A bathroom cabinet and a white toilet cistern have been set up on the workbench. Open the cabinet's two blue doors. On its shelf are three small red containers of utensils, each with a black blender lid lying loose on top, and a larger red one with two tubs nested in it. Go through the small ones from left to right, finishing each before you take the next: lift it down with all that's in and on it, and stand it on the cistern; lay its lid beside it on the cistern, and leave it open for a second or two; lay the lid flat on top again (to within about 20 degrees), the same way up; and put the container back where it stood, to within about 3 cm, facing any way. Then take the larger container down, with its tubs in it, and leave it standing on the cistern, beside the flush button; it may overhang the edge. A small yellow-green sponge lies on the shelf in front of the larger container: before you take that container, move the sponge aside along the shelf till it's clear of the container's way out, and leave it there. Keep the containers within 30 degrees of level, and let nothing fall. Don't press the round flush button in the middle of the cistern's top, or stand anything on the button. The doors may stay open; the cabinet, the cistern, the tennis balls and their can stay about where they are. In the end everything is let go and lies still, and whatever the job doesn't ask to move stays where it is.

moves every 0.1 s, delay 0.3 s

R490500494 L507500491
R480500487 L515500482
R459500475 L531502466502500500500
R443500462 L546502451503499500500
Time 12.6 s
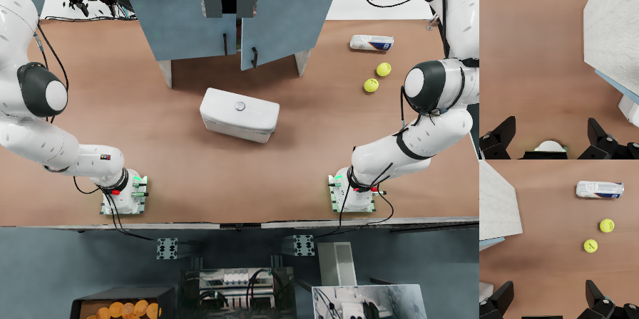C572 R634676461503600503600497498089e634634343 L381681443497599490600503504089e373631333

R431499450 L561505444508499500500
R427499443 L569509442512499499500
R428499440 L574517451518499499491
R429501440 L575524460521498499491
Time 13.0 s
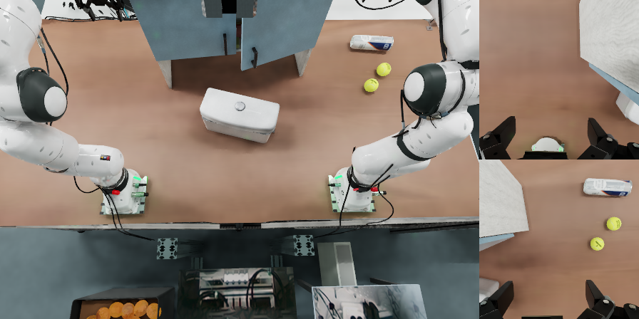C572 R620676456503600503600497499089e632633339 L391682436496599490600504503089e374631327

R430505444502501501500 L575531475525498499486
R429508447504500502500 L574534486527498498494
R427514454508498503500 L571536495528498498488
R426519458512496504500 L568535501529498499494
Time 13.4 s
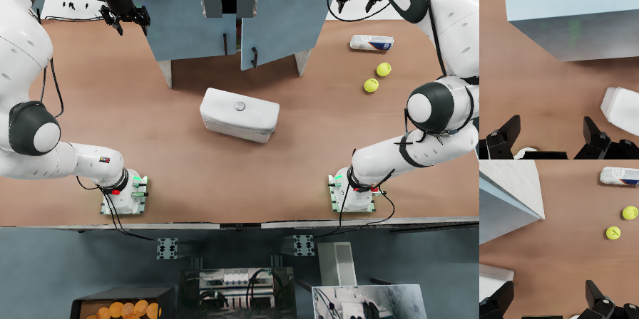C572 R597675441504600503600496500089e630631329 L416687427496599509600504504080e375631311

R426527463517494506492 L562532504528498501489
R427532465520492506492 L559528505527498501495
R431539470525490507485 L544520504522498501493
R434543474528489508493 L532514506517499501500
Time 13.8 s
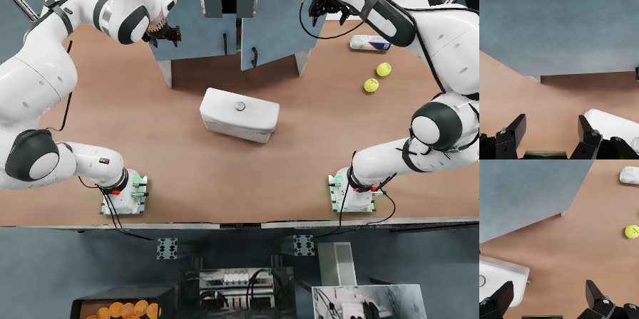C572 R569681430501599516600498506085e630631318 L444700428498592540600500505065e378632302

R439547480531487508487 L515506508511499501500
R443548484533487507493 L505500509507499500500
R448546487533487506488 L500498508504499500500
R451542488532488505494 L498497507
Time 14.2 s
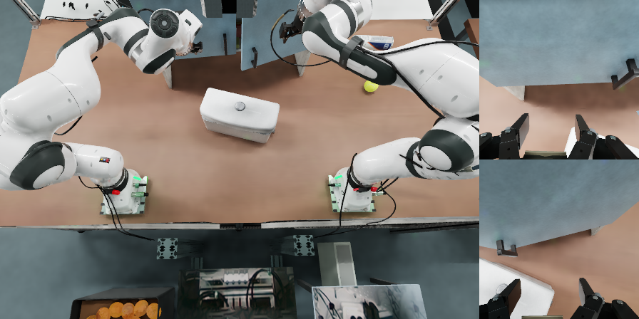C572 R544693425487590542598504521071e630632308 L455705428497584554600500505061e381633301

R464532491526490504492 L499498505
R475523495520493503500 L499498504
R490509500512497501500 L500499503
R500499503508500500500
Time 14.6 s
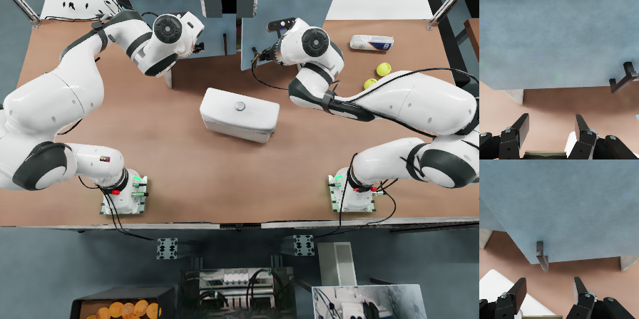C572 R527706421475574562594503534062e628633303 L455705429497584555600500506061e382633301

R504493503505501500500
R505491502504501501500
R505492501504501501500
R505492501504502500500
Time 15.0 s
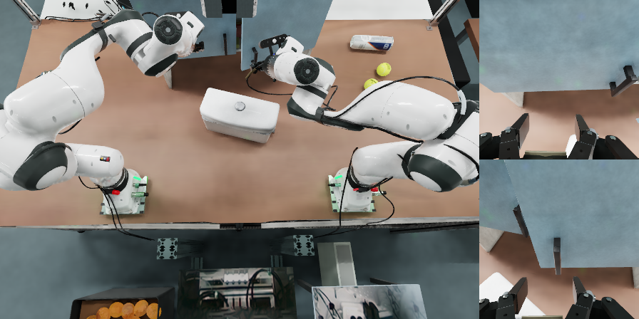C572 R523710421472570566592501538060e623634301 L455704430496583556600500506061e382633301

R506494501503502500500
R506496500
R504499499
R503501499
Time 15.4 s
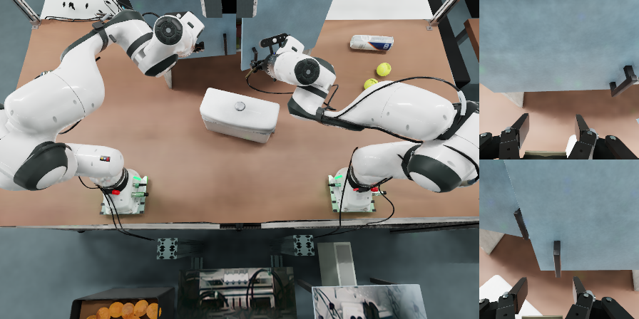C572 R524708421472568568593501538060e623634301 L455704430496583556600500506061e382633301

hold
hold
hold
R498500501
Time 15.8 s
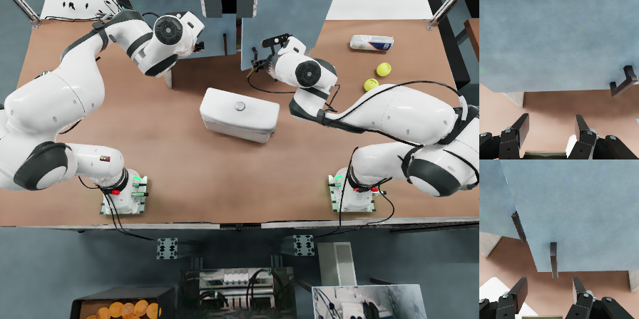C572 R525708421473567569593500537060e623635299 L455704430496583556600500506061e382633301

R498500500
R498500500
R498500500
R498500500
R498500500
R495508507
R493517514
R491527523
R488534530
R484535533498498501494
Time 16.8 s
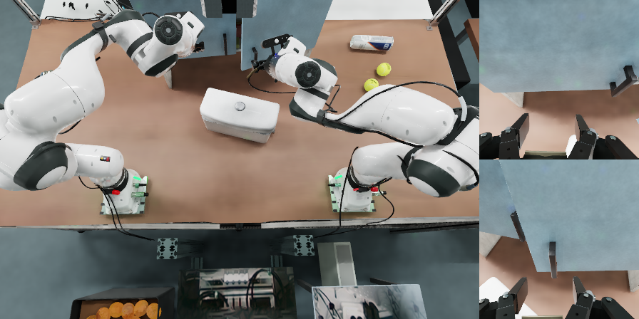C572 R525710422474566570593499536060e620635300 L455704430496583556600500506061e382633301

R481531533497498502494
R480523530497498503492
R480516527497499503500
R483505519498499503500
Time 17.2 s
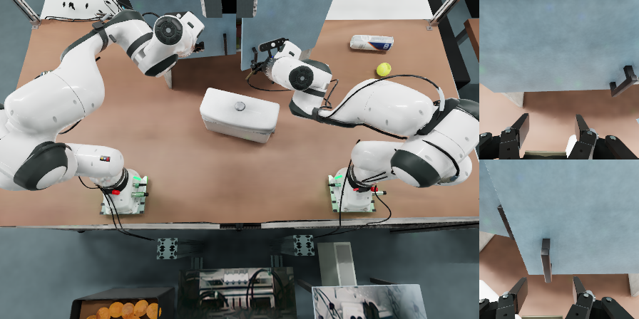C572 R524720429475566571593497536055e613635306 L455704430496583556600500506061e382633301

R486498511499499503500
R489492505499499503460
R490492502499499503460
R491492502499499502460
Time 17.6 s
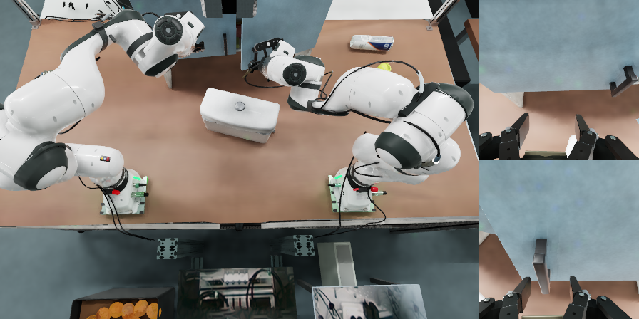C572 R522726435474567569593498537052e608636315 L455704430496583556600500506061e382633301

R492492502499499502465
R495493504500500502482
R498493505500501501487
R498493504500501501487
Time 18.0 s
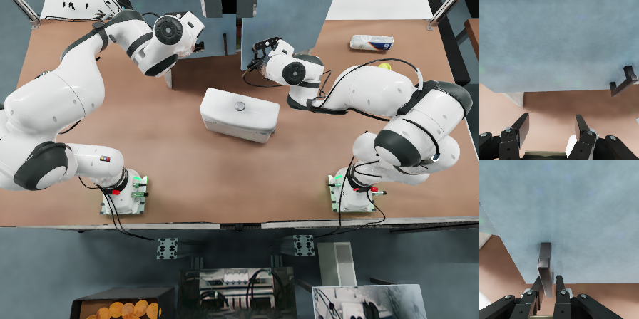C572 R520726435473567569593499538013e608636316 L455704430496583556600500506061e382633301

R498493504500501501487
R498493504
R499493503
R499493503
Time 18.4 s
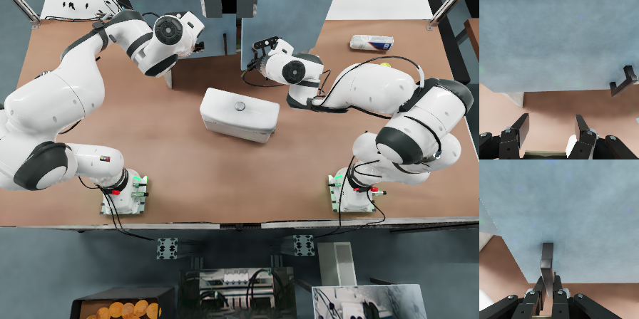C572 R520726435472568568593500537013e608635317 L455704430496583556600500506061e382633301

R499493502
R499493502
R499493502
R503493495502497500490 L510503504502499500500
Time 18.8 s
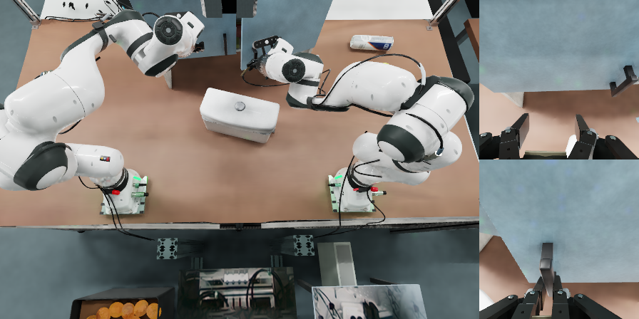C572 R519726435473568568593501537013e610635318 L455704430496583556600500506061e382633301

R506493488502494500490 L521506508504499500500
R515493475502488500490 L541513516507498500500
R522493464502483501490 L558518523510498500500
R528493459503480501490 L573521530511498500500
R524493466503483502490 L559515525507499498500
R529493462503483502490 L558514525504498497500
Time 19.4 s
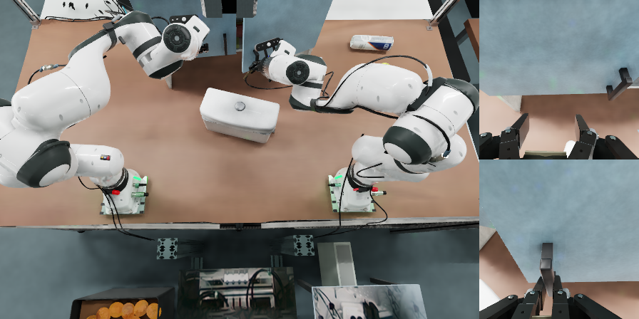C572 R522726430468569565590500544013e615634316 L461707432493577563600502508061e385633307

R524493471503488501490 L540505523502497497500
R532494465503486501490e550499480 L539509526503497498500
R539494459503483501490 L541515528503497497500
R540494460503484501490 L533523531502497498495
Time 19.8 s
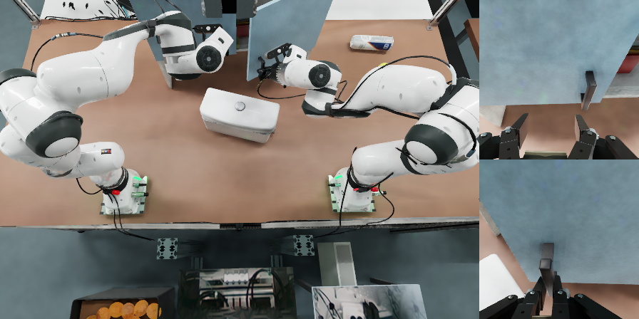C572 R528726421456569558581501559013e628632316 L479713439492569572600502509061e388633330

R540494462503485501490e570507483 L527530530499498498495
R532494471503489501490 L516530529498498499492
R524494479503494501490 L507524528
R517493486503497501533 L503511519
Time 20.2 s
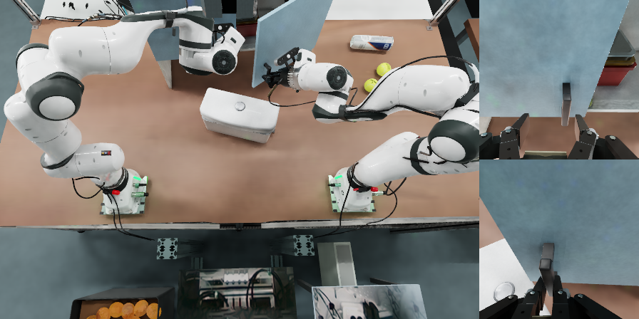C572 R535726413449569551571501570013e639631316 L487719447493566575600499510055e387638350

R513493491503498501533 L502501510
R511493493503498501533 L502494503
R511502490502498499523 L502490501
R508515484500498497509 L501492500
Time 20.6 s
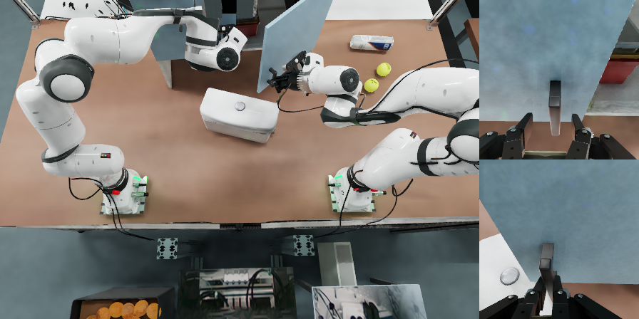C572 R538724411446567550570502572023e647632314 L488726453494568573599499510052e388643359

R506522484498498496500 L500495500
R504520488498499497500 L498499501
R502512494 L497501502
R500504499 L497501502
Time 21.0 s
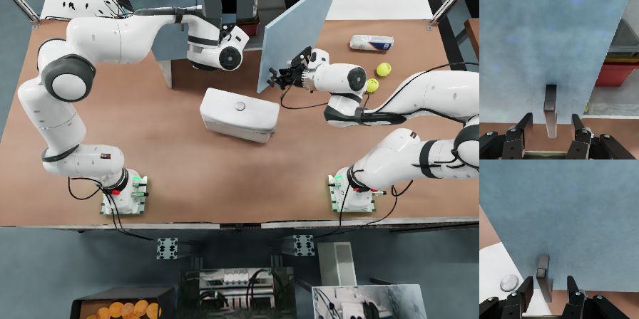C572 R540722410445566551569500573046e650633312 L489724453492567574599499511052e389643359

R498500501 L498501501
R498498502
R498498502
R505491495498501499500 L500500499500501500460
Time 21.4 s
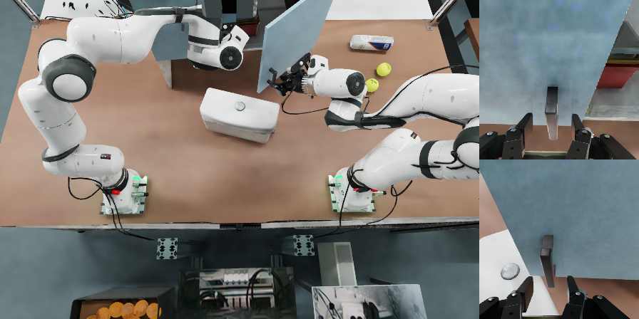C572 R541724408446567551569500573046e650633311 L488724454491567574599500512052e389643359

R512484489496502497500 L500500499500501500460
R520472481494504494500 L500500499500501500460
R525459474492505494500 L500500499500501500467
R524441477491507495500 L500500492500503500483
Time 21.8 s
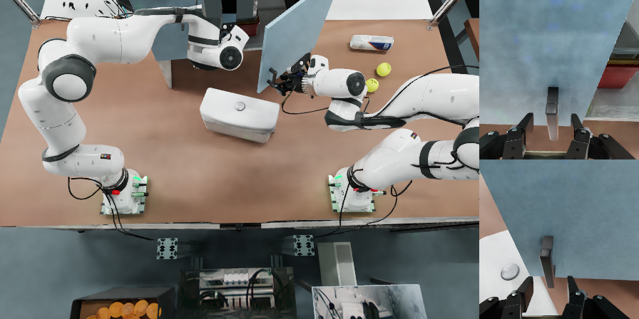C572 R542724408448568551569499572046e654634310 L488724454491567574599500512033e389643359

R522428482491508496500 L498500485500505501487
R518414492491510496489 L498500471500510501487
R513405500491511496489 L497500457500515501487
R507400505490512495483 L494500444500520501490
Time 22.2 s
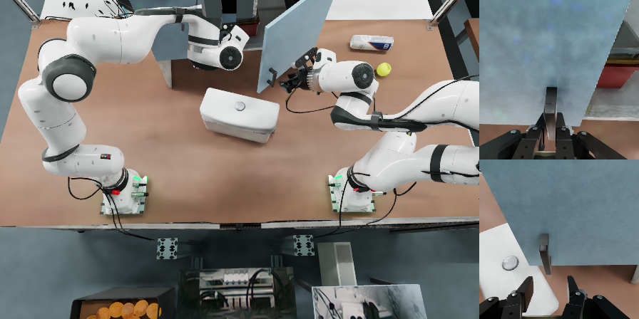C572 R550711403457575550575499567046e669641305 L489724453492567574599499511013e388642358

R502399507490512495493 L491500435499522501490
R499400509489513494488 L487500430500523502490
R496401511489513494494 L483499429501522503490
R491405516488514494488 L479499430503521503490
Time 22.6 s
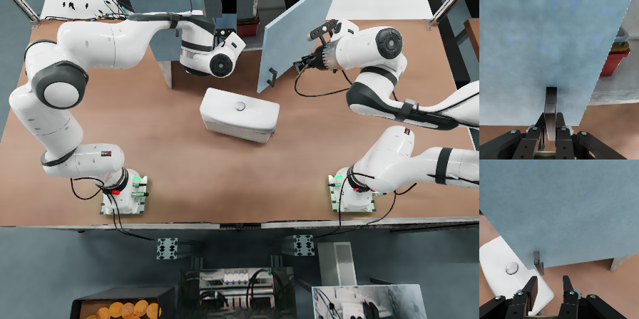C572 R557681404466579550583500556030e676645303 L489724443505567574600498496013e387637345

R487407521488515494493 L476499432504521502490
R475430534488515495493 L474499437503520501490
R463450546488515495500 L472499441502518500490
R452476556489514496500 L475499453501515500490
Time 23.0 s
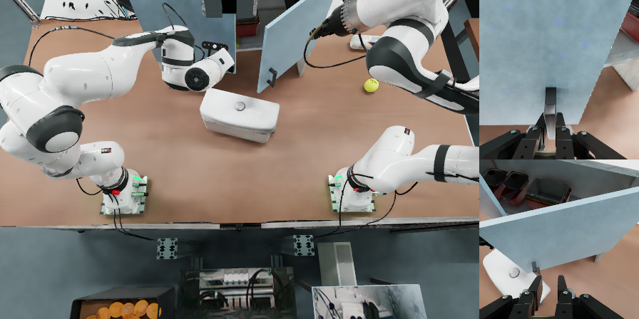C572 R562648406477585548590500543017e664638308 L484724423522568570595499470013e387632316

R447492562489513496500 L478499462500511500490
R444503564491511497500 L485499476500507500490
R444506564492509498500 L490499485500503500490
R442509562494507499500 L493499492500501500533
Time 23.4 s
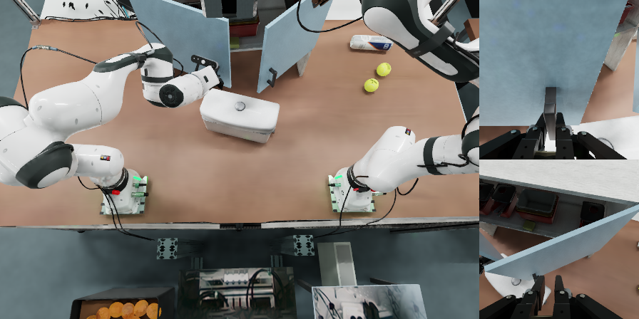C572 R554638417485588544594500533016e646633318 L479724412532567567590500456013e384633302

R441512561495504500500 L495499494500500500533
R448523551496502500500 L491492488498499501533
R457534541497501499500 L488485482496498502521
R474545521 L482473475495497503508
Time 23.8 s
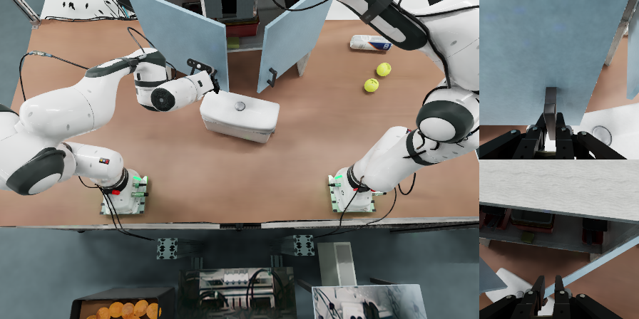C572 R540641435489590541597500526016e626632332 L478724409534567566589500454025e379633299

R487549505 L479465470494496504500
R498546493 L477455471494495504500
R505543486 L476447475495495504500
R507531485 L478431486496494502492
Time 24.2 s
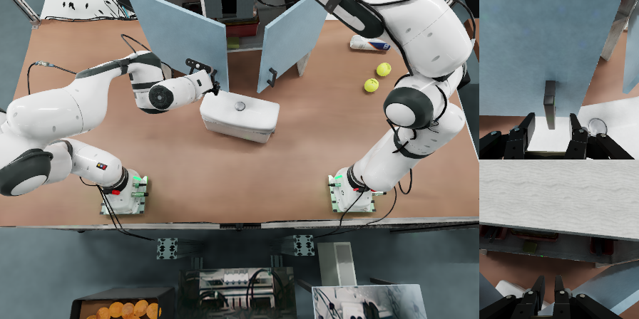C572 R531651446491591541597498525016e616635339 L476720404531572562590499456046e371633298

R505520486 L481419496497494502492
R502512489 L485419502497494501489
R499509492 L488424504497495501500
R497508495 L493443503497497501495
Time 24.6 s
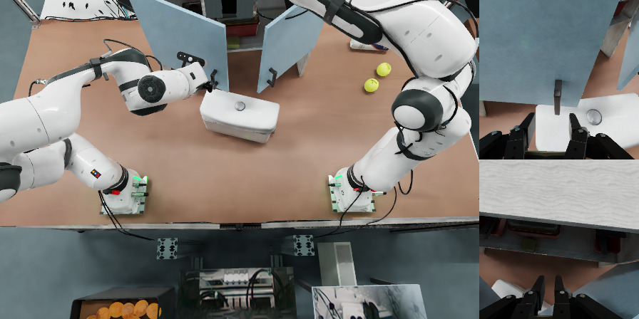C572 R533660444490591539597500525016e619634337 L470703398526575560592499462038e357636293

R498505499 L496459502497498502500
R500502502 L498478501497499502500
R501499504 L499490499497500502500
R501498504 L500497499497501501500
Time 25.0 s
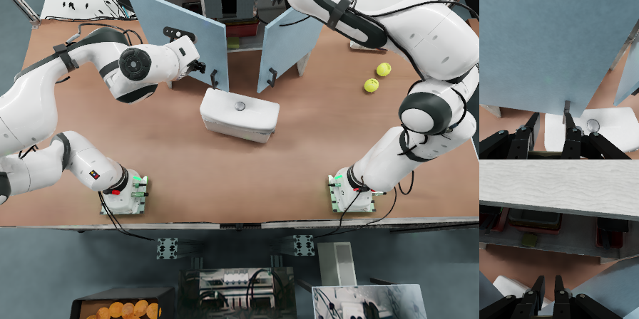C572 R532662442489592538597501525016e622633335 L467683399523575562594498467034e353637291

R501498503 L501500499497501501500
R500498502 L501500499497501501500
R499498501 L501500500497501502500
R498498501 L501499500498501502500
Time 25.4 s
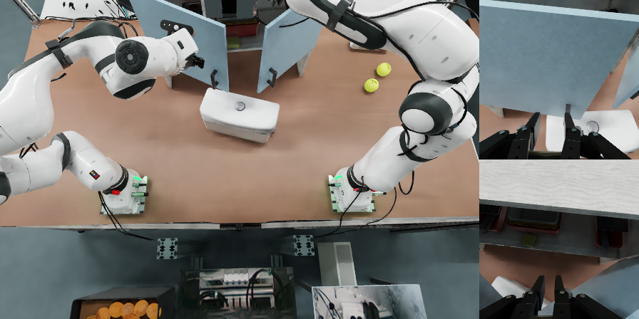C572 R533663442490592539597500525016e622633335 L466681399523576562595498468033e353637291

R498498501 L502498501
R499498501 L503499501
R499498501 L503501501
R499498501 L503502501
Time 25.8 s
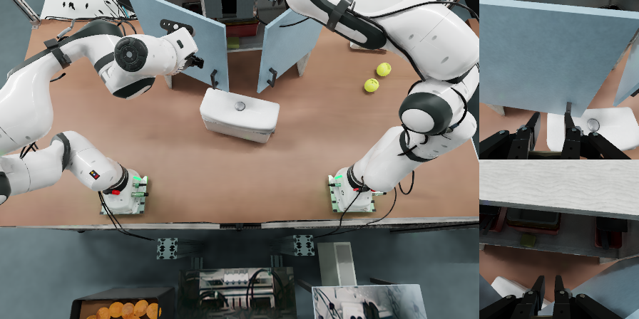C572 R533662442490592539597500525016e622633335 L466680399522577560594499467033e353637291

L503503501
L502502501
hold
hold
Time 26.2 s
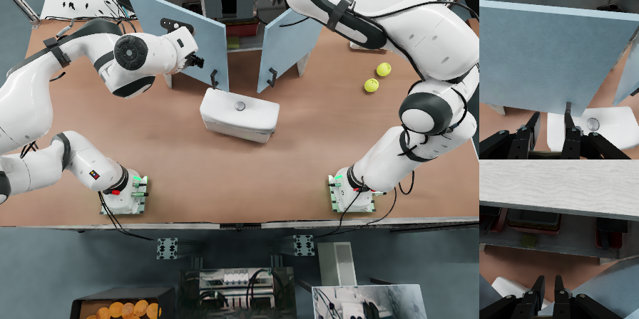C572 R533662442490591539597500525016e622633335 L466680399522577560594499467033e353637291

hold
hold
hold
hold
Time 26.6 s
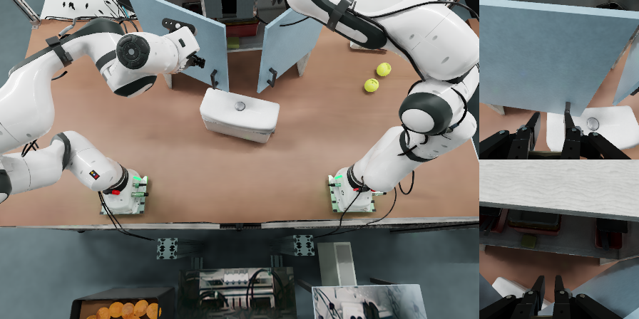C572 R532662442490591539597500525016e622633335 L467681399522578559594499466033e354637292

hold
hold
hold
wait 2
R506501494 L498489501499499500500
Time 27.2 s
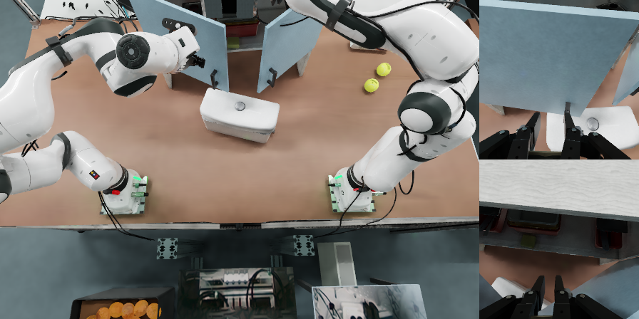C572 R532662442490592539597500525016e621633335 L467681399522578559594499466033e353637292

R512501488 L496478502497497500500
R518502480 L494457503494495501493
R524502473 L493441505492493502493
R528504466 L494424507490492504488
R530505462 L496415511489491504495
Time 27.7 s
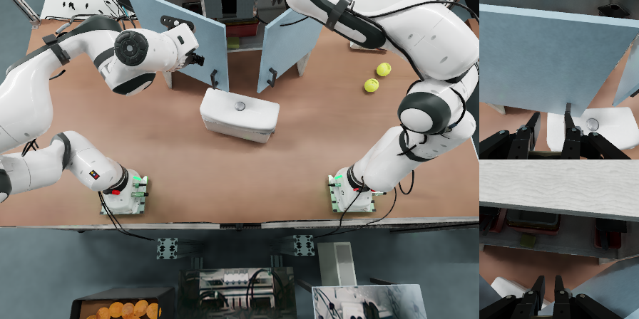C572 R533662442491592539597499524016e623633334 L465676399520579558595498469033e354636292

R532506459 L501419521488490505490
R532508459 L505425531487489504500
R539508455499499501500 L514449546488488503495
R547509452498498501500 L521469557489488503500
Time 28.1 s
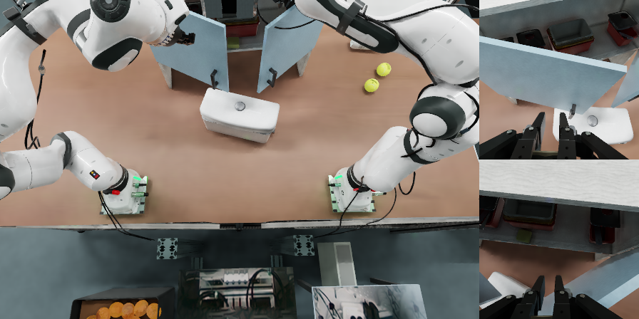C572 R540661436491592539597499525016e629632330 L460652399513584553598499478021e359634298

R562510447497497500500 L526488565491489502500
R575510443496495500500 L527498569493489502500
R588511446495494499500 L528503571496490501500
R596511452495493499500 L529504571498491501500
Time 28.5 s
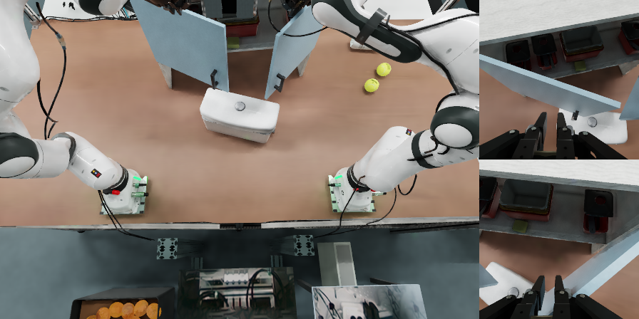C572 R549660427490592537597500526016e640632322 L461639410506590544599499488016e373631313

R601512463496493500500 L529507569499493500500
R602513473496493500500e558528452 L529510568500495500500
R600514486496493500500e546526459 L522521554500495499500
R597514495496493499500 L515531539501496499500
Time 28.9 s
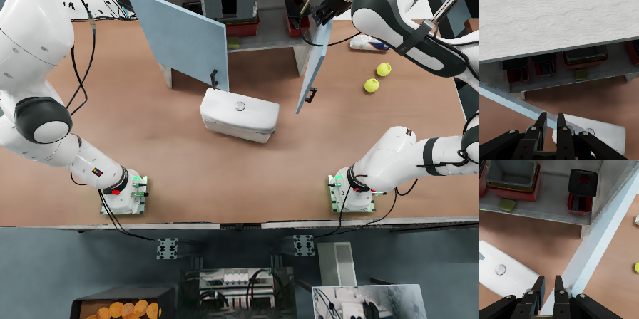C572 R574660415491594531595499530016e656635312 L469642429502592540600501494016e386633332

R592514508496493498500 L505538518501497499500
R587514517496493498500 L497540503503497499500
R578512528496493498500 L491537493503497499500
R572508535496494498500 L487534485502497499500
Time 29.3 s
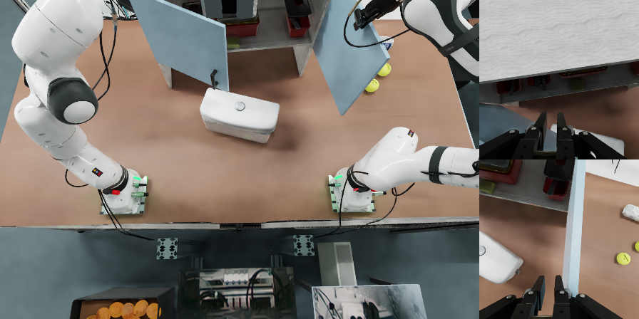C572 R604660415490596526593500536016e668640305 L475651443502592538600500495016e393637342

R559503538497495498500 L485522485502496499500
R547500540497495498500 L486513488502496499500
R530499534497496497500e481487525 L489506492502497499500
R519498529498496497500e480487523 L492503495501497498500
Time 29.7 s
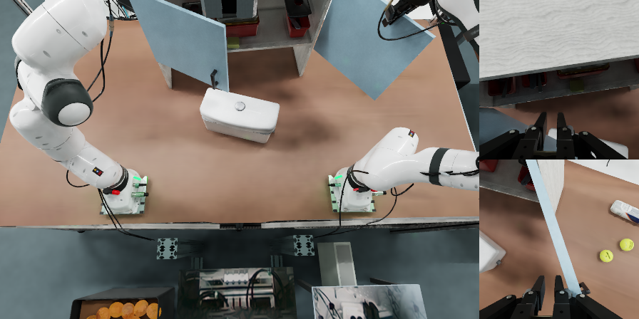C572 R628664425489597521591502541016e671641306 L476660442501592539600501495016e391635339

R508498518499497497500 L494503498501497498500
R500497509 L495503499501497498500
R496498503 L495503498
R495498499 L496503497
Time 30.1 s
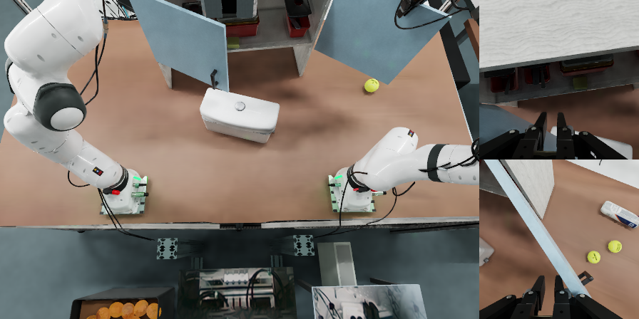C572 R638664434491598519590500543016e668639312 L474661441501592540600501496016e389634336

R495499498 L498502497
R495499498 L499501498
R495499498
R495499498
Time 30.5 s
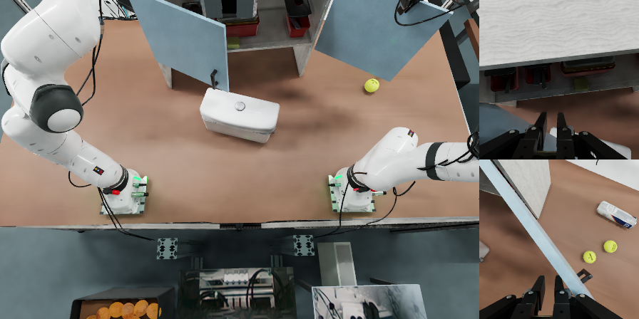C572 R638664435493598519590498544016e666638314 L473662440501591541600500498016e387633335

R495499498 L501500502
R496500498 L501499502
R498500498 L502499502
L502500501
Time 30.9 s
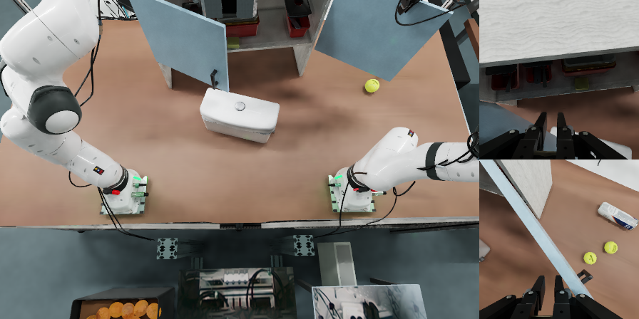C572 R638663435492598519589499545016e666638314 L472662440501591541600500498016e387633334

L502499501
L502500501
L502499501
L502499501
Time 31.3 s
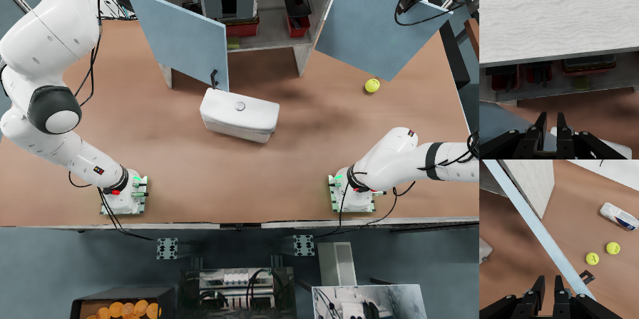C572 R637663435491598518589500545016e666638313 L472662440501591541600500498016e387633334

L502499501
L502499501
L502499501
L498500494
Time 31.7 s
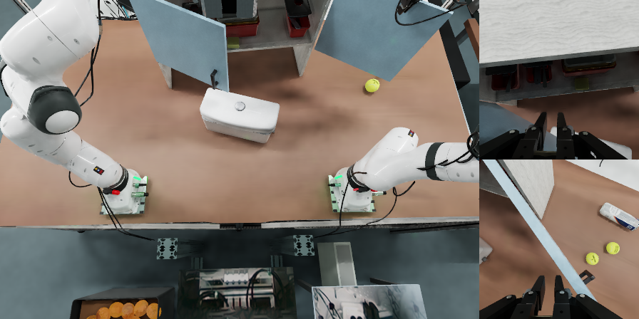C572 R637663435491598519589500545016e666638313 L473662440501591541600500498016e387633334

L495500486
L490501477
L484501470
L479502464
L475503461
L473504460
L473505460
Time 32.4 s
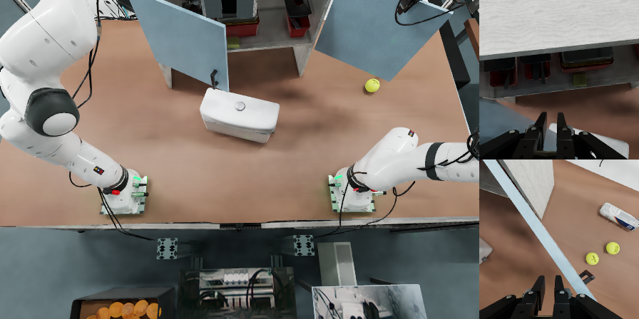C572 R637663435491598518589500545016e666638313 L472661434502592539600499497016e384632329

L467506456500501501500
L461507450
L448508441498503501500
L436508434497504502500
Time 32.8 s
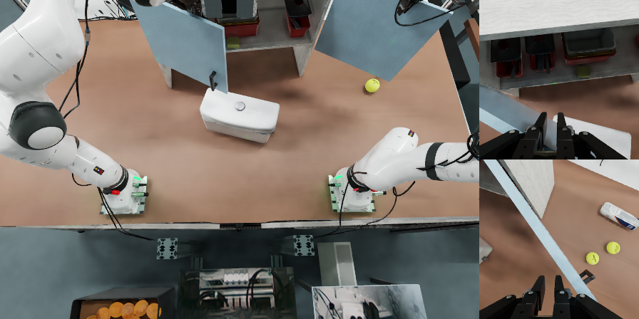C572 R637664434491598518589500545016e666638313 L467661424502592539600499497016e378631319

L420508432496506502500
L409508433495506502500
L400509440495506502500
L395511448494506502500
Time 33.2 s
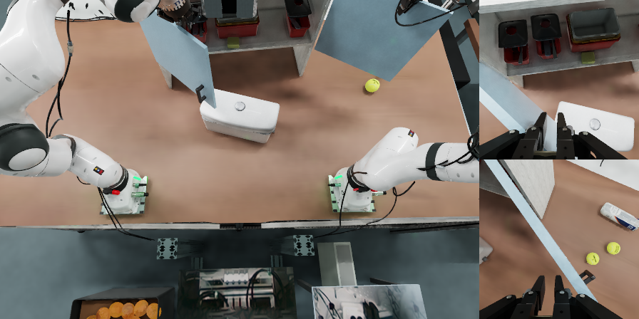C572 R637664434491598519589500545016e666638313 L457660410504593537600499494016e370632307

L394513459494507502500
L394514469494507502500
L396514482494508501500
L398514492494508501500
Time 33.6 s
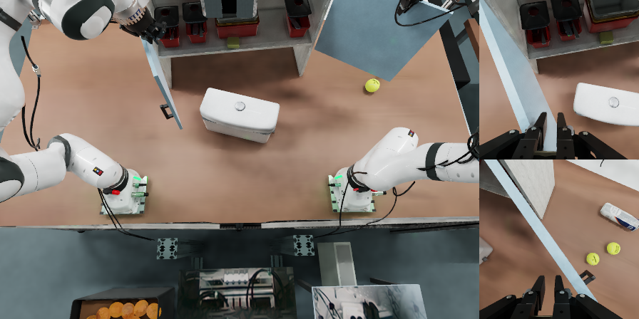C572 R637664434491598519589500545016e666638313 L431659396503595532599500490016e356637291

L401514504494508502500
L404513513495507504500
L416513519496506505500
L428511521496505505500
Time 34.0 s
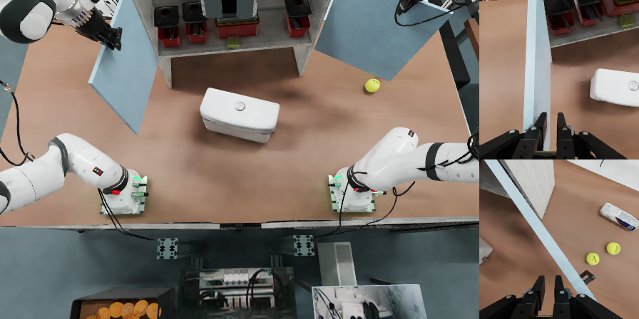C572 R637664434491598519589500545016e666638313 L403660394507596526599497483016e346643282

L445509517497504505500
L457505514497503505500
L471503509498503505500
L480501506498502505500
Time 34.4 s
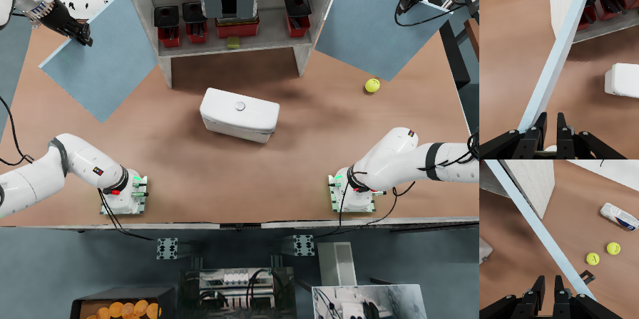C572 R637664434491598519589500545016e666638313 L381663400509597522598496479016e342645282

L485501504498502505500
L487502503498501505500
L488502503498501505500
L488502503499501505500
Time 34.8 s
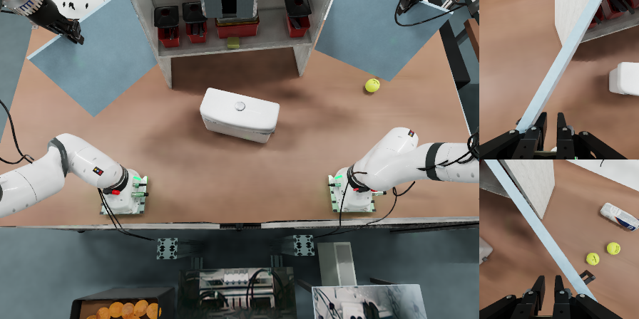C572 R637664434491598519589500545016e666638313 L378663401509597522597496478016e341645282

L489501504499501504500
L492501503499501503500
L495500502
hold
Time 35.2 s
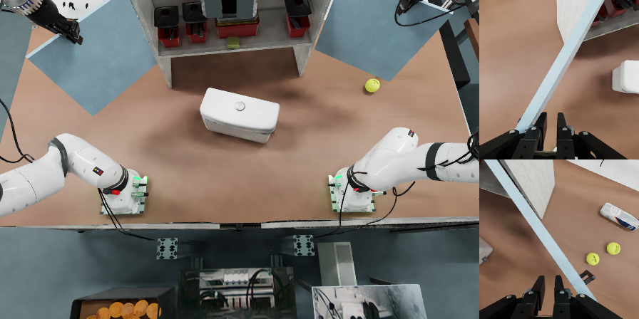C572 R637664434491598519589500545016e666638313 L376663402506598521597499477016e342645283

hold
hold
hold
hold
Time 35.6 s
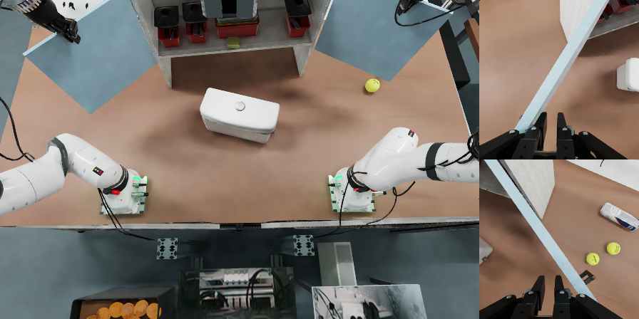C572 R637664434491598519589500545016e666638313 L375663403505598520597500477016e342644284

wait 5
L513502496
L525503493
L549507487
L569511482
L585519485502494499500
L592525492505489499500
L588534508511480500500
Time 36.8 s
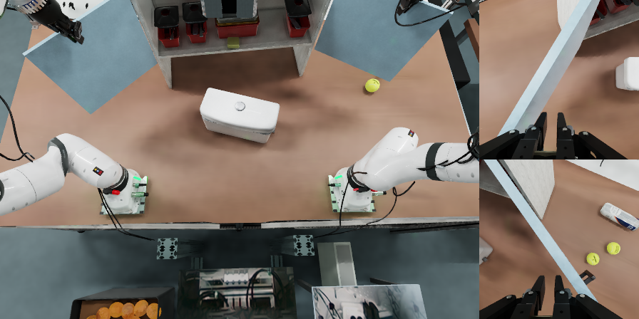C572 R637664434491598519589500545016e666638313 L383663400503598521597502475016e344643284

L581540521515473501500
L566544532518467503500
L551545541520464504500
L542543546522463505500
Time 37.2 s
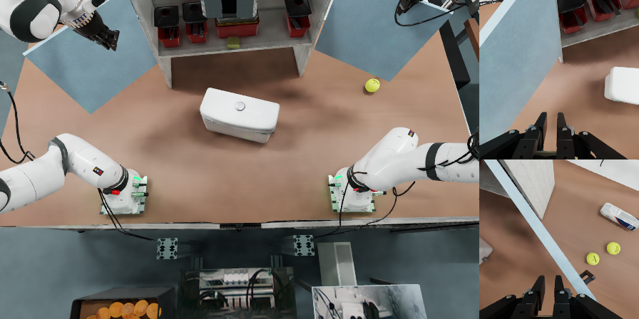C572 R637664434491598519589500545016e666638313 L410669400498595530599506489016e351641284

L539541547522463505500
L539540547523464505500
L541539548524464505500
L540543550526468505500
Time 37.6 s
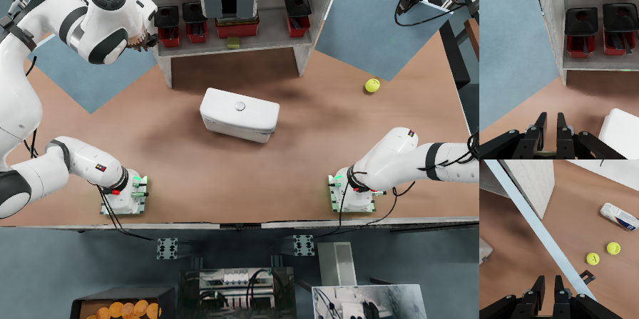C572 R637664434491598519589500545016e666638313 L425682413474584547595512530016e368636289

L539548553528472505500
L527555549526481505522
L518559545525489506522
L505563539523499507540
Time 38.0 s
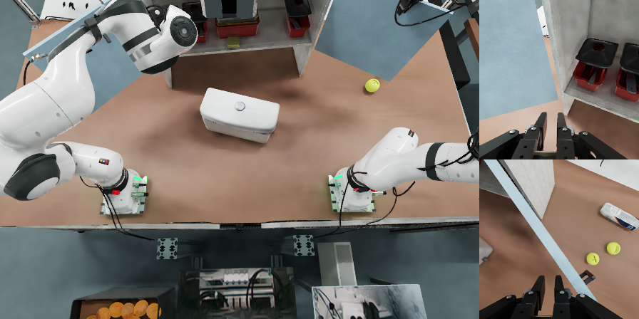C572 R637664434491598519589500545016e666638313 L434693425453567557581508558016e381633302

L495566533523506510529
L486570528523512512540
L479571524522516513534
L478563526518518510528
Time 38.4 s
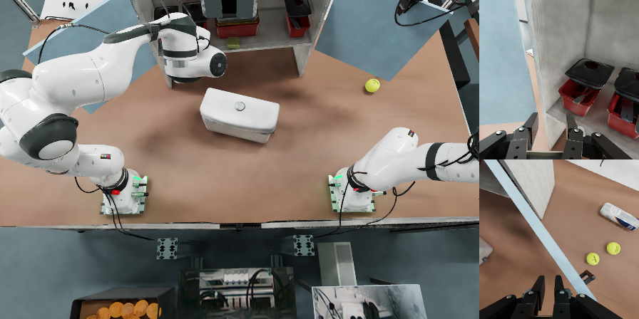C572 R637664434491598519589500545016e666638313 L436709439444545570578501563048e387632324

L478553531513520507516
L481537531508517503507
L483524528504514500500
L491514515501509498500
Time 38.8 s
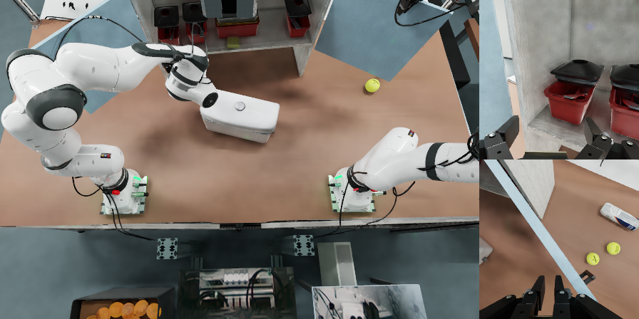C572 R637664434491598519589500545016e666638313 L431727450454520586588501547089e387634339

L497508503500505497500
L501505495500503497500
L503505492500503497500
L503504492500503497500
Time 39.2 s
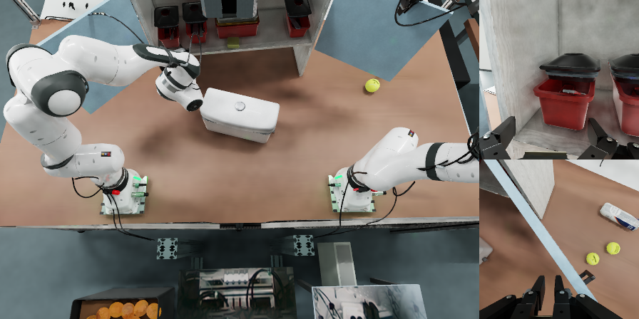C572 R637664434491598519589500545016e666638313 L426732459462517591592502539089e385636346

L503504492500503497500
L501503492
L499500493
L498497495
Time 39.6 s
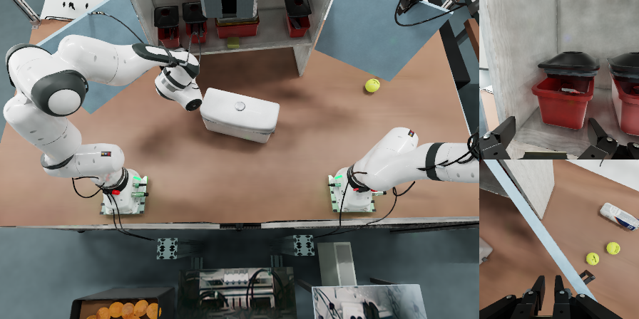C572 R637664434491598519589500545016e666638313 L427733459463518591593501537089e385636345

L498495497
L499494499
L499496500
hold
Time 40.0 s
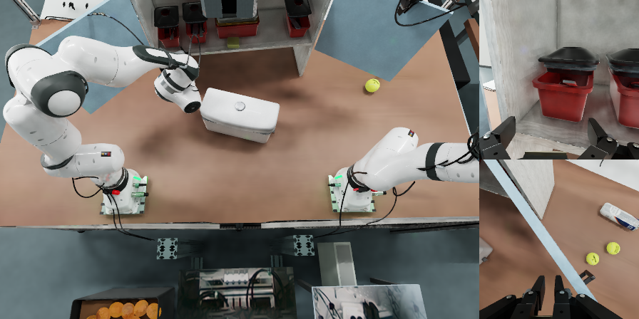C572 R637664434491598519589500545016e666638313 L427734457465518592593500536089e385635344

hold
L499503501
L500503501
L500503500
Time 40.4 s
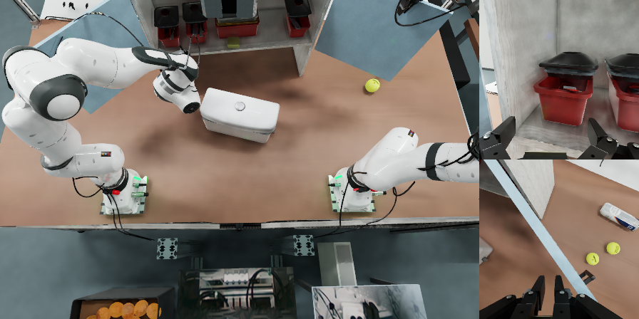C572 R637664435491598519589500545016e666638313 L427732457465517592594500535089e385635343

L501503500
L501502500
L501502500
L500502501
L500502501
L500503512501499501500
L499504523503499501500
L499505531503499501500
L500507537502498501500
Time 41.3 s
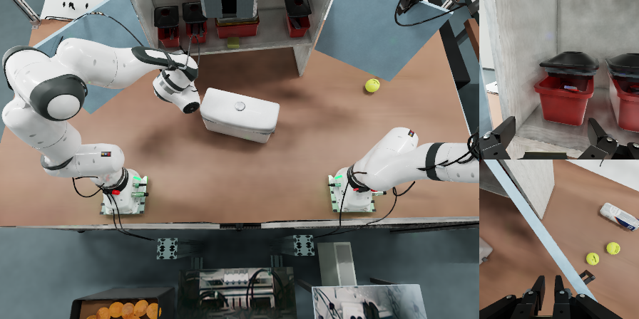C572 R637664435491598519589500545016e666638313 L426732457465517592593500536089e385635343

L501509538
L502509538
L502507536500500500500
L503505535500501501500
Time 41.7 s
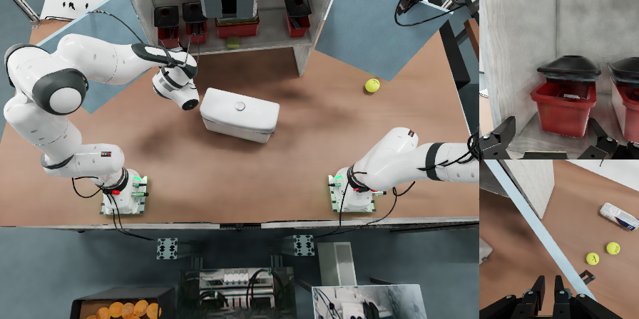C572 R637664435491598519589500545016e666638313 L424732464465514593593500536089e384637348

L505504531500507502494
L509504527499513502494
L507505519498511501495
L503503513499506500500
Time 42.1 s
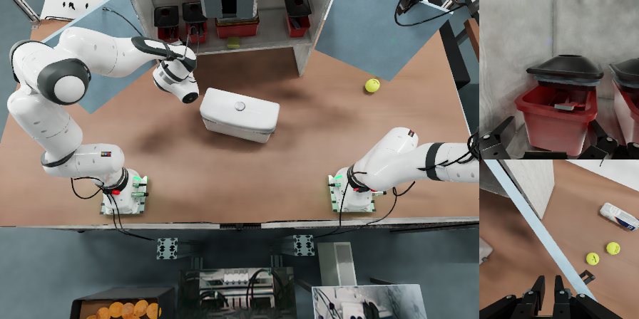C572 R637664435491598519589500545016e666638313 L425733473469513594595499532086e382639354

L501500507
L503498505
L503499504
L503499504
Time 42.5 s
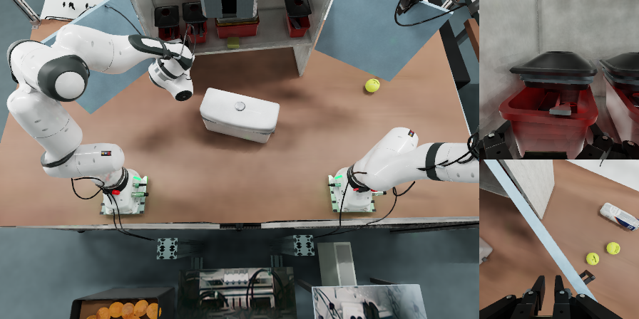C572 R637664435491598519589500545016e666638313 L425734476474514596597500526084e381639355

L502499504500501500472
L501500504500500500472
L501500504500500500473
L501500503500500500478
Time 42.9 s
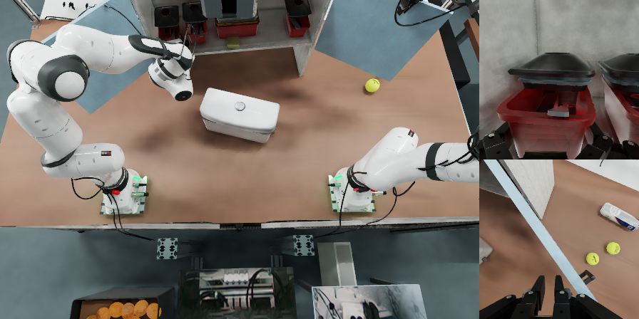C572 R637664435491598519589500545016e666638313 L426734476475514596597500525080e381639355

L501500503500500500478
L501500502500500500478
L501500502
hold
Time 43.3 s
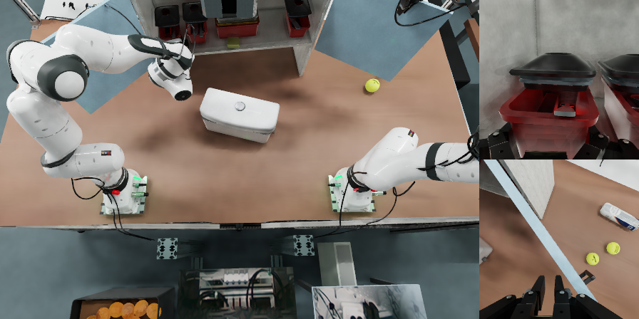C572 R637664435491598519589500545016e666638313 L426734477476514596597500525078e381639356

hold
hold
hold
hold
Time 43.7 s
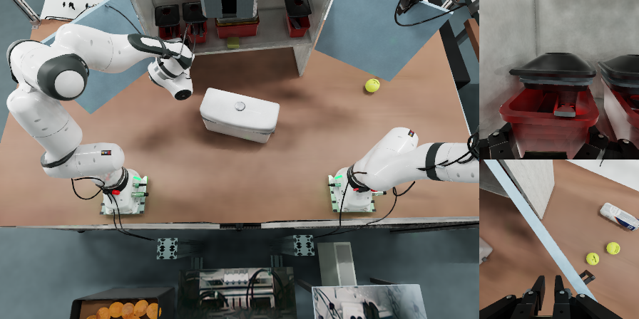C572 R637664435491598519589500545016e666638313 L426734477476514596597499525078e381640356

L500496499
L501491498
L501485498
L501480497
L500477488
L499474477
R489501495 L499473463
R478503489 L498471451
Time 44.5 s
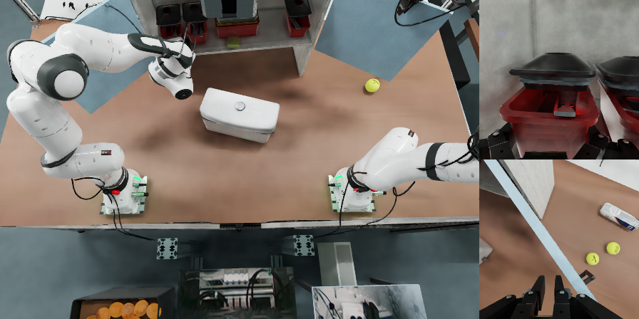C572 R637664435491598519589500545016e666638313 L428733478477514596597499523078e381639355

R458505477 L496472442501498502490
R441509466 L494473438502499503490
R429516456499501501500 L495475431503499503490
R424522450498501503500 L497478427503499502490
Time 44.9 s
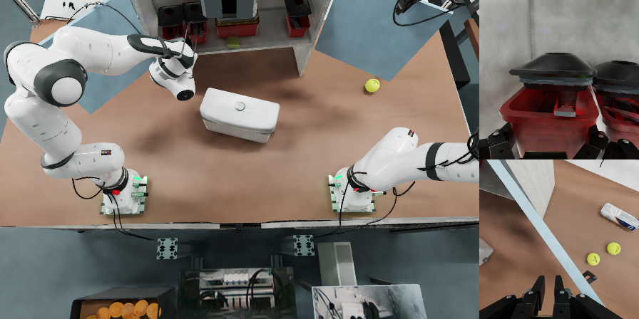C572 R633663434492598519590499544016e665637312 L432730470477517596597498523078e382636348

R424530448497504505500 L499480421504499502490
R426537449497506507500 L500481418505500501490
R429546453495510508500e501505477 L500482418505500500490
R432553455494513509500e498503480 L500482419505500500490
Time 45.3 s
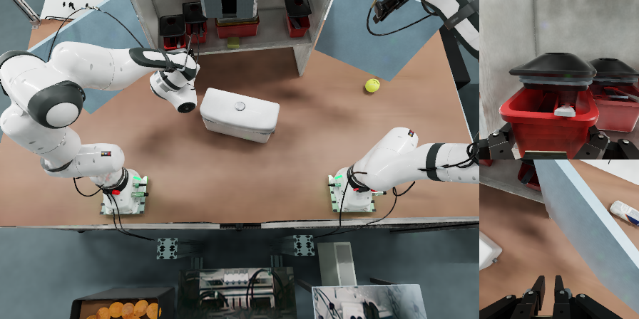C572 R611666423496598518591497541016e663637310 L436728453478518596597501522078e386633333

R436559458493515509500 L505484423506500499490
R440562461492517509500 L511486428506500499490
R441563463491519509500 L522490438506499499490
R442563464491520508500 L529495446506498499490
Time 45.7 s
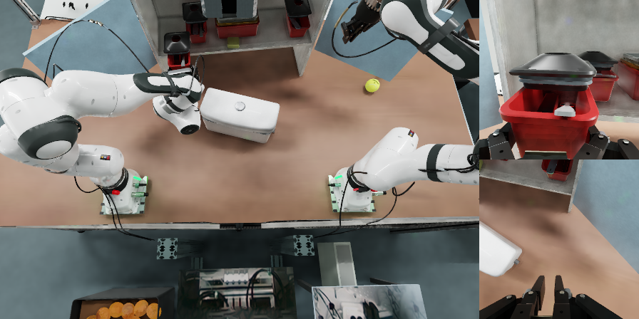C572 R586681411492599514596503528016e662637308 L443729427481519596598502519078e388632316

R441563467490520508500 L538502458505497499490
R439563468490519507500 L547512467502496498490
R435559475491517507500 L553524473498494497490
R431555482491514507500 L558534479495494497490
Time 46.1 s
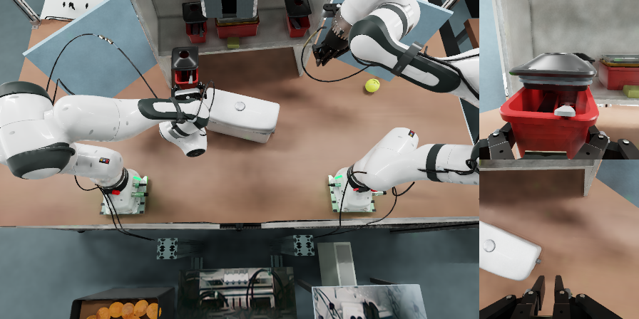C572 R568698401488599509599511509016e657635308 L455726410484510598599502515078e390633319

R424545495492507506512 L558542482494494498490
R420536506493502506512 L557544481495494499490
R417525519494496505523 L544543483497495500490
R414516529495492505512 L534538484500496501490
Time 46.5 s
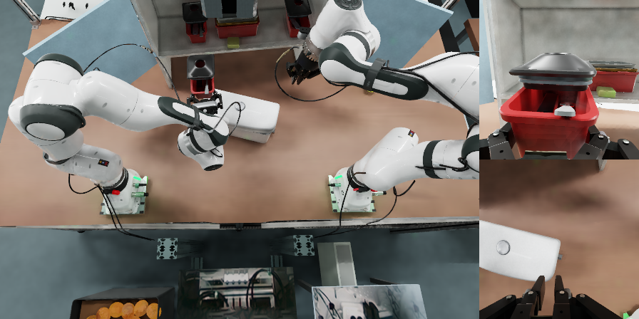C572 R548713396484599505599516498022e647633314 L473732402483513598599499517078e400641341

R412510536496489505521 L518532489502497501490
R411509539496487505511 L507528493503498500490
R414510539496487504520 L500520496504498500490
R417512537497488504510 L498513498505499500490
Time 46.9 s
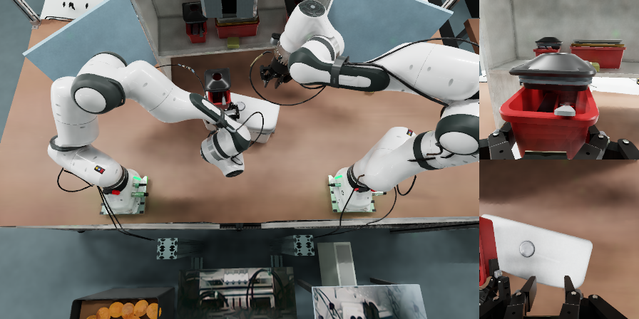C572 R524718402480598501598520505044e630632327 L484746398481517597598501520078e413653356

R430518527497491503511 L497508499505499500490
R443524517496494503500 L498506498505500500490
R458525508496496502500 L498505498505500500490
R469523504496498502500 L498505497505500500490e510511502
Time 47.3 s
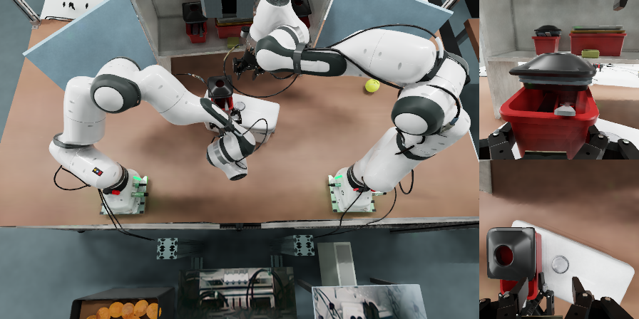C572 R503722411478598500596522515059e613636338 L484752398480518596598501520078e418658359

R481513503497499503500 L498503497504499500490e508509501
R489505503497499504500 L498503497503499500490
R495499503497500504500 L497502496
R498496502497500504500 L497502496
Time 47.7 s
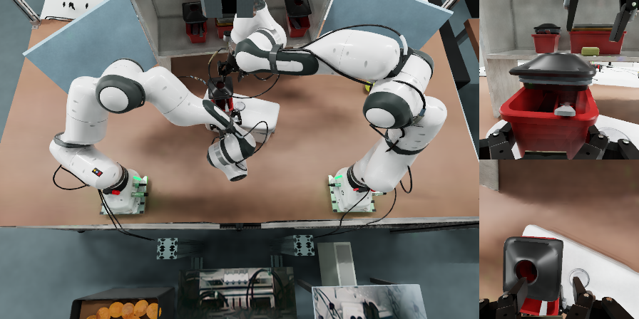C572 R493730412480598498596521518060e602641344 L484754398480516597598501520078e420660360

R498496502497500503500 L497501495
R499497502497500503500 L497501495
R501498503498500502500 L497501495
R502500503 L497501496
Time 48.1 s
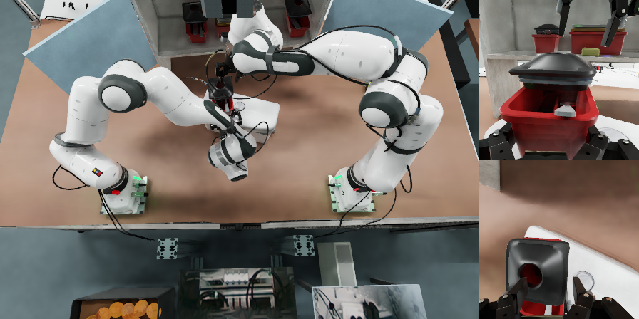C572 R491730412478598497596522517060e601642344 L485754399480516597598500521078e420661360

R502500501 L497500498
L498500499
L498500500
R500501498 L498500500
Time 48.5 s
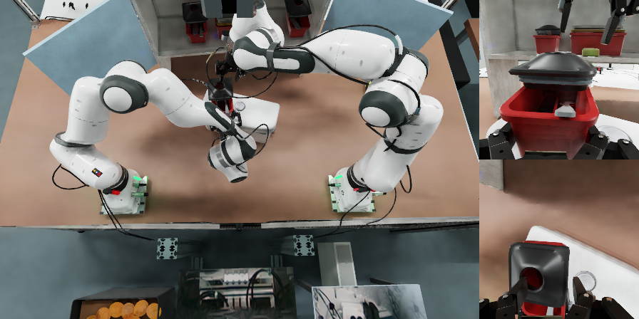C572 R491730413476597496596524517060e601642345 L484755397480514597598500521078e421662360

R500501498
R500501498
R500501498
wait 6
L498502500
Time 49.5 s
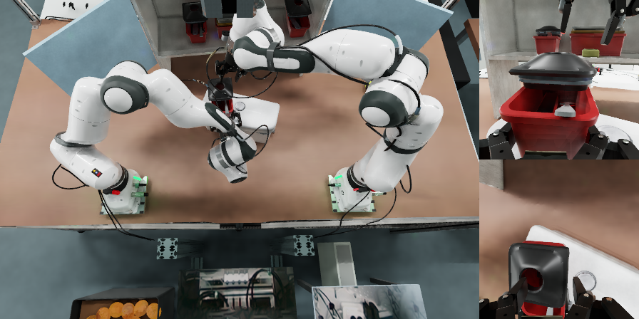C572 R491730413477597495596524517060e601642345 L484755397480514597598500521078e421662360

L498503500
L499503500
L499503500
R501505497500502500500 L500502500500500500514
R501510494500504500500 L500501500500500500512
R501515493500505500500 L500501500500500500512
R500517493501506501500 L502499500500501499505
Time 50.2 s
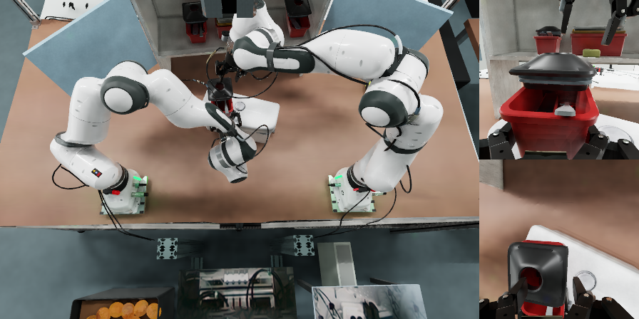C572 R491730413477597495596524517060e601642345 L484755397479514597598500521078e421662360

R499517496501505501500 L505498500
R498516498501504501500 L505497499
R498515499501503501500 L505497499
R496514501501503501500 L505497499e498503506
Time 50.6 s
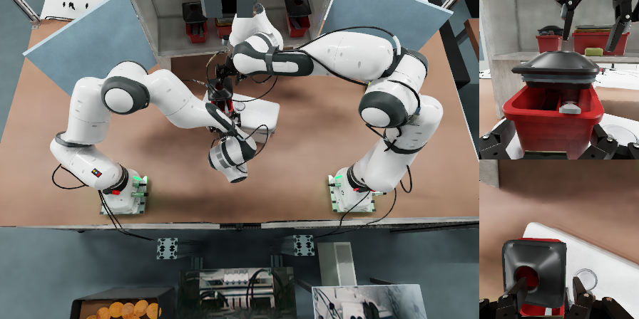C572 R491735410477597495596523514060e600642345 L483755397478514597598501522089e422662360

R495515501501503501500 L505497499e498503507
R495515500 L505497500
R496510500 L504498501
R497506500 L502499503
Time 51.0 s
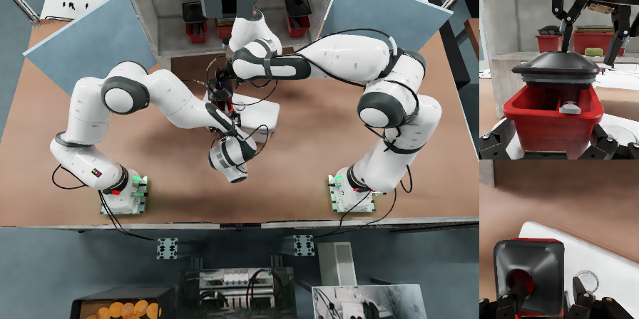C572 R491739410478597496596523513060e600642345 L483755397478514597598501522089e421662360

R497502500 L500501503
R498500500 L499502502
R498499500 L499503500
L499502499
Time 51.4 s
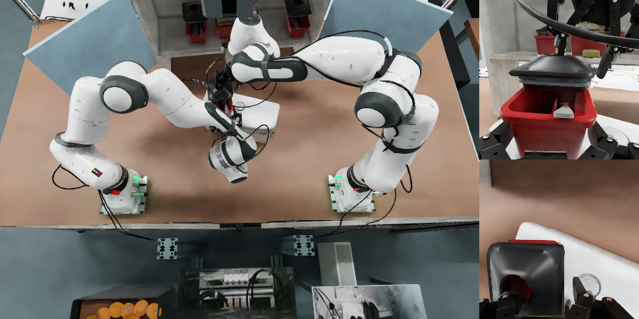C572 R490742410478597496597522513060e598643345 L485754397480514597598499521089e421662361

R500499499500501501475
R501498499500500501475
R501497499500500501460 L501498500
R502496499500500500471 L501498500
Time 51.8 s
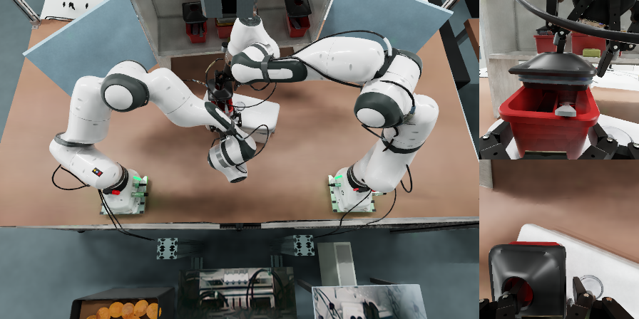C572 R490742411477597497597523512060e598643345 L484755397480514597598500521089e421663362

R502495499500499500472
R502494499500499500472
R502486499
R502479499 Le499503505
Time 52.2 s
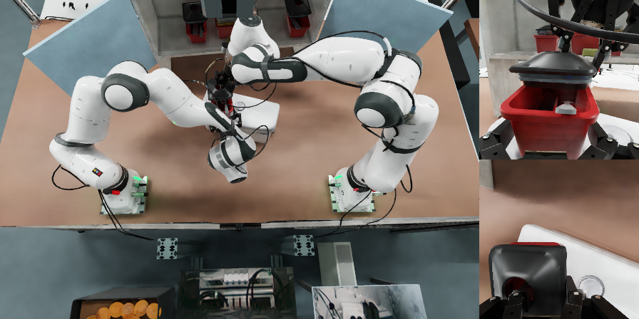C572 R489742411476597497596524511043e598643345 L484755397480514597598499521089e421663362

R512471494 Le499504506
R523466490
R544472481 L499503500
R564481474 L499504500
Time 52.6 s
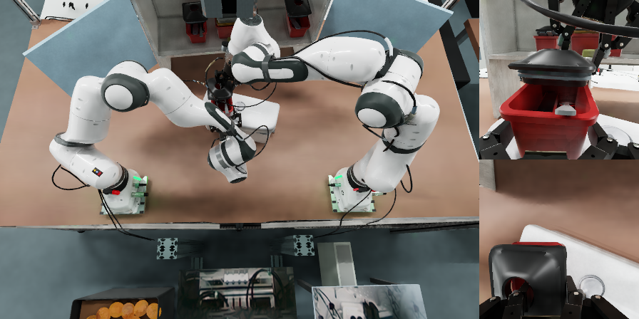C572 R490738410475597497596525512043e601641343 L484754397480513597598499520089e421664362

R580491468 L499503500
R588495466
R587499466
R585502468
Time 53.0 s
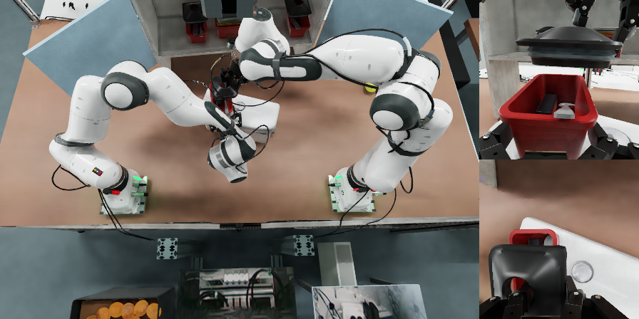C572 R503733403476597496596524510043e612636337 L484755397480514597598500521089e421664363

R569515475503498500490 Le499504505
R553527482503498500490 Le499505506
R533540491503497500490
R518548498502497500490 L499502500
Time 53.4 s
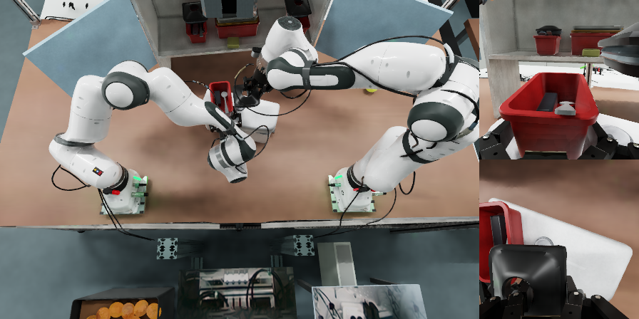C572 R523734395476597495597524509043e626632329 L484755397480514597598500520089e421665364

R508545503502497500490 L500502500
R501541505
R497530506
R495522506
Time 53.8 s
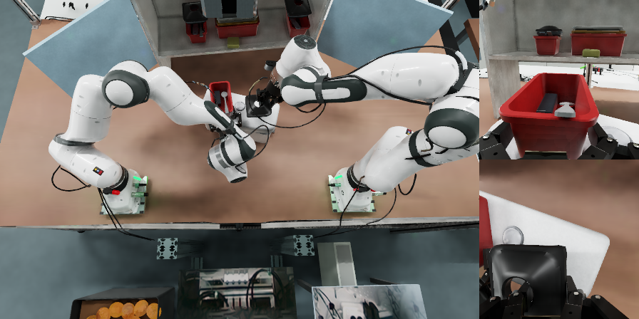C572 R532747391476597497597524509043e630631327 L484755397480514597598500521089e420666365

R494515505 Le499505505
R495512505 Le499506506
R495507504
R496504504 L499503501
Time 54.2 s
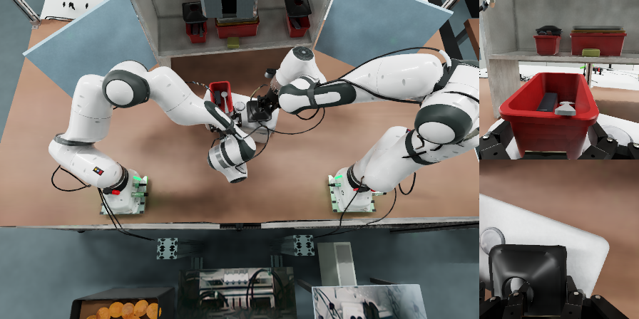C572 R532756392477597497597524509043e627632329 L484755397480514597598500520089e420666366

R496501504 L499502502
R496500504
R496500504
R496500504
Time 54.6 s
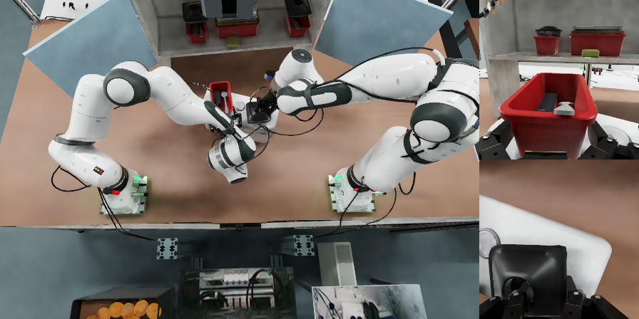C572 R532758392476597497597524509043e625632330 L484755397480514597598500520089e420667367

R496499504500498500514
R496499503500499500512
R496498503500499500512
R497498503500499500508
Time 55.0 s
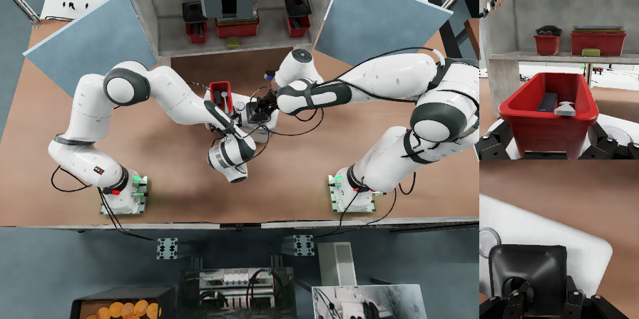C572 R532758392476597497596524511043e625632330 L484755397480514597598500521089e420667367

R499493502
R501488501
R503482501 Le499506506
R505477500 Le499507507
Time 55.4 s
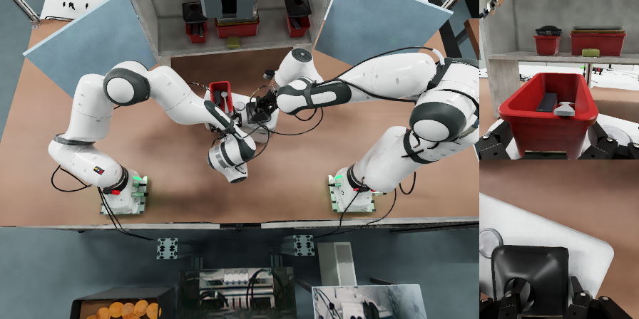C572 R531758393476597497596524512055e625632330 L484755397480514597598500521089e420667367

R508474498499500499505
R510471498499500499505 L498503499
R511476498500500498505 L499502499
R511483498
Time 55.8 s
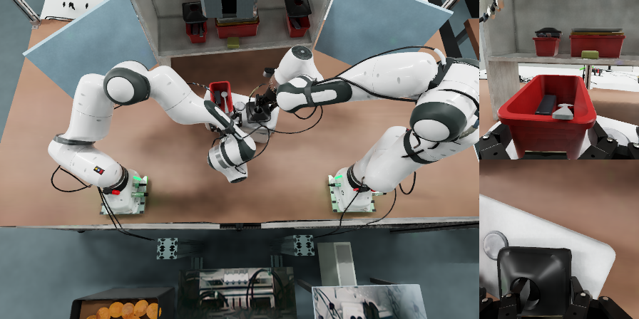C572 R530755394475597497596525512055e626632330 L485754397480513597598500520089e420668368

R511489498
R511493499501501497500
R511495499501501497500
R511495499501501497500
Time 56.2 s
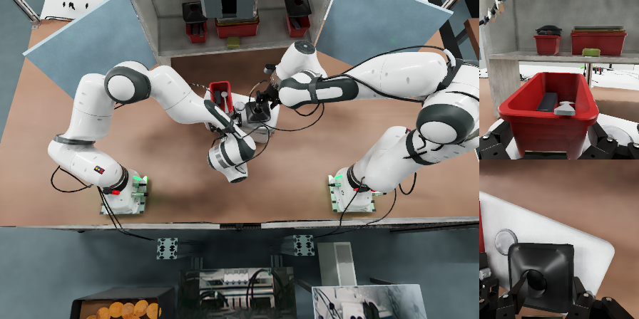C572 R530750393473596496596527512060e628631329 L484755397480514597598500521089e420669369

R510495499
R508495499
R505497498
R503499498
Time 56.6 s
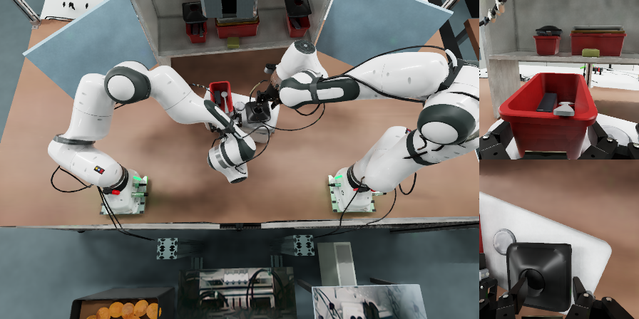C572 R532750393475597497596525512060e629631328 L484755397480514597598500521089e420669369

R502502497
R501503498
R500502499
hold
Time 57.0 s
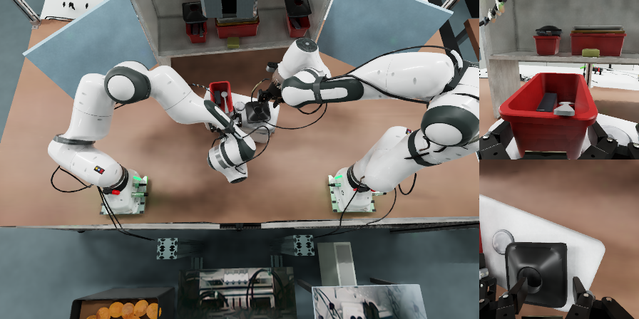C572 R533748393476597497596524511060e631631327 L484755397480514597598500521089e420669369

R498500502
R498500502
R498500502
R498500502
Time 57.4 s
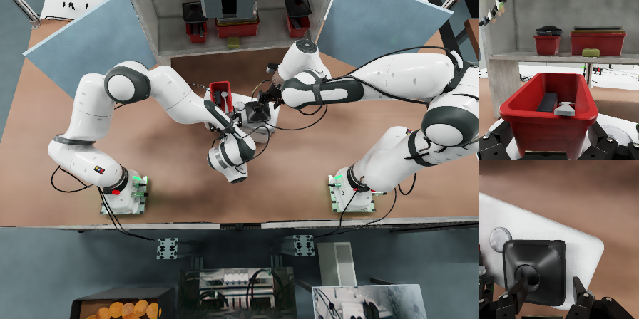C572 R533749393476597497596524512060e631631327 L484755397480514597598500521089e420669369

R499500501
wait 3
R499506500 L500500501500504500500
R498511499 L501500501500508500500
R497515498 L500500500500508500500
R496518498 L500500500499506500500
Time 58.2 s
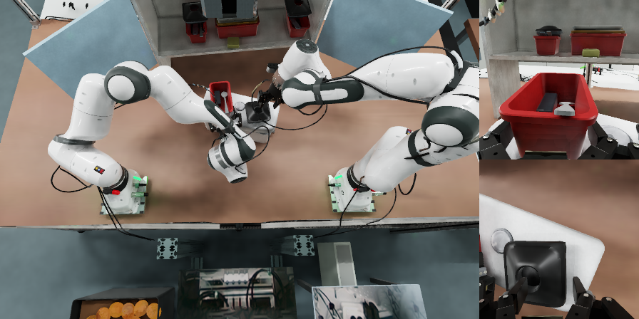C572 R533749393476597498596524512060e631631327 L484755397480514597598500520089e419669369

R494520499 L501498500499504500500
R493520499 L502496501e495496502
R492520499 L503495501e495497502
R491520499 L502496501
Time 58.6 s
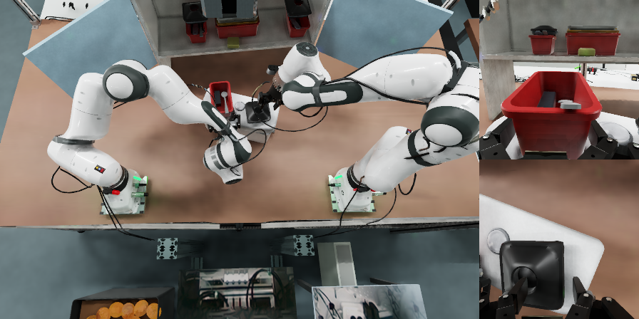C572 R534752393476597499596524512060e630631327 L484756397485513598599500515089e418669370

R491515498 L501498501
R491511498
R492507497497499501500
R492505497497499502500 L501498500
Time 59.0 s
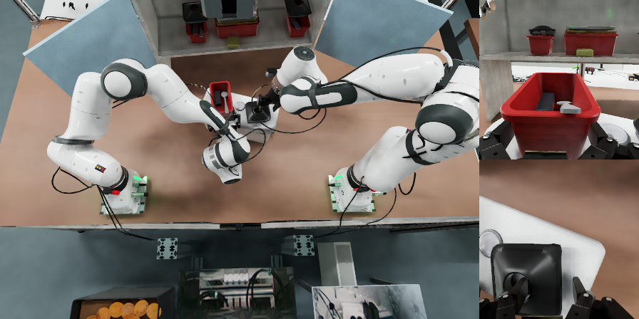C572 R533756393477597499597523512060e627631329 L484755397486514598599500514089e417669371

R492504497497499502500 L501498500
R492504498497499502500 L500498500
R493503499498499501476 L500498500
R495502501499499500476
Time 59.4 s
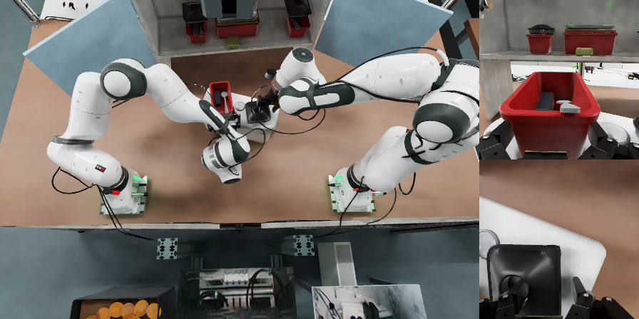C572 R533757393477597499597523511060e626632329 L484755397487514598599500513089e417668371

R496499503500500500460
R497497503500500500471 Le500506505
R499496502500500500472 Le500508507
R500495502500500500472
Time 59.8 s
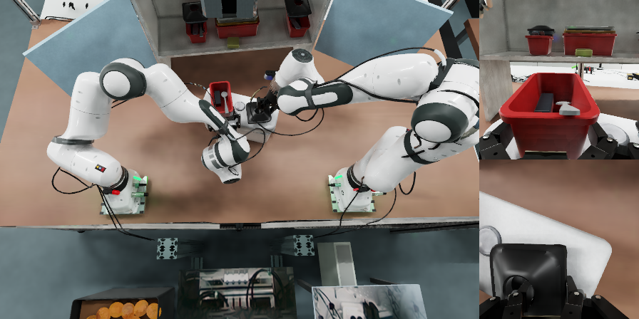C572 R532758392476597497596524512043e625632330 L485755397487514598599500513089e416668371

R500486501 L498502500
R501477501 L498503500
R502460500 L499503499
R504444499 L500504498e502515510
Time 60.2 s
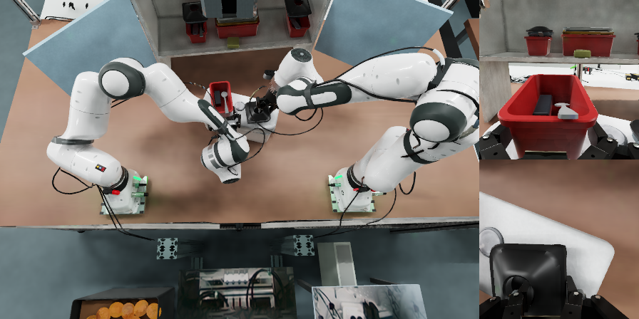C572 R531757392476597497596524512043e625632330 L485754398488514598599500512089e416668371

R502433501 L500505498e502516511
R501429505 L500506499
R484443515 L499507500
R468460525502502497490 L500504501
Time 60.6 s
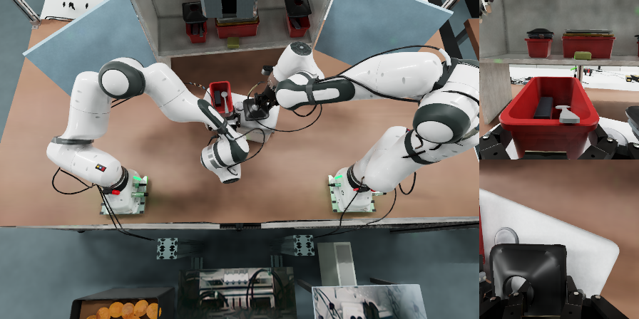C572 R528747392474597495596526513043e627632329 L485753397488513598599500512089e416669373

R451480534501502496490
R439495539501501495490 L502497500e500506504
R430504542501501494490 L503496500e500507504
R425507543501501495490 L502498500
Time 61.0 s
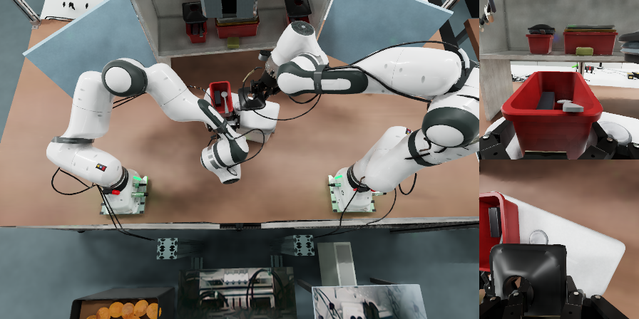C572 R520731396471596496595529513043e626632329 L484756397487514598599500513089e415672375

R432511539500502495490
R442513535500502496490 L500503501
R464517524500502496490
R482520515500502497490
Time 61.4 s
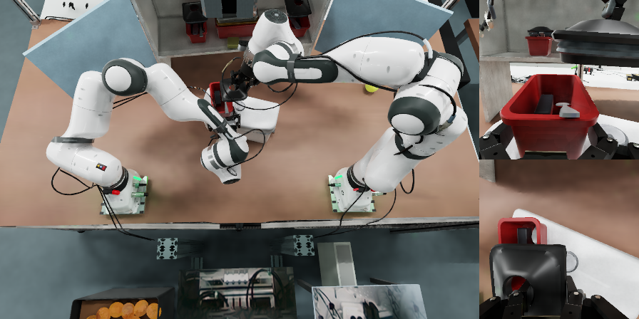C572 R499733406473596496595527514043e610637338 L485754397487514598599500513089e415673376

R496512508500503497490 Le500507505
R502502504500503498490 Le500506504
R503494503
R503493503
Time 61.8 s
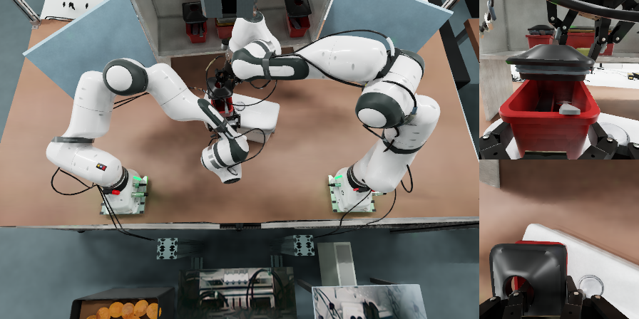C572 R489741411476597495596525515043e599643345 L485755398487514598599500513089e415674377

R504493503
R504493503
R504494502
R505495502
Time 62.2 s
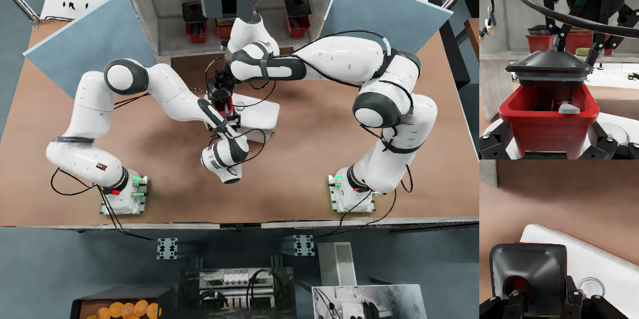C572 R489741411475597496596525514043e598644345 L485755397487514598599500513089e415675377

R506497501
R506498500
R505499499
R503500499
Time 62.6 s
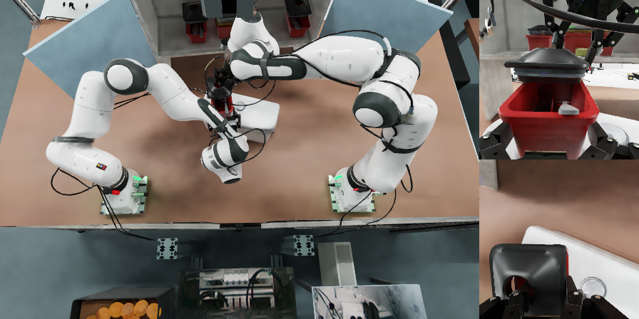C572 R489740412475597496596525512043e598644346 L485755397487514598599500513089e415675377

R502500499
R501501499
hold
hold
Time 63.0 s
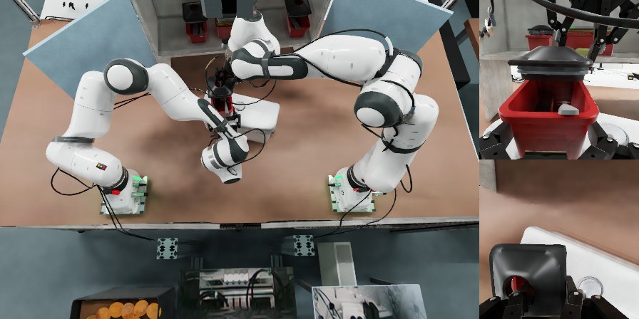C572 R490739412476597496596524512043e598643345 L485755397487514598599500513089e415675377

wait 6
R501503499
R500506499
R500508499
R499509500
R498507501 Le499505503
R496504502 Le499505503
R496503502
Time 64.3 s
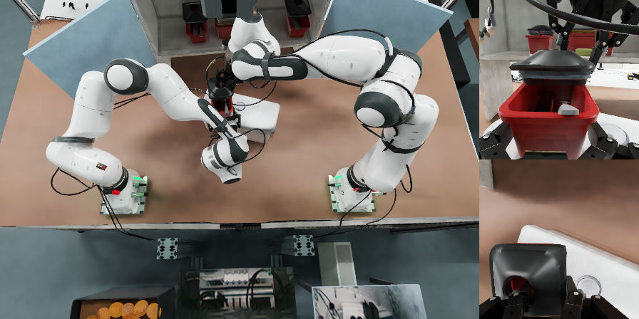C572 R491741411477597496597523512043e598643345 L485755397487514598599500513089e415676378

R496503502 L499502499
R496502503501500501514 L499501498
R496502502501500501513
R496501502501500501513
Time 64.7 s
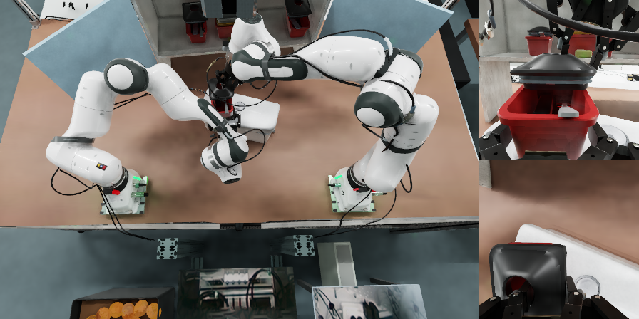C572 R491741411477597496597523512043e598643345 L485755398487513598599500513089e415676378

R497501502501500501508
R499495502 Le500507504
R501490501 Le499508505
R504483501
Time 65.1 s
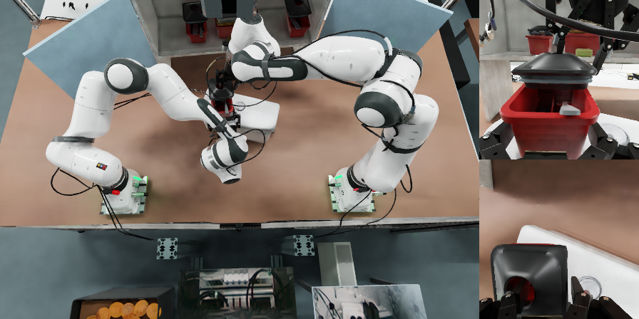C572 R490741412476597497596524512056e599643345 L485755397487514598599500513089e415677379

R506475501 L499503500
R511464501 L500502500500499500466
R516455500 L500500500500500500466
R534457493499502498500 L501498500501500500468
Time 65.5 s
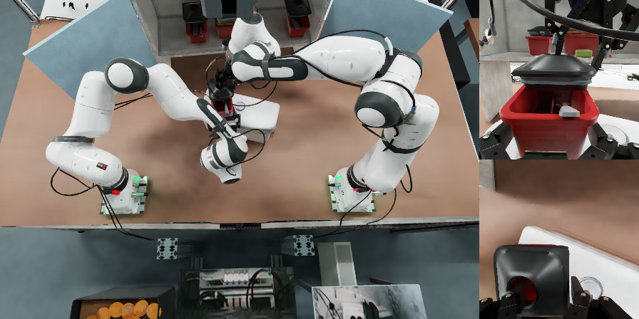C572 R490738412475597497596525513056e600642345 L484755397487514598599500513089e414678380

R551462487499505497500 L501498500500500500480e500506503
R568471479499508496500 L501493501500500500480e497503504
R580478471499509496500 L501487501500500500480
R587482466499509496500 L499476503
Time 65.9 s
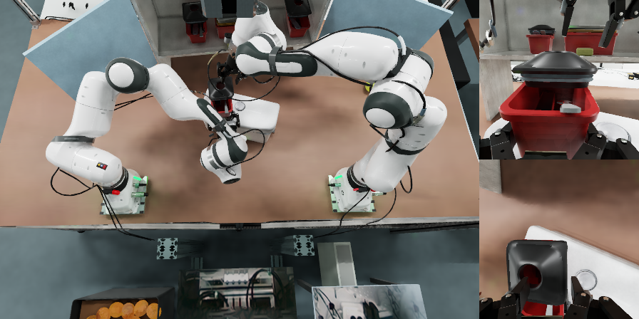C572 R495728412475597498596525511056e606639341 L484755397487514598599500513076e414679380

R590483463498510497500 L498466504
R590483463498510497500 L492459508
R590483463499510498500 L486455512
R584483466499509498500 L471455521503501501490
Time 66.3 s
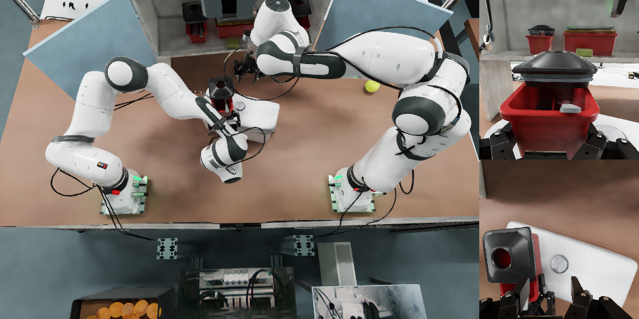C572 R518722404479598500598521501056e624633331 L485751398486516598599500514076e411679382

R578484467499509498500 L459455529504501501490
R562487473499507499500 L449456534505502502490
R548490479499506499500e539508464 L445458536505503502490e427442486
R531494486499503500500e523506476 L445462536505502503490e428444481
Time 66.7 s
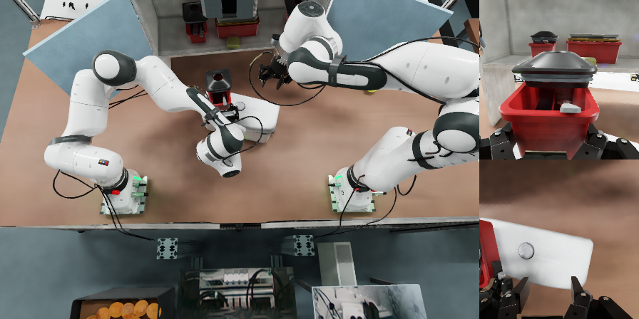C572 R538718397482598502598518493056e640631320 L480742402485518597599499516076e401675385

R518496492 L445464536505500503490
R509497495 L447471534505496504490
R504497496 L450477532505492504490
R503497496 L456486529504489504490
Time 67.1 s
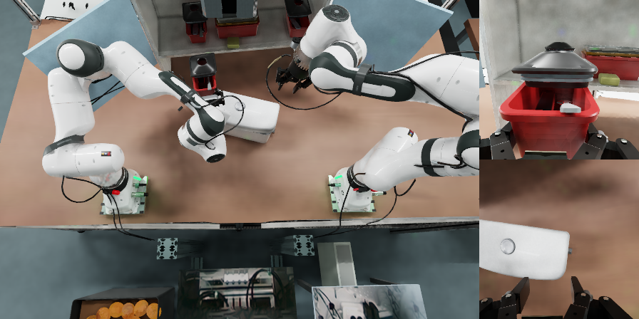C572 R549716393482598503598518489056e650633312 L463732414483518597598498518076e381668386

R503496496 L462491526503488503490
R503496497 L470493520503488503490e500478482
R502496497 L475493516503489503490e506478483
R501495498 L485492511503492503490
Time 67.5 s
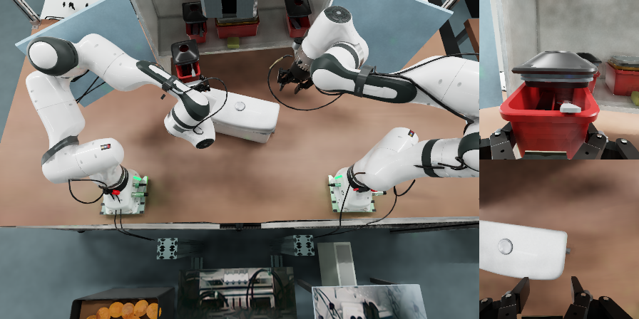C572 R550717392483598502598518489056e650633311 L448729424473517595596498527076e368664385

R499496498 L492490507504494502490
R498497499 L496489504505496502490
R498499499 L497489502505497502490
R498500500 L498490502505497502490
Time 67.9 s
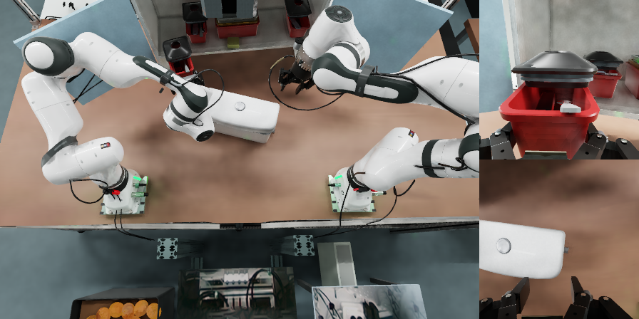C572 R551716392483598502598517488056e651633311 L443729427467518593594500534076e365664385

R498500500 L498490502505497502490
R498500500 L499490502505497501490
L502489502505499501490
L504488502504500501490
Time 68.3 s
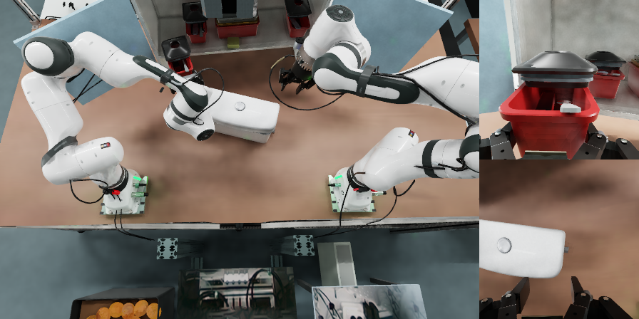C572 R551716392483598502598517488056e651633310 L442730427465518592594501535076e366663384

L503490502504500501490
L500493502
L499497501
L498501501
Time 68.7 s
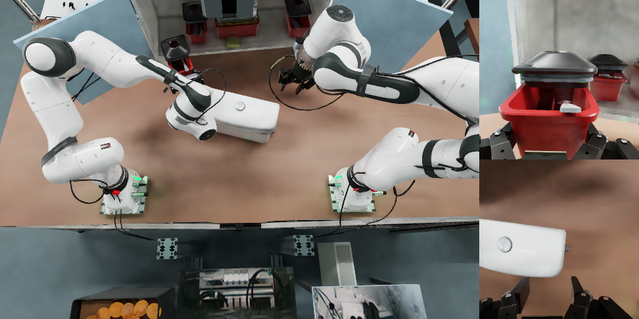C572 R551715392482598502598518489056e651633310 L443727427464514592593500537076e369659381

L498503500
L499504500
L499504499
L499503499
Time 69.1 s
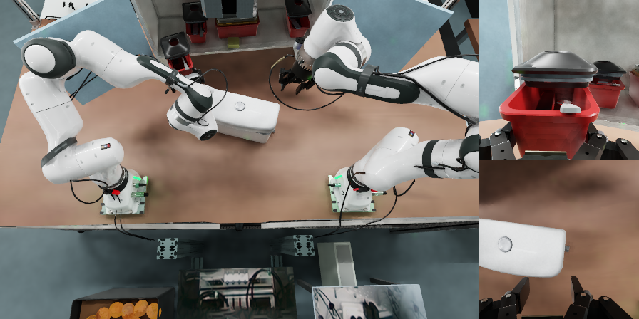C572 R551715392482598502598518489056e651633310 L442726428464512592593500537076e370657380

L500503499
L500503499
L500503499
L500503499
L500503499
L499503499
L499503499
L499502499
L499502499
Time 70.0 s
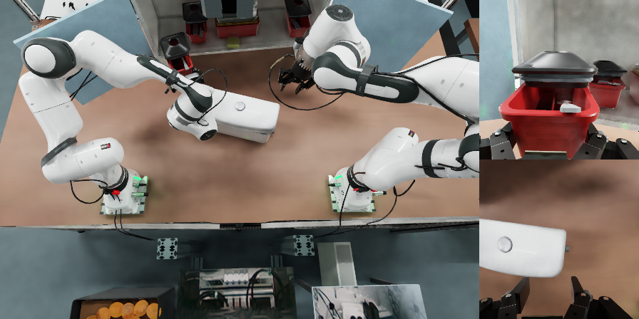C572 R550716392482598502598518489056e651633311 L442726428463513592593500537076e369657380

hold
hold
hold
L499497500
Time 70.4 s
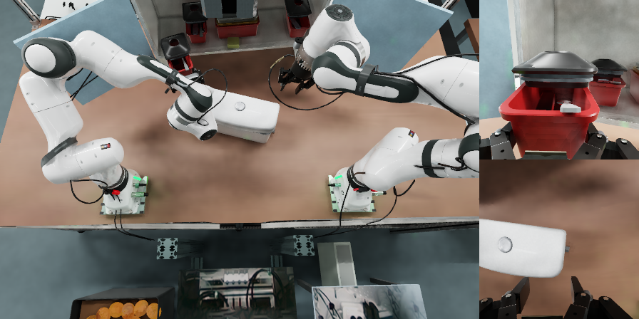C572 R550716392482598502598518489056e651633311 L442727428464514592593500537076e369658381

L499497500
L499497500
L500497500
L500498500
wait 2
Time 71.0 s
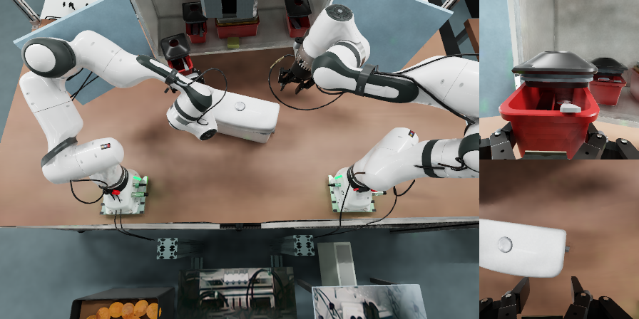C572 R550716392482598502598518489056e651633311 L442727428463514592593500537076e369658381

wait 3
Le502489490
Le506479480
Le510469469
L500498501e514460458
L499492502e518453449
L499488504504500502490e521452443
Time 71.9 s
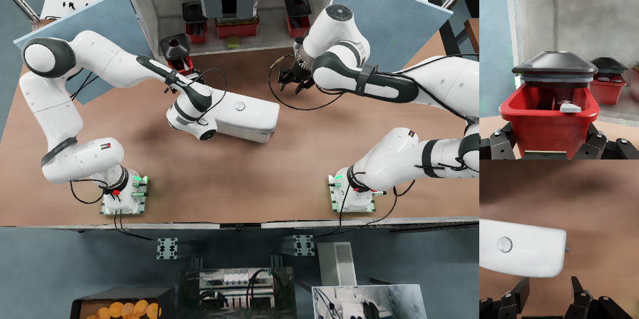C572 R550716392482598502598518489056e651633311 L443729427464516592593500536076e369656379

L499486505505500502490e523455442
L500487505505499502490e524462443
L500490503504499501490e523469447
L500494502e521475452
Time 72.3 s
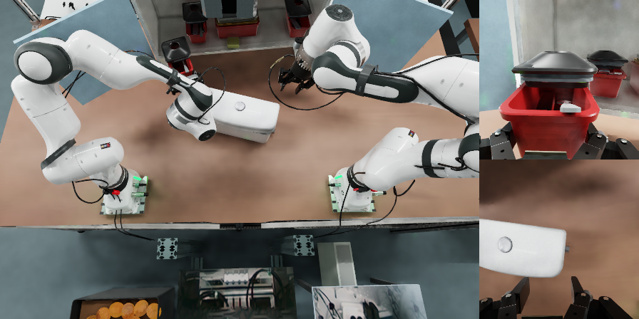C572 R550716392482598502598518489056e651633311 L442729427465516592593500536076e374646366

L502498500e519481456
L502502499
L501504499
L500506499
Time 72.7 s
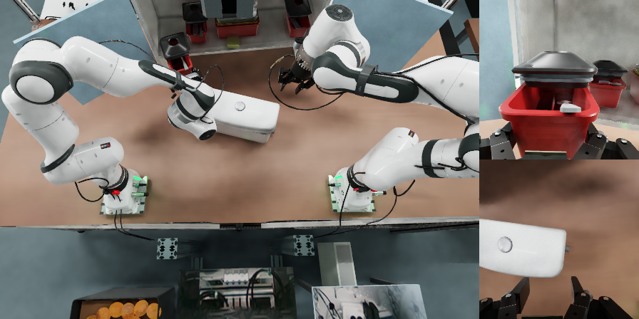C572 R550716392482598502598518489056e651633311 L442726428464512592593500537076e379638353

L499509500497500499490
L499509500496500499490
L499507500497500499490
L500505499
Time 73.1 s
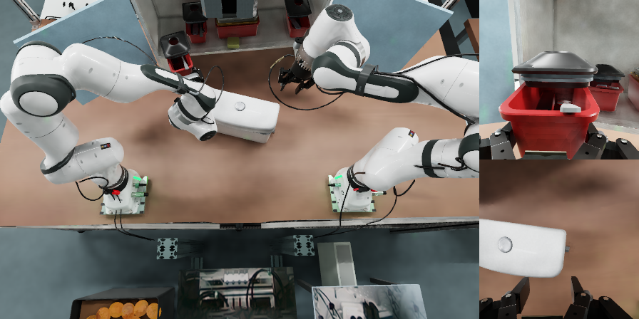C572 R550716392482598502598518489056e651633311 L443725428464511593593500536076e382636347

L500504500
L500504500
L500503500
L500503500
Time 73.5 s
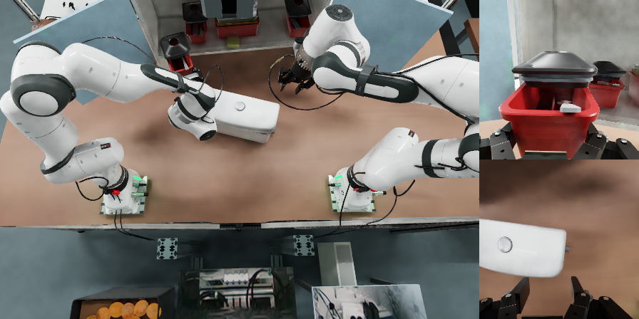C572 R550716392482598502598518489056e651633311 L442726428464513592593500536076e382636348

L500503499
hold
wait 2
L500497500
L500497500
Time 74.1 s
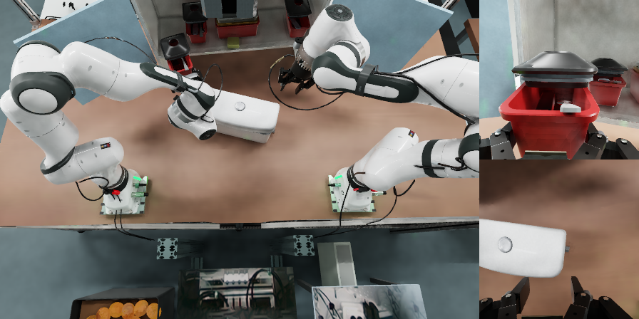C572 R550716392482598502598518489056e651633311 L442727428464515592593499537076e381636349

L500497500
L499497501
L499498501
L500498500
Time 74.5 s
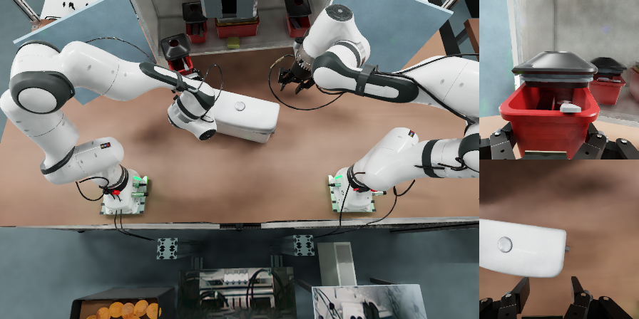C572 R550716392482598502598518489056e651633311 L442727427464515592593499536076e381636349

hold
hold
hold
L498499507500502501490
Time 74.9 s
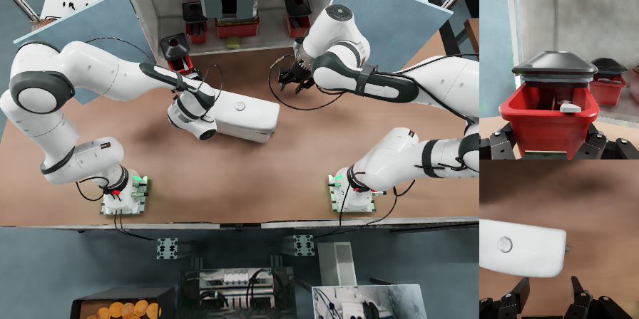C572 R550715392482598502598518489056e651633311 L442727428464514592593499537076e380636349

L494499513500503501490
L487500526500505501490
L482503537499507500490
L478506546498509500490
L476508551497509499490
L479509549496508499490
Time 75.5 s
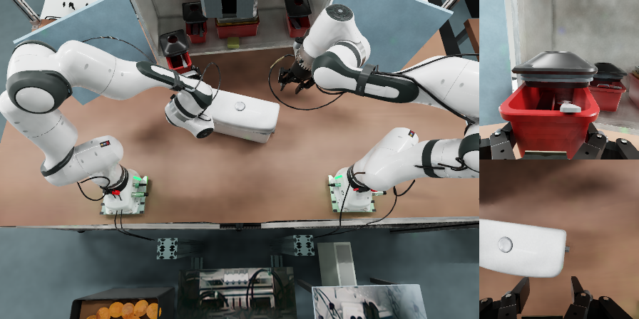C572 R550715392482598502598518489056e651633311 L439725435468511594595500532076e376636349

L484510546495507499490
L492509544496505499490
L496508544496505499490
L499506547497504498490
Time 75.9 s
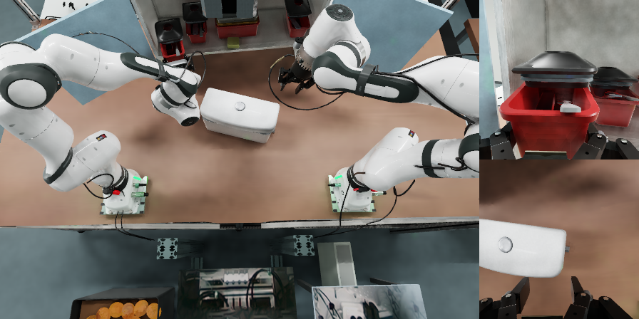C572 R550715392482598502598518489056e651633311 L432725449475510596597500525076e368637351

L501504549497504498490
L501505545497503499490
L502507541497502499490
L502510535497502499490
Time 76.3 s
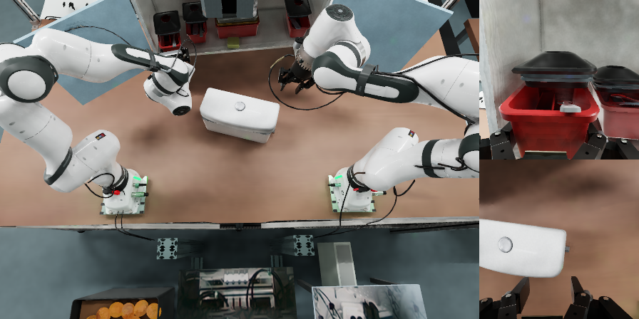C572 R550715392482598502598518489056e651633311 L429726461479511597598500521076e364638354

L502512531496501498490
L502515525496501498490
L502517521496501498490
L503518515497501499490
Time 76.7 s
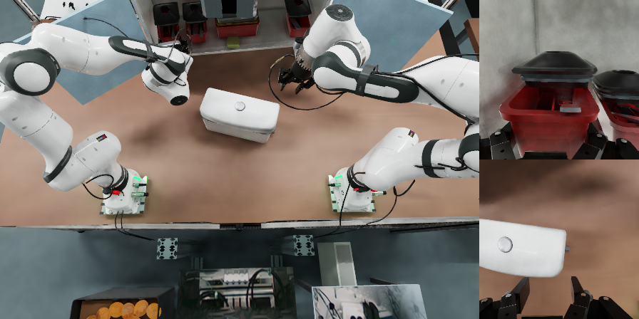C572 R550715392482598502598518489056e651633311 L427726471480511597598501520076e363641359

L503519510497501499490
L504519507
L503518506
L503513506
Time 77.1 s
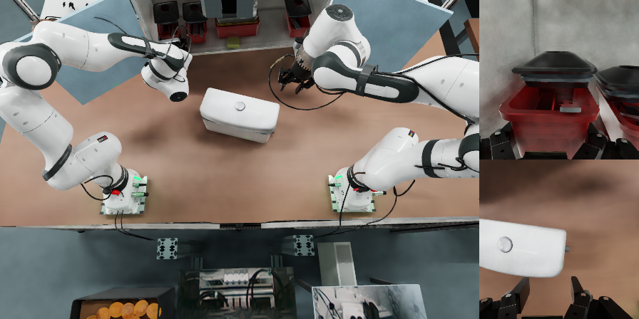C572 R550715392482598502598518489056e651633311 L426730475480512597598500520076e361644363

L503509506
L503506506
L503504506
L502503505
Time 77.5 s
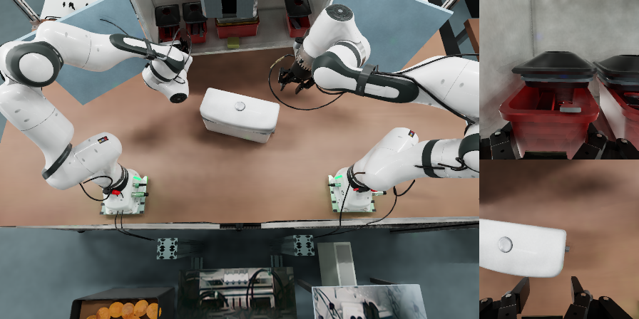C572 R550715392482598502598518489056e651633311 L426734475481513597598501519076e361645366

L501503503
L501502501
hold
L500501499500501500514
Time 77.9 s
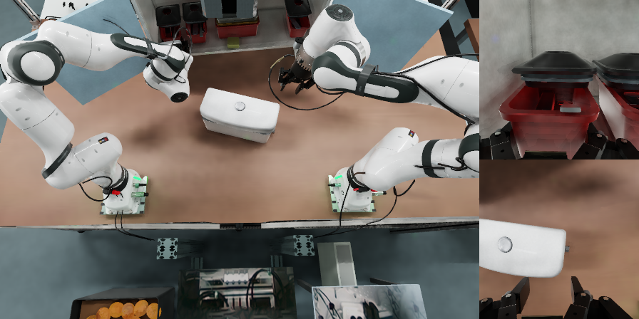C572 R551716392482598501598518489056e651633311 L427734476481514597598500520076e361646367

L500501499500501500508
L500501499500501500508
L499502498
L498503498
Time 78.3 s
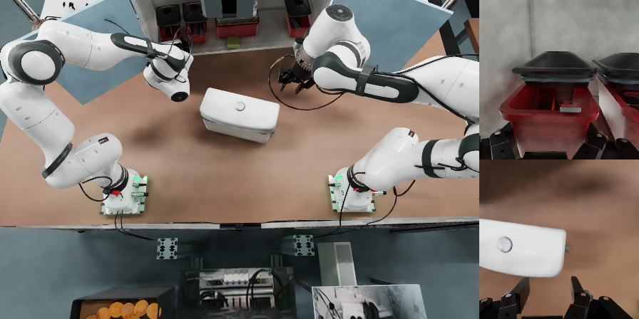C572 R551716392482598501598518489056e651633311 L427734477481513597598500519083e361647367

L498503498
L498503498
L498503498
L499502498
L499502498
L499502498
L499501499
L500500493499499500500
L500499487500498500500
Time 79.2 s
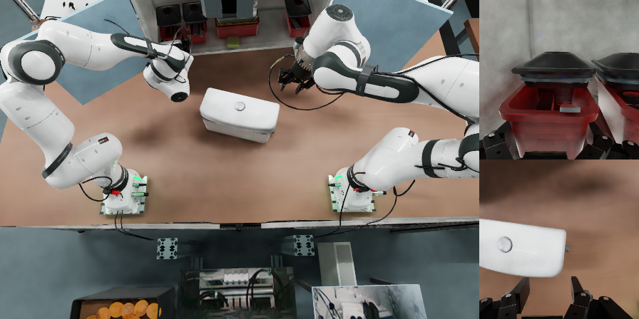C572 R551716392482598502598518489056e651633311 L427734476481513597598500519083e361647367

L501498480500497500500
L501496474500496500500
L500493467501495500500
L500491463502495500500
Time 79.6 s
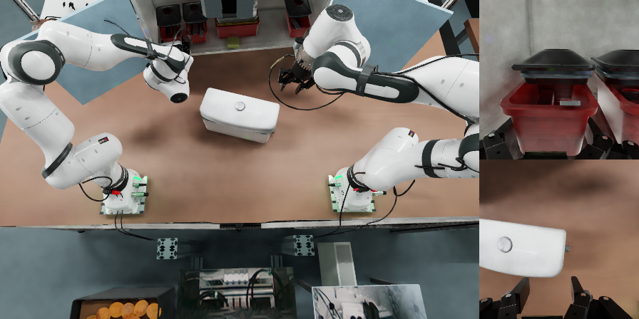C572 R551716392482598502598518489056e651633311 L428736475482515597598500518083e361647367

L502488455502496500506
L505486449503497500506
L525484466503501501505
L544483485503504502500
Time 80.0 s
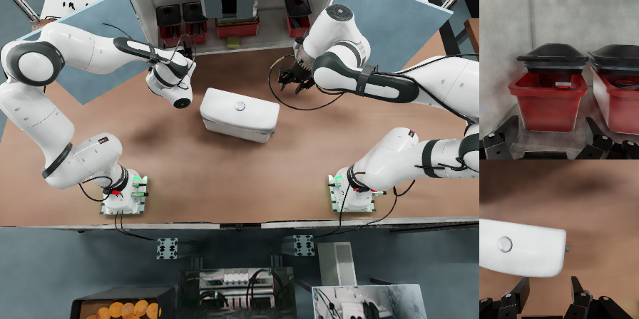C572 R551716392482598501598518489056e651633311 L431737466480517596598500520084e362646366

L556485504502505502500
L563486516501504501500
L555489520500503501500
L546494519498502501500
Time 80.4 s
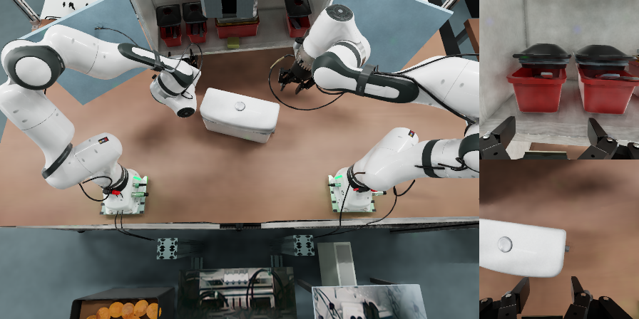C572 R551716392482598501598518489056e651633311 L444735458486516598599499514089e367645365

L528501515497501501500
L515504511497500501500
L507505509
L506503507
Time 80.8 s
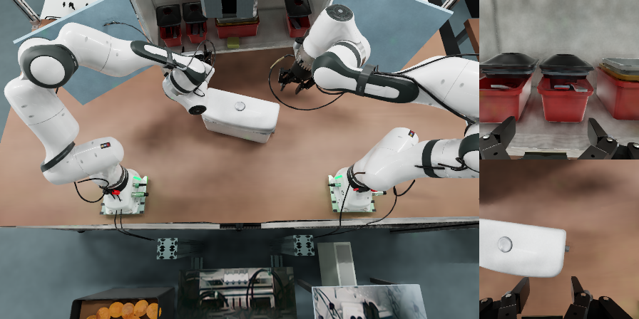C572 R551716392482598501598518489056e651633311 L456731462489516598599498511089e372647368

L506501505
L507499505
L506499504
L505500503
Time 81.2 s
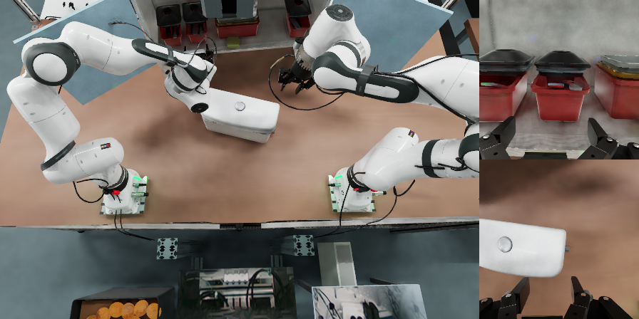C572 R551716392482598501598518489056e651633311 L456733463489517598599498511089e372648370

L503501501
hold
hold
hold
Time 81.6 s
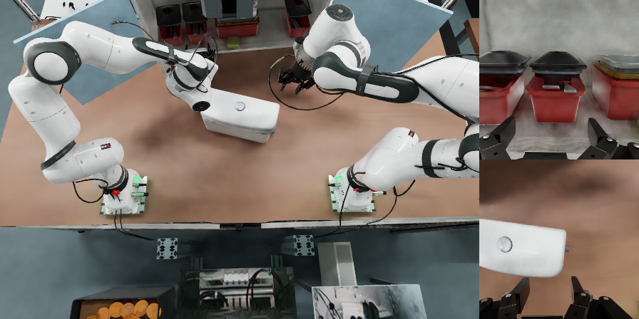C572 R551716392482598501598518489056e651633311 L458732464489518598599500511089e372649371

L498499500
L498499500
L498499500
L499499499
L499498499
L499498499
L499498499
L500499509502500501500
L502500519503500501500
L502502526503500501500
L502504530
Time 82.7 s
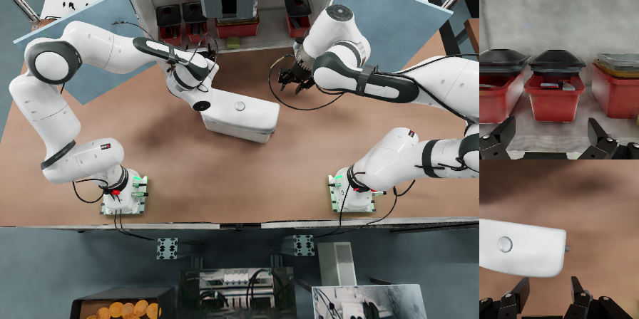C572 R551716392482598501598518489056e651633311 L458732464489517598599500511089e372650372

L502506530
L502507529
L502507529
L503507528
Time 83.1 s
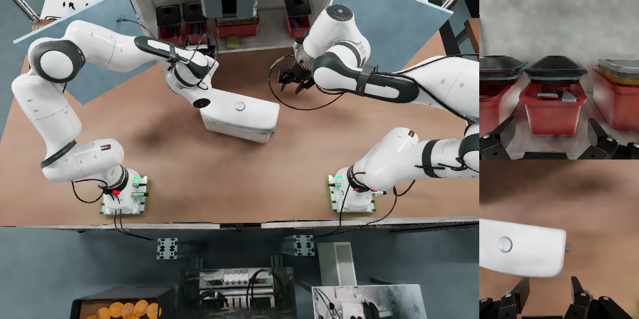C572 R551716392482598501598518489056e651633311 L457731471489513599599501511089e373652374

L502506527
L501505525
L502505518
L504505511
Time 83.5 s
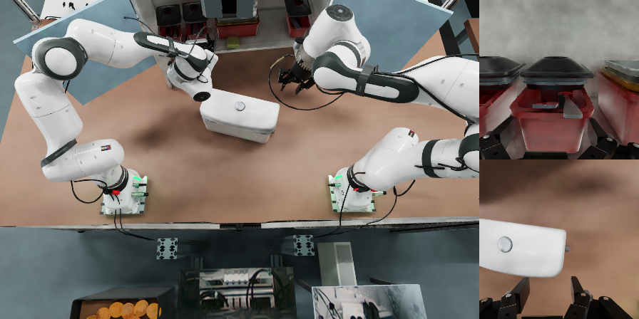C572 R551716392482598501598518489056e651633311 L456732479488513598599501512089e372655377

L505504505
L506504502
L506503502
L506503502
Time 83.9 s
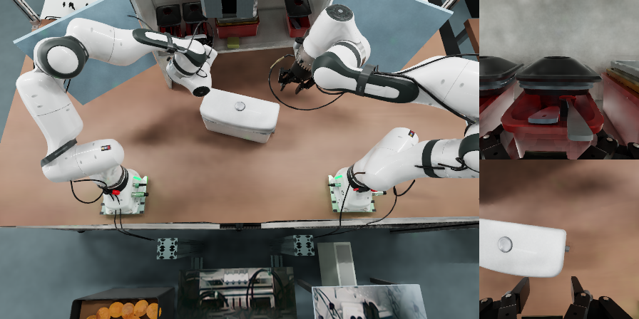C572 R550716392482598502598518489056e651633311 L455733483488513598599500512089e371656379

L504503502499501499466
L502502502500501499466
L501502502500500500468
L500502501500500500478
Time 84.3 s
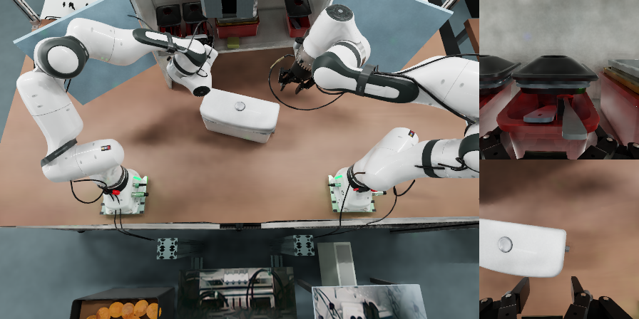C572 R550716392482598502598518489056e651633311 L456733483489514598599500511088e372656379

L500502500500500500478
L500502500500500500478
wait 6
L500497499
L500493499
L500487498
L500482497
L501478488
L501474479
L500471466
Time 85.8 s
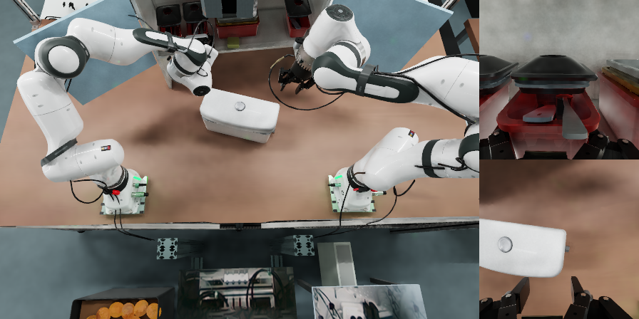C572 R550716392482598502598518489056e651633311 L456733484490514599599500511077e372656379

L498468456
L494467448503499502490
L490466444504498503490
L489468437506498504490
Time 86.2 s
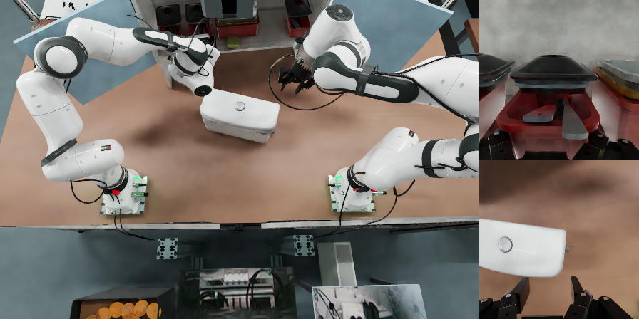C572 R550716392482598502598518489056e651633311 L461732479491518598600497510077e371655378

L489471433507498504490
L490474426507498503490
L490477423508497502490
L490479421508497502490
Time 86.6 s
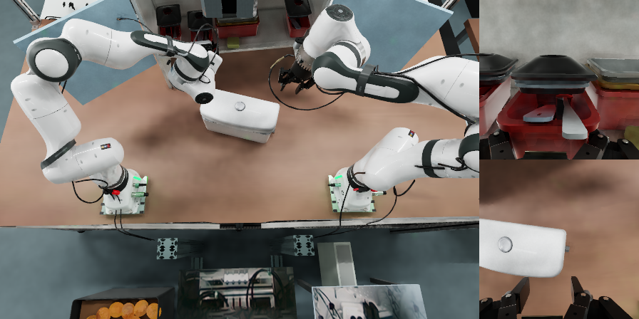C572 R550716392482598502598518489056e651633311 L463729464492521597600498509077e372650373

L490481422509497503490
L494485425509497503490
L497488427510496503490
L505493431510495502490
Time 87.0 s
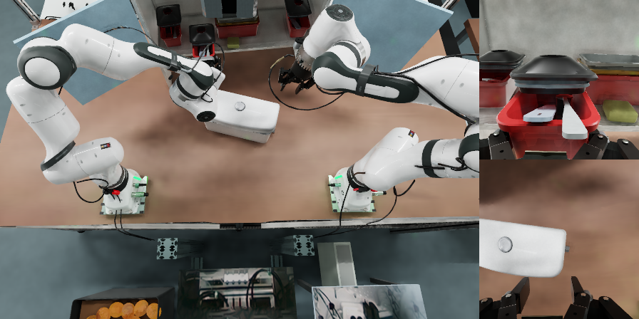C572 R550716392482598502598518489056e651633311 L467728439492522597600499508077e376645365

L511496433510495502490
R489501504500499500500 L518501439510494501490
R478502509500497500500 L523503445509493500490
R457504517500493501500 L526507452507492499490
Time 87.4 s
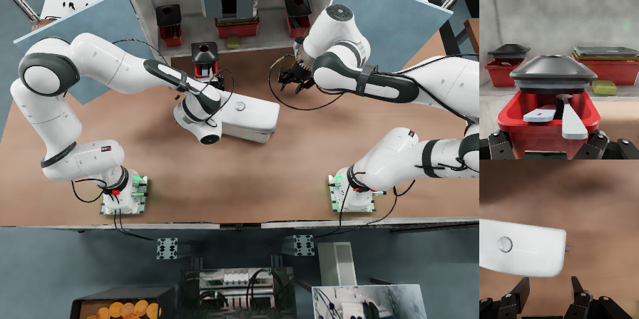C572 R550715392482598502598518489056e651633311 L472733418491521597600501509077e387644362

R439506526499490501500 L527513456505491499490
R422508534498488501500 L518521469503491499490
R412509540497487501500 L509526479501491499490
R407511543497486501500 L499527491501492498490
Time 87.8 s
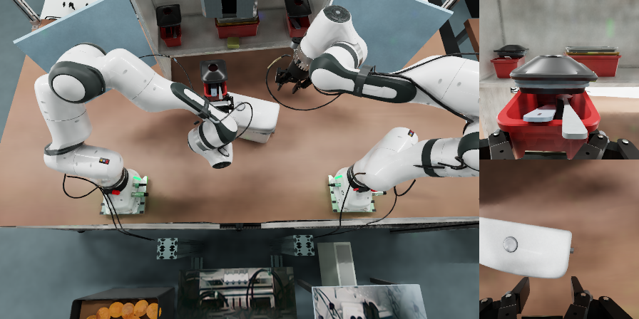C572 R544715393480598504598520494056e646632315 L482736403490515598599501510077e402649361

R405512544497485502500 L493522498502493498490
R409513541497486502504 L491511502503494497490
R413514537497487502500 L493501503505496497490
R427520528497491501505 L496494503506497497490e504508504
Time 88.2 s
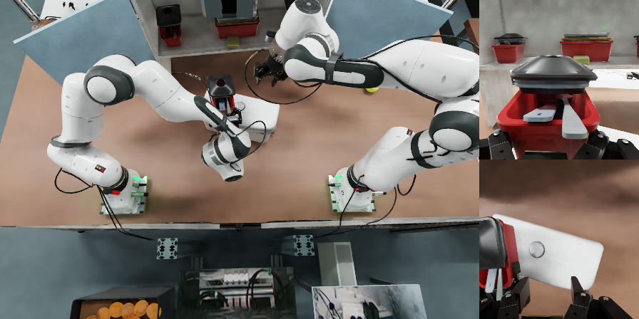C572 R522717402478597501597522506056e629632327 L486750397485517597599503514077e414659364

R438526518496493500500 L497495501505498497490e503507504
R453528509496496500500 L497499501504498497490
R462527504496497500500 L496502501503498497490
R474519502497498501500 L496502501502498498490
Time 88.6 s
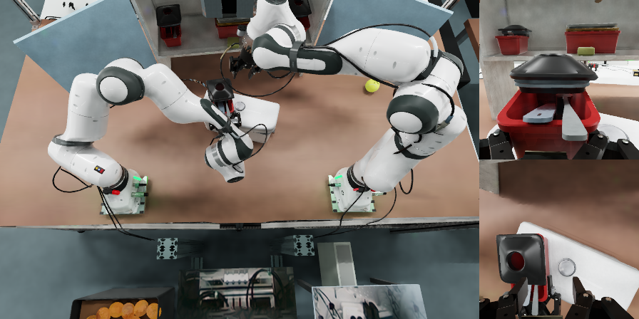C572 R501722411476597499596524516060e612636338 L485754397483516597599503516077e418664366

R481511502497498501500 L496502502
R487505502497499501500 L496502502
R489502501497499501500 L496502502
R490503501497499501500 L496502502
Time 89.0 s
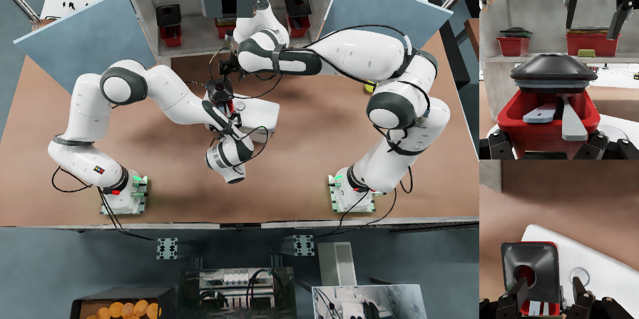C572 R494728412477597498596523517060e604640342 L485754397483514597598502517077e419666367

R491504500497499501500 L496502502
R493505500497499500500 L496502502
R495505501 L496502501
R498503501 L497502501
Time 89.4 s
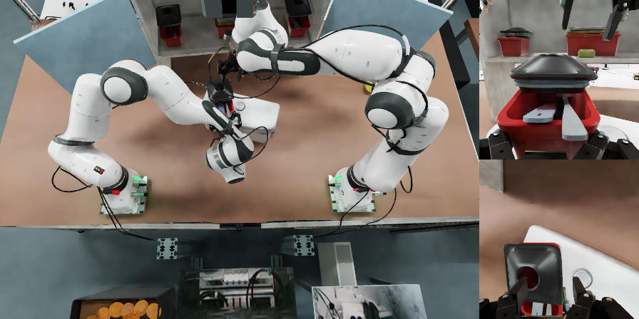C572 R492728412476597497596524517060e603640343 L485754397483514597598501518077e419666367

L497502501
L497502501
R502498499 L497502501
R502498498 L497502501
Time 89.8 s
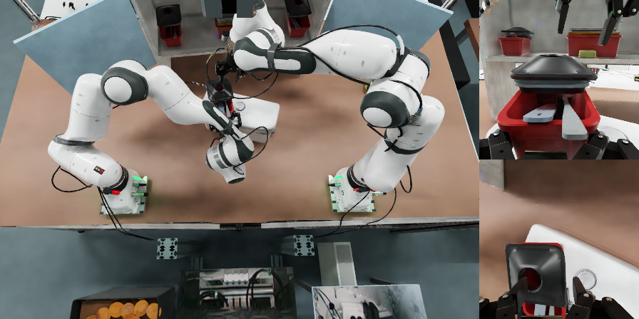C572 R491729412477597496596524517060e601641344 L485754397482514597598500518077e419666367

R502499498 L497502501
R502499498 L497502501
R502499499 L497502501
R502499499 L497502501
R502499499 L497502501
R502499499 L497502501
R501505496500499500500 L498501501500500499514
R500511493 L498501501500500499512
R500516492500498500500 L499500500500500499512
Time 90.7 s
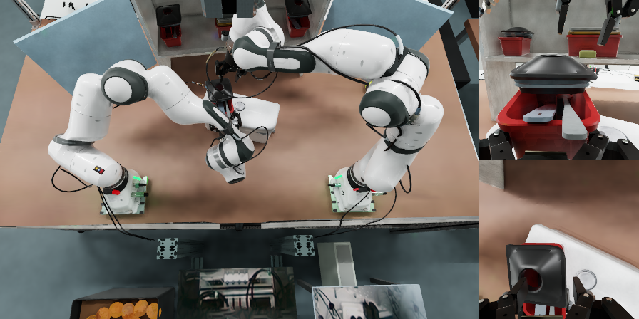C572 R491729412477597495596524517060e601642345 L485754397482514597598500518077e419666367

R499520492 L500499500500500499505
R497522495 L502494500
R495522498 L503489500e497499503
R494522500 L503486500e496499503
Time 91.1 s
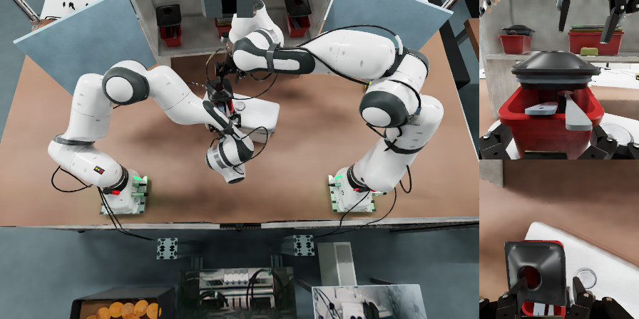C572 R491731410478597494595523519060e601642345 L484757397482515597598501518089e419667368

R493523501 L502486500
R492523501 L500487499
R492523501 L500490499
R493518501 L499494500
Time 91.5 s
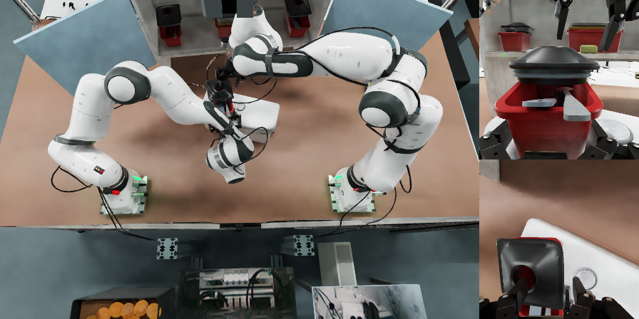C572 R491736409478597494595523519060e600642345 L485756397482514597598500518089e419668369

R494513501 L499497500
R495508501
R495506501
R496505501
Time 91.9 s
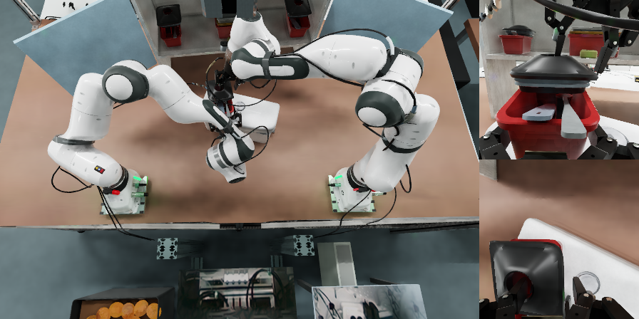C572 R490740409478597494595523519060e599643346 L485754397482514597598498519089e419668369

R498505500
R499503500500500500476
R500500501500500500476
R501498501500500500460 Le499505506
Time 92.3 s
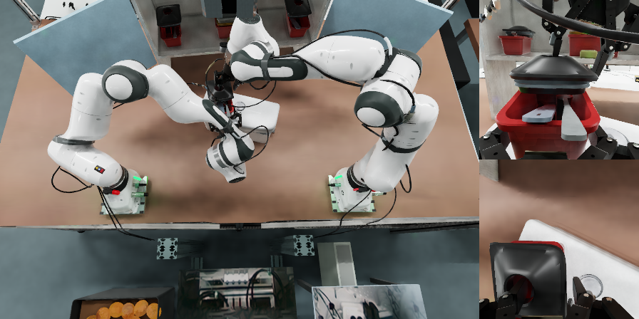C572 R489741410477597495595524519060e598643346 L485754397482514597598499518089e419668369

R501496501500500500471 Le498506507
R501495501500500500472
R501494501500500500472 L499503500
R501487501 L499503500
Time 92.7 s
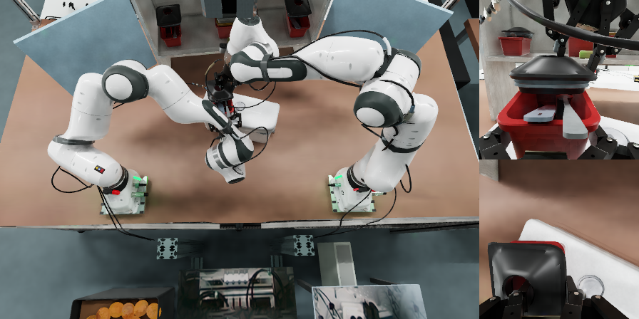C572 R489741409477597495595524519043e598644346 L485753397483513598598500518089e418668369

R501479501
R511471497
R521463493 Le500507506
R544468483 Le499507507
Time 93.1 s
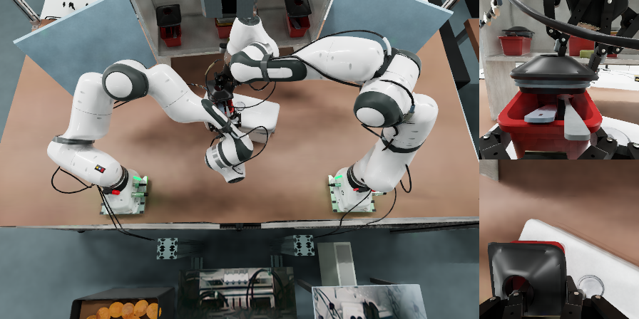C572 R489741409476597495595524519043e599643345 L484754397482514597598500518089e418670371

R565477475
R581487468 L499502500
R590492464
R589496464
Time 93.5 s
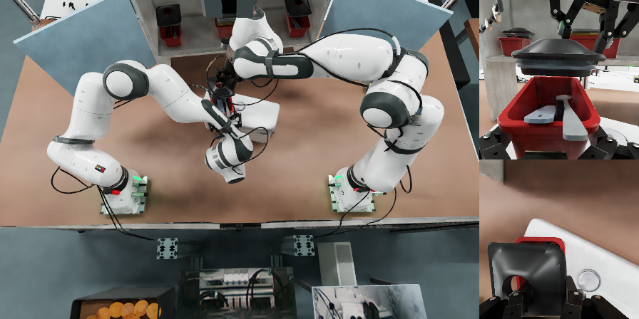C572 R494734408476597495595525519043e605640342 L485754397482514597598499518089e418671372

R587500464 L501498500
R570513471 L501498500e499506505
R554526477 Le499508507
R533538486
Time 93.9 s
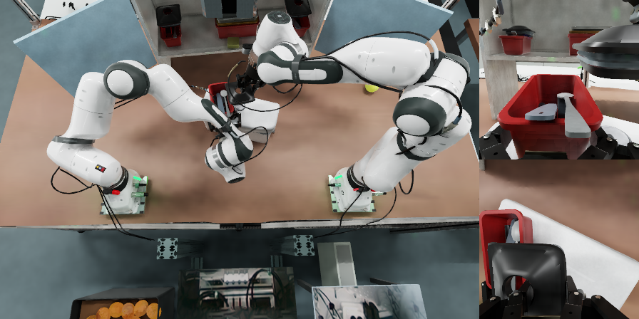C572 R519734398477597494595524519043e621633332 L484754397482514597598500518089e418672373

R518546493 L499503500
R509544498 L499503500
R503539501
R499529502
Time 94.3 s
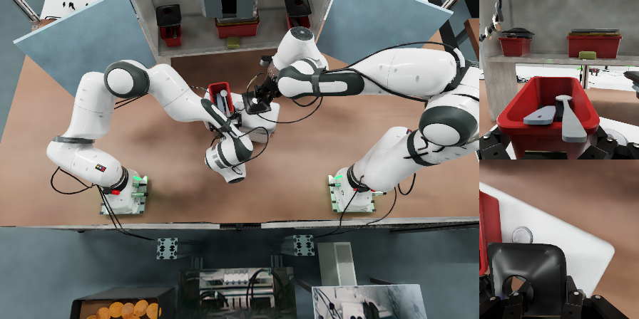C572 R530744393476597494595524519043e629631328 L485754397482514597598500518089e417673374

R497520502 L501498499e499506505
R496514501 Le499507506
R497511500
R497506500 L499503500
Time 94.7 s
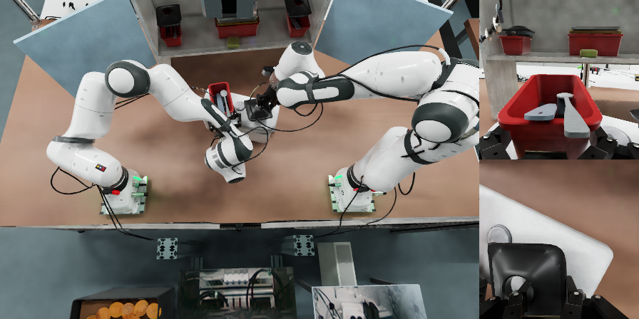C572 R531755393477597495595524519043e625632330 L485754397482514597598500518089e417674375

R498502500 L499502501
R498500499
hold
hold
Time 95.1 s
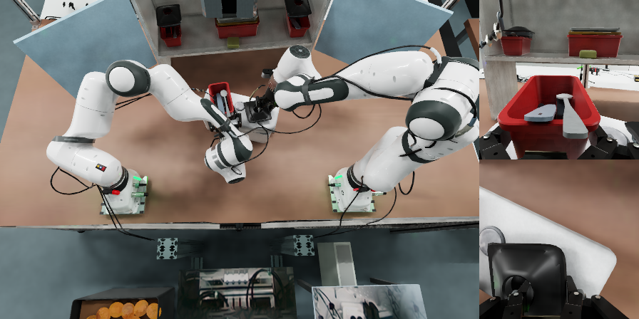C572 R531758393477597495595524519043e623632331 L484754397482514597598500518089e417675376

hold
R498500499500499500514
R499499500500500500512
R499499500500500500512
R500498501500500500508 Le499506504
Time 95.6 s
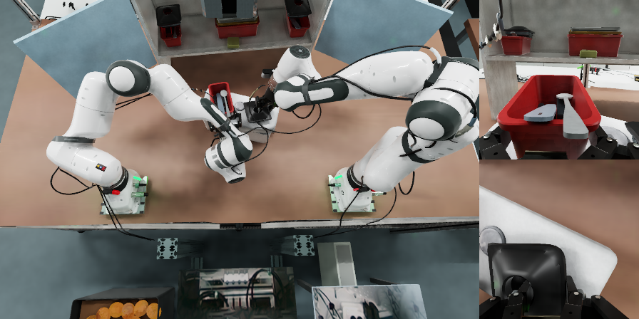C572 R531758393477597495595524519043e623632331 L485754397482514597598500518089e417676376

R501493501 Le499507505
R502488502
R504481502 L499503500
R505475502 L499503500
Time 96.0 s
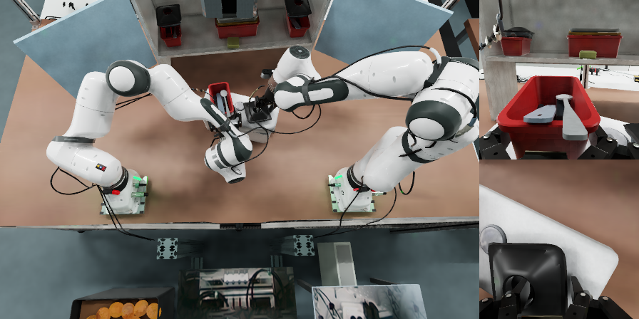C572 R530758393477597495595524519055e623632331 L485753397483513598598500518089e417676377

R507470502500500500505
R509468501500500499505
R509474501500500499505 Le499507504
R509481501 Le499506504
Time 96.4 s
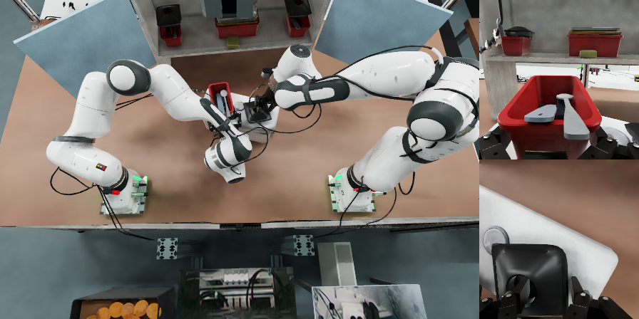C572 R530755393475597495595525519055e625632330 L484754397482514597598500518089e416677378

R509488502
R509492502500500497500 L499502500
R509493502500500497500
R509493502500500497500
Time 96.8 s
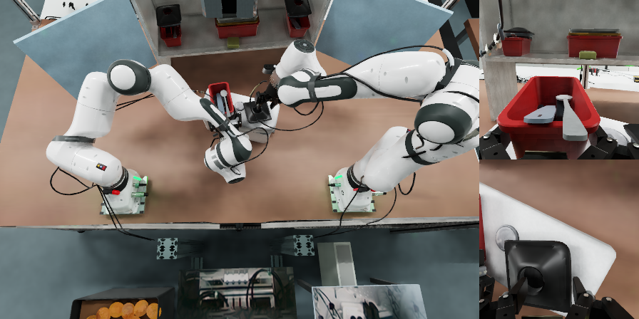C572 R530751393474596495594527519060e627631329 L484754397482514597598500518089e416679378

R507492503
R505493503
R502495502
R500498501
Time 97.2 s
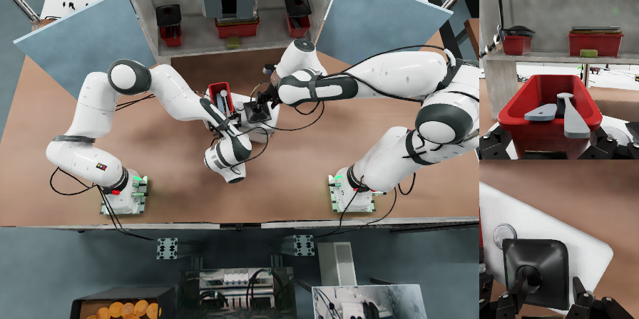C572 R532750393476597494595525520060e628631328 L484754397482514597598500518089e416679379

hold
hold
R499502500
R499502500
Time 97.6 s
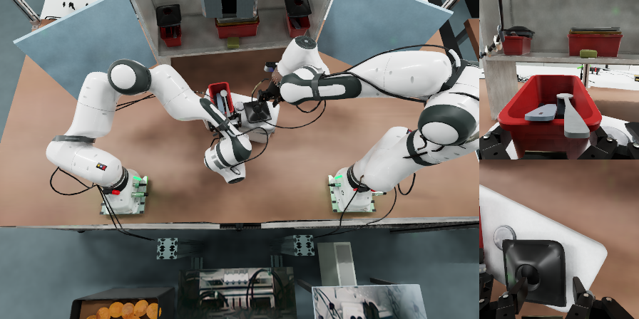C572 R533748394476597495595524519060e629631328 L484754397482514597598500518089e416679379

R499502500
R499502500
R499502500
R499502500
R499502500
R498507500
R497512500
R496516500500499500500
R494518500
R493518501
R492517500
R492516500
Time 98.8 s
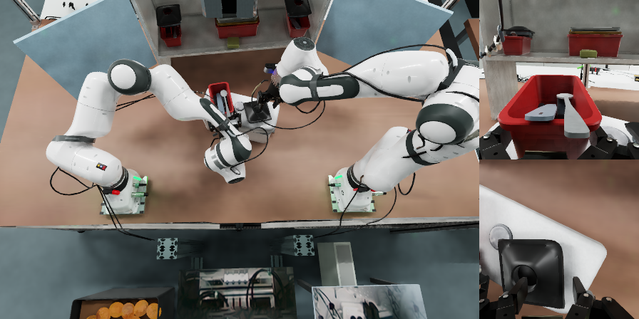C572 R533751393478597494595523519060e627632329 L484754397482514597598500518089e416679379

R491516499
R492511499501499503500
R493507498501499503500
R494504498500499503500
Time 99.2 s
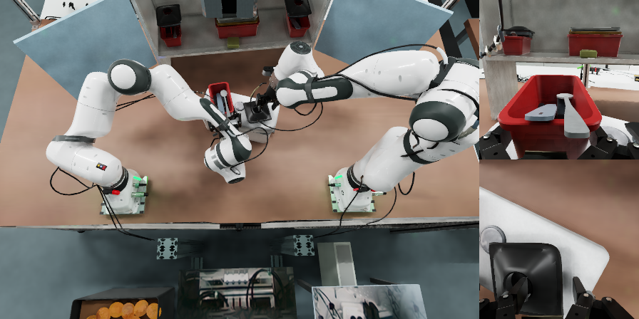C572 R532756394479598495596522519060e624632331 L484754397482514597598500518089e416679379

R495502498500499503500
R495501498500499503500
R495501498500499503500
R496501498500500503476
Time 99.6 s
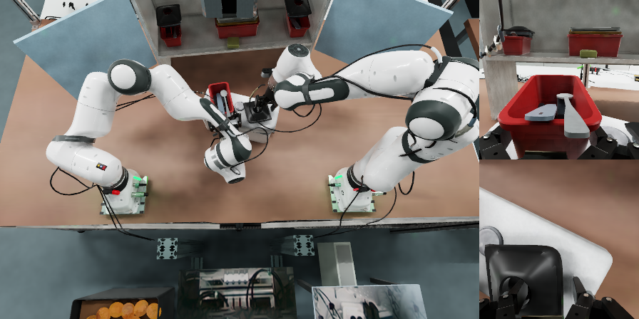C572 R531757394479598495595522520060e623632331 L484754397482514597598500518089e416679379

R498501498500500502476
R500500498500500501460
R501499499500500501471
R502496498499500500472
R503495498499500500472
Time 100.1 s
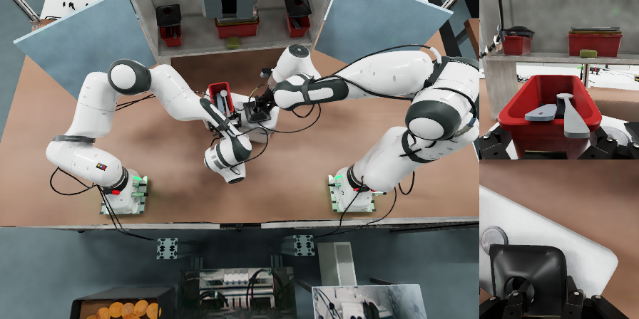C572 R530757394477597495595524520043e623632331 L484754397482514597598500518089e416679379

R503485498
R503476498
R503458498
R503441498
R500431501
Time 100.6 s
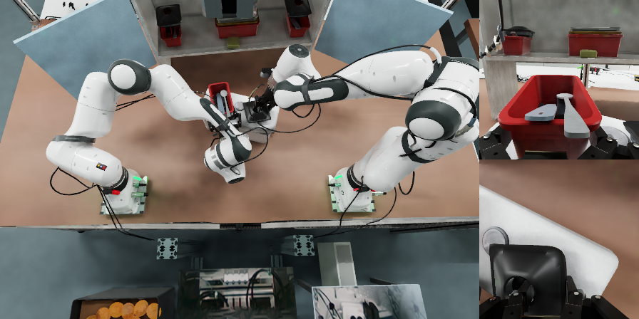C572 R530756394476597495595524521043e625632330 L484754397482514597598500518089e416679379

R498428505
R481443516501502498490
R464459525502502497490
R447479533502502496490
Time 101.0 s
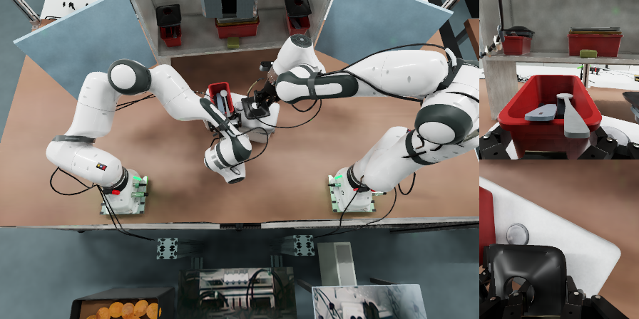C572 R527741392474596493594527521043e627631328 L484754397482514597598500518089e416679379

R435494537501502495490
R427503540500502494490
R423506543500502494490
R431510540500502494490
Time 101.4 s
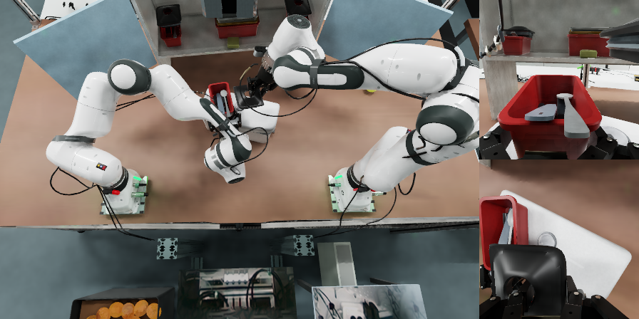C572 R515729398471596494593529521043e623633331 L484754397482514597598500518089e416679379

R440513537501502495490
R463518527501502495490
R482521519501502495490
R496514512501502496490
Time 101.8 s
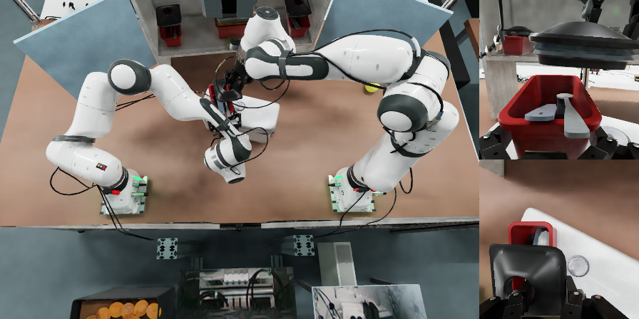C572 R493733406473596493594528521043e606639341 L484754397482514597598500518089e416679379

R502504509502502496490
R503495508502502497490
R503492508502502498490
R503493507502502498490
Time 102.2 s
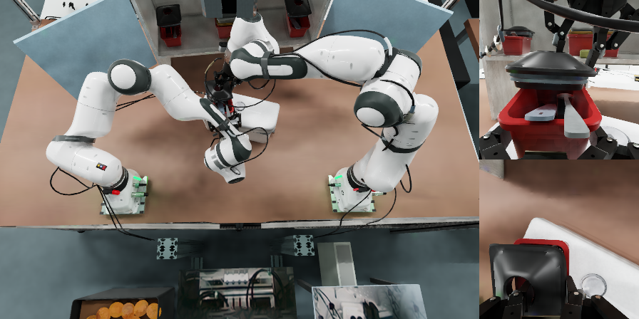C572 R488740409475596492594526521043e598643346 L484754397482514597598500518089e416679379

R504494507502502497490
R504495506502502497490
R504496504
R503498501
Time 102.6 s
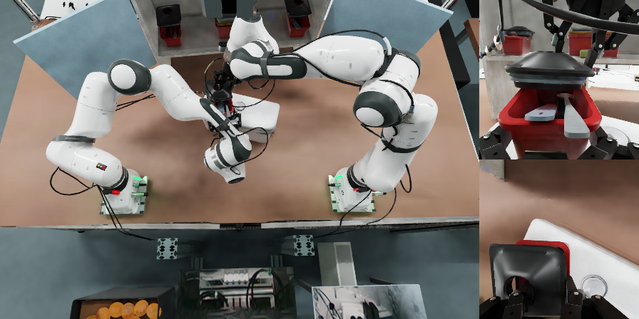C572 R488739410475597494595526520043e598644346 L484754397482514597598500518089e416679379

R503499500
R502500500
hold
hold
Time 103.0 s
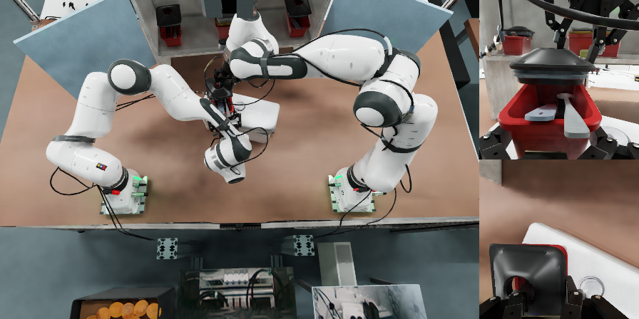C572 R488738411477597495595524519043e598644346 L484754397482514597598500518089e416679379

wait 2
R500502500
R500504500
R500506500
R500508500
R500510500
R500512501 Le499507504
R500511501 Le499507504
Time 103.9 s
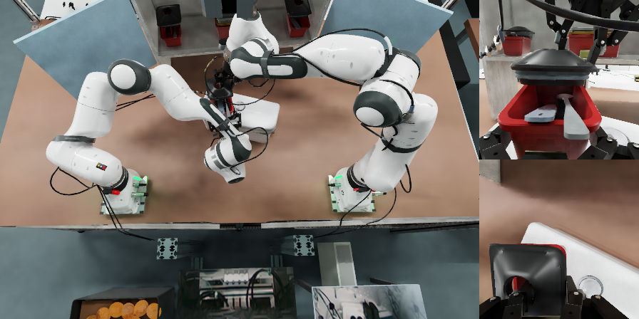C572 R489739411477597495595524519043e598644346 L484754397482514597598500518089e416679379

R500509501
R499507501 L499502499
R499506501 L499503499
R499504501501500501514 L499503499
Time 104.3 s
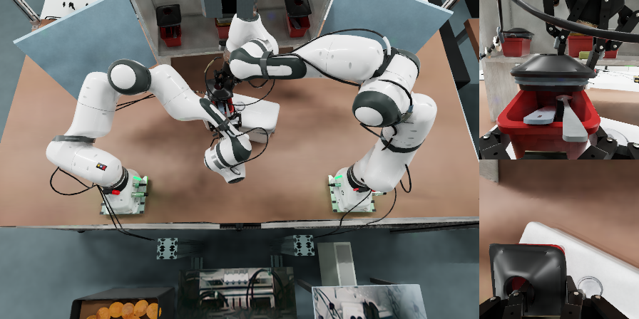C572 R489740411478597494595523519043e598644346 L485753397483513598598500518089e416679379

R499503500501500501512 L499504499
R500502500500500501512 L499504499
R501501499500500501508 L499505500
R503494499 L499505500
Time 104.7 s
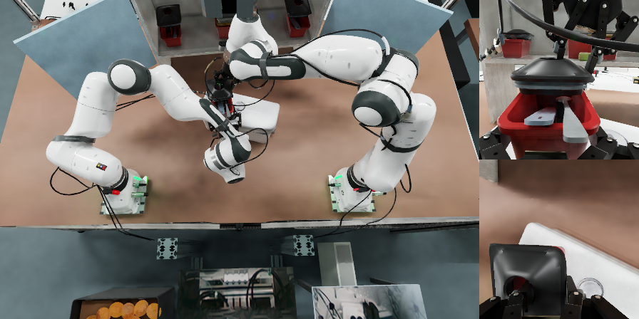C572 R488741411477597495595524519047e597644347 L485753397483512598599500517089e416679379

R504487499 L499504500e498512507
R506478499 L500503500e499511507
R508470499
R514459500500500499500 L500502499499500500466
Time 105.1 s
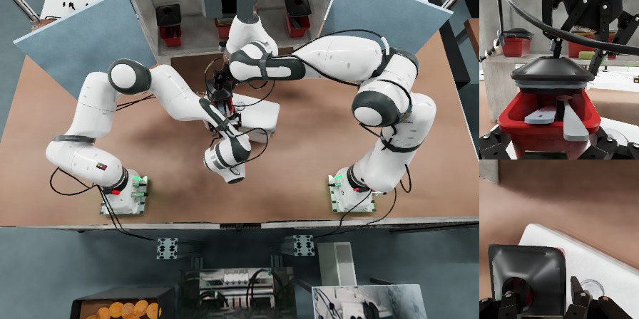C572 R488741412477597496595524519055e598644346 L484753397483513598598500518089e416681380

R519451501500501498500 L500500500500500500466
R538450511507508495506 L501497500501500500468
R554453521512516492506 L501497500501500500479
R569459526517522489511 L501491501501500500479e498501502
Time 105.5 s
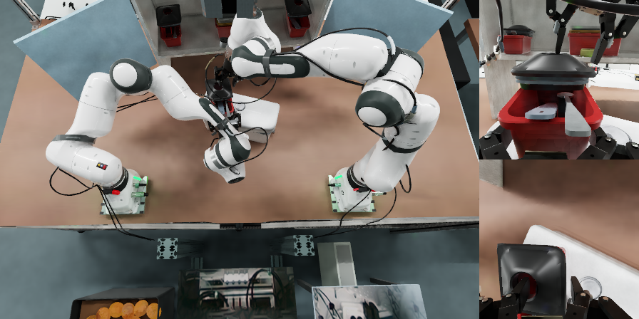C572 R490734412476597496595524519055e601642345 L484755397482515597598500518076e415683381

R579464524519525488505 L501486501501500500479e496498502
R583467522520527488511 L501475502
R583468521520527488506 L499466504
R583468521520527488511 L498458510
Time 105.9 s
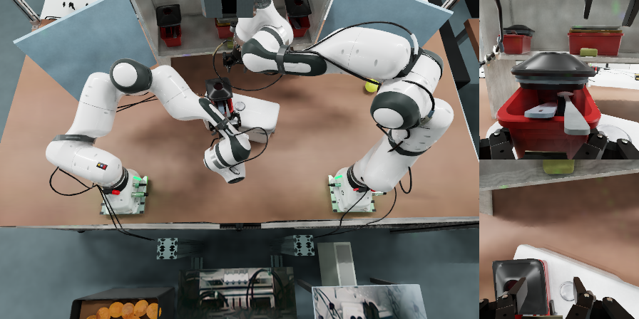C572 R508720424489597521599511501066e611637339 L485753397482515597598500518076e414683382

R583468523520527489506 L496454516502502500490
R582468525520527489510 L494451530503503501490
R582468526520528489506 L492448543504505501490
R579470526520527490510 L490448553505507501490
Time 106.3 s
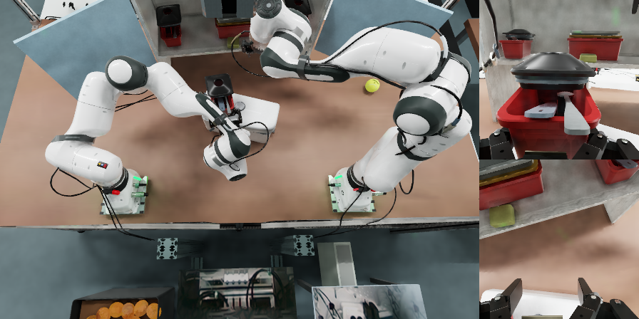C572 R531710434509590543597502476077e620633334 L485745399481518596598500520076e409681384

R575471525519525490505 L488449558505508501490
R560477519515520492507 L481455556505507502490
R548481513512516494500 L477462552506507502490
R530487505507510496500 L475472543506506502490
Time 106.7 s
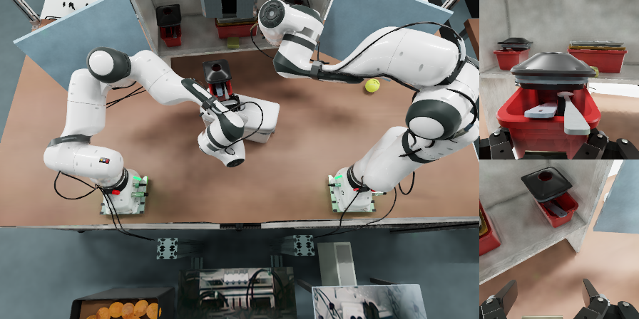C572 R550702442529578555589499454087e624632332 L482735412483519597598499518076e397676387

R519492500504506498500 L475479535506505502490e459464483
R512494496502504499500 L480485525505504502490e471468482
R510495496 L484487518505504502490
R510495496 L493486509506503502490
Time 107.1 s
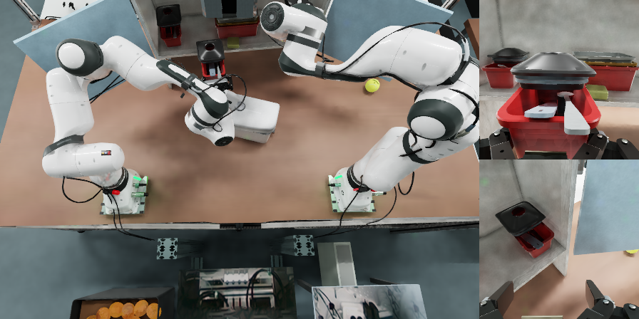C572 R559699446539571558583500444089e625632331 L474729428486519597599499515076e381669388

R510495496 L499485504506503502490
R508496496 L503485500506503502490
R505497496 L505485500506503502490
R503498497 L505485500506503502490
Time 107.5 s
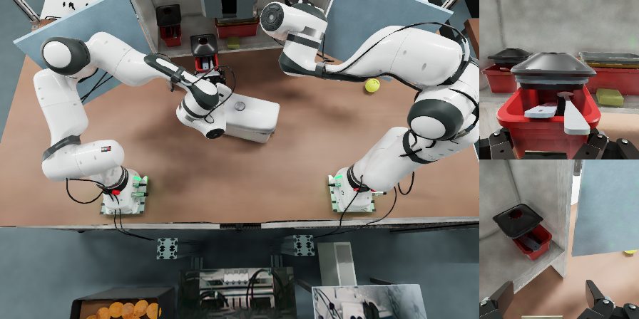C572 R561699446541571558582500442089e625632331 L469729433486519597599499514076e374667387

R501500498 L504485501506502502490
L503485502506502502490
L501486503505501501490
L500489503504500501490
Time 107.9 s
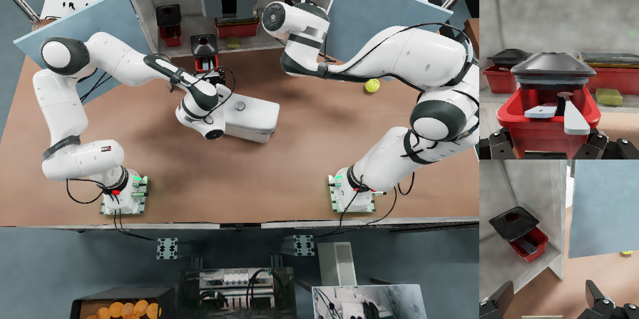C572 R562697445541571558581500441089e626632330 L470729432488519598599499512076e374666387

L498493503503499501490
L497497502
L497501501
L499503499
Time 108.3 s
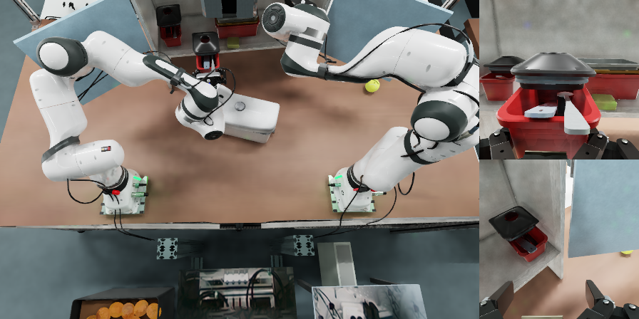C572 R562698445541571558581500442089e626632330 L471725432490514598599500510076e374663384

L500504498
L500503498
L501502499
hold
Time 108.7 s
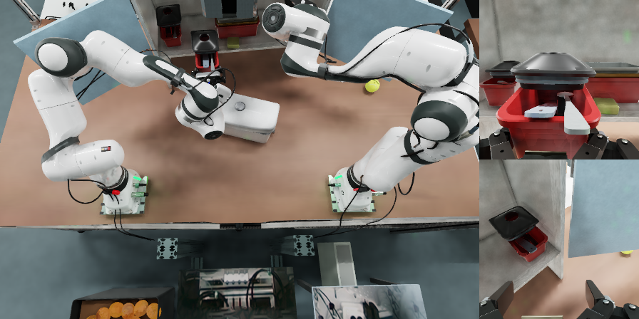C572 R562698445541571558581500442089e626632330 L470725433489513599599502511076e375661383

hold
hold
hold
hold
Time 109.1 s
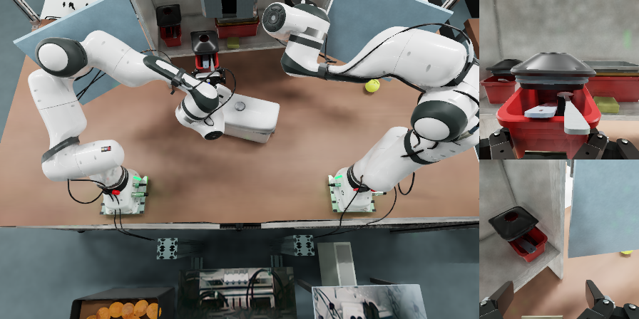C572 R562698445541571558581500442089e626632330 L470725432489513598599501511076e375661383

Le503491493
Le507481483
Le510470473
L501495502e514462463
L500491501504501501490e516458455
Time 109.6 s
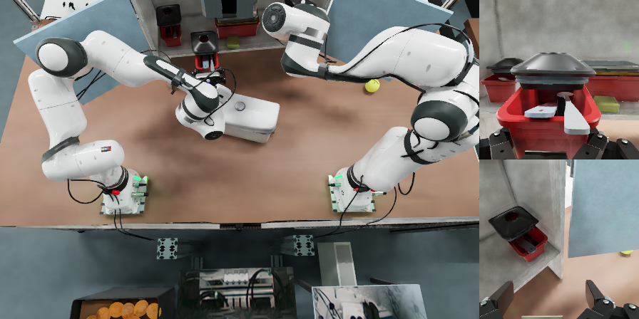C572 R562698445541571558581500442089e626632330 L470727432488516598599500512076e376660382

L500490500504501501490e518458452
L499492499503501501490e518462451
L499497500e518468453
L498501500e517474457
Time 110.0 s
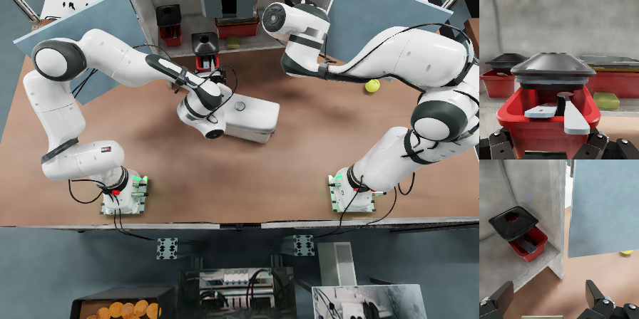C572 R562698445541571558581500442089e626632330 L471726433488515598599500512076e379652373

L498505501e517479460
L498507501e517483462
L499507501e518486463
L500506500e519488461
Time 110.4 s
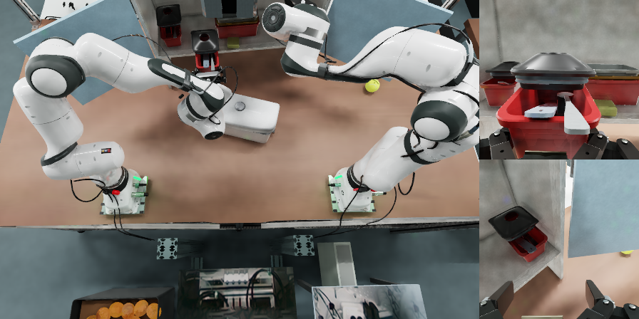C572 R562698445541571558581500442089e626632330 L470724433489512599599500511076e385641357

L500504499e520489458
L500502498e520490456
L500500497
L499499497
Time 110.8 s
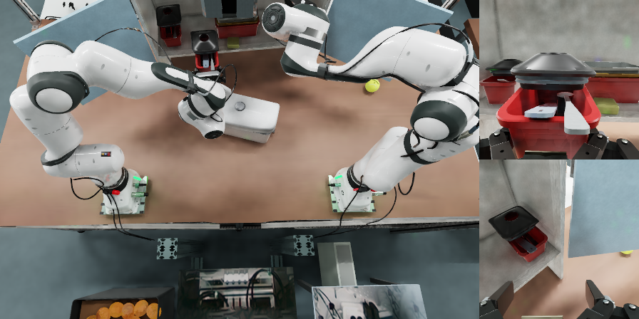C572 R562698445541571558581500442089e626632330 L470726433489514598599500512076e389638347

L498504498
L496512501
L494515503497499502490
L495514502
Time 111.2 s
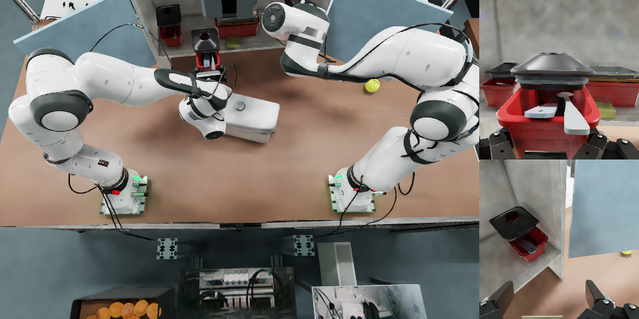C572 R562698445541571558581500442089e626632330 L472722432490512599599498511076e393635338

L499509500
L503506498
L505504498
L504503499
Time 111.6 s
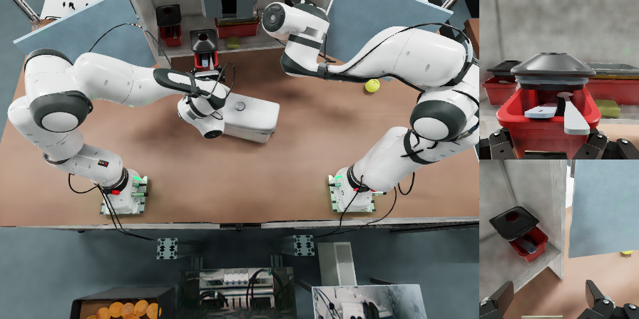C572 R562698445541571558581500442089e626632330 L469725433488514598599500512076e393635338

L502502501
L501501502
L501500503
L501498503
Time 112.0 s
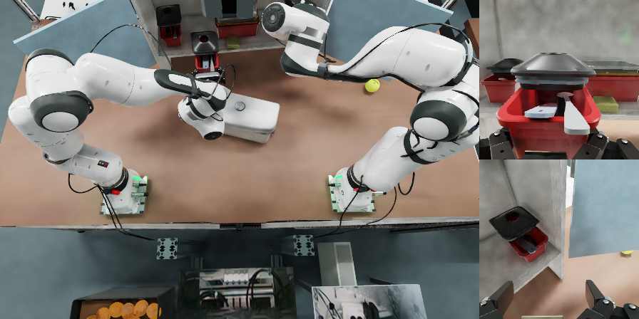C572 R562698445541571558581500442089e626632330 L470726432489514598599500511076e393635338

L502497502
L501498502
L501498501
hold
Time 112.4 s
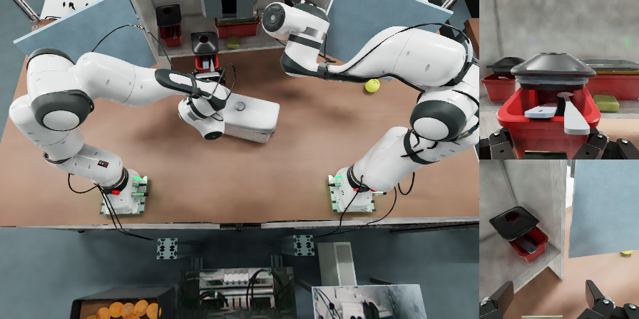C572 R562698445541570558581500442089e626632330 L470726432489514598599500512076e393636339

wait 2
L498500506
L495500513
L489500528
L485501541
L483502553
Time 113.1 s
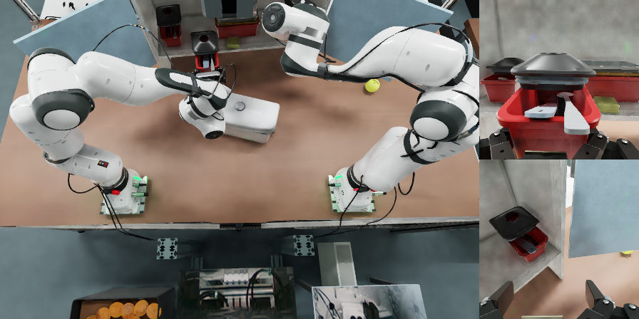C572 R562698445541570558581500442089e626632330 L469725434487514598599500513076e393636340

L482504559
L485505558
L490505555499503500490
L496505551499503500490
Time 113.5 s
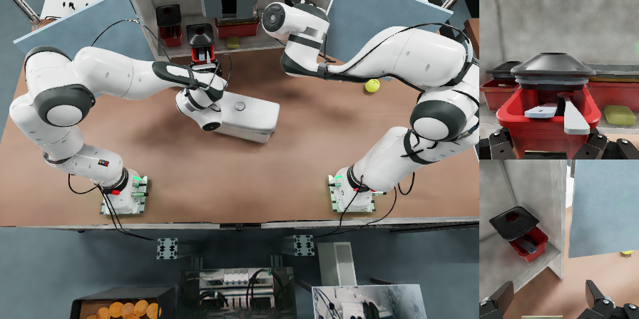C572 R562698445541570558581500442089e626632330 L463725448486513598599500514076e391637344

L500505549499504500490
L502506549498504500490
L502506549498504500490
L501506546498503500490
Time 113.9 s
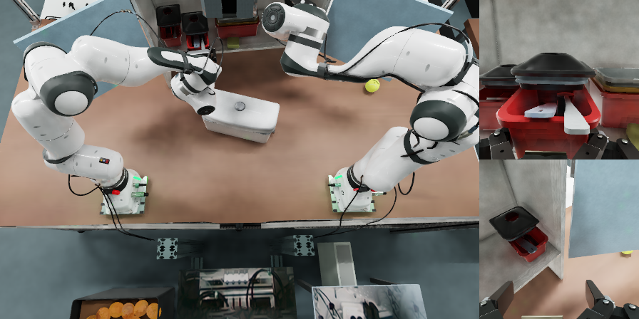C572 R562698445541570558581500442089e626632330 L459725461486512598599500515076e390639350

L501506542499503500490
L502508536499503500490
L503509531499504500490
L504511524499504500490
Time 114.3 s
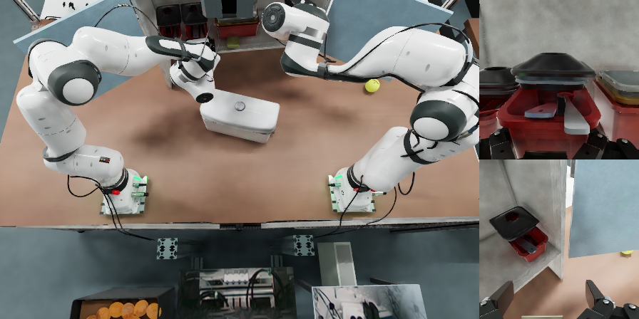C572 R562698445541570558581500442089e626632330 L457726476485513598599500515076e389642358

L504512519499504500490
L504513513499504500490
L505514508499504500490
L505514505499504500490
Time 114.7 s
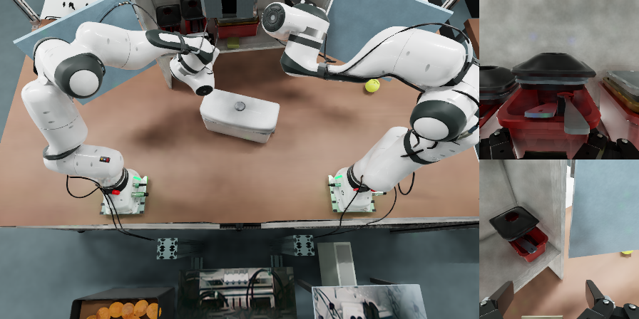C572 R562698445541570558581500442089e626632330 L456728482485513598599500515076e389645363

L504514503499504500490
L504509502500504500490
L504505502500503499490
L504502502500503499490
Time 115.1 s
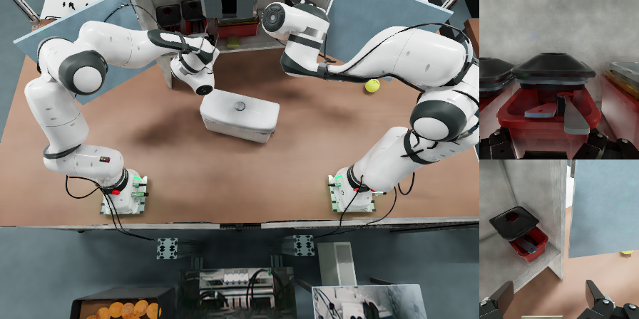C572 R562698445541570558581500442089e626632330 L456733483486514598599501514076e389647366

L504502501500503499490
L504502501500503499490
L504502501500503499490
L503502501
L502502501
L501502501500501498514
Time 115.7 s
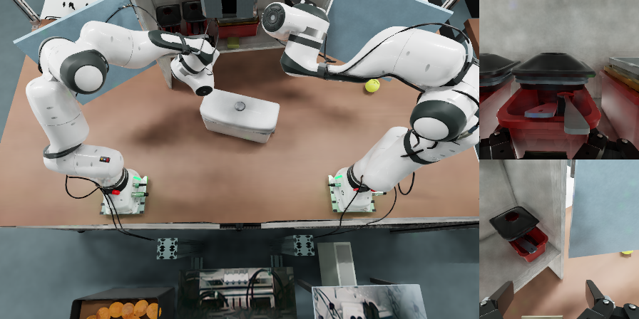C572 R562698445541570558581500442089e626632330 L456734484487514598599501513076e389648366

L500502500500501498513
L500502500500500499513
L499502499499500499505
L499503498
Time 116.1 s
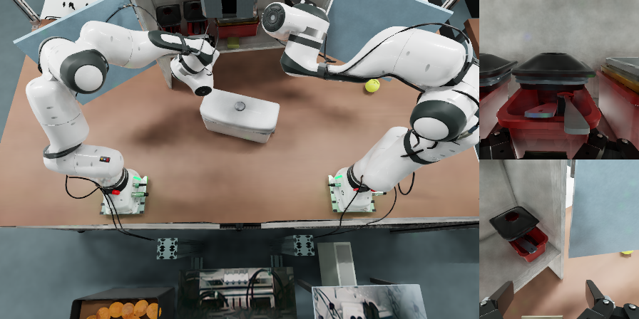C572 R562698445541570558581500442089e626632330 L457733484489513598599500512084e389648367

L499503498
L499503498
L499502498
L499502499
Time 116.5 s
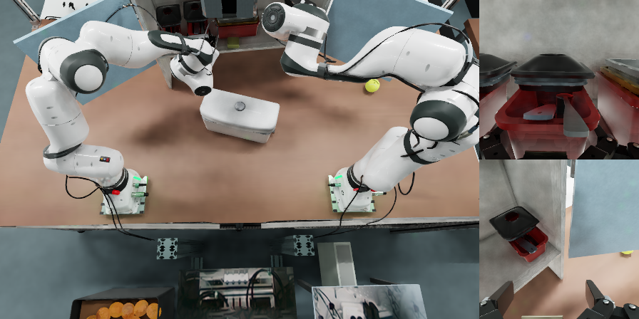C572 R562698445541570558581500442089e626632330 L457733484489513598599500511089e389648367

L499502499
L498501499
L498501499
L498501499
L499501492
L499501486
L499500478
L500497473
R503509504504497498500 L499493466
R505518508508494496500 L498488462503499501500
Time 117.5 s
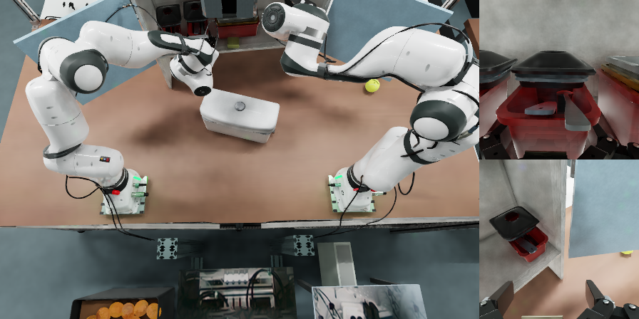C572 R562698445541570558581500442089e626632330 L457735483489515598599499511089e389648366

R510535516516489492500 L499483450502498501500
R515550520522486491500 L501480441
R518562521526483489500 L501472433493493499500
R520568519527481489500 L500466430485489498500
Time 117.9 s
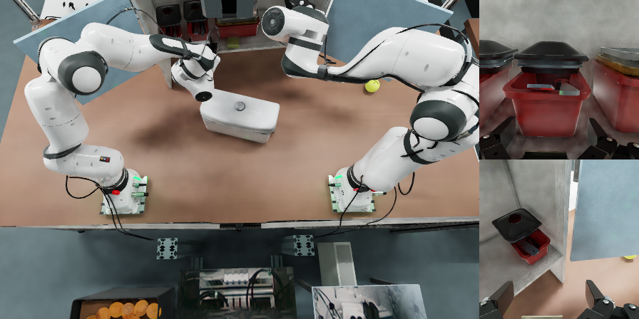C572 R562700449541565564584500446089e626632331 L459738475489518598599499511089e389646363

R519568521526480490500 L499459433478488497500
R517566524524479490500 L500455438473489496500
R512554531518480493500 L497457446470495496500
R508543536512480496500 L496461454469500495500
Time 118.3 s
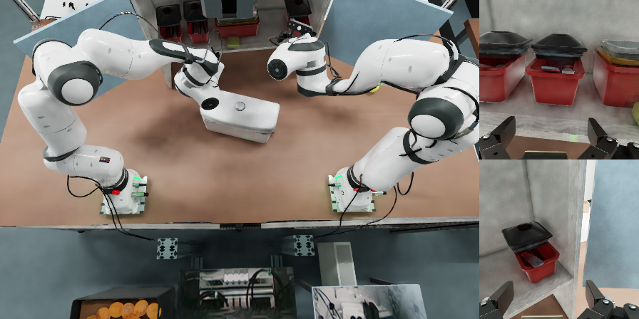C572 R568716457534536587593501463089e624633333 L462735455480535592597497523089e390640351

R504527535506484499500 L493466462469506495491
R502516530503487501500 L490472466469510494491
R498506519501492502500 L488477469470515494487
R494502510500495503500 L486481470471518493495
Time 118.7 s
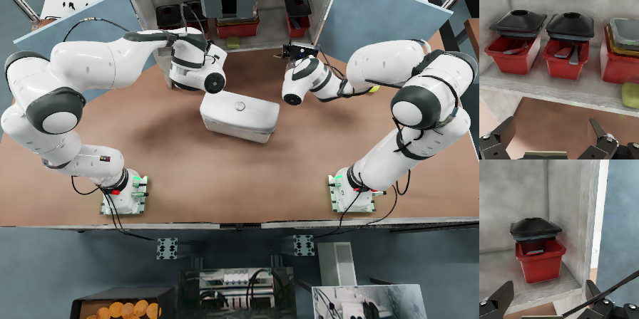C572 R573731467518518597598498482089e619634340 L464726439480567571596499528089e387633331

R493501504500497503500 L488483469472519492490
R493502502500497503500 L490485467472520492494
R494503501500498503500 L492486465471521492489
R494503501500498503500 L492486463470522492494
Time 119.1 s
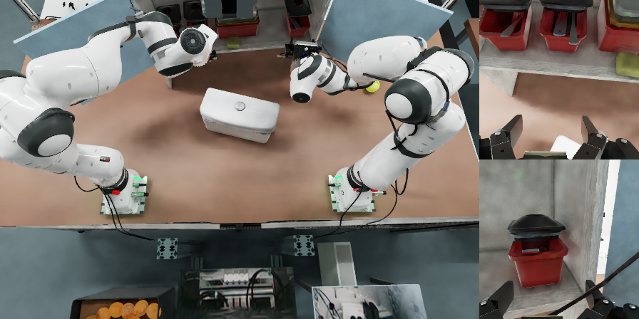C572 R574732472513517598599498488089e618635343 L462721430499591542599495513072e383631319

R496503501 L495485465471521492491
R497502501 L498483469472520493500
R499502502 L501487478481514495500
L505491486489510497500
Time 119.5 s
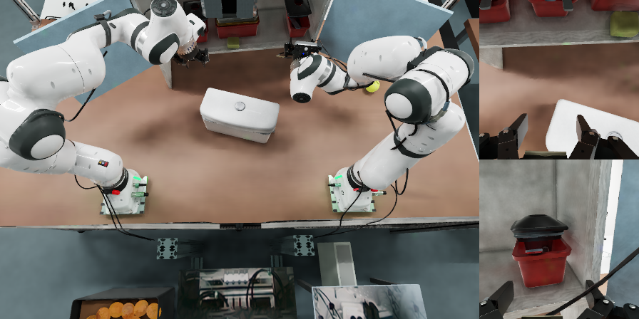C572 R572732472511517598599500489089e618635343 L459719422512598516599488499064e379630317

L508497492494507498500
L508500493495506499500
L506500494496505500500
L504499495496504500500
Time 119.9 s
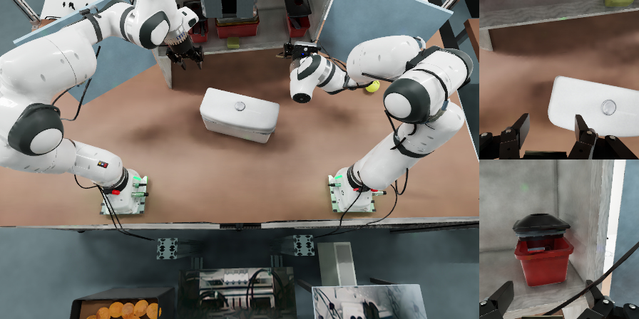C572 R572733472510518598599500490089e617636343 L458716418517599502598483492060e378630319

L503498497497503499500
L502498499498502499500
hold
hold
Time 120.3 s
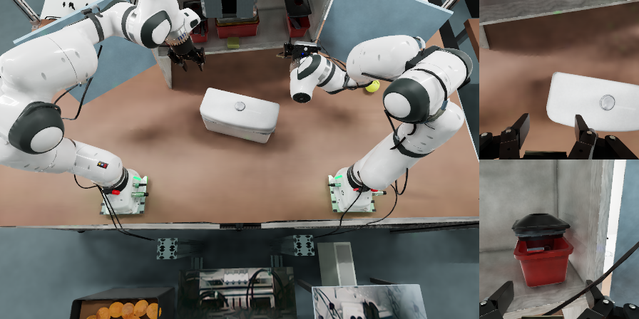C572 R572733472510518598599500489089e617636344 L459716416517599499598483489060e378630320

hold
hold
hold
hold
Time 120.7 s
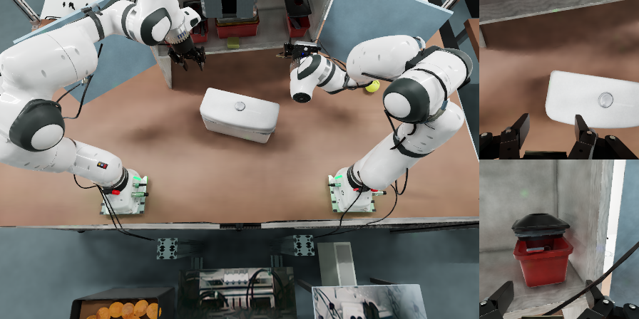C572 R572732473510517598599501489089e616636345 L460716416518598498598482488060e378630321

R499500510501502499500
R497502521503505499500
R496503530503505499500
R496506536503506499500
R497507536502505499500
R498507534501505499500
R498506530501503500500
R497505528500501500500
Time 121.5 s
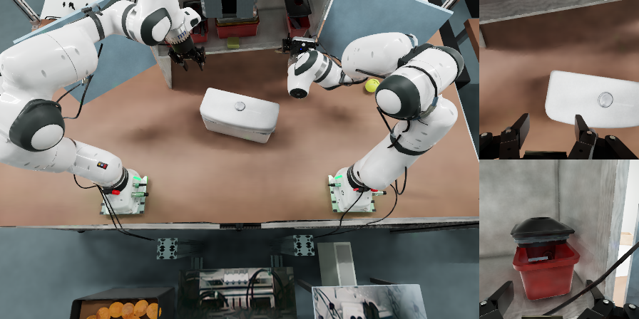C572 R571732482513514598599500487089e613639349 L460716416518598498598482488060e378630321

R494504522499494500494
R491503519499487500494
R494502512500489500494
R498501506500494501500
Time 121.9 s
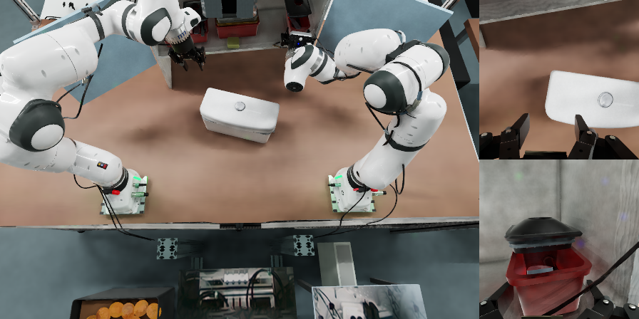C572 R570733489512514598599500488089e610642354 L460716416518598498598482488060e378630321

R497500501
R494500499
R495500499
R495500499
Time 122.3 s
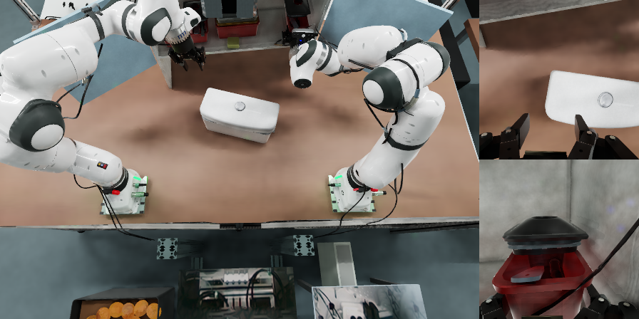C572 R569734492503514599600499497083e610642355 L460716416518598498598482488060e378630321

R495500499500499500472
R495500499500499500472
R497500500500500500472
R498500500500500500477
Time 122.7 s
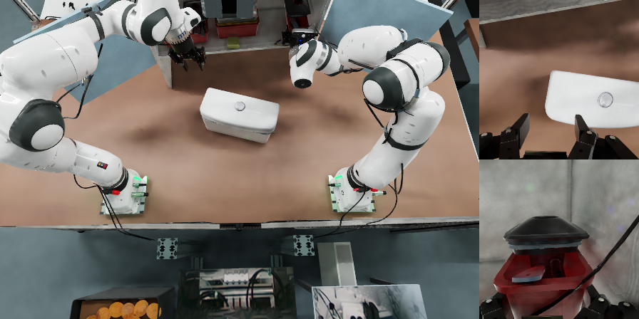C572 R569734492503514599600500497083e610642355 L460716416518598498598482488060e378630321

R498500500500500500477
R499500500500500500477
hold
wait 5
R500495500
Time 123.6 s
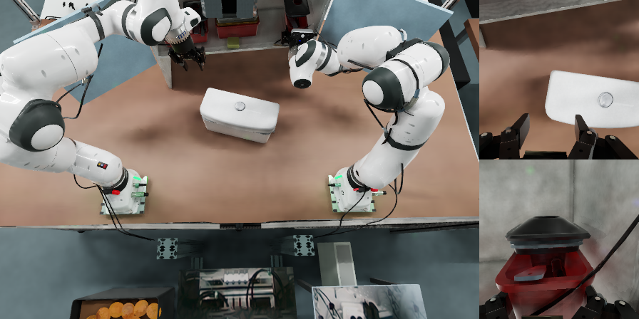C572 R568734492502514599600500498078e610642355 L459716416517598498598482488060e378630321

R499490499
R498485498
R499479497
R502476488e517489486
R505474478e522485479
R509474464
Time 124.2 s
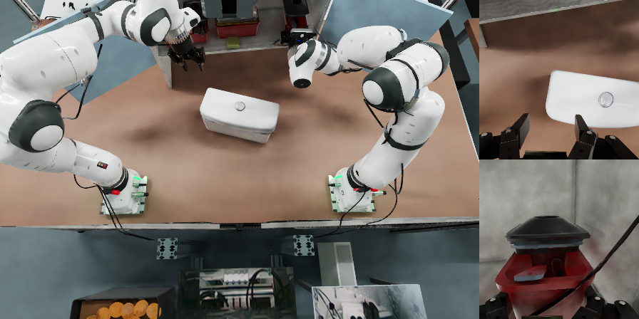C572 R566733492501514599600500499078e611642355 L459716416517598498598482489060e378630320

R516475453500503499490
R520476443500504499490
R521477438501505498490
R520480431501507498490
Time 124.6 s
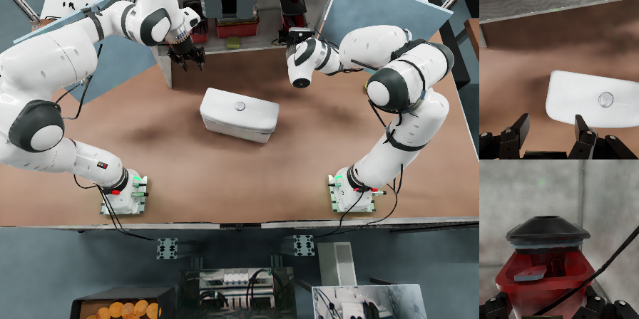C572 R563730488499515599600501501078e613640352 L459716416517598498598482489060e378630320

R519483425502509498490
R517486418502511498490
R517488414502513498490
R517489412501513497490
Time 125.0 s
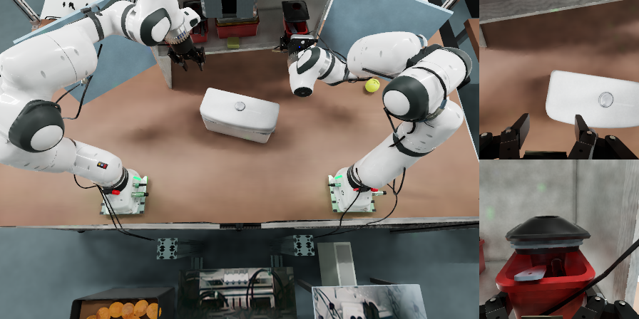C572 R564727472503516599600502497078e619635342 L459716416517598498598482489060e378630320

R517489413501513497490
R511491416501511497490
R506493419501511497490
R495497425501509497490
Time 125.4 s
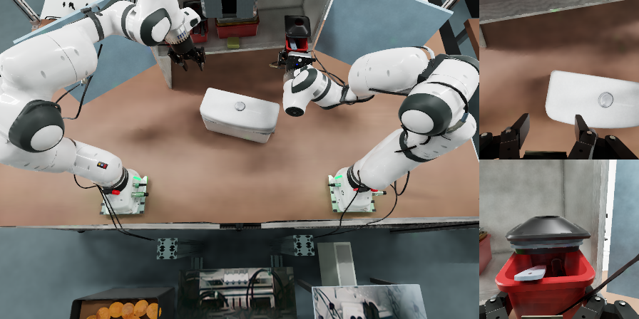C572 R563727449513516598599502486078e622633333 L459716416517598498598482489060e378630320

R486500430501507496490
R476503438501505496490
R469508445501504496490
R462512451501504496490
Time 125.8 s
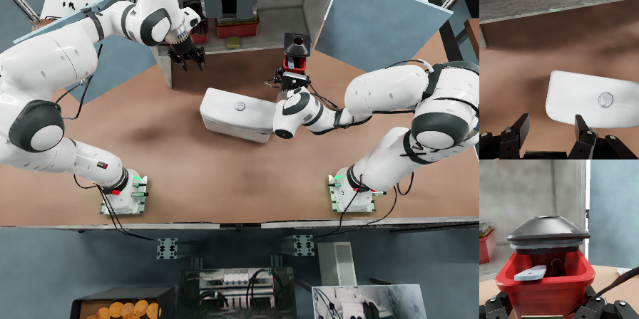C572 R558728426520516597598503479078e621632327 L459716416517598498598482489060e378630320

R457515454501505497490
R455517455501505498490 L511501497
R454518454500505498490 L521502494500501499500
R455518454500505498490 L541504489500503499500
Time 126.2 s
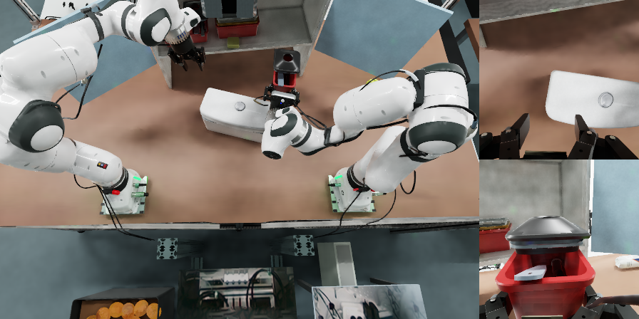C572 R545730409519515597598502480078e614634326 L459716416517598498598482489060e378630320

R456516453501506498490 L557506486499504498500
R466519461501506498490 L573508483498505497500
R475524468501506498490 L583509484497506497500
R490530481501506498490 L588510486497506497500
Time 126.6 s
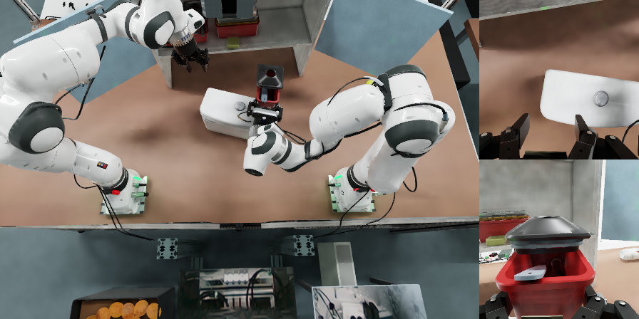C572 R529736395519515597598501481078e599639329 L466716413518598499598482487060e380631321

R502532490501506498490 L589510488497506497500
R509526496501506498490 L582513493498506498500
R511518499501505498490 L576515496498505499500
R511510500502504498490 L563521502499504500500
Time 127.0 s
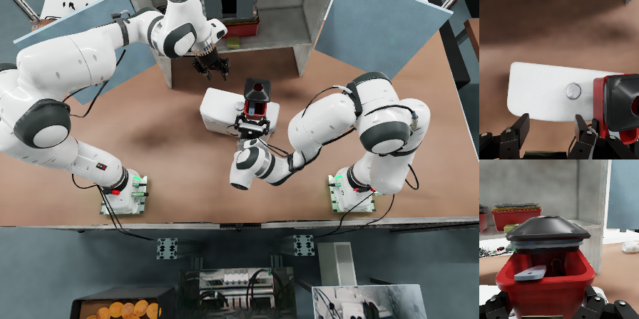C572 R520746386520515597598501480078e587646330 L489717404523597497596477483060e385632328

R510505500502504498490 L553527506
R510503501502504498490 L542529509
R509503501502503498490 L534529510
R509501501502503498490 L524520510
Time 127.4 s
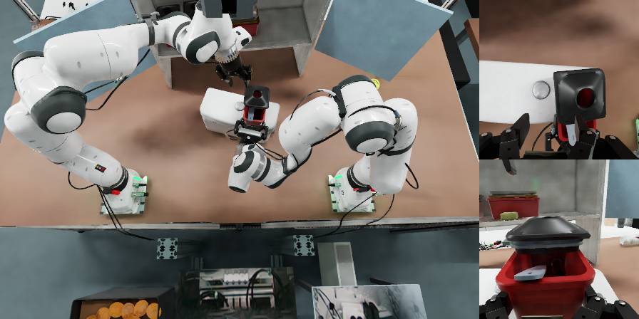C572 R520754386521516596598501478078e582651332 L507722401525597495595475480060e392635338

R509501501502503498490 L516512509
R509500501502503498490 L511506508
R510500501502503499490 L508503508
R510500501501502499490 L507503507
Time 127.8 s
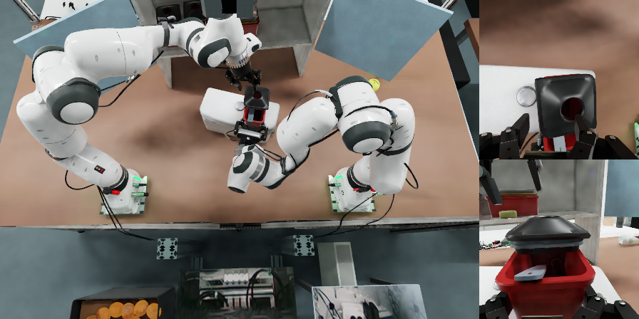C572 R520755386522516596597501478078e581652332 L514728401525597494595474480060e396638344

R510500501 L507504507
R509499501 L506504505
R509499500 L505504503
R508499500 L502504502
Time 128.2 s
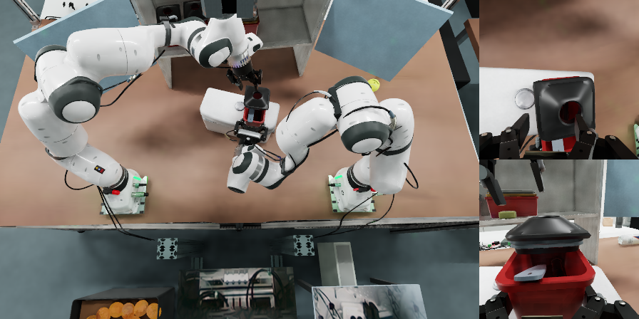C572 R520755386522515596597501477078e580652332 L515728402525597495595475479060e397639345

R507499499 L499502501
R505499499 L497500501
R504499498 L497498500
R502499499 L497497499
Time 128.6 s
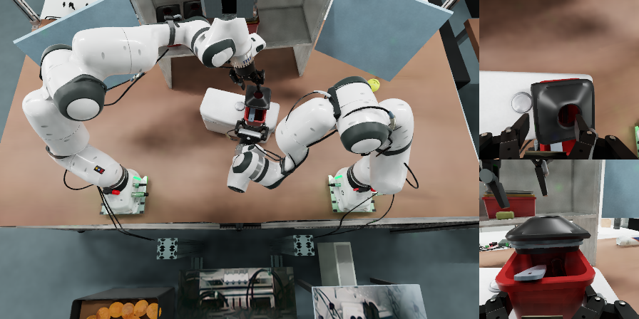C572 R522755387524514596597500476078e580652332 L517730403524597495595475479060e398640347

R502499499 L497498499
L497499499
L497499499
L497499499
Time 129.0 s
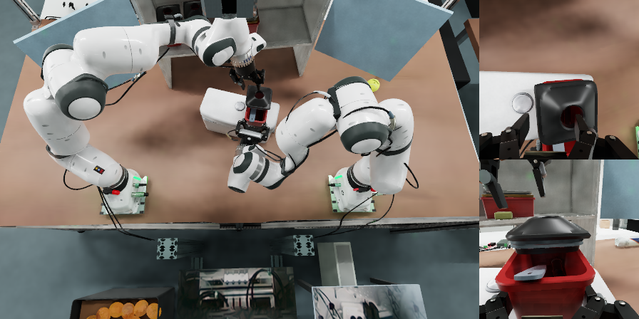C572 R522755386524514596597500476078e580652332 L516729403524597494595476479060e399640348

L497499499
L497499499
L497499499
R498499500 L497499499
R498499500 L497499499
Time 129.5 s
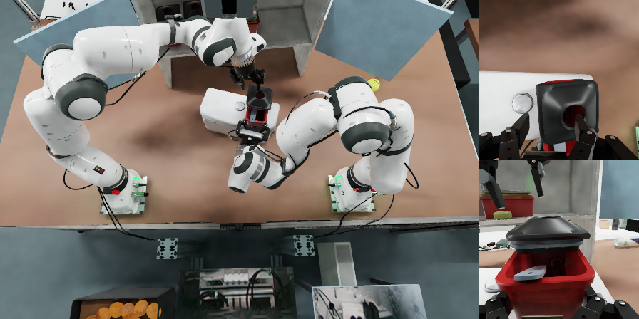C572 R523755386524514596597500475078e580652332 L516729403524597494595476479060e399640348

R498499500 L497499499
R498499500 L498500499
R498499501 L498501499
L498502499
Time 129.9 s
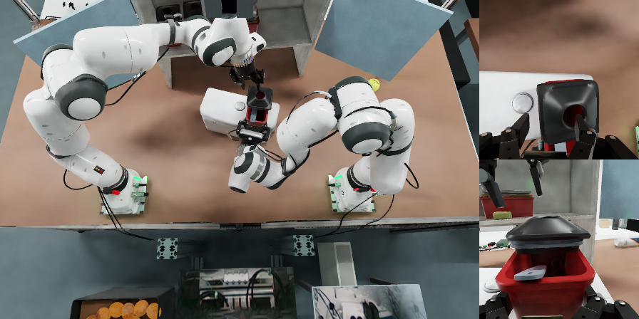C572 R523755386524514596597500476078e581652332 L516729403524597495595476479060e399640347

hold
hold
hold
hold
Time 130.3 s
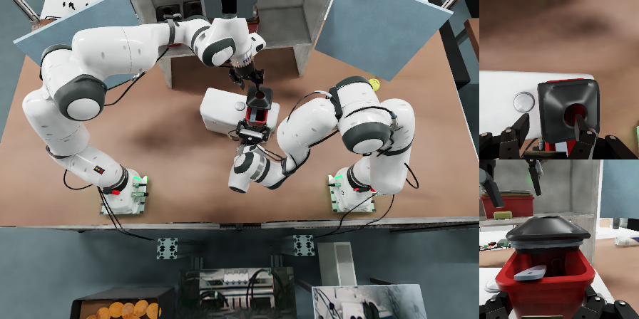C572 R523755386524515596597500476078e581652332 L516729403523597495595476479060e398640347

L502499501
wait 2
R499501501
R499503501
R499503501
R499503501
R499502500501500499514 L501506497500497499500
R499501500501500499511 L500512493500494500500
R500501500501500499511 L500517491499494500500
R500500500501500499507 L500519489500494500500
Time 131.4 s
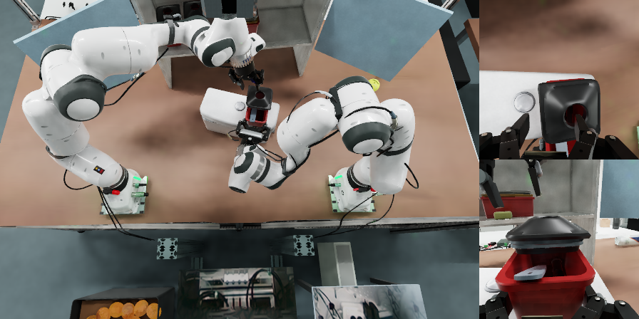C572 R523755386524515596597500476078e581652332 L516729403524597495595476479060e398640347

L501518492500496500500
L502518494
L503517496
L504518498
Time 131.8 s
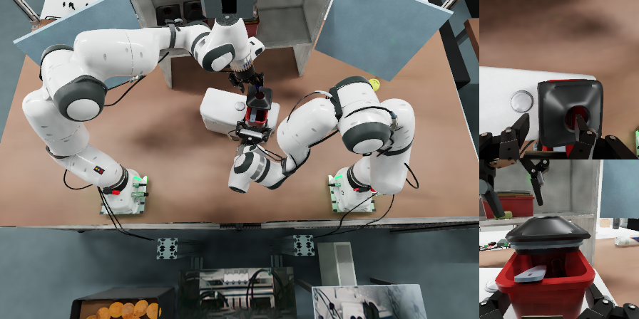C572 R523755386524515596597500476089e581652332 L516734401524597496596475484060e398640347

L506519498
L507520499
L508517499
R499501499 L508514500
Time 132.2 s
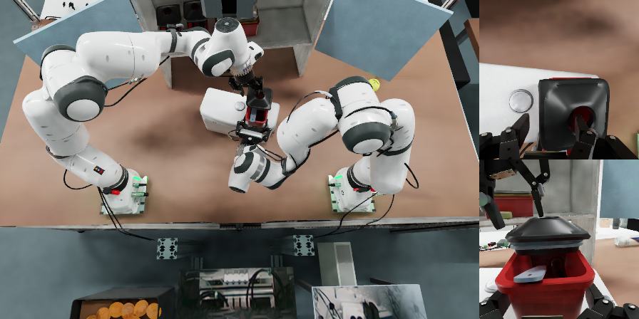C572 R523755386524514596597500476089e581652332 L516737400525597496596475485060e399640347

R499502499 L508511501
R498502499 L507509501
R498501499 L507508501
R498500499 L507507500
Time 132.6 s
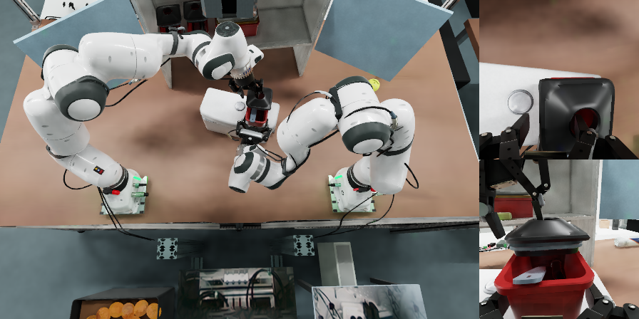C572 R523754386524514596597500475089e581652332 L516740400524597497596475485060e399640347

R497500499 L506504501499500500476
R497499500 L505500501499500500476
R498499500 L504496502500500500460
R498500501e500499495 L502495501500500500472
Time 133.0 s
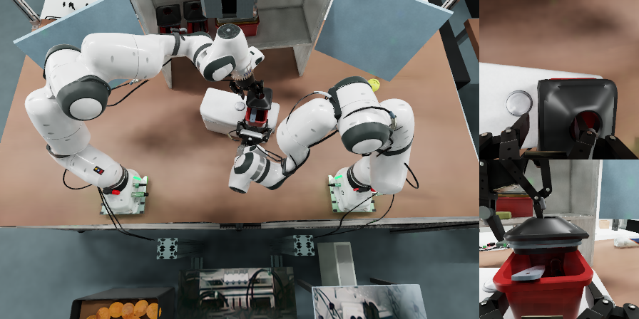C572 R523755386524514596597500476089e580652332 L517742400524597497596476485059e400641348

R498500501e500499494 L501494500500500500472
R498500501 L499494499500500501472
L499487499
R499502500 L498481498
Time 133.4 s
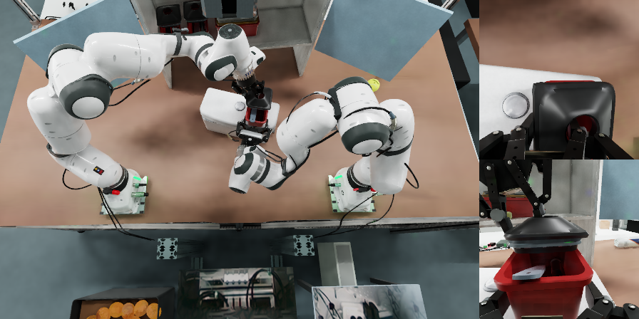C572 R523755386524513596597500476089e580652331 L518742401525597497596475486043e401642349

R501502501 L487473499
R502502500 L476468499
R502501500 L451472500
R502500499 L430478500
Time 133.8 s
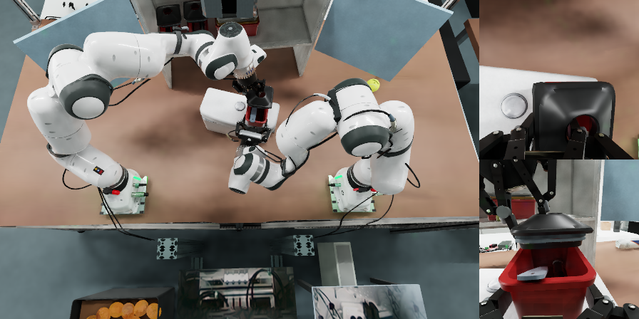C572 R522755386523513596597500476089e580652330 L519739401525597497596475486043e400641348

R502500498 L413485498
R502499498 L402492496
R502499498 L401499493
R502499499 L404504492
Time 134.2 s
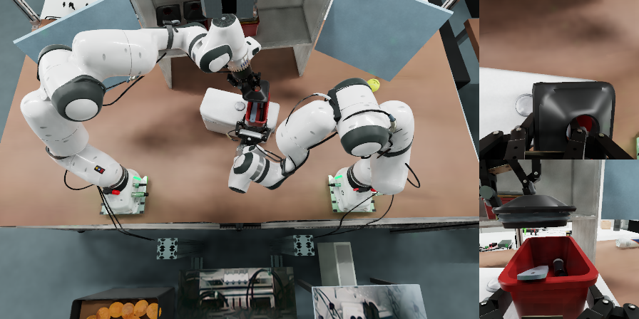C572 R522755386523513596597500476089e580652330 L509733405525597497596475487043e395638343

R502499500 L422517491
R501498500 L441529490
L463541490
L478548490
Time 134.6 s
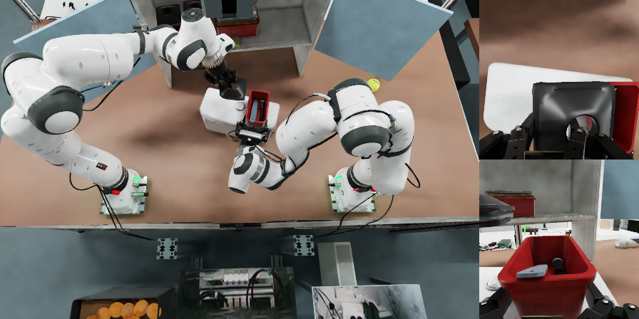C572 R523755386524514596597500476089e580652330 L485735407523597496596477487043e387633333

L486545491
L492541493499502497490
Re501498494 L496532494499502497490
Re501498494 L498524495499502498490
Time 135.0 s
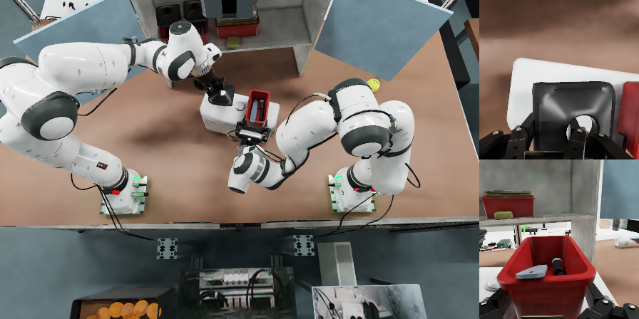C572 R523755386524514596597500476089e580652330 L476747406522598498597478487043e385632331

L498518494499502498490
L497514494
L496509495
R501502501 L495506495
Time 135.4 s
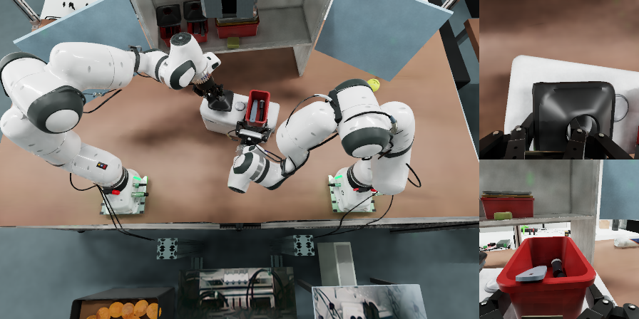C572 R523754386524513596597500476089e580652329 L476756406522597497597477487043e387633335

R502501501 L495503495
R501501501 L495501495
L495501495
L495501495
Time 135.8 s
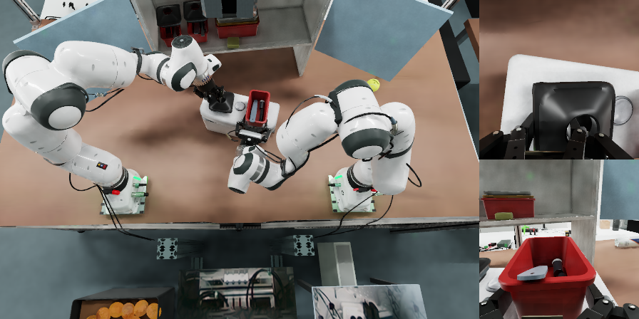C572 R522755386524514596597500476089e580652328 L477758405523597496596477487043e388634337

L495500495500501499514
L495499495500501499512
L494498496500500500512
L495496497500500500505
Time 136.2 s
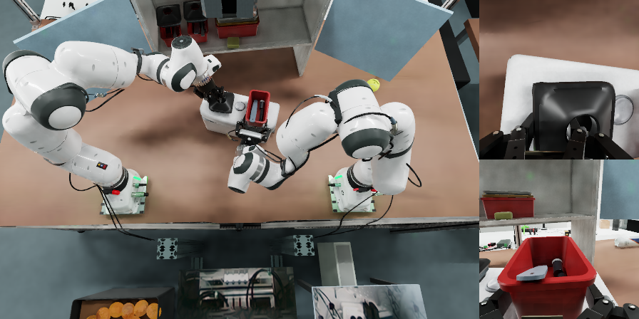C572 R522755386524514596597500476089e580652329 L477759405524597496596476485043e388634337

L494489500
L494483501
L493478501
L492476500
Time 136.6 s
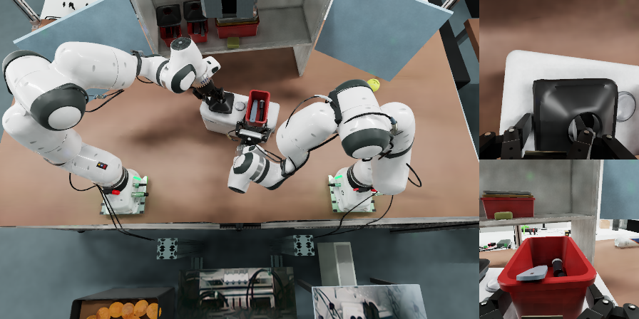C572 R522755386524514596597500476089e580652329 L476759404524597496596476485055e387633336

L491474499500500501505
L491474499499500501505
L493480498499500501505
L494487499
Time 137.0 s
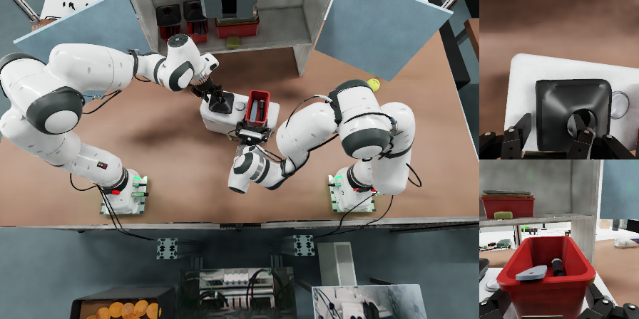C572 R523755386524514596597500476089e580652329 L475754405525597497596475485056e386633333

L496492499
L497496499
L497496499
L497496499
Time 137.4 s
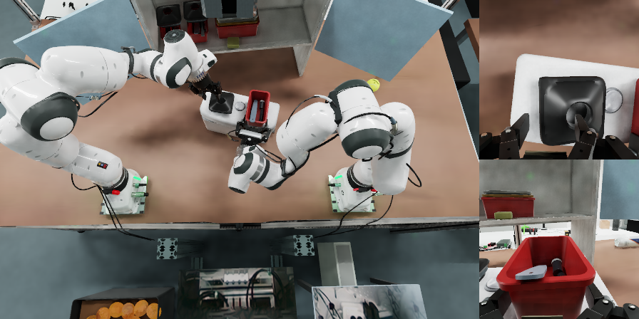C572 R523755386524514596597500476089e580652328 L474750405525597497596475485060e385632329

L497496500
L499495501
L500496502
L501497502
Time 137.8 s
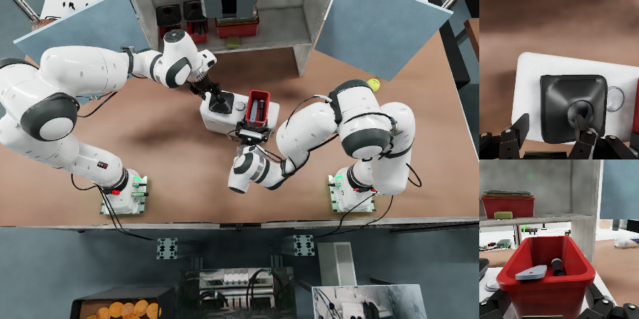C572 R523755386524514596597500476089e580652328 L473750404524597496596476485060e384632329

L502498502
L502500501
L501500501
hold
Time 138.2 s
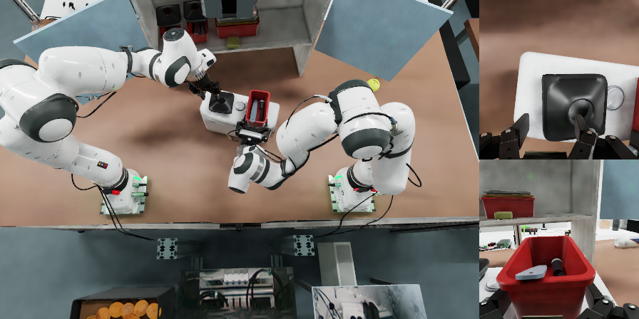C572 R523755386524514596597500476089e580652328 L473749404524597496596476485060e384632329

hold
L502501500
L502501500
L502501500
L502502499
L502502499
R499500500500495500500 L504507500
R499500500500490500500 L506512501
R498499501500490500500 L507516502
R499497502501492501500 L508520503
R498496502501495501500 L509521504
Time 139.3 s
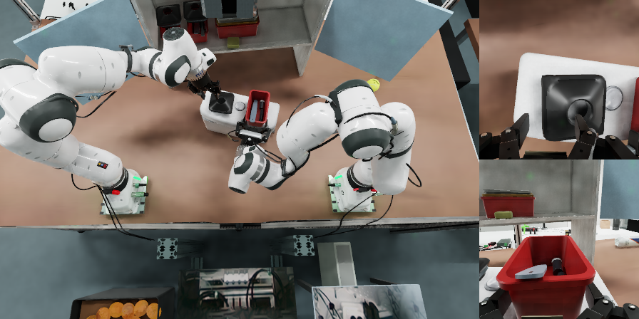C572 R523756386522515596597499478089e581651328 L473749404524597496596476485060e384632329

R496497502501497501500 L509522505
R495498502501497501500 L509521505
R495499502502497501500 L508520504
R496500502 L506516504
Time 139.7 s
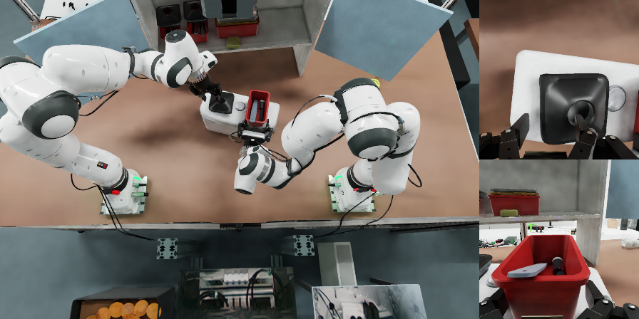C572 R524755385518515597598499482089e583649328 L474753404524597494596475485060e385632332

R498500502 L505512504
L504508505503499501500
L503506505503499501500
L503505505503499501500
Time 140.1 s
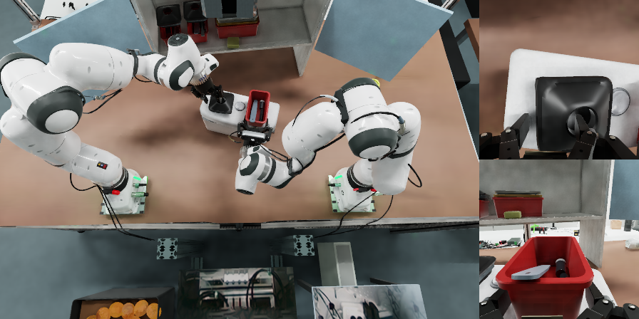C572 R522755386515514598599499485089e583649328 L475757404525597494596475486060e386633334

L503505504503499501500
L503505503502499501476
L503504501501499501476
L501501500500499500460
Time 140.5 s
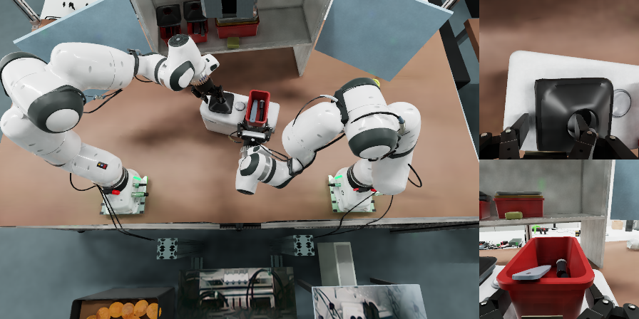C572 R522755386515514598599500485089e583649328 L476757405524597495596475485060e387633335

L500498500500499500473
L500497500500499500473
L500496500500499500473
L500488501
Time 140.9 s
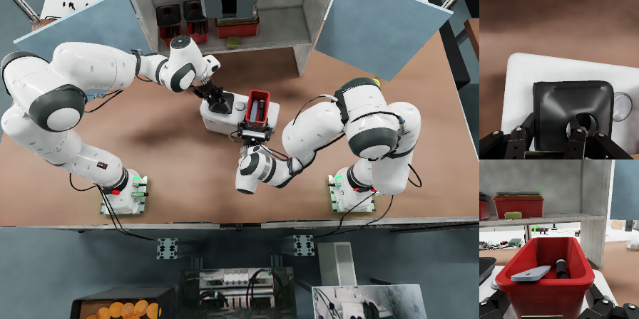C572 R522754386515514598599500485089e583649328 L476758405524597496596476485043e387633336

L500479501
L499462500
L497447499
L498435497
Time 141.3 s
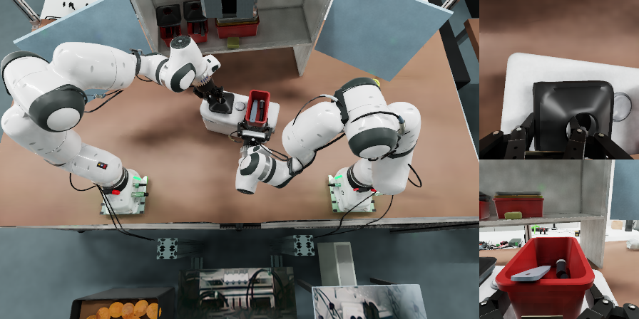C572 R522755386515514598599500485089e583649328 L477757405524597497596476485043e387633335

L499429496
L516438494
L533451492
Re499500495 L552470490
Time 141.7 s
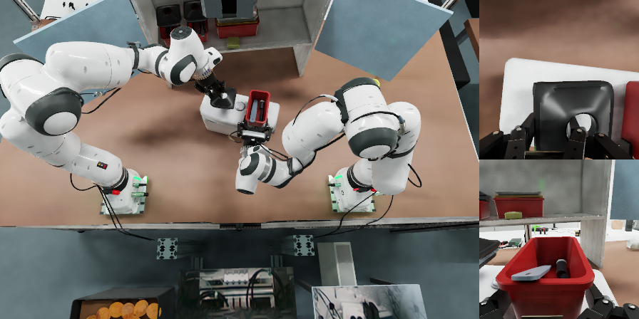C572 R522755386515514598599500485089e583649328 L480744406524597497596476485043e386632332

Re499500494 L566485489
L575496491497501501490
L580501494496501500490
L571509498495501500490
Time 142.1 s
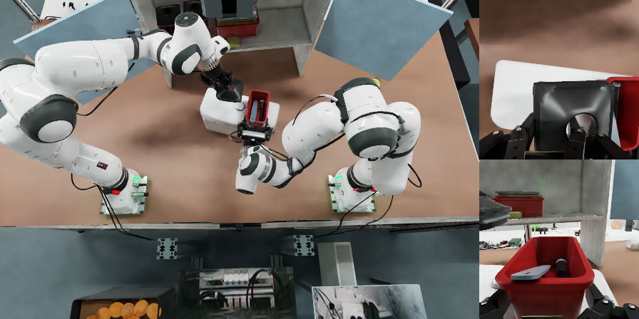C572 R522755386515514598599500485089e583649328 L491732404524597500596476485043e387633332

L560514501495501500490
L538519502496501501490
L520521503497501501490
L507513503
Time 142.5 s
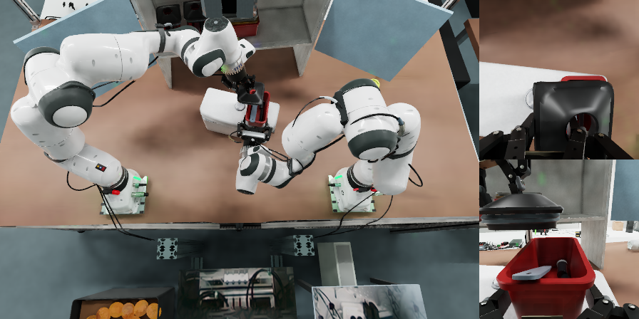C572 R522755386514513598599500486089e583649327 L513734401525597499596475485043e395638343

L502503503
L500495503
R502500499 L499493502
L499494502
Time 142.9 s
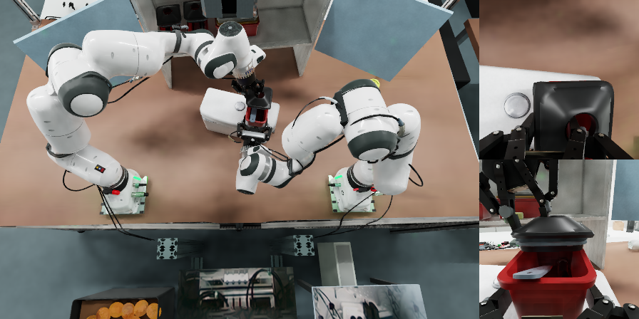C572 R522755386514513598599500486089e583649327 L518741401524597496596476485043e400642351

L499494502
L499494502
L498495501
L497497500
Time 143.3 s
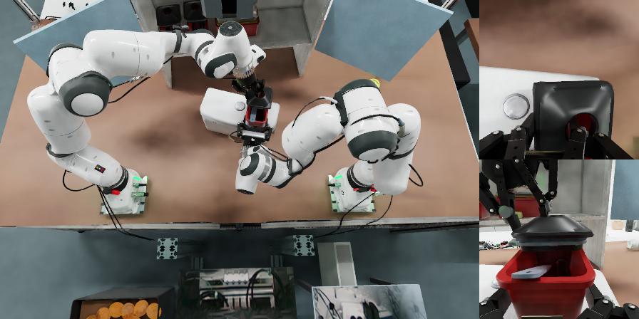C572 R522755386515513598599500485089e583649327 L518740402524597496596475485043e400642351

L496499499
L496499499
L497499499
L498499499
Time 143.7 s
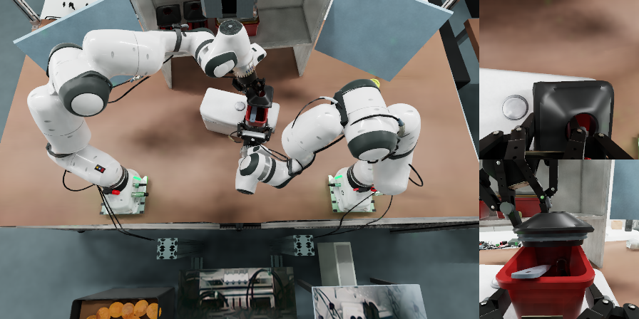C572 R522755386515514598599500485089e583649327 L518740402525597496596475485043e400642351

L498499500
L498499500
L498499500
L498499500
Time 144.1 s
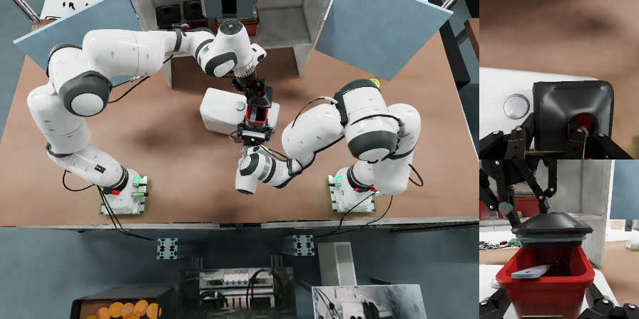C572 R522755386515514598599500485089e583649327 L518740402524597496596476485043e400642351

L498499500
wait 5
L500504499
L500506499
L500508499
L500510499
L501509500
L502507501
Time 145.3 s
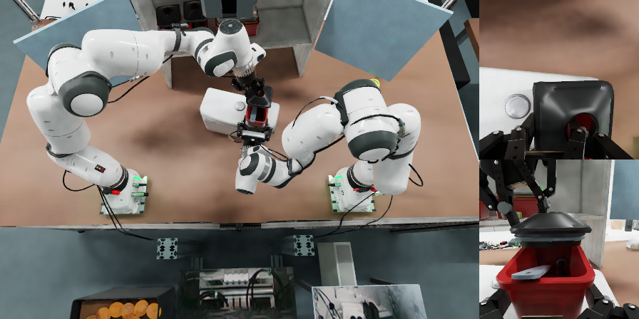C572 R522755386515514598599500485089e583649327 L517740402523597496596476485043e400642351

L504505502
L504504502
L504503502500499499514
L505503502500499498513
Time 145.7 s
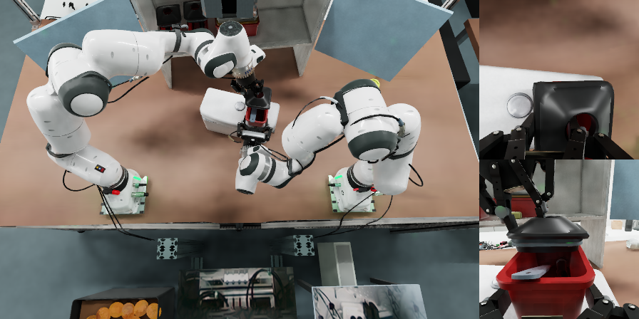C572 R522755386515514598599500485089e583649327 L517741401523597496596477484043e400642351

L504502501500499499513
L504502501500500499505
L501497500
L500491500
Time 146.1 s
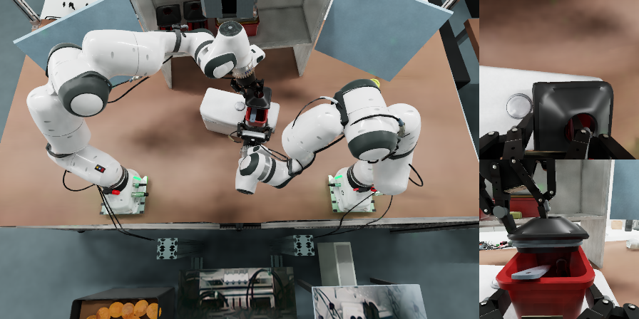C572 R522755386515514598599500485089e583649327 L517741402524597497596476485056e400642351

L497484501
L496476501
R500500500499500500466 L491464500
R500500500499500500466 L485455498
R500500500500500500467 L464458495499501503500
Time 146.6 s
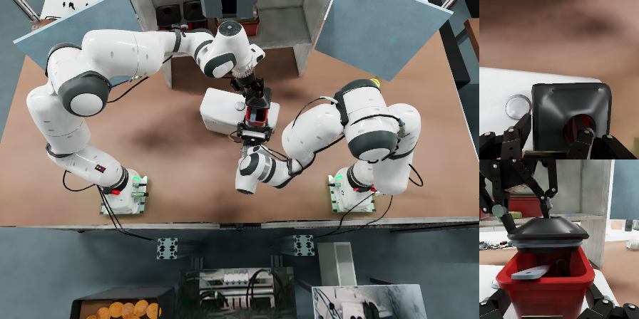C572 R522755386515514598599500485089e583649327 L517739403524597498596475486056e398641349

R500499500500500500479 L446464492500501504500
R500494500500500500479 L426474490501501506500
R500488501500500500479 L411483487502501507500
R501475502 L403488485502500508500
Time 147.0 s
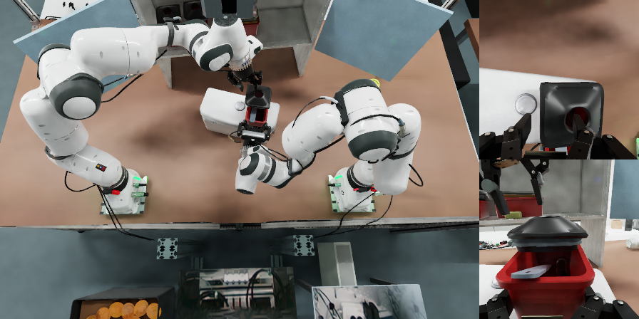C572 R522755386515514598599500484076e583649326 L511729404523597499596477487056e394638344

R502464504 L400488484503500508500
R508457513 L400487484503500507500
R515455521 L402486484503500507500
R527460536 L404485484503500506500
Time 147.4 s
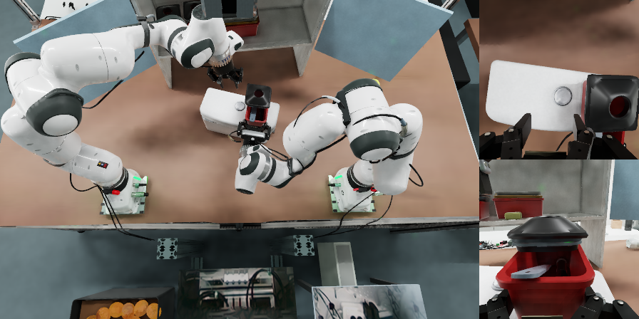C572 R522752386516514598599500484076e586647326 L487726404515599502598486488056e386633329

R536465548 L407485484503501505500
R541469557 L416486483502501504500
R541469561502498499490 L423487483502501503500
R540468561503497499490 L441489484
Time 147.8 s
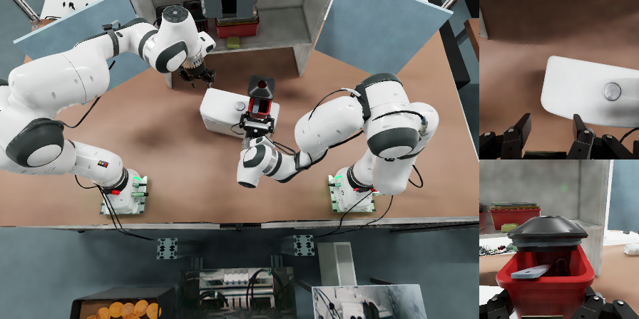C572 R528741392518516597598500482076e596641326 L459724403505600506599496490056e379631310

R538467559503496499490 L456490486501503501500
R538468558503496500490 L474492488500503500500
R538468557503496500490 L487493490499504500500
R538472556503497499490 L494494492499504499500
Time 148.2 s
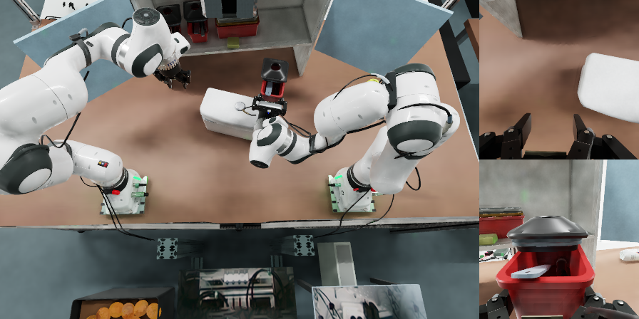C572 R541735410519516597598500481076e608636328 L439722401501600509600500492056e373633297

R537476555503497499490 L497494493499504499500
R533481550503497499490 L497494494499504499500
R530485546503497499490 L497493494499504499500
R522487537504497499490 L498493494499503499500
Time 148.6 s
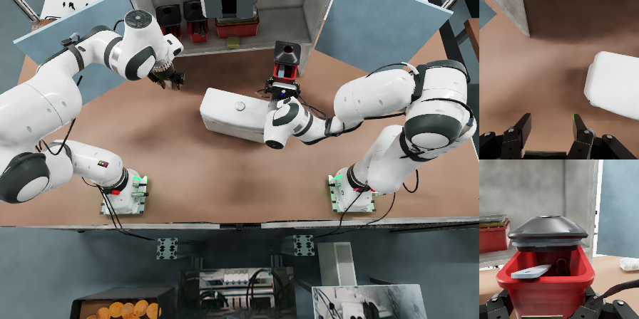C572 R554730426518517597598500482076e619633328 L437722399500600510600501492056e372634293

R516488530504497499490 L499494495
R507488520504497499490 L501496495
R500487513504497500490 L503499496
R496486510504497500490 L504501497
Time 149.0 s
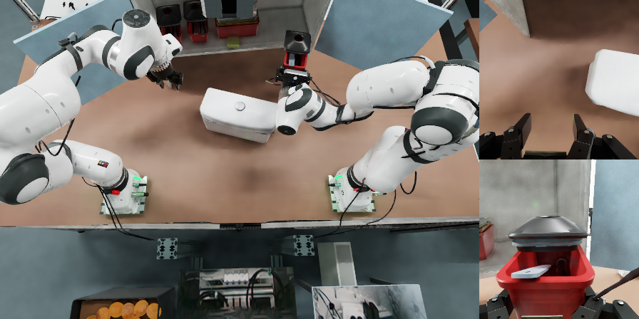C572 R564730437518518597598499482076e624632329 L435720399500600510599501489056e371635292

R495486509505497500490 L504503498
R495486509505497500490 L502503499
R496486509505498500490 L501502500
R497487508504499500490 L501501501
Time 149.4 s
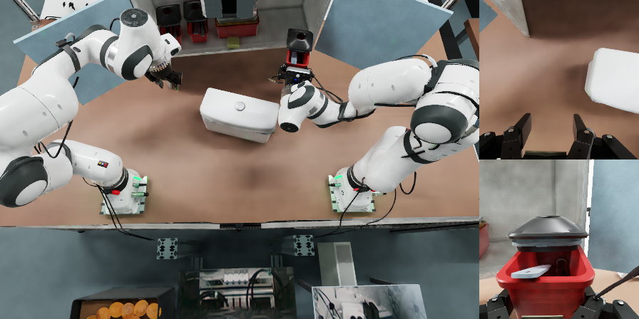C572 R564730438518518597598499482076e624632329 L436720398501600509599500489056e371635291

R499490506503500501490 L501500502
R499493504 L502500502
R499496503 L502500502
R498499502 L502500502
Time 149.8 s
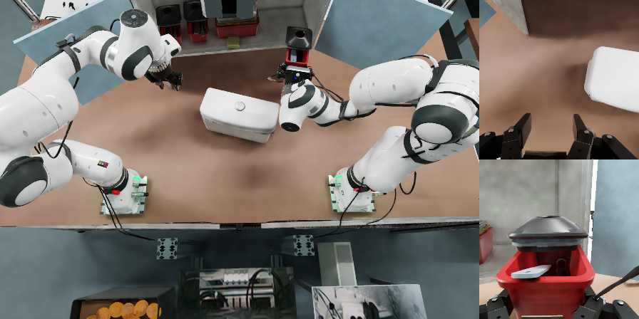C572 R564727440516515598599500484076e625632329 L435720398501600509599500489056e371635291

R498501502 L502500502
R498501501 L502500502
R498502501 L502500502
R498502501 L502500502
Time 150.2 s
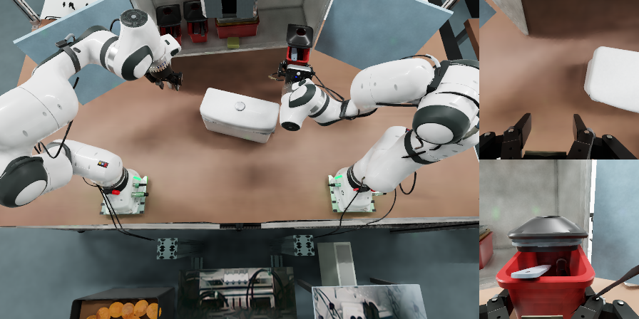C572 R564726440516514598599500484076e625632329 L435720398501600509599500489056e371635291

R499502501 L502500502
R499503501 L501500502
R499503500 L501501501
R499503500
R499503500
R499502501
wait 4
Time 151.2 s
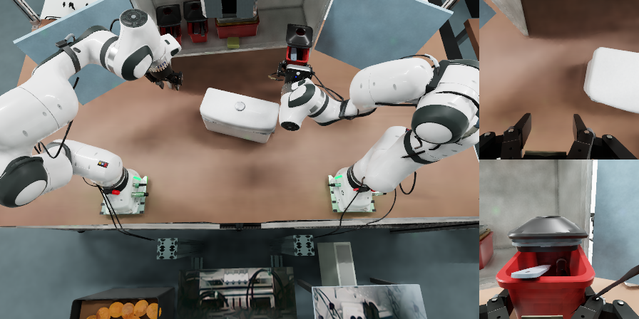C572 R563726440516514598599500484076e625632329 L436720398501600509599500489056e371635291

hold
hold
hold
hold
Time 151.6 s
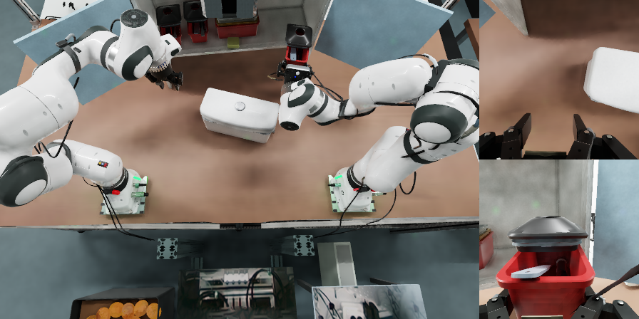C572 R563726441516514598599500484076e624632330 L436720398501600509599500489056e371635291

hold
R502500506500498500490
R504500513500497500490
R507500528500494500490
R510502539499492500490
R512503550498490500490
R512504556498490500490
R507504555498491500490
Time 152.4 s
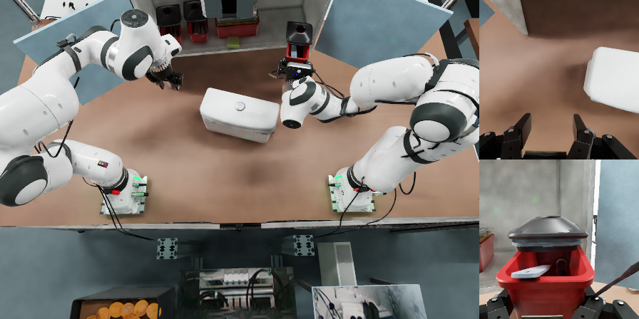C572 R565725446512513598599500488076e625632331 L436720398501600509599500489056e371635291

R502505552498492500490
R495507549499494500490
R491508548499494499490
R489509549498495499490
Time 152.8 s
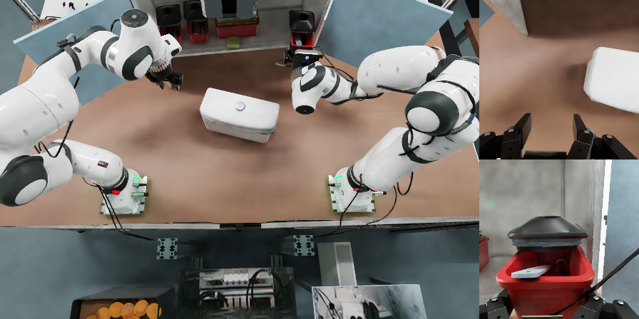C572 R569725462504513599600500496076e625633335 L436720398501600509599500489056e371635291

R489509550498495499490
R491508546498496500490
R493508542498496500490
R495510535498497500490
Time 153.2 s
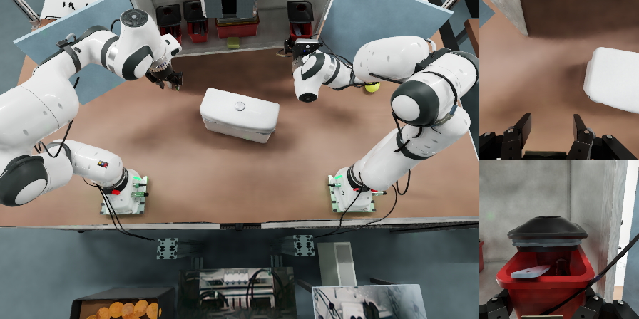C572 R568726475500513599600500500076e619635342 L436720398501600509599500489056e371635291

R496511530498497500490
R497512524
R498514519
R499515512
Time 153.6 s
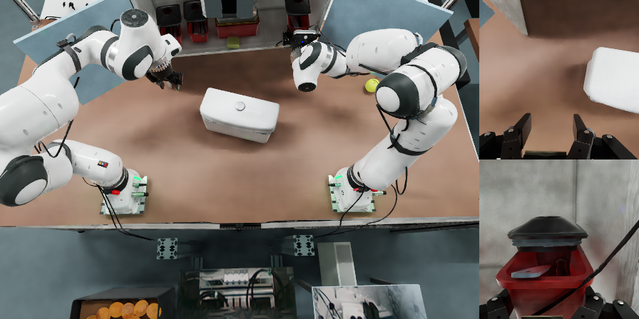C572 R567727486498513599600500502076e614638349 L436720398501600509599500489056e371635291

R500516507e500506513
R500516504e502505512
R501515503
R501509502
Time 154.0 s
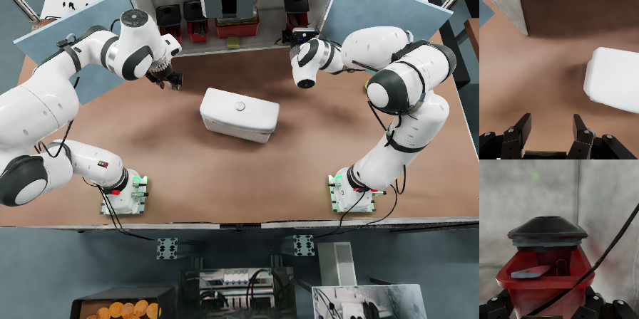C572 R567731490498513599600500502076e612640353 L436720398501600509599500489056e371635291

R499505501
R497503500
R497503500
R497503500
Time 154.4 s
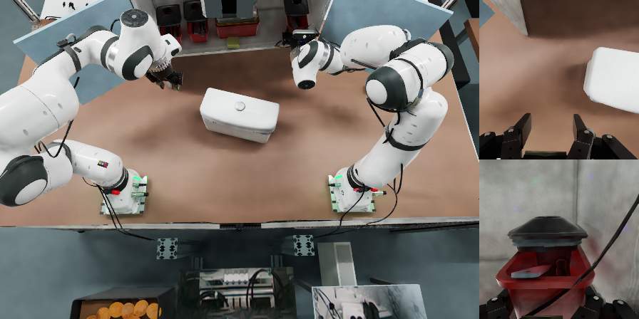C572 R568734491498514599600500502076e612641355 L436720398501600509599500489056e371635291

R498503500
R499503500
R499503500
R499503500499500500514
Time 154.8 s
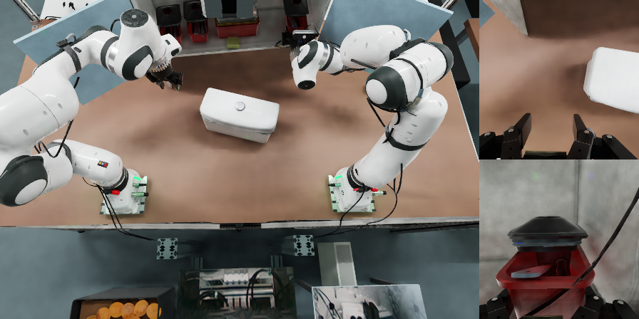C572 R567734491497514599600500503076e612641355 L436720398501600509599500489056e371635291

R499503500499500500507
R499503500499500500507
R500502500
R501502499
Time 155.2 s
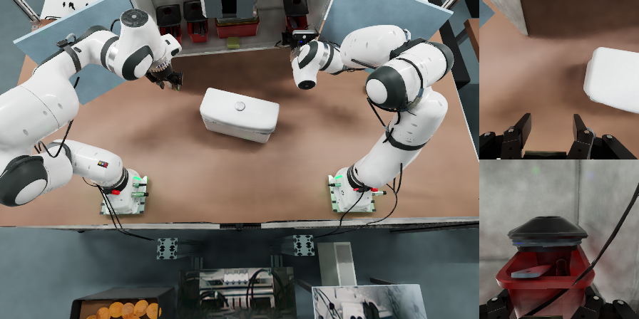C572 R567734491496513599600500504083e612642355 L436720398501600509599500489056e371635291

R501502499
R502501499
hold
hold
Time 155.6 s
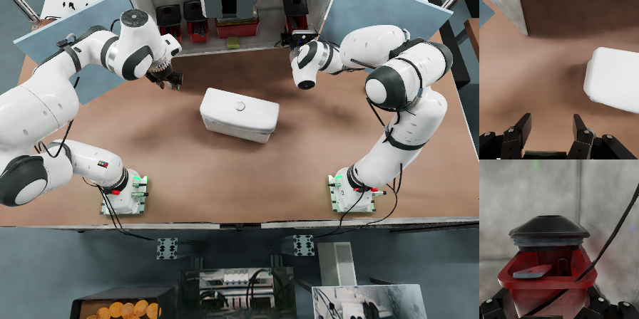C572 R567734491496514599600500504083e612642355 L436720398501600509599500489056e371635291

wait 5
R501499493500501500500
R502499486500502500500
R503498478500503500500
R504498471500504500500
R506495460501505500500
R508492452501504499500
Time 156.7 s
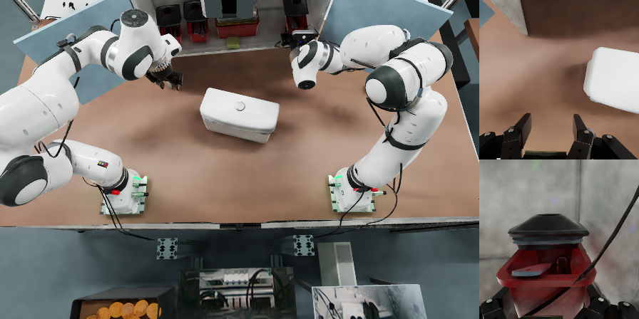C572 R567735491496515599600500504083e612641355 L436720398501600509599500489056e371635291

R508488440500503498506
R508484430498503498506
R494475424491502498506
R481467420484501498500
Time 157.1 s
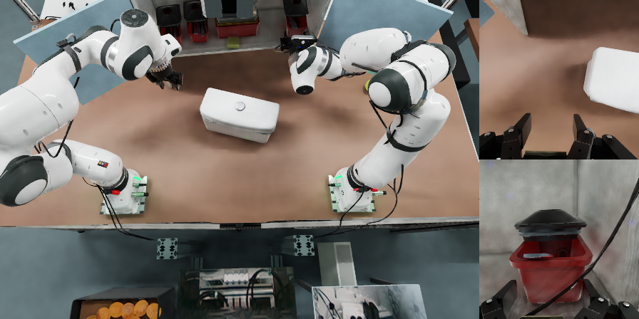C572 R566736482498516599600502502083e614639350 L436720398501600509599500489056e371635291

R458464431480499498500
R443465444480498498500
R432473462482498498500
R423484477483498498500
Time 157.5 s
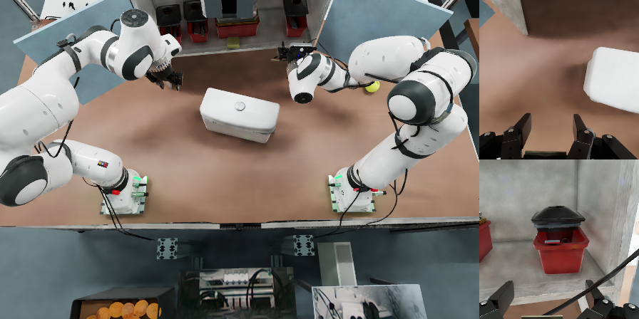C572 R559731463500530595600502500089e620634339 L436720398501600509599500489056e371635291

R417491488483498498500
R412496495483499497500
R409501499484499497500
R408503501484499497500
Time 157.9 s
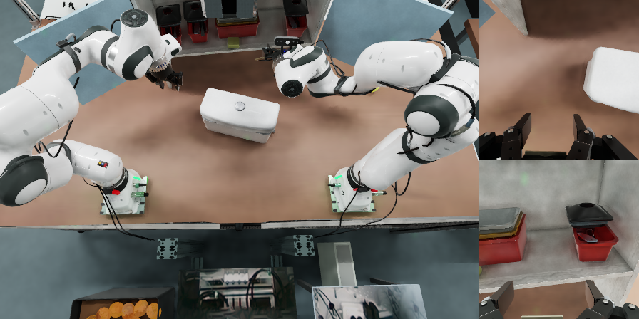C572 R539721451498547588600502501089e622633334 L436720398501600509599500489056e371635291

R416511507488500496500
R424516513491500496500
R441521516494501496500e455530537
R456523516496501496500e463528533
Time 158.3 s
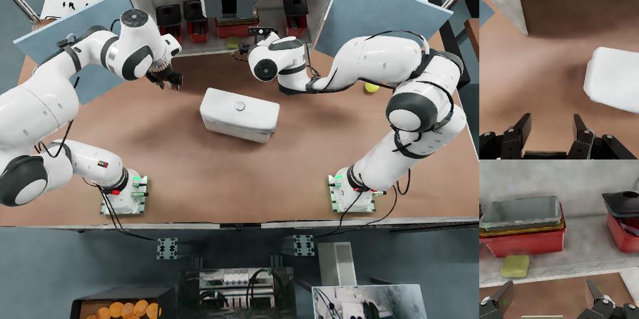C572 R510718450495561579600503503089e609638342 L436720398501600509599500489056e371635291

R474519512497502497500
R488512508497501497500
R497506503498501497500
R501502499498501497500
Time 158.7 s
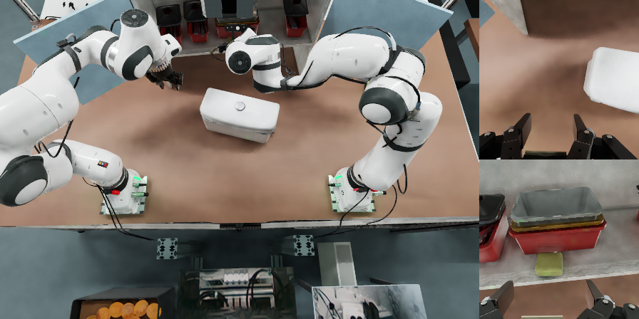C572 R497723454496563578600503503089e600643348 L436720398501600509599500489056e371635291

R502502497498501497500
R502503496498501496500
R502504497498501497500
R501503498
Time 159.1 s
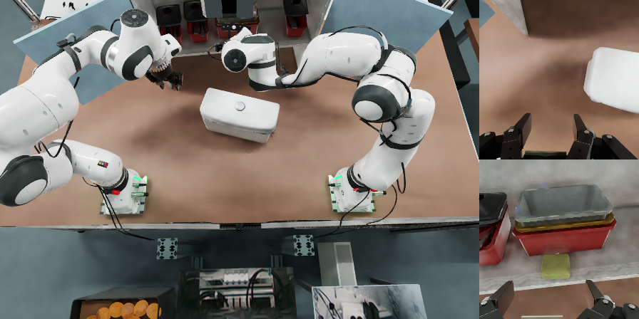C572 R496723455496563578600503503089e598645351 L436720398501600509599500489056e371635291

R500503500
R500502501
R500502501
hold
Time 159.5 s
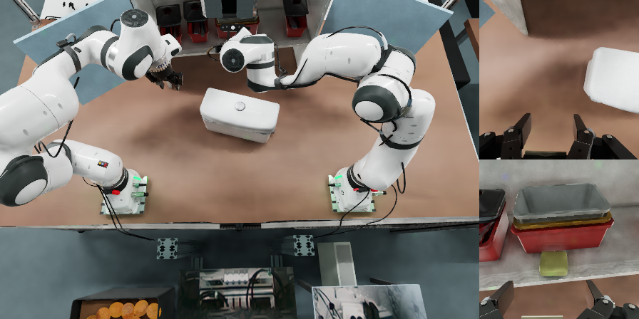C572 R496724454498564577600500502089e598646351 L436720398501600509599500489056e371635291

hold
hold
hold
hold
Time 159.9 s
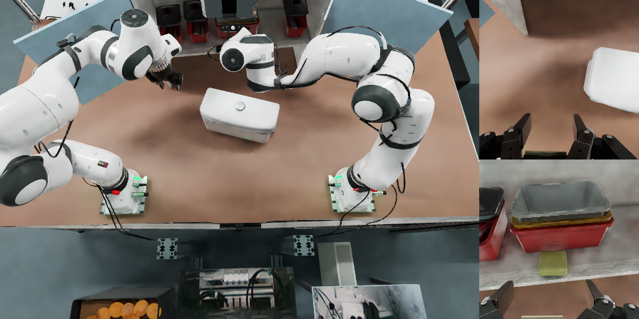C572 R496725454499565576600500502089e597646351 L436720398501600509599500489056e371635291

R500507509
R500514518
R499523529
R497528537
R495528538
R494525537
R494519532503497500500
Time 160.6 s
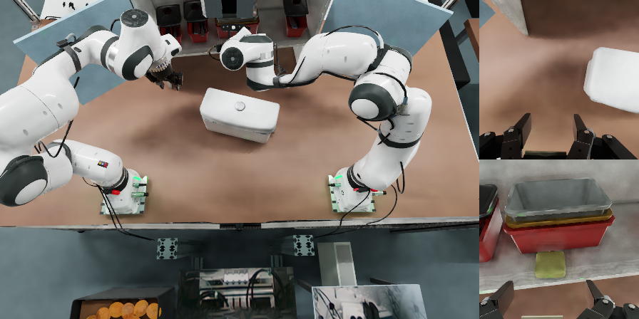C572 R497731460500566575600500500089e595649355 L436720398501600509599500489056e371635291

R494515528503497500500
R494507520504497500500
R495501513504497500500
R495497508504497500500
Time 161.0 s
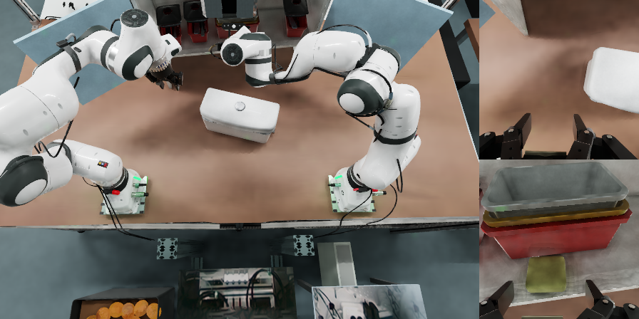C572 R497738468500567574600500500089e593654360 L436720398501600509599500489056e371635291

R496495506504497500500
R497495505504497500500
R497496504504497500500
R498497503503498500460
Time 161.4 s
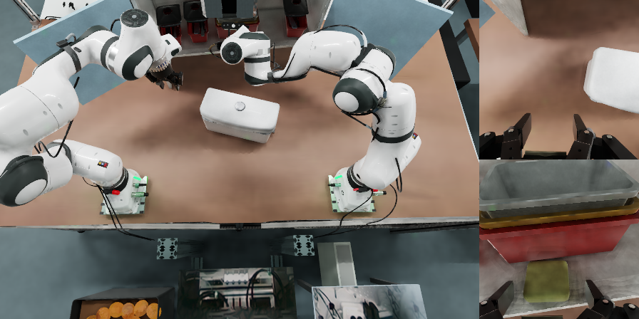C572 R497739470500567574600500500089e591656362 L436720398501600509599500489056e371635291

R499499502502499500460
R500500500501500500460
R500501499501500500460
R500501498501501501476
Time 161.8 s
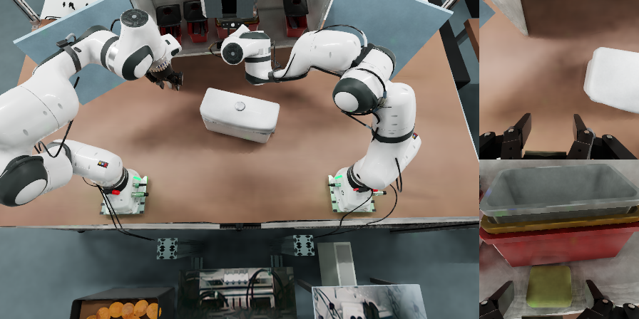C572 R496738472498565576600500502071e591656362 L436720398501600509599500489056e371635291

R500501499500501501482
R501501499500501500486
R502501499499500500485
R502501499499500500486
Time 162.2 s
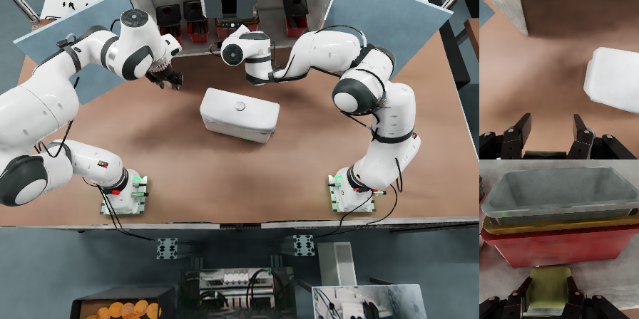C572 R496738472498564577600500502045e591656361 L436720398501600509599500489056e371635291

R502501499
R502501499
R502501499
R502501499
R502501499
R502501499
R502494494
R503487490
R515485490
R529484489
R548487492
R563490496
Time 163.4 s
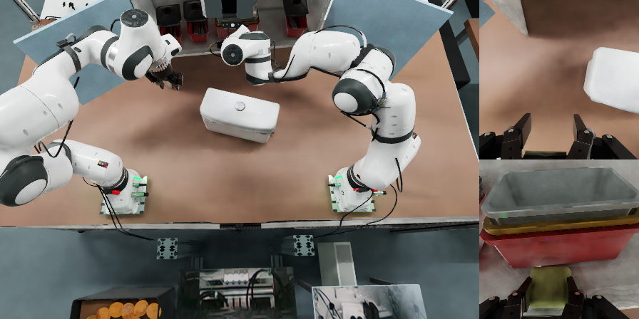C572 R496737471498564577600500502045e592655361 L436720398501600509599500489056e371635291

R573492498
R576493499
R570493499501498499490
R563494498502496500490
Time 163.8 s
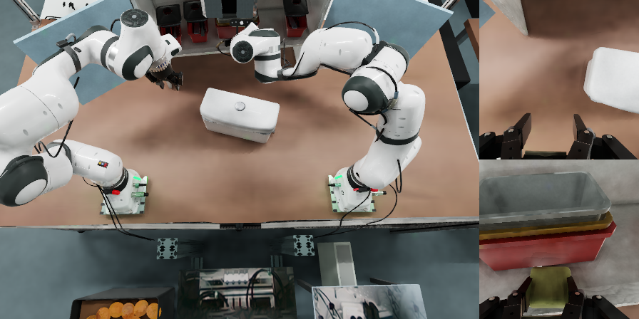C572 R509735472498565576600500502045e599649358 L436720398501600509599500489056e371635291

R556494500502494500490
R551494502501492500490
R539498503501493500490
R527500503501494499490
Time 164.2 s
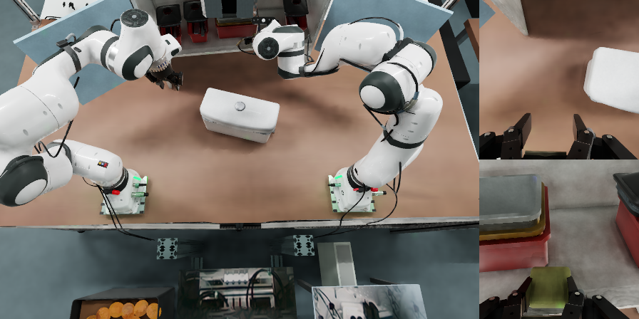C572 R529736475496565576600500505045e608643355 L436720398501600509599500489056e371635291

R513504501502496498490
R503507501502498498490
R497503500
R496501500
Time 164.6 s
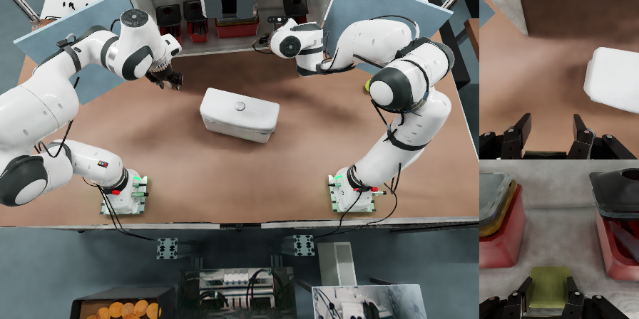C572 R540737477492566575599501510045e613641354 L436720398501600509599500489056e371635291

R496501501
R496501501
R496501501502499500524
R496500501502499500524
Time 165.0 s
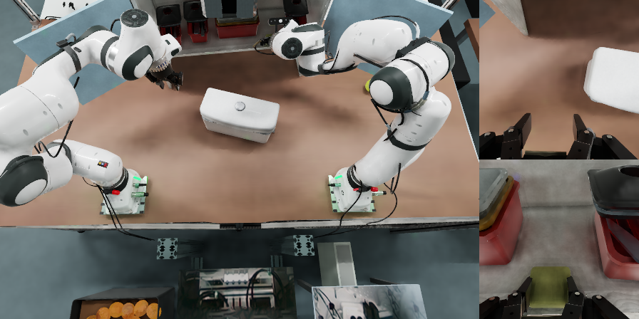C572 R540738476492565575599500511045e613641354 L436720398501600509599500489056e371635291

R496500501501500500524
R497500501500500500514
R498498502
R499497503
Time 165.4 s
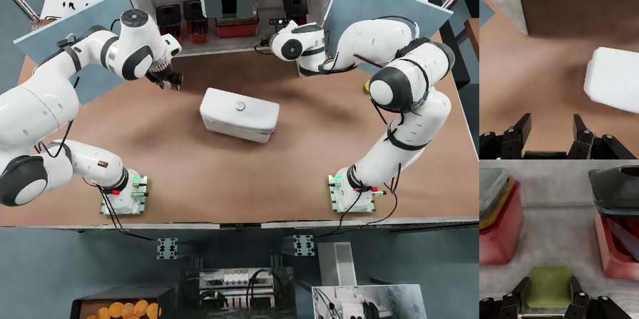C572 R540739476491565576599500511067e613641354 L436720398501600509599500489056e371635291

R500496503
R500496503
R500497503
R500498502
hold
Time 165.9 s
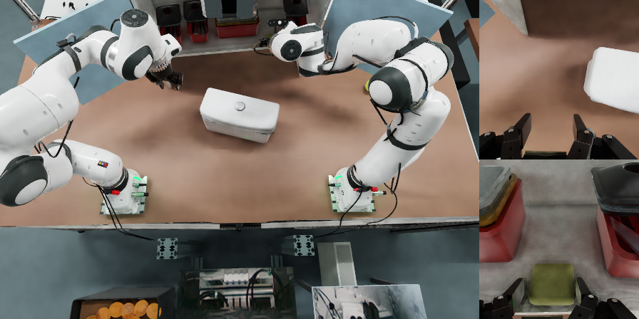C572 R539739476491565576599500511068e613641355 L436720398501600509599500489056e371635291

hold
hold
hold
R501491498
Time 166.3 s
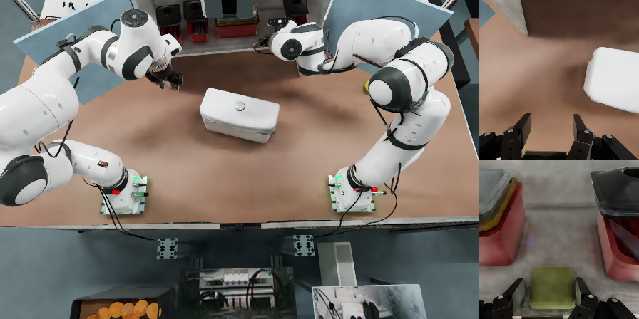C572 R539738477491565576599501511068e613641354 L436720398501600509599500489056e371635291

R501480496
R500468494
R501458491
R491451493505499499500
R481448496507499499500
R470449500509499500500
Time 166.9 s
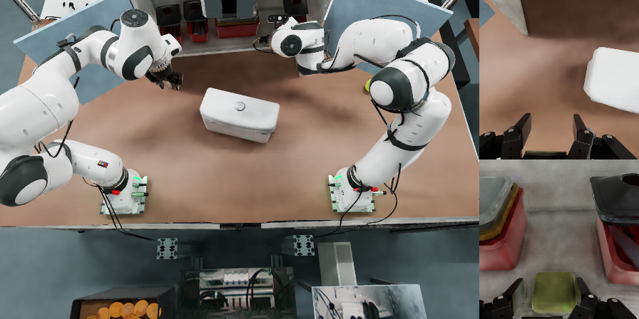C572 R539733477491565575599501511068e614640353 L436720398501600509599500489056e371635291

R463451505510499500500
R466459507509499500500
R471467508508500500500
R482481508506500499500
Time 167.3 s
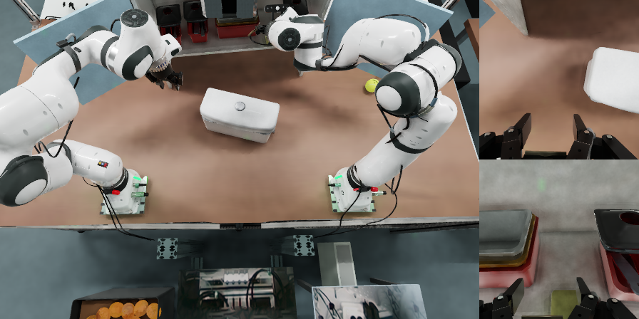C572 R530716477490558581599501512068e614638349 L436720398501600509599500489056e371635291

R490492507504500499500
R495498505
R497499504
R498498503
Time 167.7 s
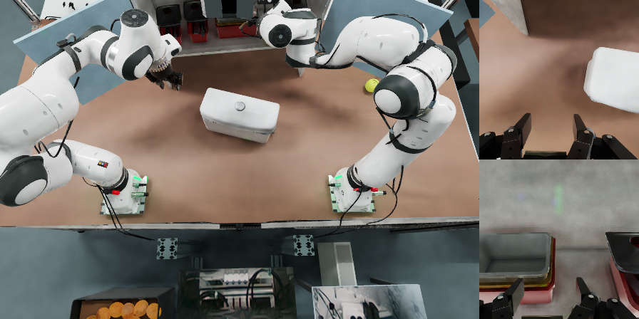C572 R525709478490555583599501511068e613639349 L436720398501600509599500489056e371635291

R498497503
R499498502
R499499502
hold
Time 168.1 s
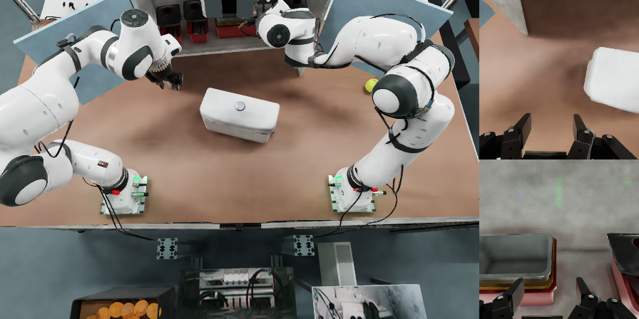C572 R524709479490554584599500512068e612639350 L436720398501600509599500489056e371635291

hold
hold
hold
hold
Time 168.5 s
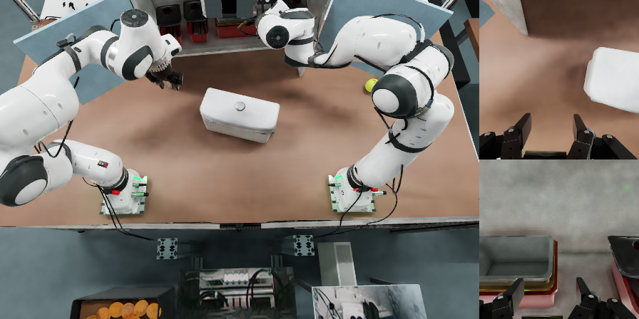C572 R524709479490553584599500512068e612639350 L436720398501600509599500489056e371635291

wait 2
R498501510499499500500
R495503520497500500500
R492505534496500500500
R488508543494499499500
R487513545492499499500
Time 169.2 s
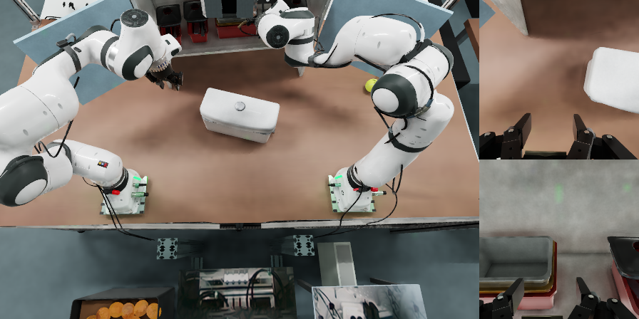C572 R524709481491553584599500511068e611640352 L436720398501600509599500489056e371635291

R486516543491498499500
R488521534491498500500
R490525525490498500500
R492527518490498500500
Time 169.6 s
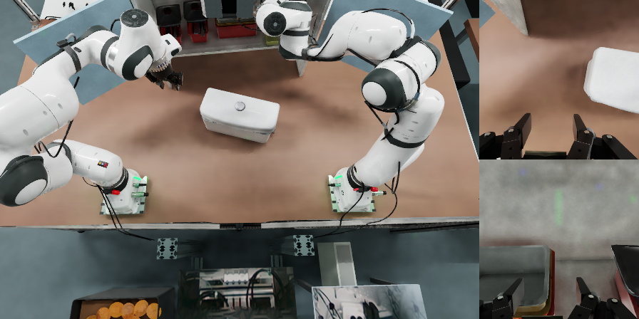C572 R523711493492557582599499510068e608645359 L436720398501600509599500489056e371635291

R494528514489498499500
R496526511490499499500
R497524510490499499500
R496516506493499499500
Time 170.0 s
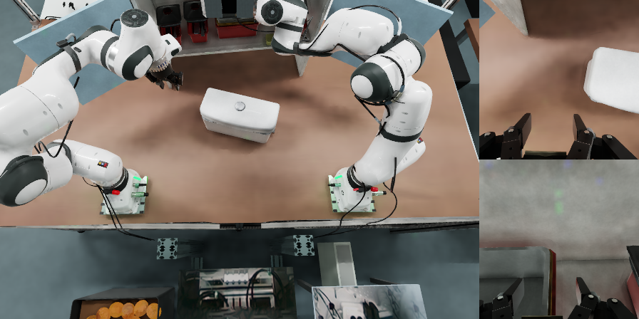C572 R522719500492564576599500511068e605651367 L436720398501600509599500489056e371635291

R496509503495499499500
R497504500496499500476
R498501497497499500476
R498501497497499500460
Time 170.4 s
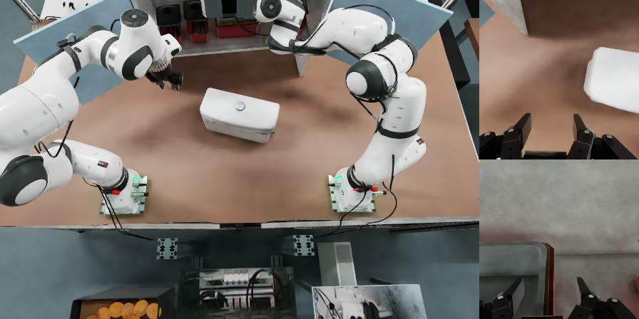C572 R522725503492568573599500510068e604655371 L436720398501600509599500489056e371635291

R499501497497498499460
R499501496497498499460
R499501496497499500471
R499501497497499500486
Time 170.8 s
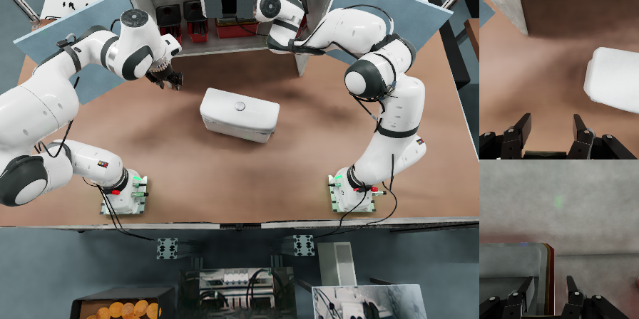C572 R522725503492568573599500510029e604655371 L436720398501600509599500489056e371635291

R499501497498499499486
R499501497499499499486
R500502497
R500502497
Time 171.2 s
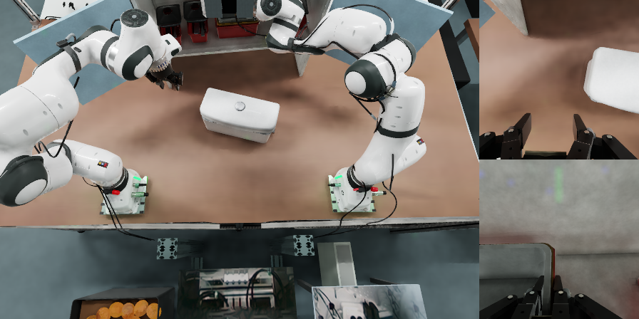C572 R521725503491570571599501511014e604655371 L436720398501600509599500489056e371635291

R500502497
R500502497
R500502497
R500502497
R500502497
R500502497
R500498497499500501490
R500493496499500502490
R500488495499500504490
R501482495500500506490
R504479489500500506490
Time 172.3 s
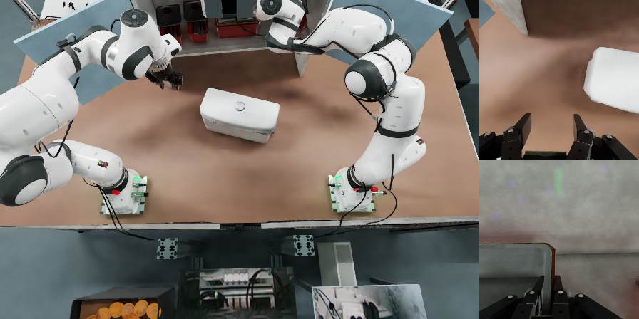C572 R521725502491570570599501512014e604655371 L436720398501600509599500489056e371635291

R506477483501500506490
R508473473501500506490
R509470464502501506490
R511469457502502506490
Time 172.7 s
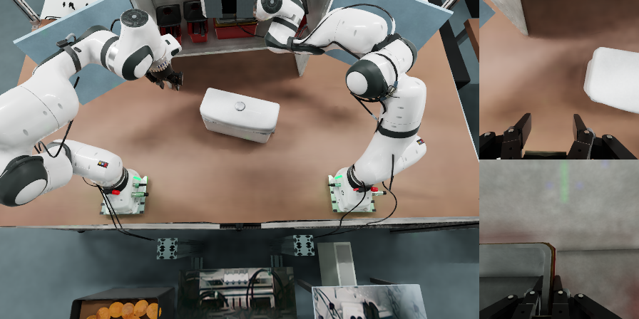C572 R520724499489572569599503513013e605653369 L436720398501600509599500489056e371635291

R512469453503502506490
R513471447503503506490
R513474442504503506490
R514476437505503505490
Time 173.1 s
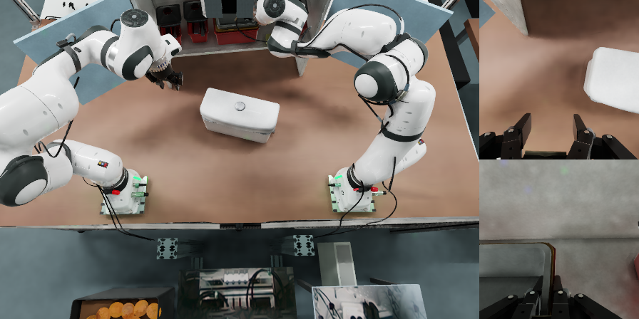C572 R521722488489573567599503514013e608647363 L436720398501600509599500489056e371635291

R514478434505502505490
R515478431505502505490
R516478431505502506490
R517478432506503506490
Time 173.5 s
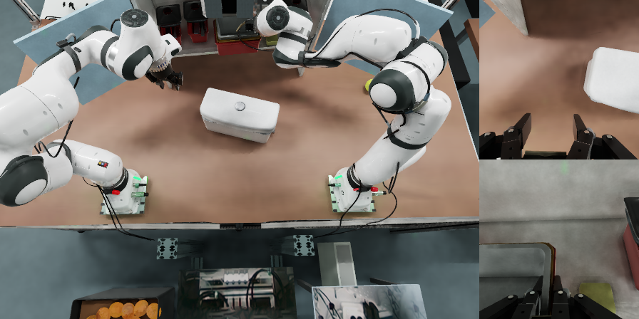C572 R523721470489574567599503513013e613640351 L436720398501600509599500489056e371635291

R518479433506504506490
R522481434506506506490
R526483436506507505490
R531485439506510505490
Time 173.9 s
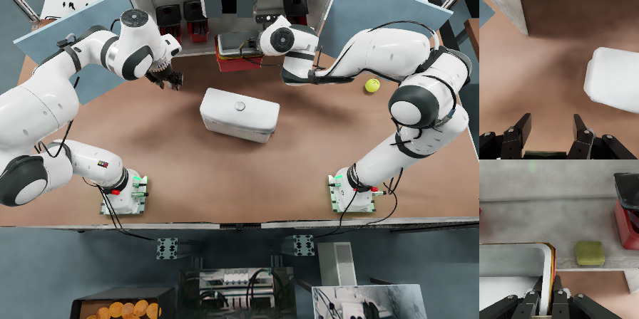C572 R525722448489574566599503513013e620634337 L436720398501600509599500489056e371635291

R534487441506512505490
R536489444507514506490
R537491445507515506490
R537492446506515507490
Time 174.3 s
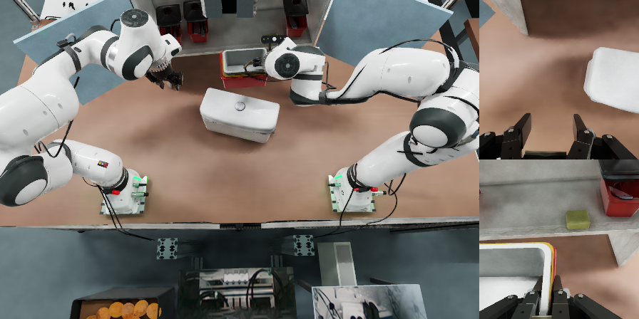C572 R533724428494574567600502507013e627631323 L436720398501600509599500489056e371635291

R537493446505515507490
R536493445505515508490
R535492445506516508490
R531494449506515508490
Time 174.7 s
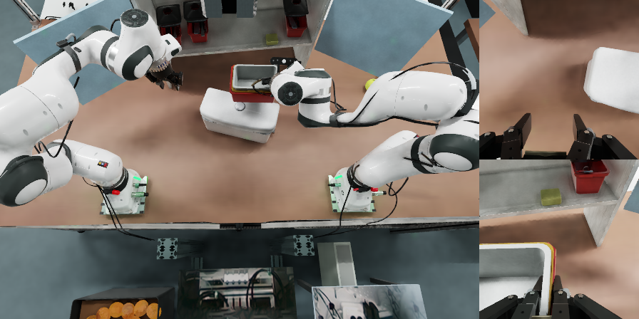C572 R544729410504573568600500494013e635632311 L436720398501600509599500489056e371635291

R527497454506513508490
R518503468506510509490e523512470
R510509479506507509490e512508479
R502509491505505509490
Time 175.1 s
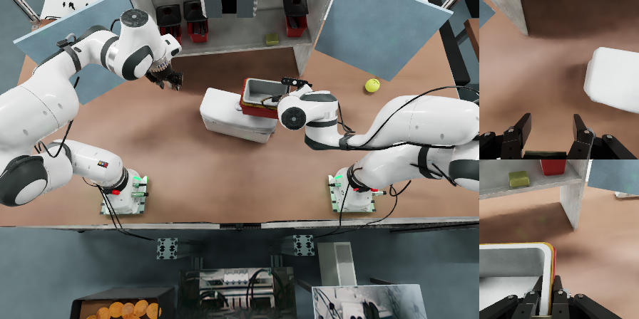C572 R555735393514572567598499481013e642634302 L436720398501600509599500489056e371635291

R496508498505504509490
R490499503504503509490
R486493506504502509490
R484488508504501509490
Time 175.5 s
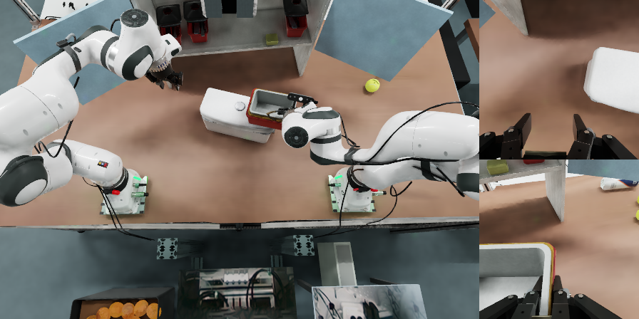C572 R561742385518571568597499476013e645635298 L436720398501600509599500489056e371635291

R483487508504501509490
R483487508504501508490
R483487508504501508490
R485487508504501507490
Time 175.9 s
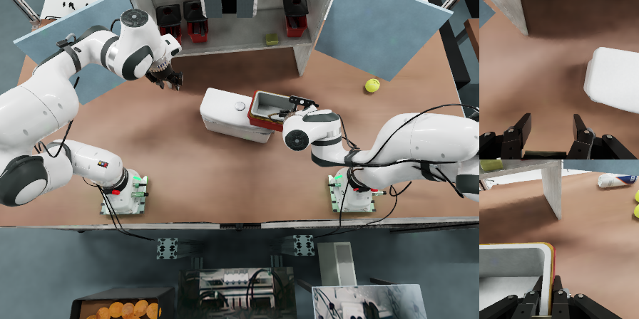C572 R562744385518571568597499475013e644635297 L436720398501600509599500489056e371635291

R488488507504500505490
R492490505503500503490
R496494503
R499497501
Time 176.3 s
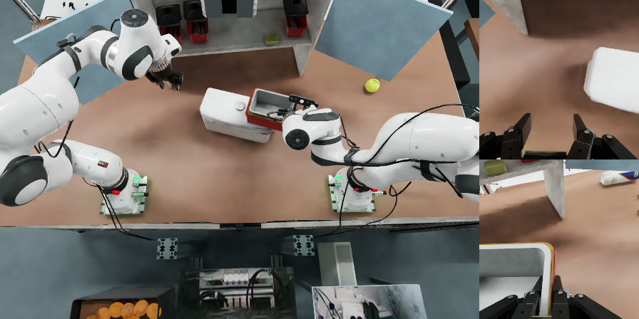C572 R559742386514571569596506474013e644635297 L436720398501600509599500489056e371635291

hold
hold
R502500500
R502500500
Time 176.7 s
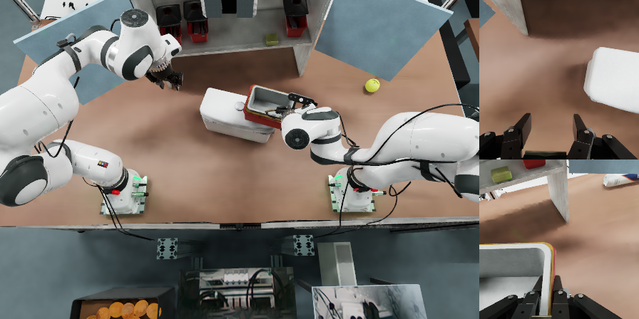C572 R557740387513570570596508474013e644635297 L436720398501600509599500489056e371635291

R502500500
R502500500
R502500500
R502500500
R502500500
R502500500
R502504500
R502508500
R502512500
R501515499
R499518498
R497520498
R497518498
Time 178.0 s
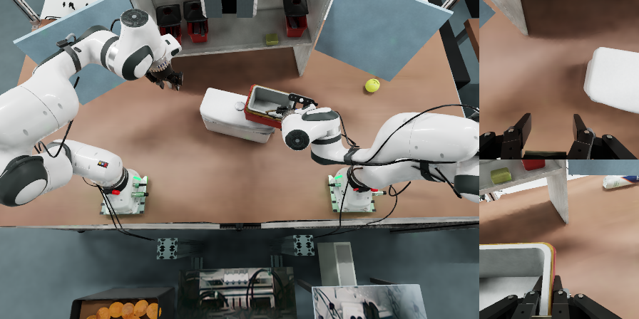C572 R558741388514569571596507474013e643635297 L436720398501600509599500489056e371635291

R496515498
R496511498
R496509498
R496508498
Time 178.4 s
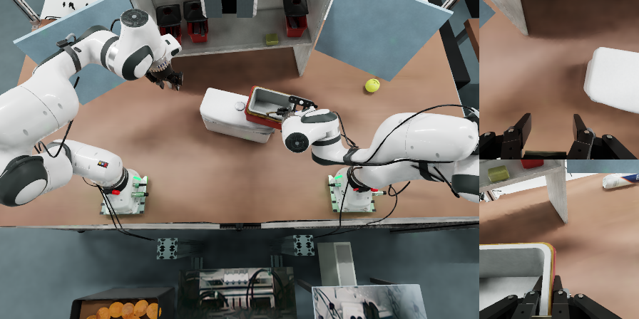C572 R559744388514568572596507474013e642635297 L436720398501600509599500489056e371635291

R496508498
R496507498
R498506498
R498502499499500500527
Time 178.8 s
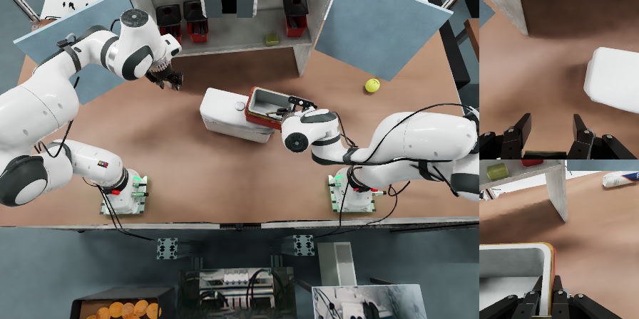C572 R558745387513569571596508474013e641635298 L436720398501600509599500489056e371635291

R499499500499500500527
R499498500499500500539
R500498500499500499529
R501499500499500499515
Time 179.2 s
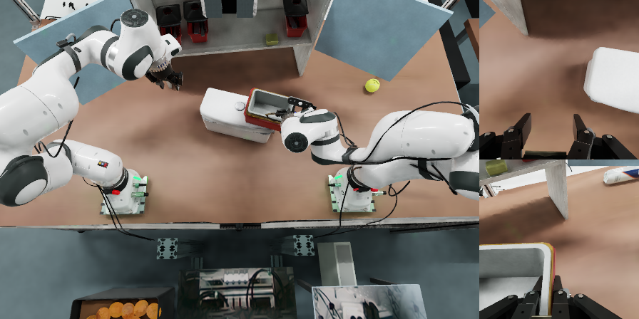C572 R558746387513570571596508474030e640634299 L436720398501600509599500489056e371635291

R502499499
R502489497
R503478495
R503462492
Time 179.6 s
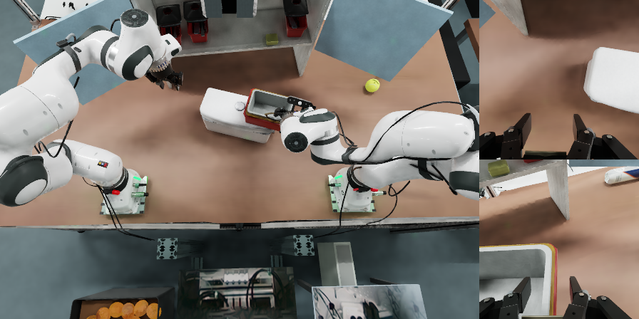C572 R557745387513570571596509474052e641634299 L436720398501600509599500489056e371635291

R505451488
R508444485
R511442482
R519441481
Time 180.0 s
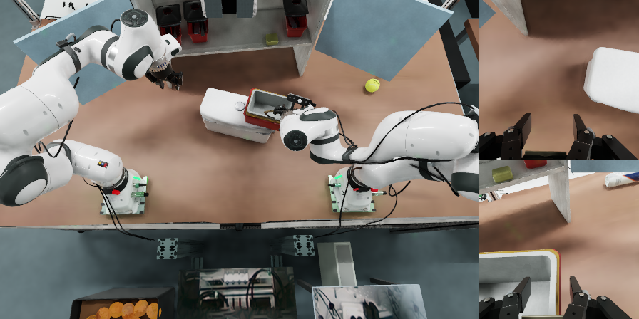C572 R556738388513569571596509474052e644635297 L436720398501600509599500489056e371635291

R526441480497499499500
R526451481496499499500
R524462482495499499500
R517480485495499499500
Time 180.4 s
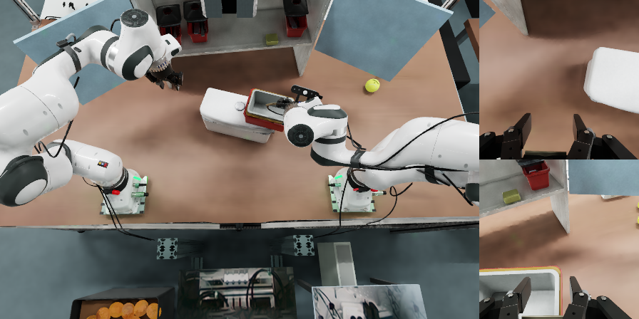C572 R558720385514567573596509474052e655639292 L436720398501600509599500489056e371635291

R511494487494499499500
R507503489494499499500
R506507489493499498500
R506507490493499498500
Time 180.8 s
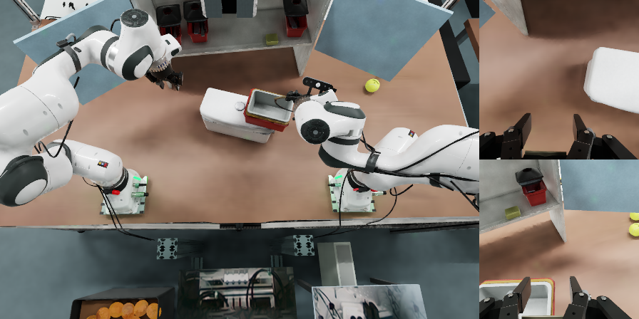C572 R563709384513566574596510474052e663644288 L436720398501600509599500489056e371635291

R506507490493499498500
R504505491495499499500
R503502494497499500500
R502500496
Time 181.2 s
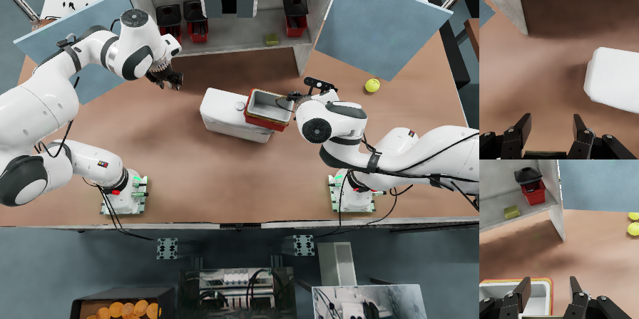C572 R564710383514568572596508474052e664644288 L436720398501600509599500489056e371635291

R502499498
hold
hold
hold
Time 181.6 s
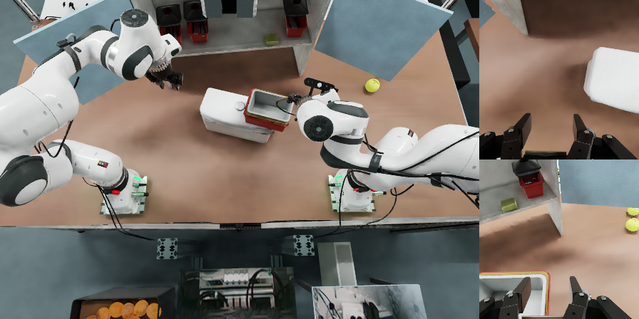C572 R564710381513570570596507474052e665644289 L436720398501600509599500489056e371635291

R501502501
R501502501
R501502501
hold
hold
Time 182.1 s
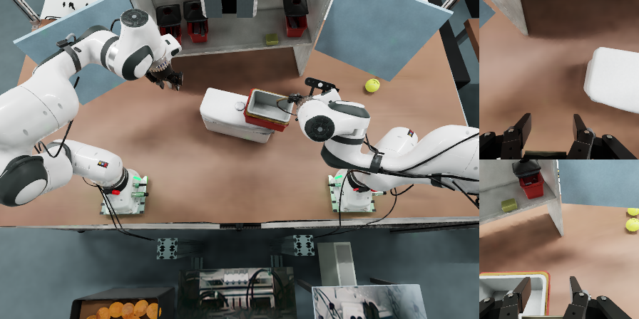C572 R564710381513570570596507474052e666645288 L436720398501600509599500489056e371635291

hold
hold
hold
hold
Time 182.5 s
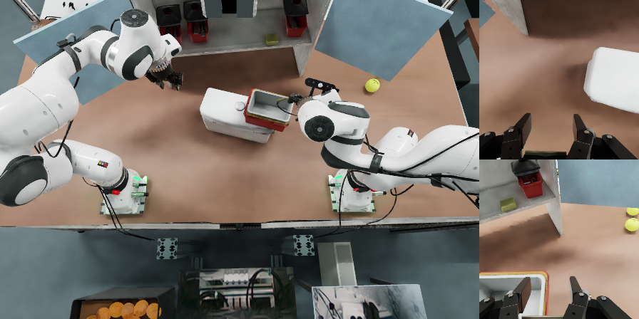C572 R564710381513570570596507474052e666645288 L436720398501600509599500489056e371635291

hold
hold
hold
hold
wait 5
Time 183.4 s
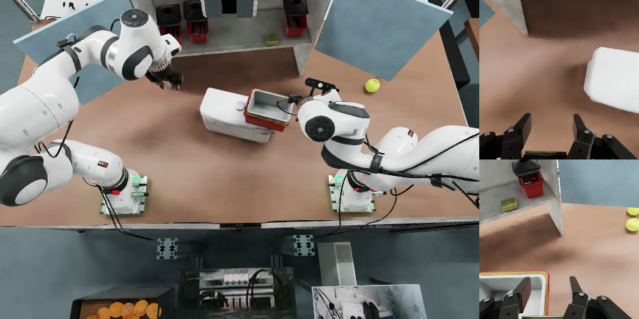C572 R564711381513570570596507475052e666645288 L436720398501600509599500489056e371635291

done
